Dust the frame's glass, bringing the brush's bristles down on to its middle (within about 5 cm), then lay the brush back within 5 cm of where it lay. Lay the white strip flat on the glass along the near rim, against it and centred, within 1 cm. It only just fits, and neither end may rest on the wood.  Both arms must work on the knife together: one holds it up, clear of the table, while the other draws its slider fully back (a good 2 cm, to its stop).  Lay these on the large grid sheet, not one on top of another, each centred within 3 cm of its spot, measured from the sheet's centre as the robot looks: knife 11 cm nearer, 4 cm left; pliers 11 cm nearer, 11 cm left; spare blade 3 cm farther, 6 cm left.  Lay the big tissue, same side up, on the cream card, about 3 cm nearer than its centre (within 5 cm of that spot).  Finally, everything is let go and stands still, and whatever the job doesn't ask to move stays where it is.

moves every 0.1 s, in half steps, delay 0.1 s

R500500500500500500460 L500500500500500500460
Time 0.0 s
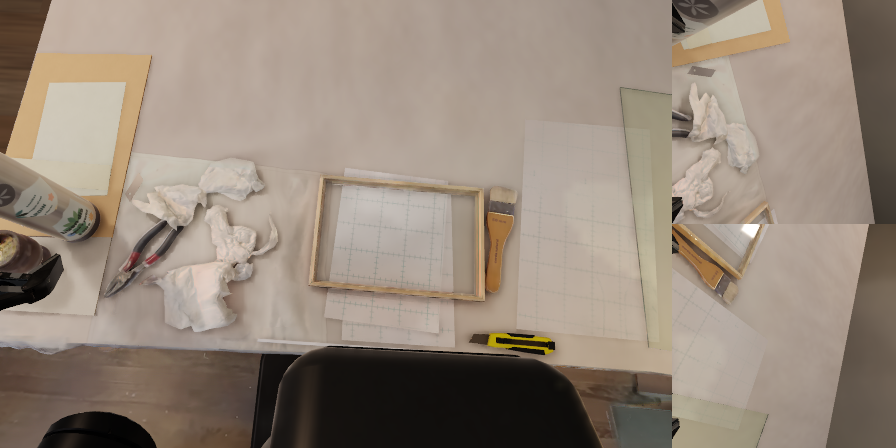C574 R615627274476557579595498531107e598644183 L401630286537559572590498456107e402637185

R500500500500500500460 L500500500500500500460
R500500500500500500460 L500500500500500500460
R500500500500500500460 L500500500500500500460
R500500500500500500469 L500500500500500500460
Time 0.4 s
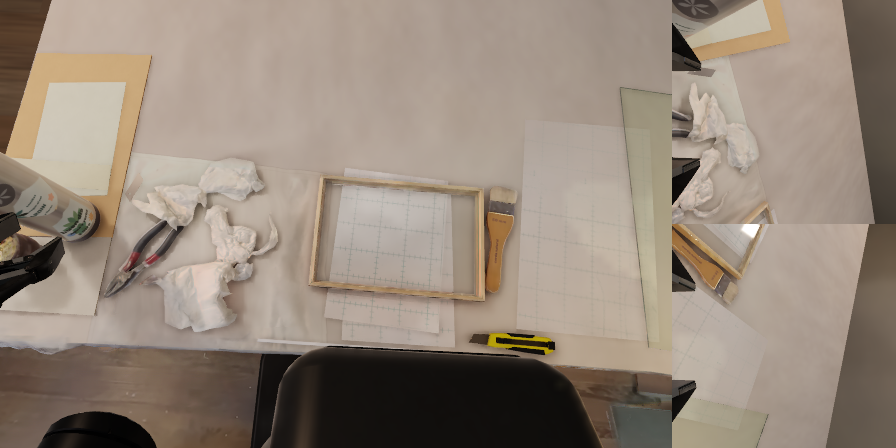C574 R615627274476557579595498531061e598644183 L401630286537559572590498456059e402637185

R500500500500500500481 L500500500500500500471
R500500500500500500493 L500500500500500500487
hold
hold
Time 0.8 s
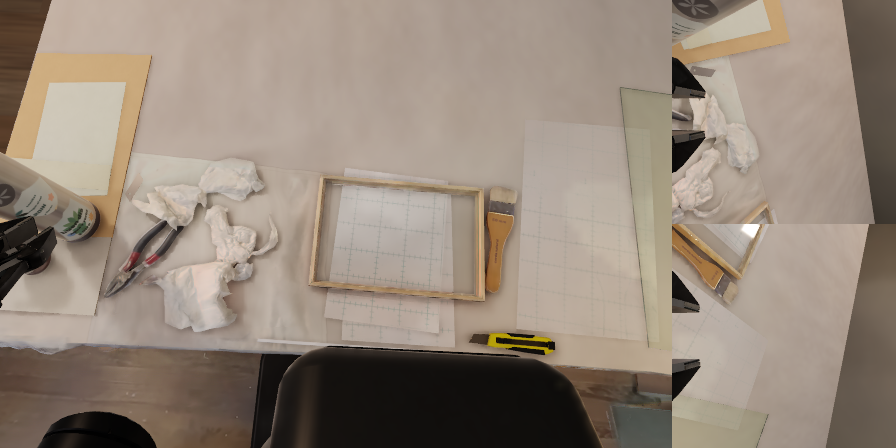C574 R615627274476557579595498531036e598644183 L401630286537559572590498456025e402637185

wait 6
Re502498498
R502500502498500496500e504496496
R506502504498498492500e508490492
R506502508499496488500e513486487
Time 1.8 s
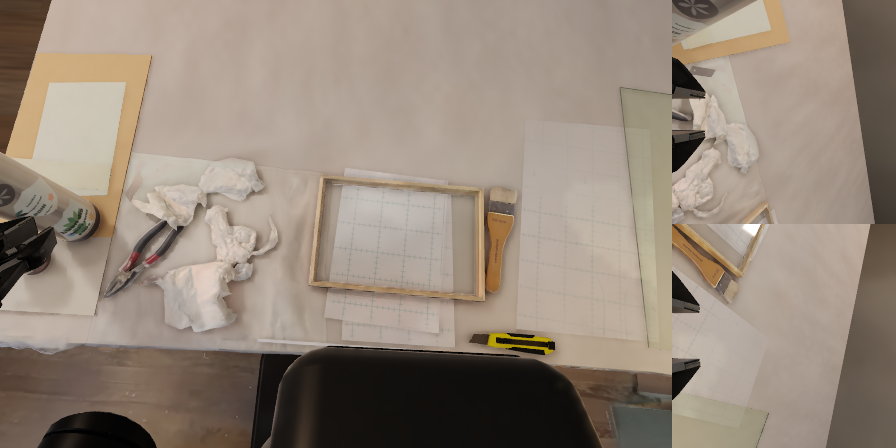C574 R616627274476557579595496531036e598644183 L401630286537559572590498456025e402637185

R510504509497496486500e519478483
R509504513495496484500e525472481
R509504515495494480500e527468479
R505502520497492478500e529464476
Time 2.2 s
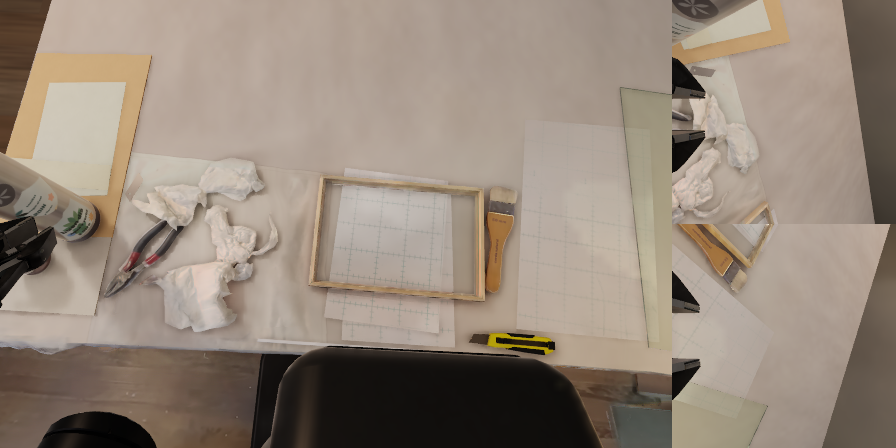C574 R617627277480561577593487534036e602640180 L401630286537559572590498456025e402637185

R503502524499490478500e531458476
R499502526499490478500e535452476
R490502532499488478500e537446480
R482502535501486478500e539442484
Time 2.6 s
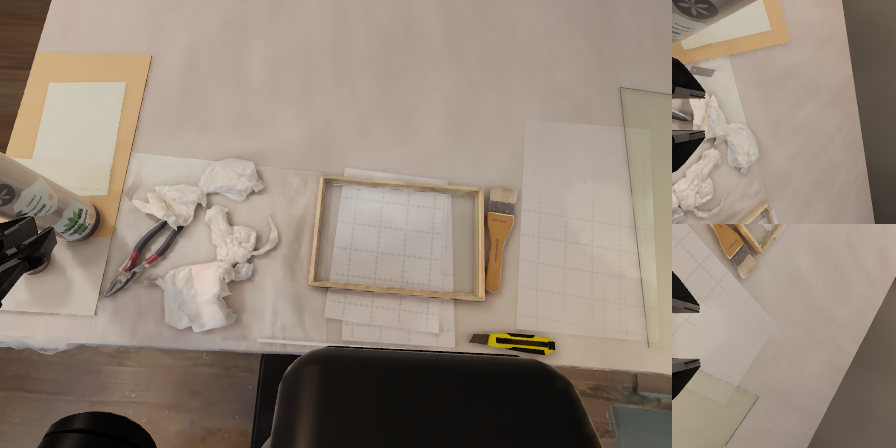C574 R617627283485563576587472540036e608631175 L401630286537559572590498456025e402637185

R474502539503484480500e539440486
R464504540505484484500e539436490
R454504542507484490500e540434496
R444506541506484494500e540432502
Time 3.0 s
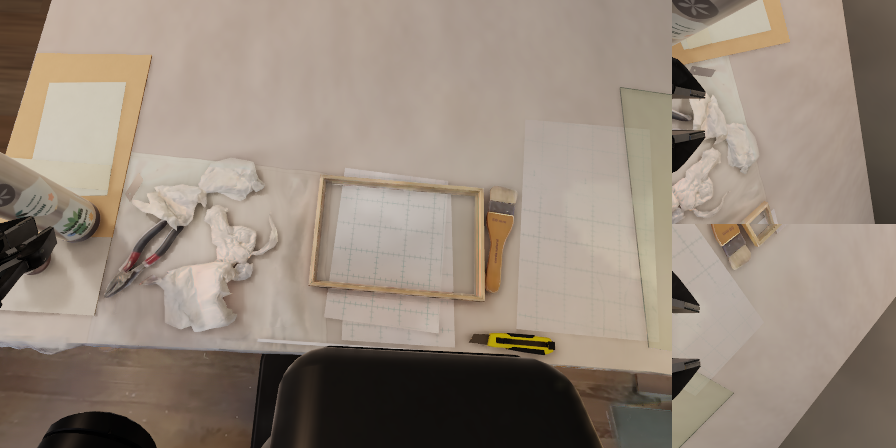C574 R610626292484560578578459547036e616620173 L401630286537559572590498456025e402637185

R438508541508486496500e540432508
R430510538508488502500e537432514
R426514534508490508500e535434522
R424514530507492512500e533438528
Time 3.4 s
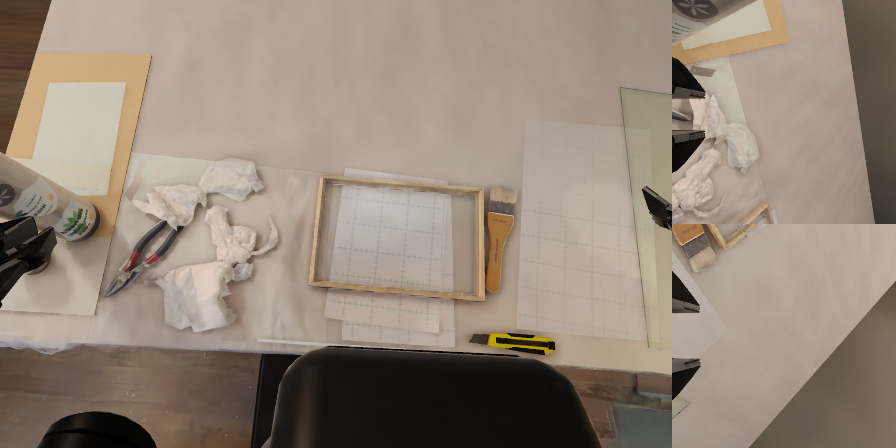C574 R597626301477553581574456550036e624607176 L401630286537559572590498456025e402637185

R423518524503496516500e532442536
R427520522501500520500e530446544
R431524520499506524500e527450550
R439530515495512526500e523458553
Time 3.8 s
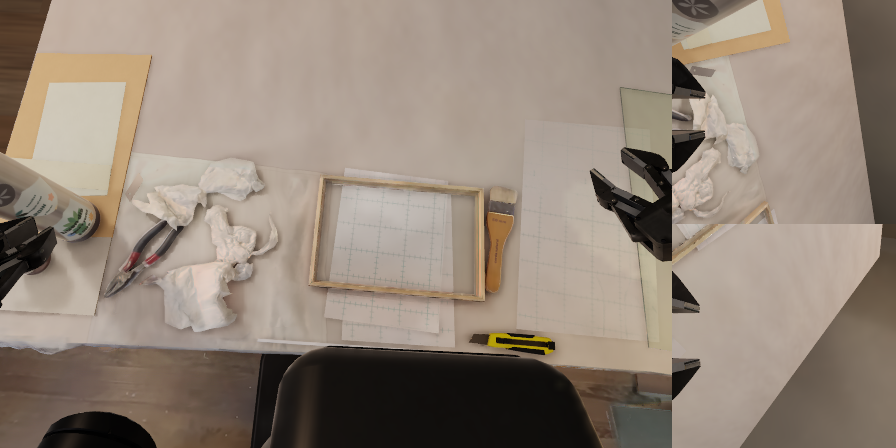C574 R582627307470545584580464548036e630596183 L401630286537559572590498456025e402637185

R445536511493514526500e521464555
R456542508489518523500e517472557
R464552502483524523500e515478561
R470556496481526523500e513486561
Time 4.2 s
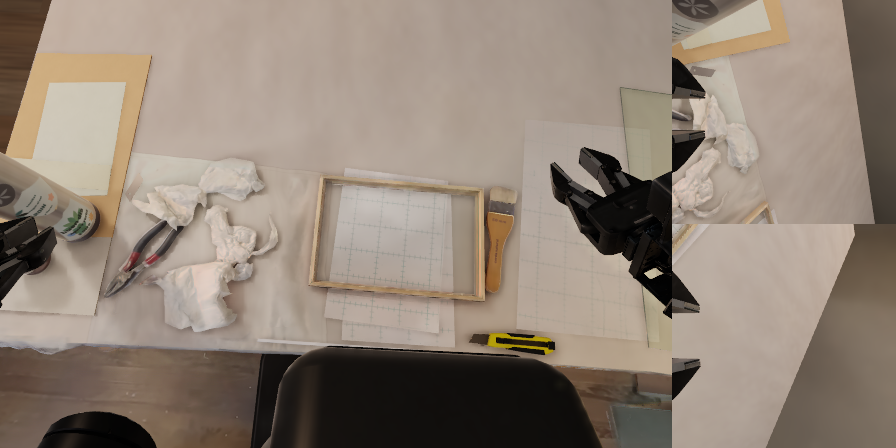C574 R572633309474544586591482537036e634589194 L401630286537559572590498456025e402637185

R476564491477528521500e509492559
R485572483473530517500e507498558
R487574477471530514500e503504556
R492578469469530510500e501510552
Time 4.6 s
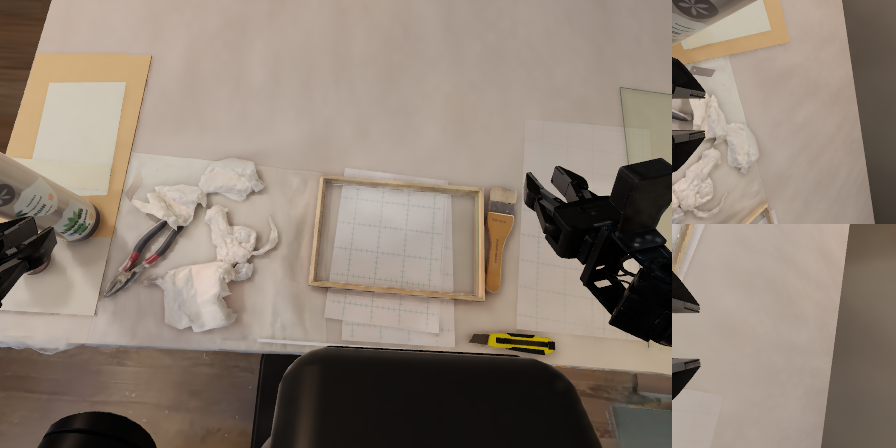C574 R569645308486554583599500516036e635588205 L401630286537559572590498456025e402637185

R494578462469528508500e499512548
R496576456470526506500e498516544
R499574452468526502500e496518540
R499566450468524500500e496518538
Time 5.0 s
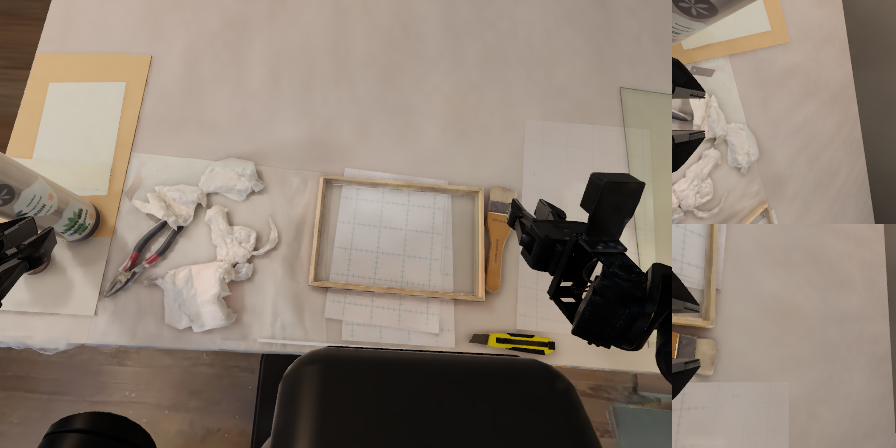C574 R569659301500570571600507493036e635590214 L401630286537559572590498456025e402637185

R497558450472520498500e494518532
R499550452474516499500e495518526
R498544456478514499500e495516520
R502532466482512497500e495514516
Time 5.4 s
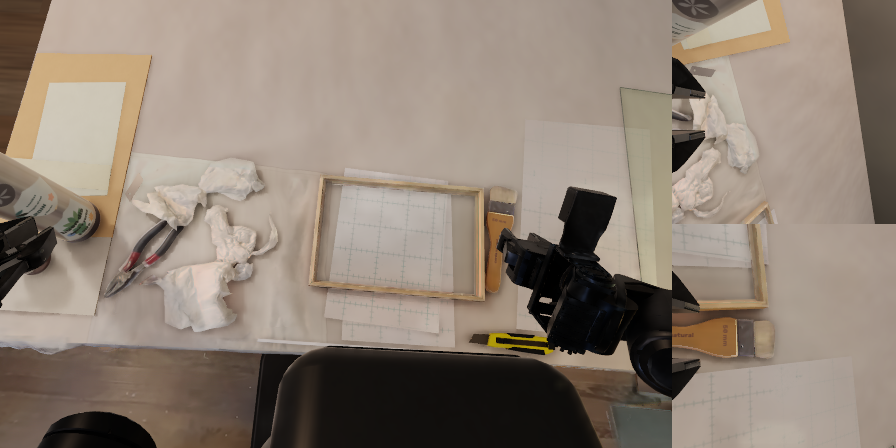C574 R570670291510582556597503478036e634593220 L401630286537559572590498456025e402637185

R498526472486508499500e497510514
R499514486492504500500e498506508
R500508492e500504504
hold
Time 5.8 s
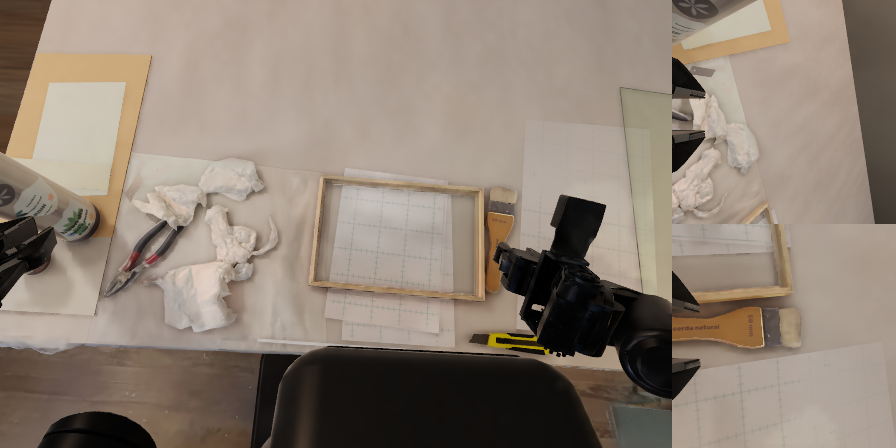C574 R570674287513586549596501473036e634595222 L401630286537559572590498456025e402637185

hold
hold
hold
R501524512e495510516
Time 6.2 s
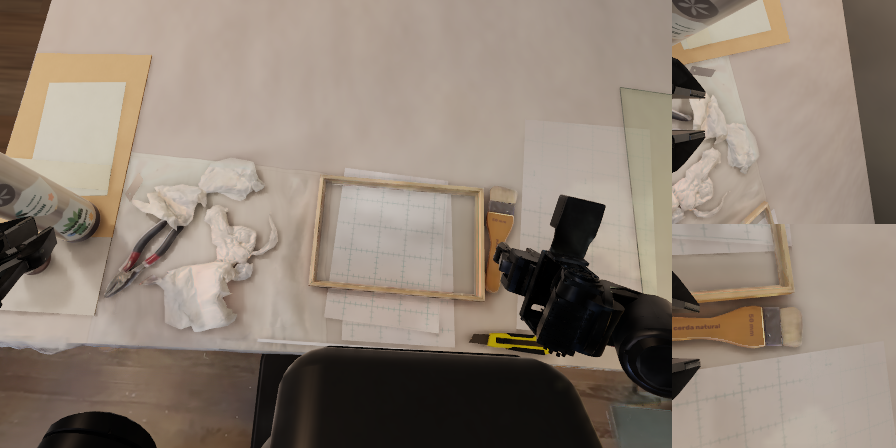C574 R570674287513586549596501473036e634595223 L401630286537559572590498456025e402637185

R502568534500496500500e488526539
R500580536500494500500e483532545
R501548514e491518526
R498514502
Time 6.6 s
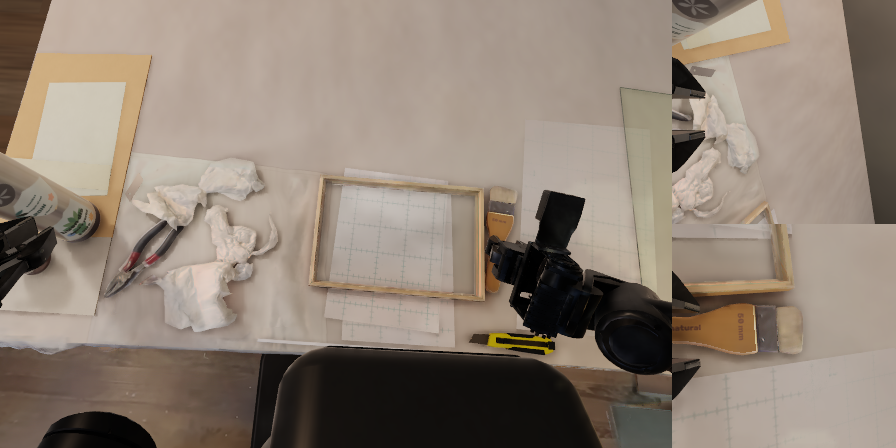C574 R570686293512586549597500475036e632599228 L401630286537559572590498456025e402637185

hold
hold
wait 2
R498502500
R498504500
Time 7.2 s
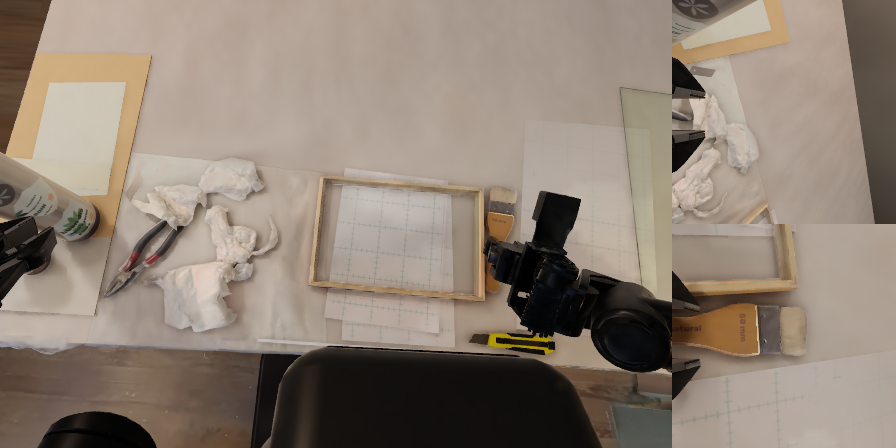C574 R570686293512586549597500475036e632599229 L401630286537559572590498456025e402637185

R500506500
R500506500
R500506498
R498504498
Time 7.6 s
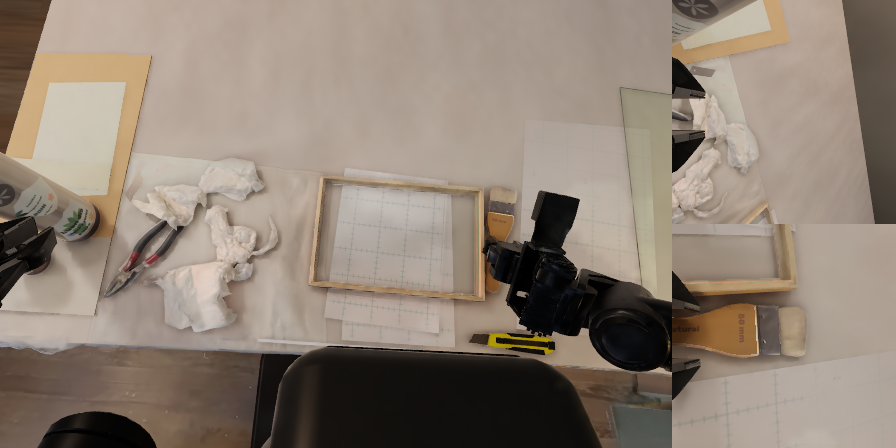C574 R570687293512586549597500475036e631600230 L401630286537559572590498456025e402637185

R498506498
R500506498
R500506498
R500506498
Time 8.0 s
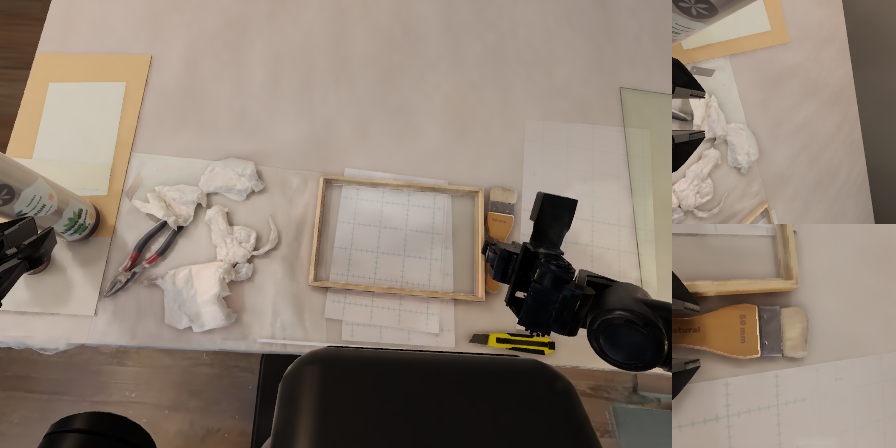C574 R570687293512586549597500475036e631600230 L401630286537559572590498456025e402637185

R500506498
R500506498
R502506498
R502506498
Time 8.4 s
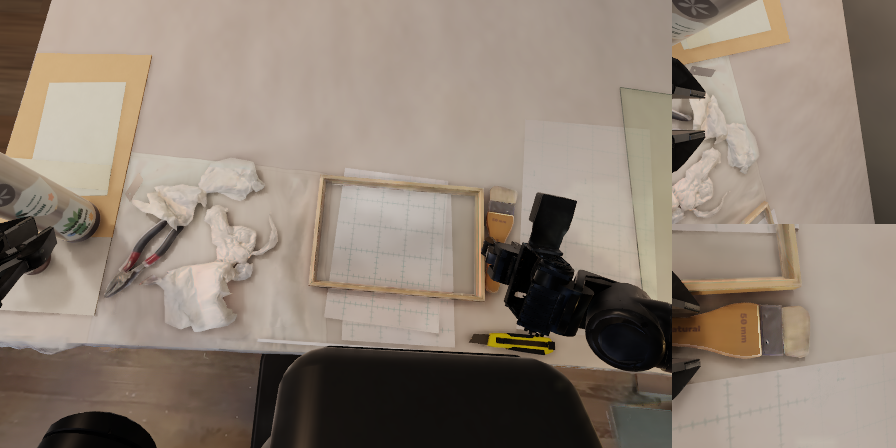C574 R570688293512586549597500475036e631600230 L401630286537559572590498456025e402637185

R504506496
R504506498
R504506498
R504506498
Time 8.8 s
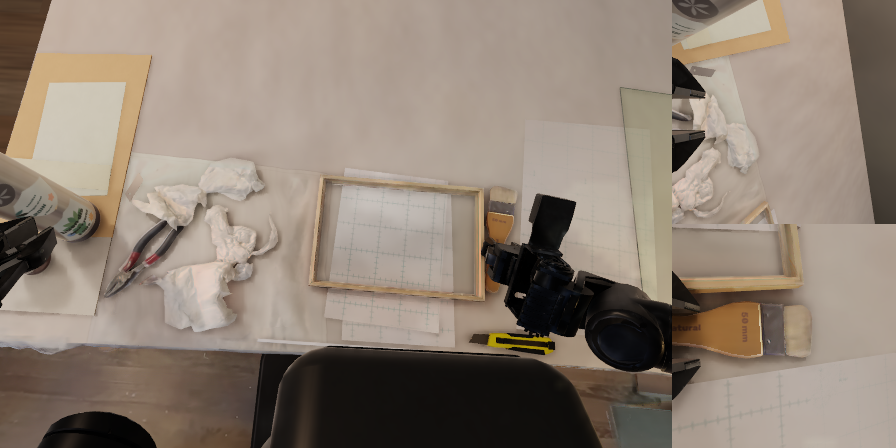C574 R570689293512586549597501475036e631600230 L401630286537559572590498456025e402637185

R504508496
R500500500
R500500500500500500500
hold
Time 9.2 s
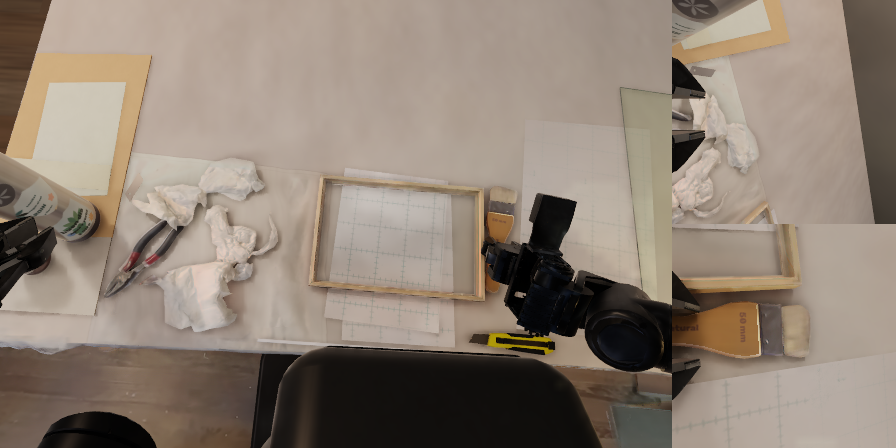C574 R570689293512586549597501475036e631600230 L401630286537559572590498456025e402637185

hold
R500502498500500500465
R500502498500500500465
R500502498500500500474
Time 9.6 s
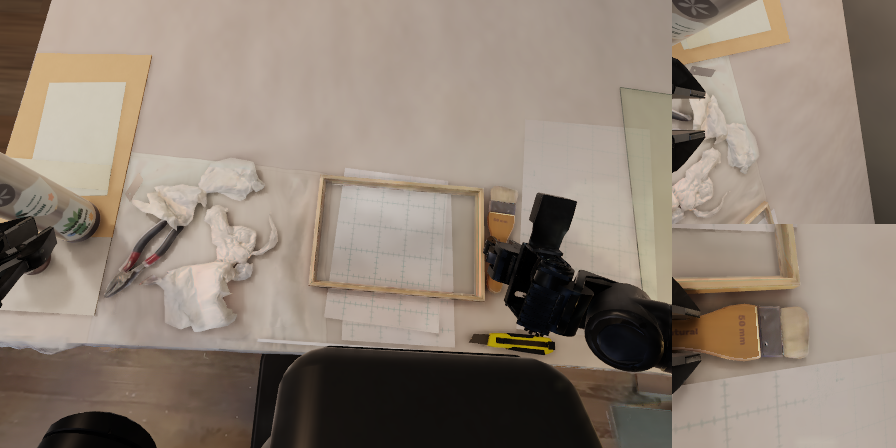C574 R570689293512586550597501475028e631600230 L401630286537559572590498456025e402637185

R500502498500500500473
R500502498498500500473
R500454496
R500404498
R501420510
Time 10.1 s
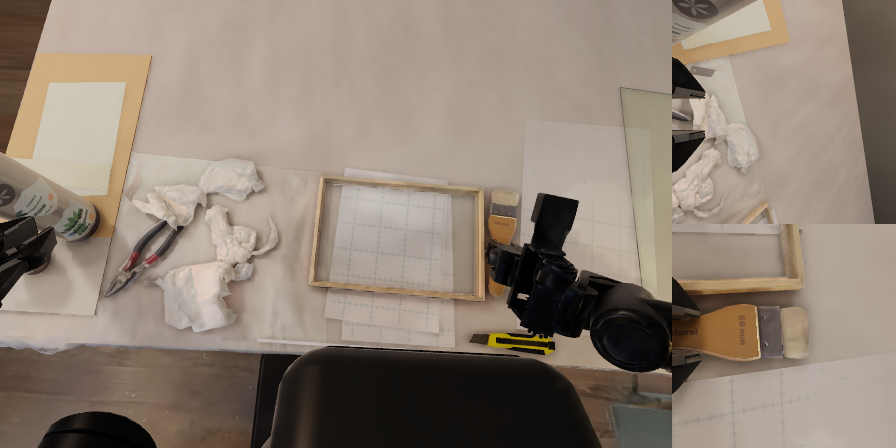C574 R570681291512587547597500476028e632598228 L401630286537559572590498456025e402637185

R501464514506500500490
R502494502
hold
hold
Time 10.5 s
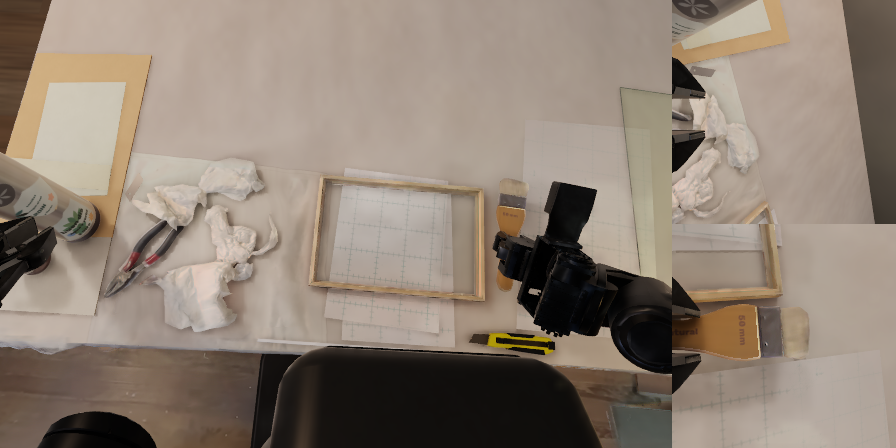C574 R570677293512586549597501476028e633596227 L401630286537559572590498456025e402637185

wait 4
R484500501500498502490e497502510
R444500503495488510490e490504536
R392500498487474517490e478502571
R358492494483464519490e464490602
R349486484481456517490e449470623
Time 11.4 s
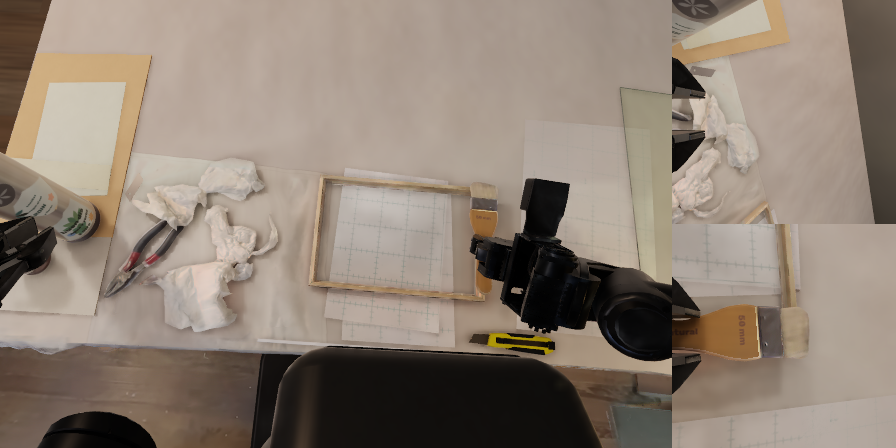C574 R551677291496591541599510489028e628594239 L401630286537559572590498456025e402637185

R361482470479450509490e433444630
R396482460478452497490e419420626
R434484460479458487490e410400609
R472488466483468479490e407392585
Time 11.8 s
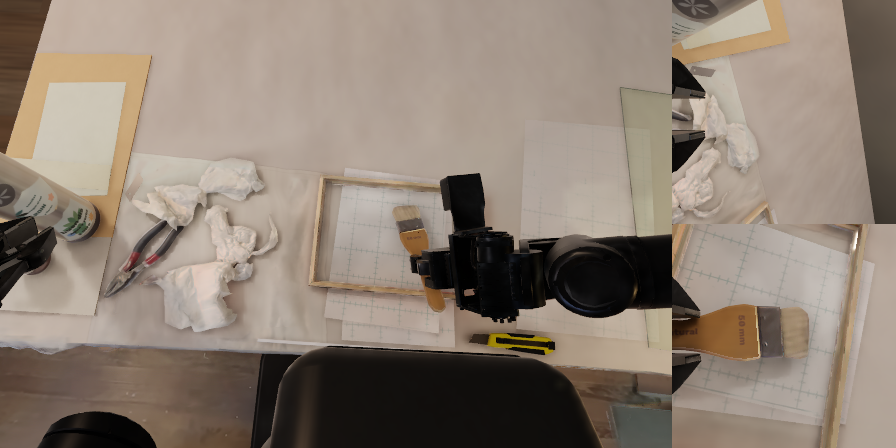C574 R529675280484597518597513518028e615582261 L401630286537559572590498456025e402637185

R503490480489476475490e413396557
R517492491493484478490e430414534
R518494503497492486490e455444516
R510498505500498494490e482476505
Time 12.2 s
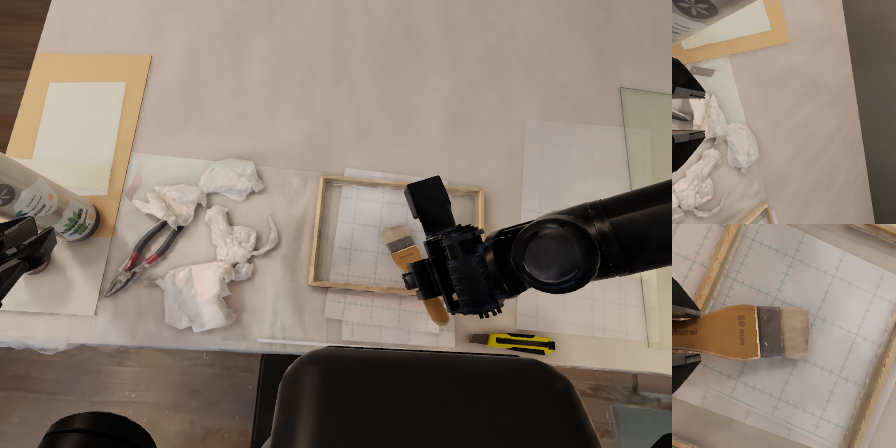C574 R529674276495599510596502529028e602567271 L401630286537559572590498456025e402637185

R504500504
hold
hold
hold
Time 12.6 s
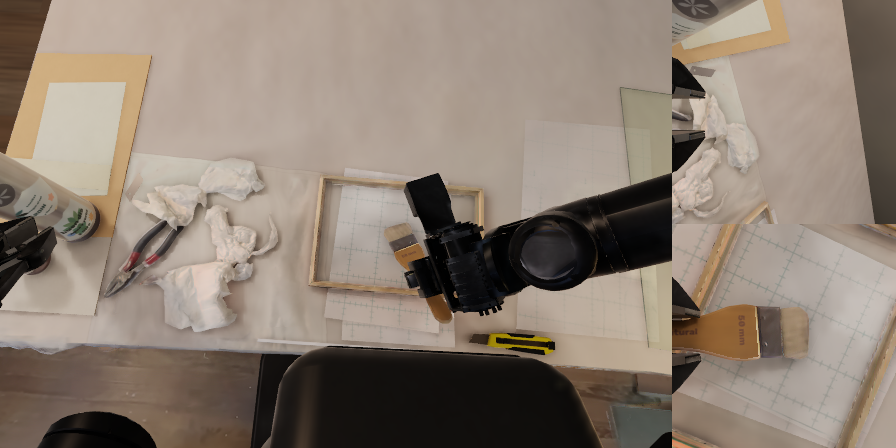C574 R530673277496599510596501529028e600565271 L401630286537559572590498456025e402637185

R500502500
R500504500
R500506500
R500508500
R500508502
R500504502
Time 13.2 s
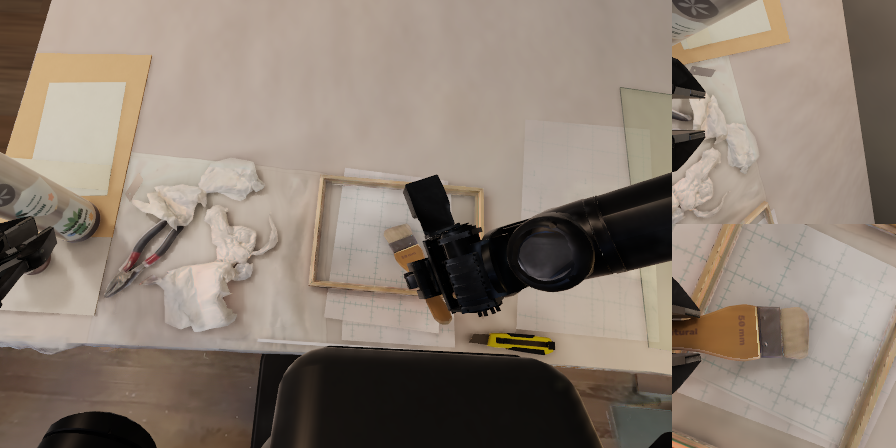C574 R530674277497599510596500529028e599565271 L401630286537559572590498456025e402637185

R500500500
hold
hold
hold
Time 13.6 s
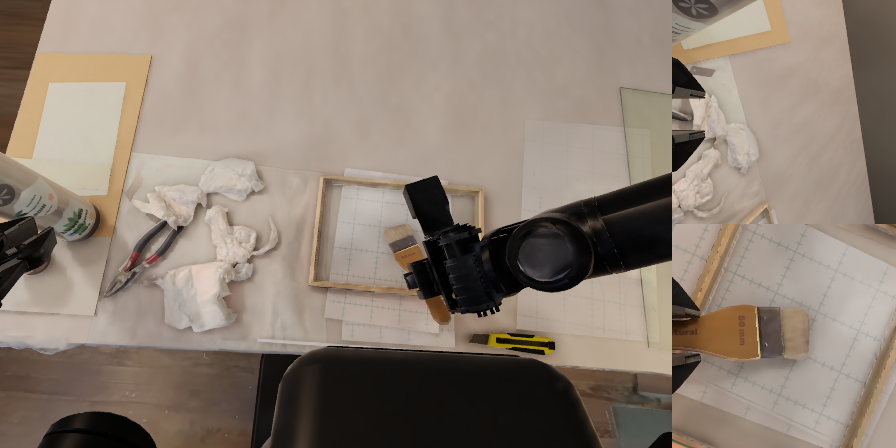C574 R530674277496599510596500529028e599565272 L401630286537559572590498456025e402637185

R505500488
R507502478
R507502476
R507502476
R507502474
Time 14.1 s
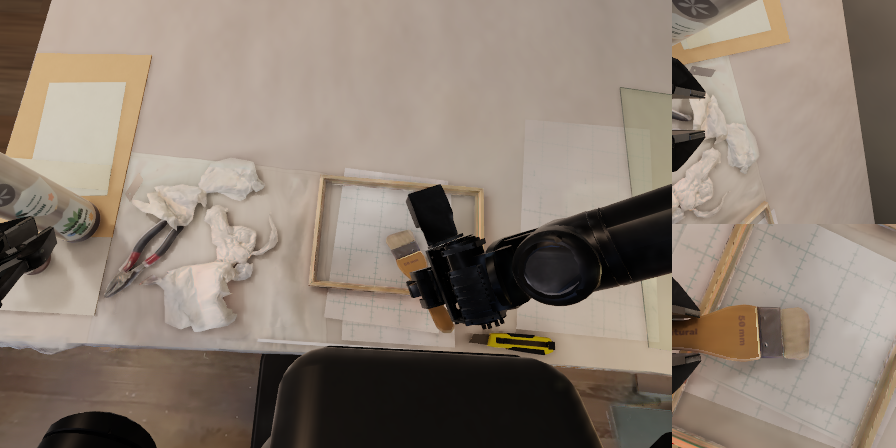C574 R531675272497599511596500529028e601566270 L401630286537559572590498456025e402637185

R507502476
R510460466
R514420457
R505438478
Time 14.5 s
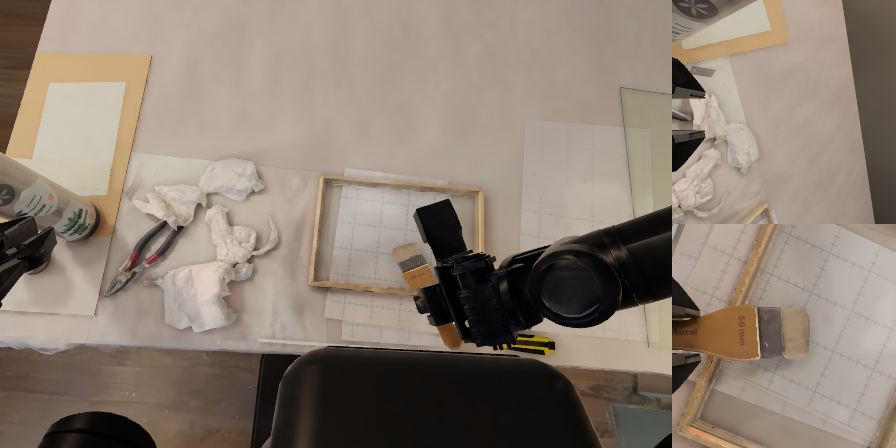C574 R534670266497600509596500529028e604565268 L401630286537559572590498456025e402637185

R498478502
R500498504
hold
hold
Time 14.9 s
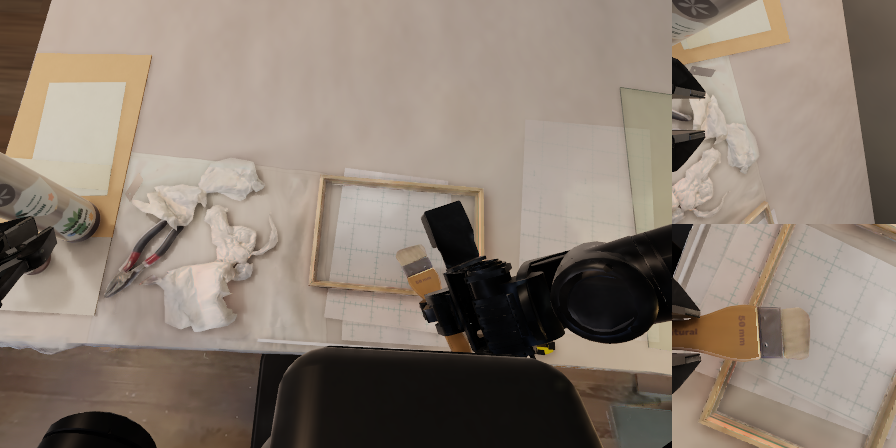C574 R534665265497599510596500529028e608562264 L401630286537559572590498456025e402637185

R500500508502502502490e506504496
R502506528508506506490e523520487
R511512555513514511490e543540474
R528522574519522513490e562558457
R548530583523528513490e571570440
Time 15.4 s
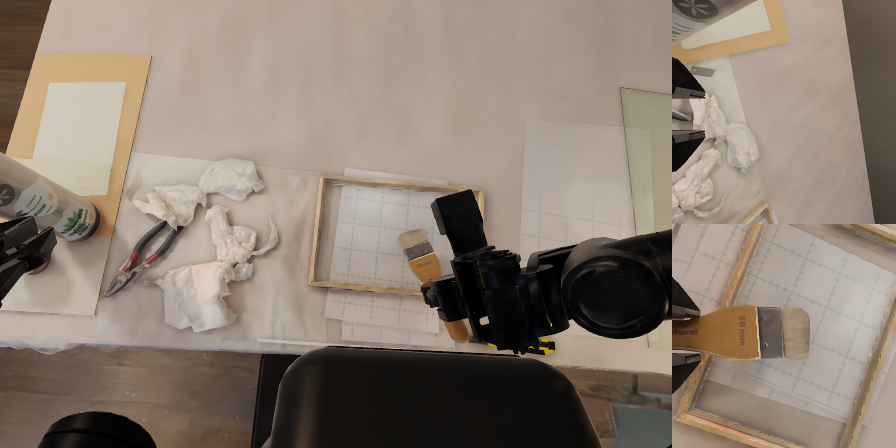C574 R535666273492598519597503524028e613566260 L401630286537559572590498456025e402637185

R574538580524534509490e572574424
R600544572524536505490e567572412
R619550555522538499490e560566401
R624550533518536495490e547558402
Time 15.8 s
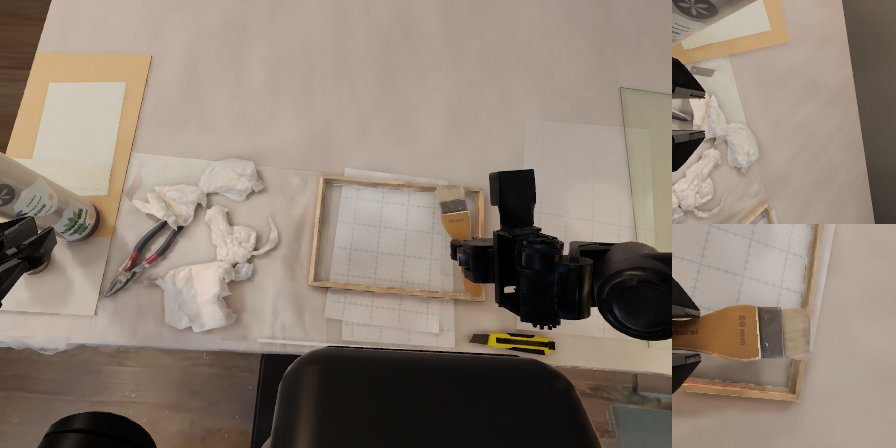C574 R551672291493591541600506504028e626579245 L401630286537559572590498456025e402637185

R617546512512530493490e535544410
R598538499508524492490e522530427
R564524494504514494490e513518455
R528512494500506498490e505508480
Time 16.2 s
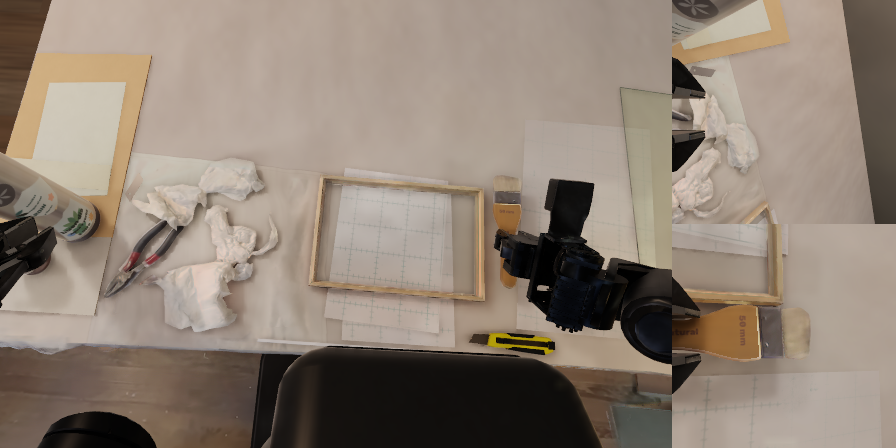C574 R572679294506587550599501486028e633587230 L401630286537559572590498456025e402637185

R508504498
hold
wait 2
R500514500
R500526500
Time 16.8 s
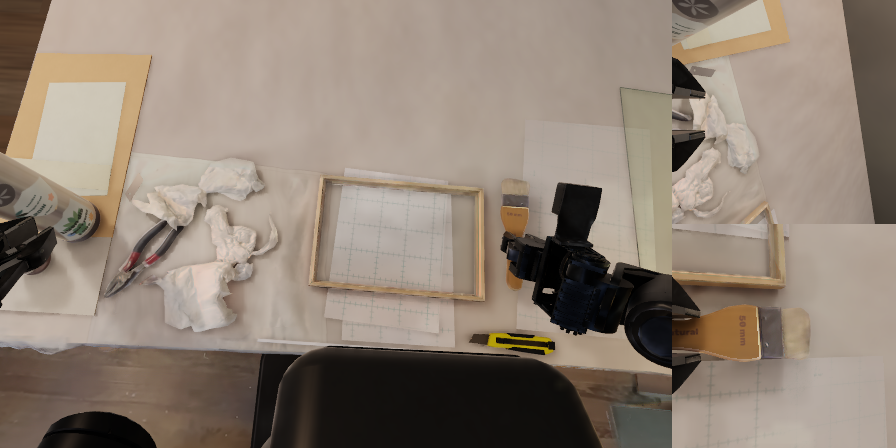C574 R574681294507586550599501484028e633588228 L401630286537559572590498456025e402637185

R498532496
R498532496
R498528496
R500522496
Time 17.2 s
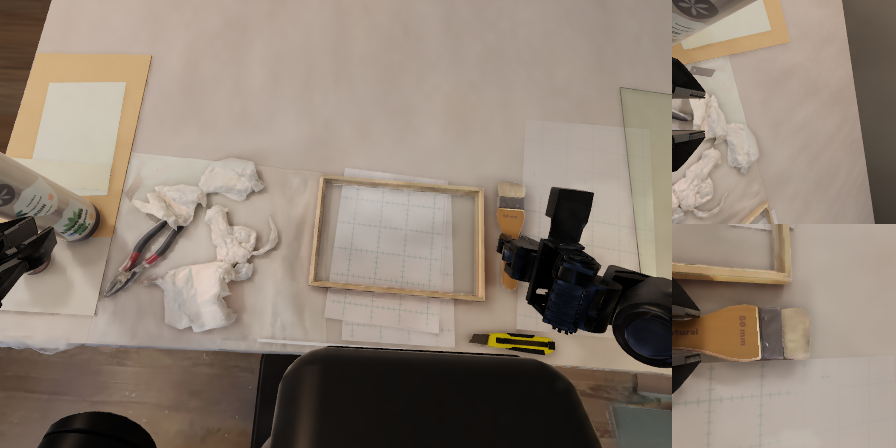C574 R574687294507586550599501484028e632589231 L401630286537559572590498456025e402637185

R500518496
R498510498500500498514
R498504498500500498513
R498502498500500500511
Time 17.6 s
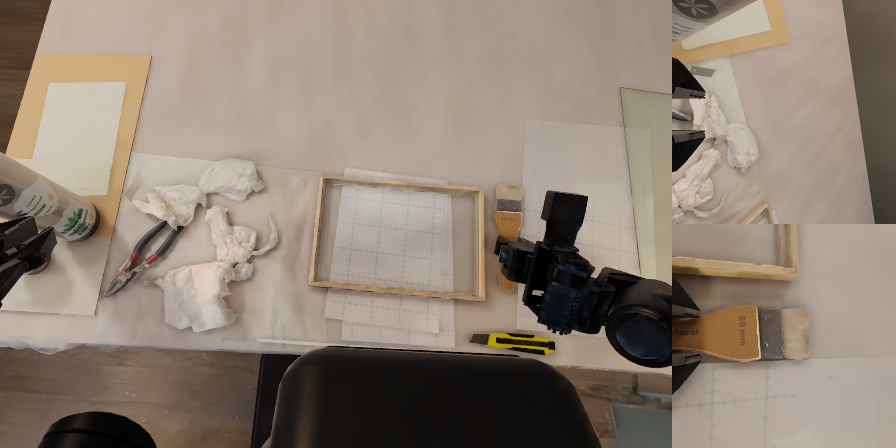C574 R574689294508586550599501484033e632590233 L401630286537559572590498456025e402637185

hold
hold
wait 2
R500476498
R500450498
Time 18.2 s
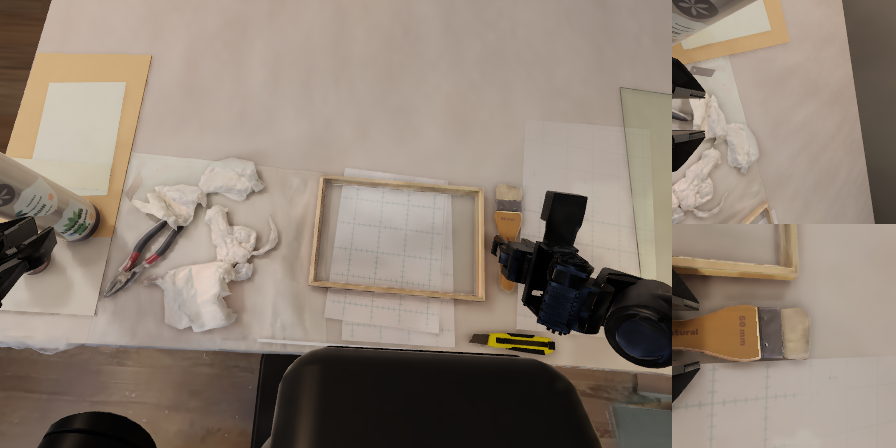C574 R574688294508586550599500484039e632590232 L401630286537559572590498456025e402637185

R500424506502500500507
R499410510504500500507
R499438512504502502505
R499472512
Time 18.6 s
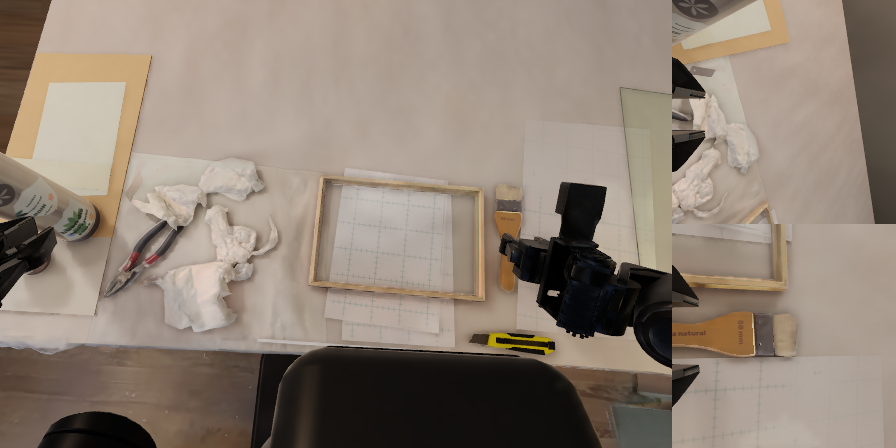C574 R574676293508587549599500485045e634588225 L401630286537559572590498456025e402637185

R502494506
hold
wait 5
L500500502500500502500e496496500
L502498506500504506500e486488501
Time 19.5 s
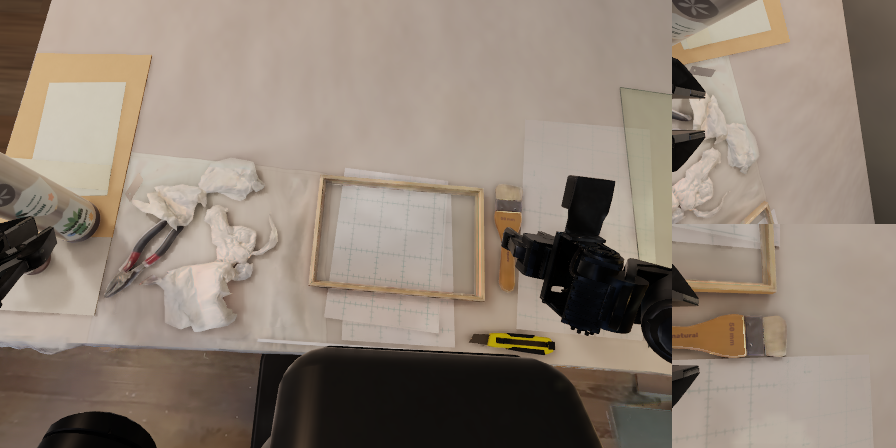C574 R574674294507586550599501484046e634587223 L401630286537559572590498456025e401636185

L505498514497508514500e472476502
L509498523497510520500e458462506
L518500529495516524500e447448509
L526504531494520528500e439436517
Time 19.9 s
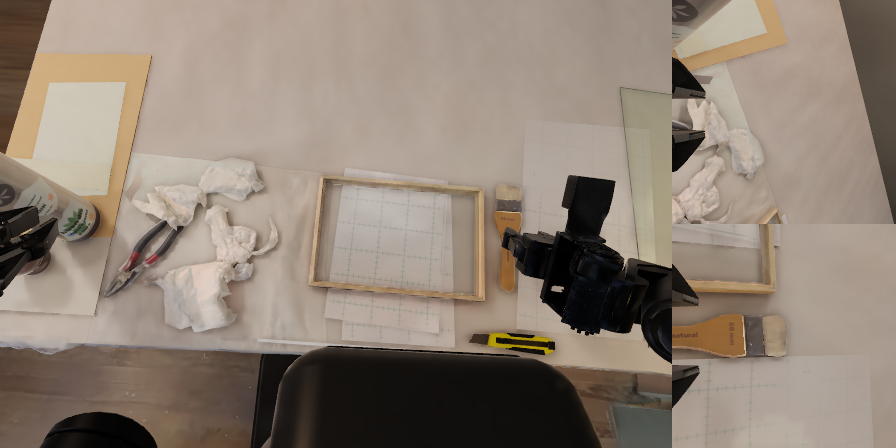C574 R574674294507586550599501484046e634587223 L402629290534563569587507451025e395631186

L538508536494524532500e437426525
L552516539492528532500e434416536
L570524538492532530500e435410551
L584534533492536528500e442408563
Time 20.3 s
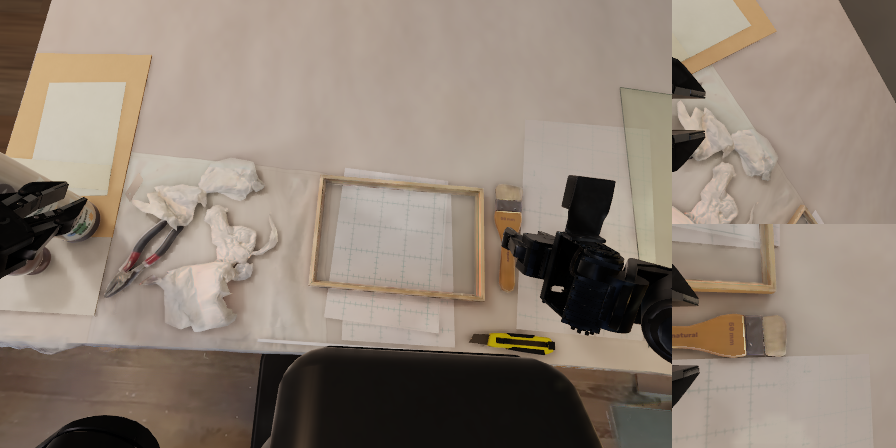C574 R574674294507586550599501484046e634587223 L411630298531572562574523437025e383616193

L599546523493538526500e450408577
L612558510491540522500e459410592
L624568495489542517500e470418607
L631576477487542513500e483428619
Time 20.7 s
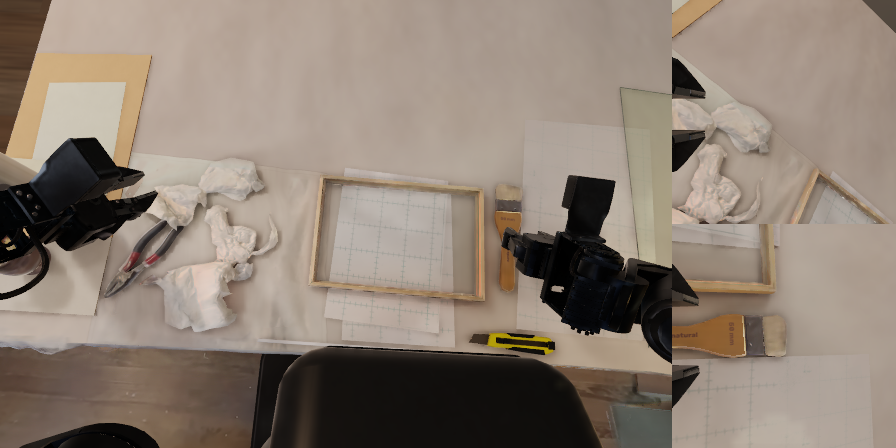C574 R574674294507586550599501484046e634587223 L432639304533580551550531419025e373598209

L637584455485542509500e499440626
L636586435484540505500e513456629
L631584415482538501500e527472630
L624580401482534499500e537486624
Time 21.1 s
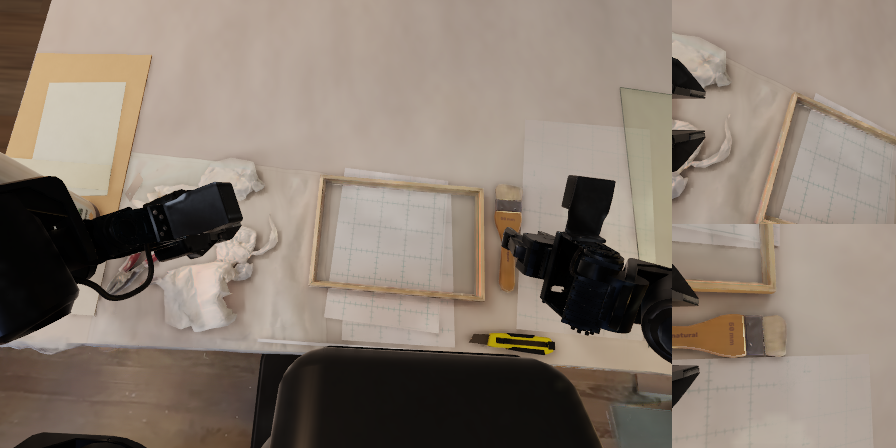C574 R574674294507586550599501484046e634587223 L459655296540585534525525407025e373587234

L610572392480530499500e548498619
L598562385480528497500e554512609
L584552384480524497500e557520595
L572544384480520497500e560526583
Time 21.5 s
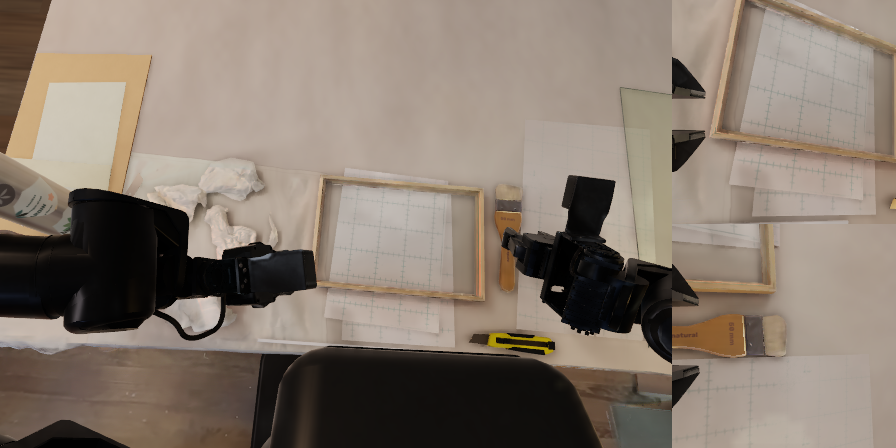C574 R574674294507586550599501484046e634587223 L481668276547587515506514401025e383586257

L560534393484518497500e556530569
L545526406486514497500e551530555
L536516420486510497500e542526540
L523510439490508499500e532520530
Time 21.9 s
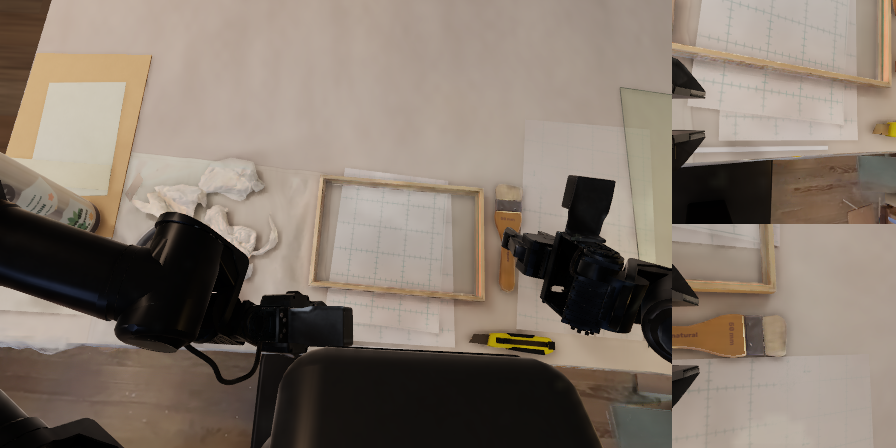C574 R574674294507586550599501484046e634587223 L492674257549587501496504400025e393591270

L514506465494506500500e521512517
L507502482e508506506
L500500492
hold
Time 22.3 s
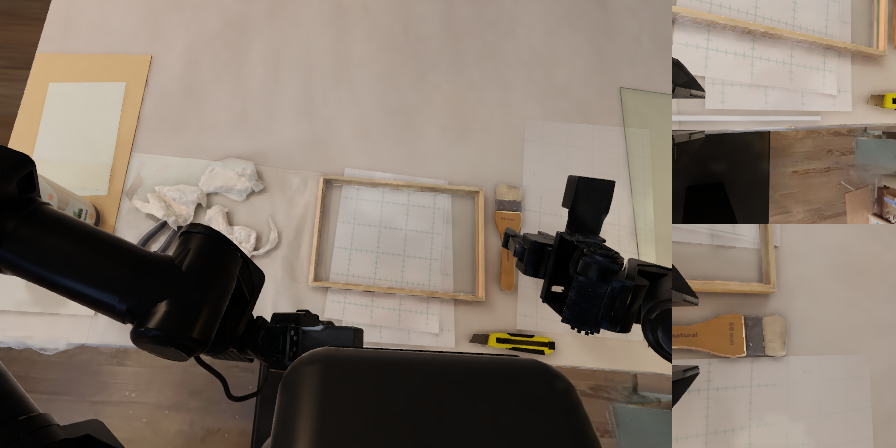C574 R574674294507586550599501484046e634587223 L495676250549587496493500400025e398595274

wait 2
L514522499e519518513
L540568494e556554533
L547582491e566564536
L523550485e537538516
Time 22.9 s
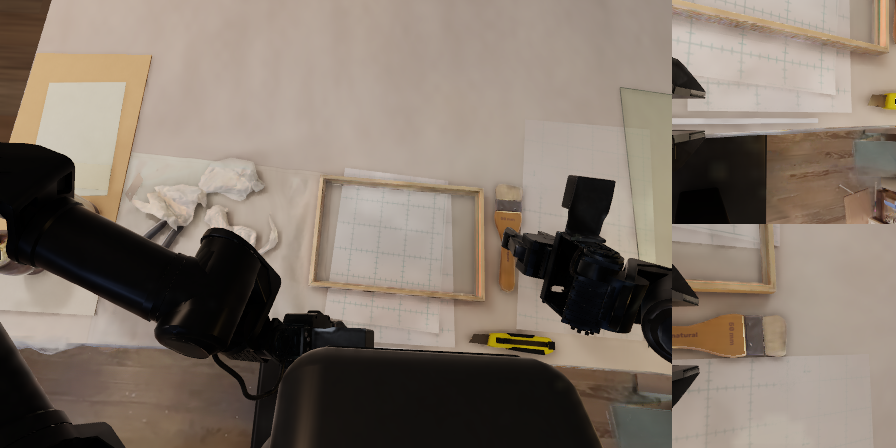C574 R574674294507586550599501484046e634587223 L500683250550586497493501400025e402599277

L504516494
L500504504
L500502504
L500502504
L500502504
L500502504
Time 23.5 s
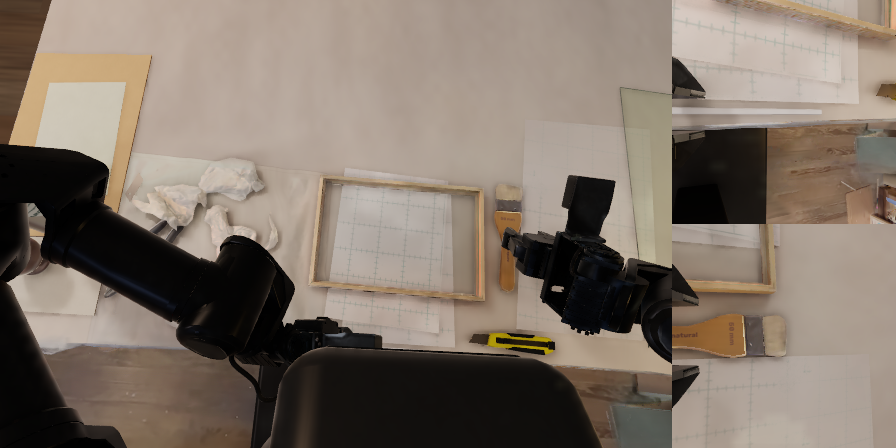C574 R574674294507586550599501484046e634587223 L502687248550587496493500400025e406603279

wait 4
L500502500
L500504500
L500506500
L500506500
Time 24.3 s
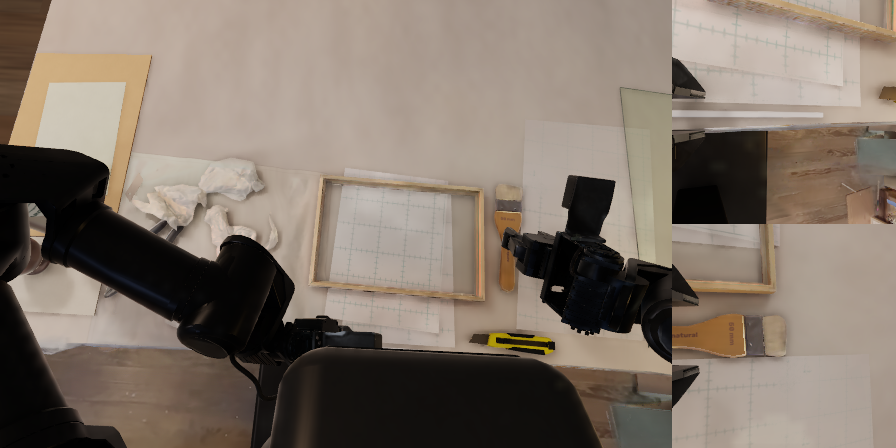C574 R574674294507586550599501484046e634587223 L501687249550587497493500400025e406603279

L500506498
L500504498
L500504498
L500506500
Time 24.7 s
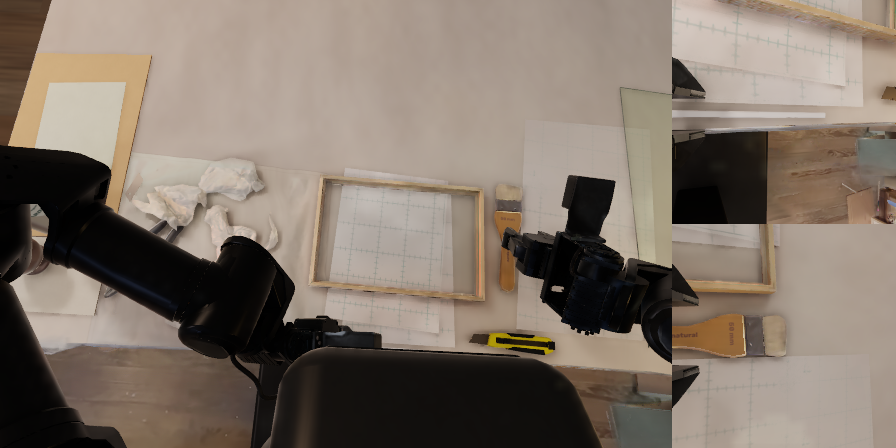C574 R574674294507586550599501484046e634587223 L501688249550587497493500400025e406604278

L500506500
L500500500
hold
hold
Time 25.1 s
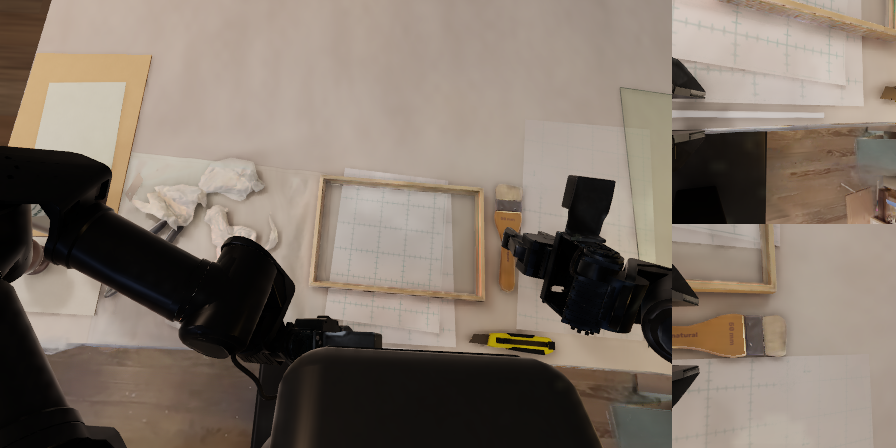C574 R574674294507586550599501484046e634587223 L502688249550587496493500400025e406604278

hold
L500502500500500500475
L500502500500500500475
L498502496500500500486
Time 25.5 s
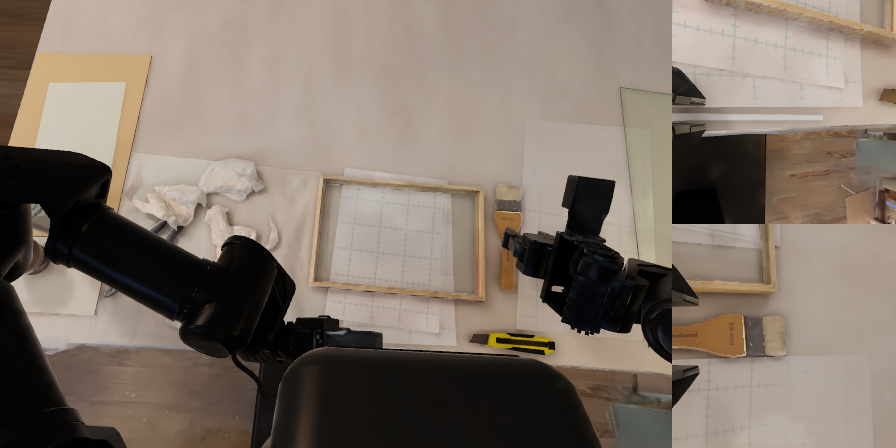C574 R574674294507586550599501484046e634587223 L502688250550586497493501400010e406604278

L496502494
L496502494
L496502494
L496476494
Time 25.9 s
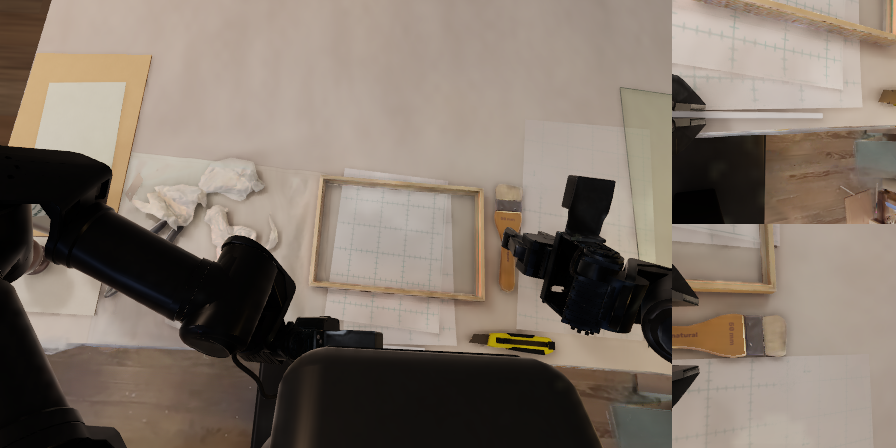C574 R574674294507586550599501484046e634587223 L502688250550586497493501400005e406603279

L496452494
L504414500
L506392504
L508426508504502496496
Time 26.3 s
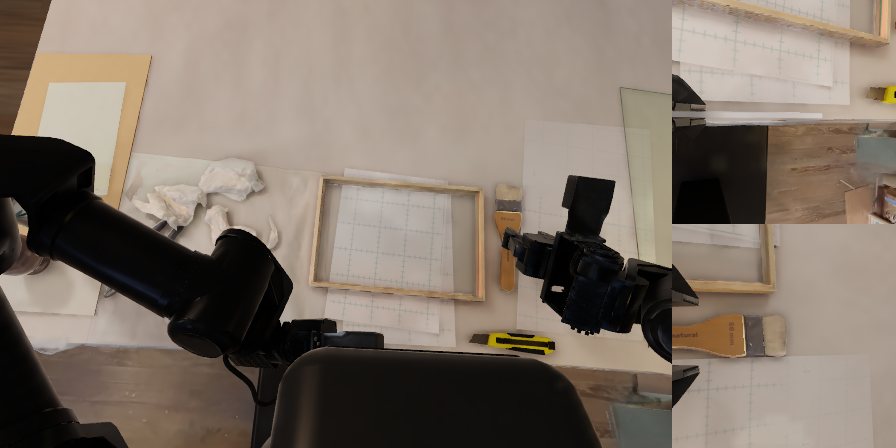C574 R574674294507586550599501484046e634587223 L501675248548587495494498400005e405598279

L508472508504502496496
L502494498
L500496496
L500496498
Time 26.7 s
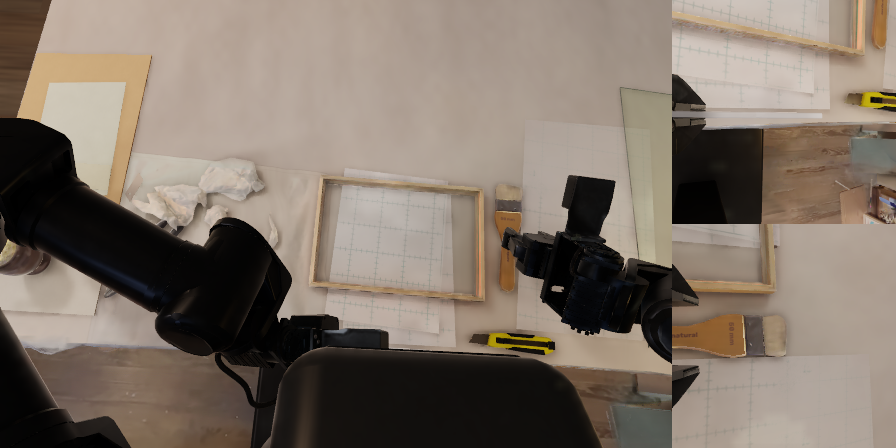C574 R574674294507586550599501484046e634587223 L502671249549587496494500400005e405593280

L502496496
hold
hold
hold
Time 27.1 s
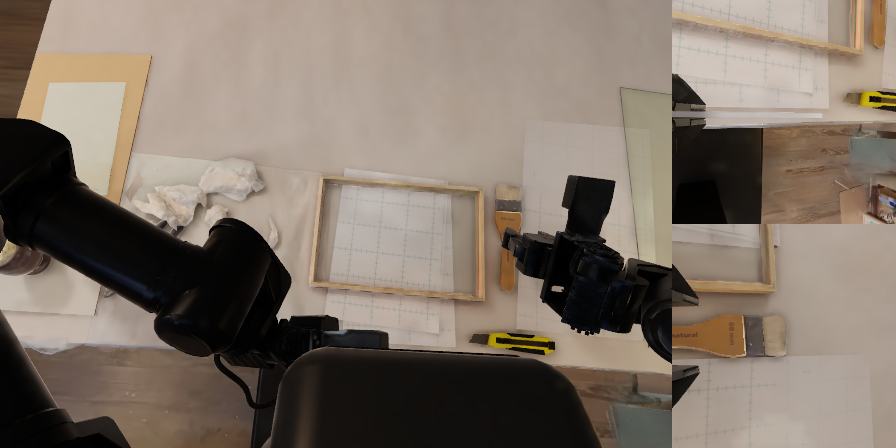C574 R574674294507586550599501484046e634587223 L502671249550587496493500400005e406594280

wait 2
L511506513502502500496e508508504
L541522548504508498496e527530512
L575538592506508498496e549560519
L596542619e567582516
L598538618498494500496e572590508
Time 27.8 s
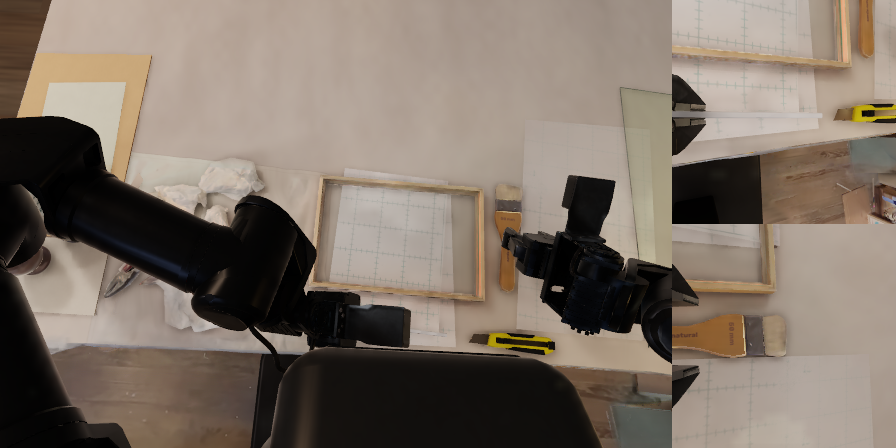C574 R574674294507586550599501484046e634587223 L512676261550586496487503401005e412601282

L579534598494490502496e562582499
L549524561492490502496e542558494
L521512525494492500496e516526495
L504504508
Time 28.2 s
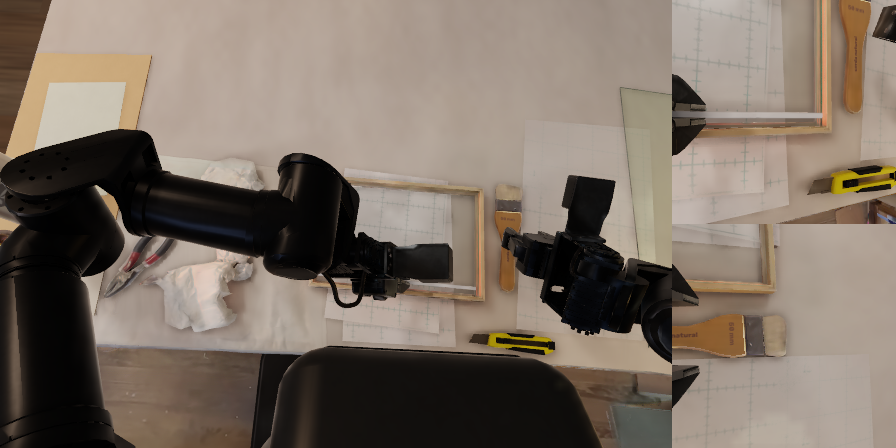C574 R574674294507586550599501484046e634587223 L525681277550587496491500400005e422614283

L498502504
L498504506
L498504506
L498504506
L498502504
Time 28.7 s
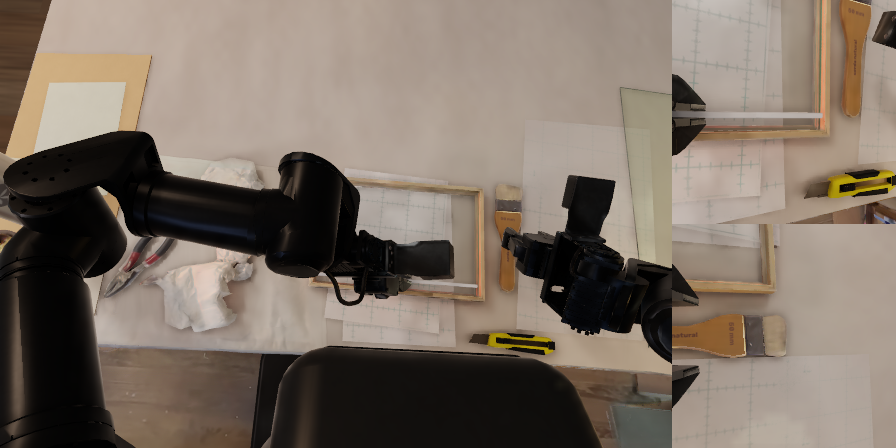C574 R574674294507586550599501484046e634587223 L525681277550587496492500400005e423615283

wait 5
L502502500
L504502500
L506502500
L506502500
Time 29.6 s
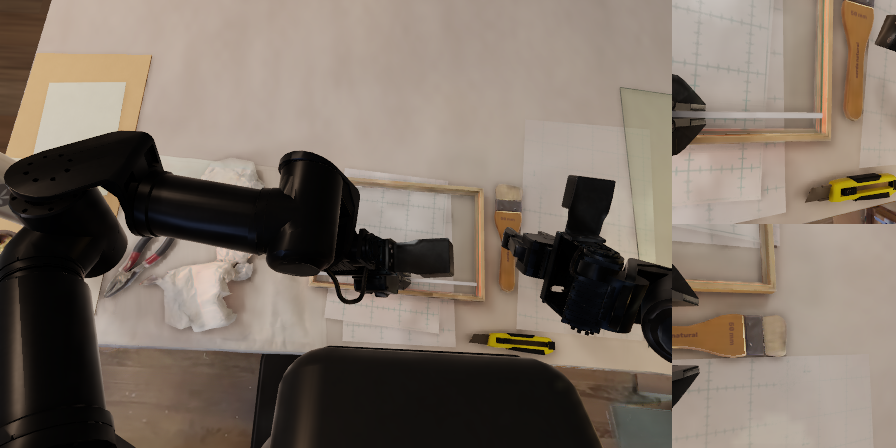C574 R574674294507586550599501484046e634587223 L526682278550587496492499400005e423615283

L506502500
L506502498
L506502498
L506504498
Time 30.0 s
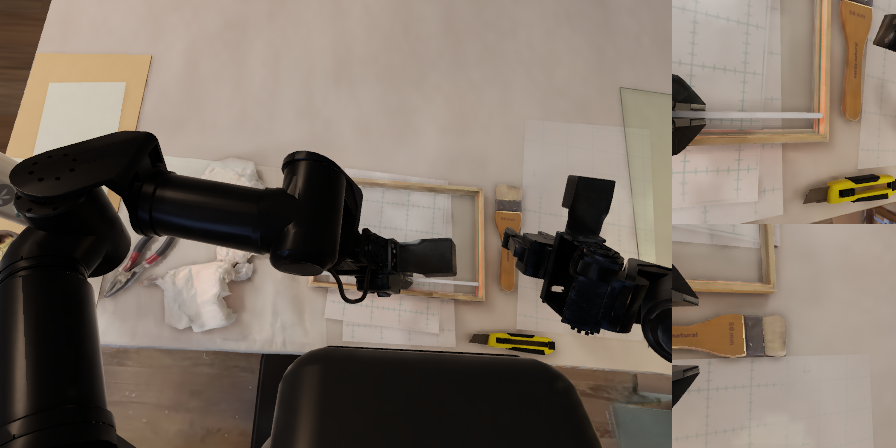C574 R574674294507586550599501484046e634587223 L526682278550587496492499400005e424615283

L506504500
L504502498
L502502498
L502504498
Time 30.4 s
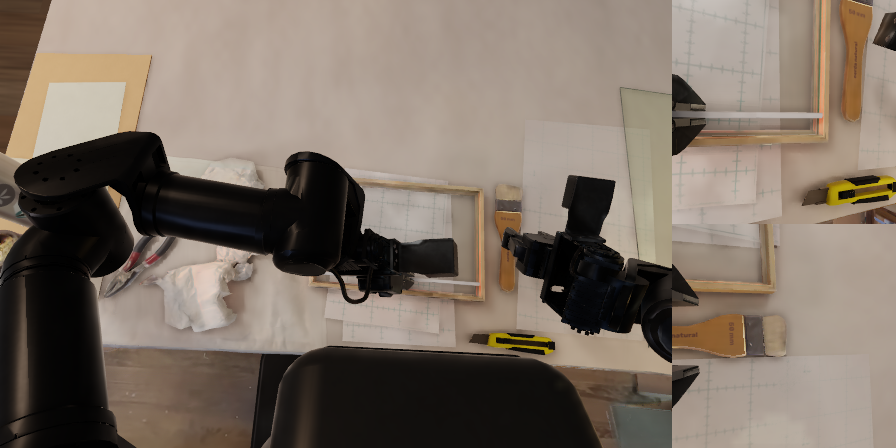C574 R574674294507586550599501484046e634587223 L527682278550587496493499400005e424615283

L502504498
L502504498
L502506500
L502506498
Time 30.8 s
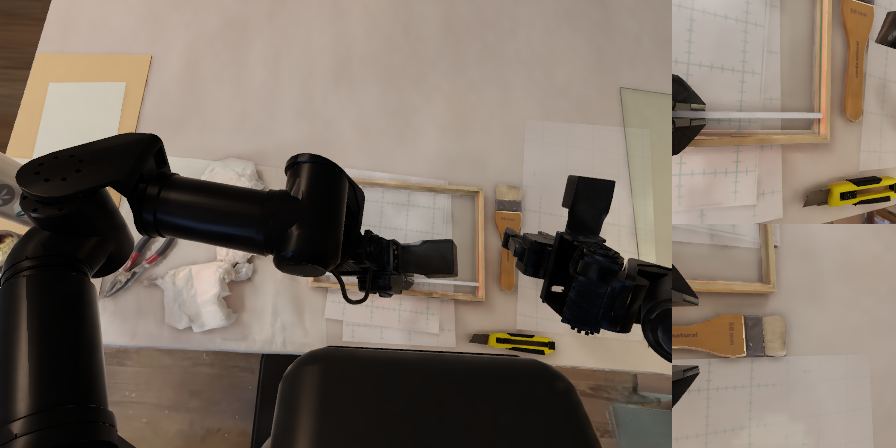C574 R574674294507586550599501484046e634587223 L527683278550587496493500400005e424616283

L502506498
hold
L502502498
L502504498
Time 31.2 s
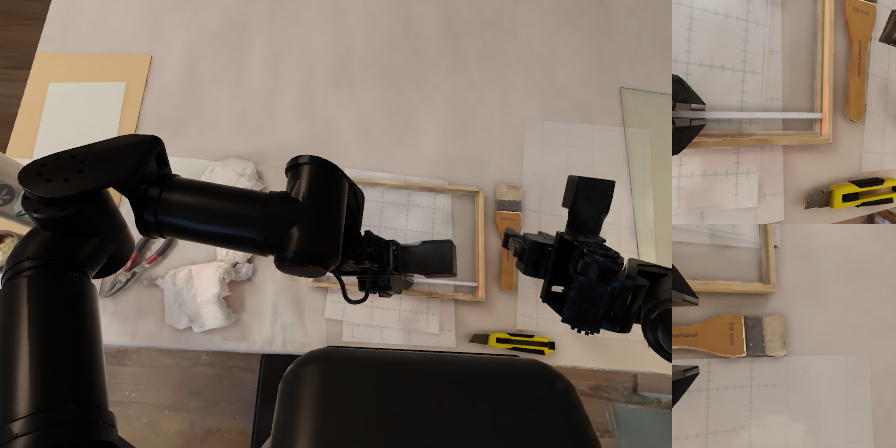C574 R574674294507586550599501484046e634587223 L527684278550587496493500400005e424616283

L502504498
L500506498
L502506498
L500506498
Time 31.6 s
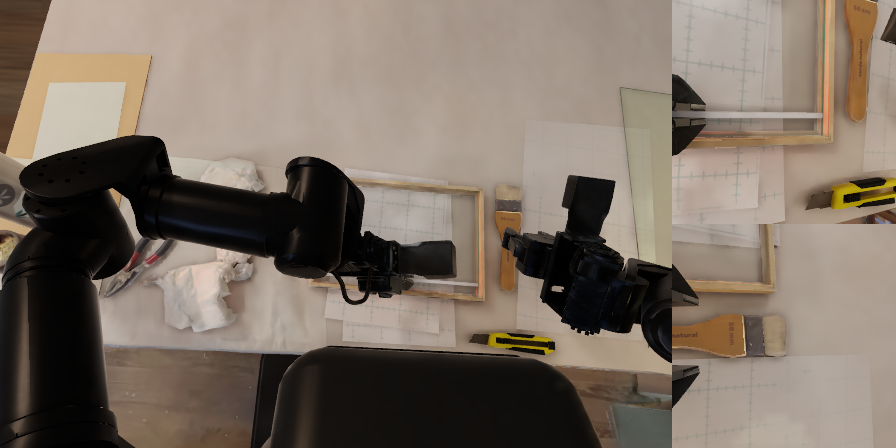C574 R574674294507586550599501484046e634587223 L527685278550587496492500400005e424616282

L500504500
L502502500
L502504500
L500506500
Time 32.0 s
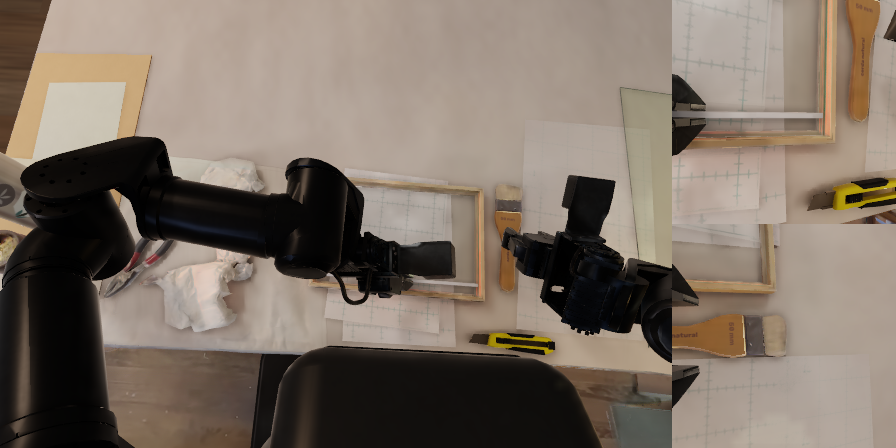C574 R574674294507586550599501484046e634587223 L527686278550587496492500400005e424617282

L500506498
L500500500
hold
L500498500
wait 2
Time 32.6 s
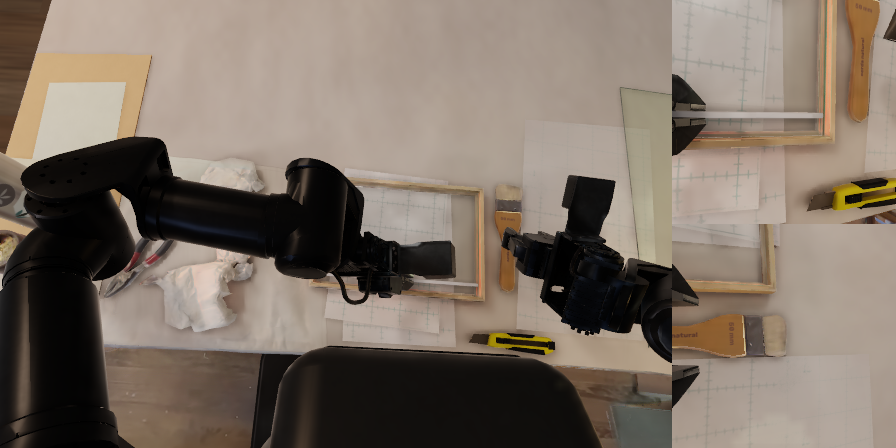C574 R574674294507586550599501484046e634587223 L527686278550586496492499400005e424617282

hold
L500500500500500500514
L500498500500500500506
L500482500500500500505
L500466500
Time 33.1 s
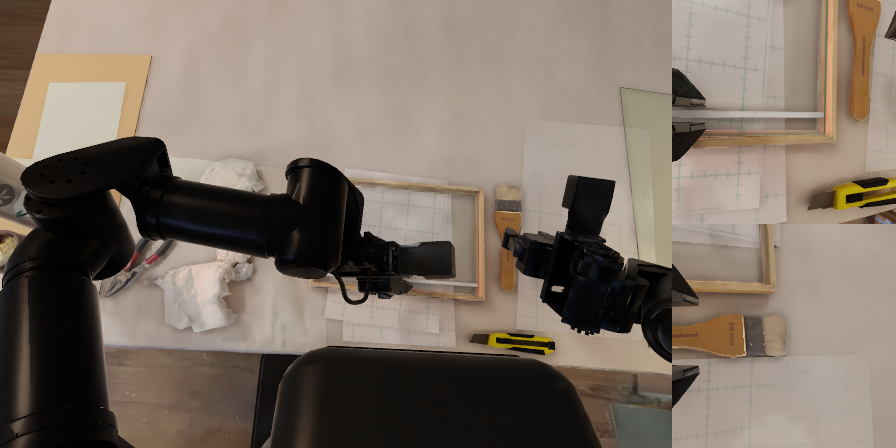C574 R574674294507586550599501484046e634587223 L527686278549587495493499400012e425617282

L504472492502500498526
L505488482502502498526
L501500476500502500521
L501502480498502498508
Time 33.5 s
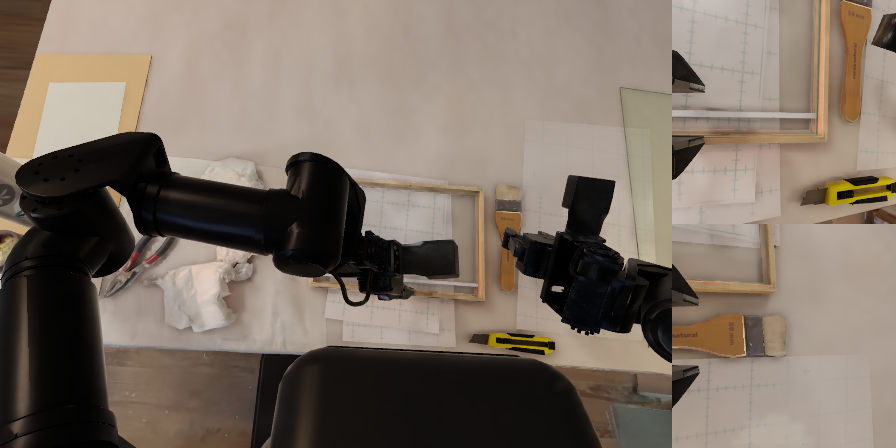C574 R574674294507586550599501484046e634587223 L527682277549587497493500400036e425616283

L503512486
L502524492
L500522492
L498514496
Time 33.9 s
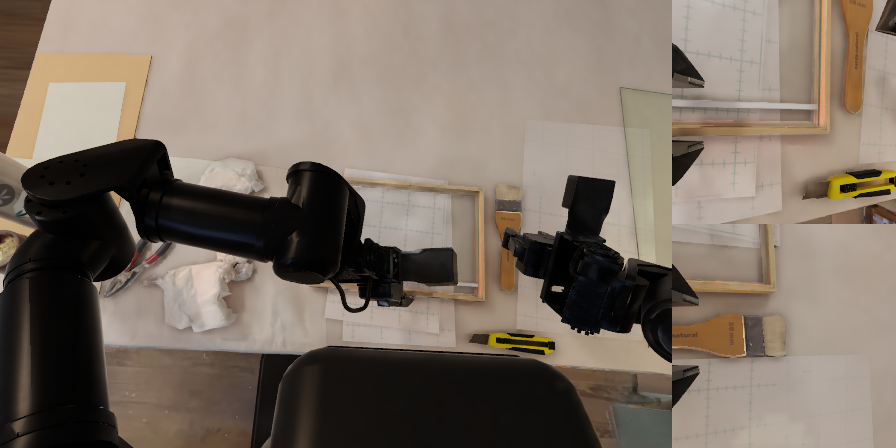C574 R574674294507586550599501484046e634587223 L527685275550586496492500400041e424617282

L500510498
L498506494500500500486
L497500490500500500486
L497496486500500500475
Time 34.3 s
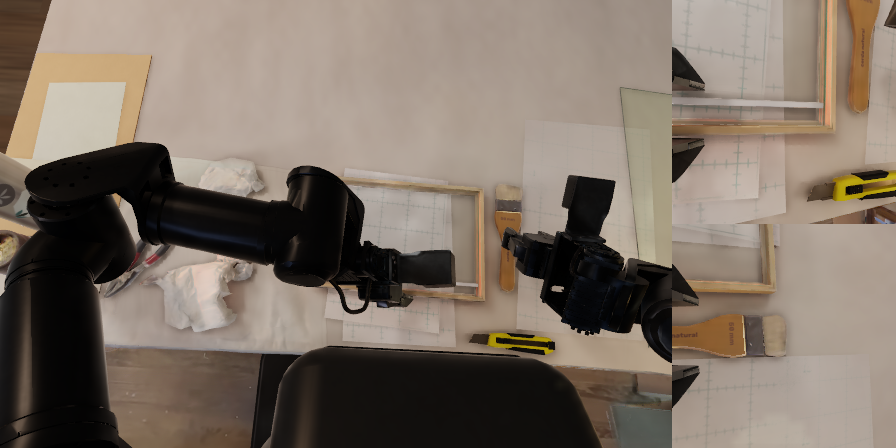C574 R574674294507586550599501484046e634587223 L527686275550586496493500400034e424618281

L499498484500502500481
L501498490500502500488
L500498496
L500498496500500500508
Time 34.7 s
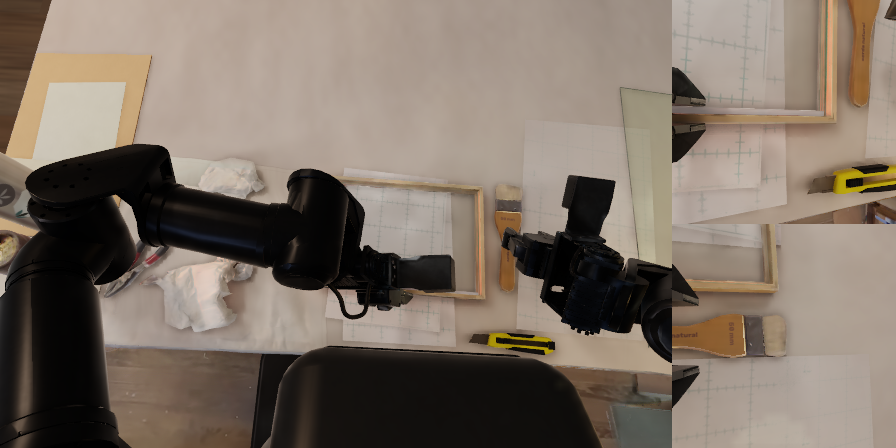C574 R574674294507586550599501484046e634587223 L527686273550587496493500400014e424618281

L500498496500500500509
L500474496500500500506
L500452496
L506424502502502498493
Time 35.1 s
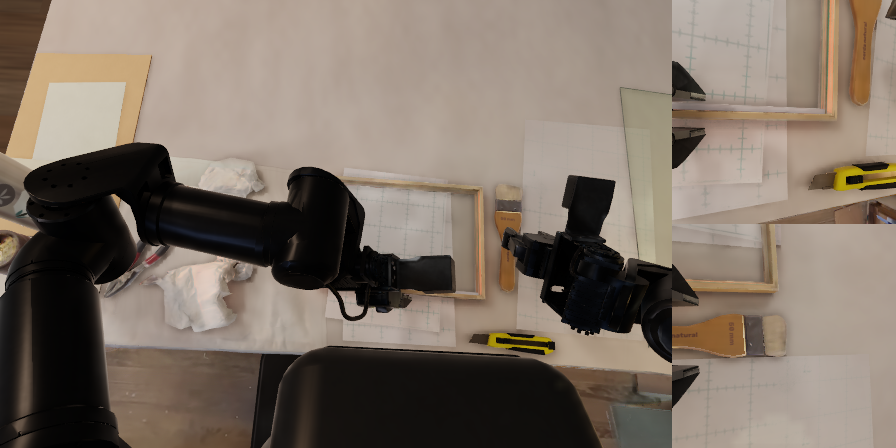C574 R574674294507586550599501484046e634587223 L526683272549587496493499400021e424618282

L506408502502502498493
L508436504502500496495
L506476504
hold
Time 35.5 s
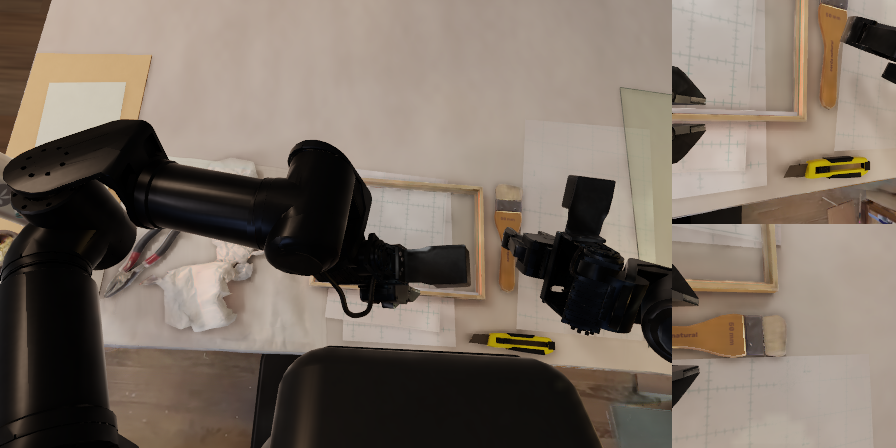C574 R574674294507586550599501484046e634587223 L527670273550587496493500400015e425613284

hold
hold
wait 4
R500500502502498500500e500500498
R497498510506498502500e500502496
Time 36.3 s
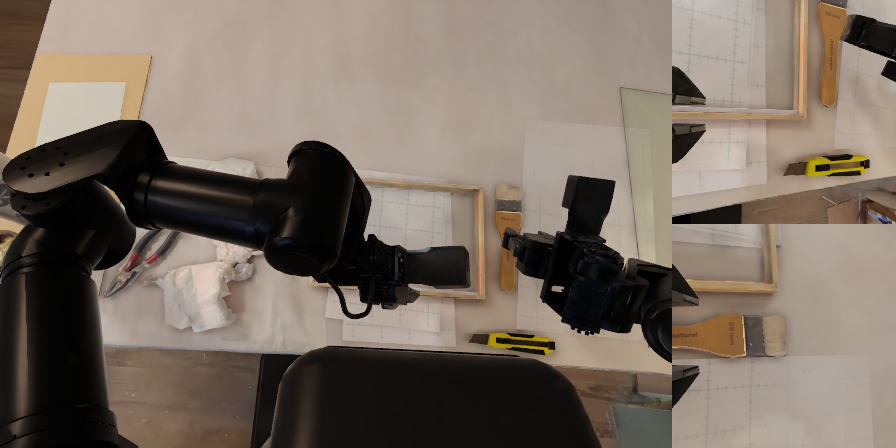C574 R574674294507586550599501484046e634587223 L527670273550586496493500400015e425613284

R495496520512496507500e501506490
R492494528515494511500e503508484
R494492534519492513500e503510478
R496488540525490513500e503512474
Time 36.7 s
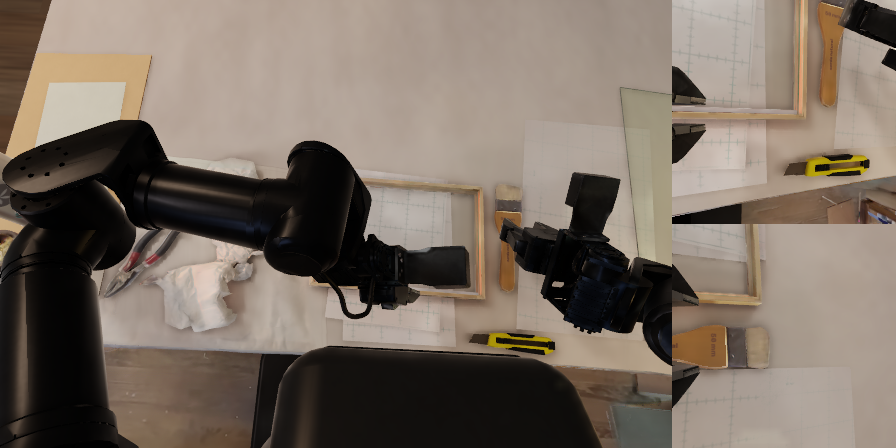C574 R572672299500581558599508489046e635588221 L527670273550586496493500400015e425613284

R498486538527488512500e504510470
R500482532529484512500e502508466
R503478526530478510500e502506460
R505476516530474506500e502502458
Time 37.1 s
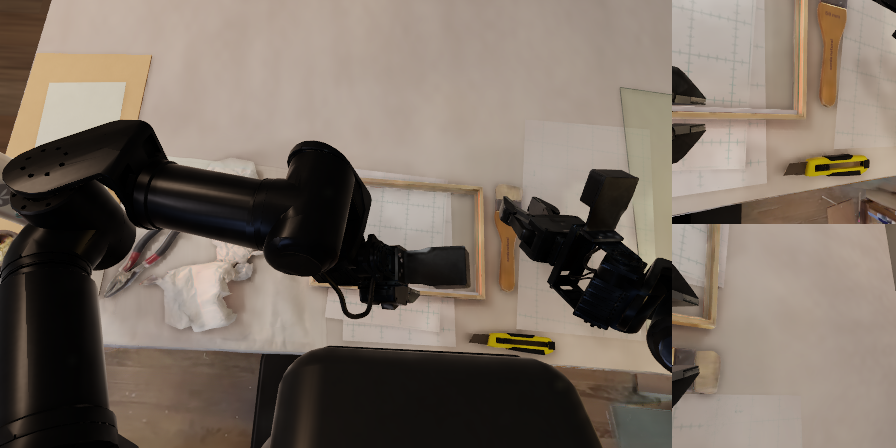C574 R571667307484566574598518504046e635590215 L527670273550586496493500400015e425613284

R506474508530472504500e500500456
R506478494528468500500e500494456
R507482478526462493500e498490456
R508494458521458489500e499484454
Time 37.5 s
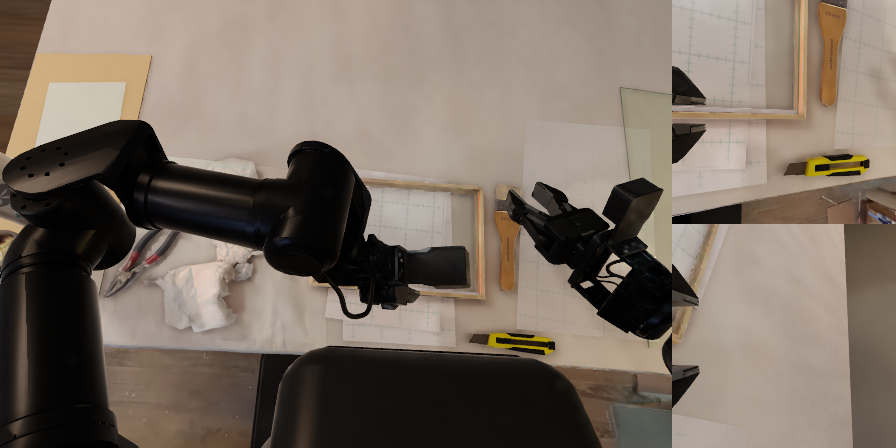C574 R570660309464547580593515533046e635590206 L527670273550586496493500400015e425613284

R509506440515454485500e496480456
R510516426511452481500e496476460
R513526415505450478500e494472464
R517536403497450476500e494470466
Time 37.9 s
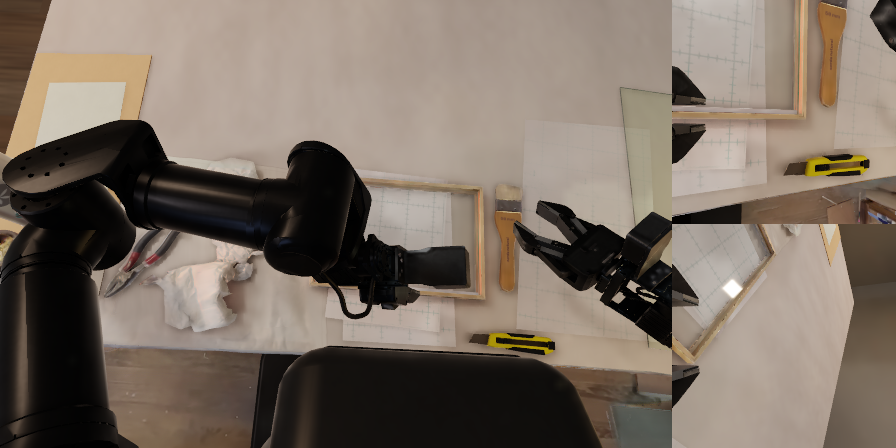C574 R570660296441543568576500565046e634586198 L527670273550586496493500400015e425613284

R526542395493450474500e494466470
R532544390489452473500e493466474
R538546388486454471500e493466478
R544540390483458473500e493466482
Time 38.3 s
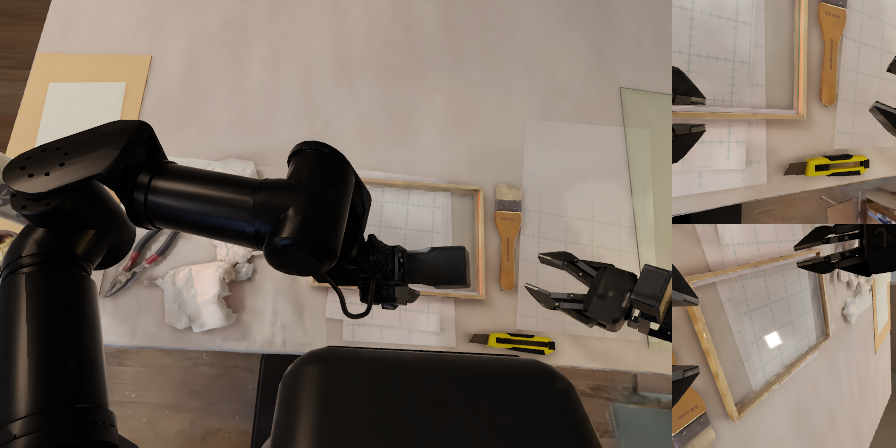C574 R575668274430558541545492589046e633580192 L527670273550586496493500400015e425613284

R546534400483464477500e493468486
R545530412483470479500e495474490
R540522426485474483500e494478494
R531514446489482487500e496484496
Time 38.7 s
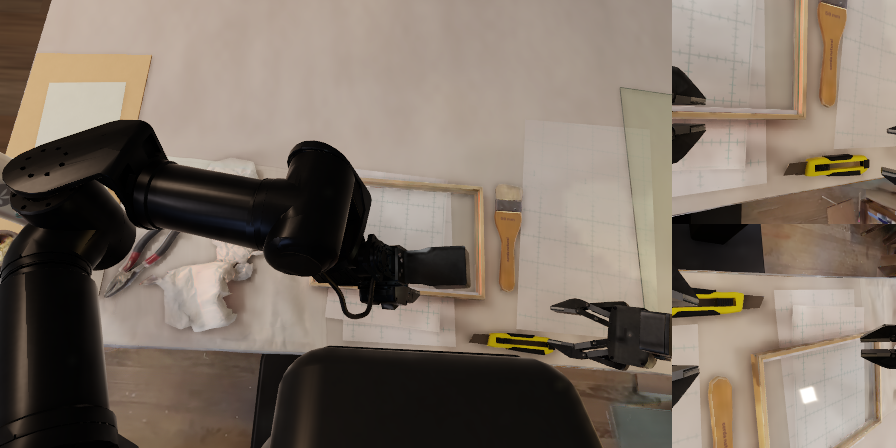C574 R583675254433573515519497598046e632574189 L527670273550586496493500400015e425613284

R520510467494490492500e498490498
R509504484498496496500e498496498
R502502494
hold
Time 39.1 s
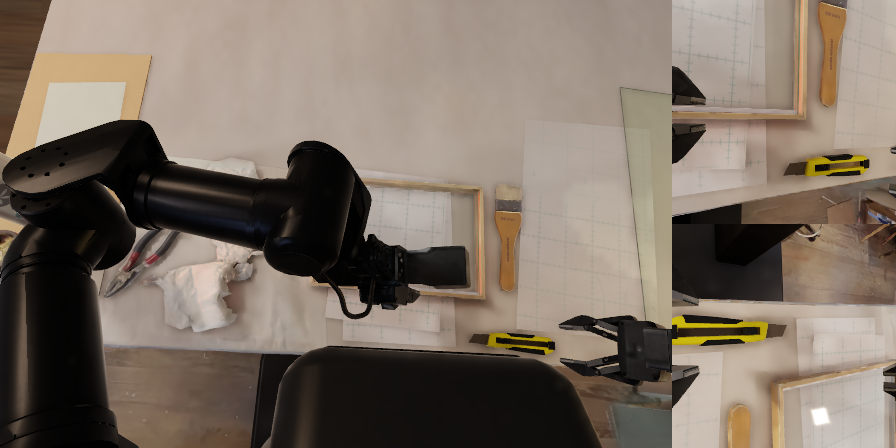C574 R587676249436576509513500599046e631572189 L527670273550586496493500400015e425613284

hold
hold
R486526499e507516516
R462574498e518546545
R450586493e519556555
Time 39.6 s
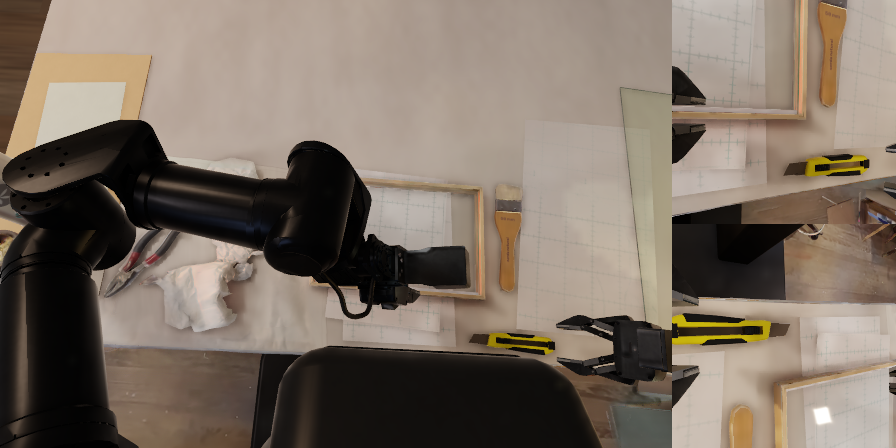C574 R585680249437577510514499599046e632574190 L527670273550586496493500400015e425613284

R467548488e510532533
R490514493
hold
hold
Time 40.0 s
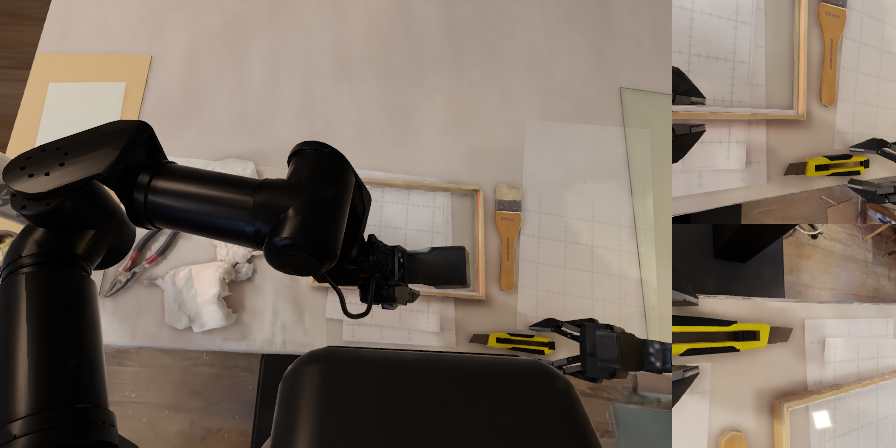C574 R580688248436576509513500599046e634579196 L527670273550586496493500400015e425613284

hold
R502502500498500500460
R502502500500500500460
R500504494498498500466
R499504490498498500470
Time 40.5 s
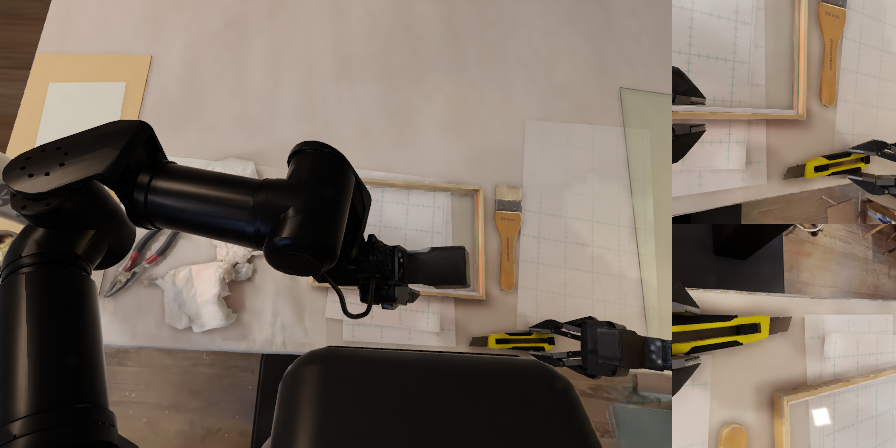C574 R580688250436576509513499599032e634579196 L527670273550586496493500400015e425613284

R499504490498500500470
R498504492498500500470
R498456492
R498406492
R500424504
R502472506
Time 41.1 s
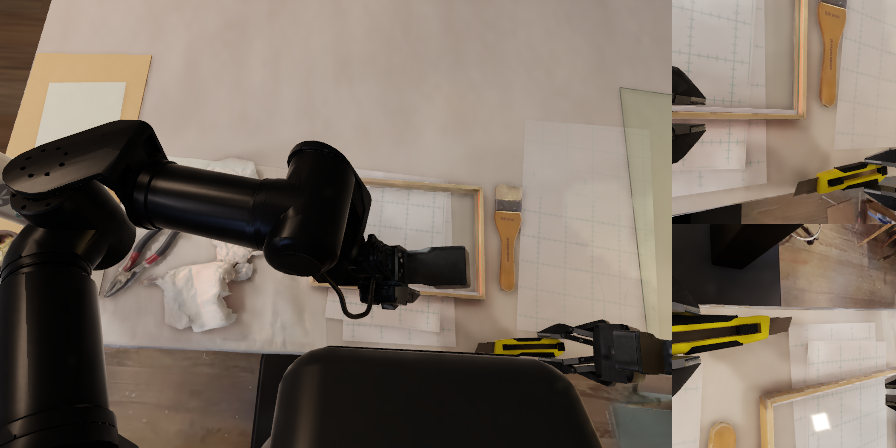C574 R580679248436576508513501599032e632574191 L527670273550586496493500400015e425613284

R498496502
R498496502
R498496502
R498496502
R498496502
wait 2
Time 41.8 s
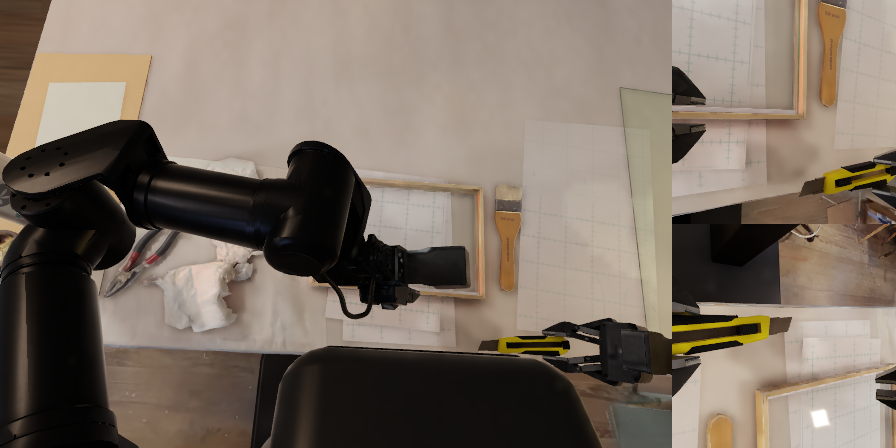C574 R580677248436576508513500599032e632572189 L527670273550586496493500400015e425613284

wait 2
L500498502500502500500e500494502
L502492506500506498500e494484506
L503484510500510494500e488468507
L501478512498516492500e479456509
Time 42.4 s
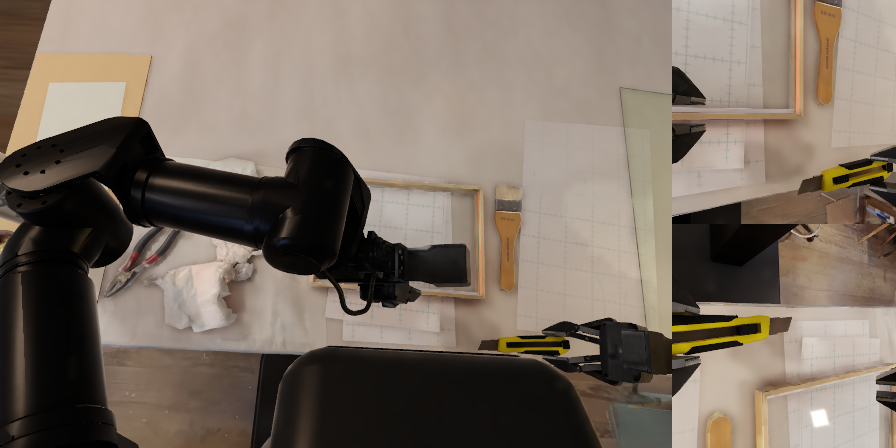C574 R580677248436576508513500599032e632572189 L528668273552585493489499401015e424609285

L495472514500520494500e477448509
L491468514502522494500e478444507
L487466509502526494500e476444505
L482472505502526498500e478450501
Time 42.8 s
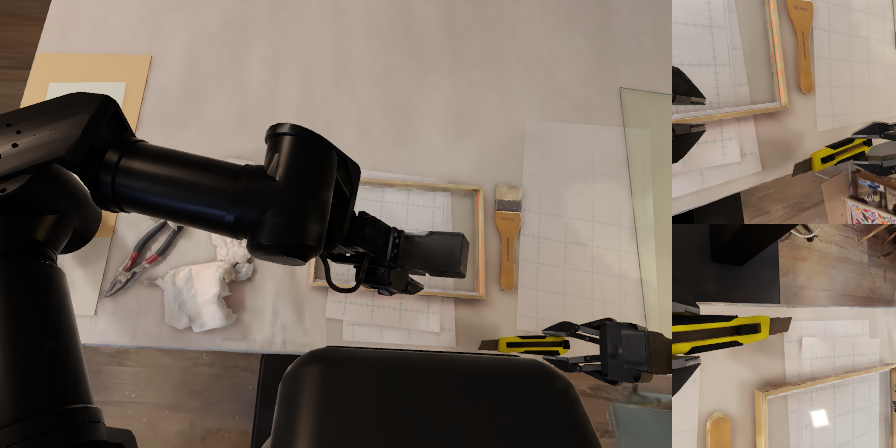C574 R580677248436576508513500599032e632572189 L527663275555582485475499403015e420601286

L482478503502520500500e484460501
L488486501502512500500e490476499
L494494502e496490500
L498500500
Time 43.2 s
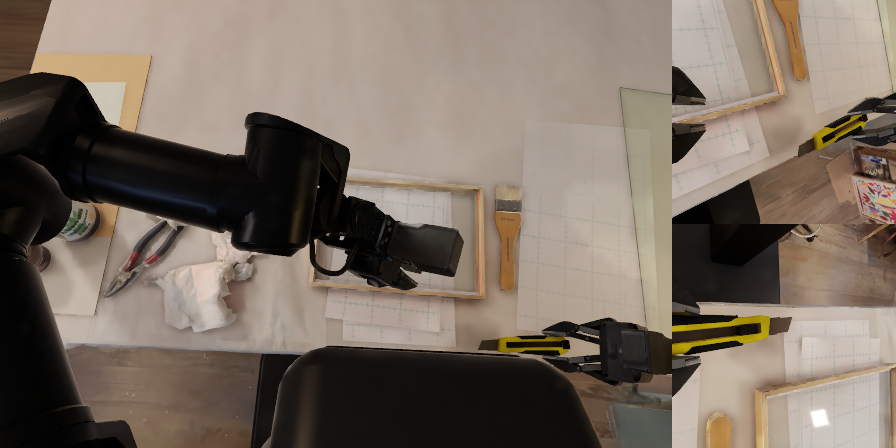C574 R580677248436576508513500599032e632572189 L525659275554582480464500407015e417595286

hold
hold
hold
hold
hold
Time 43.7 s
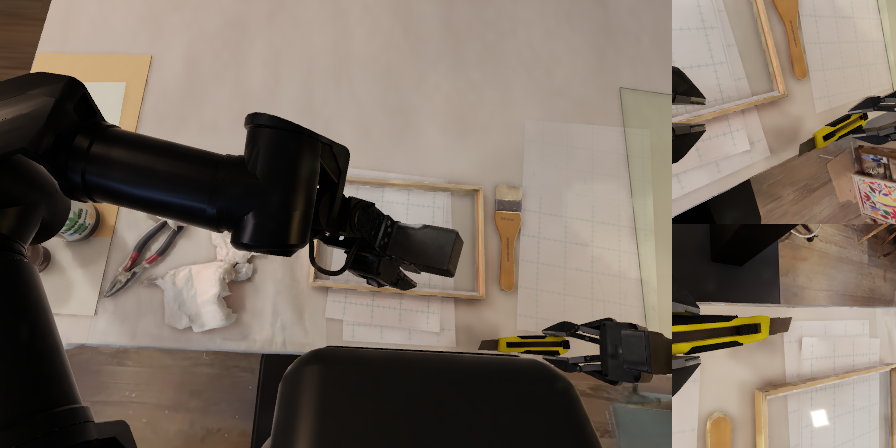C574 R580677248436576508513500599032e632573189 L525659275553582479463500407015e417595286

R492500508500502502490e502504502
R474498531504510504490e504514508
R449496557508520508490e507526514
R426492572507526512490e511536523
R412488575505530512490e512542529
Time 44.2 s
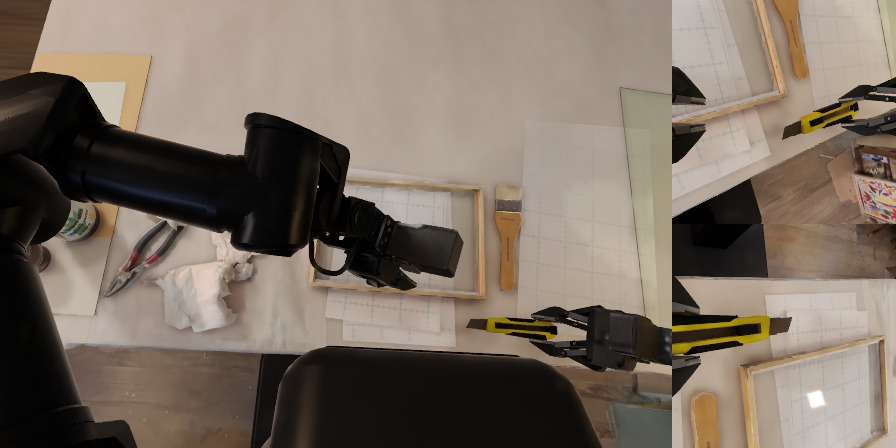C574 R574676257435574518525498597032e632576191 L525659275553582479463500407015e417594286

R406484569503530510490e510544537
R405484553500524506490e510544543
R410486531498518502490e509540549
R417486509496512498490e505534550
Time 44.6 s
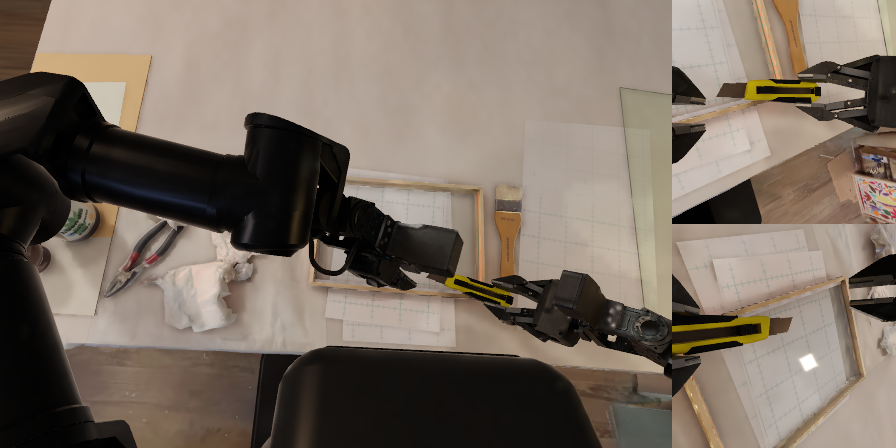C574 R557674269437570533546499589032e635584198 L525659275553582479463500407015e417594286

R432492490494506492490e503526548
R447492481495500490490e502520544
R463494480496498492490e500514534
R479496487e501508520
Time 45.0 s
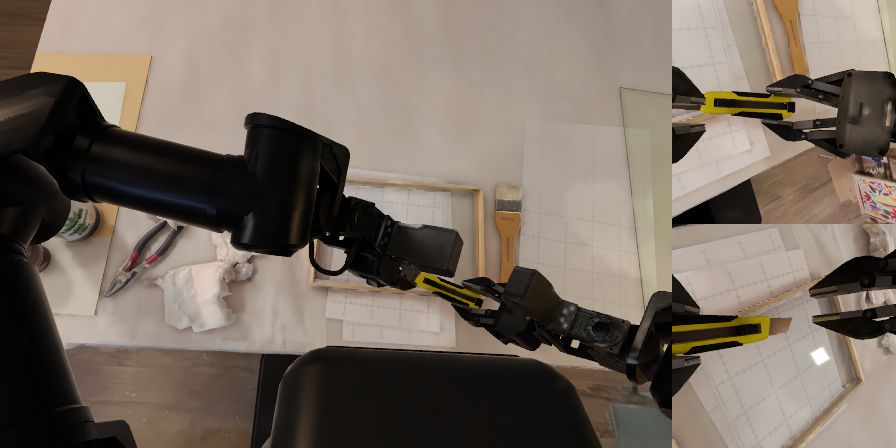C574 R545673267443575533551501586032e635588206 L525659275553582479463500407015e417594286

R490498493e500504508
R496502498
R498502500
hold
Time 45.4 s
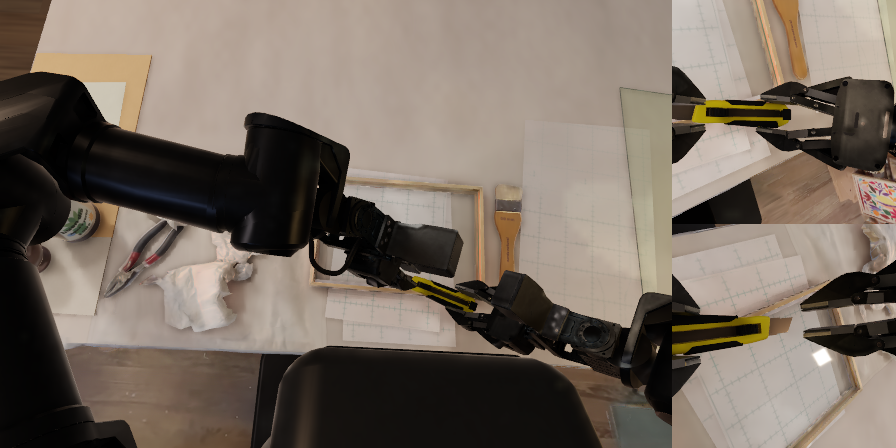C574 R543672266444576533550500586032e635589208 L525659275553582479463500407015e417595286

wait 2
L520518495498500498500e516514505
L559550481496502492500e545544511
L566562474494502492500e554554509
L533540480494502498500e530534504
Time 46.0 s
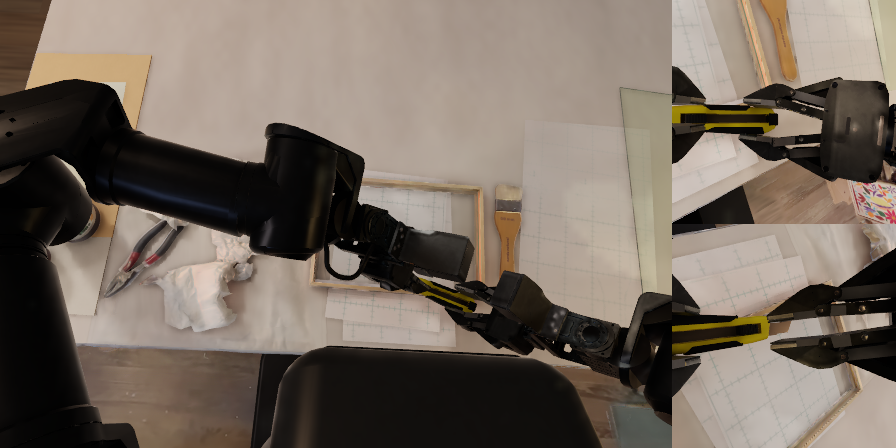C574 R543672266444576533550500586032e635589208 L532664273556580478462501408015e421598287

L508514496
hold
hold
hold
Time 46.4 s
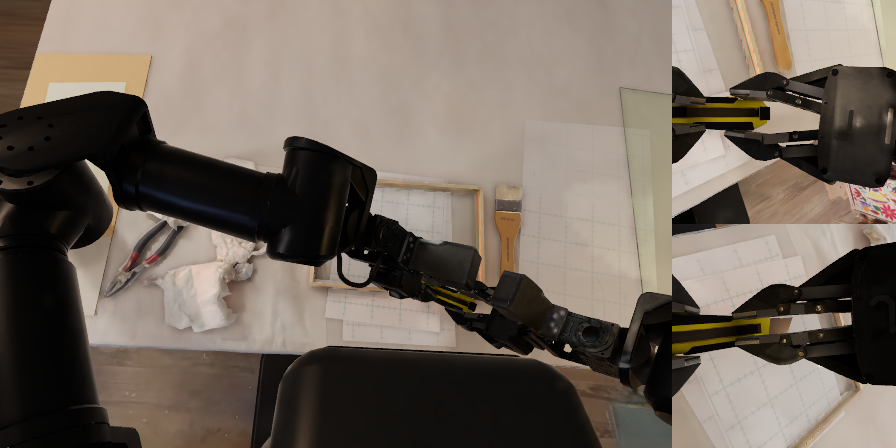C574 R543672266444576533550500586032e635589208 L534668271556579476461500408015e425602288

hold
L500502502
L500504500
L500506500
L500506500
L500506500
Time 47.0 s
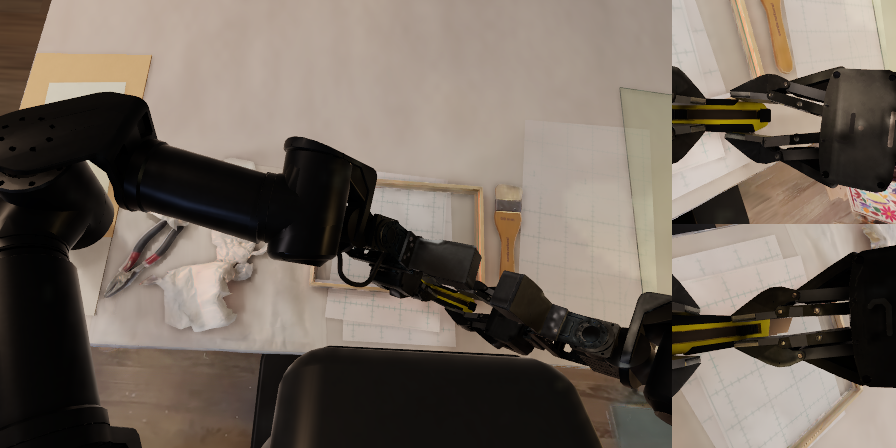C574 R543672266444576533550500586032e635589209 L534668272556579477462500408015e425602287

L500506500
L500506500
L498506500
L500500500
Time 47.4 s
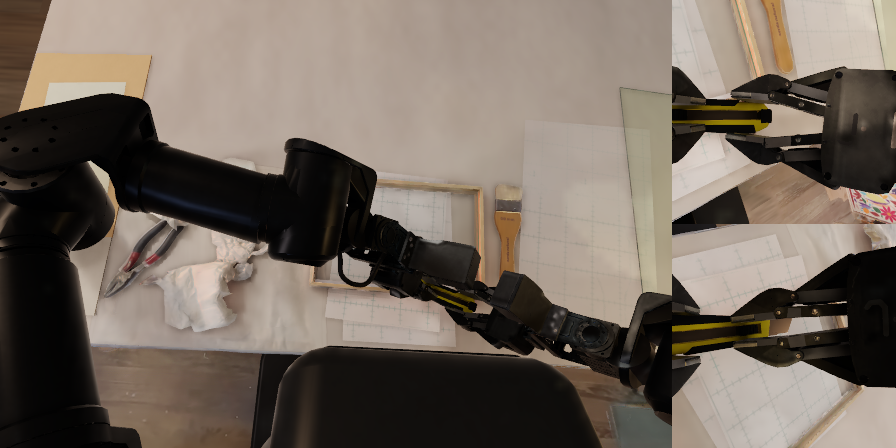C574 R543673266444576533550500586032e635589208 L535669272557579477462500408015e425603287

hold
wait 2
L500502500500500500485
L500502500500500500485
L500500500500500500493
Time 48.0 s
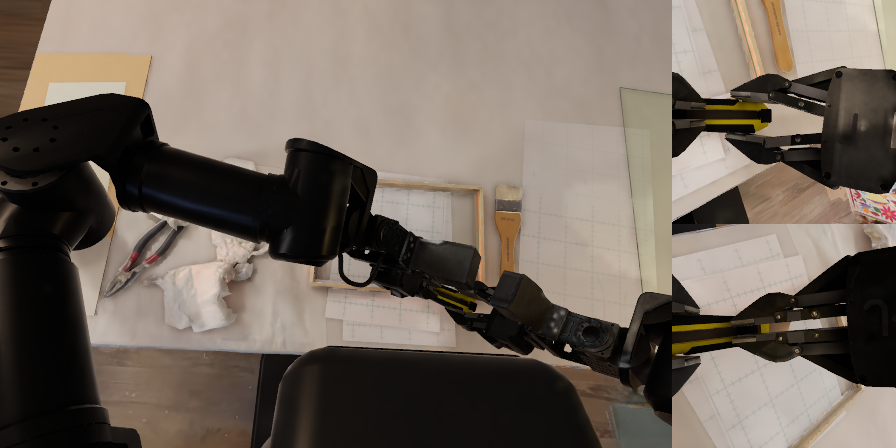C574 R543673266444576533550500586032e635589209 L535669272557579477462500408008e425603288

L500500500500500500493
L500500500500500500493
L510500497
L523498491
L521498491
L521496491
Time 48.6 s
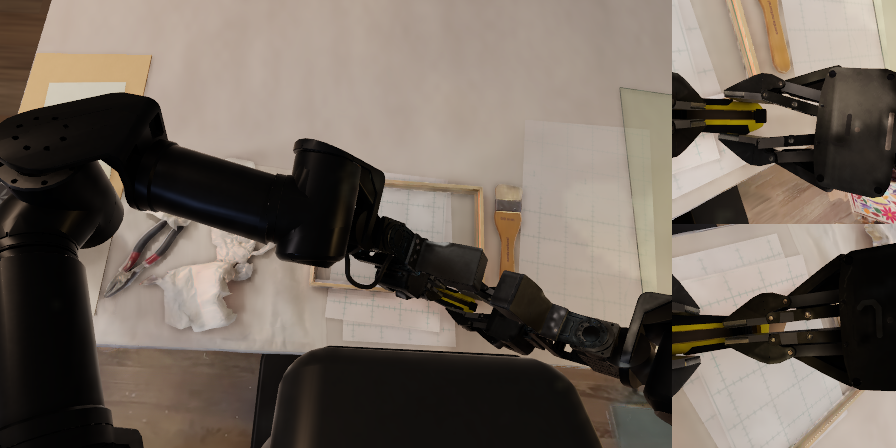C574 R544673266444576532550500586031e635589208 L537669271556580477462500408008e428603288

L529494488
R496496500 L527494487
R496496500 L527492485
R496496500 L531492486
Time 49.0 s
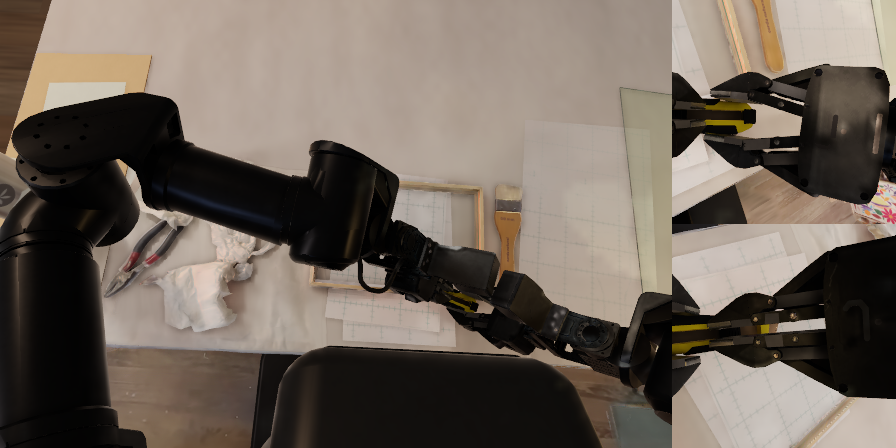C574 R544673266445577533551500586031e635589208 L540669270556580477462500407008e431604289

R496496498 L523492487
R492494498 L517490489
R488492499 L513488489498502494493
R488492499 L513488489498502494493
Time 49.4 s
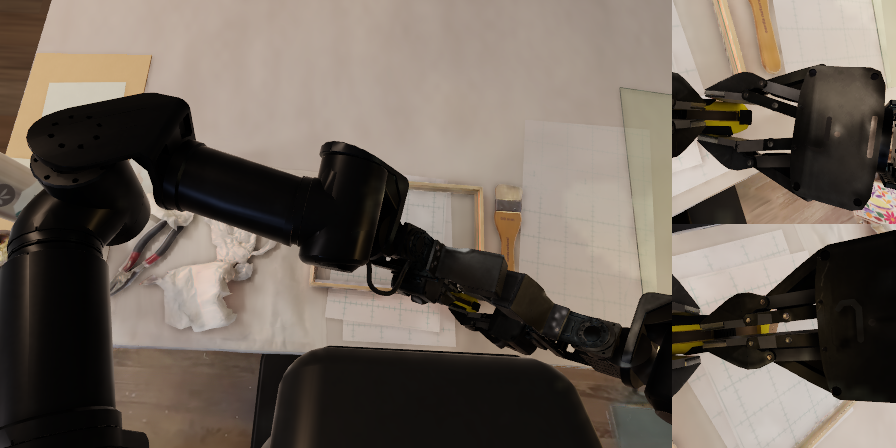C574 R545674266446577533551500586031e635589208 L542670270555581478463500407007e433604289

R488492499 L513488489
R488492499 L513488489
R488492499 L513488489
R488492499 L513488489
R488492499 L506488492500502496514
R488492499 L498488496500502496508
R490492499 L482460503500504496505
L461440512
L453414521502500498540
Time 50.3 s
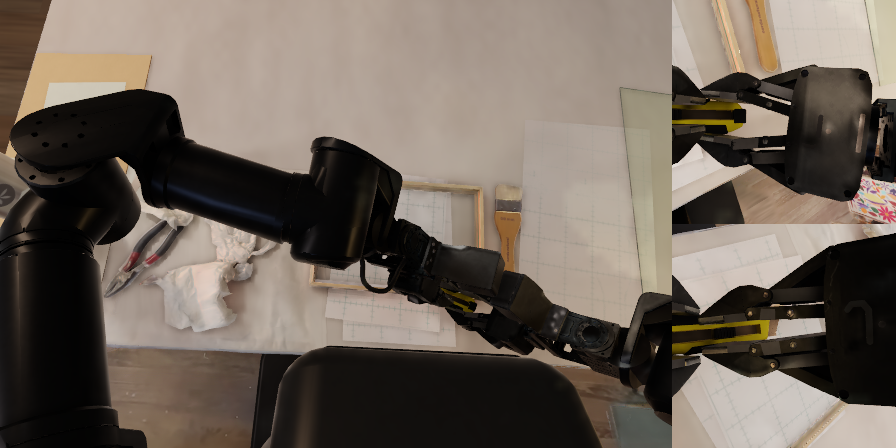C574 R543672266444576533550500586031e635589208 L539665270556579476462499408016e430602289

L445404523502500498540
L467438516502500498540
L492478506502500498540
L498498494500502500532
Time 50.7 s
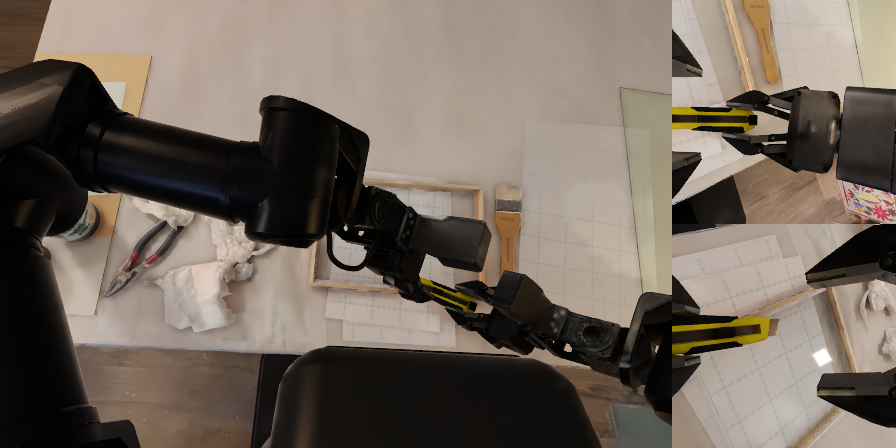C574 R543672266444576533550500586031e635589208 L532652274557579477463500407071e421594288

L498498494500502500518
L498498494500502500506
L500498494
L500500496
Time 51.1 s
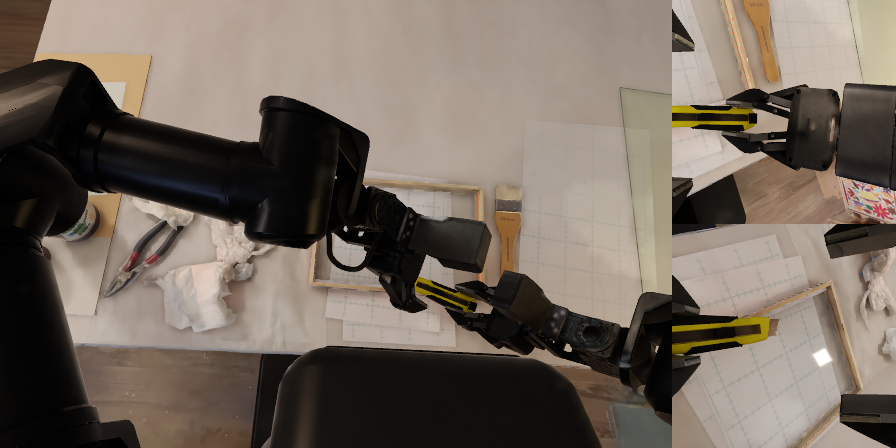C574 R543672266444576533550500587031e635589208 L532652274557579477462500407089e421593288

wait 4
R514502507500508498490e500498492
R553508525500532500490e498492460
R606514542502562500490e492484419
R662520547502588500490e482484387
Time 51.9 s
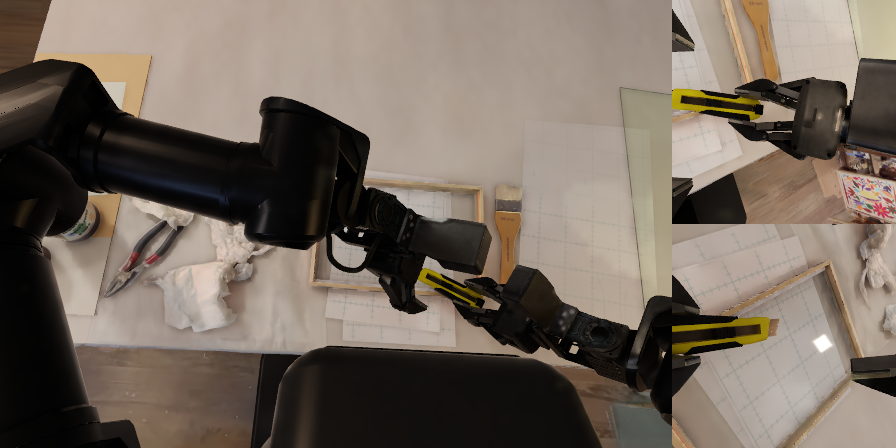C574 R550673270449576541563500578031e635588202 L532651274557579477462500408089e421593288

R696522533504602500490e469490368
R712526506504608500490e455500365
R696528475502602502490e448508381
R659526457500584502490e451512405
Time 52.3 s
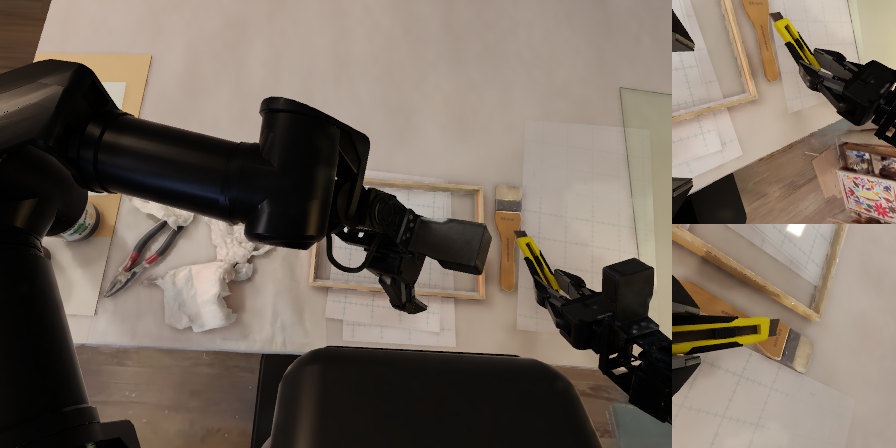C574 R588677275489574567599500517031e629586179 L532652274557579477462500408089e421593288

R598518463500554502490e465510440
R539508482500522500490e483506475
R510502497
hold
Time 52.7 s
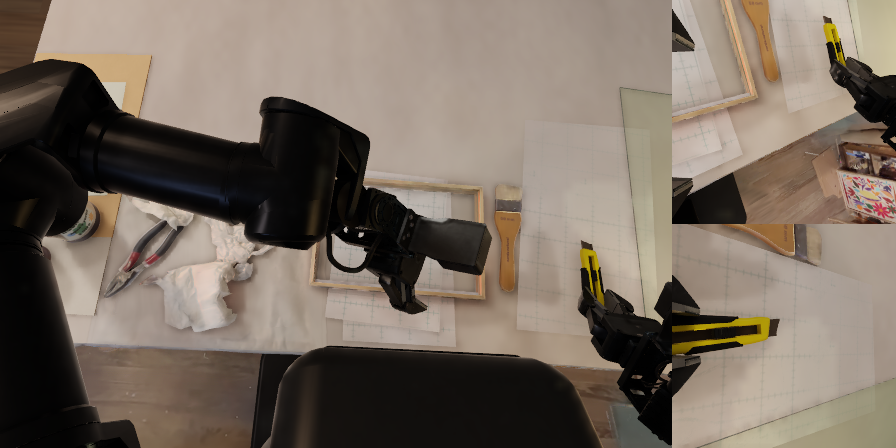C574 R604680270509574567599501485031e623588168 L532652274557579477462500408089e421593288

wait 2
R502512498
R502524498
R500532498
R500532498
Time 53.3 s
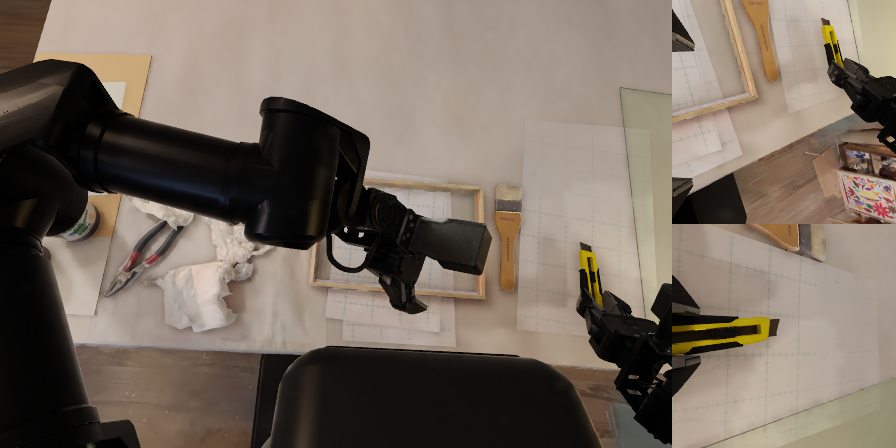C574 R605683269510574567599501484031e623589169 L532652274557579477462500408089e421593288

R500526498
R500518500
R500514502
R500508502500500500514
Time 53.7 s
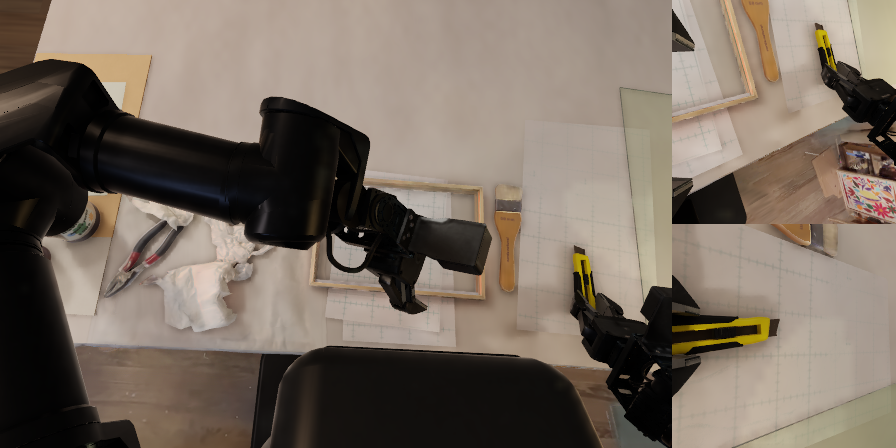C574 R605688269510574567599501484031e624591171 L532652274557579477462500408089e421593288

R500504500500500500508
R500502500500500500506
hold
hold
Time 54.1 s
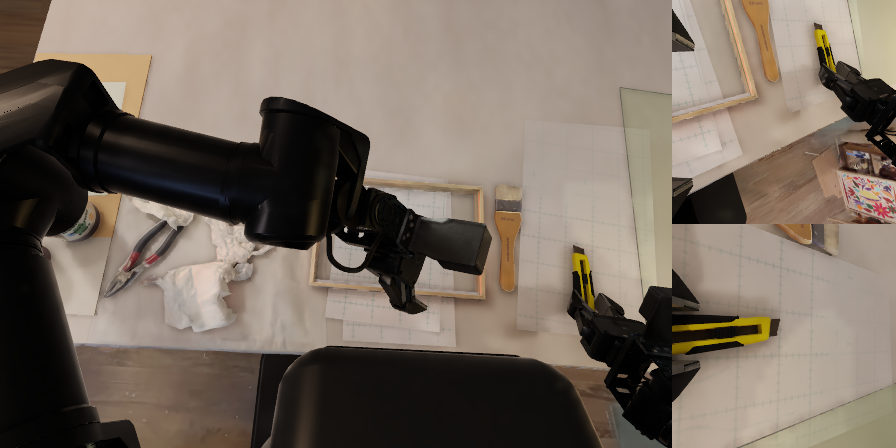C574 R605688269510574567599501484039e624591170 L532652274557579477462500408089e421593288

hold
R500476500
R500452498
R500416500502500500538
R502396498500500500538
R504432500502500498527
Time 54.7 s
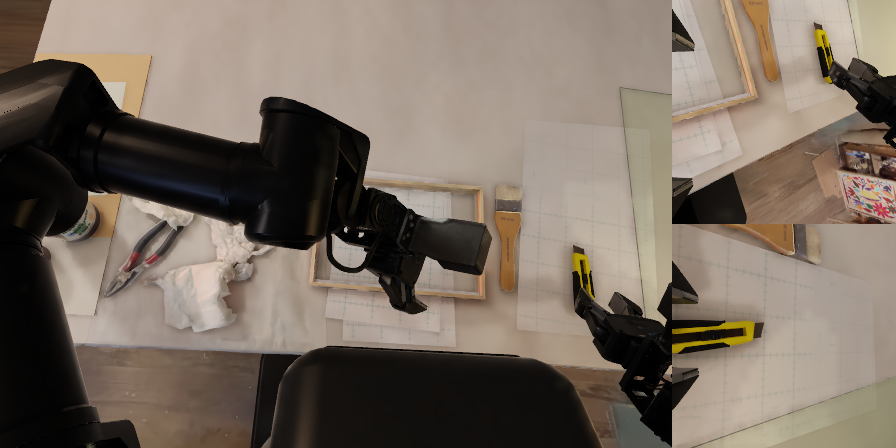C574 R605677269509574566599502484059e622587167 L532652274557579477462500408089e421593288

R504476500502500496509
hold
hold
hold
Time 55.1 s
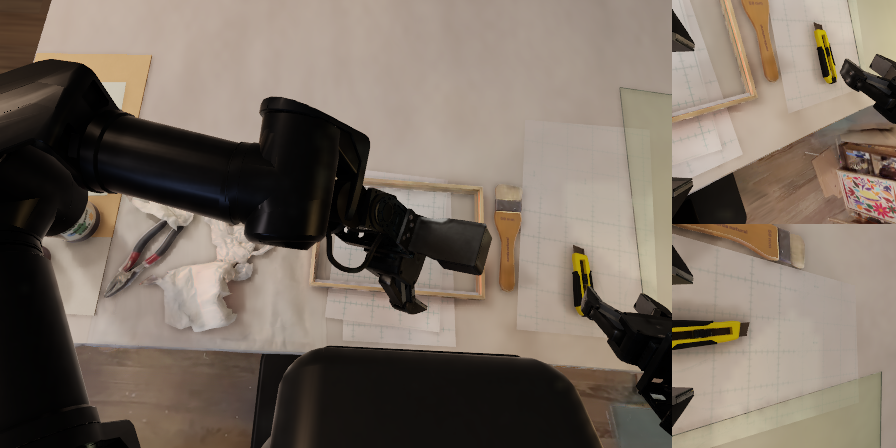C574 R605671269510574567599501484076e620584163 L532652273557579477462500408089e421594288

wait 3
L498500500e496500498
L494502504500494498500e486502495
L487504509498486496500e473502488
L477508513494480494500e459504484
L471512518494474492500e449504477
L463514522494466492500e442504471
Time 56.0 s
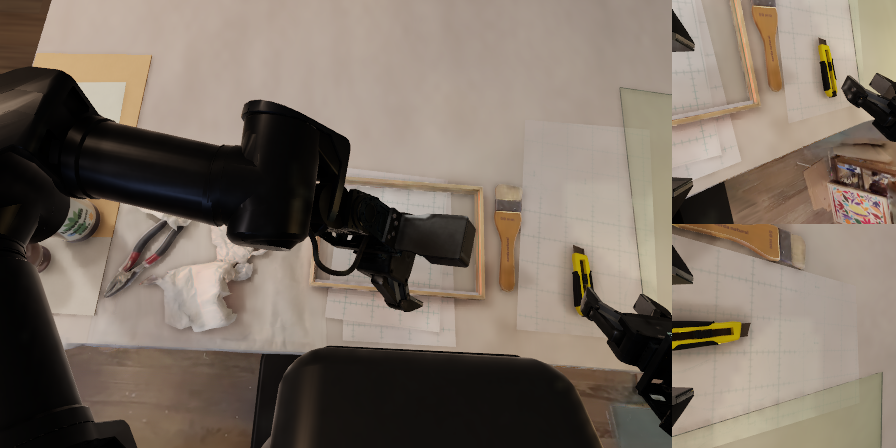C574 R605671269510574567599501484076e620584163 L528653276563576483475500403089e414594284

L455514524492460494500e436504462
L446514529490454493500e430504456
L436516533490448495500e427502448
L424518536488442497500e427502440
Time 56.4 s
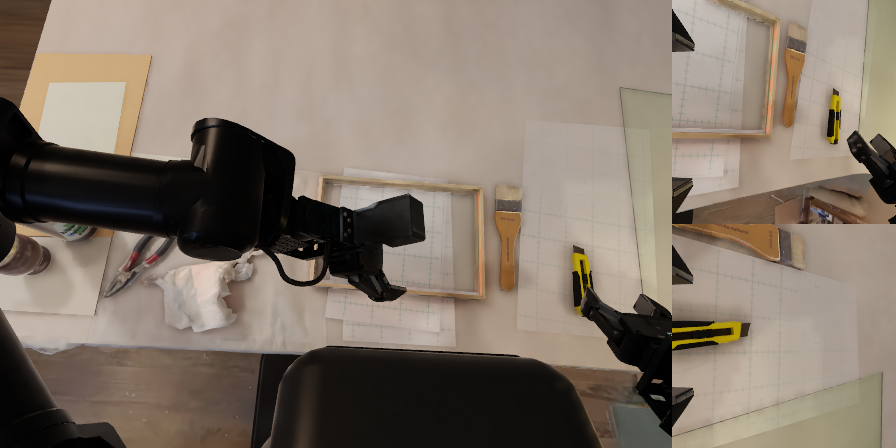C574 R605671269510574567599500484076e620584163 L518655283569572502508495400089e400594276

L414520535488436499500e428500432
L402524533486432503500e430498426
L393526524484432507500e436498420
L381528519483430511500e440496417
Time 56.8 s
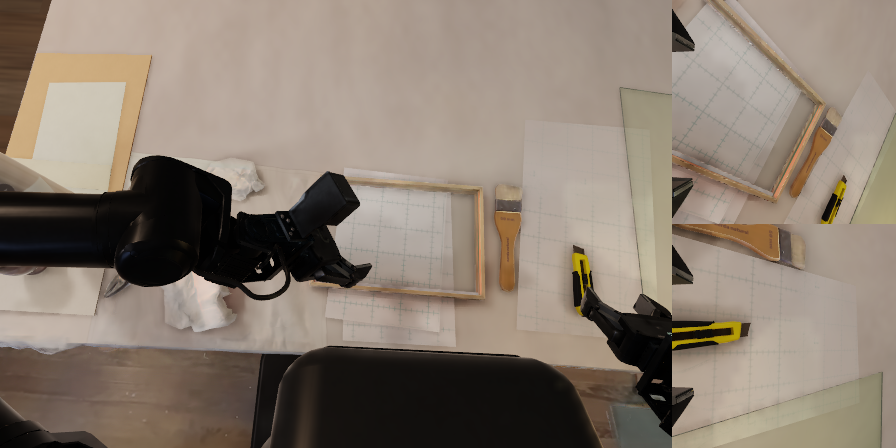C574 R605671269510574567599500484076e620584163 L501659290563574525549488413089e388594263

L375530507481430513500e447492415
L372530493481432517500e455492413
L373530479479436519500e461492416
L378528467477440519500e468490418
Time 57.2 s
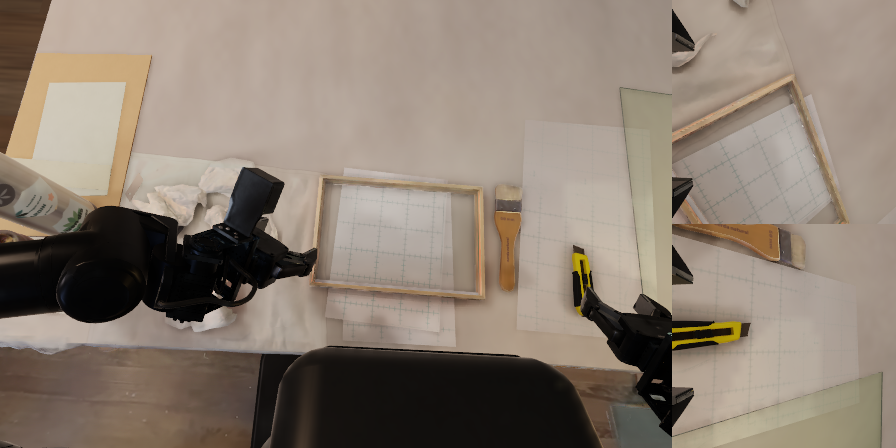C574 R605671269510574567599500484076e620584163 L474664291537584541586486450089e378593247

L386524458477444519500e474488422
L400520452479452517500e482488431
L417516449481460515500e487490441
L432510454483468513500e491492453
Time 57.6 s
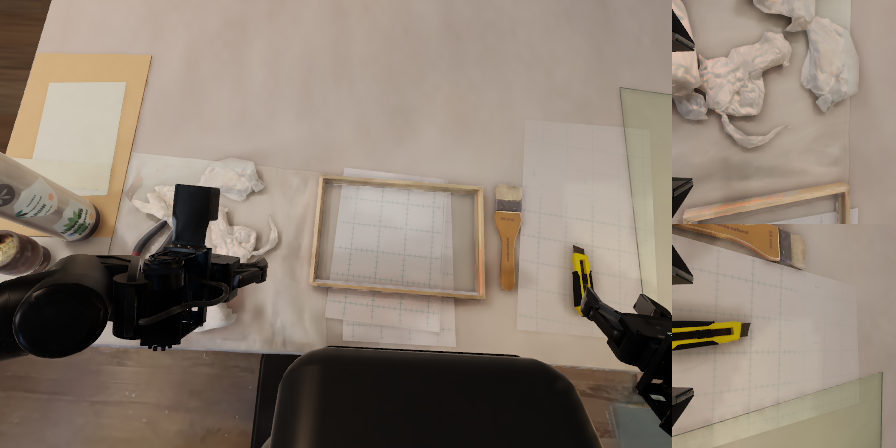C574 R605671269510574567599500484076e620584163 L452669283510593536599494488089e373591232

L454506463485476509500e494494468
L473502480492486506500e497498482
L490500493e498500492
hold
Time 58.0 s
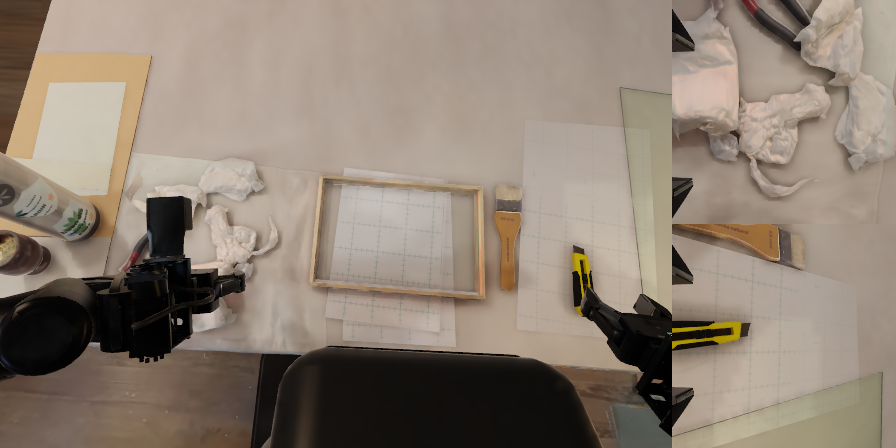C574 R605671269510574567599500484076e620584163 L443670276500596529600500502089e372590226

hold
hold
hold
L500526504e503506514
L504584506e509524547
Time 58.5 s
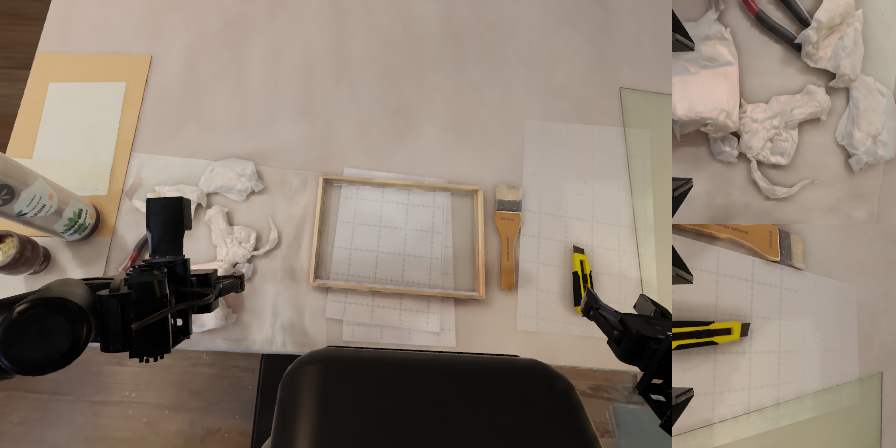C574 R605671269510574567599500484076e620584163 L444671276500596529600500502089e372591227

L504634498e516542569
L503620480494502502500e517540557
L497562480494502504500e509522527
L494520492
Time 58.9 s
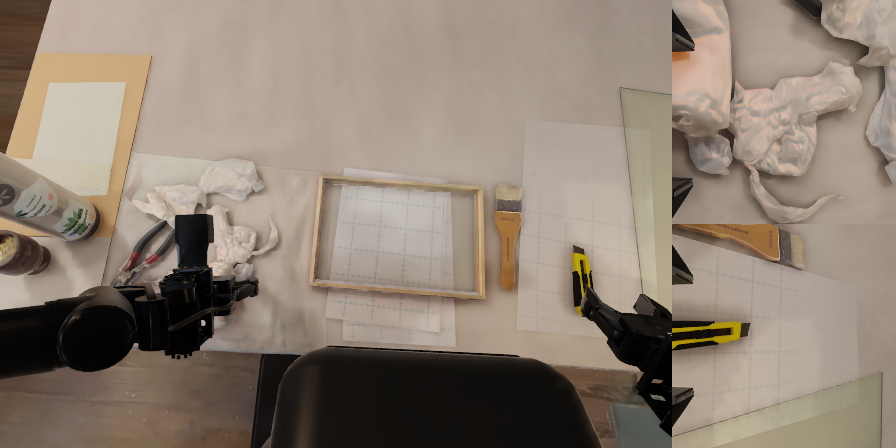C574 R605671269510574567599500484076e620584163 L445690277500596530600499501090e374596236

L494508498
L494506500
L494506500
L494506500
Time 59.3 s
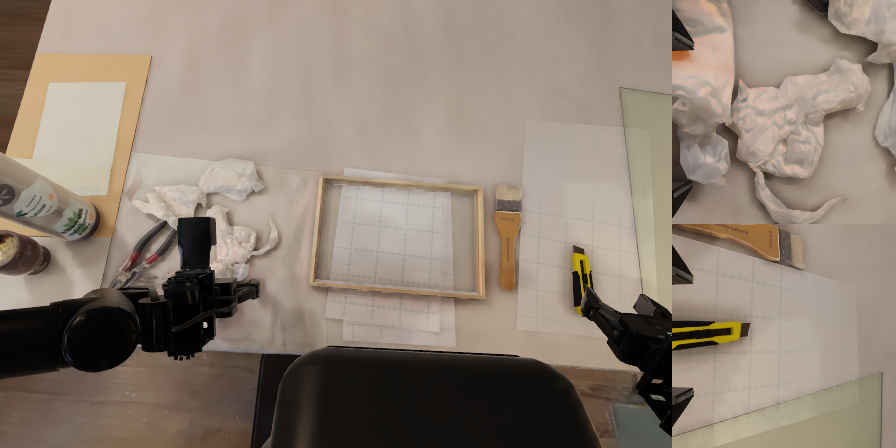C574 R605671269510574567599500484076e620584163 L445691276500596529600500501090e374597237

L496504502
hold
hold
hold
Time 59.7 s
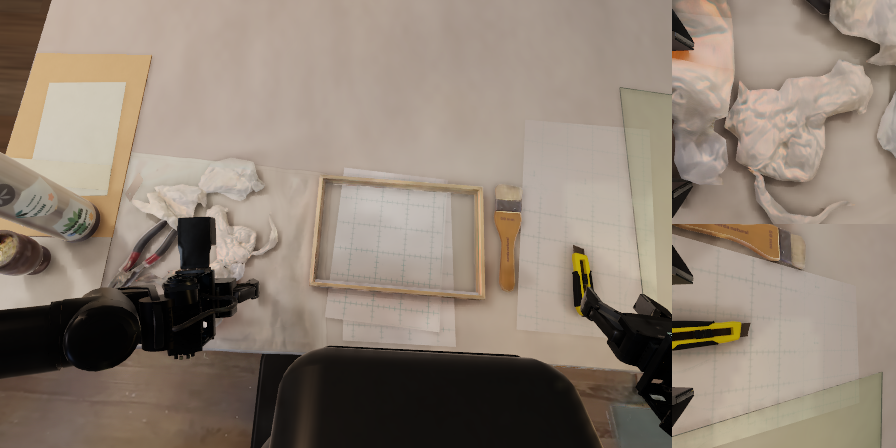C574 R605671269510574567599500484076e620584163 L445691276499596529600500501090e375597237

hold
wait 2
L498492498502500500480
L498484496502500500480
L502482494500500498465
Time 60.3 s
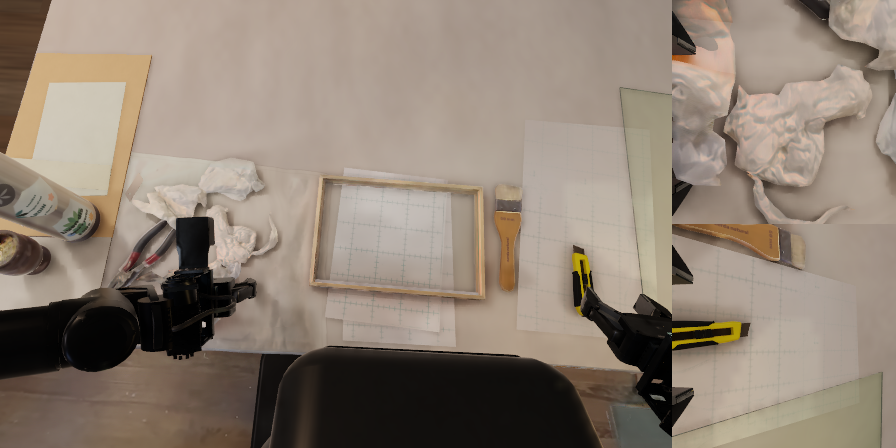C574 R605671269510574567599500484076e620584163 L444691276498596529600501502081e374597236

L508482494500502496474
L510484493500502496460
L512486493500502496468
L510490495500502498460
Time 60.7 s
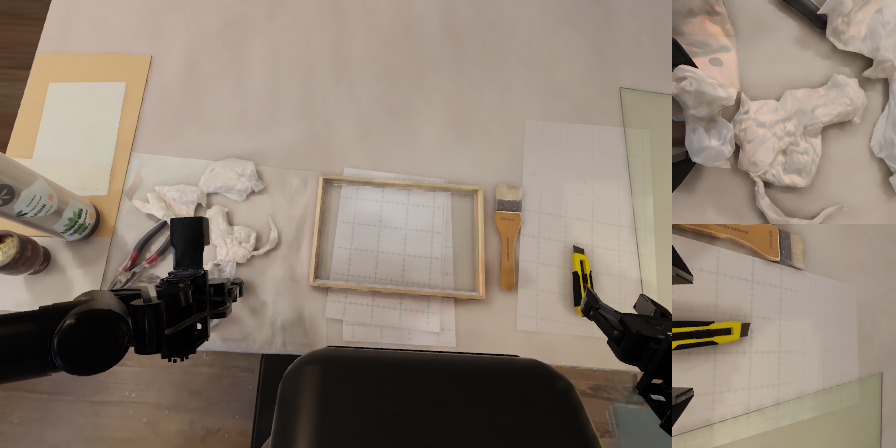C574 R605671269510574567599500484076e620584163 L443688275499596529600501502046e374595234

L508492496500502498460
L508494498500502498460
L508494498500500498460
L508494498
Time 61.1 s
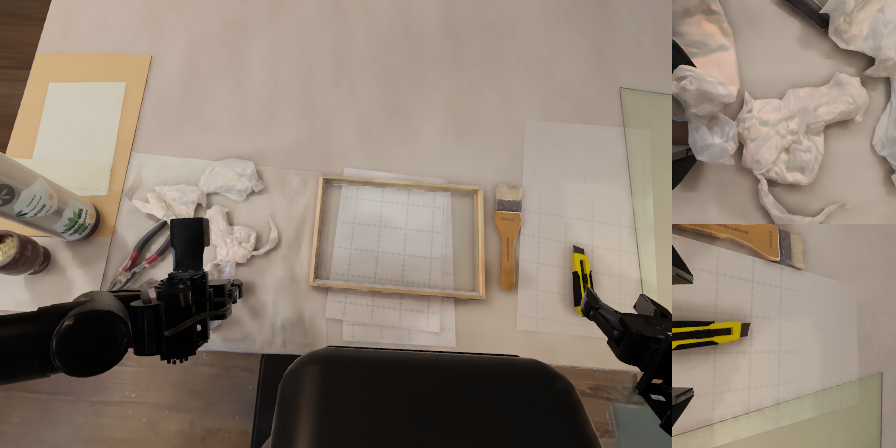C574 R605671269510574567599500484076e620584163 L443688275499596529600501502045e373595233

L508494498
L506466498
L504438500
L502408506
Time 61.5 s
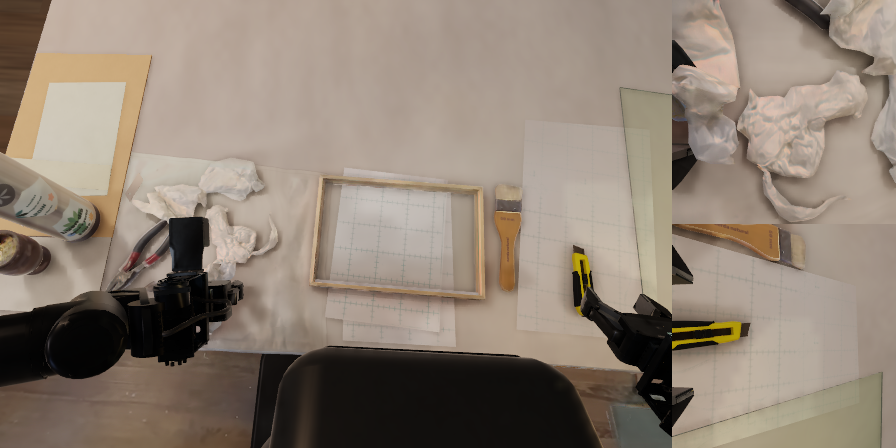C574 R605671269510574567599500484076e620584163 L444684274499596528600500502045e373594232

L502392506
L489384523506500500490
L474384541506502500490
L461386556508500500490
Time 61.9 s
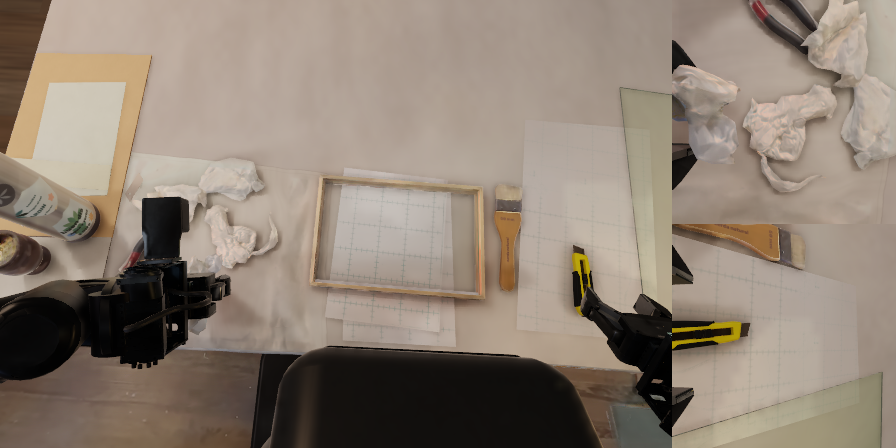C574 R605671269510574567599500484076e620584163 L443664274500597526600500501045e371589223

L452390563508498500490
L467434546508496500490
L484476527506496500490
L496498506
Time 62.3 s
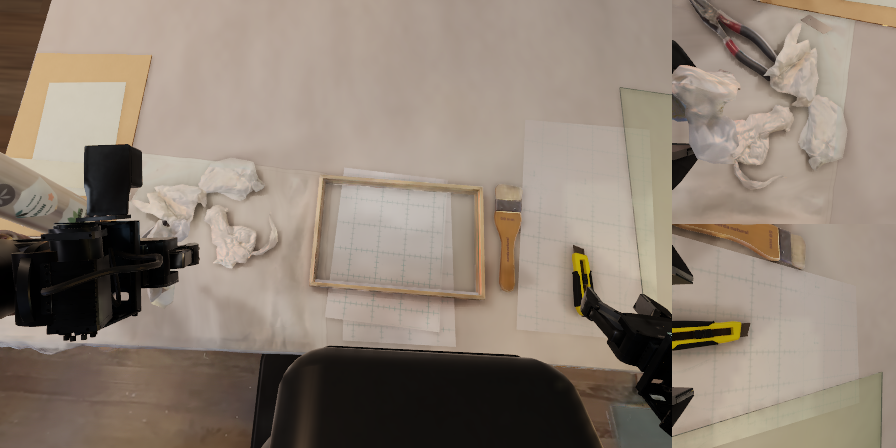C574 R605671269510574567599500484076e620584163 L437647282500596529600500501045e371586219

L496500504
hold
hold
hold
hold
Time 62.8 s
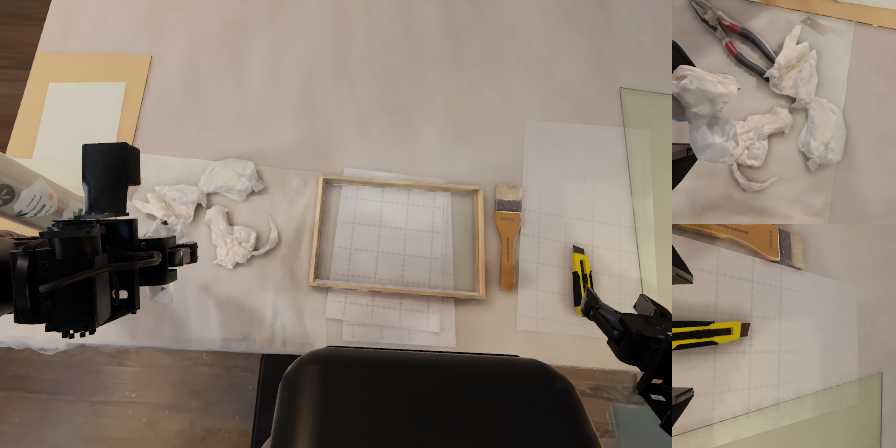C574 R605671269510574567599500484076e620584163 L437647283500596529600500502045e371586219

hold
L498500504502500502490e500500502
L491500518506504504490e500498508
L484502537510510509490e501496518
L475504557513514515490e502494530
L470504570517516519490e504496538
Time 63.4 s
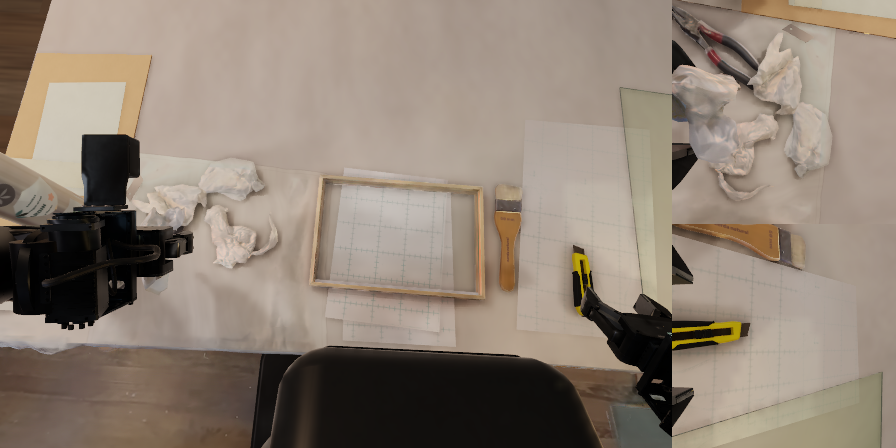C574 R605671269510574567599500484076e620584163 L434647289496594535600505497045e371586221

L465504582519518521490e504498542
L463504592521522525490e507502548
L461504598521522527490e509508553
L458506602519520527490e511516555
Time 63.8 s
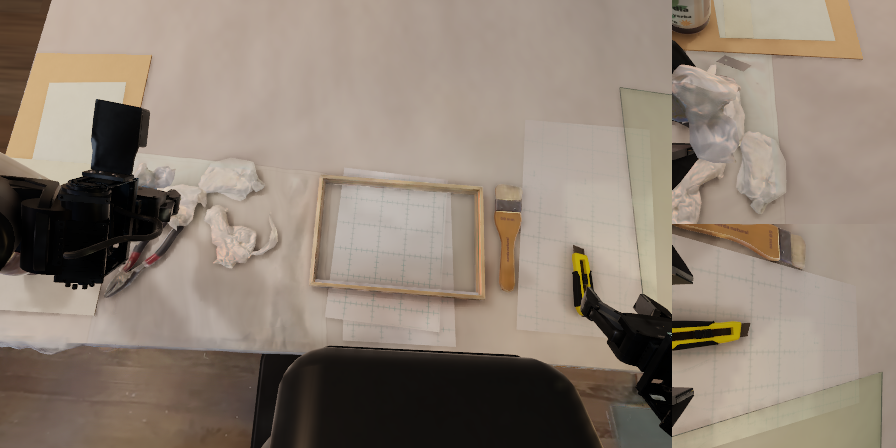C574 R605671269510574567599500484076e620584163 L426647307487586550596524485045e372586231

L454510604516518529490e515524555
L451516597512516529490e517536553
L447524587506510528490e519544549
L438532577505504526490e522548543
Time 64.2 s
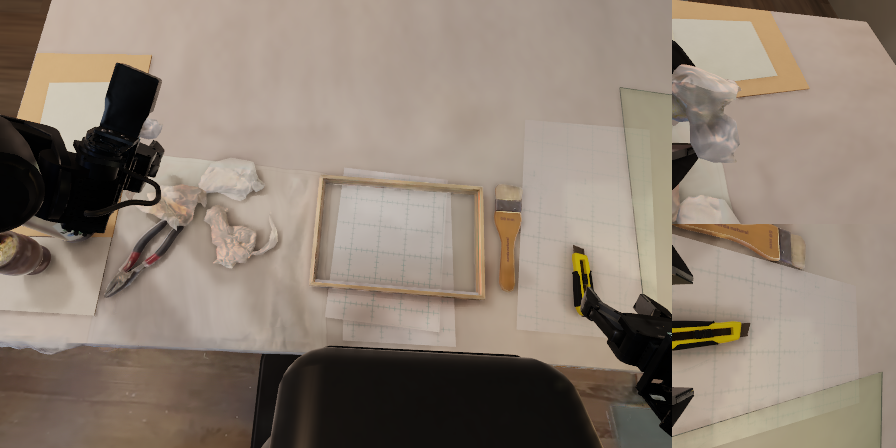C574 R605671269510574567599500484076e620584163 L416648329476574563585547477045e375591241

L432536566501500524490e522552535
L425544548497494524490e522554529
L424550532493490522490e523556521
L423554514489488517490e521554513
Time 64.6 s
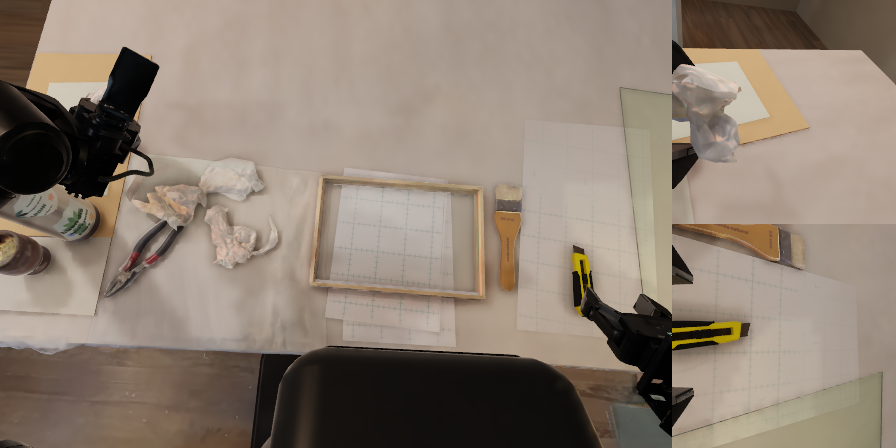C574 R605671269510574567599500484076e620584163 L400654342461567563574563478045e379601248

L426554502489486513490e520550507
L430552490487484511490e516542503
L443548483487486509490e514536501
L457536484492490508490e510528499
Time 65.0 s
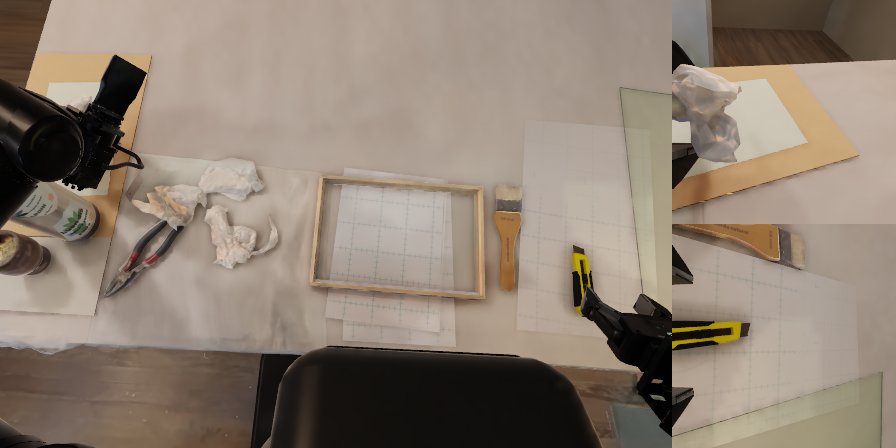C574 R605671269510574567599500484076e620584163 L385663342448566554569570481044e383610250

L477524487494494504490e506516496
L492514494e502506500
L498504498
hold
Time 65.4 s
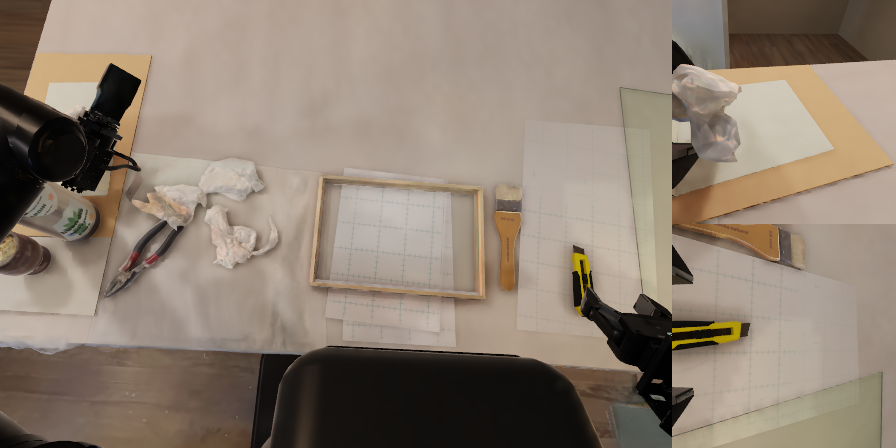C574 R605671269510574567599500484076e620584163 L381667340444567549568571481044e384613250

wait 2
L502534500e502508498
L502590500e508522496
L502610494e512526497
L503568488e508516498
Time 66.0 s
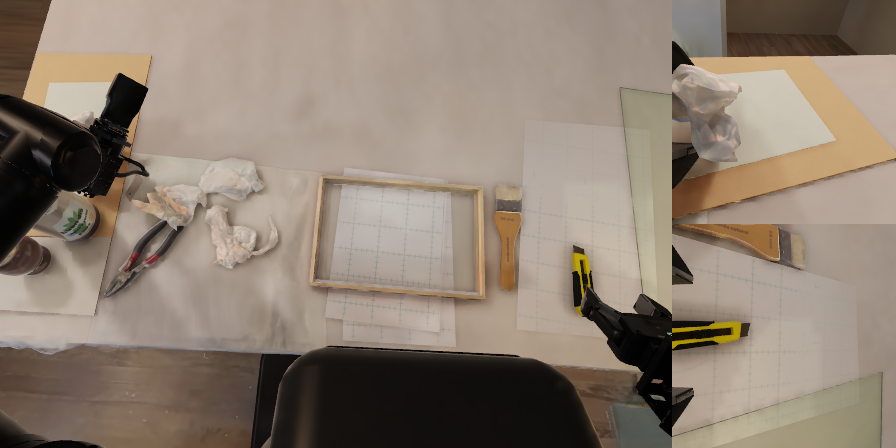C574 R605671269510574567599500484076e620584163 L380677341444566550568571482044e385615249

L498518494
hold
hold
hold
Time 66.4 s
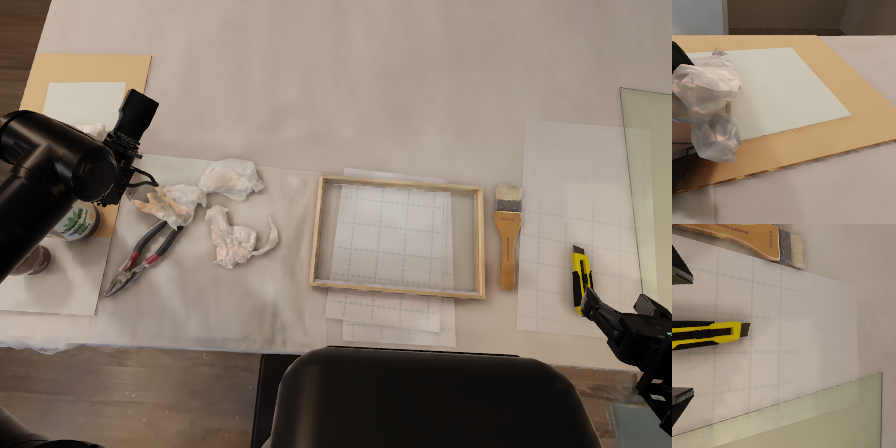C574 R605671269510574567599500484076e620584163 L381683340444567549568571480044e386617249

L500490500500500500540
L500480500500500500540
L500484502500500500540
L504492504502502500537
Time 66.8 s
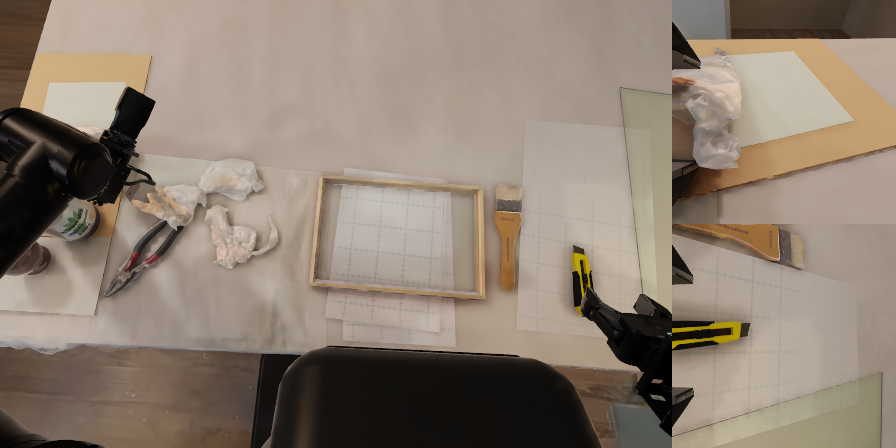C574 R605671269510574567599500484076e620584163 L380681340444567548568571481075e386616249

L506498502500502500524
L506498500500502500513
L531470478
L557442455
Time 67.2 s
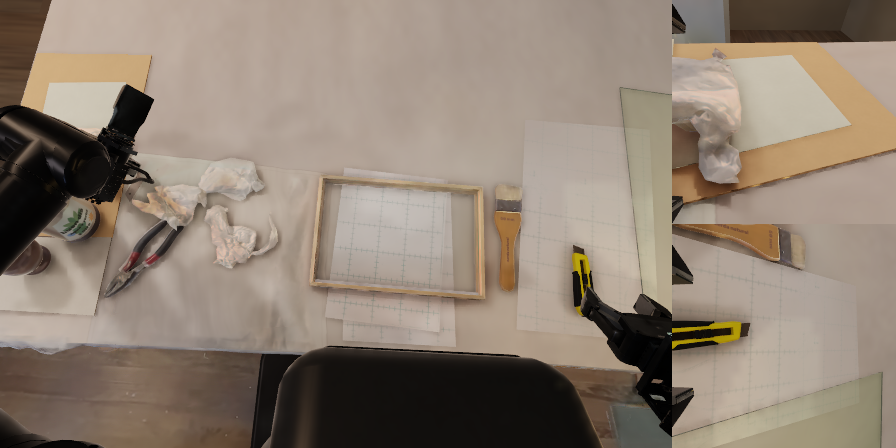C574 R605671269510574567599500484076e620584163 L381679339444567548568571481106e385615249

L563432445503496486487e475470477
L561438439503490474487e466450470
L552434437503488474476
L560440435502490472483
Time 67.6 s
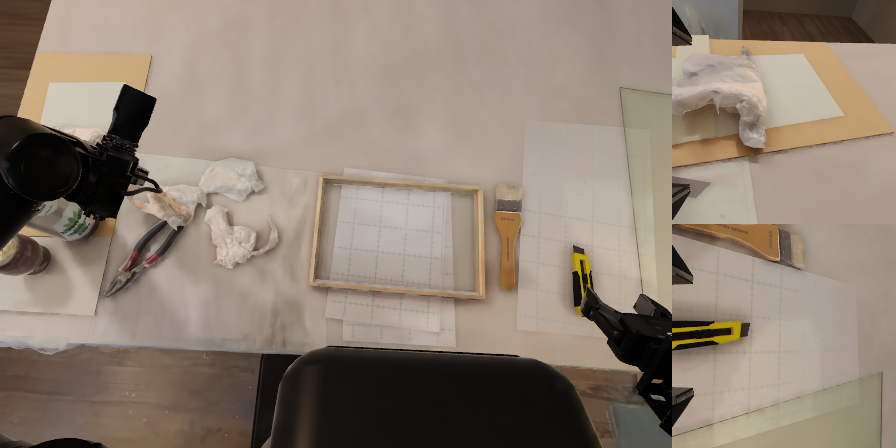C574 R605671269510574567599500484076e620584163 L394667327450574546578561485092e380609244

L560440435502490472477
L560440433504490472484
L558440433503490474477
L560442429501492474484
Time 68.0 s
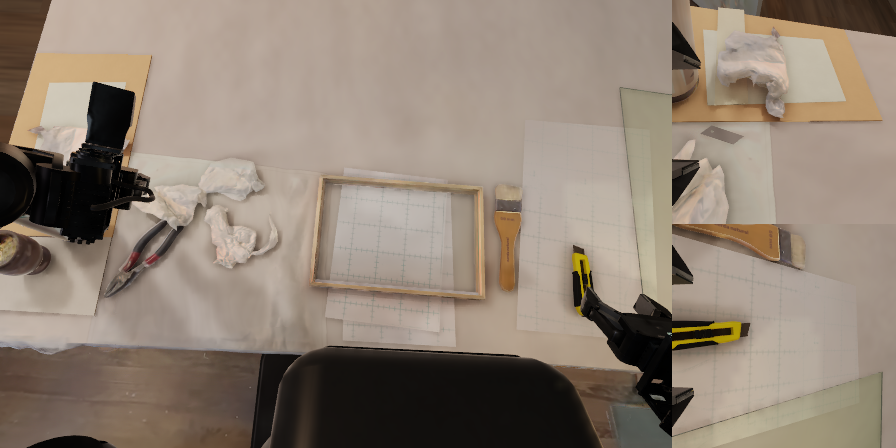C574 R605671269510574567599500484076e620584163 L408653312466583543592540495062e374593235

L534466458501496486490
L505490484
L504504494
L504502496
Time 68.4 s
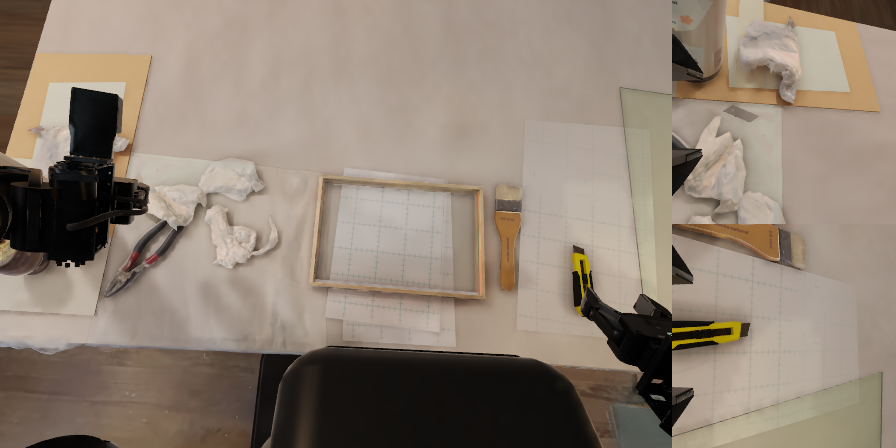C574 R605671269510574567599500484076e620584163 L412649307470585543594534498052e372581230

L502502496
L502502498
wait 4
L500502502500498500500e500502500
L500508506502492496500e500508502
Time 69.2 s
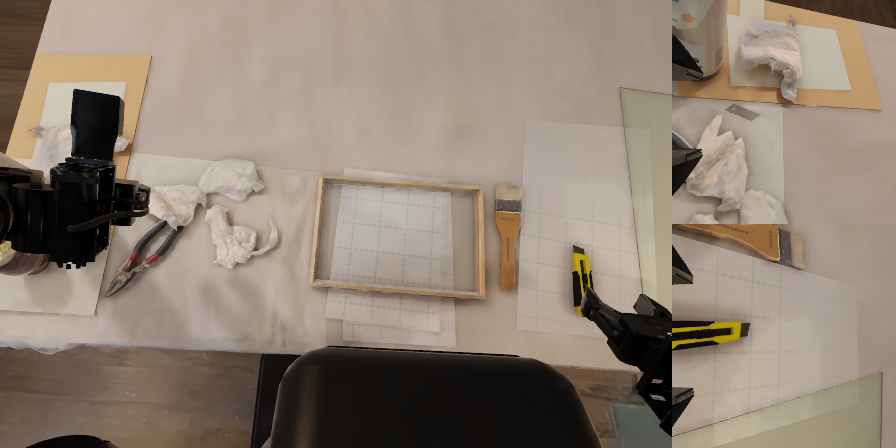C574 R605671269510574567599500484076e620584163 L412649307470585543594534497052e372582230

L497516514504484492500e500514500
L493522524509476488500e500520502
L486530529511468487500e500524504
L486536531511462487500e502530508
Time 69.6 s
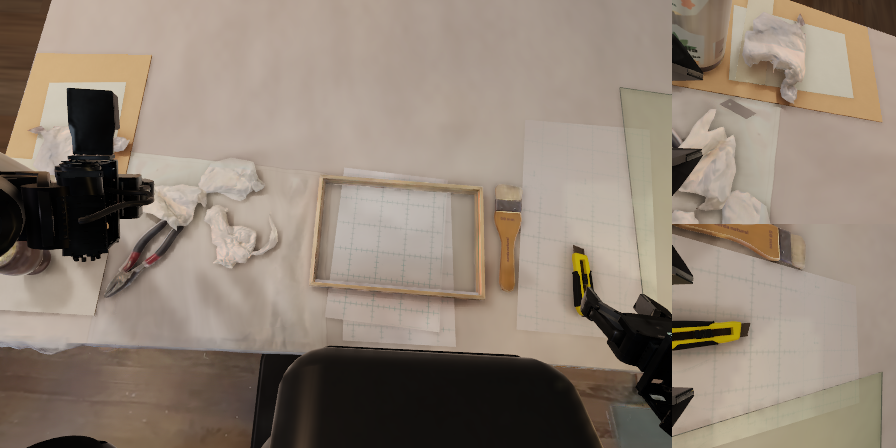C574 R605671269510574567599500484076e620584163 L412653310470585543595528511052e372585231

L484540533511460487500e503534512
L480544531513458487500e505534512
L474548527513458489500e505532514
L475552521511458491500e507532516
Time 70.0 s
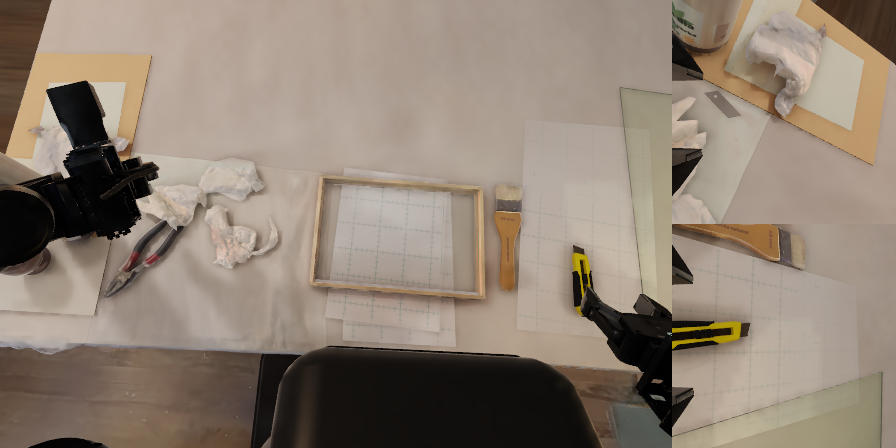C574 R605671269510574567599500484076e620584163 L409660317466584542590516540052e373591233

L475550519510458493500e509530521
L477544517512462495500e509526521
L475538513512466495500e509522519
L475534509510470497500e509520519
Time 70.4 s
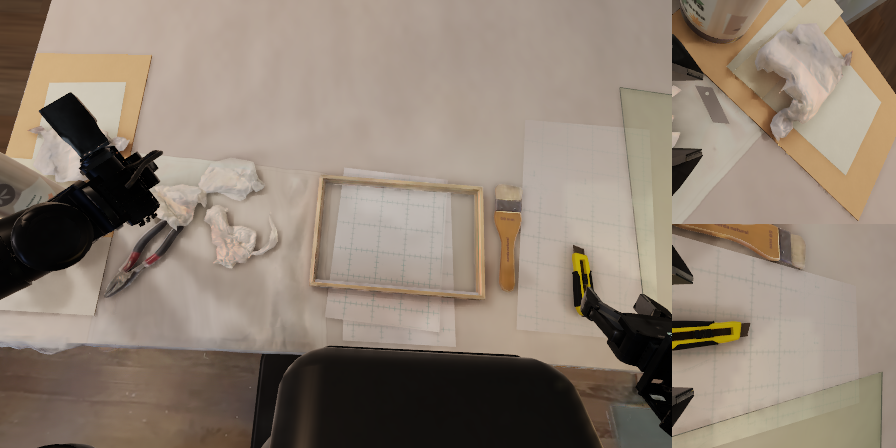C574 R605671269510574567599500484076e620584163 L404670320459583539576506565052e375597237

L478528507508474498500e509516519
L482524505508478500500e507514516
L484516505506484500500e505510512
L490510501502490500500e504506506
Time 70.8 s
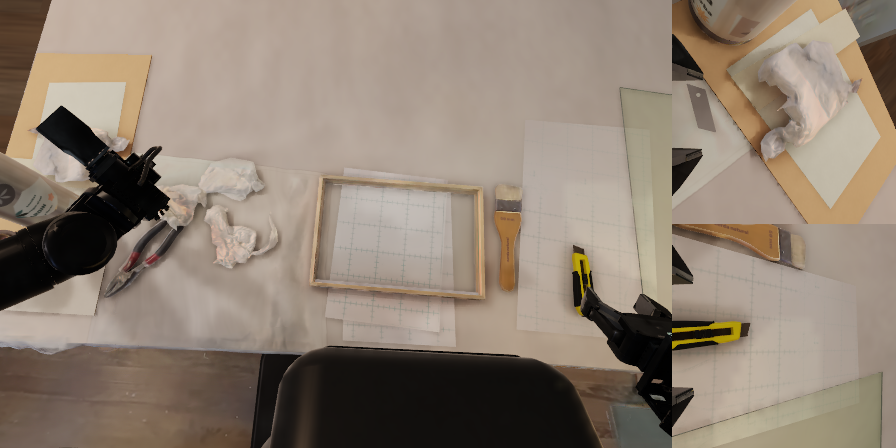C574 R605671269510574567599500484076e620584163 L401675321454581537563501578052e376600240

L492502502e502502502
L494502502
L494500502
L494500502
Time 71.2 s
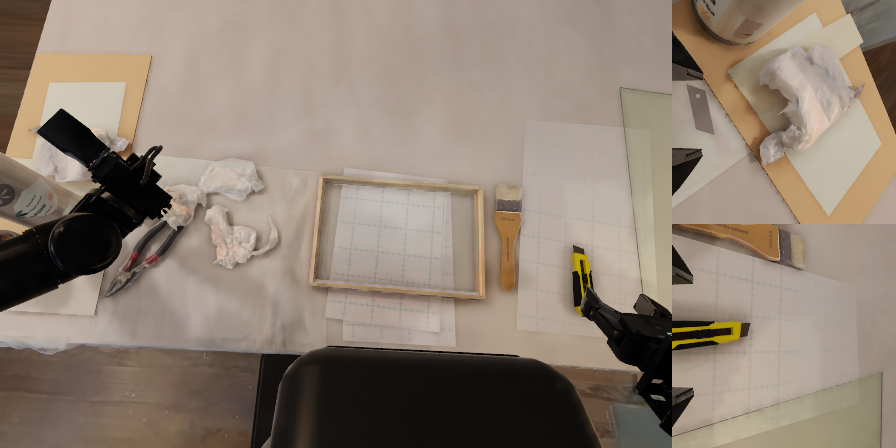C574 R605671269510574567599500484076e620584163 L401676321453580536562500579052e376601240

L494500502
L496500500
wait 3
L487524509e504508504
L469570522e511526513
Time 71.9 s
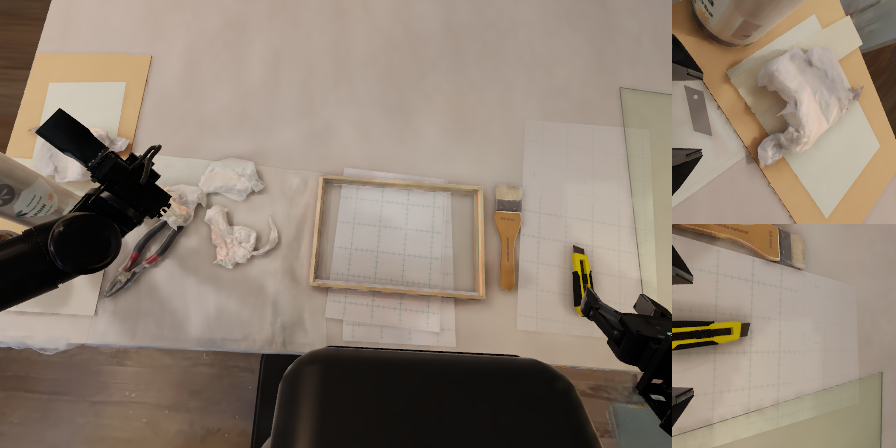C574 R605671269510574567599500484076e620584163 L400676322453580536561500579052e377601241

L465584518e513530515
L480552503e508516506
L494516498
hold
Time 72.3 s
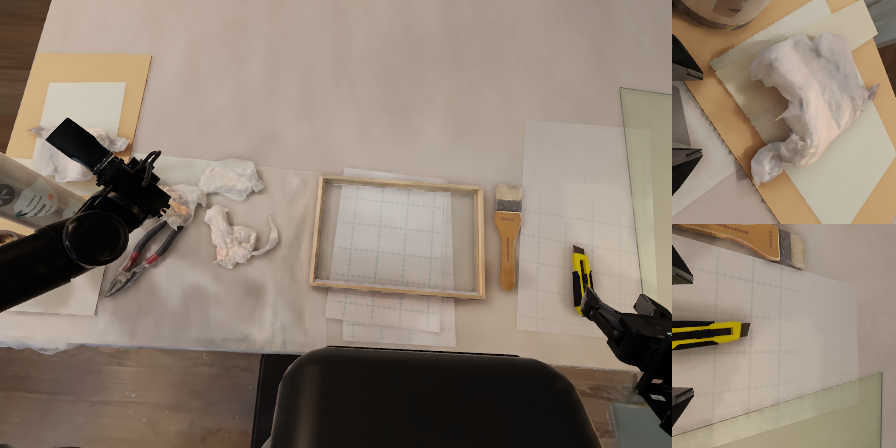C574 R605671269510574567599500484076e620584163 L395687325452580536561500579052e378605243

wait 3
L500504500
L500506500
L500506500
L502506498
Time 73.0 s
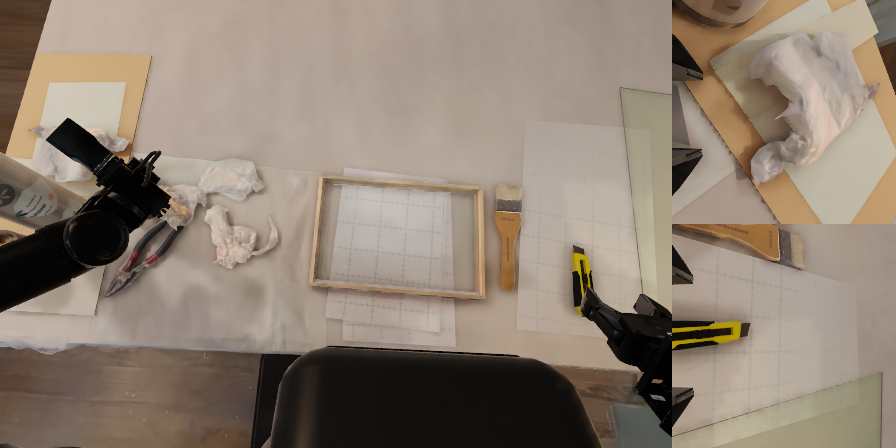C574 R605671269510574567599500484076e620584163 L395688325453580536561500579052e378605243

L500506498
L500506500
L500506500
L500506500
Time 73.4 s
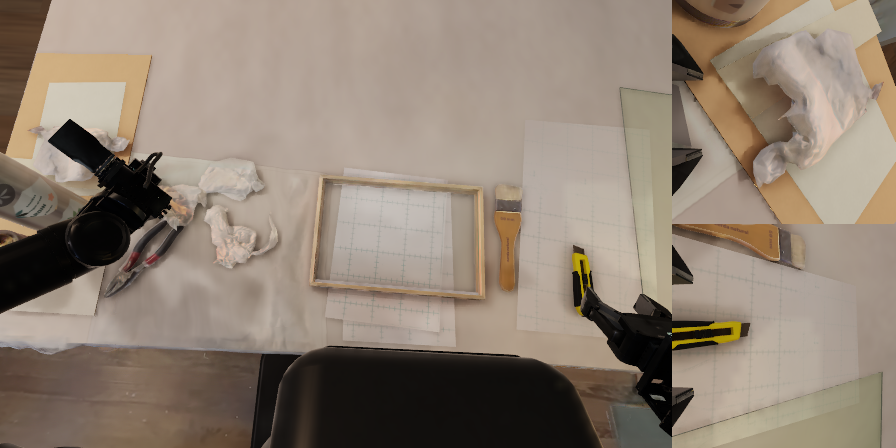C574 R605671269510574567599500484076e620584163 L395689325453580536561500579052e379606243

L500506498
L500500500
hold
hold
hold
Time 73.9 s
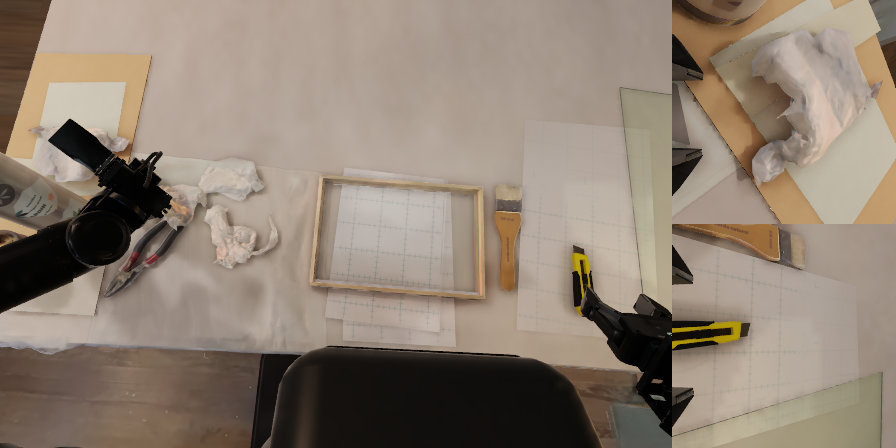C574 R605671269510574567599500484076e620584163 L395689325453580536561500579052e379606243

L500500498
L502498498
L502498498500500500489
L502498500500500500489
L502498500500500500492
hold
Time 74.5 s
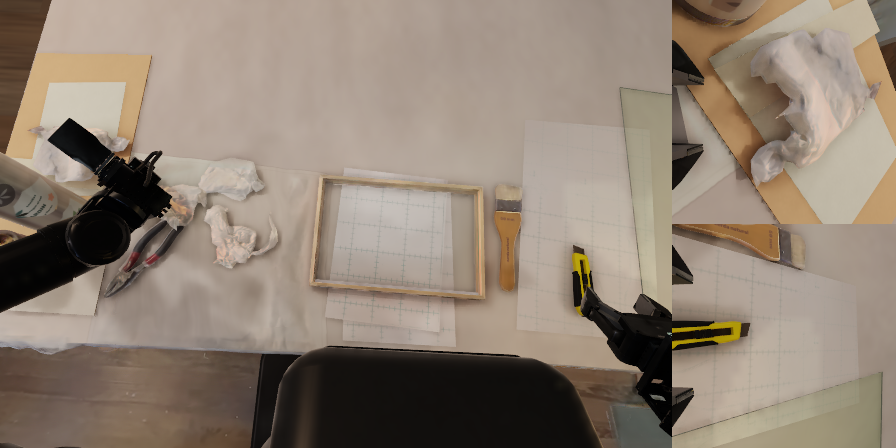C574 R605671269510574567599500484076e620584163 L394689325452580536561500579045e378605243

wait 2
L502476498500500500506
L502450498
L503434488
L504434472
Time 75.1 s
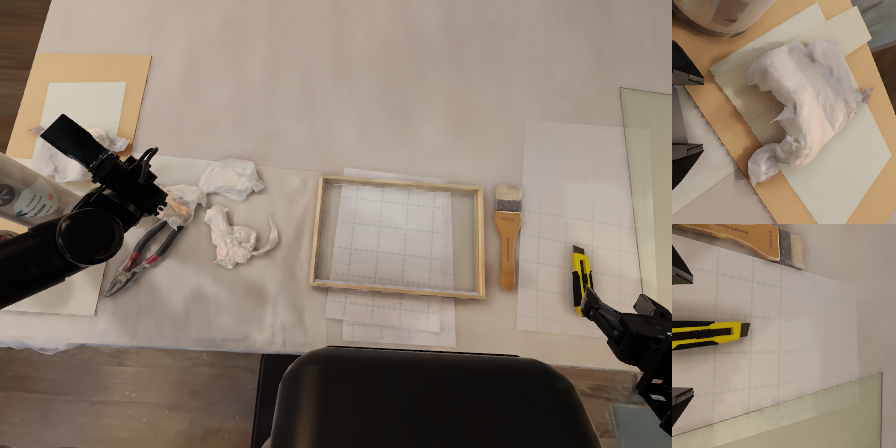C574 R605671269510574567599500484076e620584163 L395681323452580535561501580045e377602240

L504436460
L504436460
L503460478
L502486496
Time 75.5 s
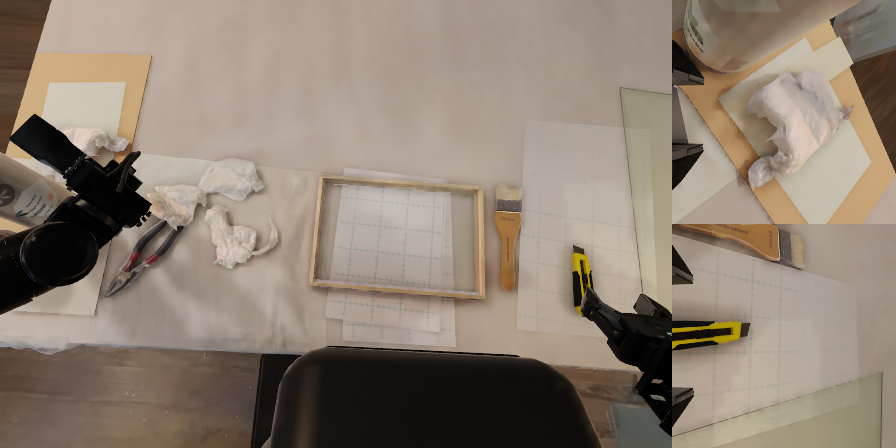C574 R605671269510574567599500484076e620584163 L395671316452580535561501580045e374595235

hold
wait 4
L510498507502506498500e500500500
L533498518506520498500e500502502
L567498528512538501500e502506506
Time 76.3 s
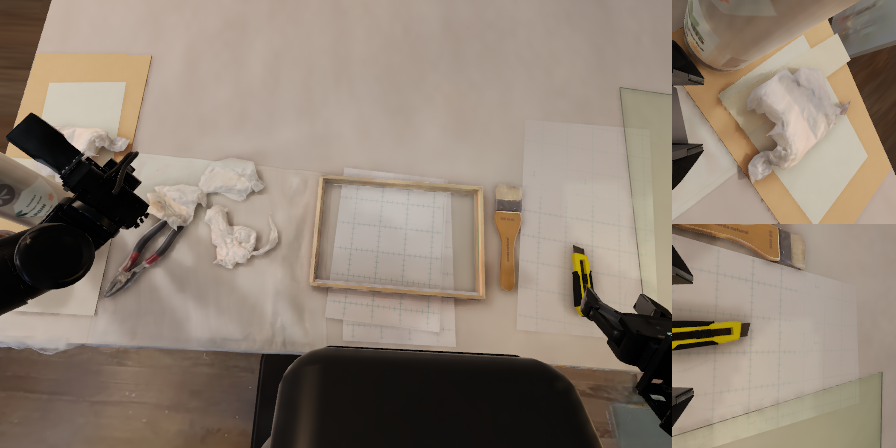C574 R605671269510574567599500484076e620584163 L397670317454580539564499577045e374595234

L606498534516554499500e503510512
L645498528516570497500e505510518
L673494516516584497500e507510520
L695494491516592497500e509510525
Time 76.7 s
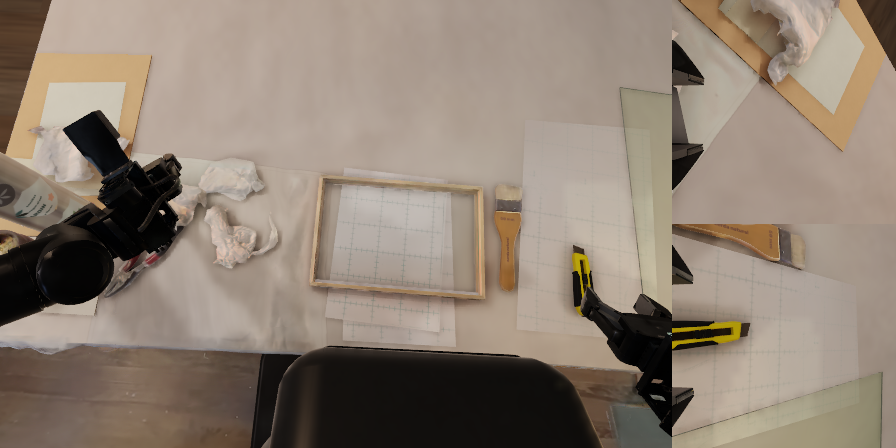C574 R605671269510574567599500484076e620584163 L421669324478574564590491542045e374596237

L709494459516600497500e511510527
L707498423514604499500e510508529
L688506390510604505500e510504531
L660516363506602508500e512502531
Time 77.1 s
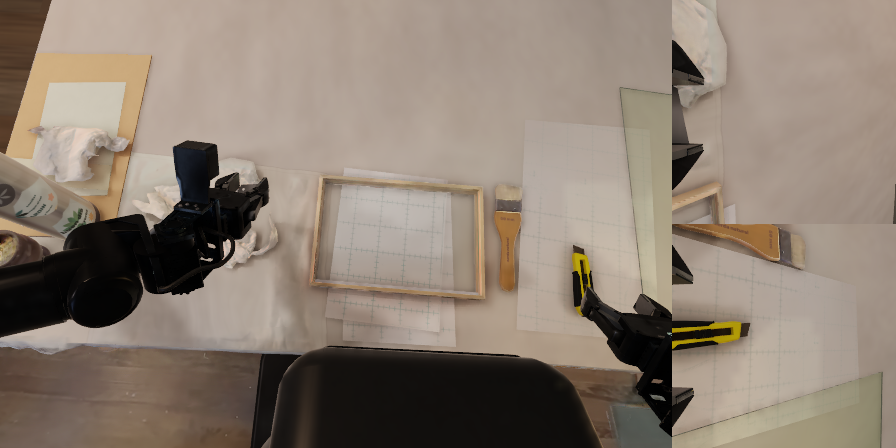C574 R605671269510574567599500484076e620584163 L464668314531566569594489468045e376598242

L625522347503598512500e510498529
L583530344499592516500e510494529
L548534354499582518500e511492527
L517534375499570520500e509490525
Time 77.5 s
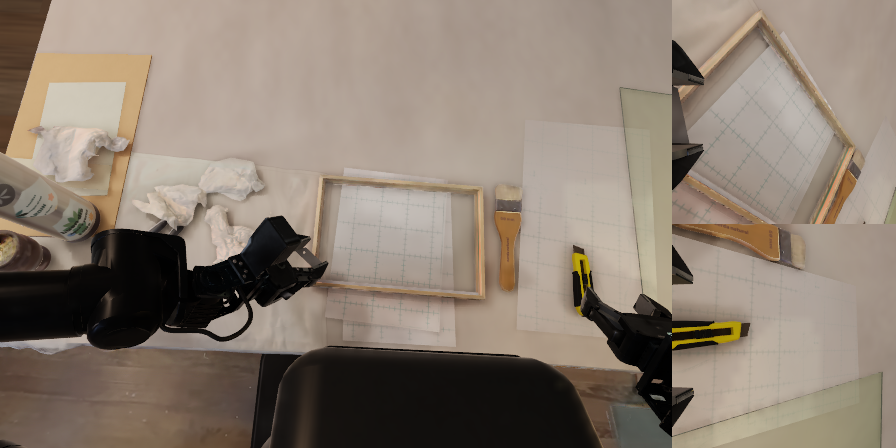C574 R605671269510574567599500484076e620584163 L488673284563569535551497414045e379598248

L496532394497558522500e509492521
L484526419499546520500e507492516
L483520445499532514500e505492512
L488512469500518508500e504494506
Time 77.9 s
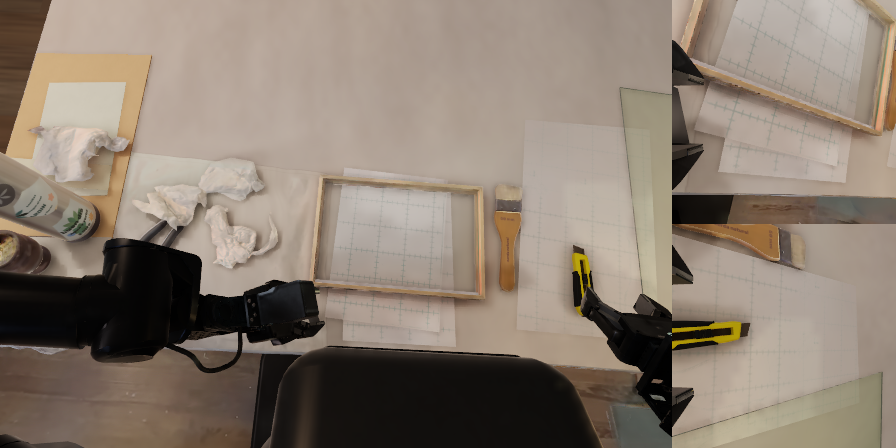C574 R605671269510574567599500484076e620584163 L487680264561579509514501401045e380596252

L495504488500508504500e502498502
L498502496
hold
hold
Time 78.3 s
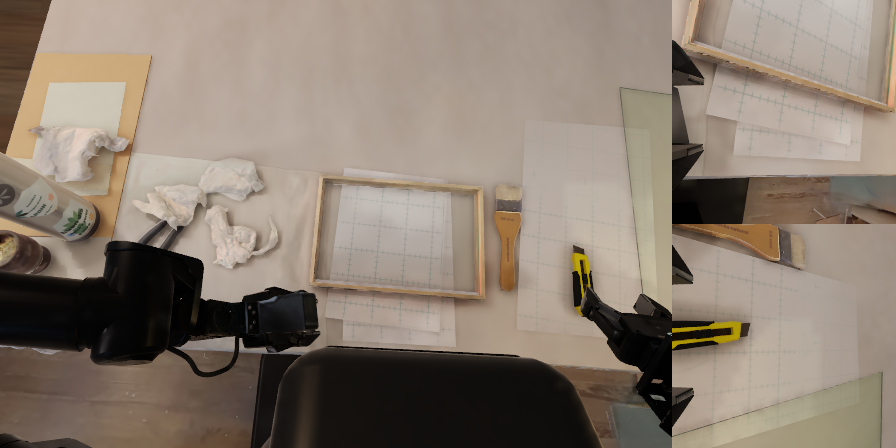C574 R605671269510574567599500484076e620584163 L486681261560580506508501400045e381596252

hold
L500512498
L498524500
L496534502
L494536502
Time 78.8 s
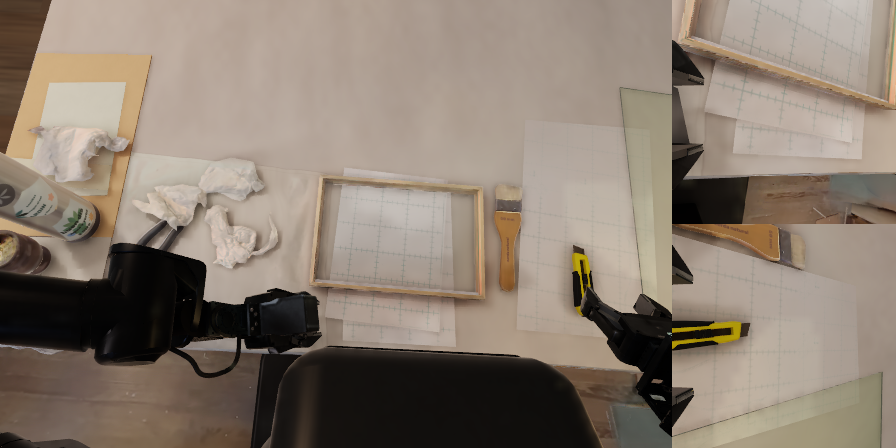C574 R605671269510574567599500484076e620584163 L487683261560580505507501400045e381597253

L496530500
L496524500
L496518502
L496512504500498502514
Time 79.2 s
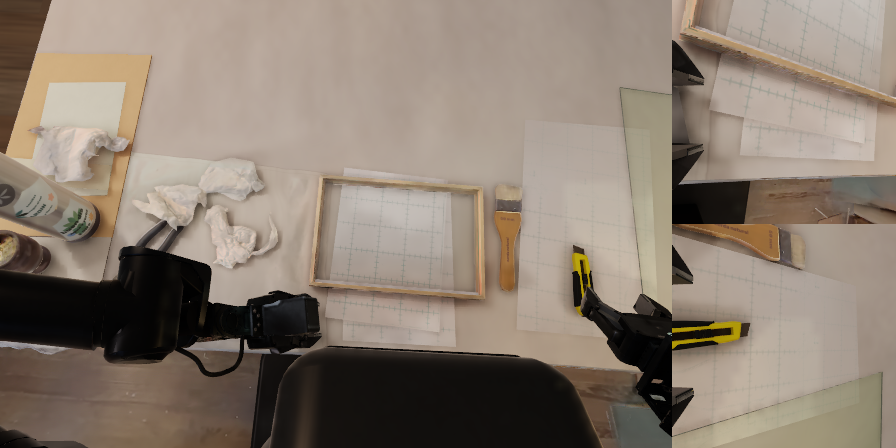C574 R605671269510574567599500484076e620584163 L487687260560580505507501400045e382599254

L496508504500498502509
L496506504500498500506
L496504504
L496504504
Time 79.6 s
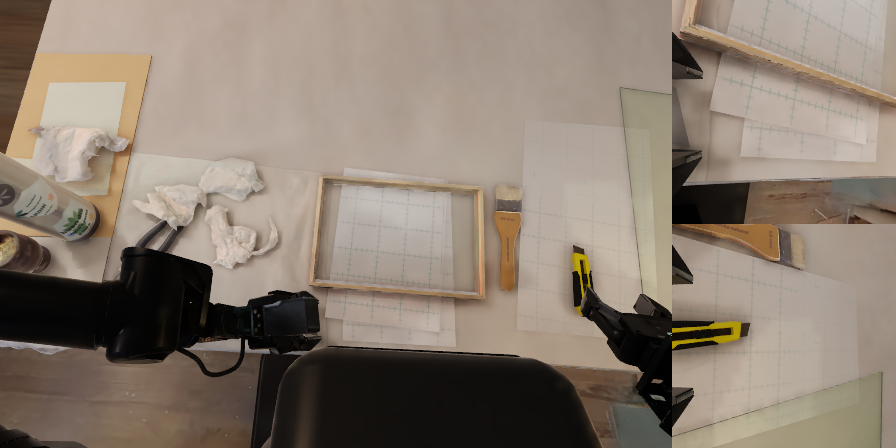C574 R605671269510574567599500484076e620584163 L487688260560580505508501400054e382599254

L496504502
L498478502
L498452500
L479426509
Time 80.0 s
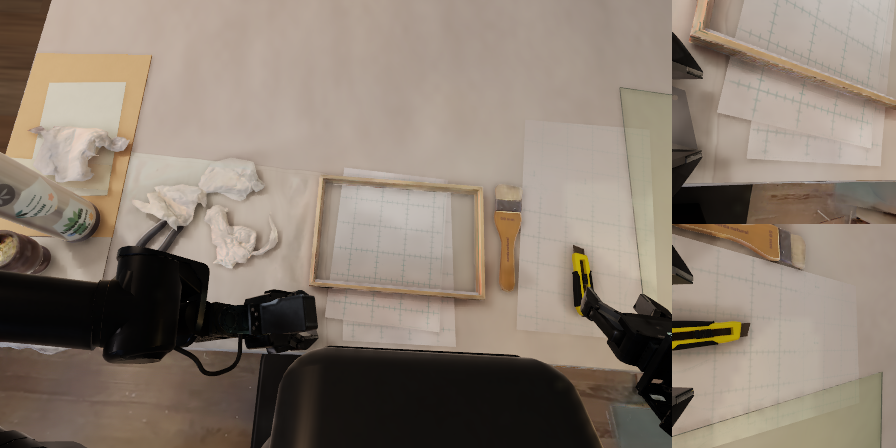C574 R605671269510574567599500484076e620584163 L485687261559581505509500400054e381598252

L453420517
L439420525
L439418525
L441418525
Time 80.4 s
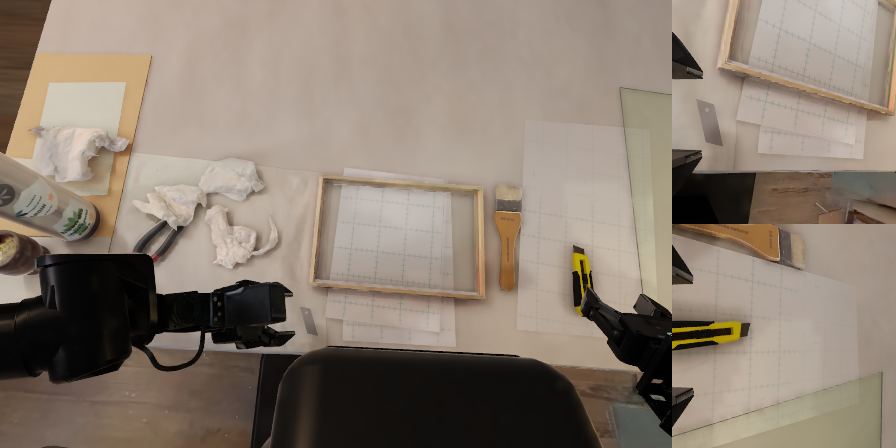C574 R605671269510574567599500484076e620584163 L475672263559581503508499400054e373592233

L441420525
L467450518
L491480512
L504494498
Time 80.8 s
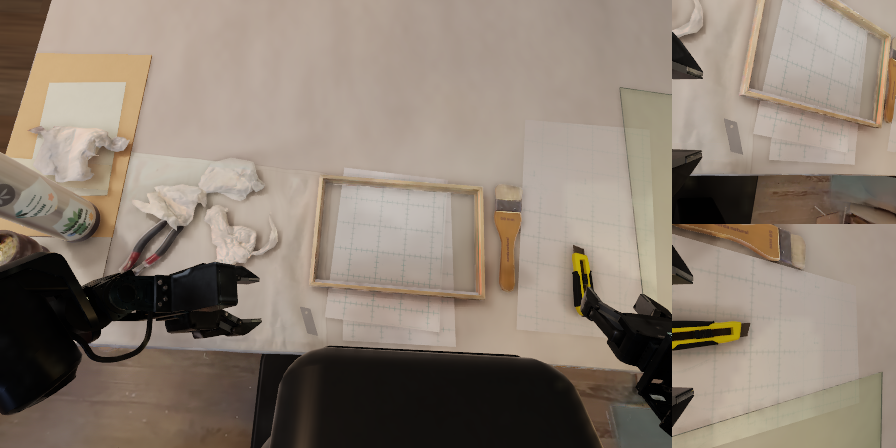C574 R605671269510574567599500484076e620584163 L465661266559580506509500400054e371591212

L504496496
L504498496
L504498498
L502498498
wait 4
R498500504500498500500e502500504
R487502511500492502500e509502513
R471504522500486502500e520506529
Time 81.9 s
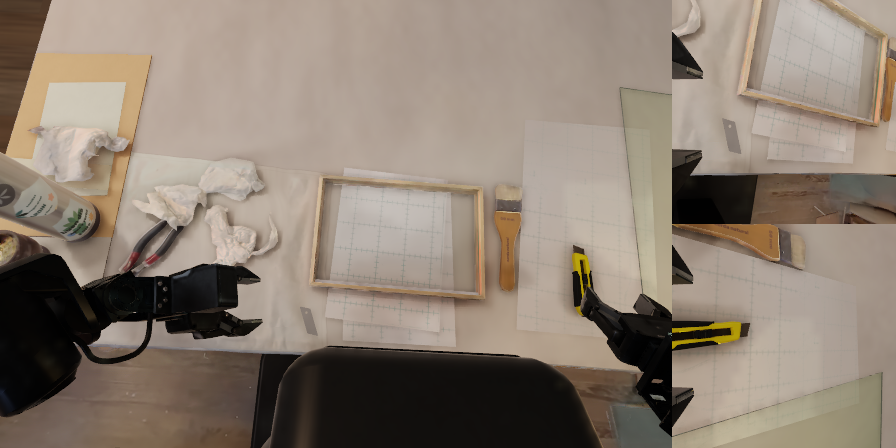C574 R604671269509574567599501485076e620584164 L466660266560580506509501400054e371591212

R456506534500480502500e532508546
R440508543500472502500e539512560
R425508546500466504500e542514576
R411508549500462504500e543514591
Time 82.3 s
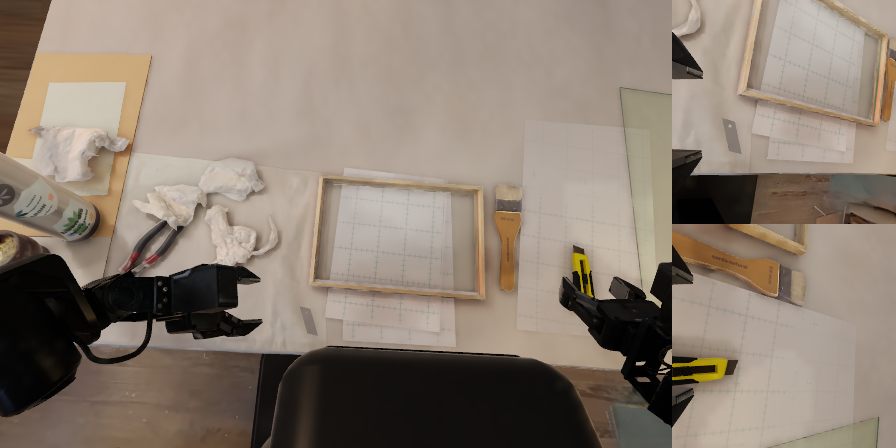C574 R595672276497574567600503501076e626586174 L466660266560580506509501400054e371591212

R399508551500458502500e542516604
R385508548502454504500e536516618
R374506541502450504500e527516630
R364508531500446502500e516516639
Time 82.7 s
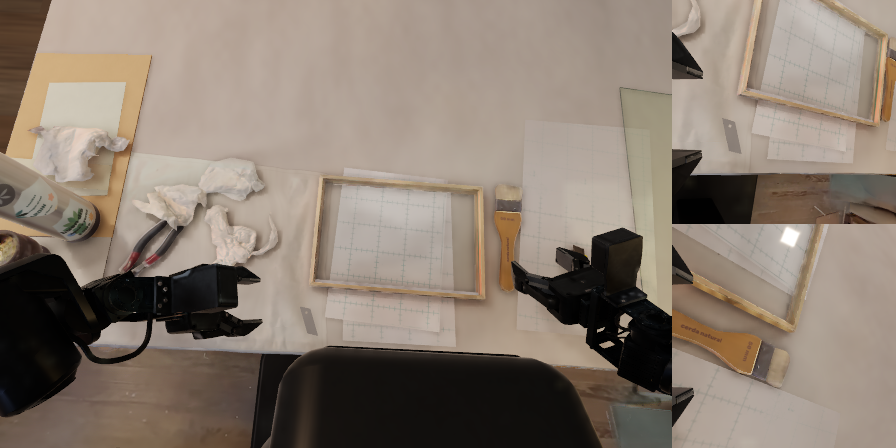C574 R570674286473574562594505535076e634589199 L466660266560580506509501400054e371591212

R357506522500444500500e504514646
R353506510500444500500e490514648
R350506496500444502500e476510649
R354500488502442500500e460502648
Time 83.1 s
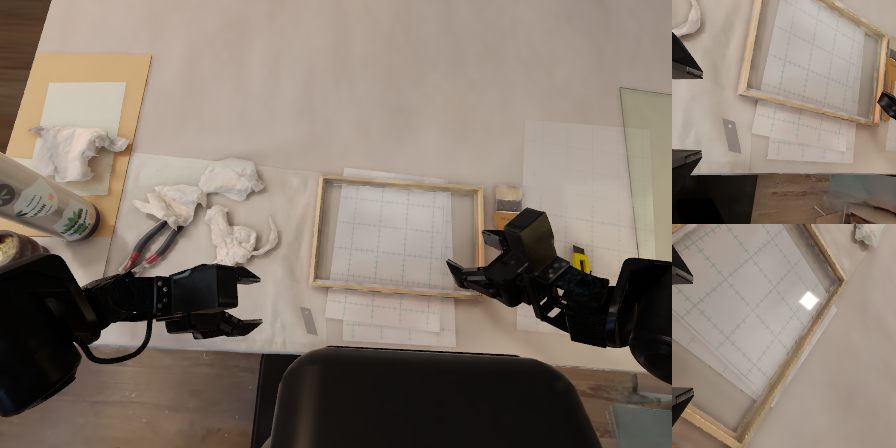C574 R545675288453574549577506564076e633591223 L466660266560580506509501400054e371591212

R359500476504442498500e446502641
R366502465504444496500e435500633
R372502453502446496500e425500624
R381500445502450498500e418496610
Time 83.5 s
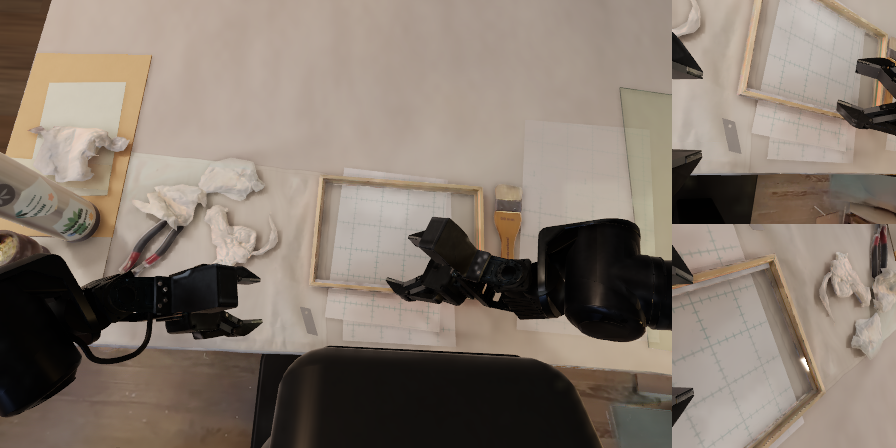C574 R518676282439574529546504589076e623592250 L466660266560580506509501400054e371591212

R393502442502452498500e413494597
R407504437502454496500e413494583
R421504440504460496500e416494569
R431502442504464496500e421494556
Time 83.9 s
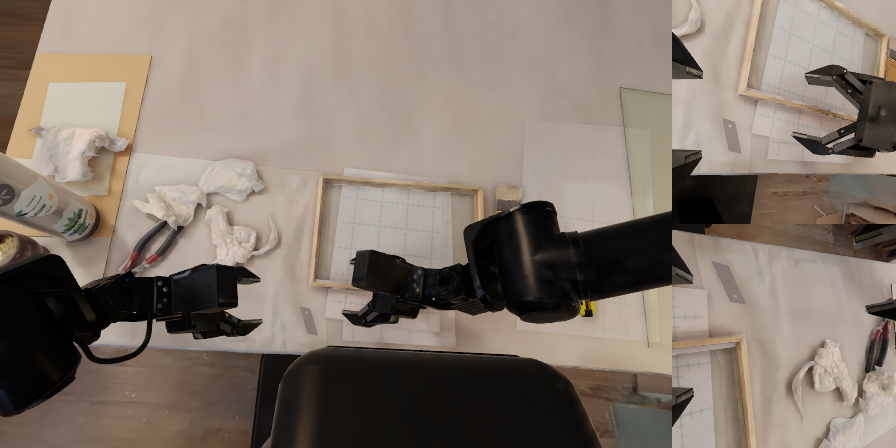C574 R498677270434575509516502599076e607591269 L466660266560580506509501400054e371591212

R445502449502470496500e429494544
R456502458502476498500e442494533
R472502470502482498500e459496522
R485502481500488498500e475496513
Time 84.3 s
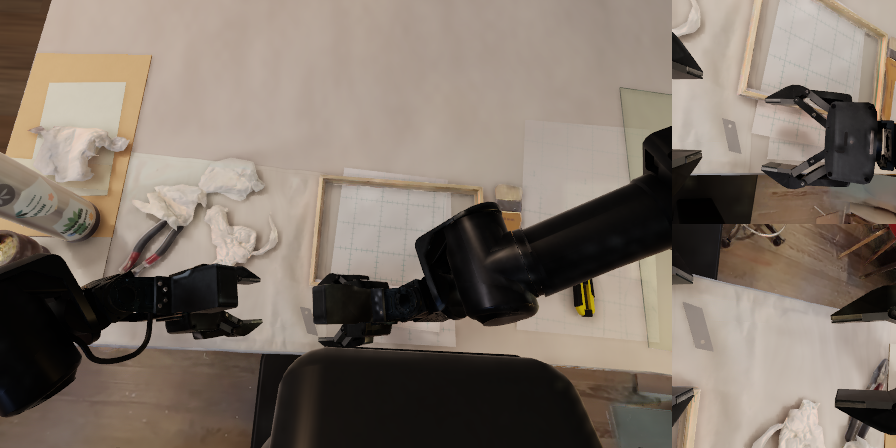C574 R488677260435576497496501600076e594590277 L466660266560580506509501400054e371591212

R492500494e490498505
hold
hold
hold
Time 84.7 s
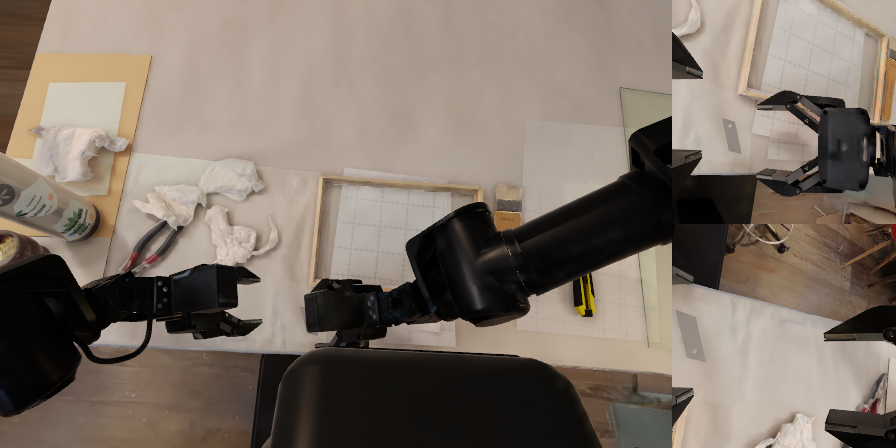C574 R486677258436576495493501600076e591590278 L466660266560580506509501400054e371591212

hold
R494508502502500500478
R490516499502500500478
R490520497500500500485
R490518497
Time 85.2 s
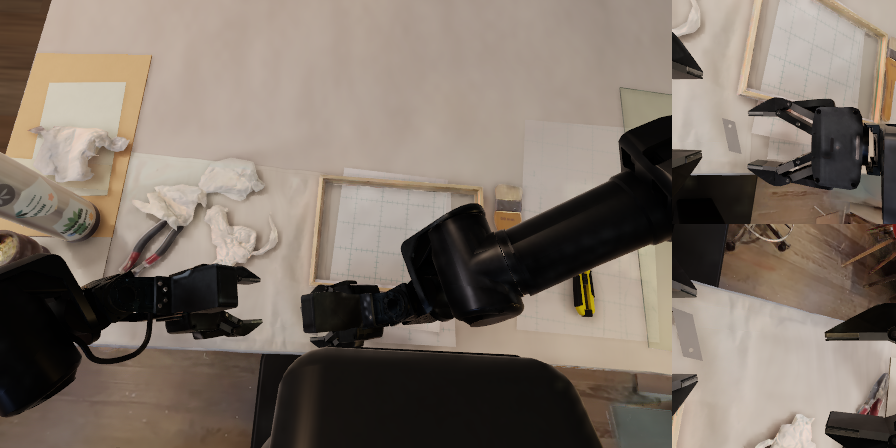C574 R485679259436576495493500600057e590591279 L466660266560580506509501400054e371591212

R492516500
R492514498
R494514498
R494512498
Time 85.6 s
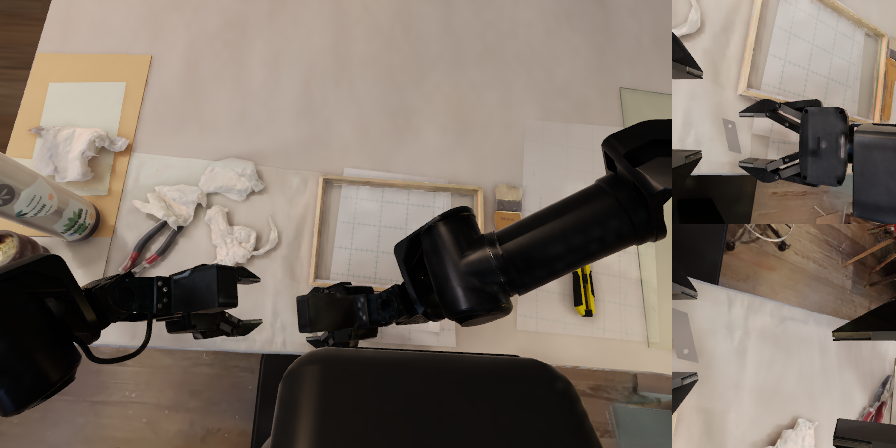C574 R484682258436576495493500600056e588594280 L466660266560580506509501400054e371591212

R494512500
R494510500
R496510500
R496508500
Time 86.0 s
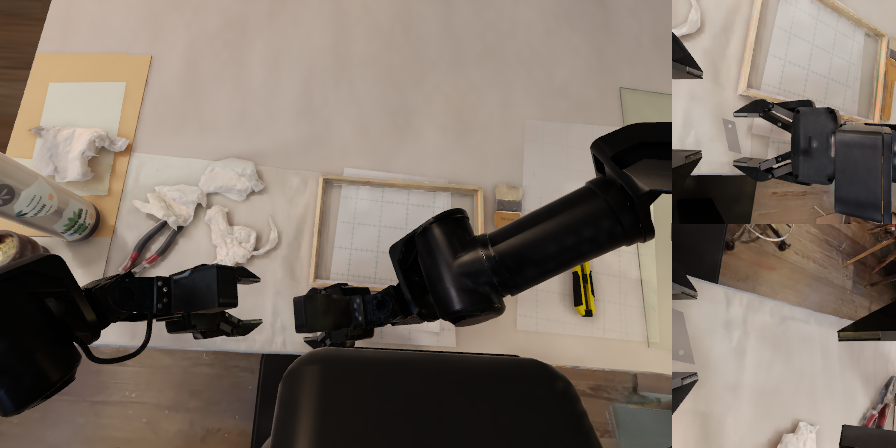C574 R482684258436576495493500600056e586595280 L466660266560580506509501400054e371591212

R496508500
R496506500
R496506500
R498506500
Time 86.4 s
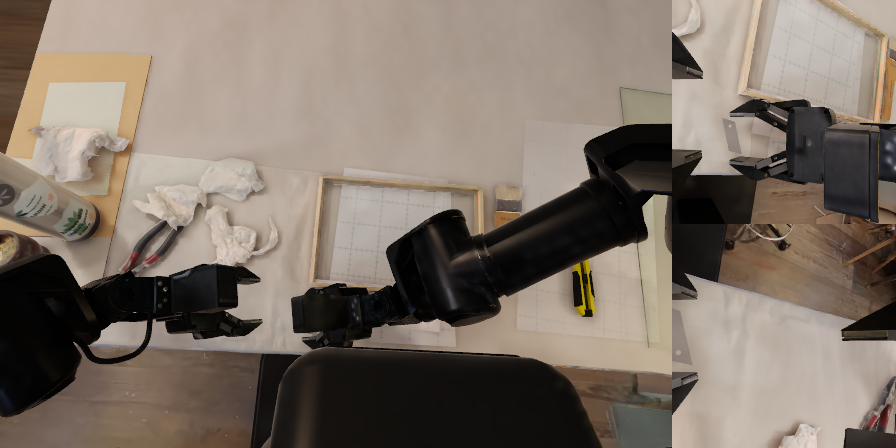C574 R482685258436576495493500600056e585596280 L466660266560580506509501400054e371591212

R498506498
R498506498
R498506500
R498506500
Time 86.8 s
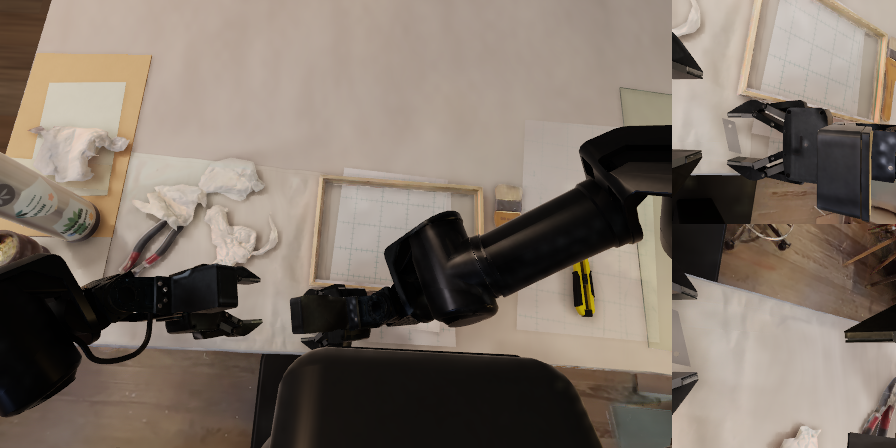C574 R481686258436576495493500600056e585597280 L466660266560580506509501400054e371591212

R498506500
R496506500
R496506500
R498504498
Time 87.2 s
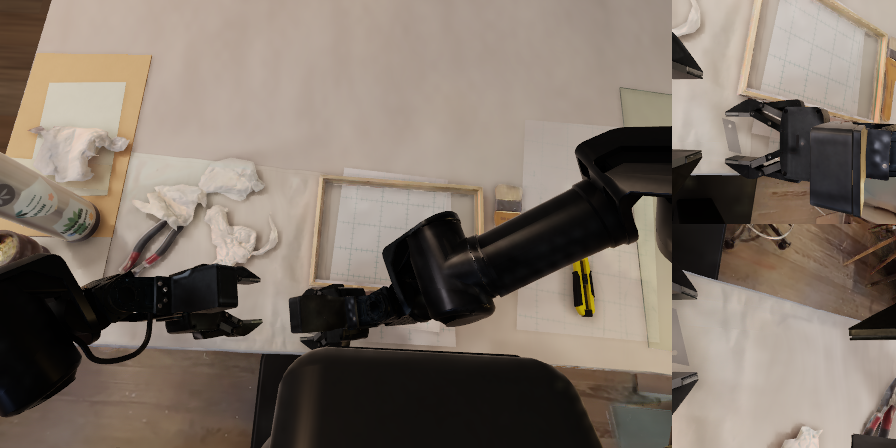C574 R481687258436577495493500600056e584598280 L466660266560580506509501400054e371591212

R498504500e504512496
Re504512496
hold
hold
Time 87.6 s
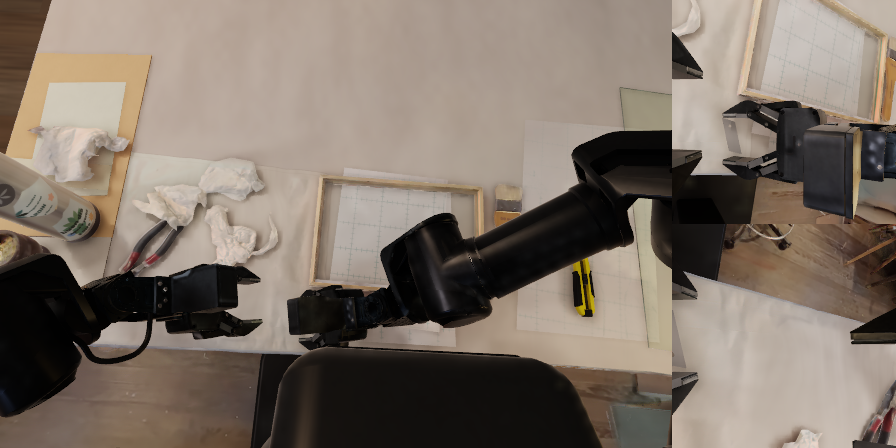C574 R480687258436576495492500600056e584600280 L466660266560580506509501400054e371591212

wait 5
R500502500
R500504500
R500506498
R500506498
R500504498
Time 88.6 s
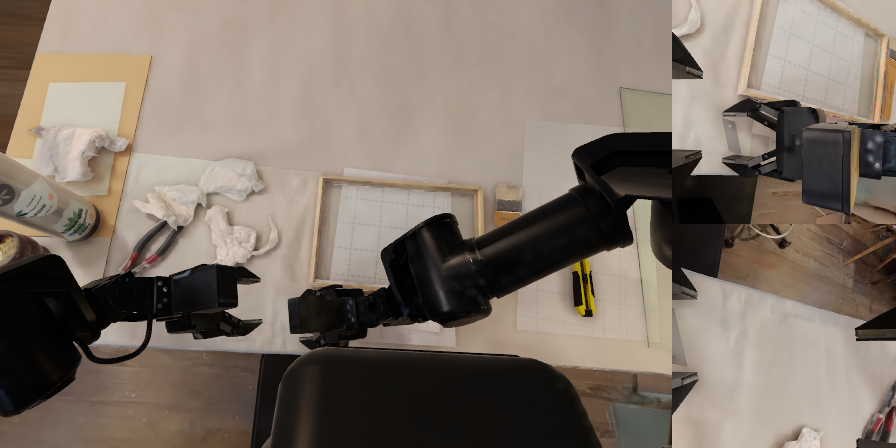C574 R480688258436576495493500600056e584600280 L466660266560580506509501400054e371591212

R500504498
R500506498
R500506498
R500506498
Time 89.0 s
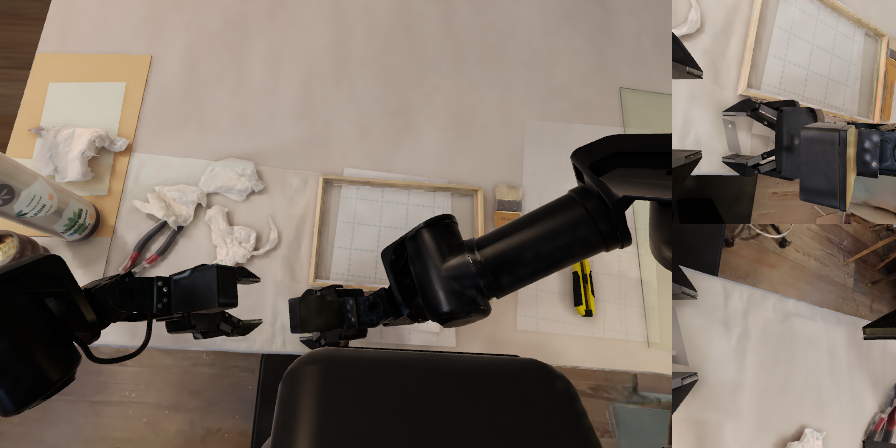C574 R480689259436576495493500600056e584601280 L466660266560580506509501400054e371591212

R500506498
R500500500
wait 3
R502498500500500500494
R502496500500500500494
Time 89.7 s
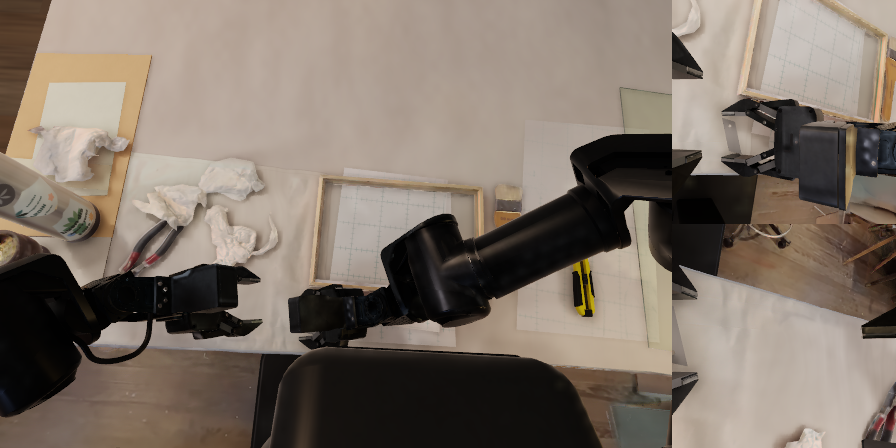C574 R480689259435576495493500600054e584601280 L466660266560580506509501400054e371591212

R502498500500500500488
R502498500500500500491
R500500500500500500494
hold
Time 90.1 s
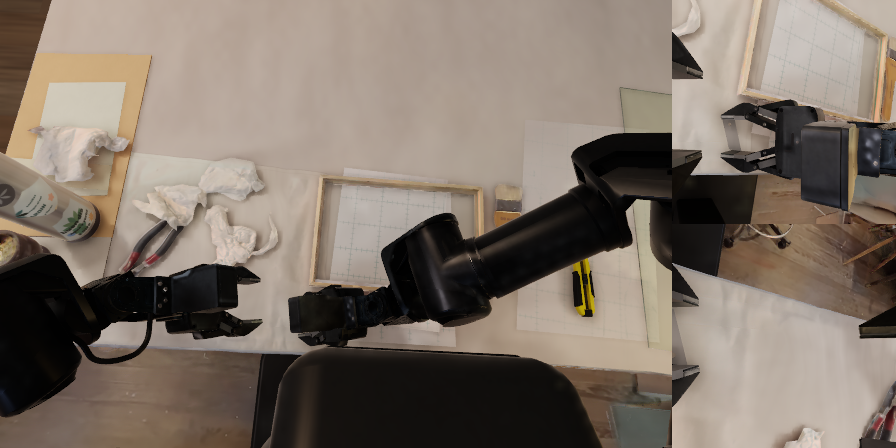C574 R480688259435576495493500600045e585600280 L466660266560580506509501400054e371591212

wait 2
R500450498
R500402498
R494420508
R497470510
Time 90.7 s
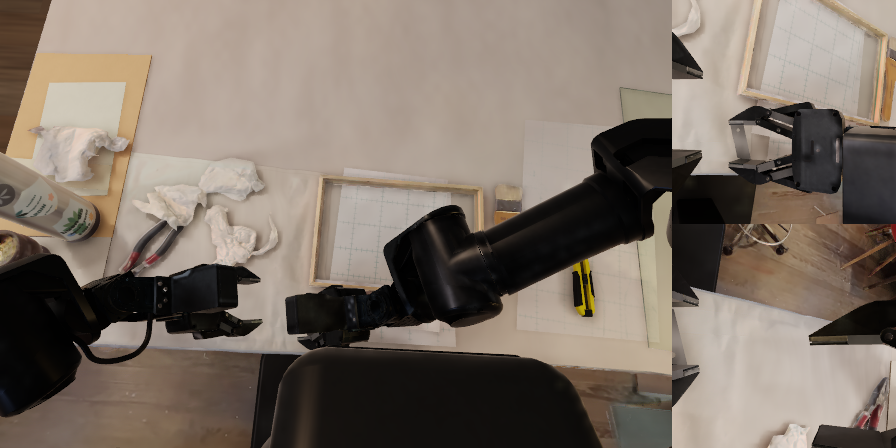C574 R480678258436577494493501600045e586595280 L466660266560580506509501400054e371591212

R502498504
hold
hold
R501500510500502502500e508500496
R510500541500508504500e527502489
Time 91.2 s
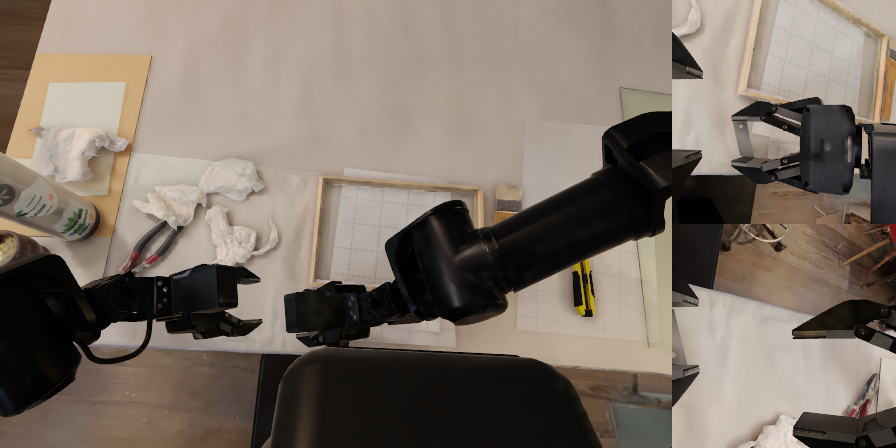C574 R480676259435576495493500600045e587592280 L466660266560580506509501400054e371591212

R527502584498516506500e549502479
R551504625498524508500e572502466
R582506655500530508500e587502451
R619508671500534508500e596502435
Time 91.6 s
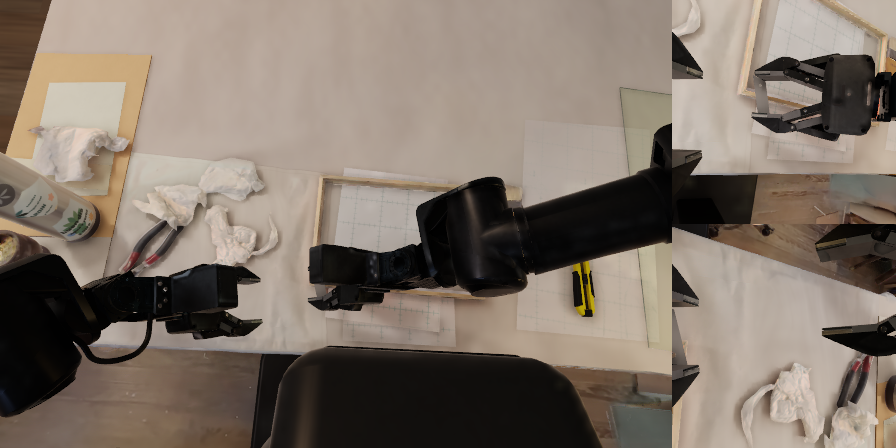C574 R488677277432573501503502600045e598592274 L466660266560580506509501400054e371591212

R659508671502536506500e600500421
R702510659504536502500e599498405
R733510631504534500500e594498395
R755510598502532498500e582496386
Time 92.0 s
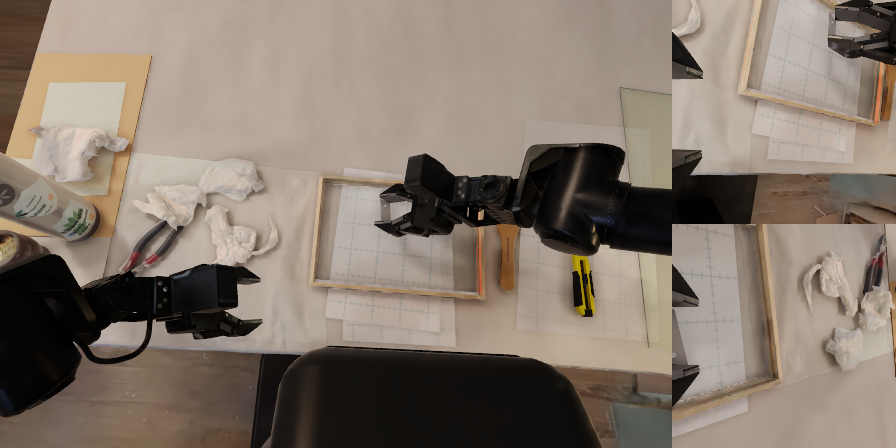C574 R521678308431570517525501597045e617592258 L466660266560580506509501400054e371591212

R763512557500530494500e570496386
R759512520499526490500e556494389
R733510489497522490500e542494398
R696508473496520492500e529496413
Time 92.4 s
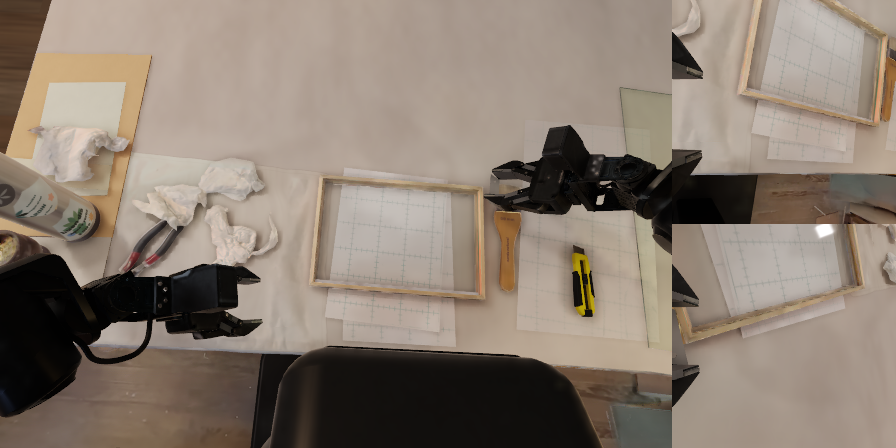C574 R571680318438573528541500591045e630591237 L466660266560580506509501400054e371591212

R646504466496514494500e518496433
R588502475496508496500e510496461
R534500492e503498484
R506500500
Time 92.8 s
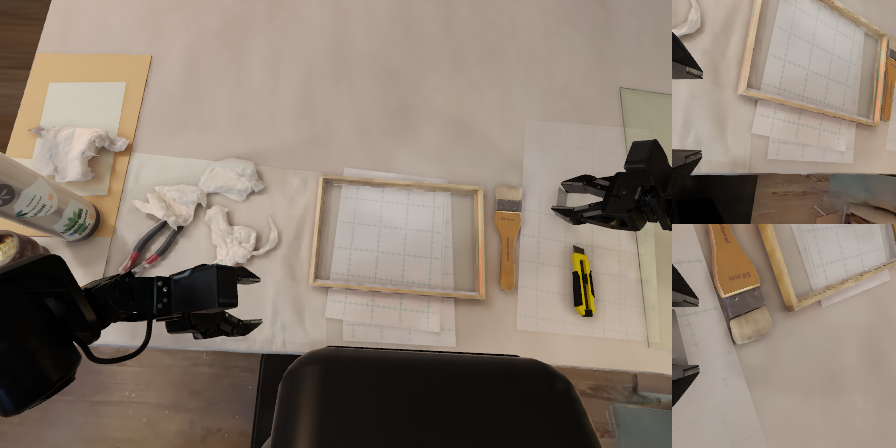C574 R597680312443576531549501587045e634591225 L466660266560580506509501400054e371591212

hold
hold
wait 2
R500512500
R500524500
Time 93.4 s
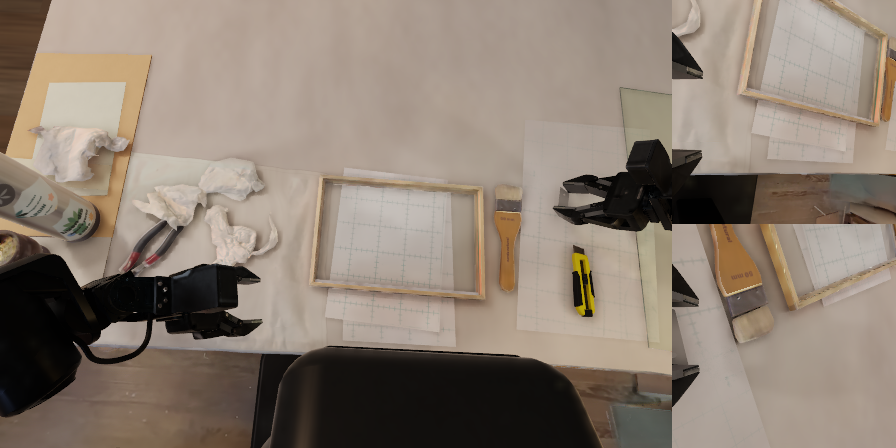C574 R597681312443576531548501587045e634591225 L466660266560580506509501400054e371591212

R500532498
R500534496
R498526496
R498520498
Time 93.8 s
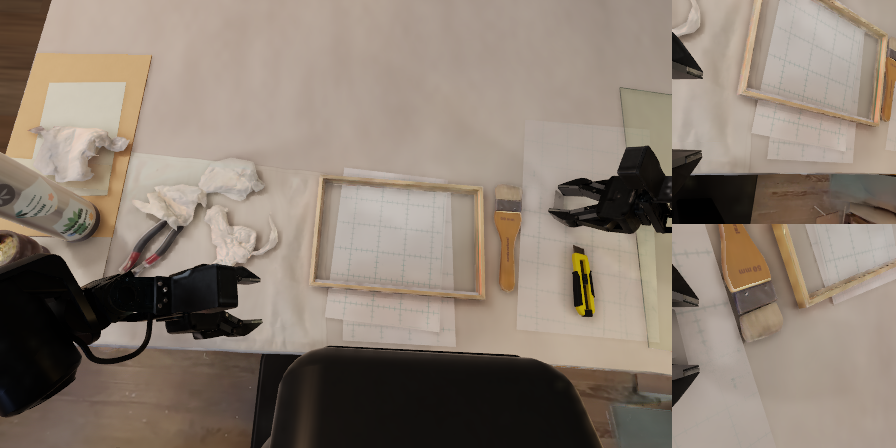C574 R597686312443576531548500588045e633592228 L466660266560580506509501400054e371591212

R498516500
R500510500500502500511
R500504498500502500511
R498502498500500500508
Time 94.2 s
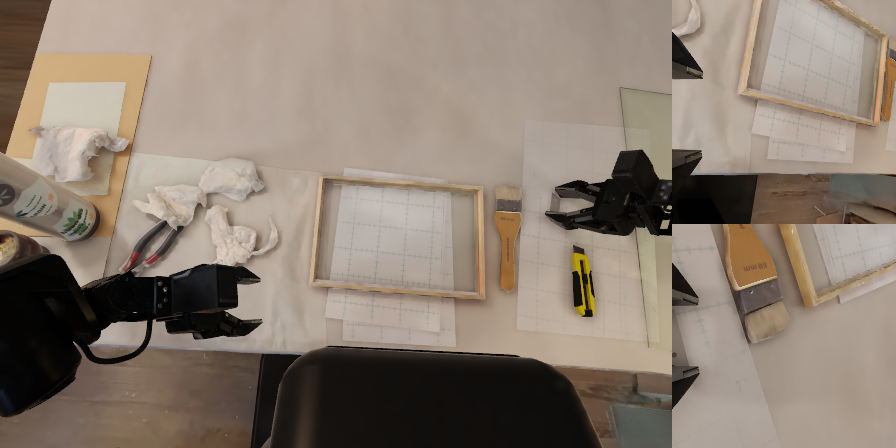C574 R597688312443576531548500587050e633593229 L466660266560580506509501400054e371591212

R498500498
hold
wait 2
R500476500
R500450500
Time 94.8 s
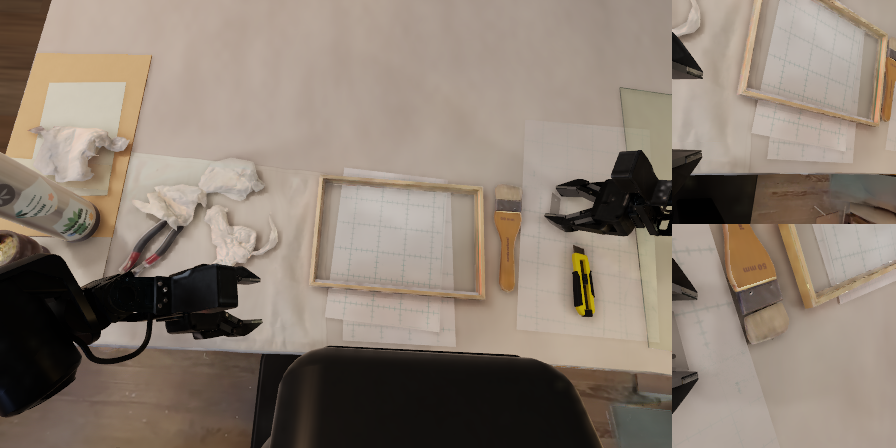C574 R597688312443576531548501587055e633593228 L466660266560580506509501400054e371591212

R500422506502500500522
R500410508504500500522
R499440510504500500515
R500476508
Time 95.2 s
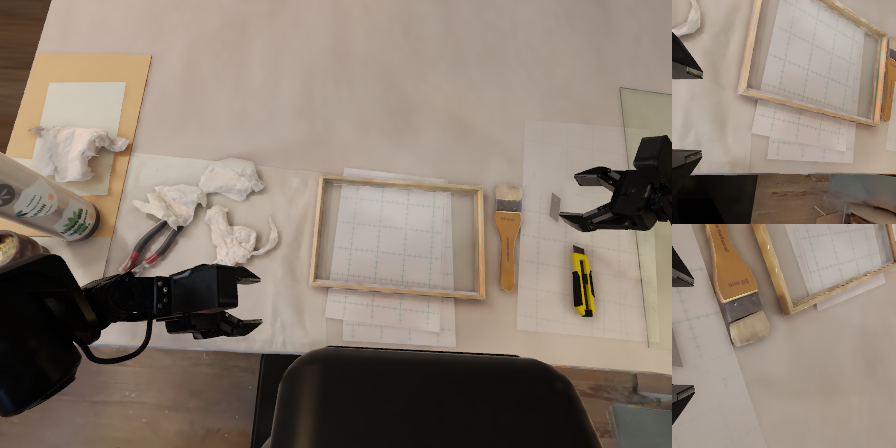C574 R597674312444576531549500587076e634589222 L466660266560580506509501400054e371591212

R498496502
hold
hold
L481506519500490502500e501500490
L421526560498462502500e505502454
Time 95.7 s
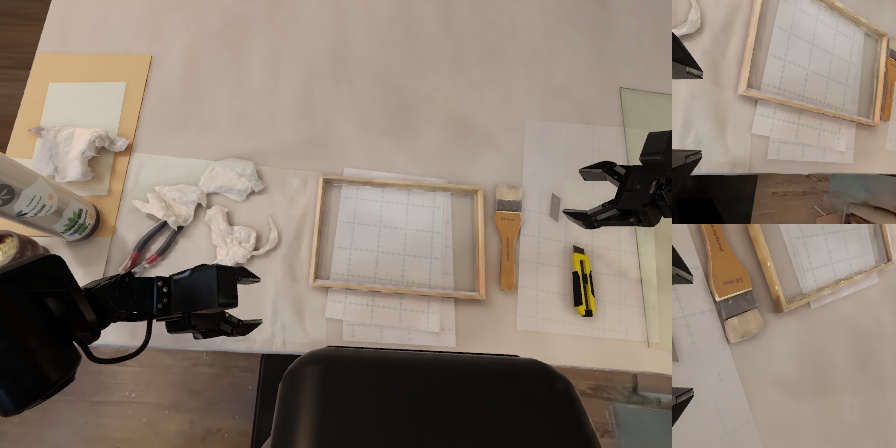C574 R597673312444576531549500587076e635589221 L465660267560580507510500401054e372591208

L334550597496430504500e513502409
L259568589494408508500e526502383
L223568547493404510500e537498380
L244558500493416510500e540496398
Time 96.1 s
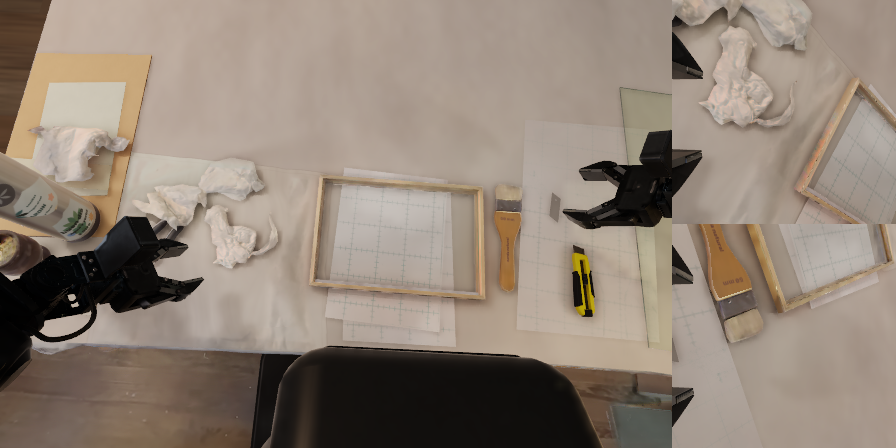C574 R597673312444576531549500587076e635589221 L430670282548582531556499417054e375591195

L323538478494444508500e530496436
L423516486496476504500e513498475
L480502497500494502500
L496500502
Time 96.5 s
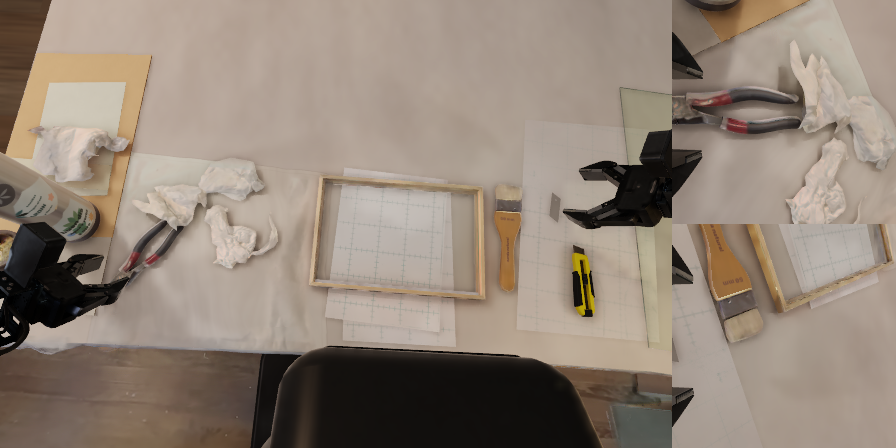C574 R597673312444576531549500587076e635589221 L401676280532585542579500439054e380591182

hold
hold
hold
L502516506e495506512
L507550516e484516533
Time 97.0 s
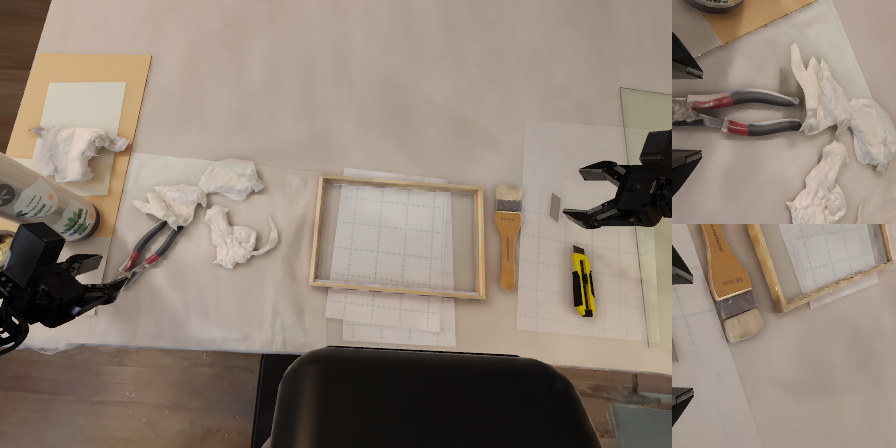C574 R597673312444576531549500587076e635589221 L401677280532585542580500439054e379591183

L511576521e479522553
L509568515e483518545
L504534504e493510524
L498510500
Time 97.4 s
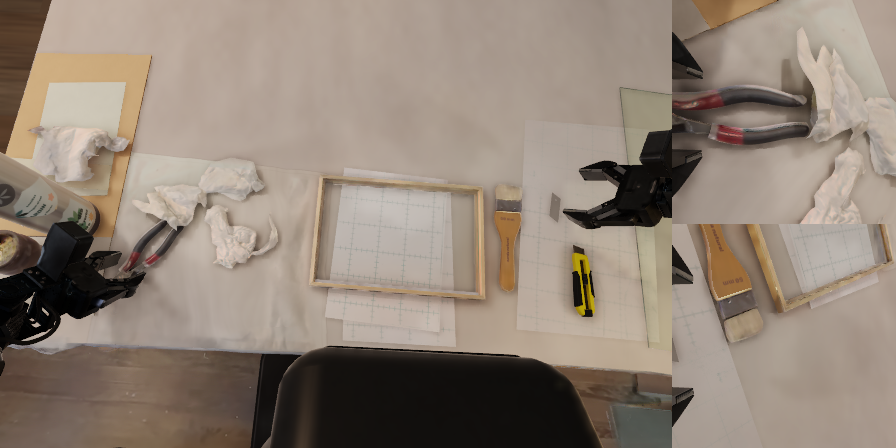C574 R597673312444576531549500587076e635589221 L402688284532585542579500439054e377594190

hold
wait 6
L500502500
L500504500
L500504500
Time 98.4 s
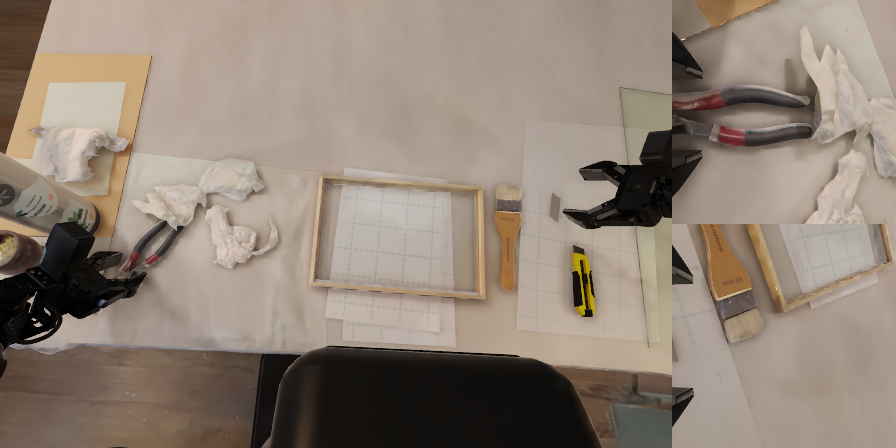C574 R597673312444576531549500587076e635589221 L402689284532585542580500440054e376595191

L500506500
L500504500
L500504500
L500500500
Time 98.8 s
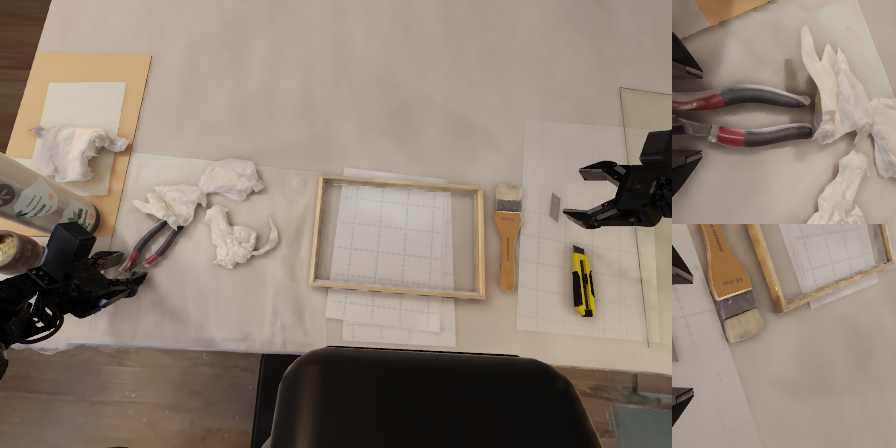C574 R597673312444576531549500587076e635589221 L402689284532585542580500440054e376595191

hold
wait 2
L500498498500500500483
L498494496500500500483
L498496498500500500460
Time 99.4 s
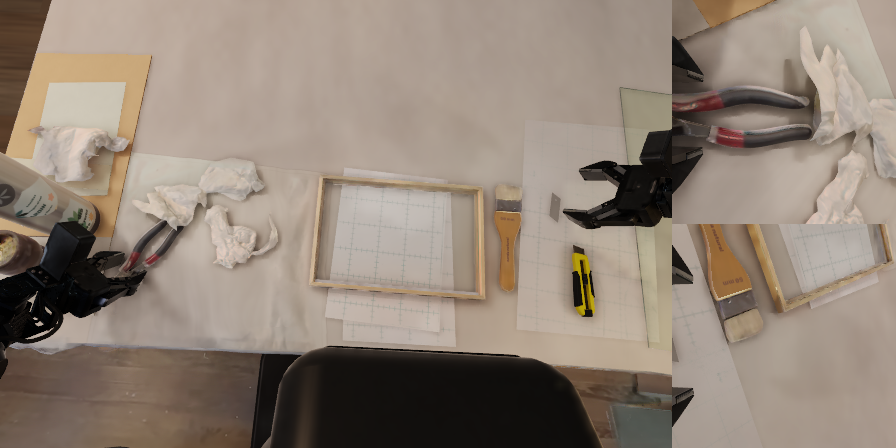C574 R597673312444576531549500587076e635589221 L402689284532585542580500440041e376595191

L500498498500500500460
L502496498500500500466
L504496500500502500466
L504496500502502500466
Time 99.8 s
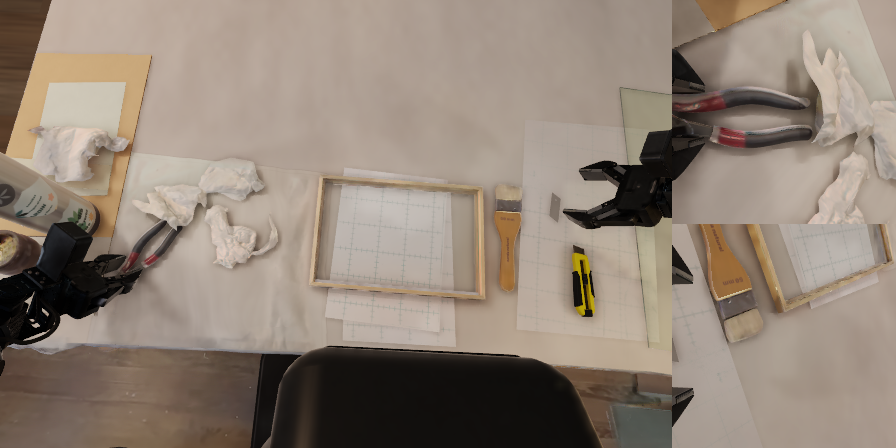C574 R597673312444576531549500587076e635589221 L401689284531585542580500440035e377594190

L501496490
L497494478
L497492474
L497482474
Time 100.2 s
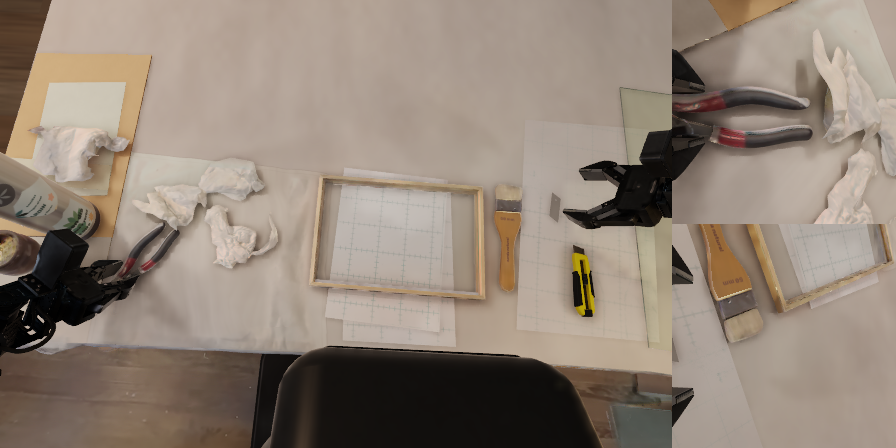C574 R597673312444576531549500587076e635589221 L400688281531585542580501440035e378593187

L498476472
L499456480
L503442488
L510418499
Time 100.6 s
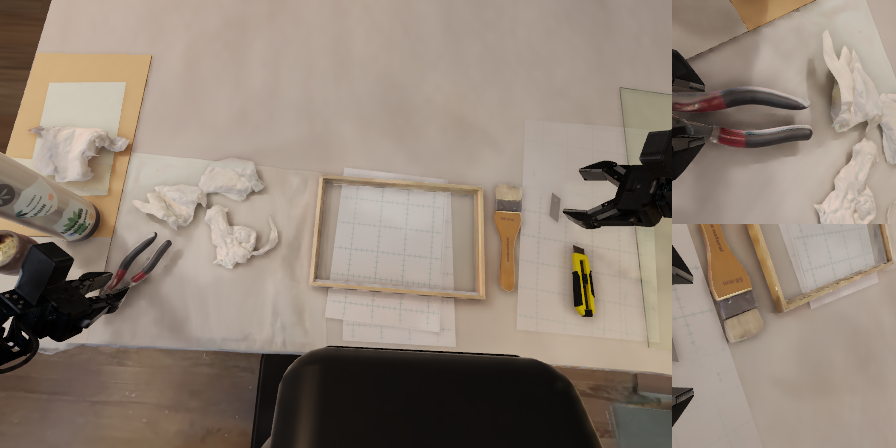C574 R597673312444576531549500587076e635589221 L399683275531585542580500440035e381590180

L514406503
L512436507
L506476506
L506496500
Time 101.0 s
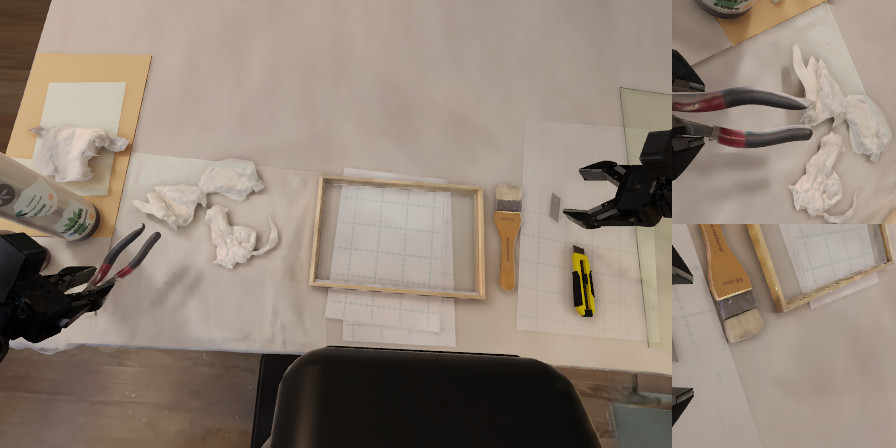C574 R597673312444576531549500587076e635589221 L400670275531585542580501440035e384587175

L506496500
L506496500
L506496502
L504498502
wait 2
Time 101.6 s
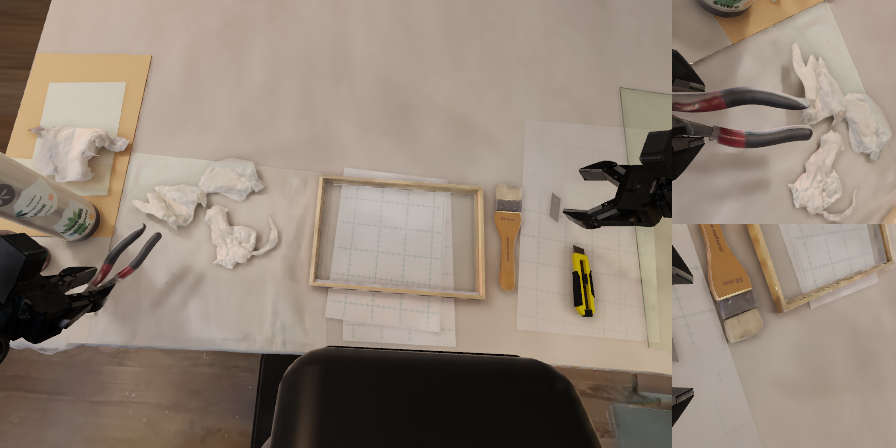C574 R597673312444576531549500587076e635589221 L400669275531585542580501440035e383587176

L504500504e496500506
L513500513500506500490e489500519
L529500526498512500490e478502539
L544502538498518500490e467502558
L557502549500524500490e462502576
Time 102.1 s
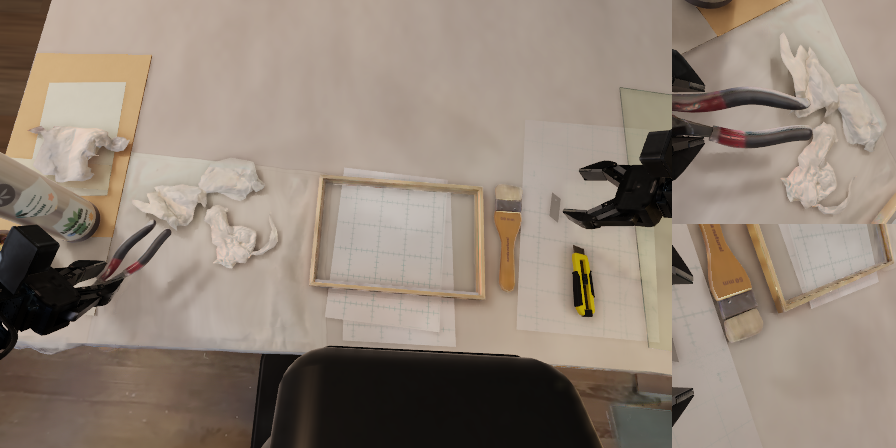C574 R597673312444576531549500587076e635589221 L406669280535585539575500434035e379587183

L571504554500528502490e461504592
L583506555500532502490e464504608
L599506554500536500490e469504622
L611506550498538500490e479506635
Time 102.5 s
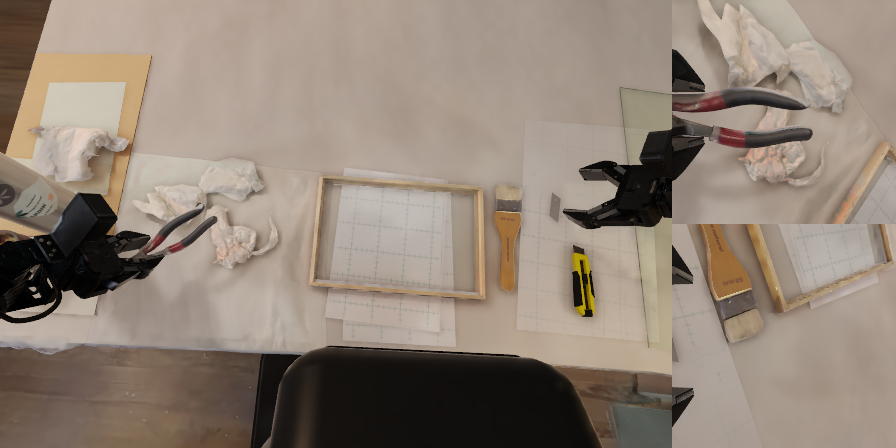C574 R597673312444576531549500587076e635589221 L422670289542585532560500420035e373588201

L622506543498540502490e492508644
L632504533500540502490e506508647
L639502522500542500490e520508645
L642504506500542500490e534510642
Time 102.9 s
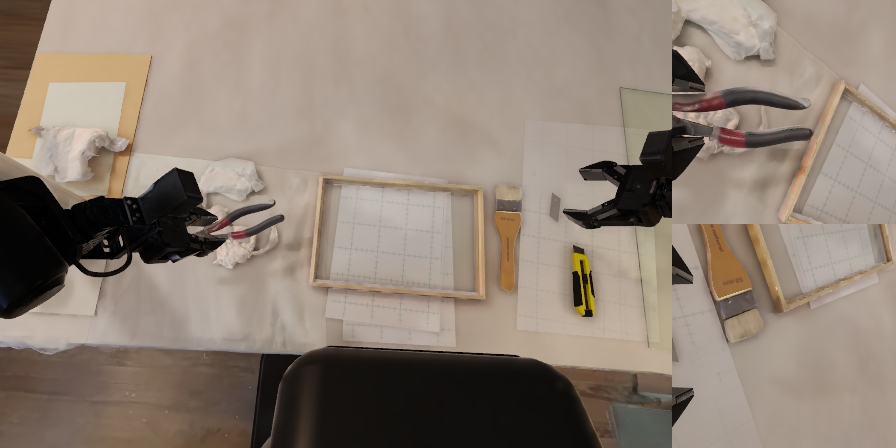C574 R597673312444576531549500587076e635589221 L449670296549585518535500406035e373589229

L641504494500540500490e547508637
L633500483502540502490e557508627
L626500475502538500490e566508614
L618498466500534500490e569508600
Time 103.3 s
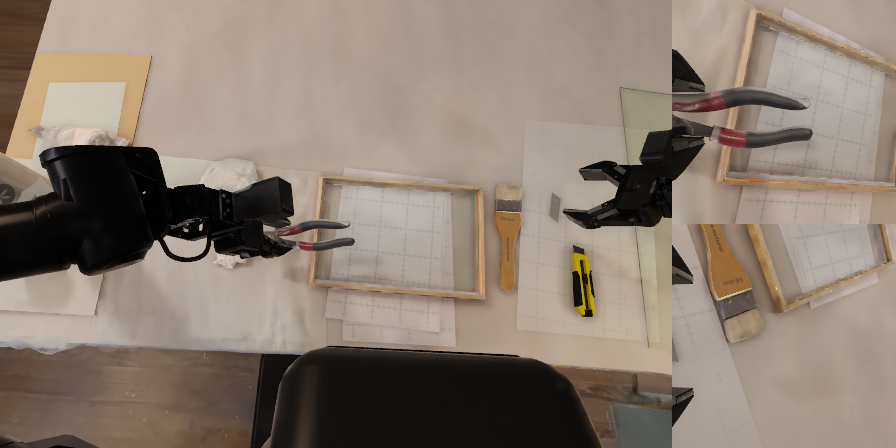C574 R597673312444576531549500587076e635589221 L478671293552585503506500400035e382591255

L602500464500530500490e569508586
L586498465502526500490e562506568
L568500470502520500490e553504551
L549500479502516500490e542504536
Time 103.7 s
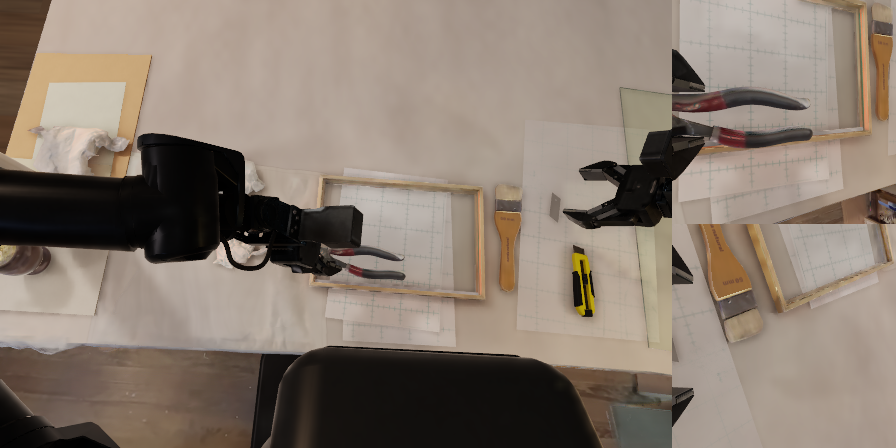C574 R597673312444576531549500587076e635589221 L498670284552585492484500401035e395592272

L527500489500508500490e525502521
L510502501e510500509
L502502506
L498502508
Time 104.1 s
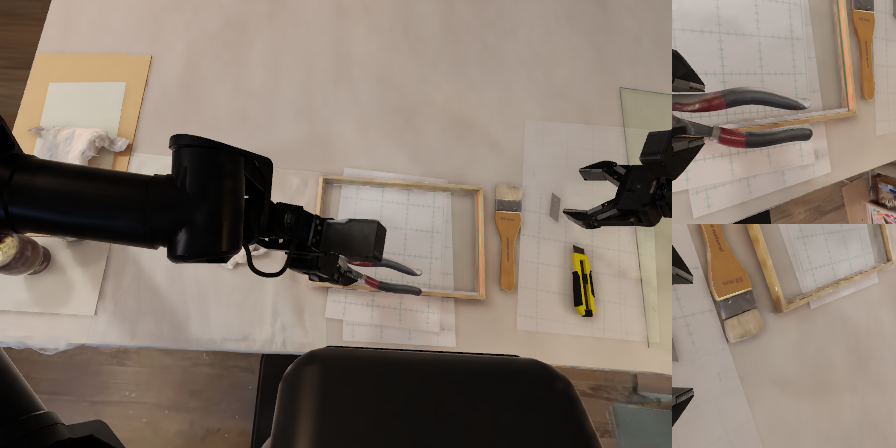C574 R597673312444576531549500587076e635589221 L503670281552585489479500402035e400593276

L498502508
L498502508
L498502508
L500500506
hold
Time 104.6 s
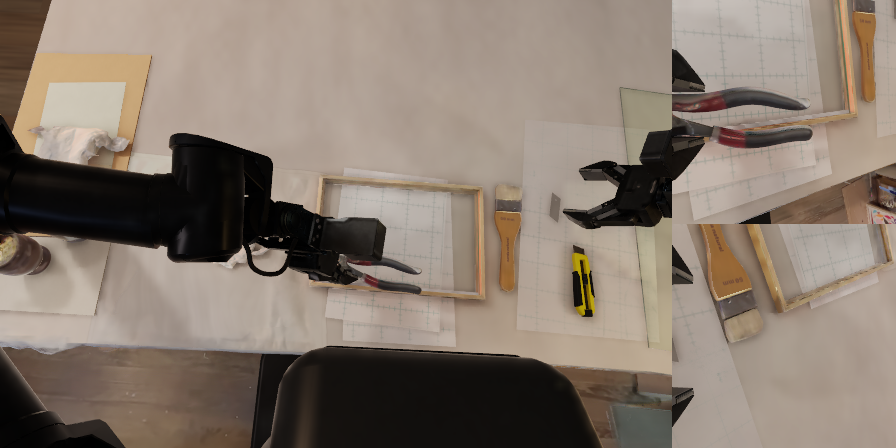C574 R597673312444576531549500587076e635589221 L503670282552585489479500402035e400592276

hold
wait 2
R488498501e500500502
R450492507502498504500e497500510
R397484510504496508500e497500522
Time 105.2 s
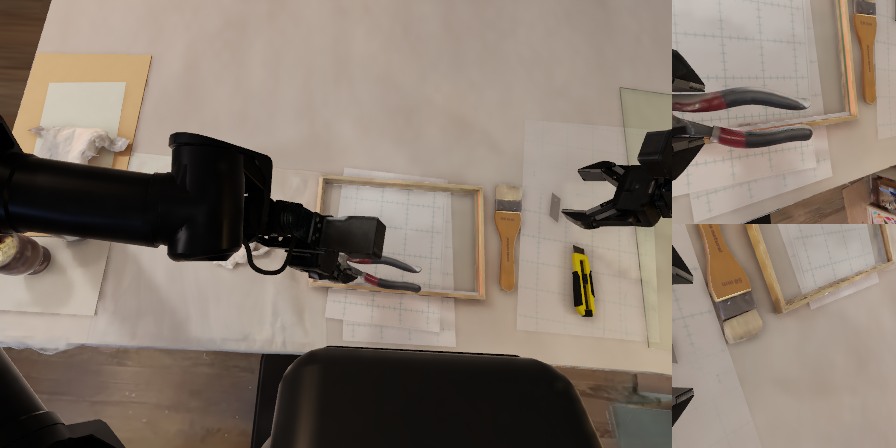C574 R595673313443576531549500587076e634589222 L503670282552585489479500402035e400592276

R352480502503494510500e494502532
R321474484503490510500e492504538
R302470457502486508500e490504543
R300468427498482506500e487506547
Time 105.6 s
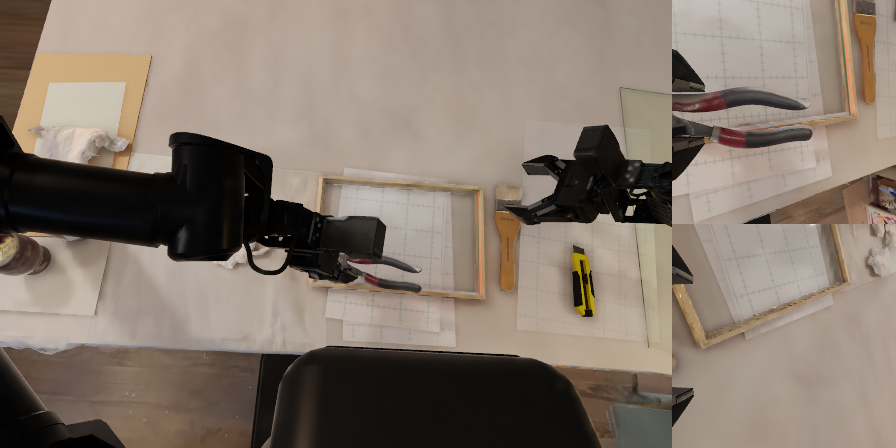C574 R565669312438572532546501589076e633589228 L503670282552585489479500402035e400592276

R313466402498478504500e485508547
R336468385500476502500e484508543
R367472376500476498500e484508539
R400476384500478498500e486508533
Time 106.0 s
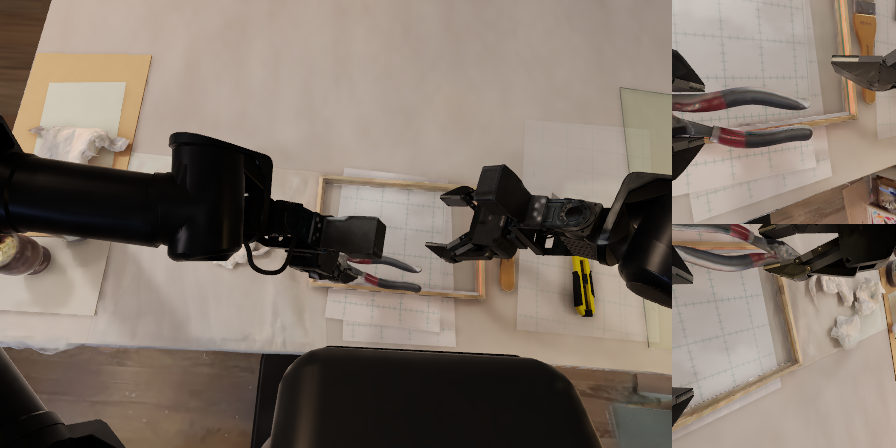C574 R531662293434572523534502594076e630590236 L503670282552585489479500402035e400592276

R431480408502480498500e489506525
R463488442500488498500e493504516
R483494475e498502508
R496500494
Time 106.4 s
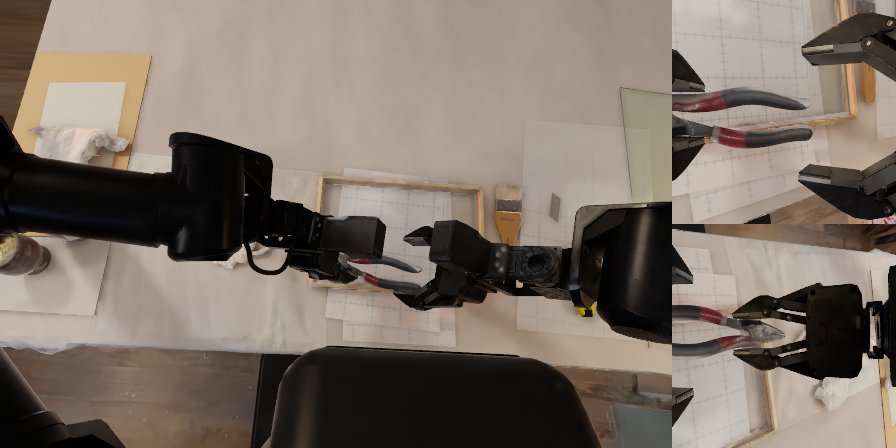C574 R519659277433572516524501597076e628591241 L503670282552585489479500402035e400592276

hold
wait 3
R484526505e489514521
R453572509e463542560
R446588501e454550568
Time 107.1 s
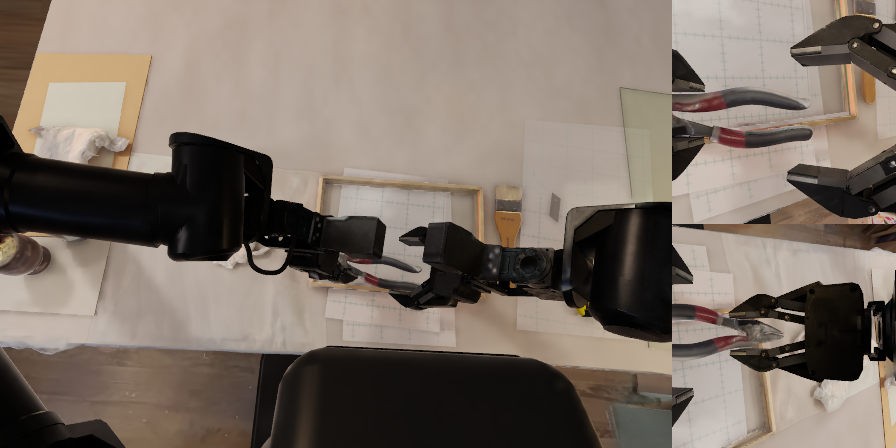C574 R516662279433572517525499597076e627593243 L503670282552585489479500402035e400592276

R469554488e472532537
R490518491
hold
hold
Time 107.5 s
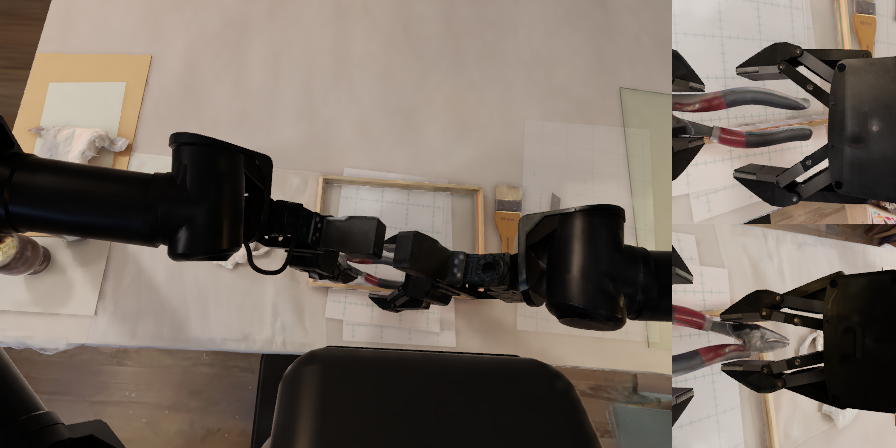C574 R511671277433572515524501597076e622598251 L503670282552585489479500402035e400592276

hold
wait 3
R500500502500500498460
R500500502500500498460
R500498500500500500460
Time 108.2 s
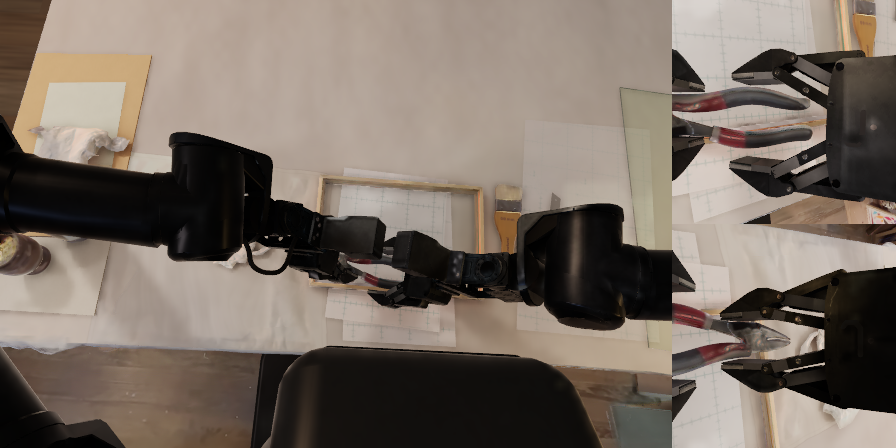C574 R511671278434573516524501597061e622599251 L503670282552585489479500402035e400592276

R500498498500498500460
R500498498500498500460
R498498498500500500460
hold
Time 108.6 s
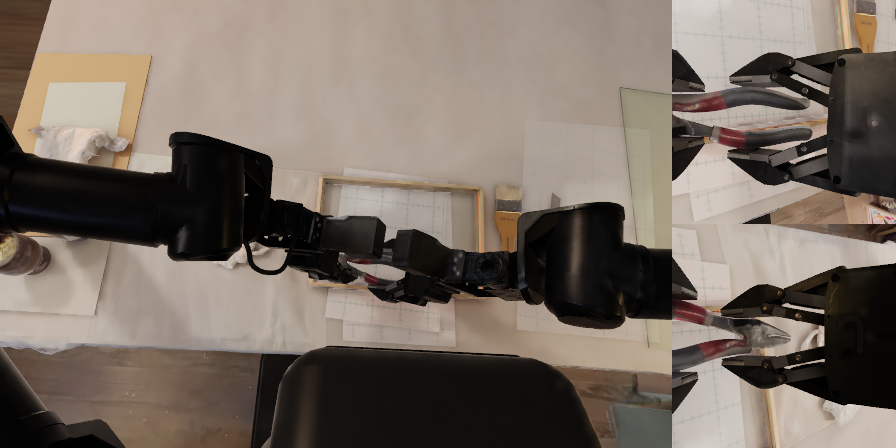C574 R511671278434573516524500597055e622598251 L503670282552585489479500402035e400592276

hold
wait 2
L500500500500500500516
L500500500500500500516
L500500500500500500514
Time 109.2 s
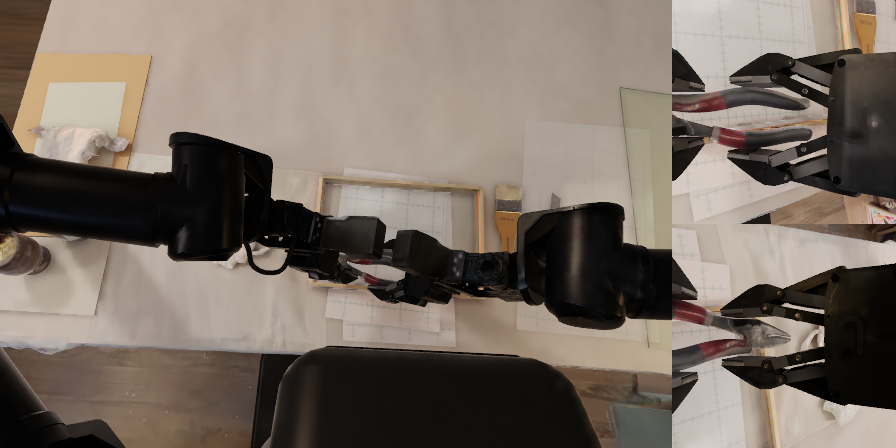C574 R511671278434573516524500597055e622598251 L503670282552585489479500402040e400592276

R502502504 L498502498
R502502504 L498502498
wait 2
L498476498
L498452498
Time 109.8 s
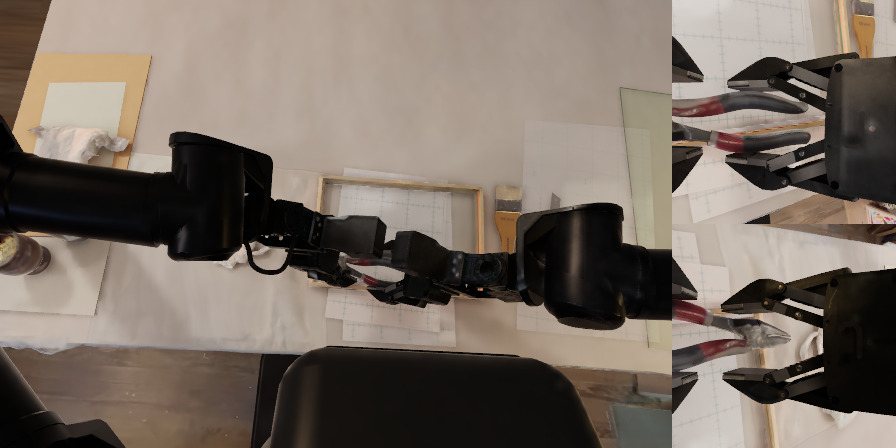C574 R511671278434573516524500597055e622598251 L503669282552585489479500402049e400592276

L502430502
L502424500
L502452502
L502482502
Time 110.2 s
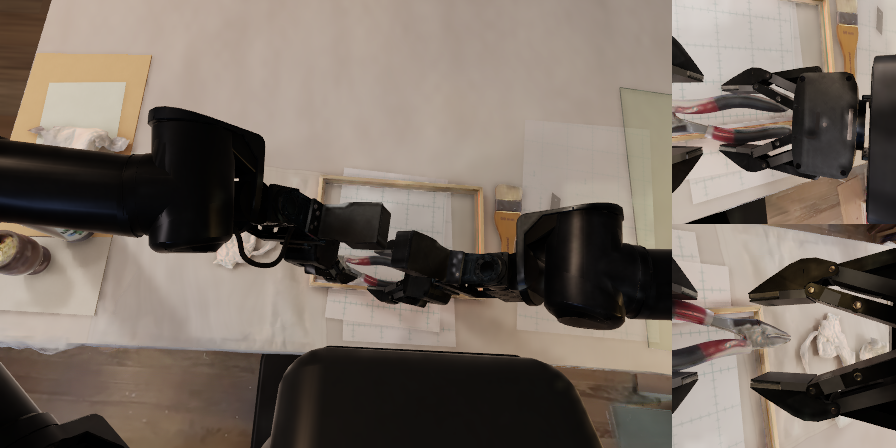C574 R511671278434573516524500597055e622598251 L503657282552585489480500402049e399586276

L500498496
L500500494
L500500494
L500500496
hold
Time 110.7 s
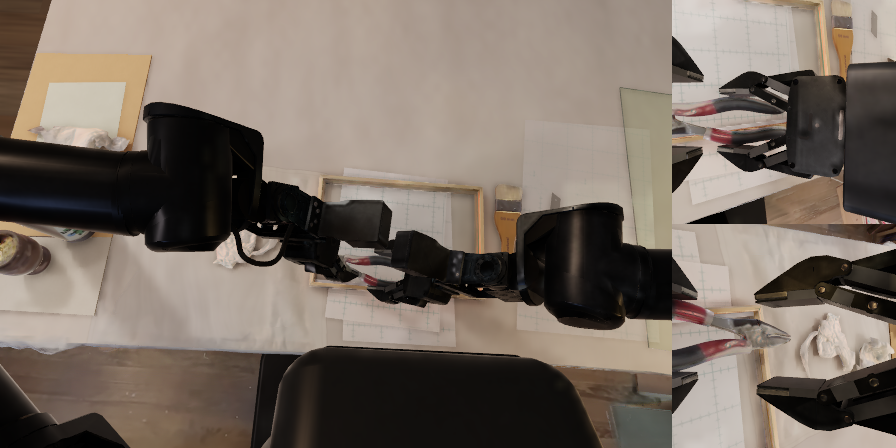C574 R511671278434573516524500597055e622598251 L503656283552585489480500402049e399585276

hold
R506502502500504502490e507500490
R526508509500516504490e518498471
R555516517498536506490e533496444
R585522521496554508490e545494416
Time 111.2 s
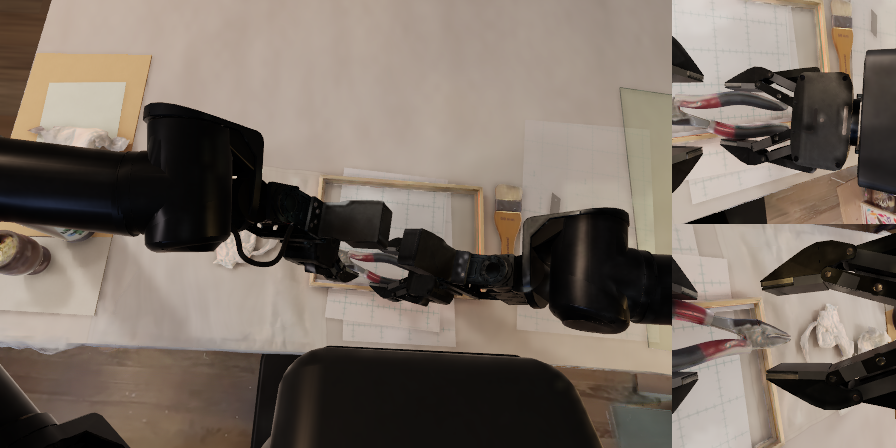C574 R514672280433571522532500595055e624598247 L503656282552585489479500402049e399585276

R613528520496568508490e548490392
R641530516496578506490e545482374
R666532501492586504490e538474364
R685530484492592500490e526466359
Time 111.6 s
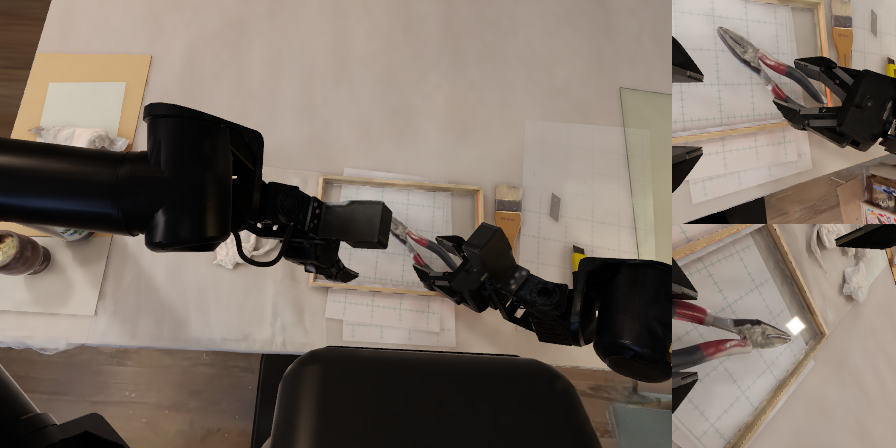C574 R537676286449568553574504567055e632595226 L503656282552585489479500402049e399585276

R692526463492592496490e512462362
R682524440490584493490e501458376
R658512437492574494490e492464393
R621500449496558494490e488472419
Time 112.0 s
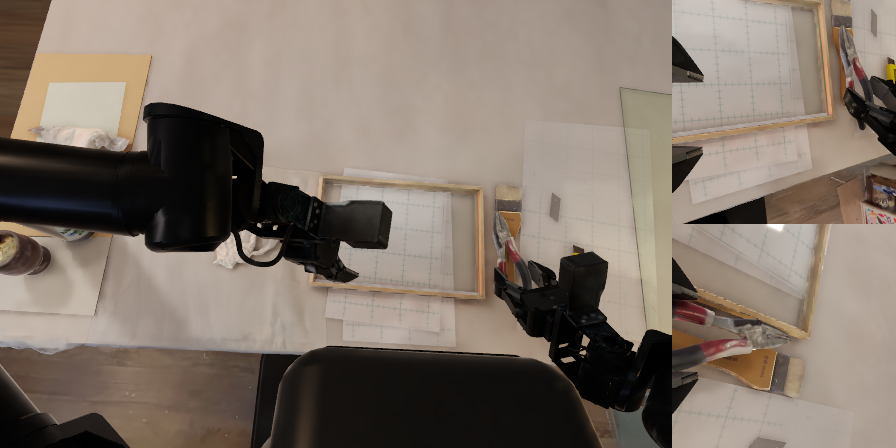C574 R575681279491571569599503511055e635589202 L503656282552585489479500402049e399585276

R572500462496534496490e491482451
R527500479498514500490e495492478
R504498494
hold
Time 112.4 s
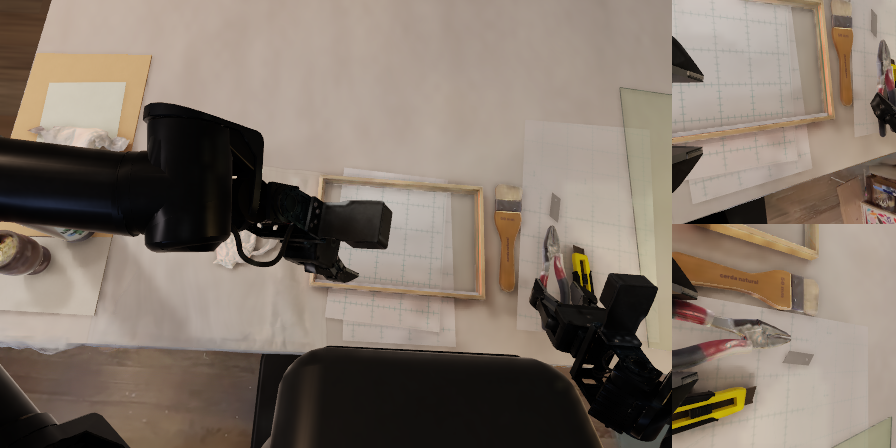C574 R588681274507572569599501489055e633585192 L503656282552585489479500402049e399585276

hold
hold
R500510500
R500524500
R500532498
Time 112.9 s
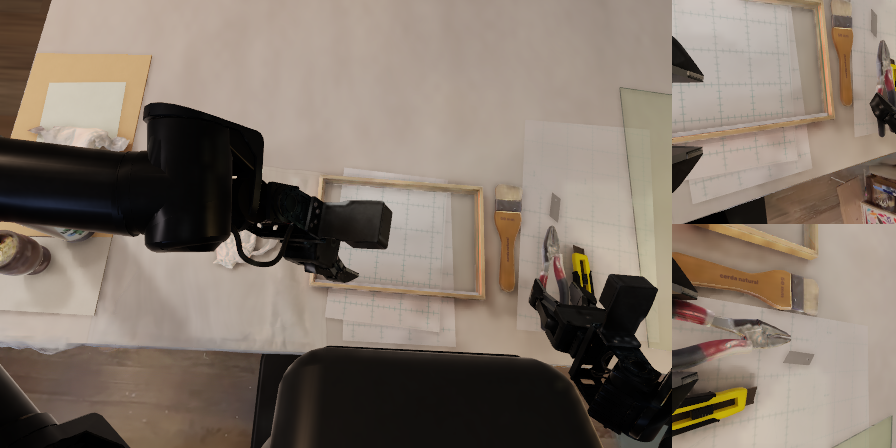C574 R588682274507572569599501488055e634586193 L503656282552585489479500402049e399585276

R498532498
R498524498
R498518498
R500514500
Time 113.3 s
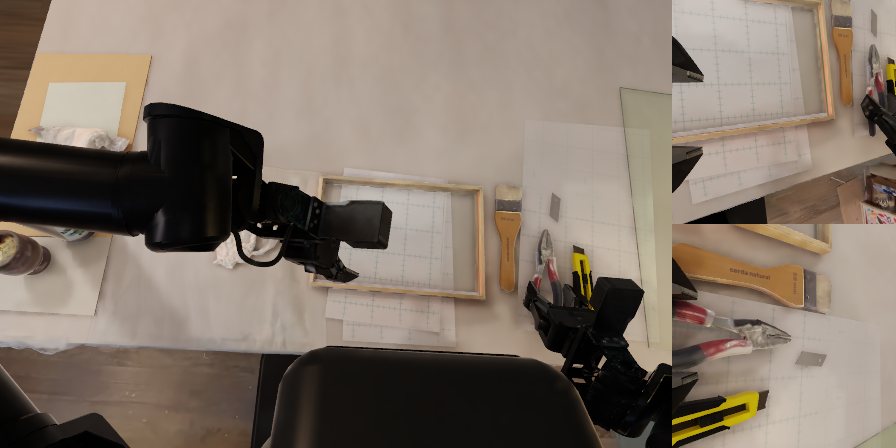C574 R587687273507572569599501488055e634589198 L503656282552585489479500402049e399585276

R502510500498498498514
R500504500500498498508
R500500502500500500507
hold
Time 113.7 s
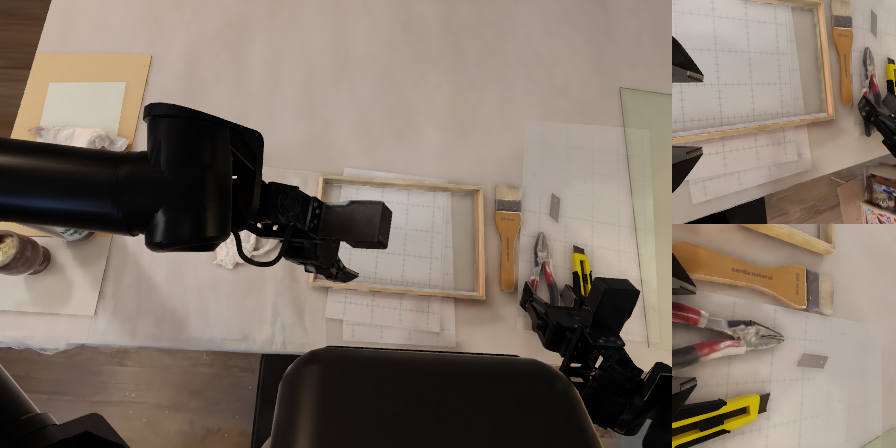C574 R587688274507572569599501489063e635589199 L503656282552585489479500402049e399585276

R502504498
hold
R500476500
R500452500
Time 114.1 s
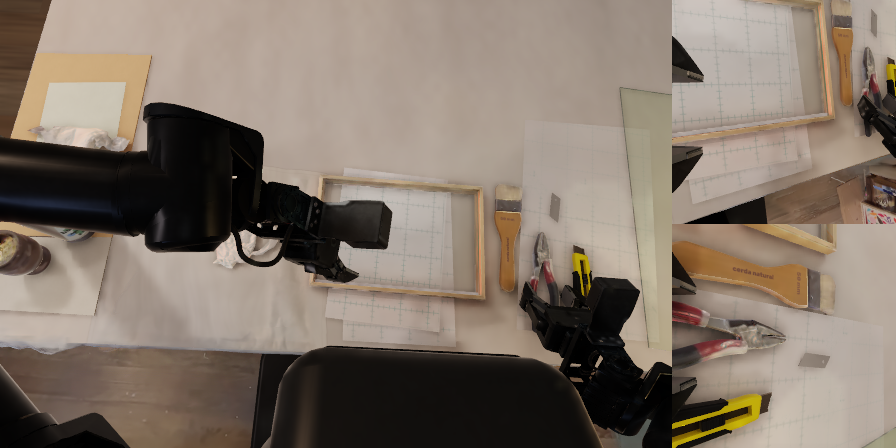C574 R587688273507573568599500489063e634589198 L503656282552585489479500402049e399585276

R502424504
R504414504
R504408504
R502408504
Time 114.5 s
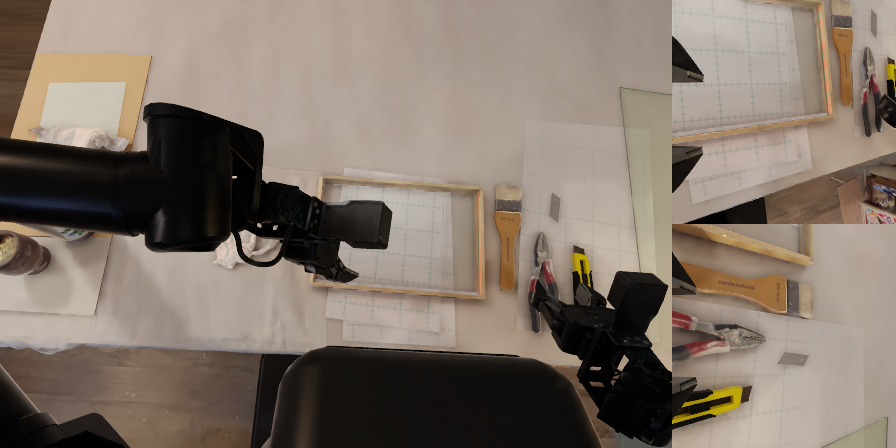C574 R587674273507573568599501490063e632582186 L503656282552585489479500402049e399585276

R502442504
R504476506
hold
hold
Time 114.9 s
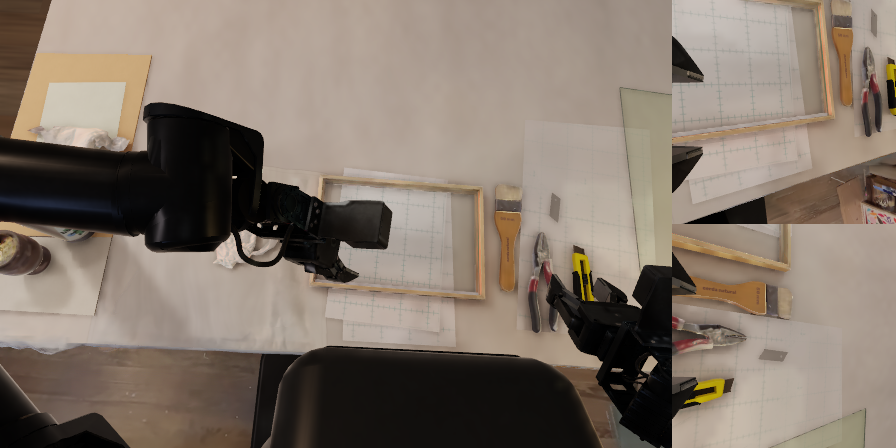C574 R587665274507573568599500489063e629578179 L503656282552585489479500402049e399585276

hold
hold
hold
hold
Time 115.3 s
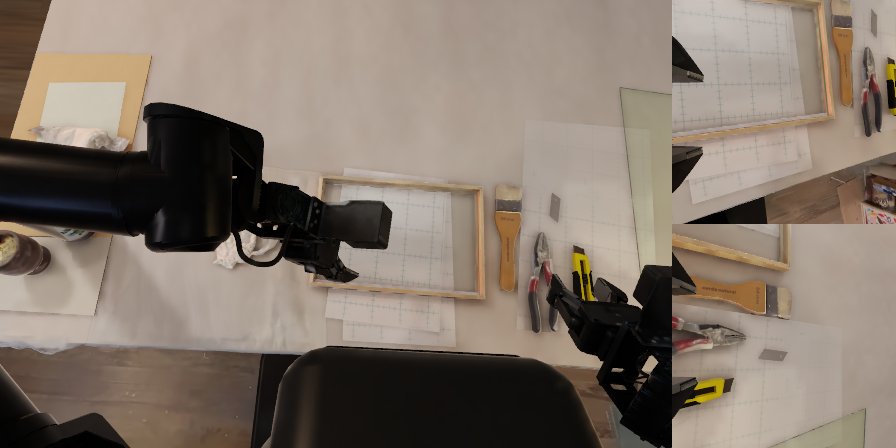C574 R587665274507573568599500489063e629578179 L503656282552585489479500402049e399585276

hold
hold
hold
hold
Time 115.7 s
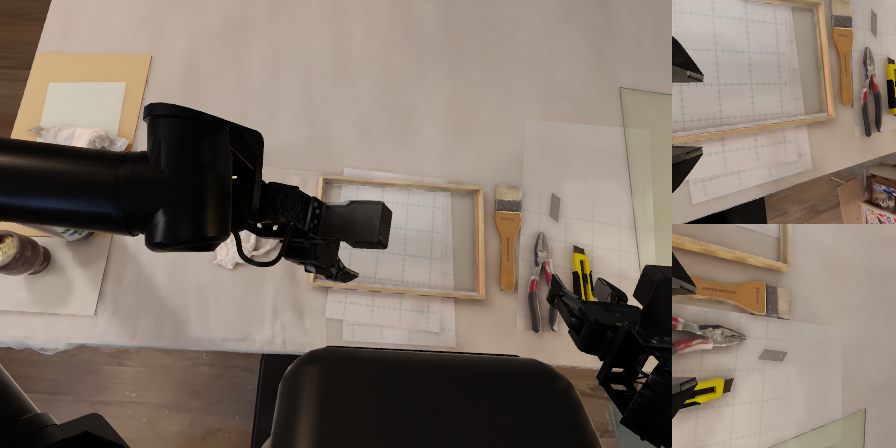C574 R587665274507573568599500489063e629578179 L503656282552585489479500402049e399585276

hold
hold
hold
hold
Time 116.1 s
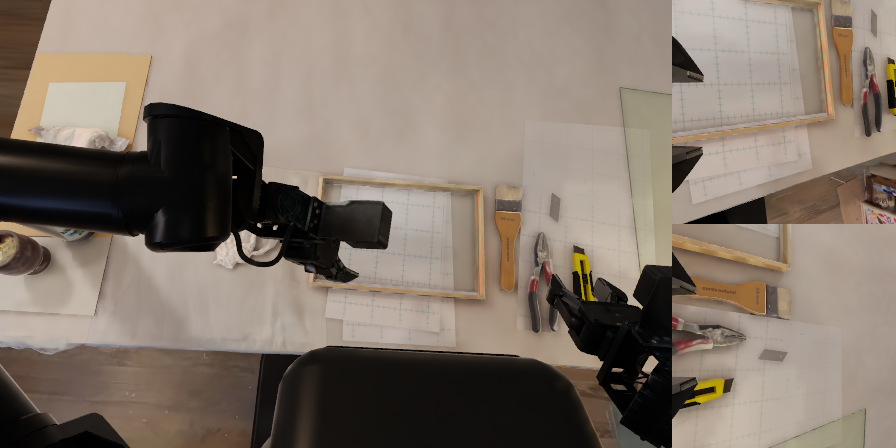C574 R587665273507573568599500489063e629578179 L503656282552585489479500402049e399585276

done
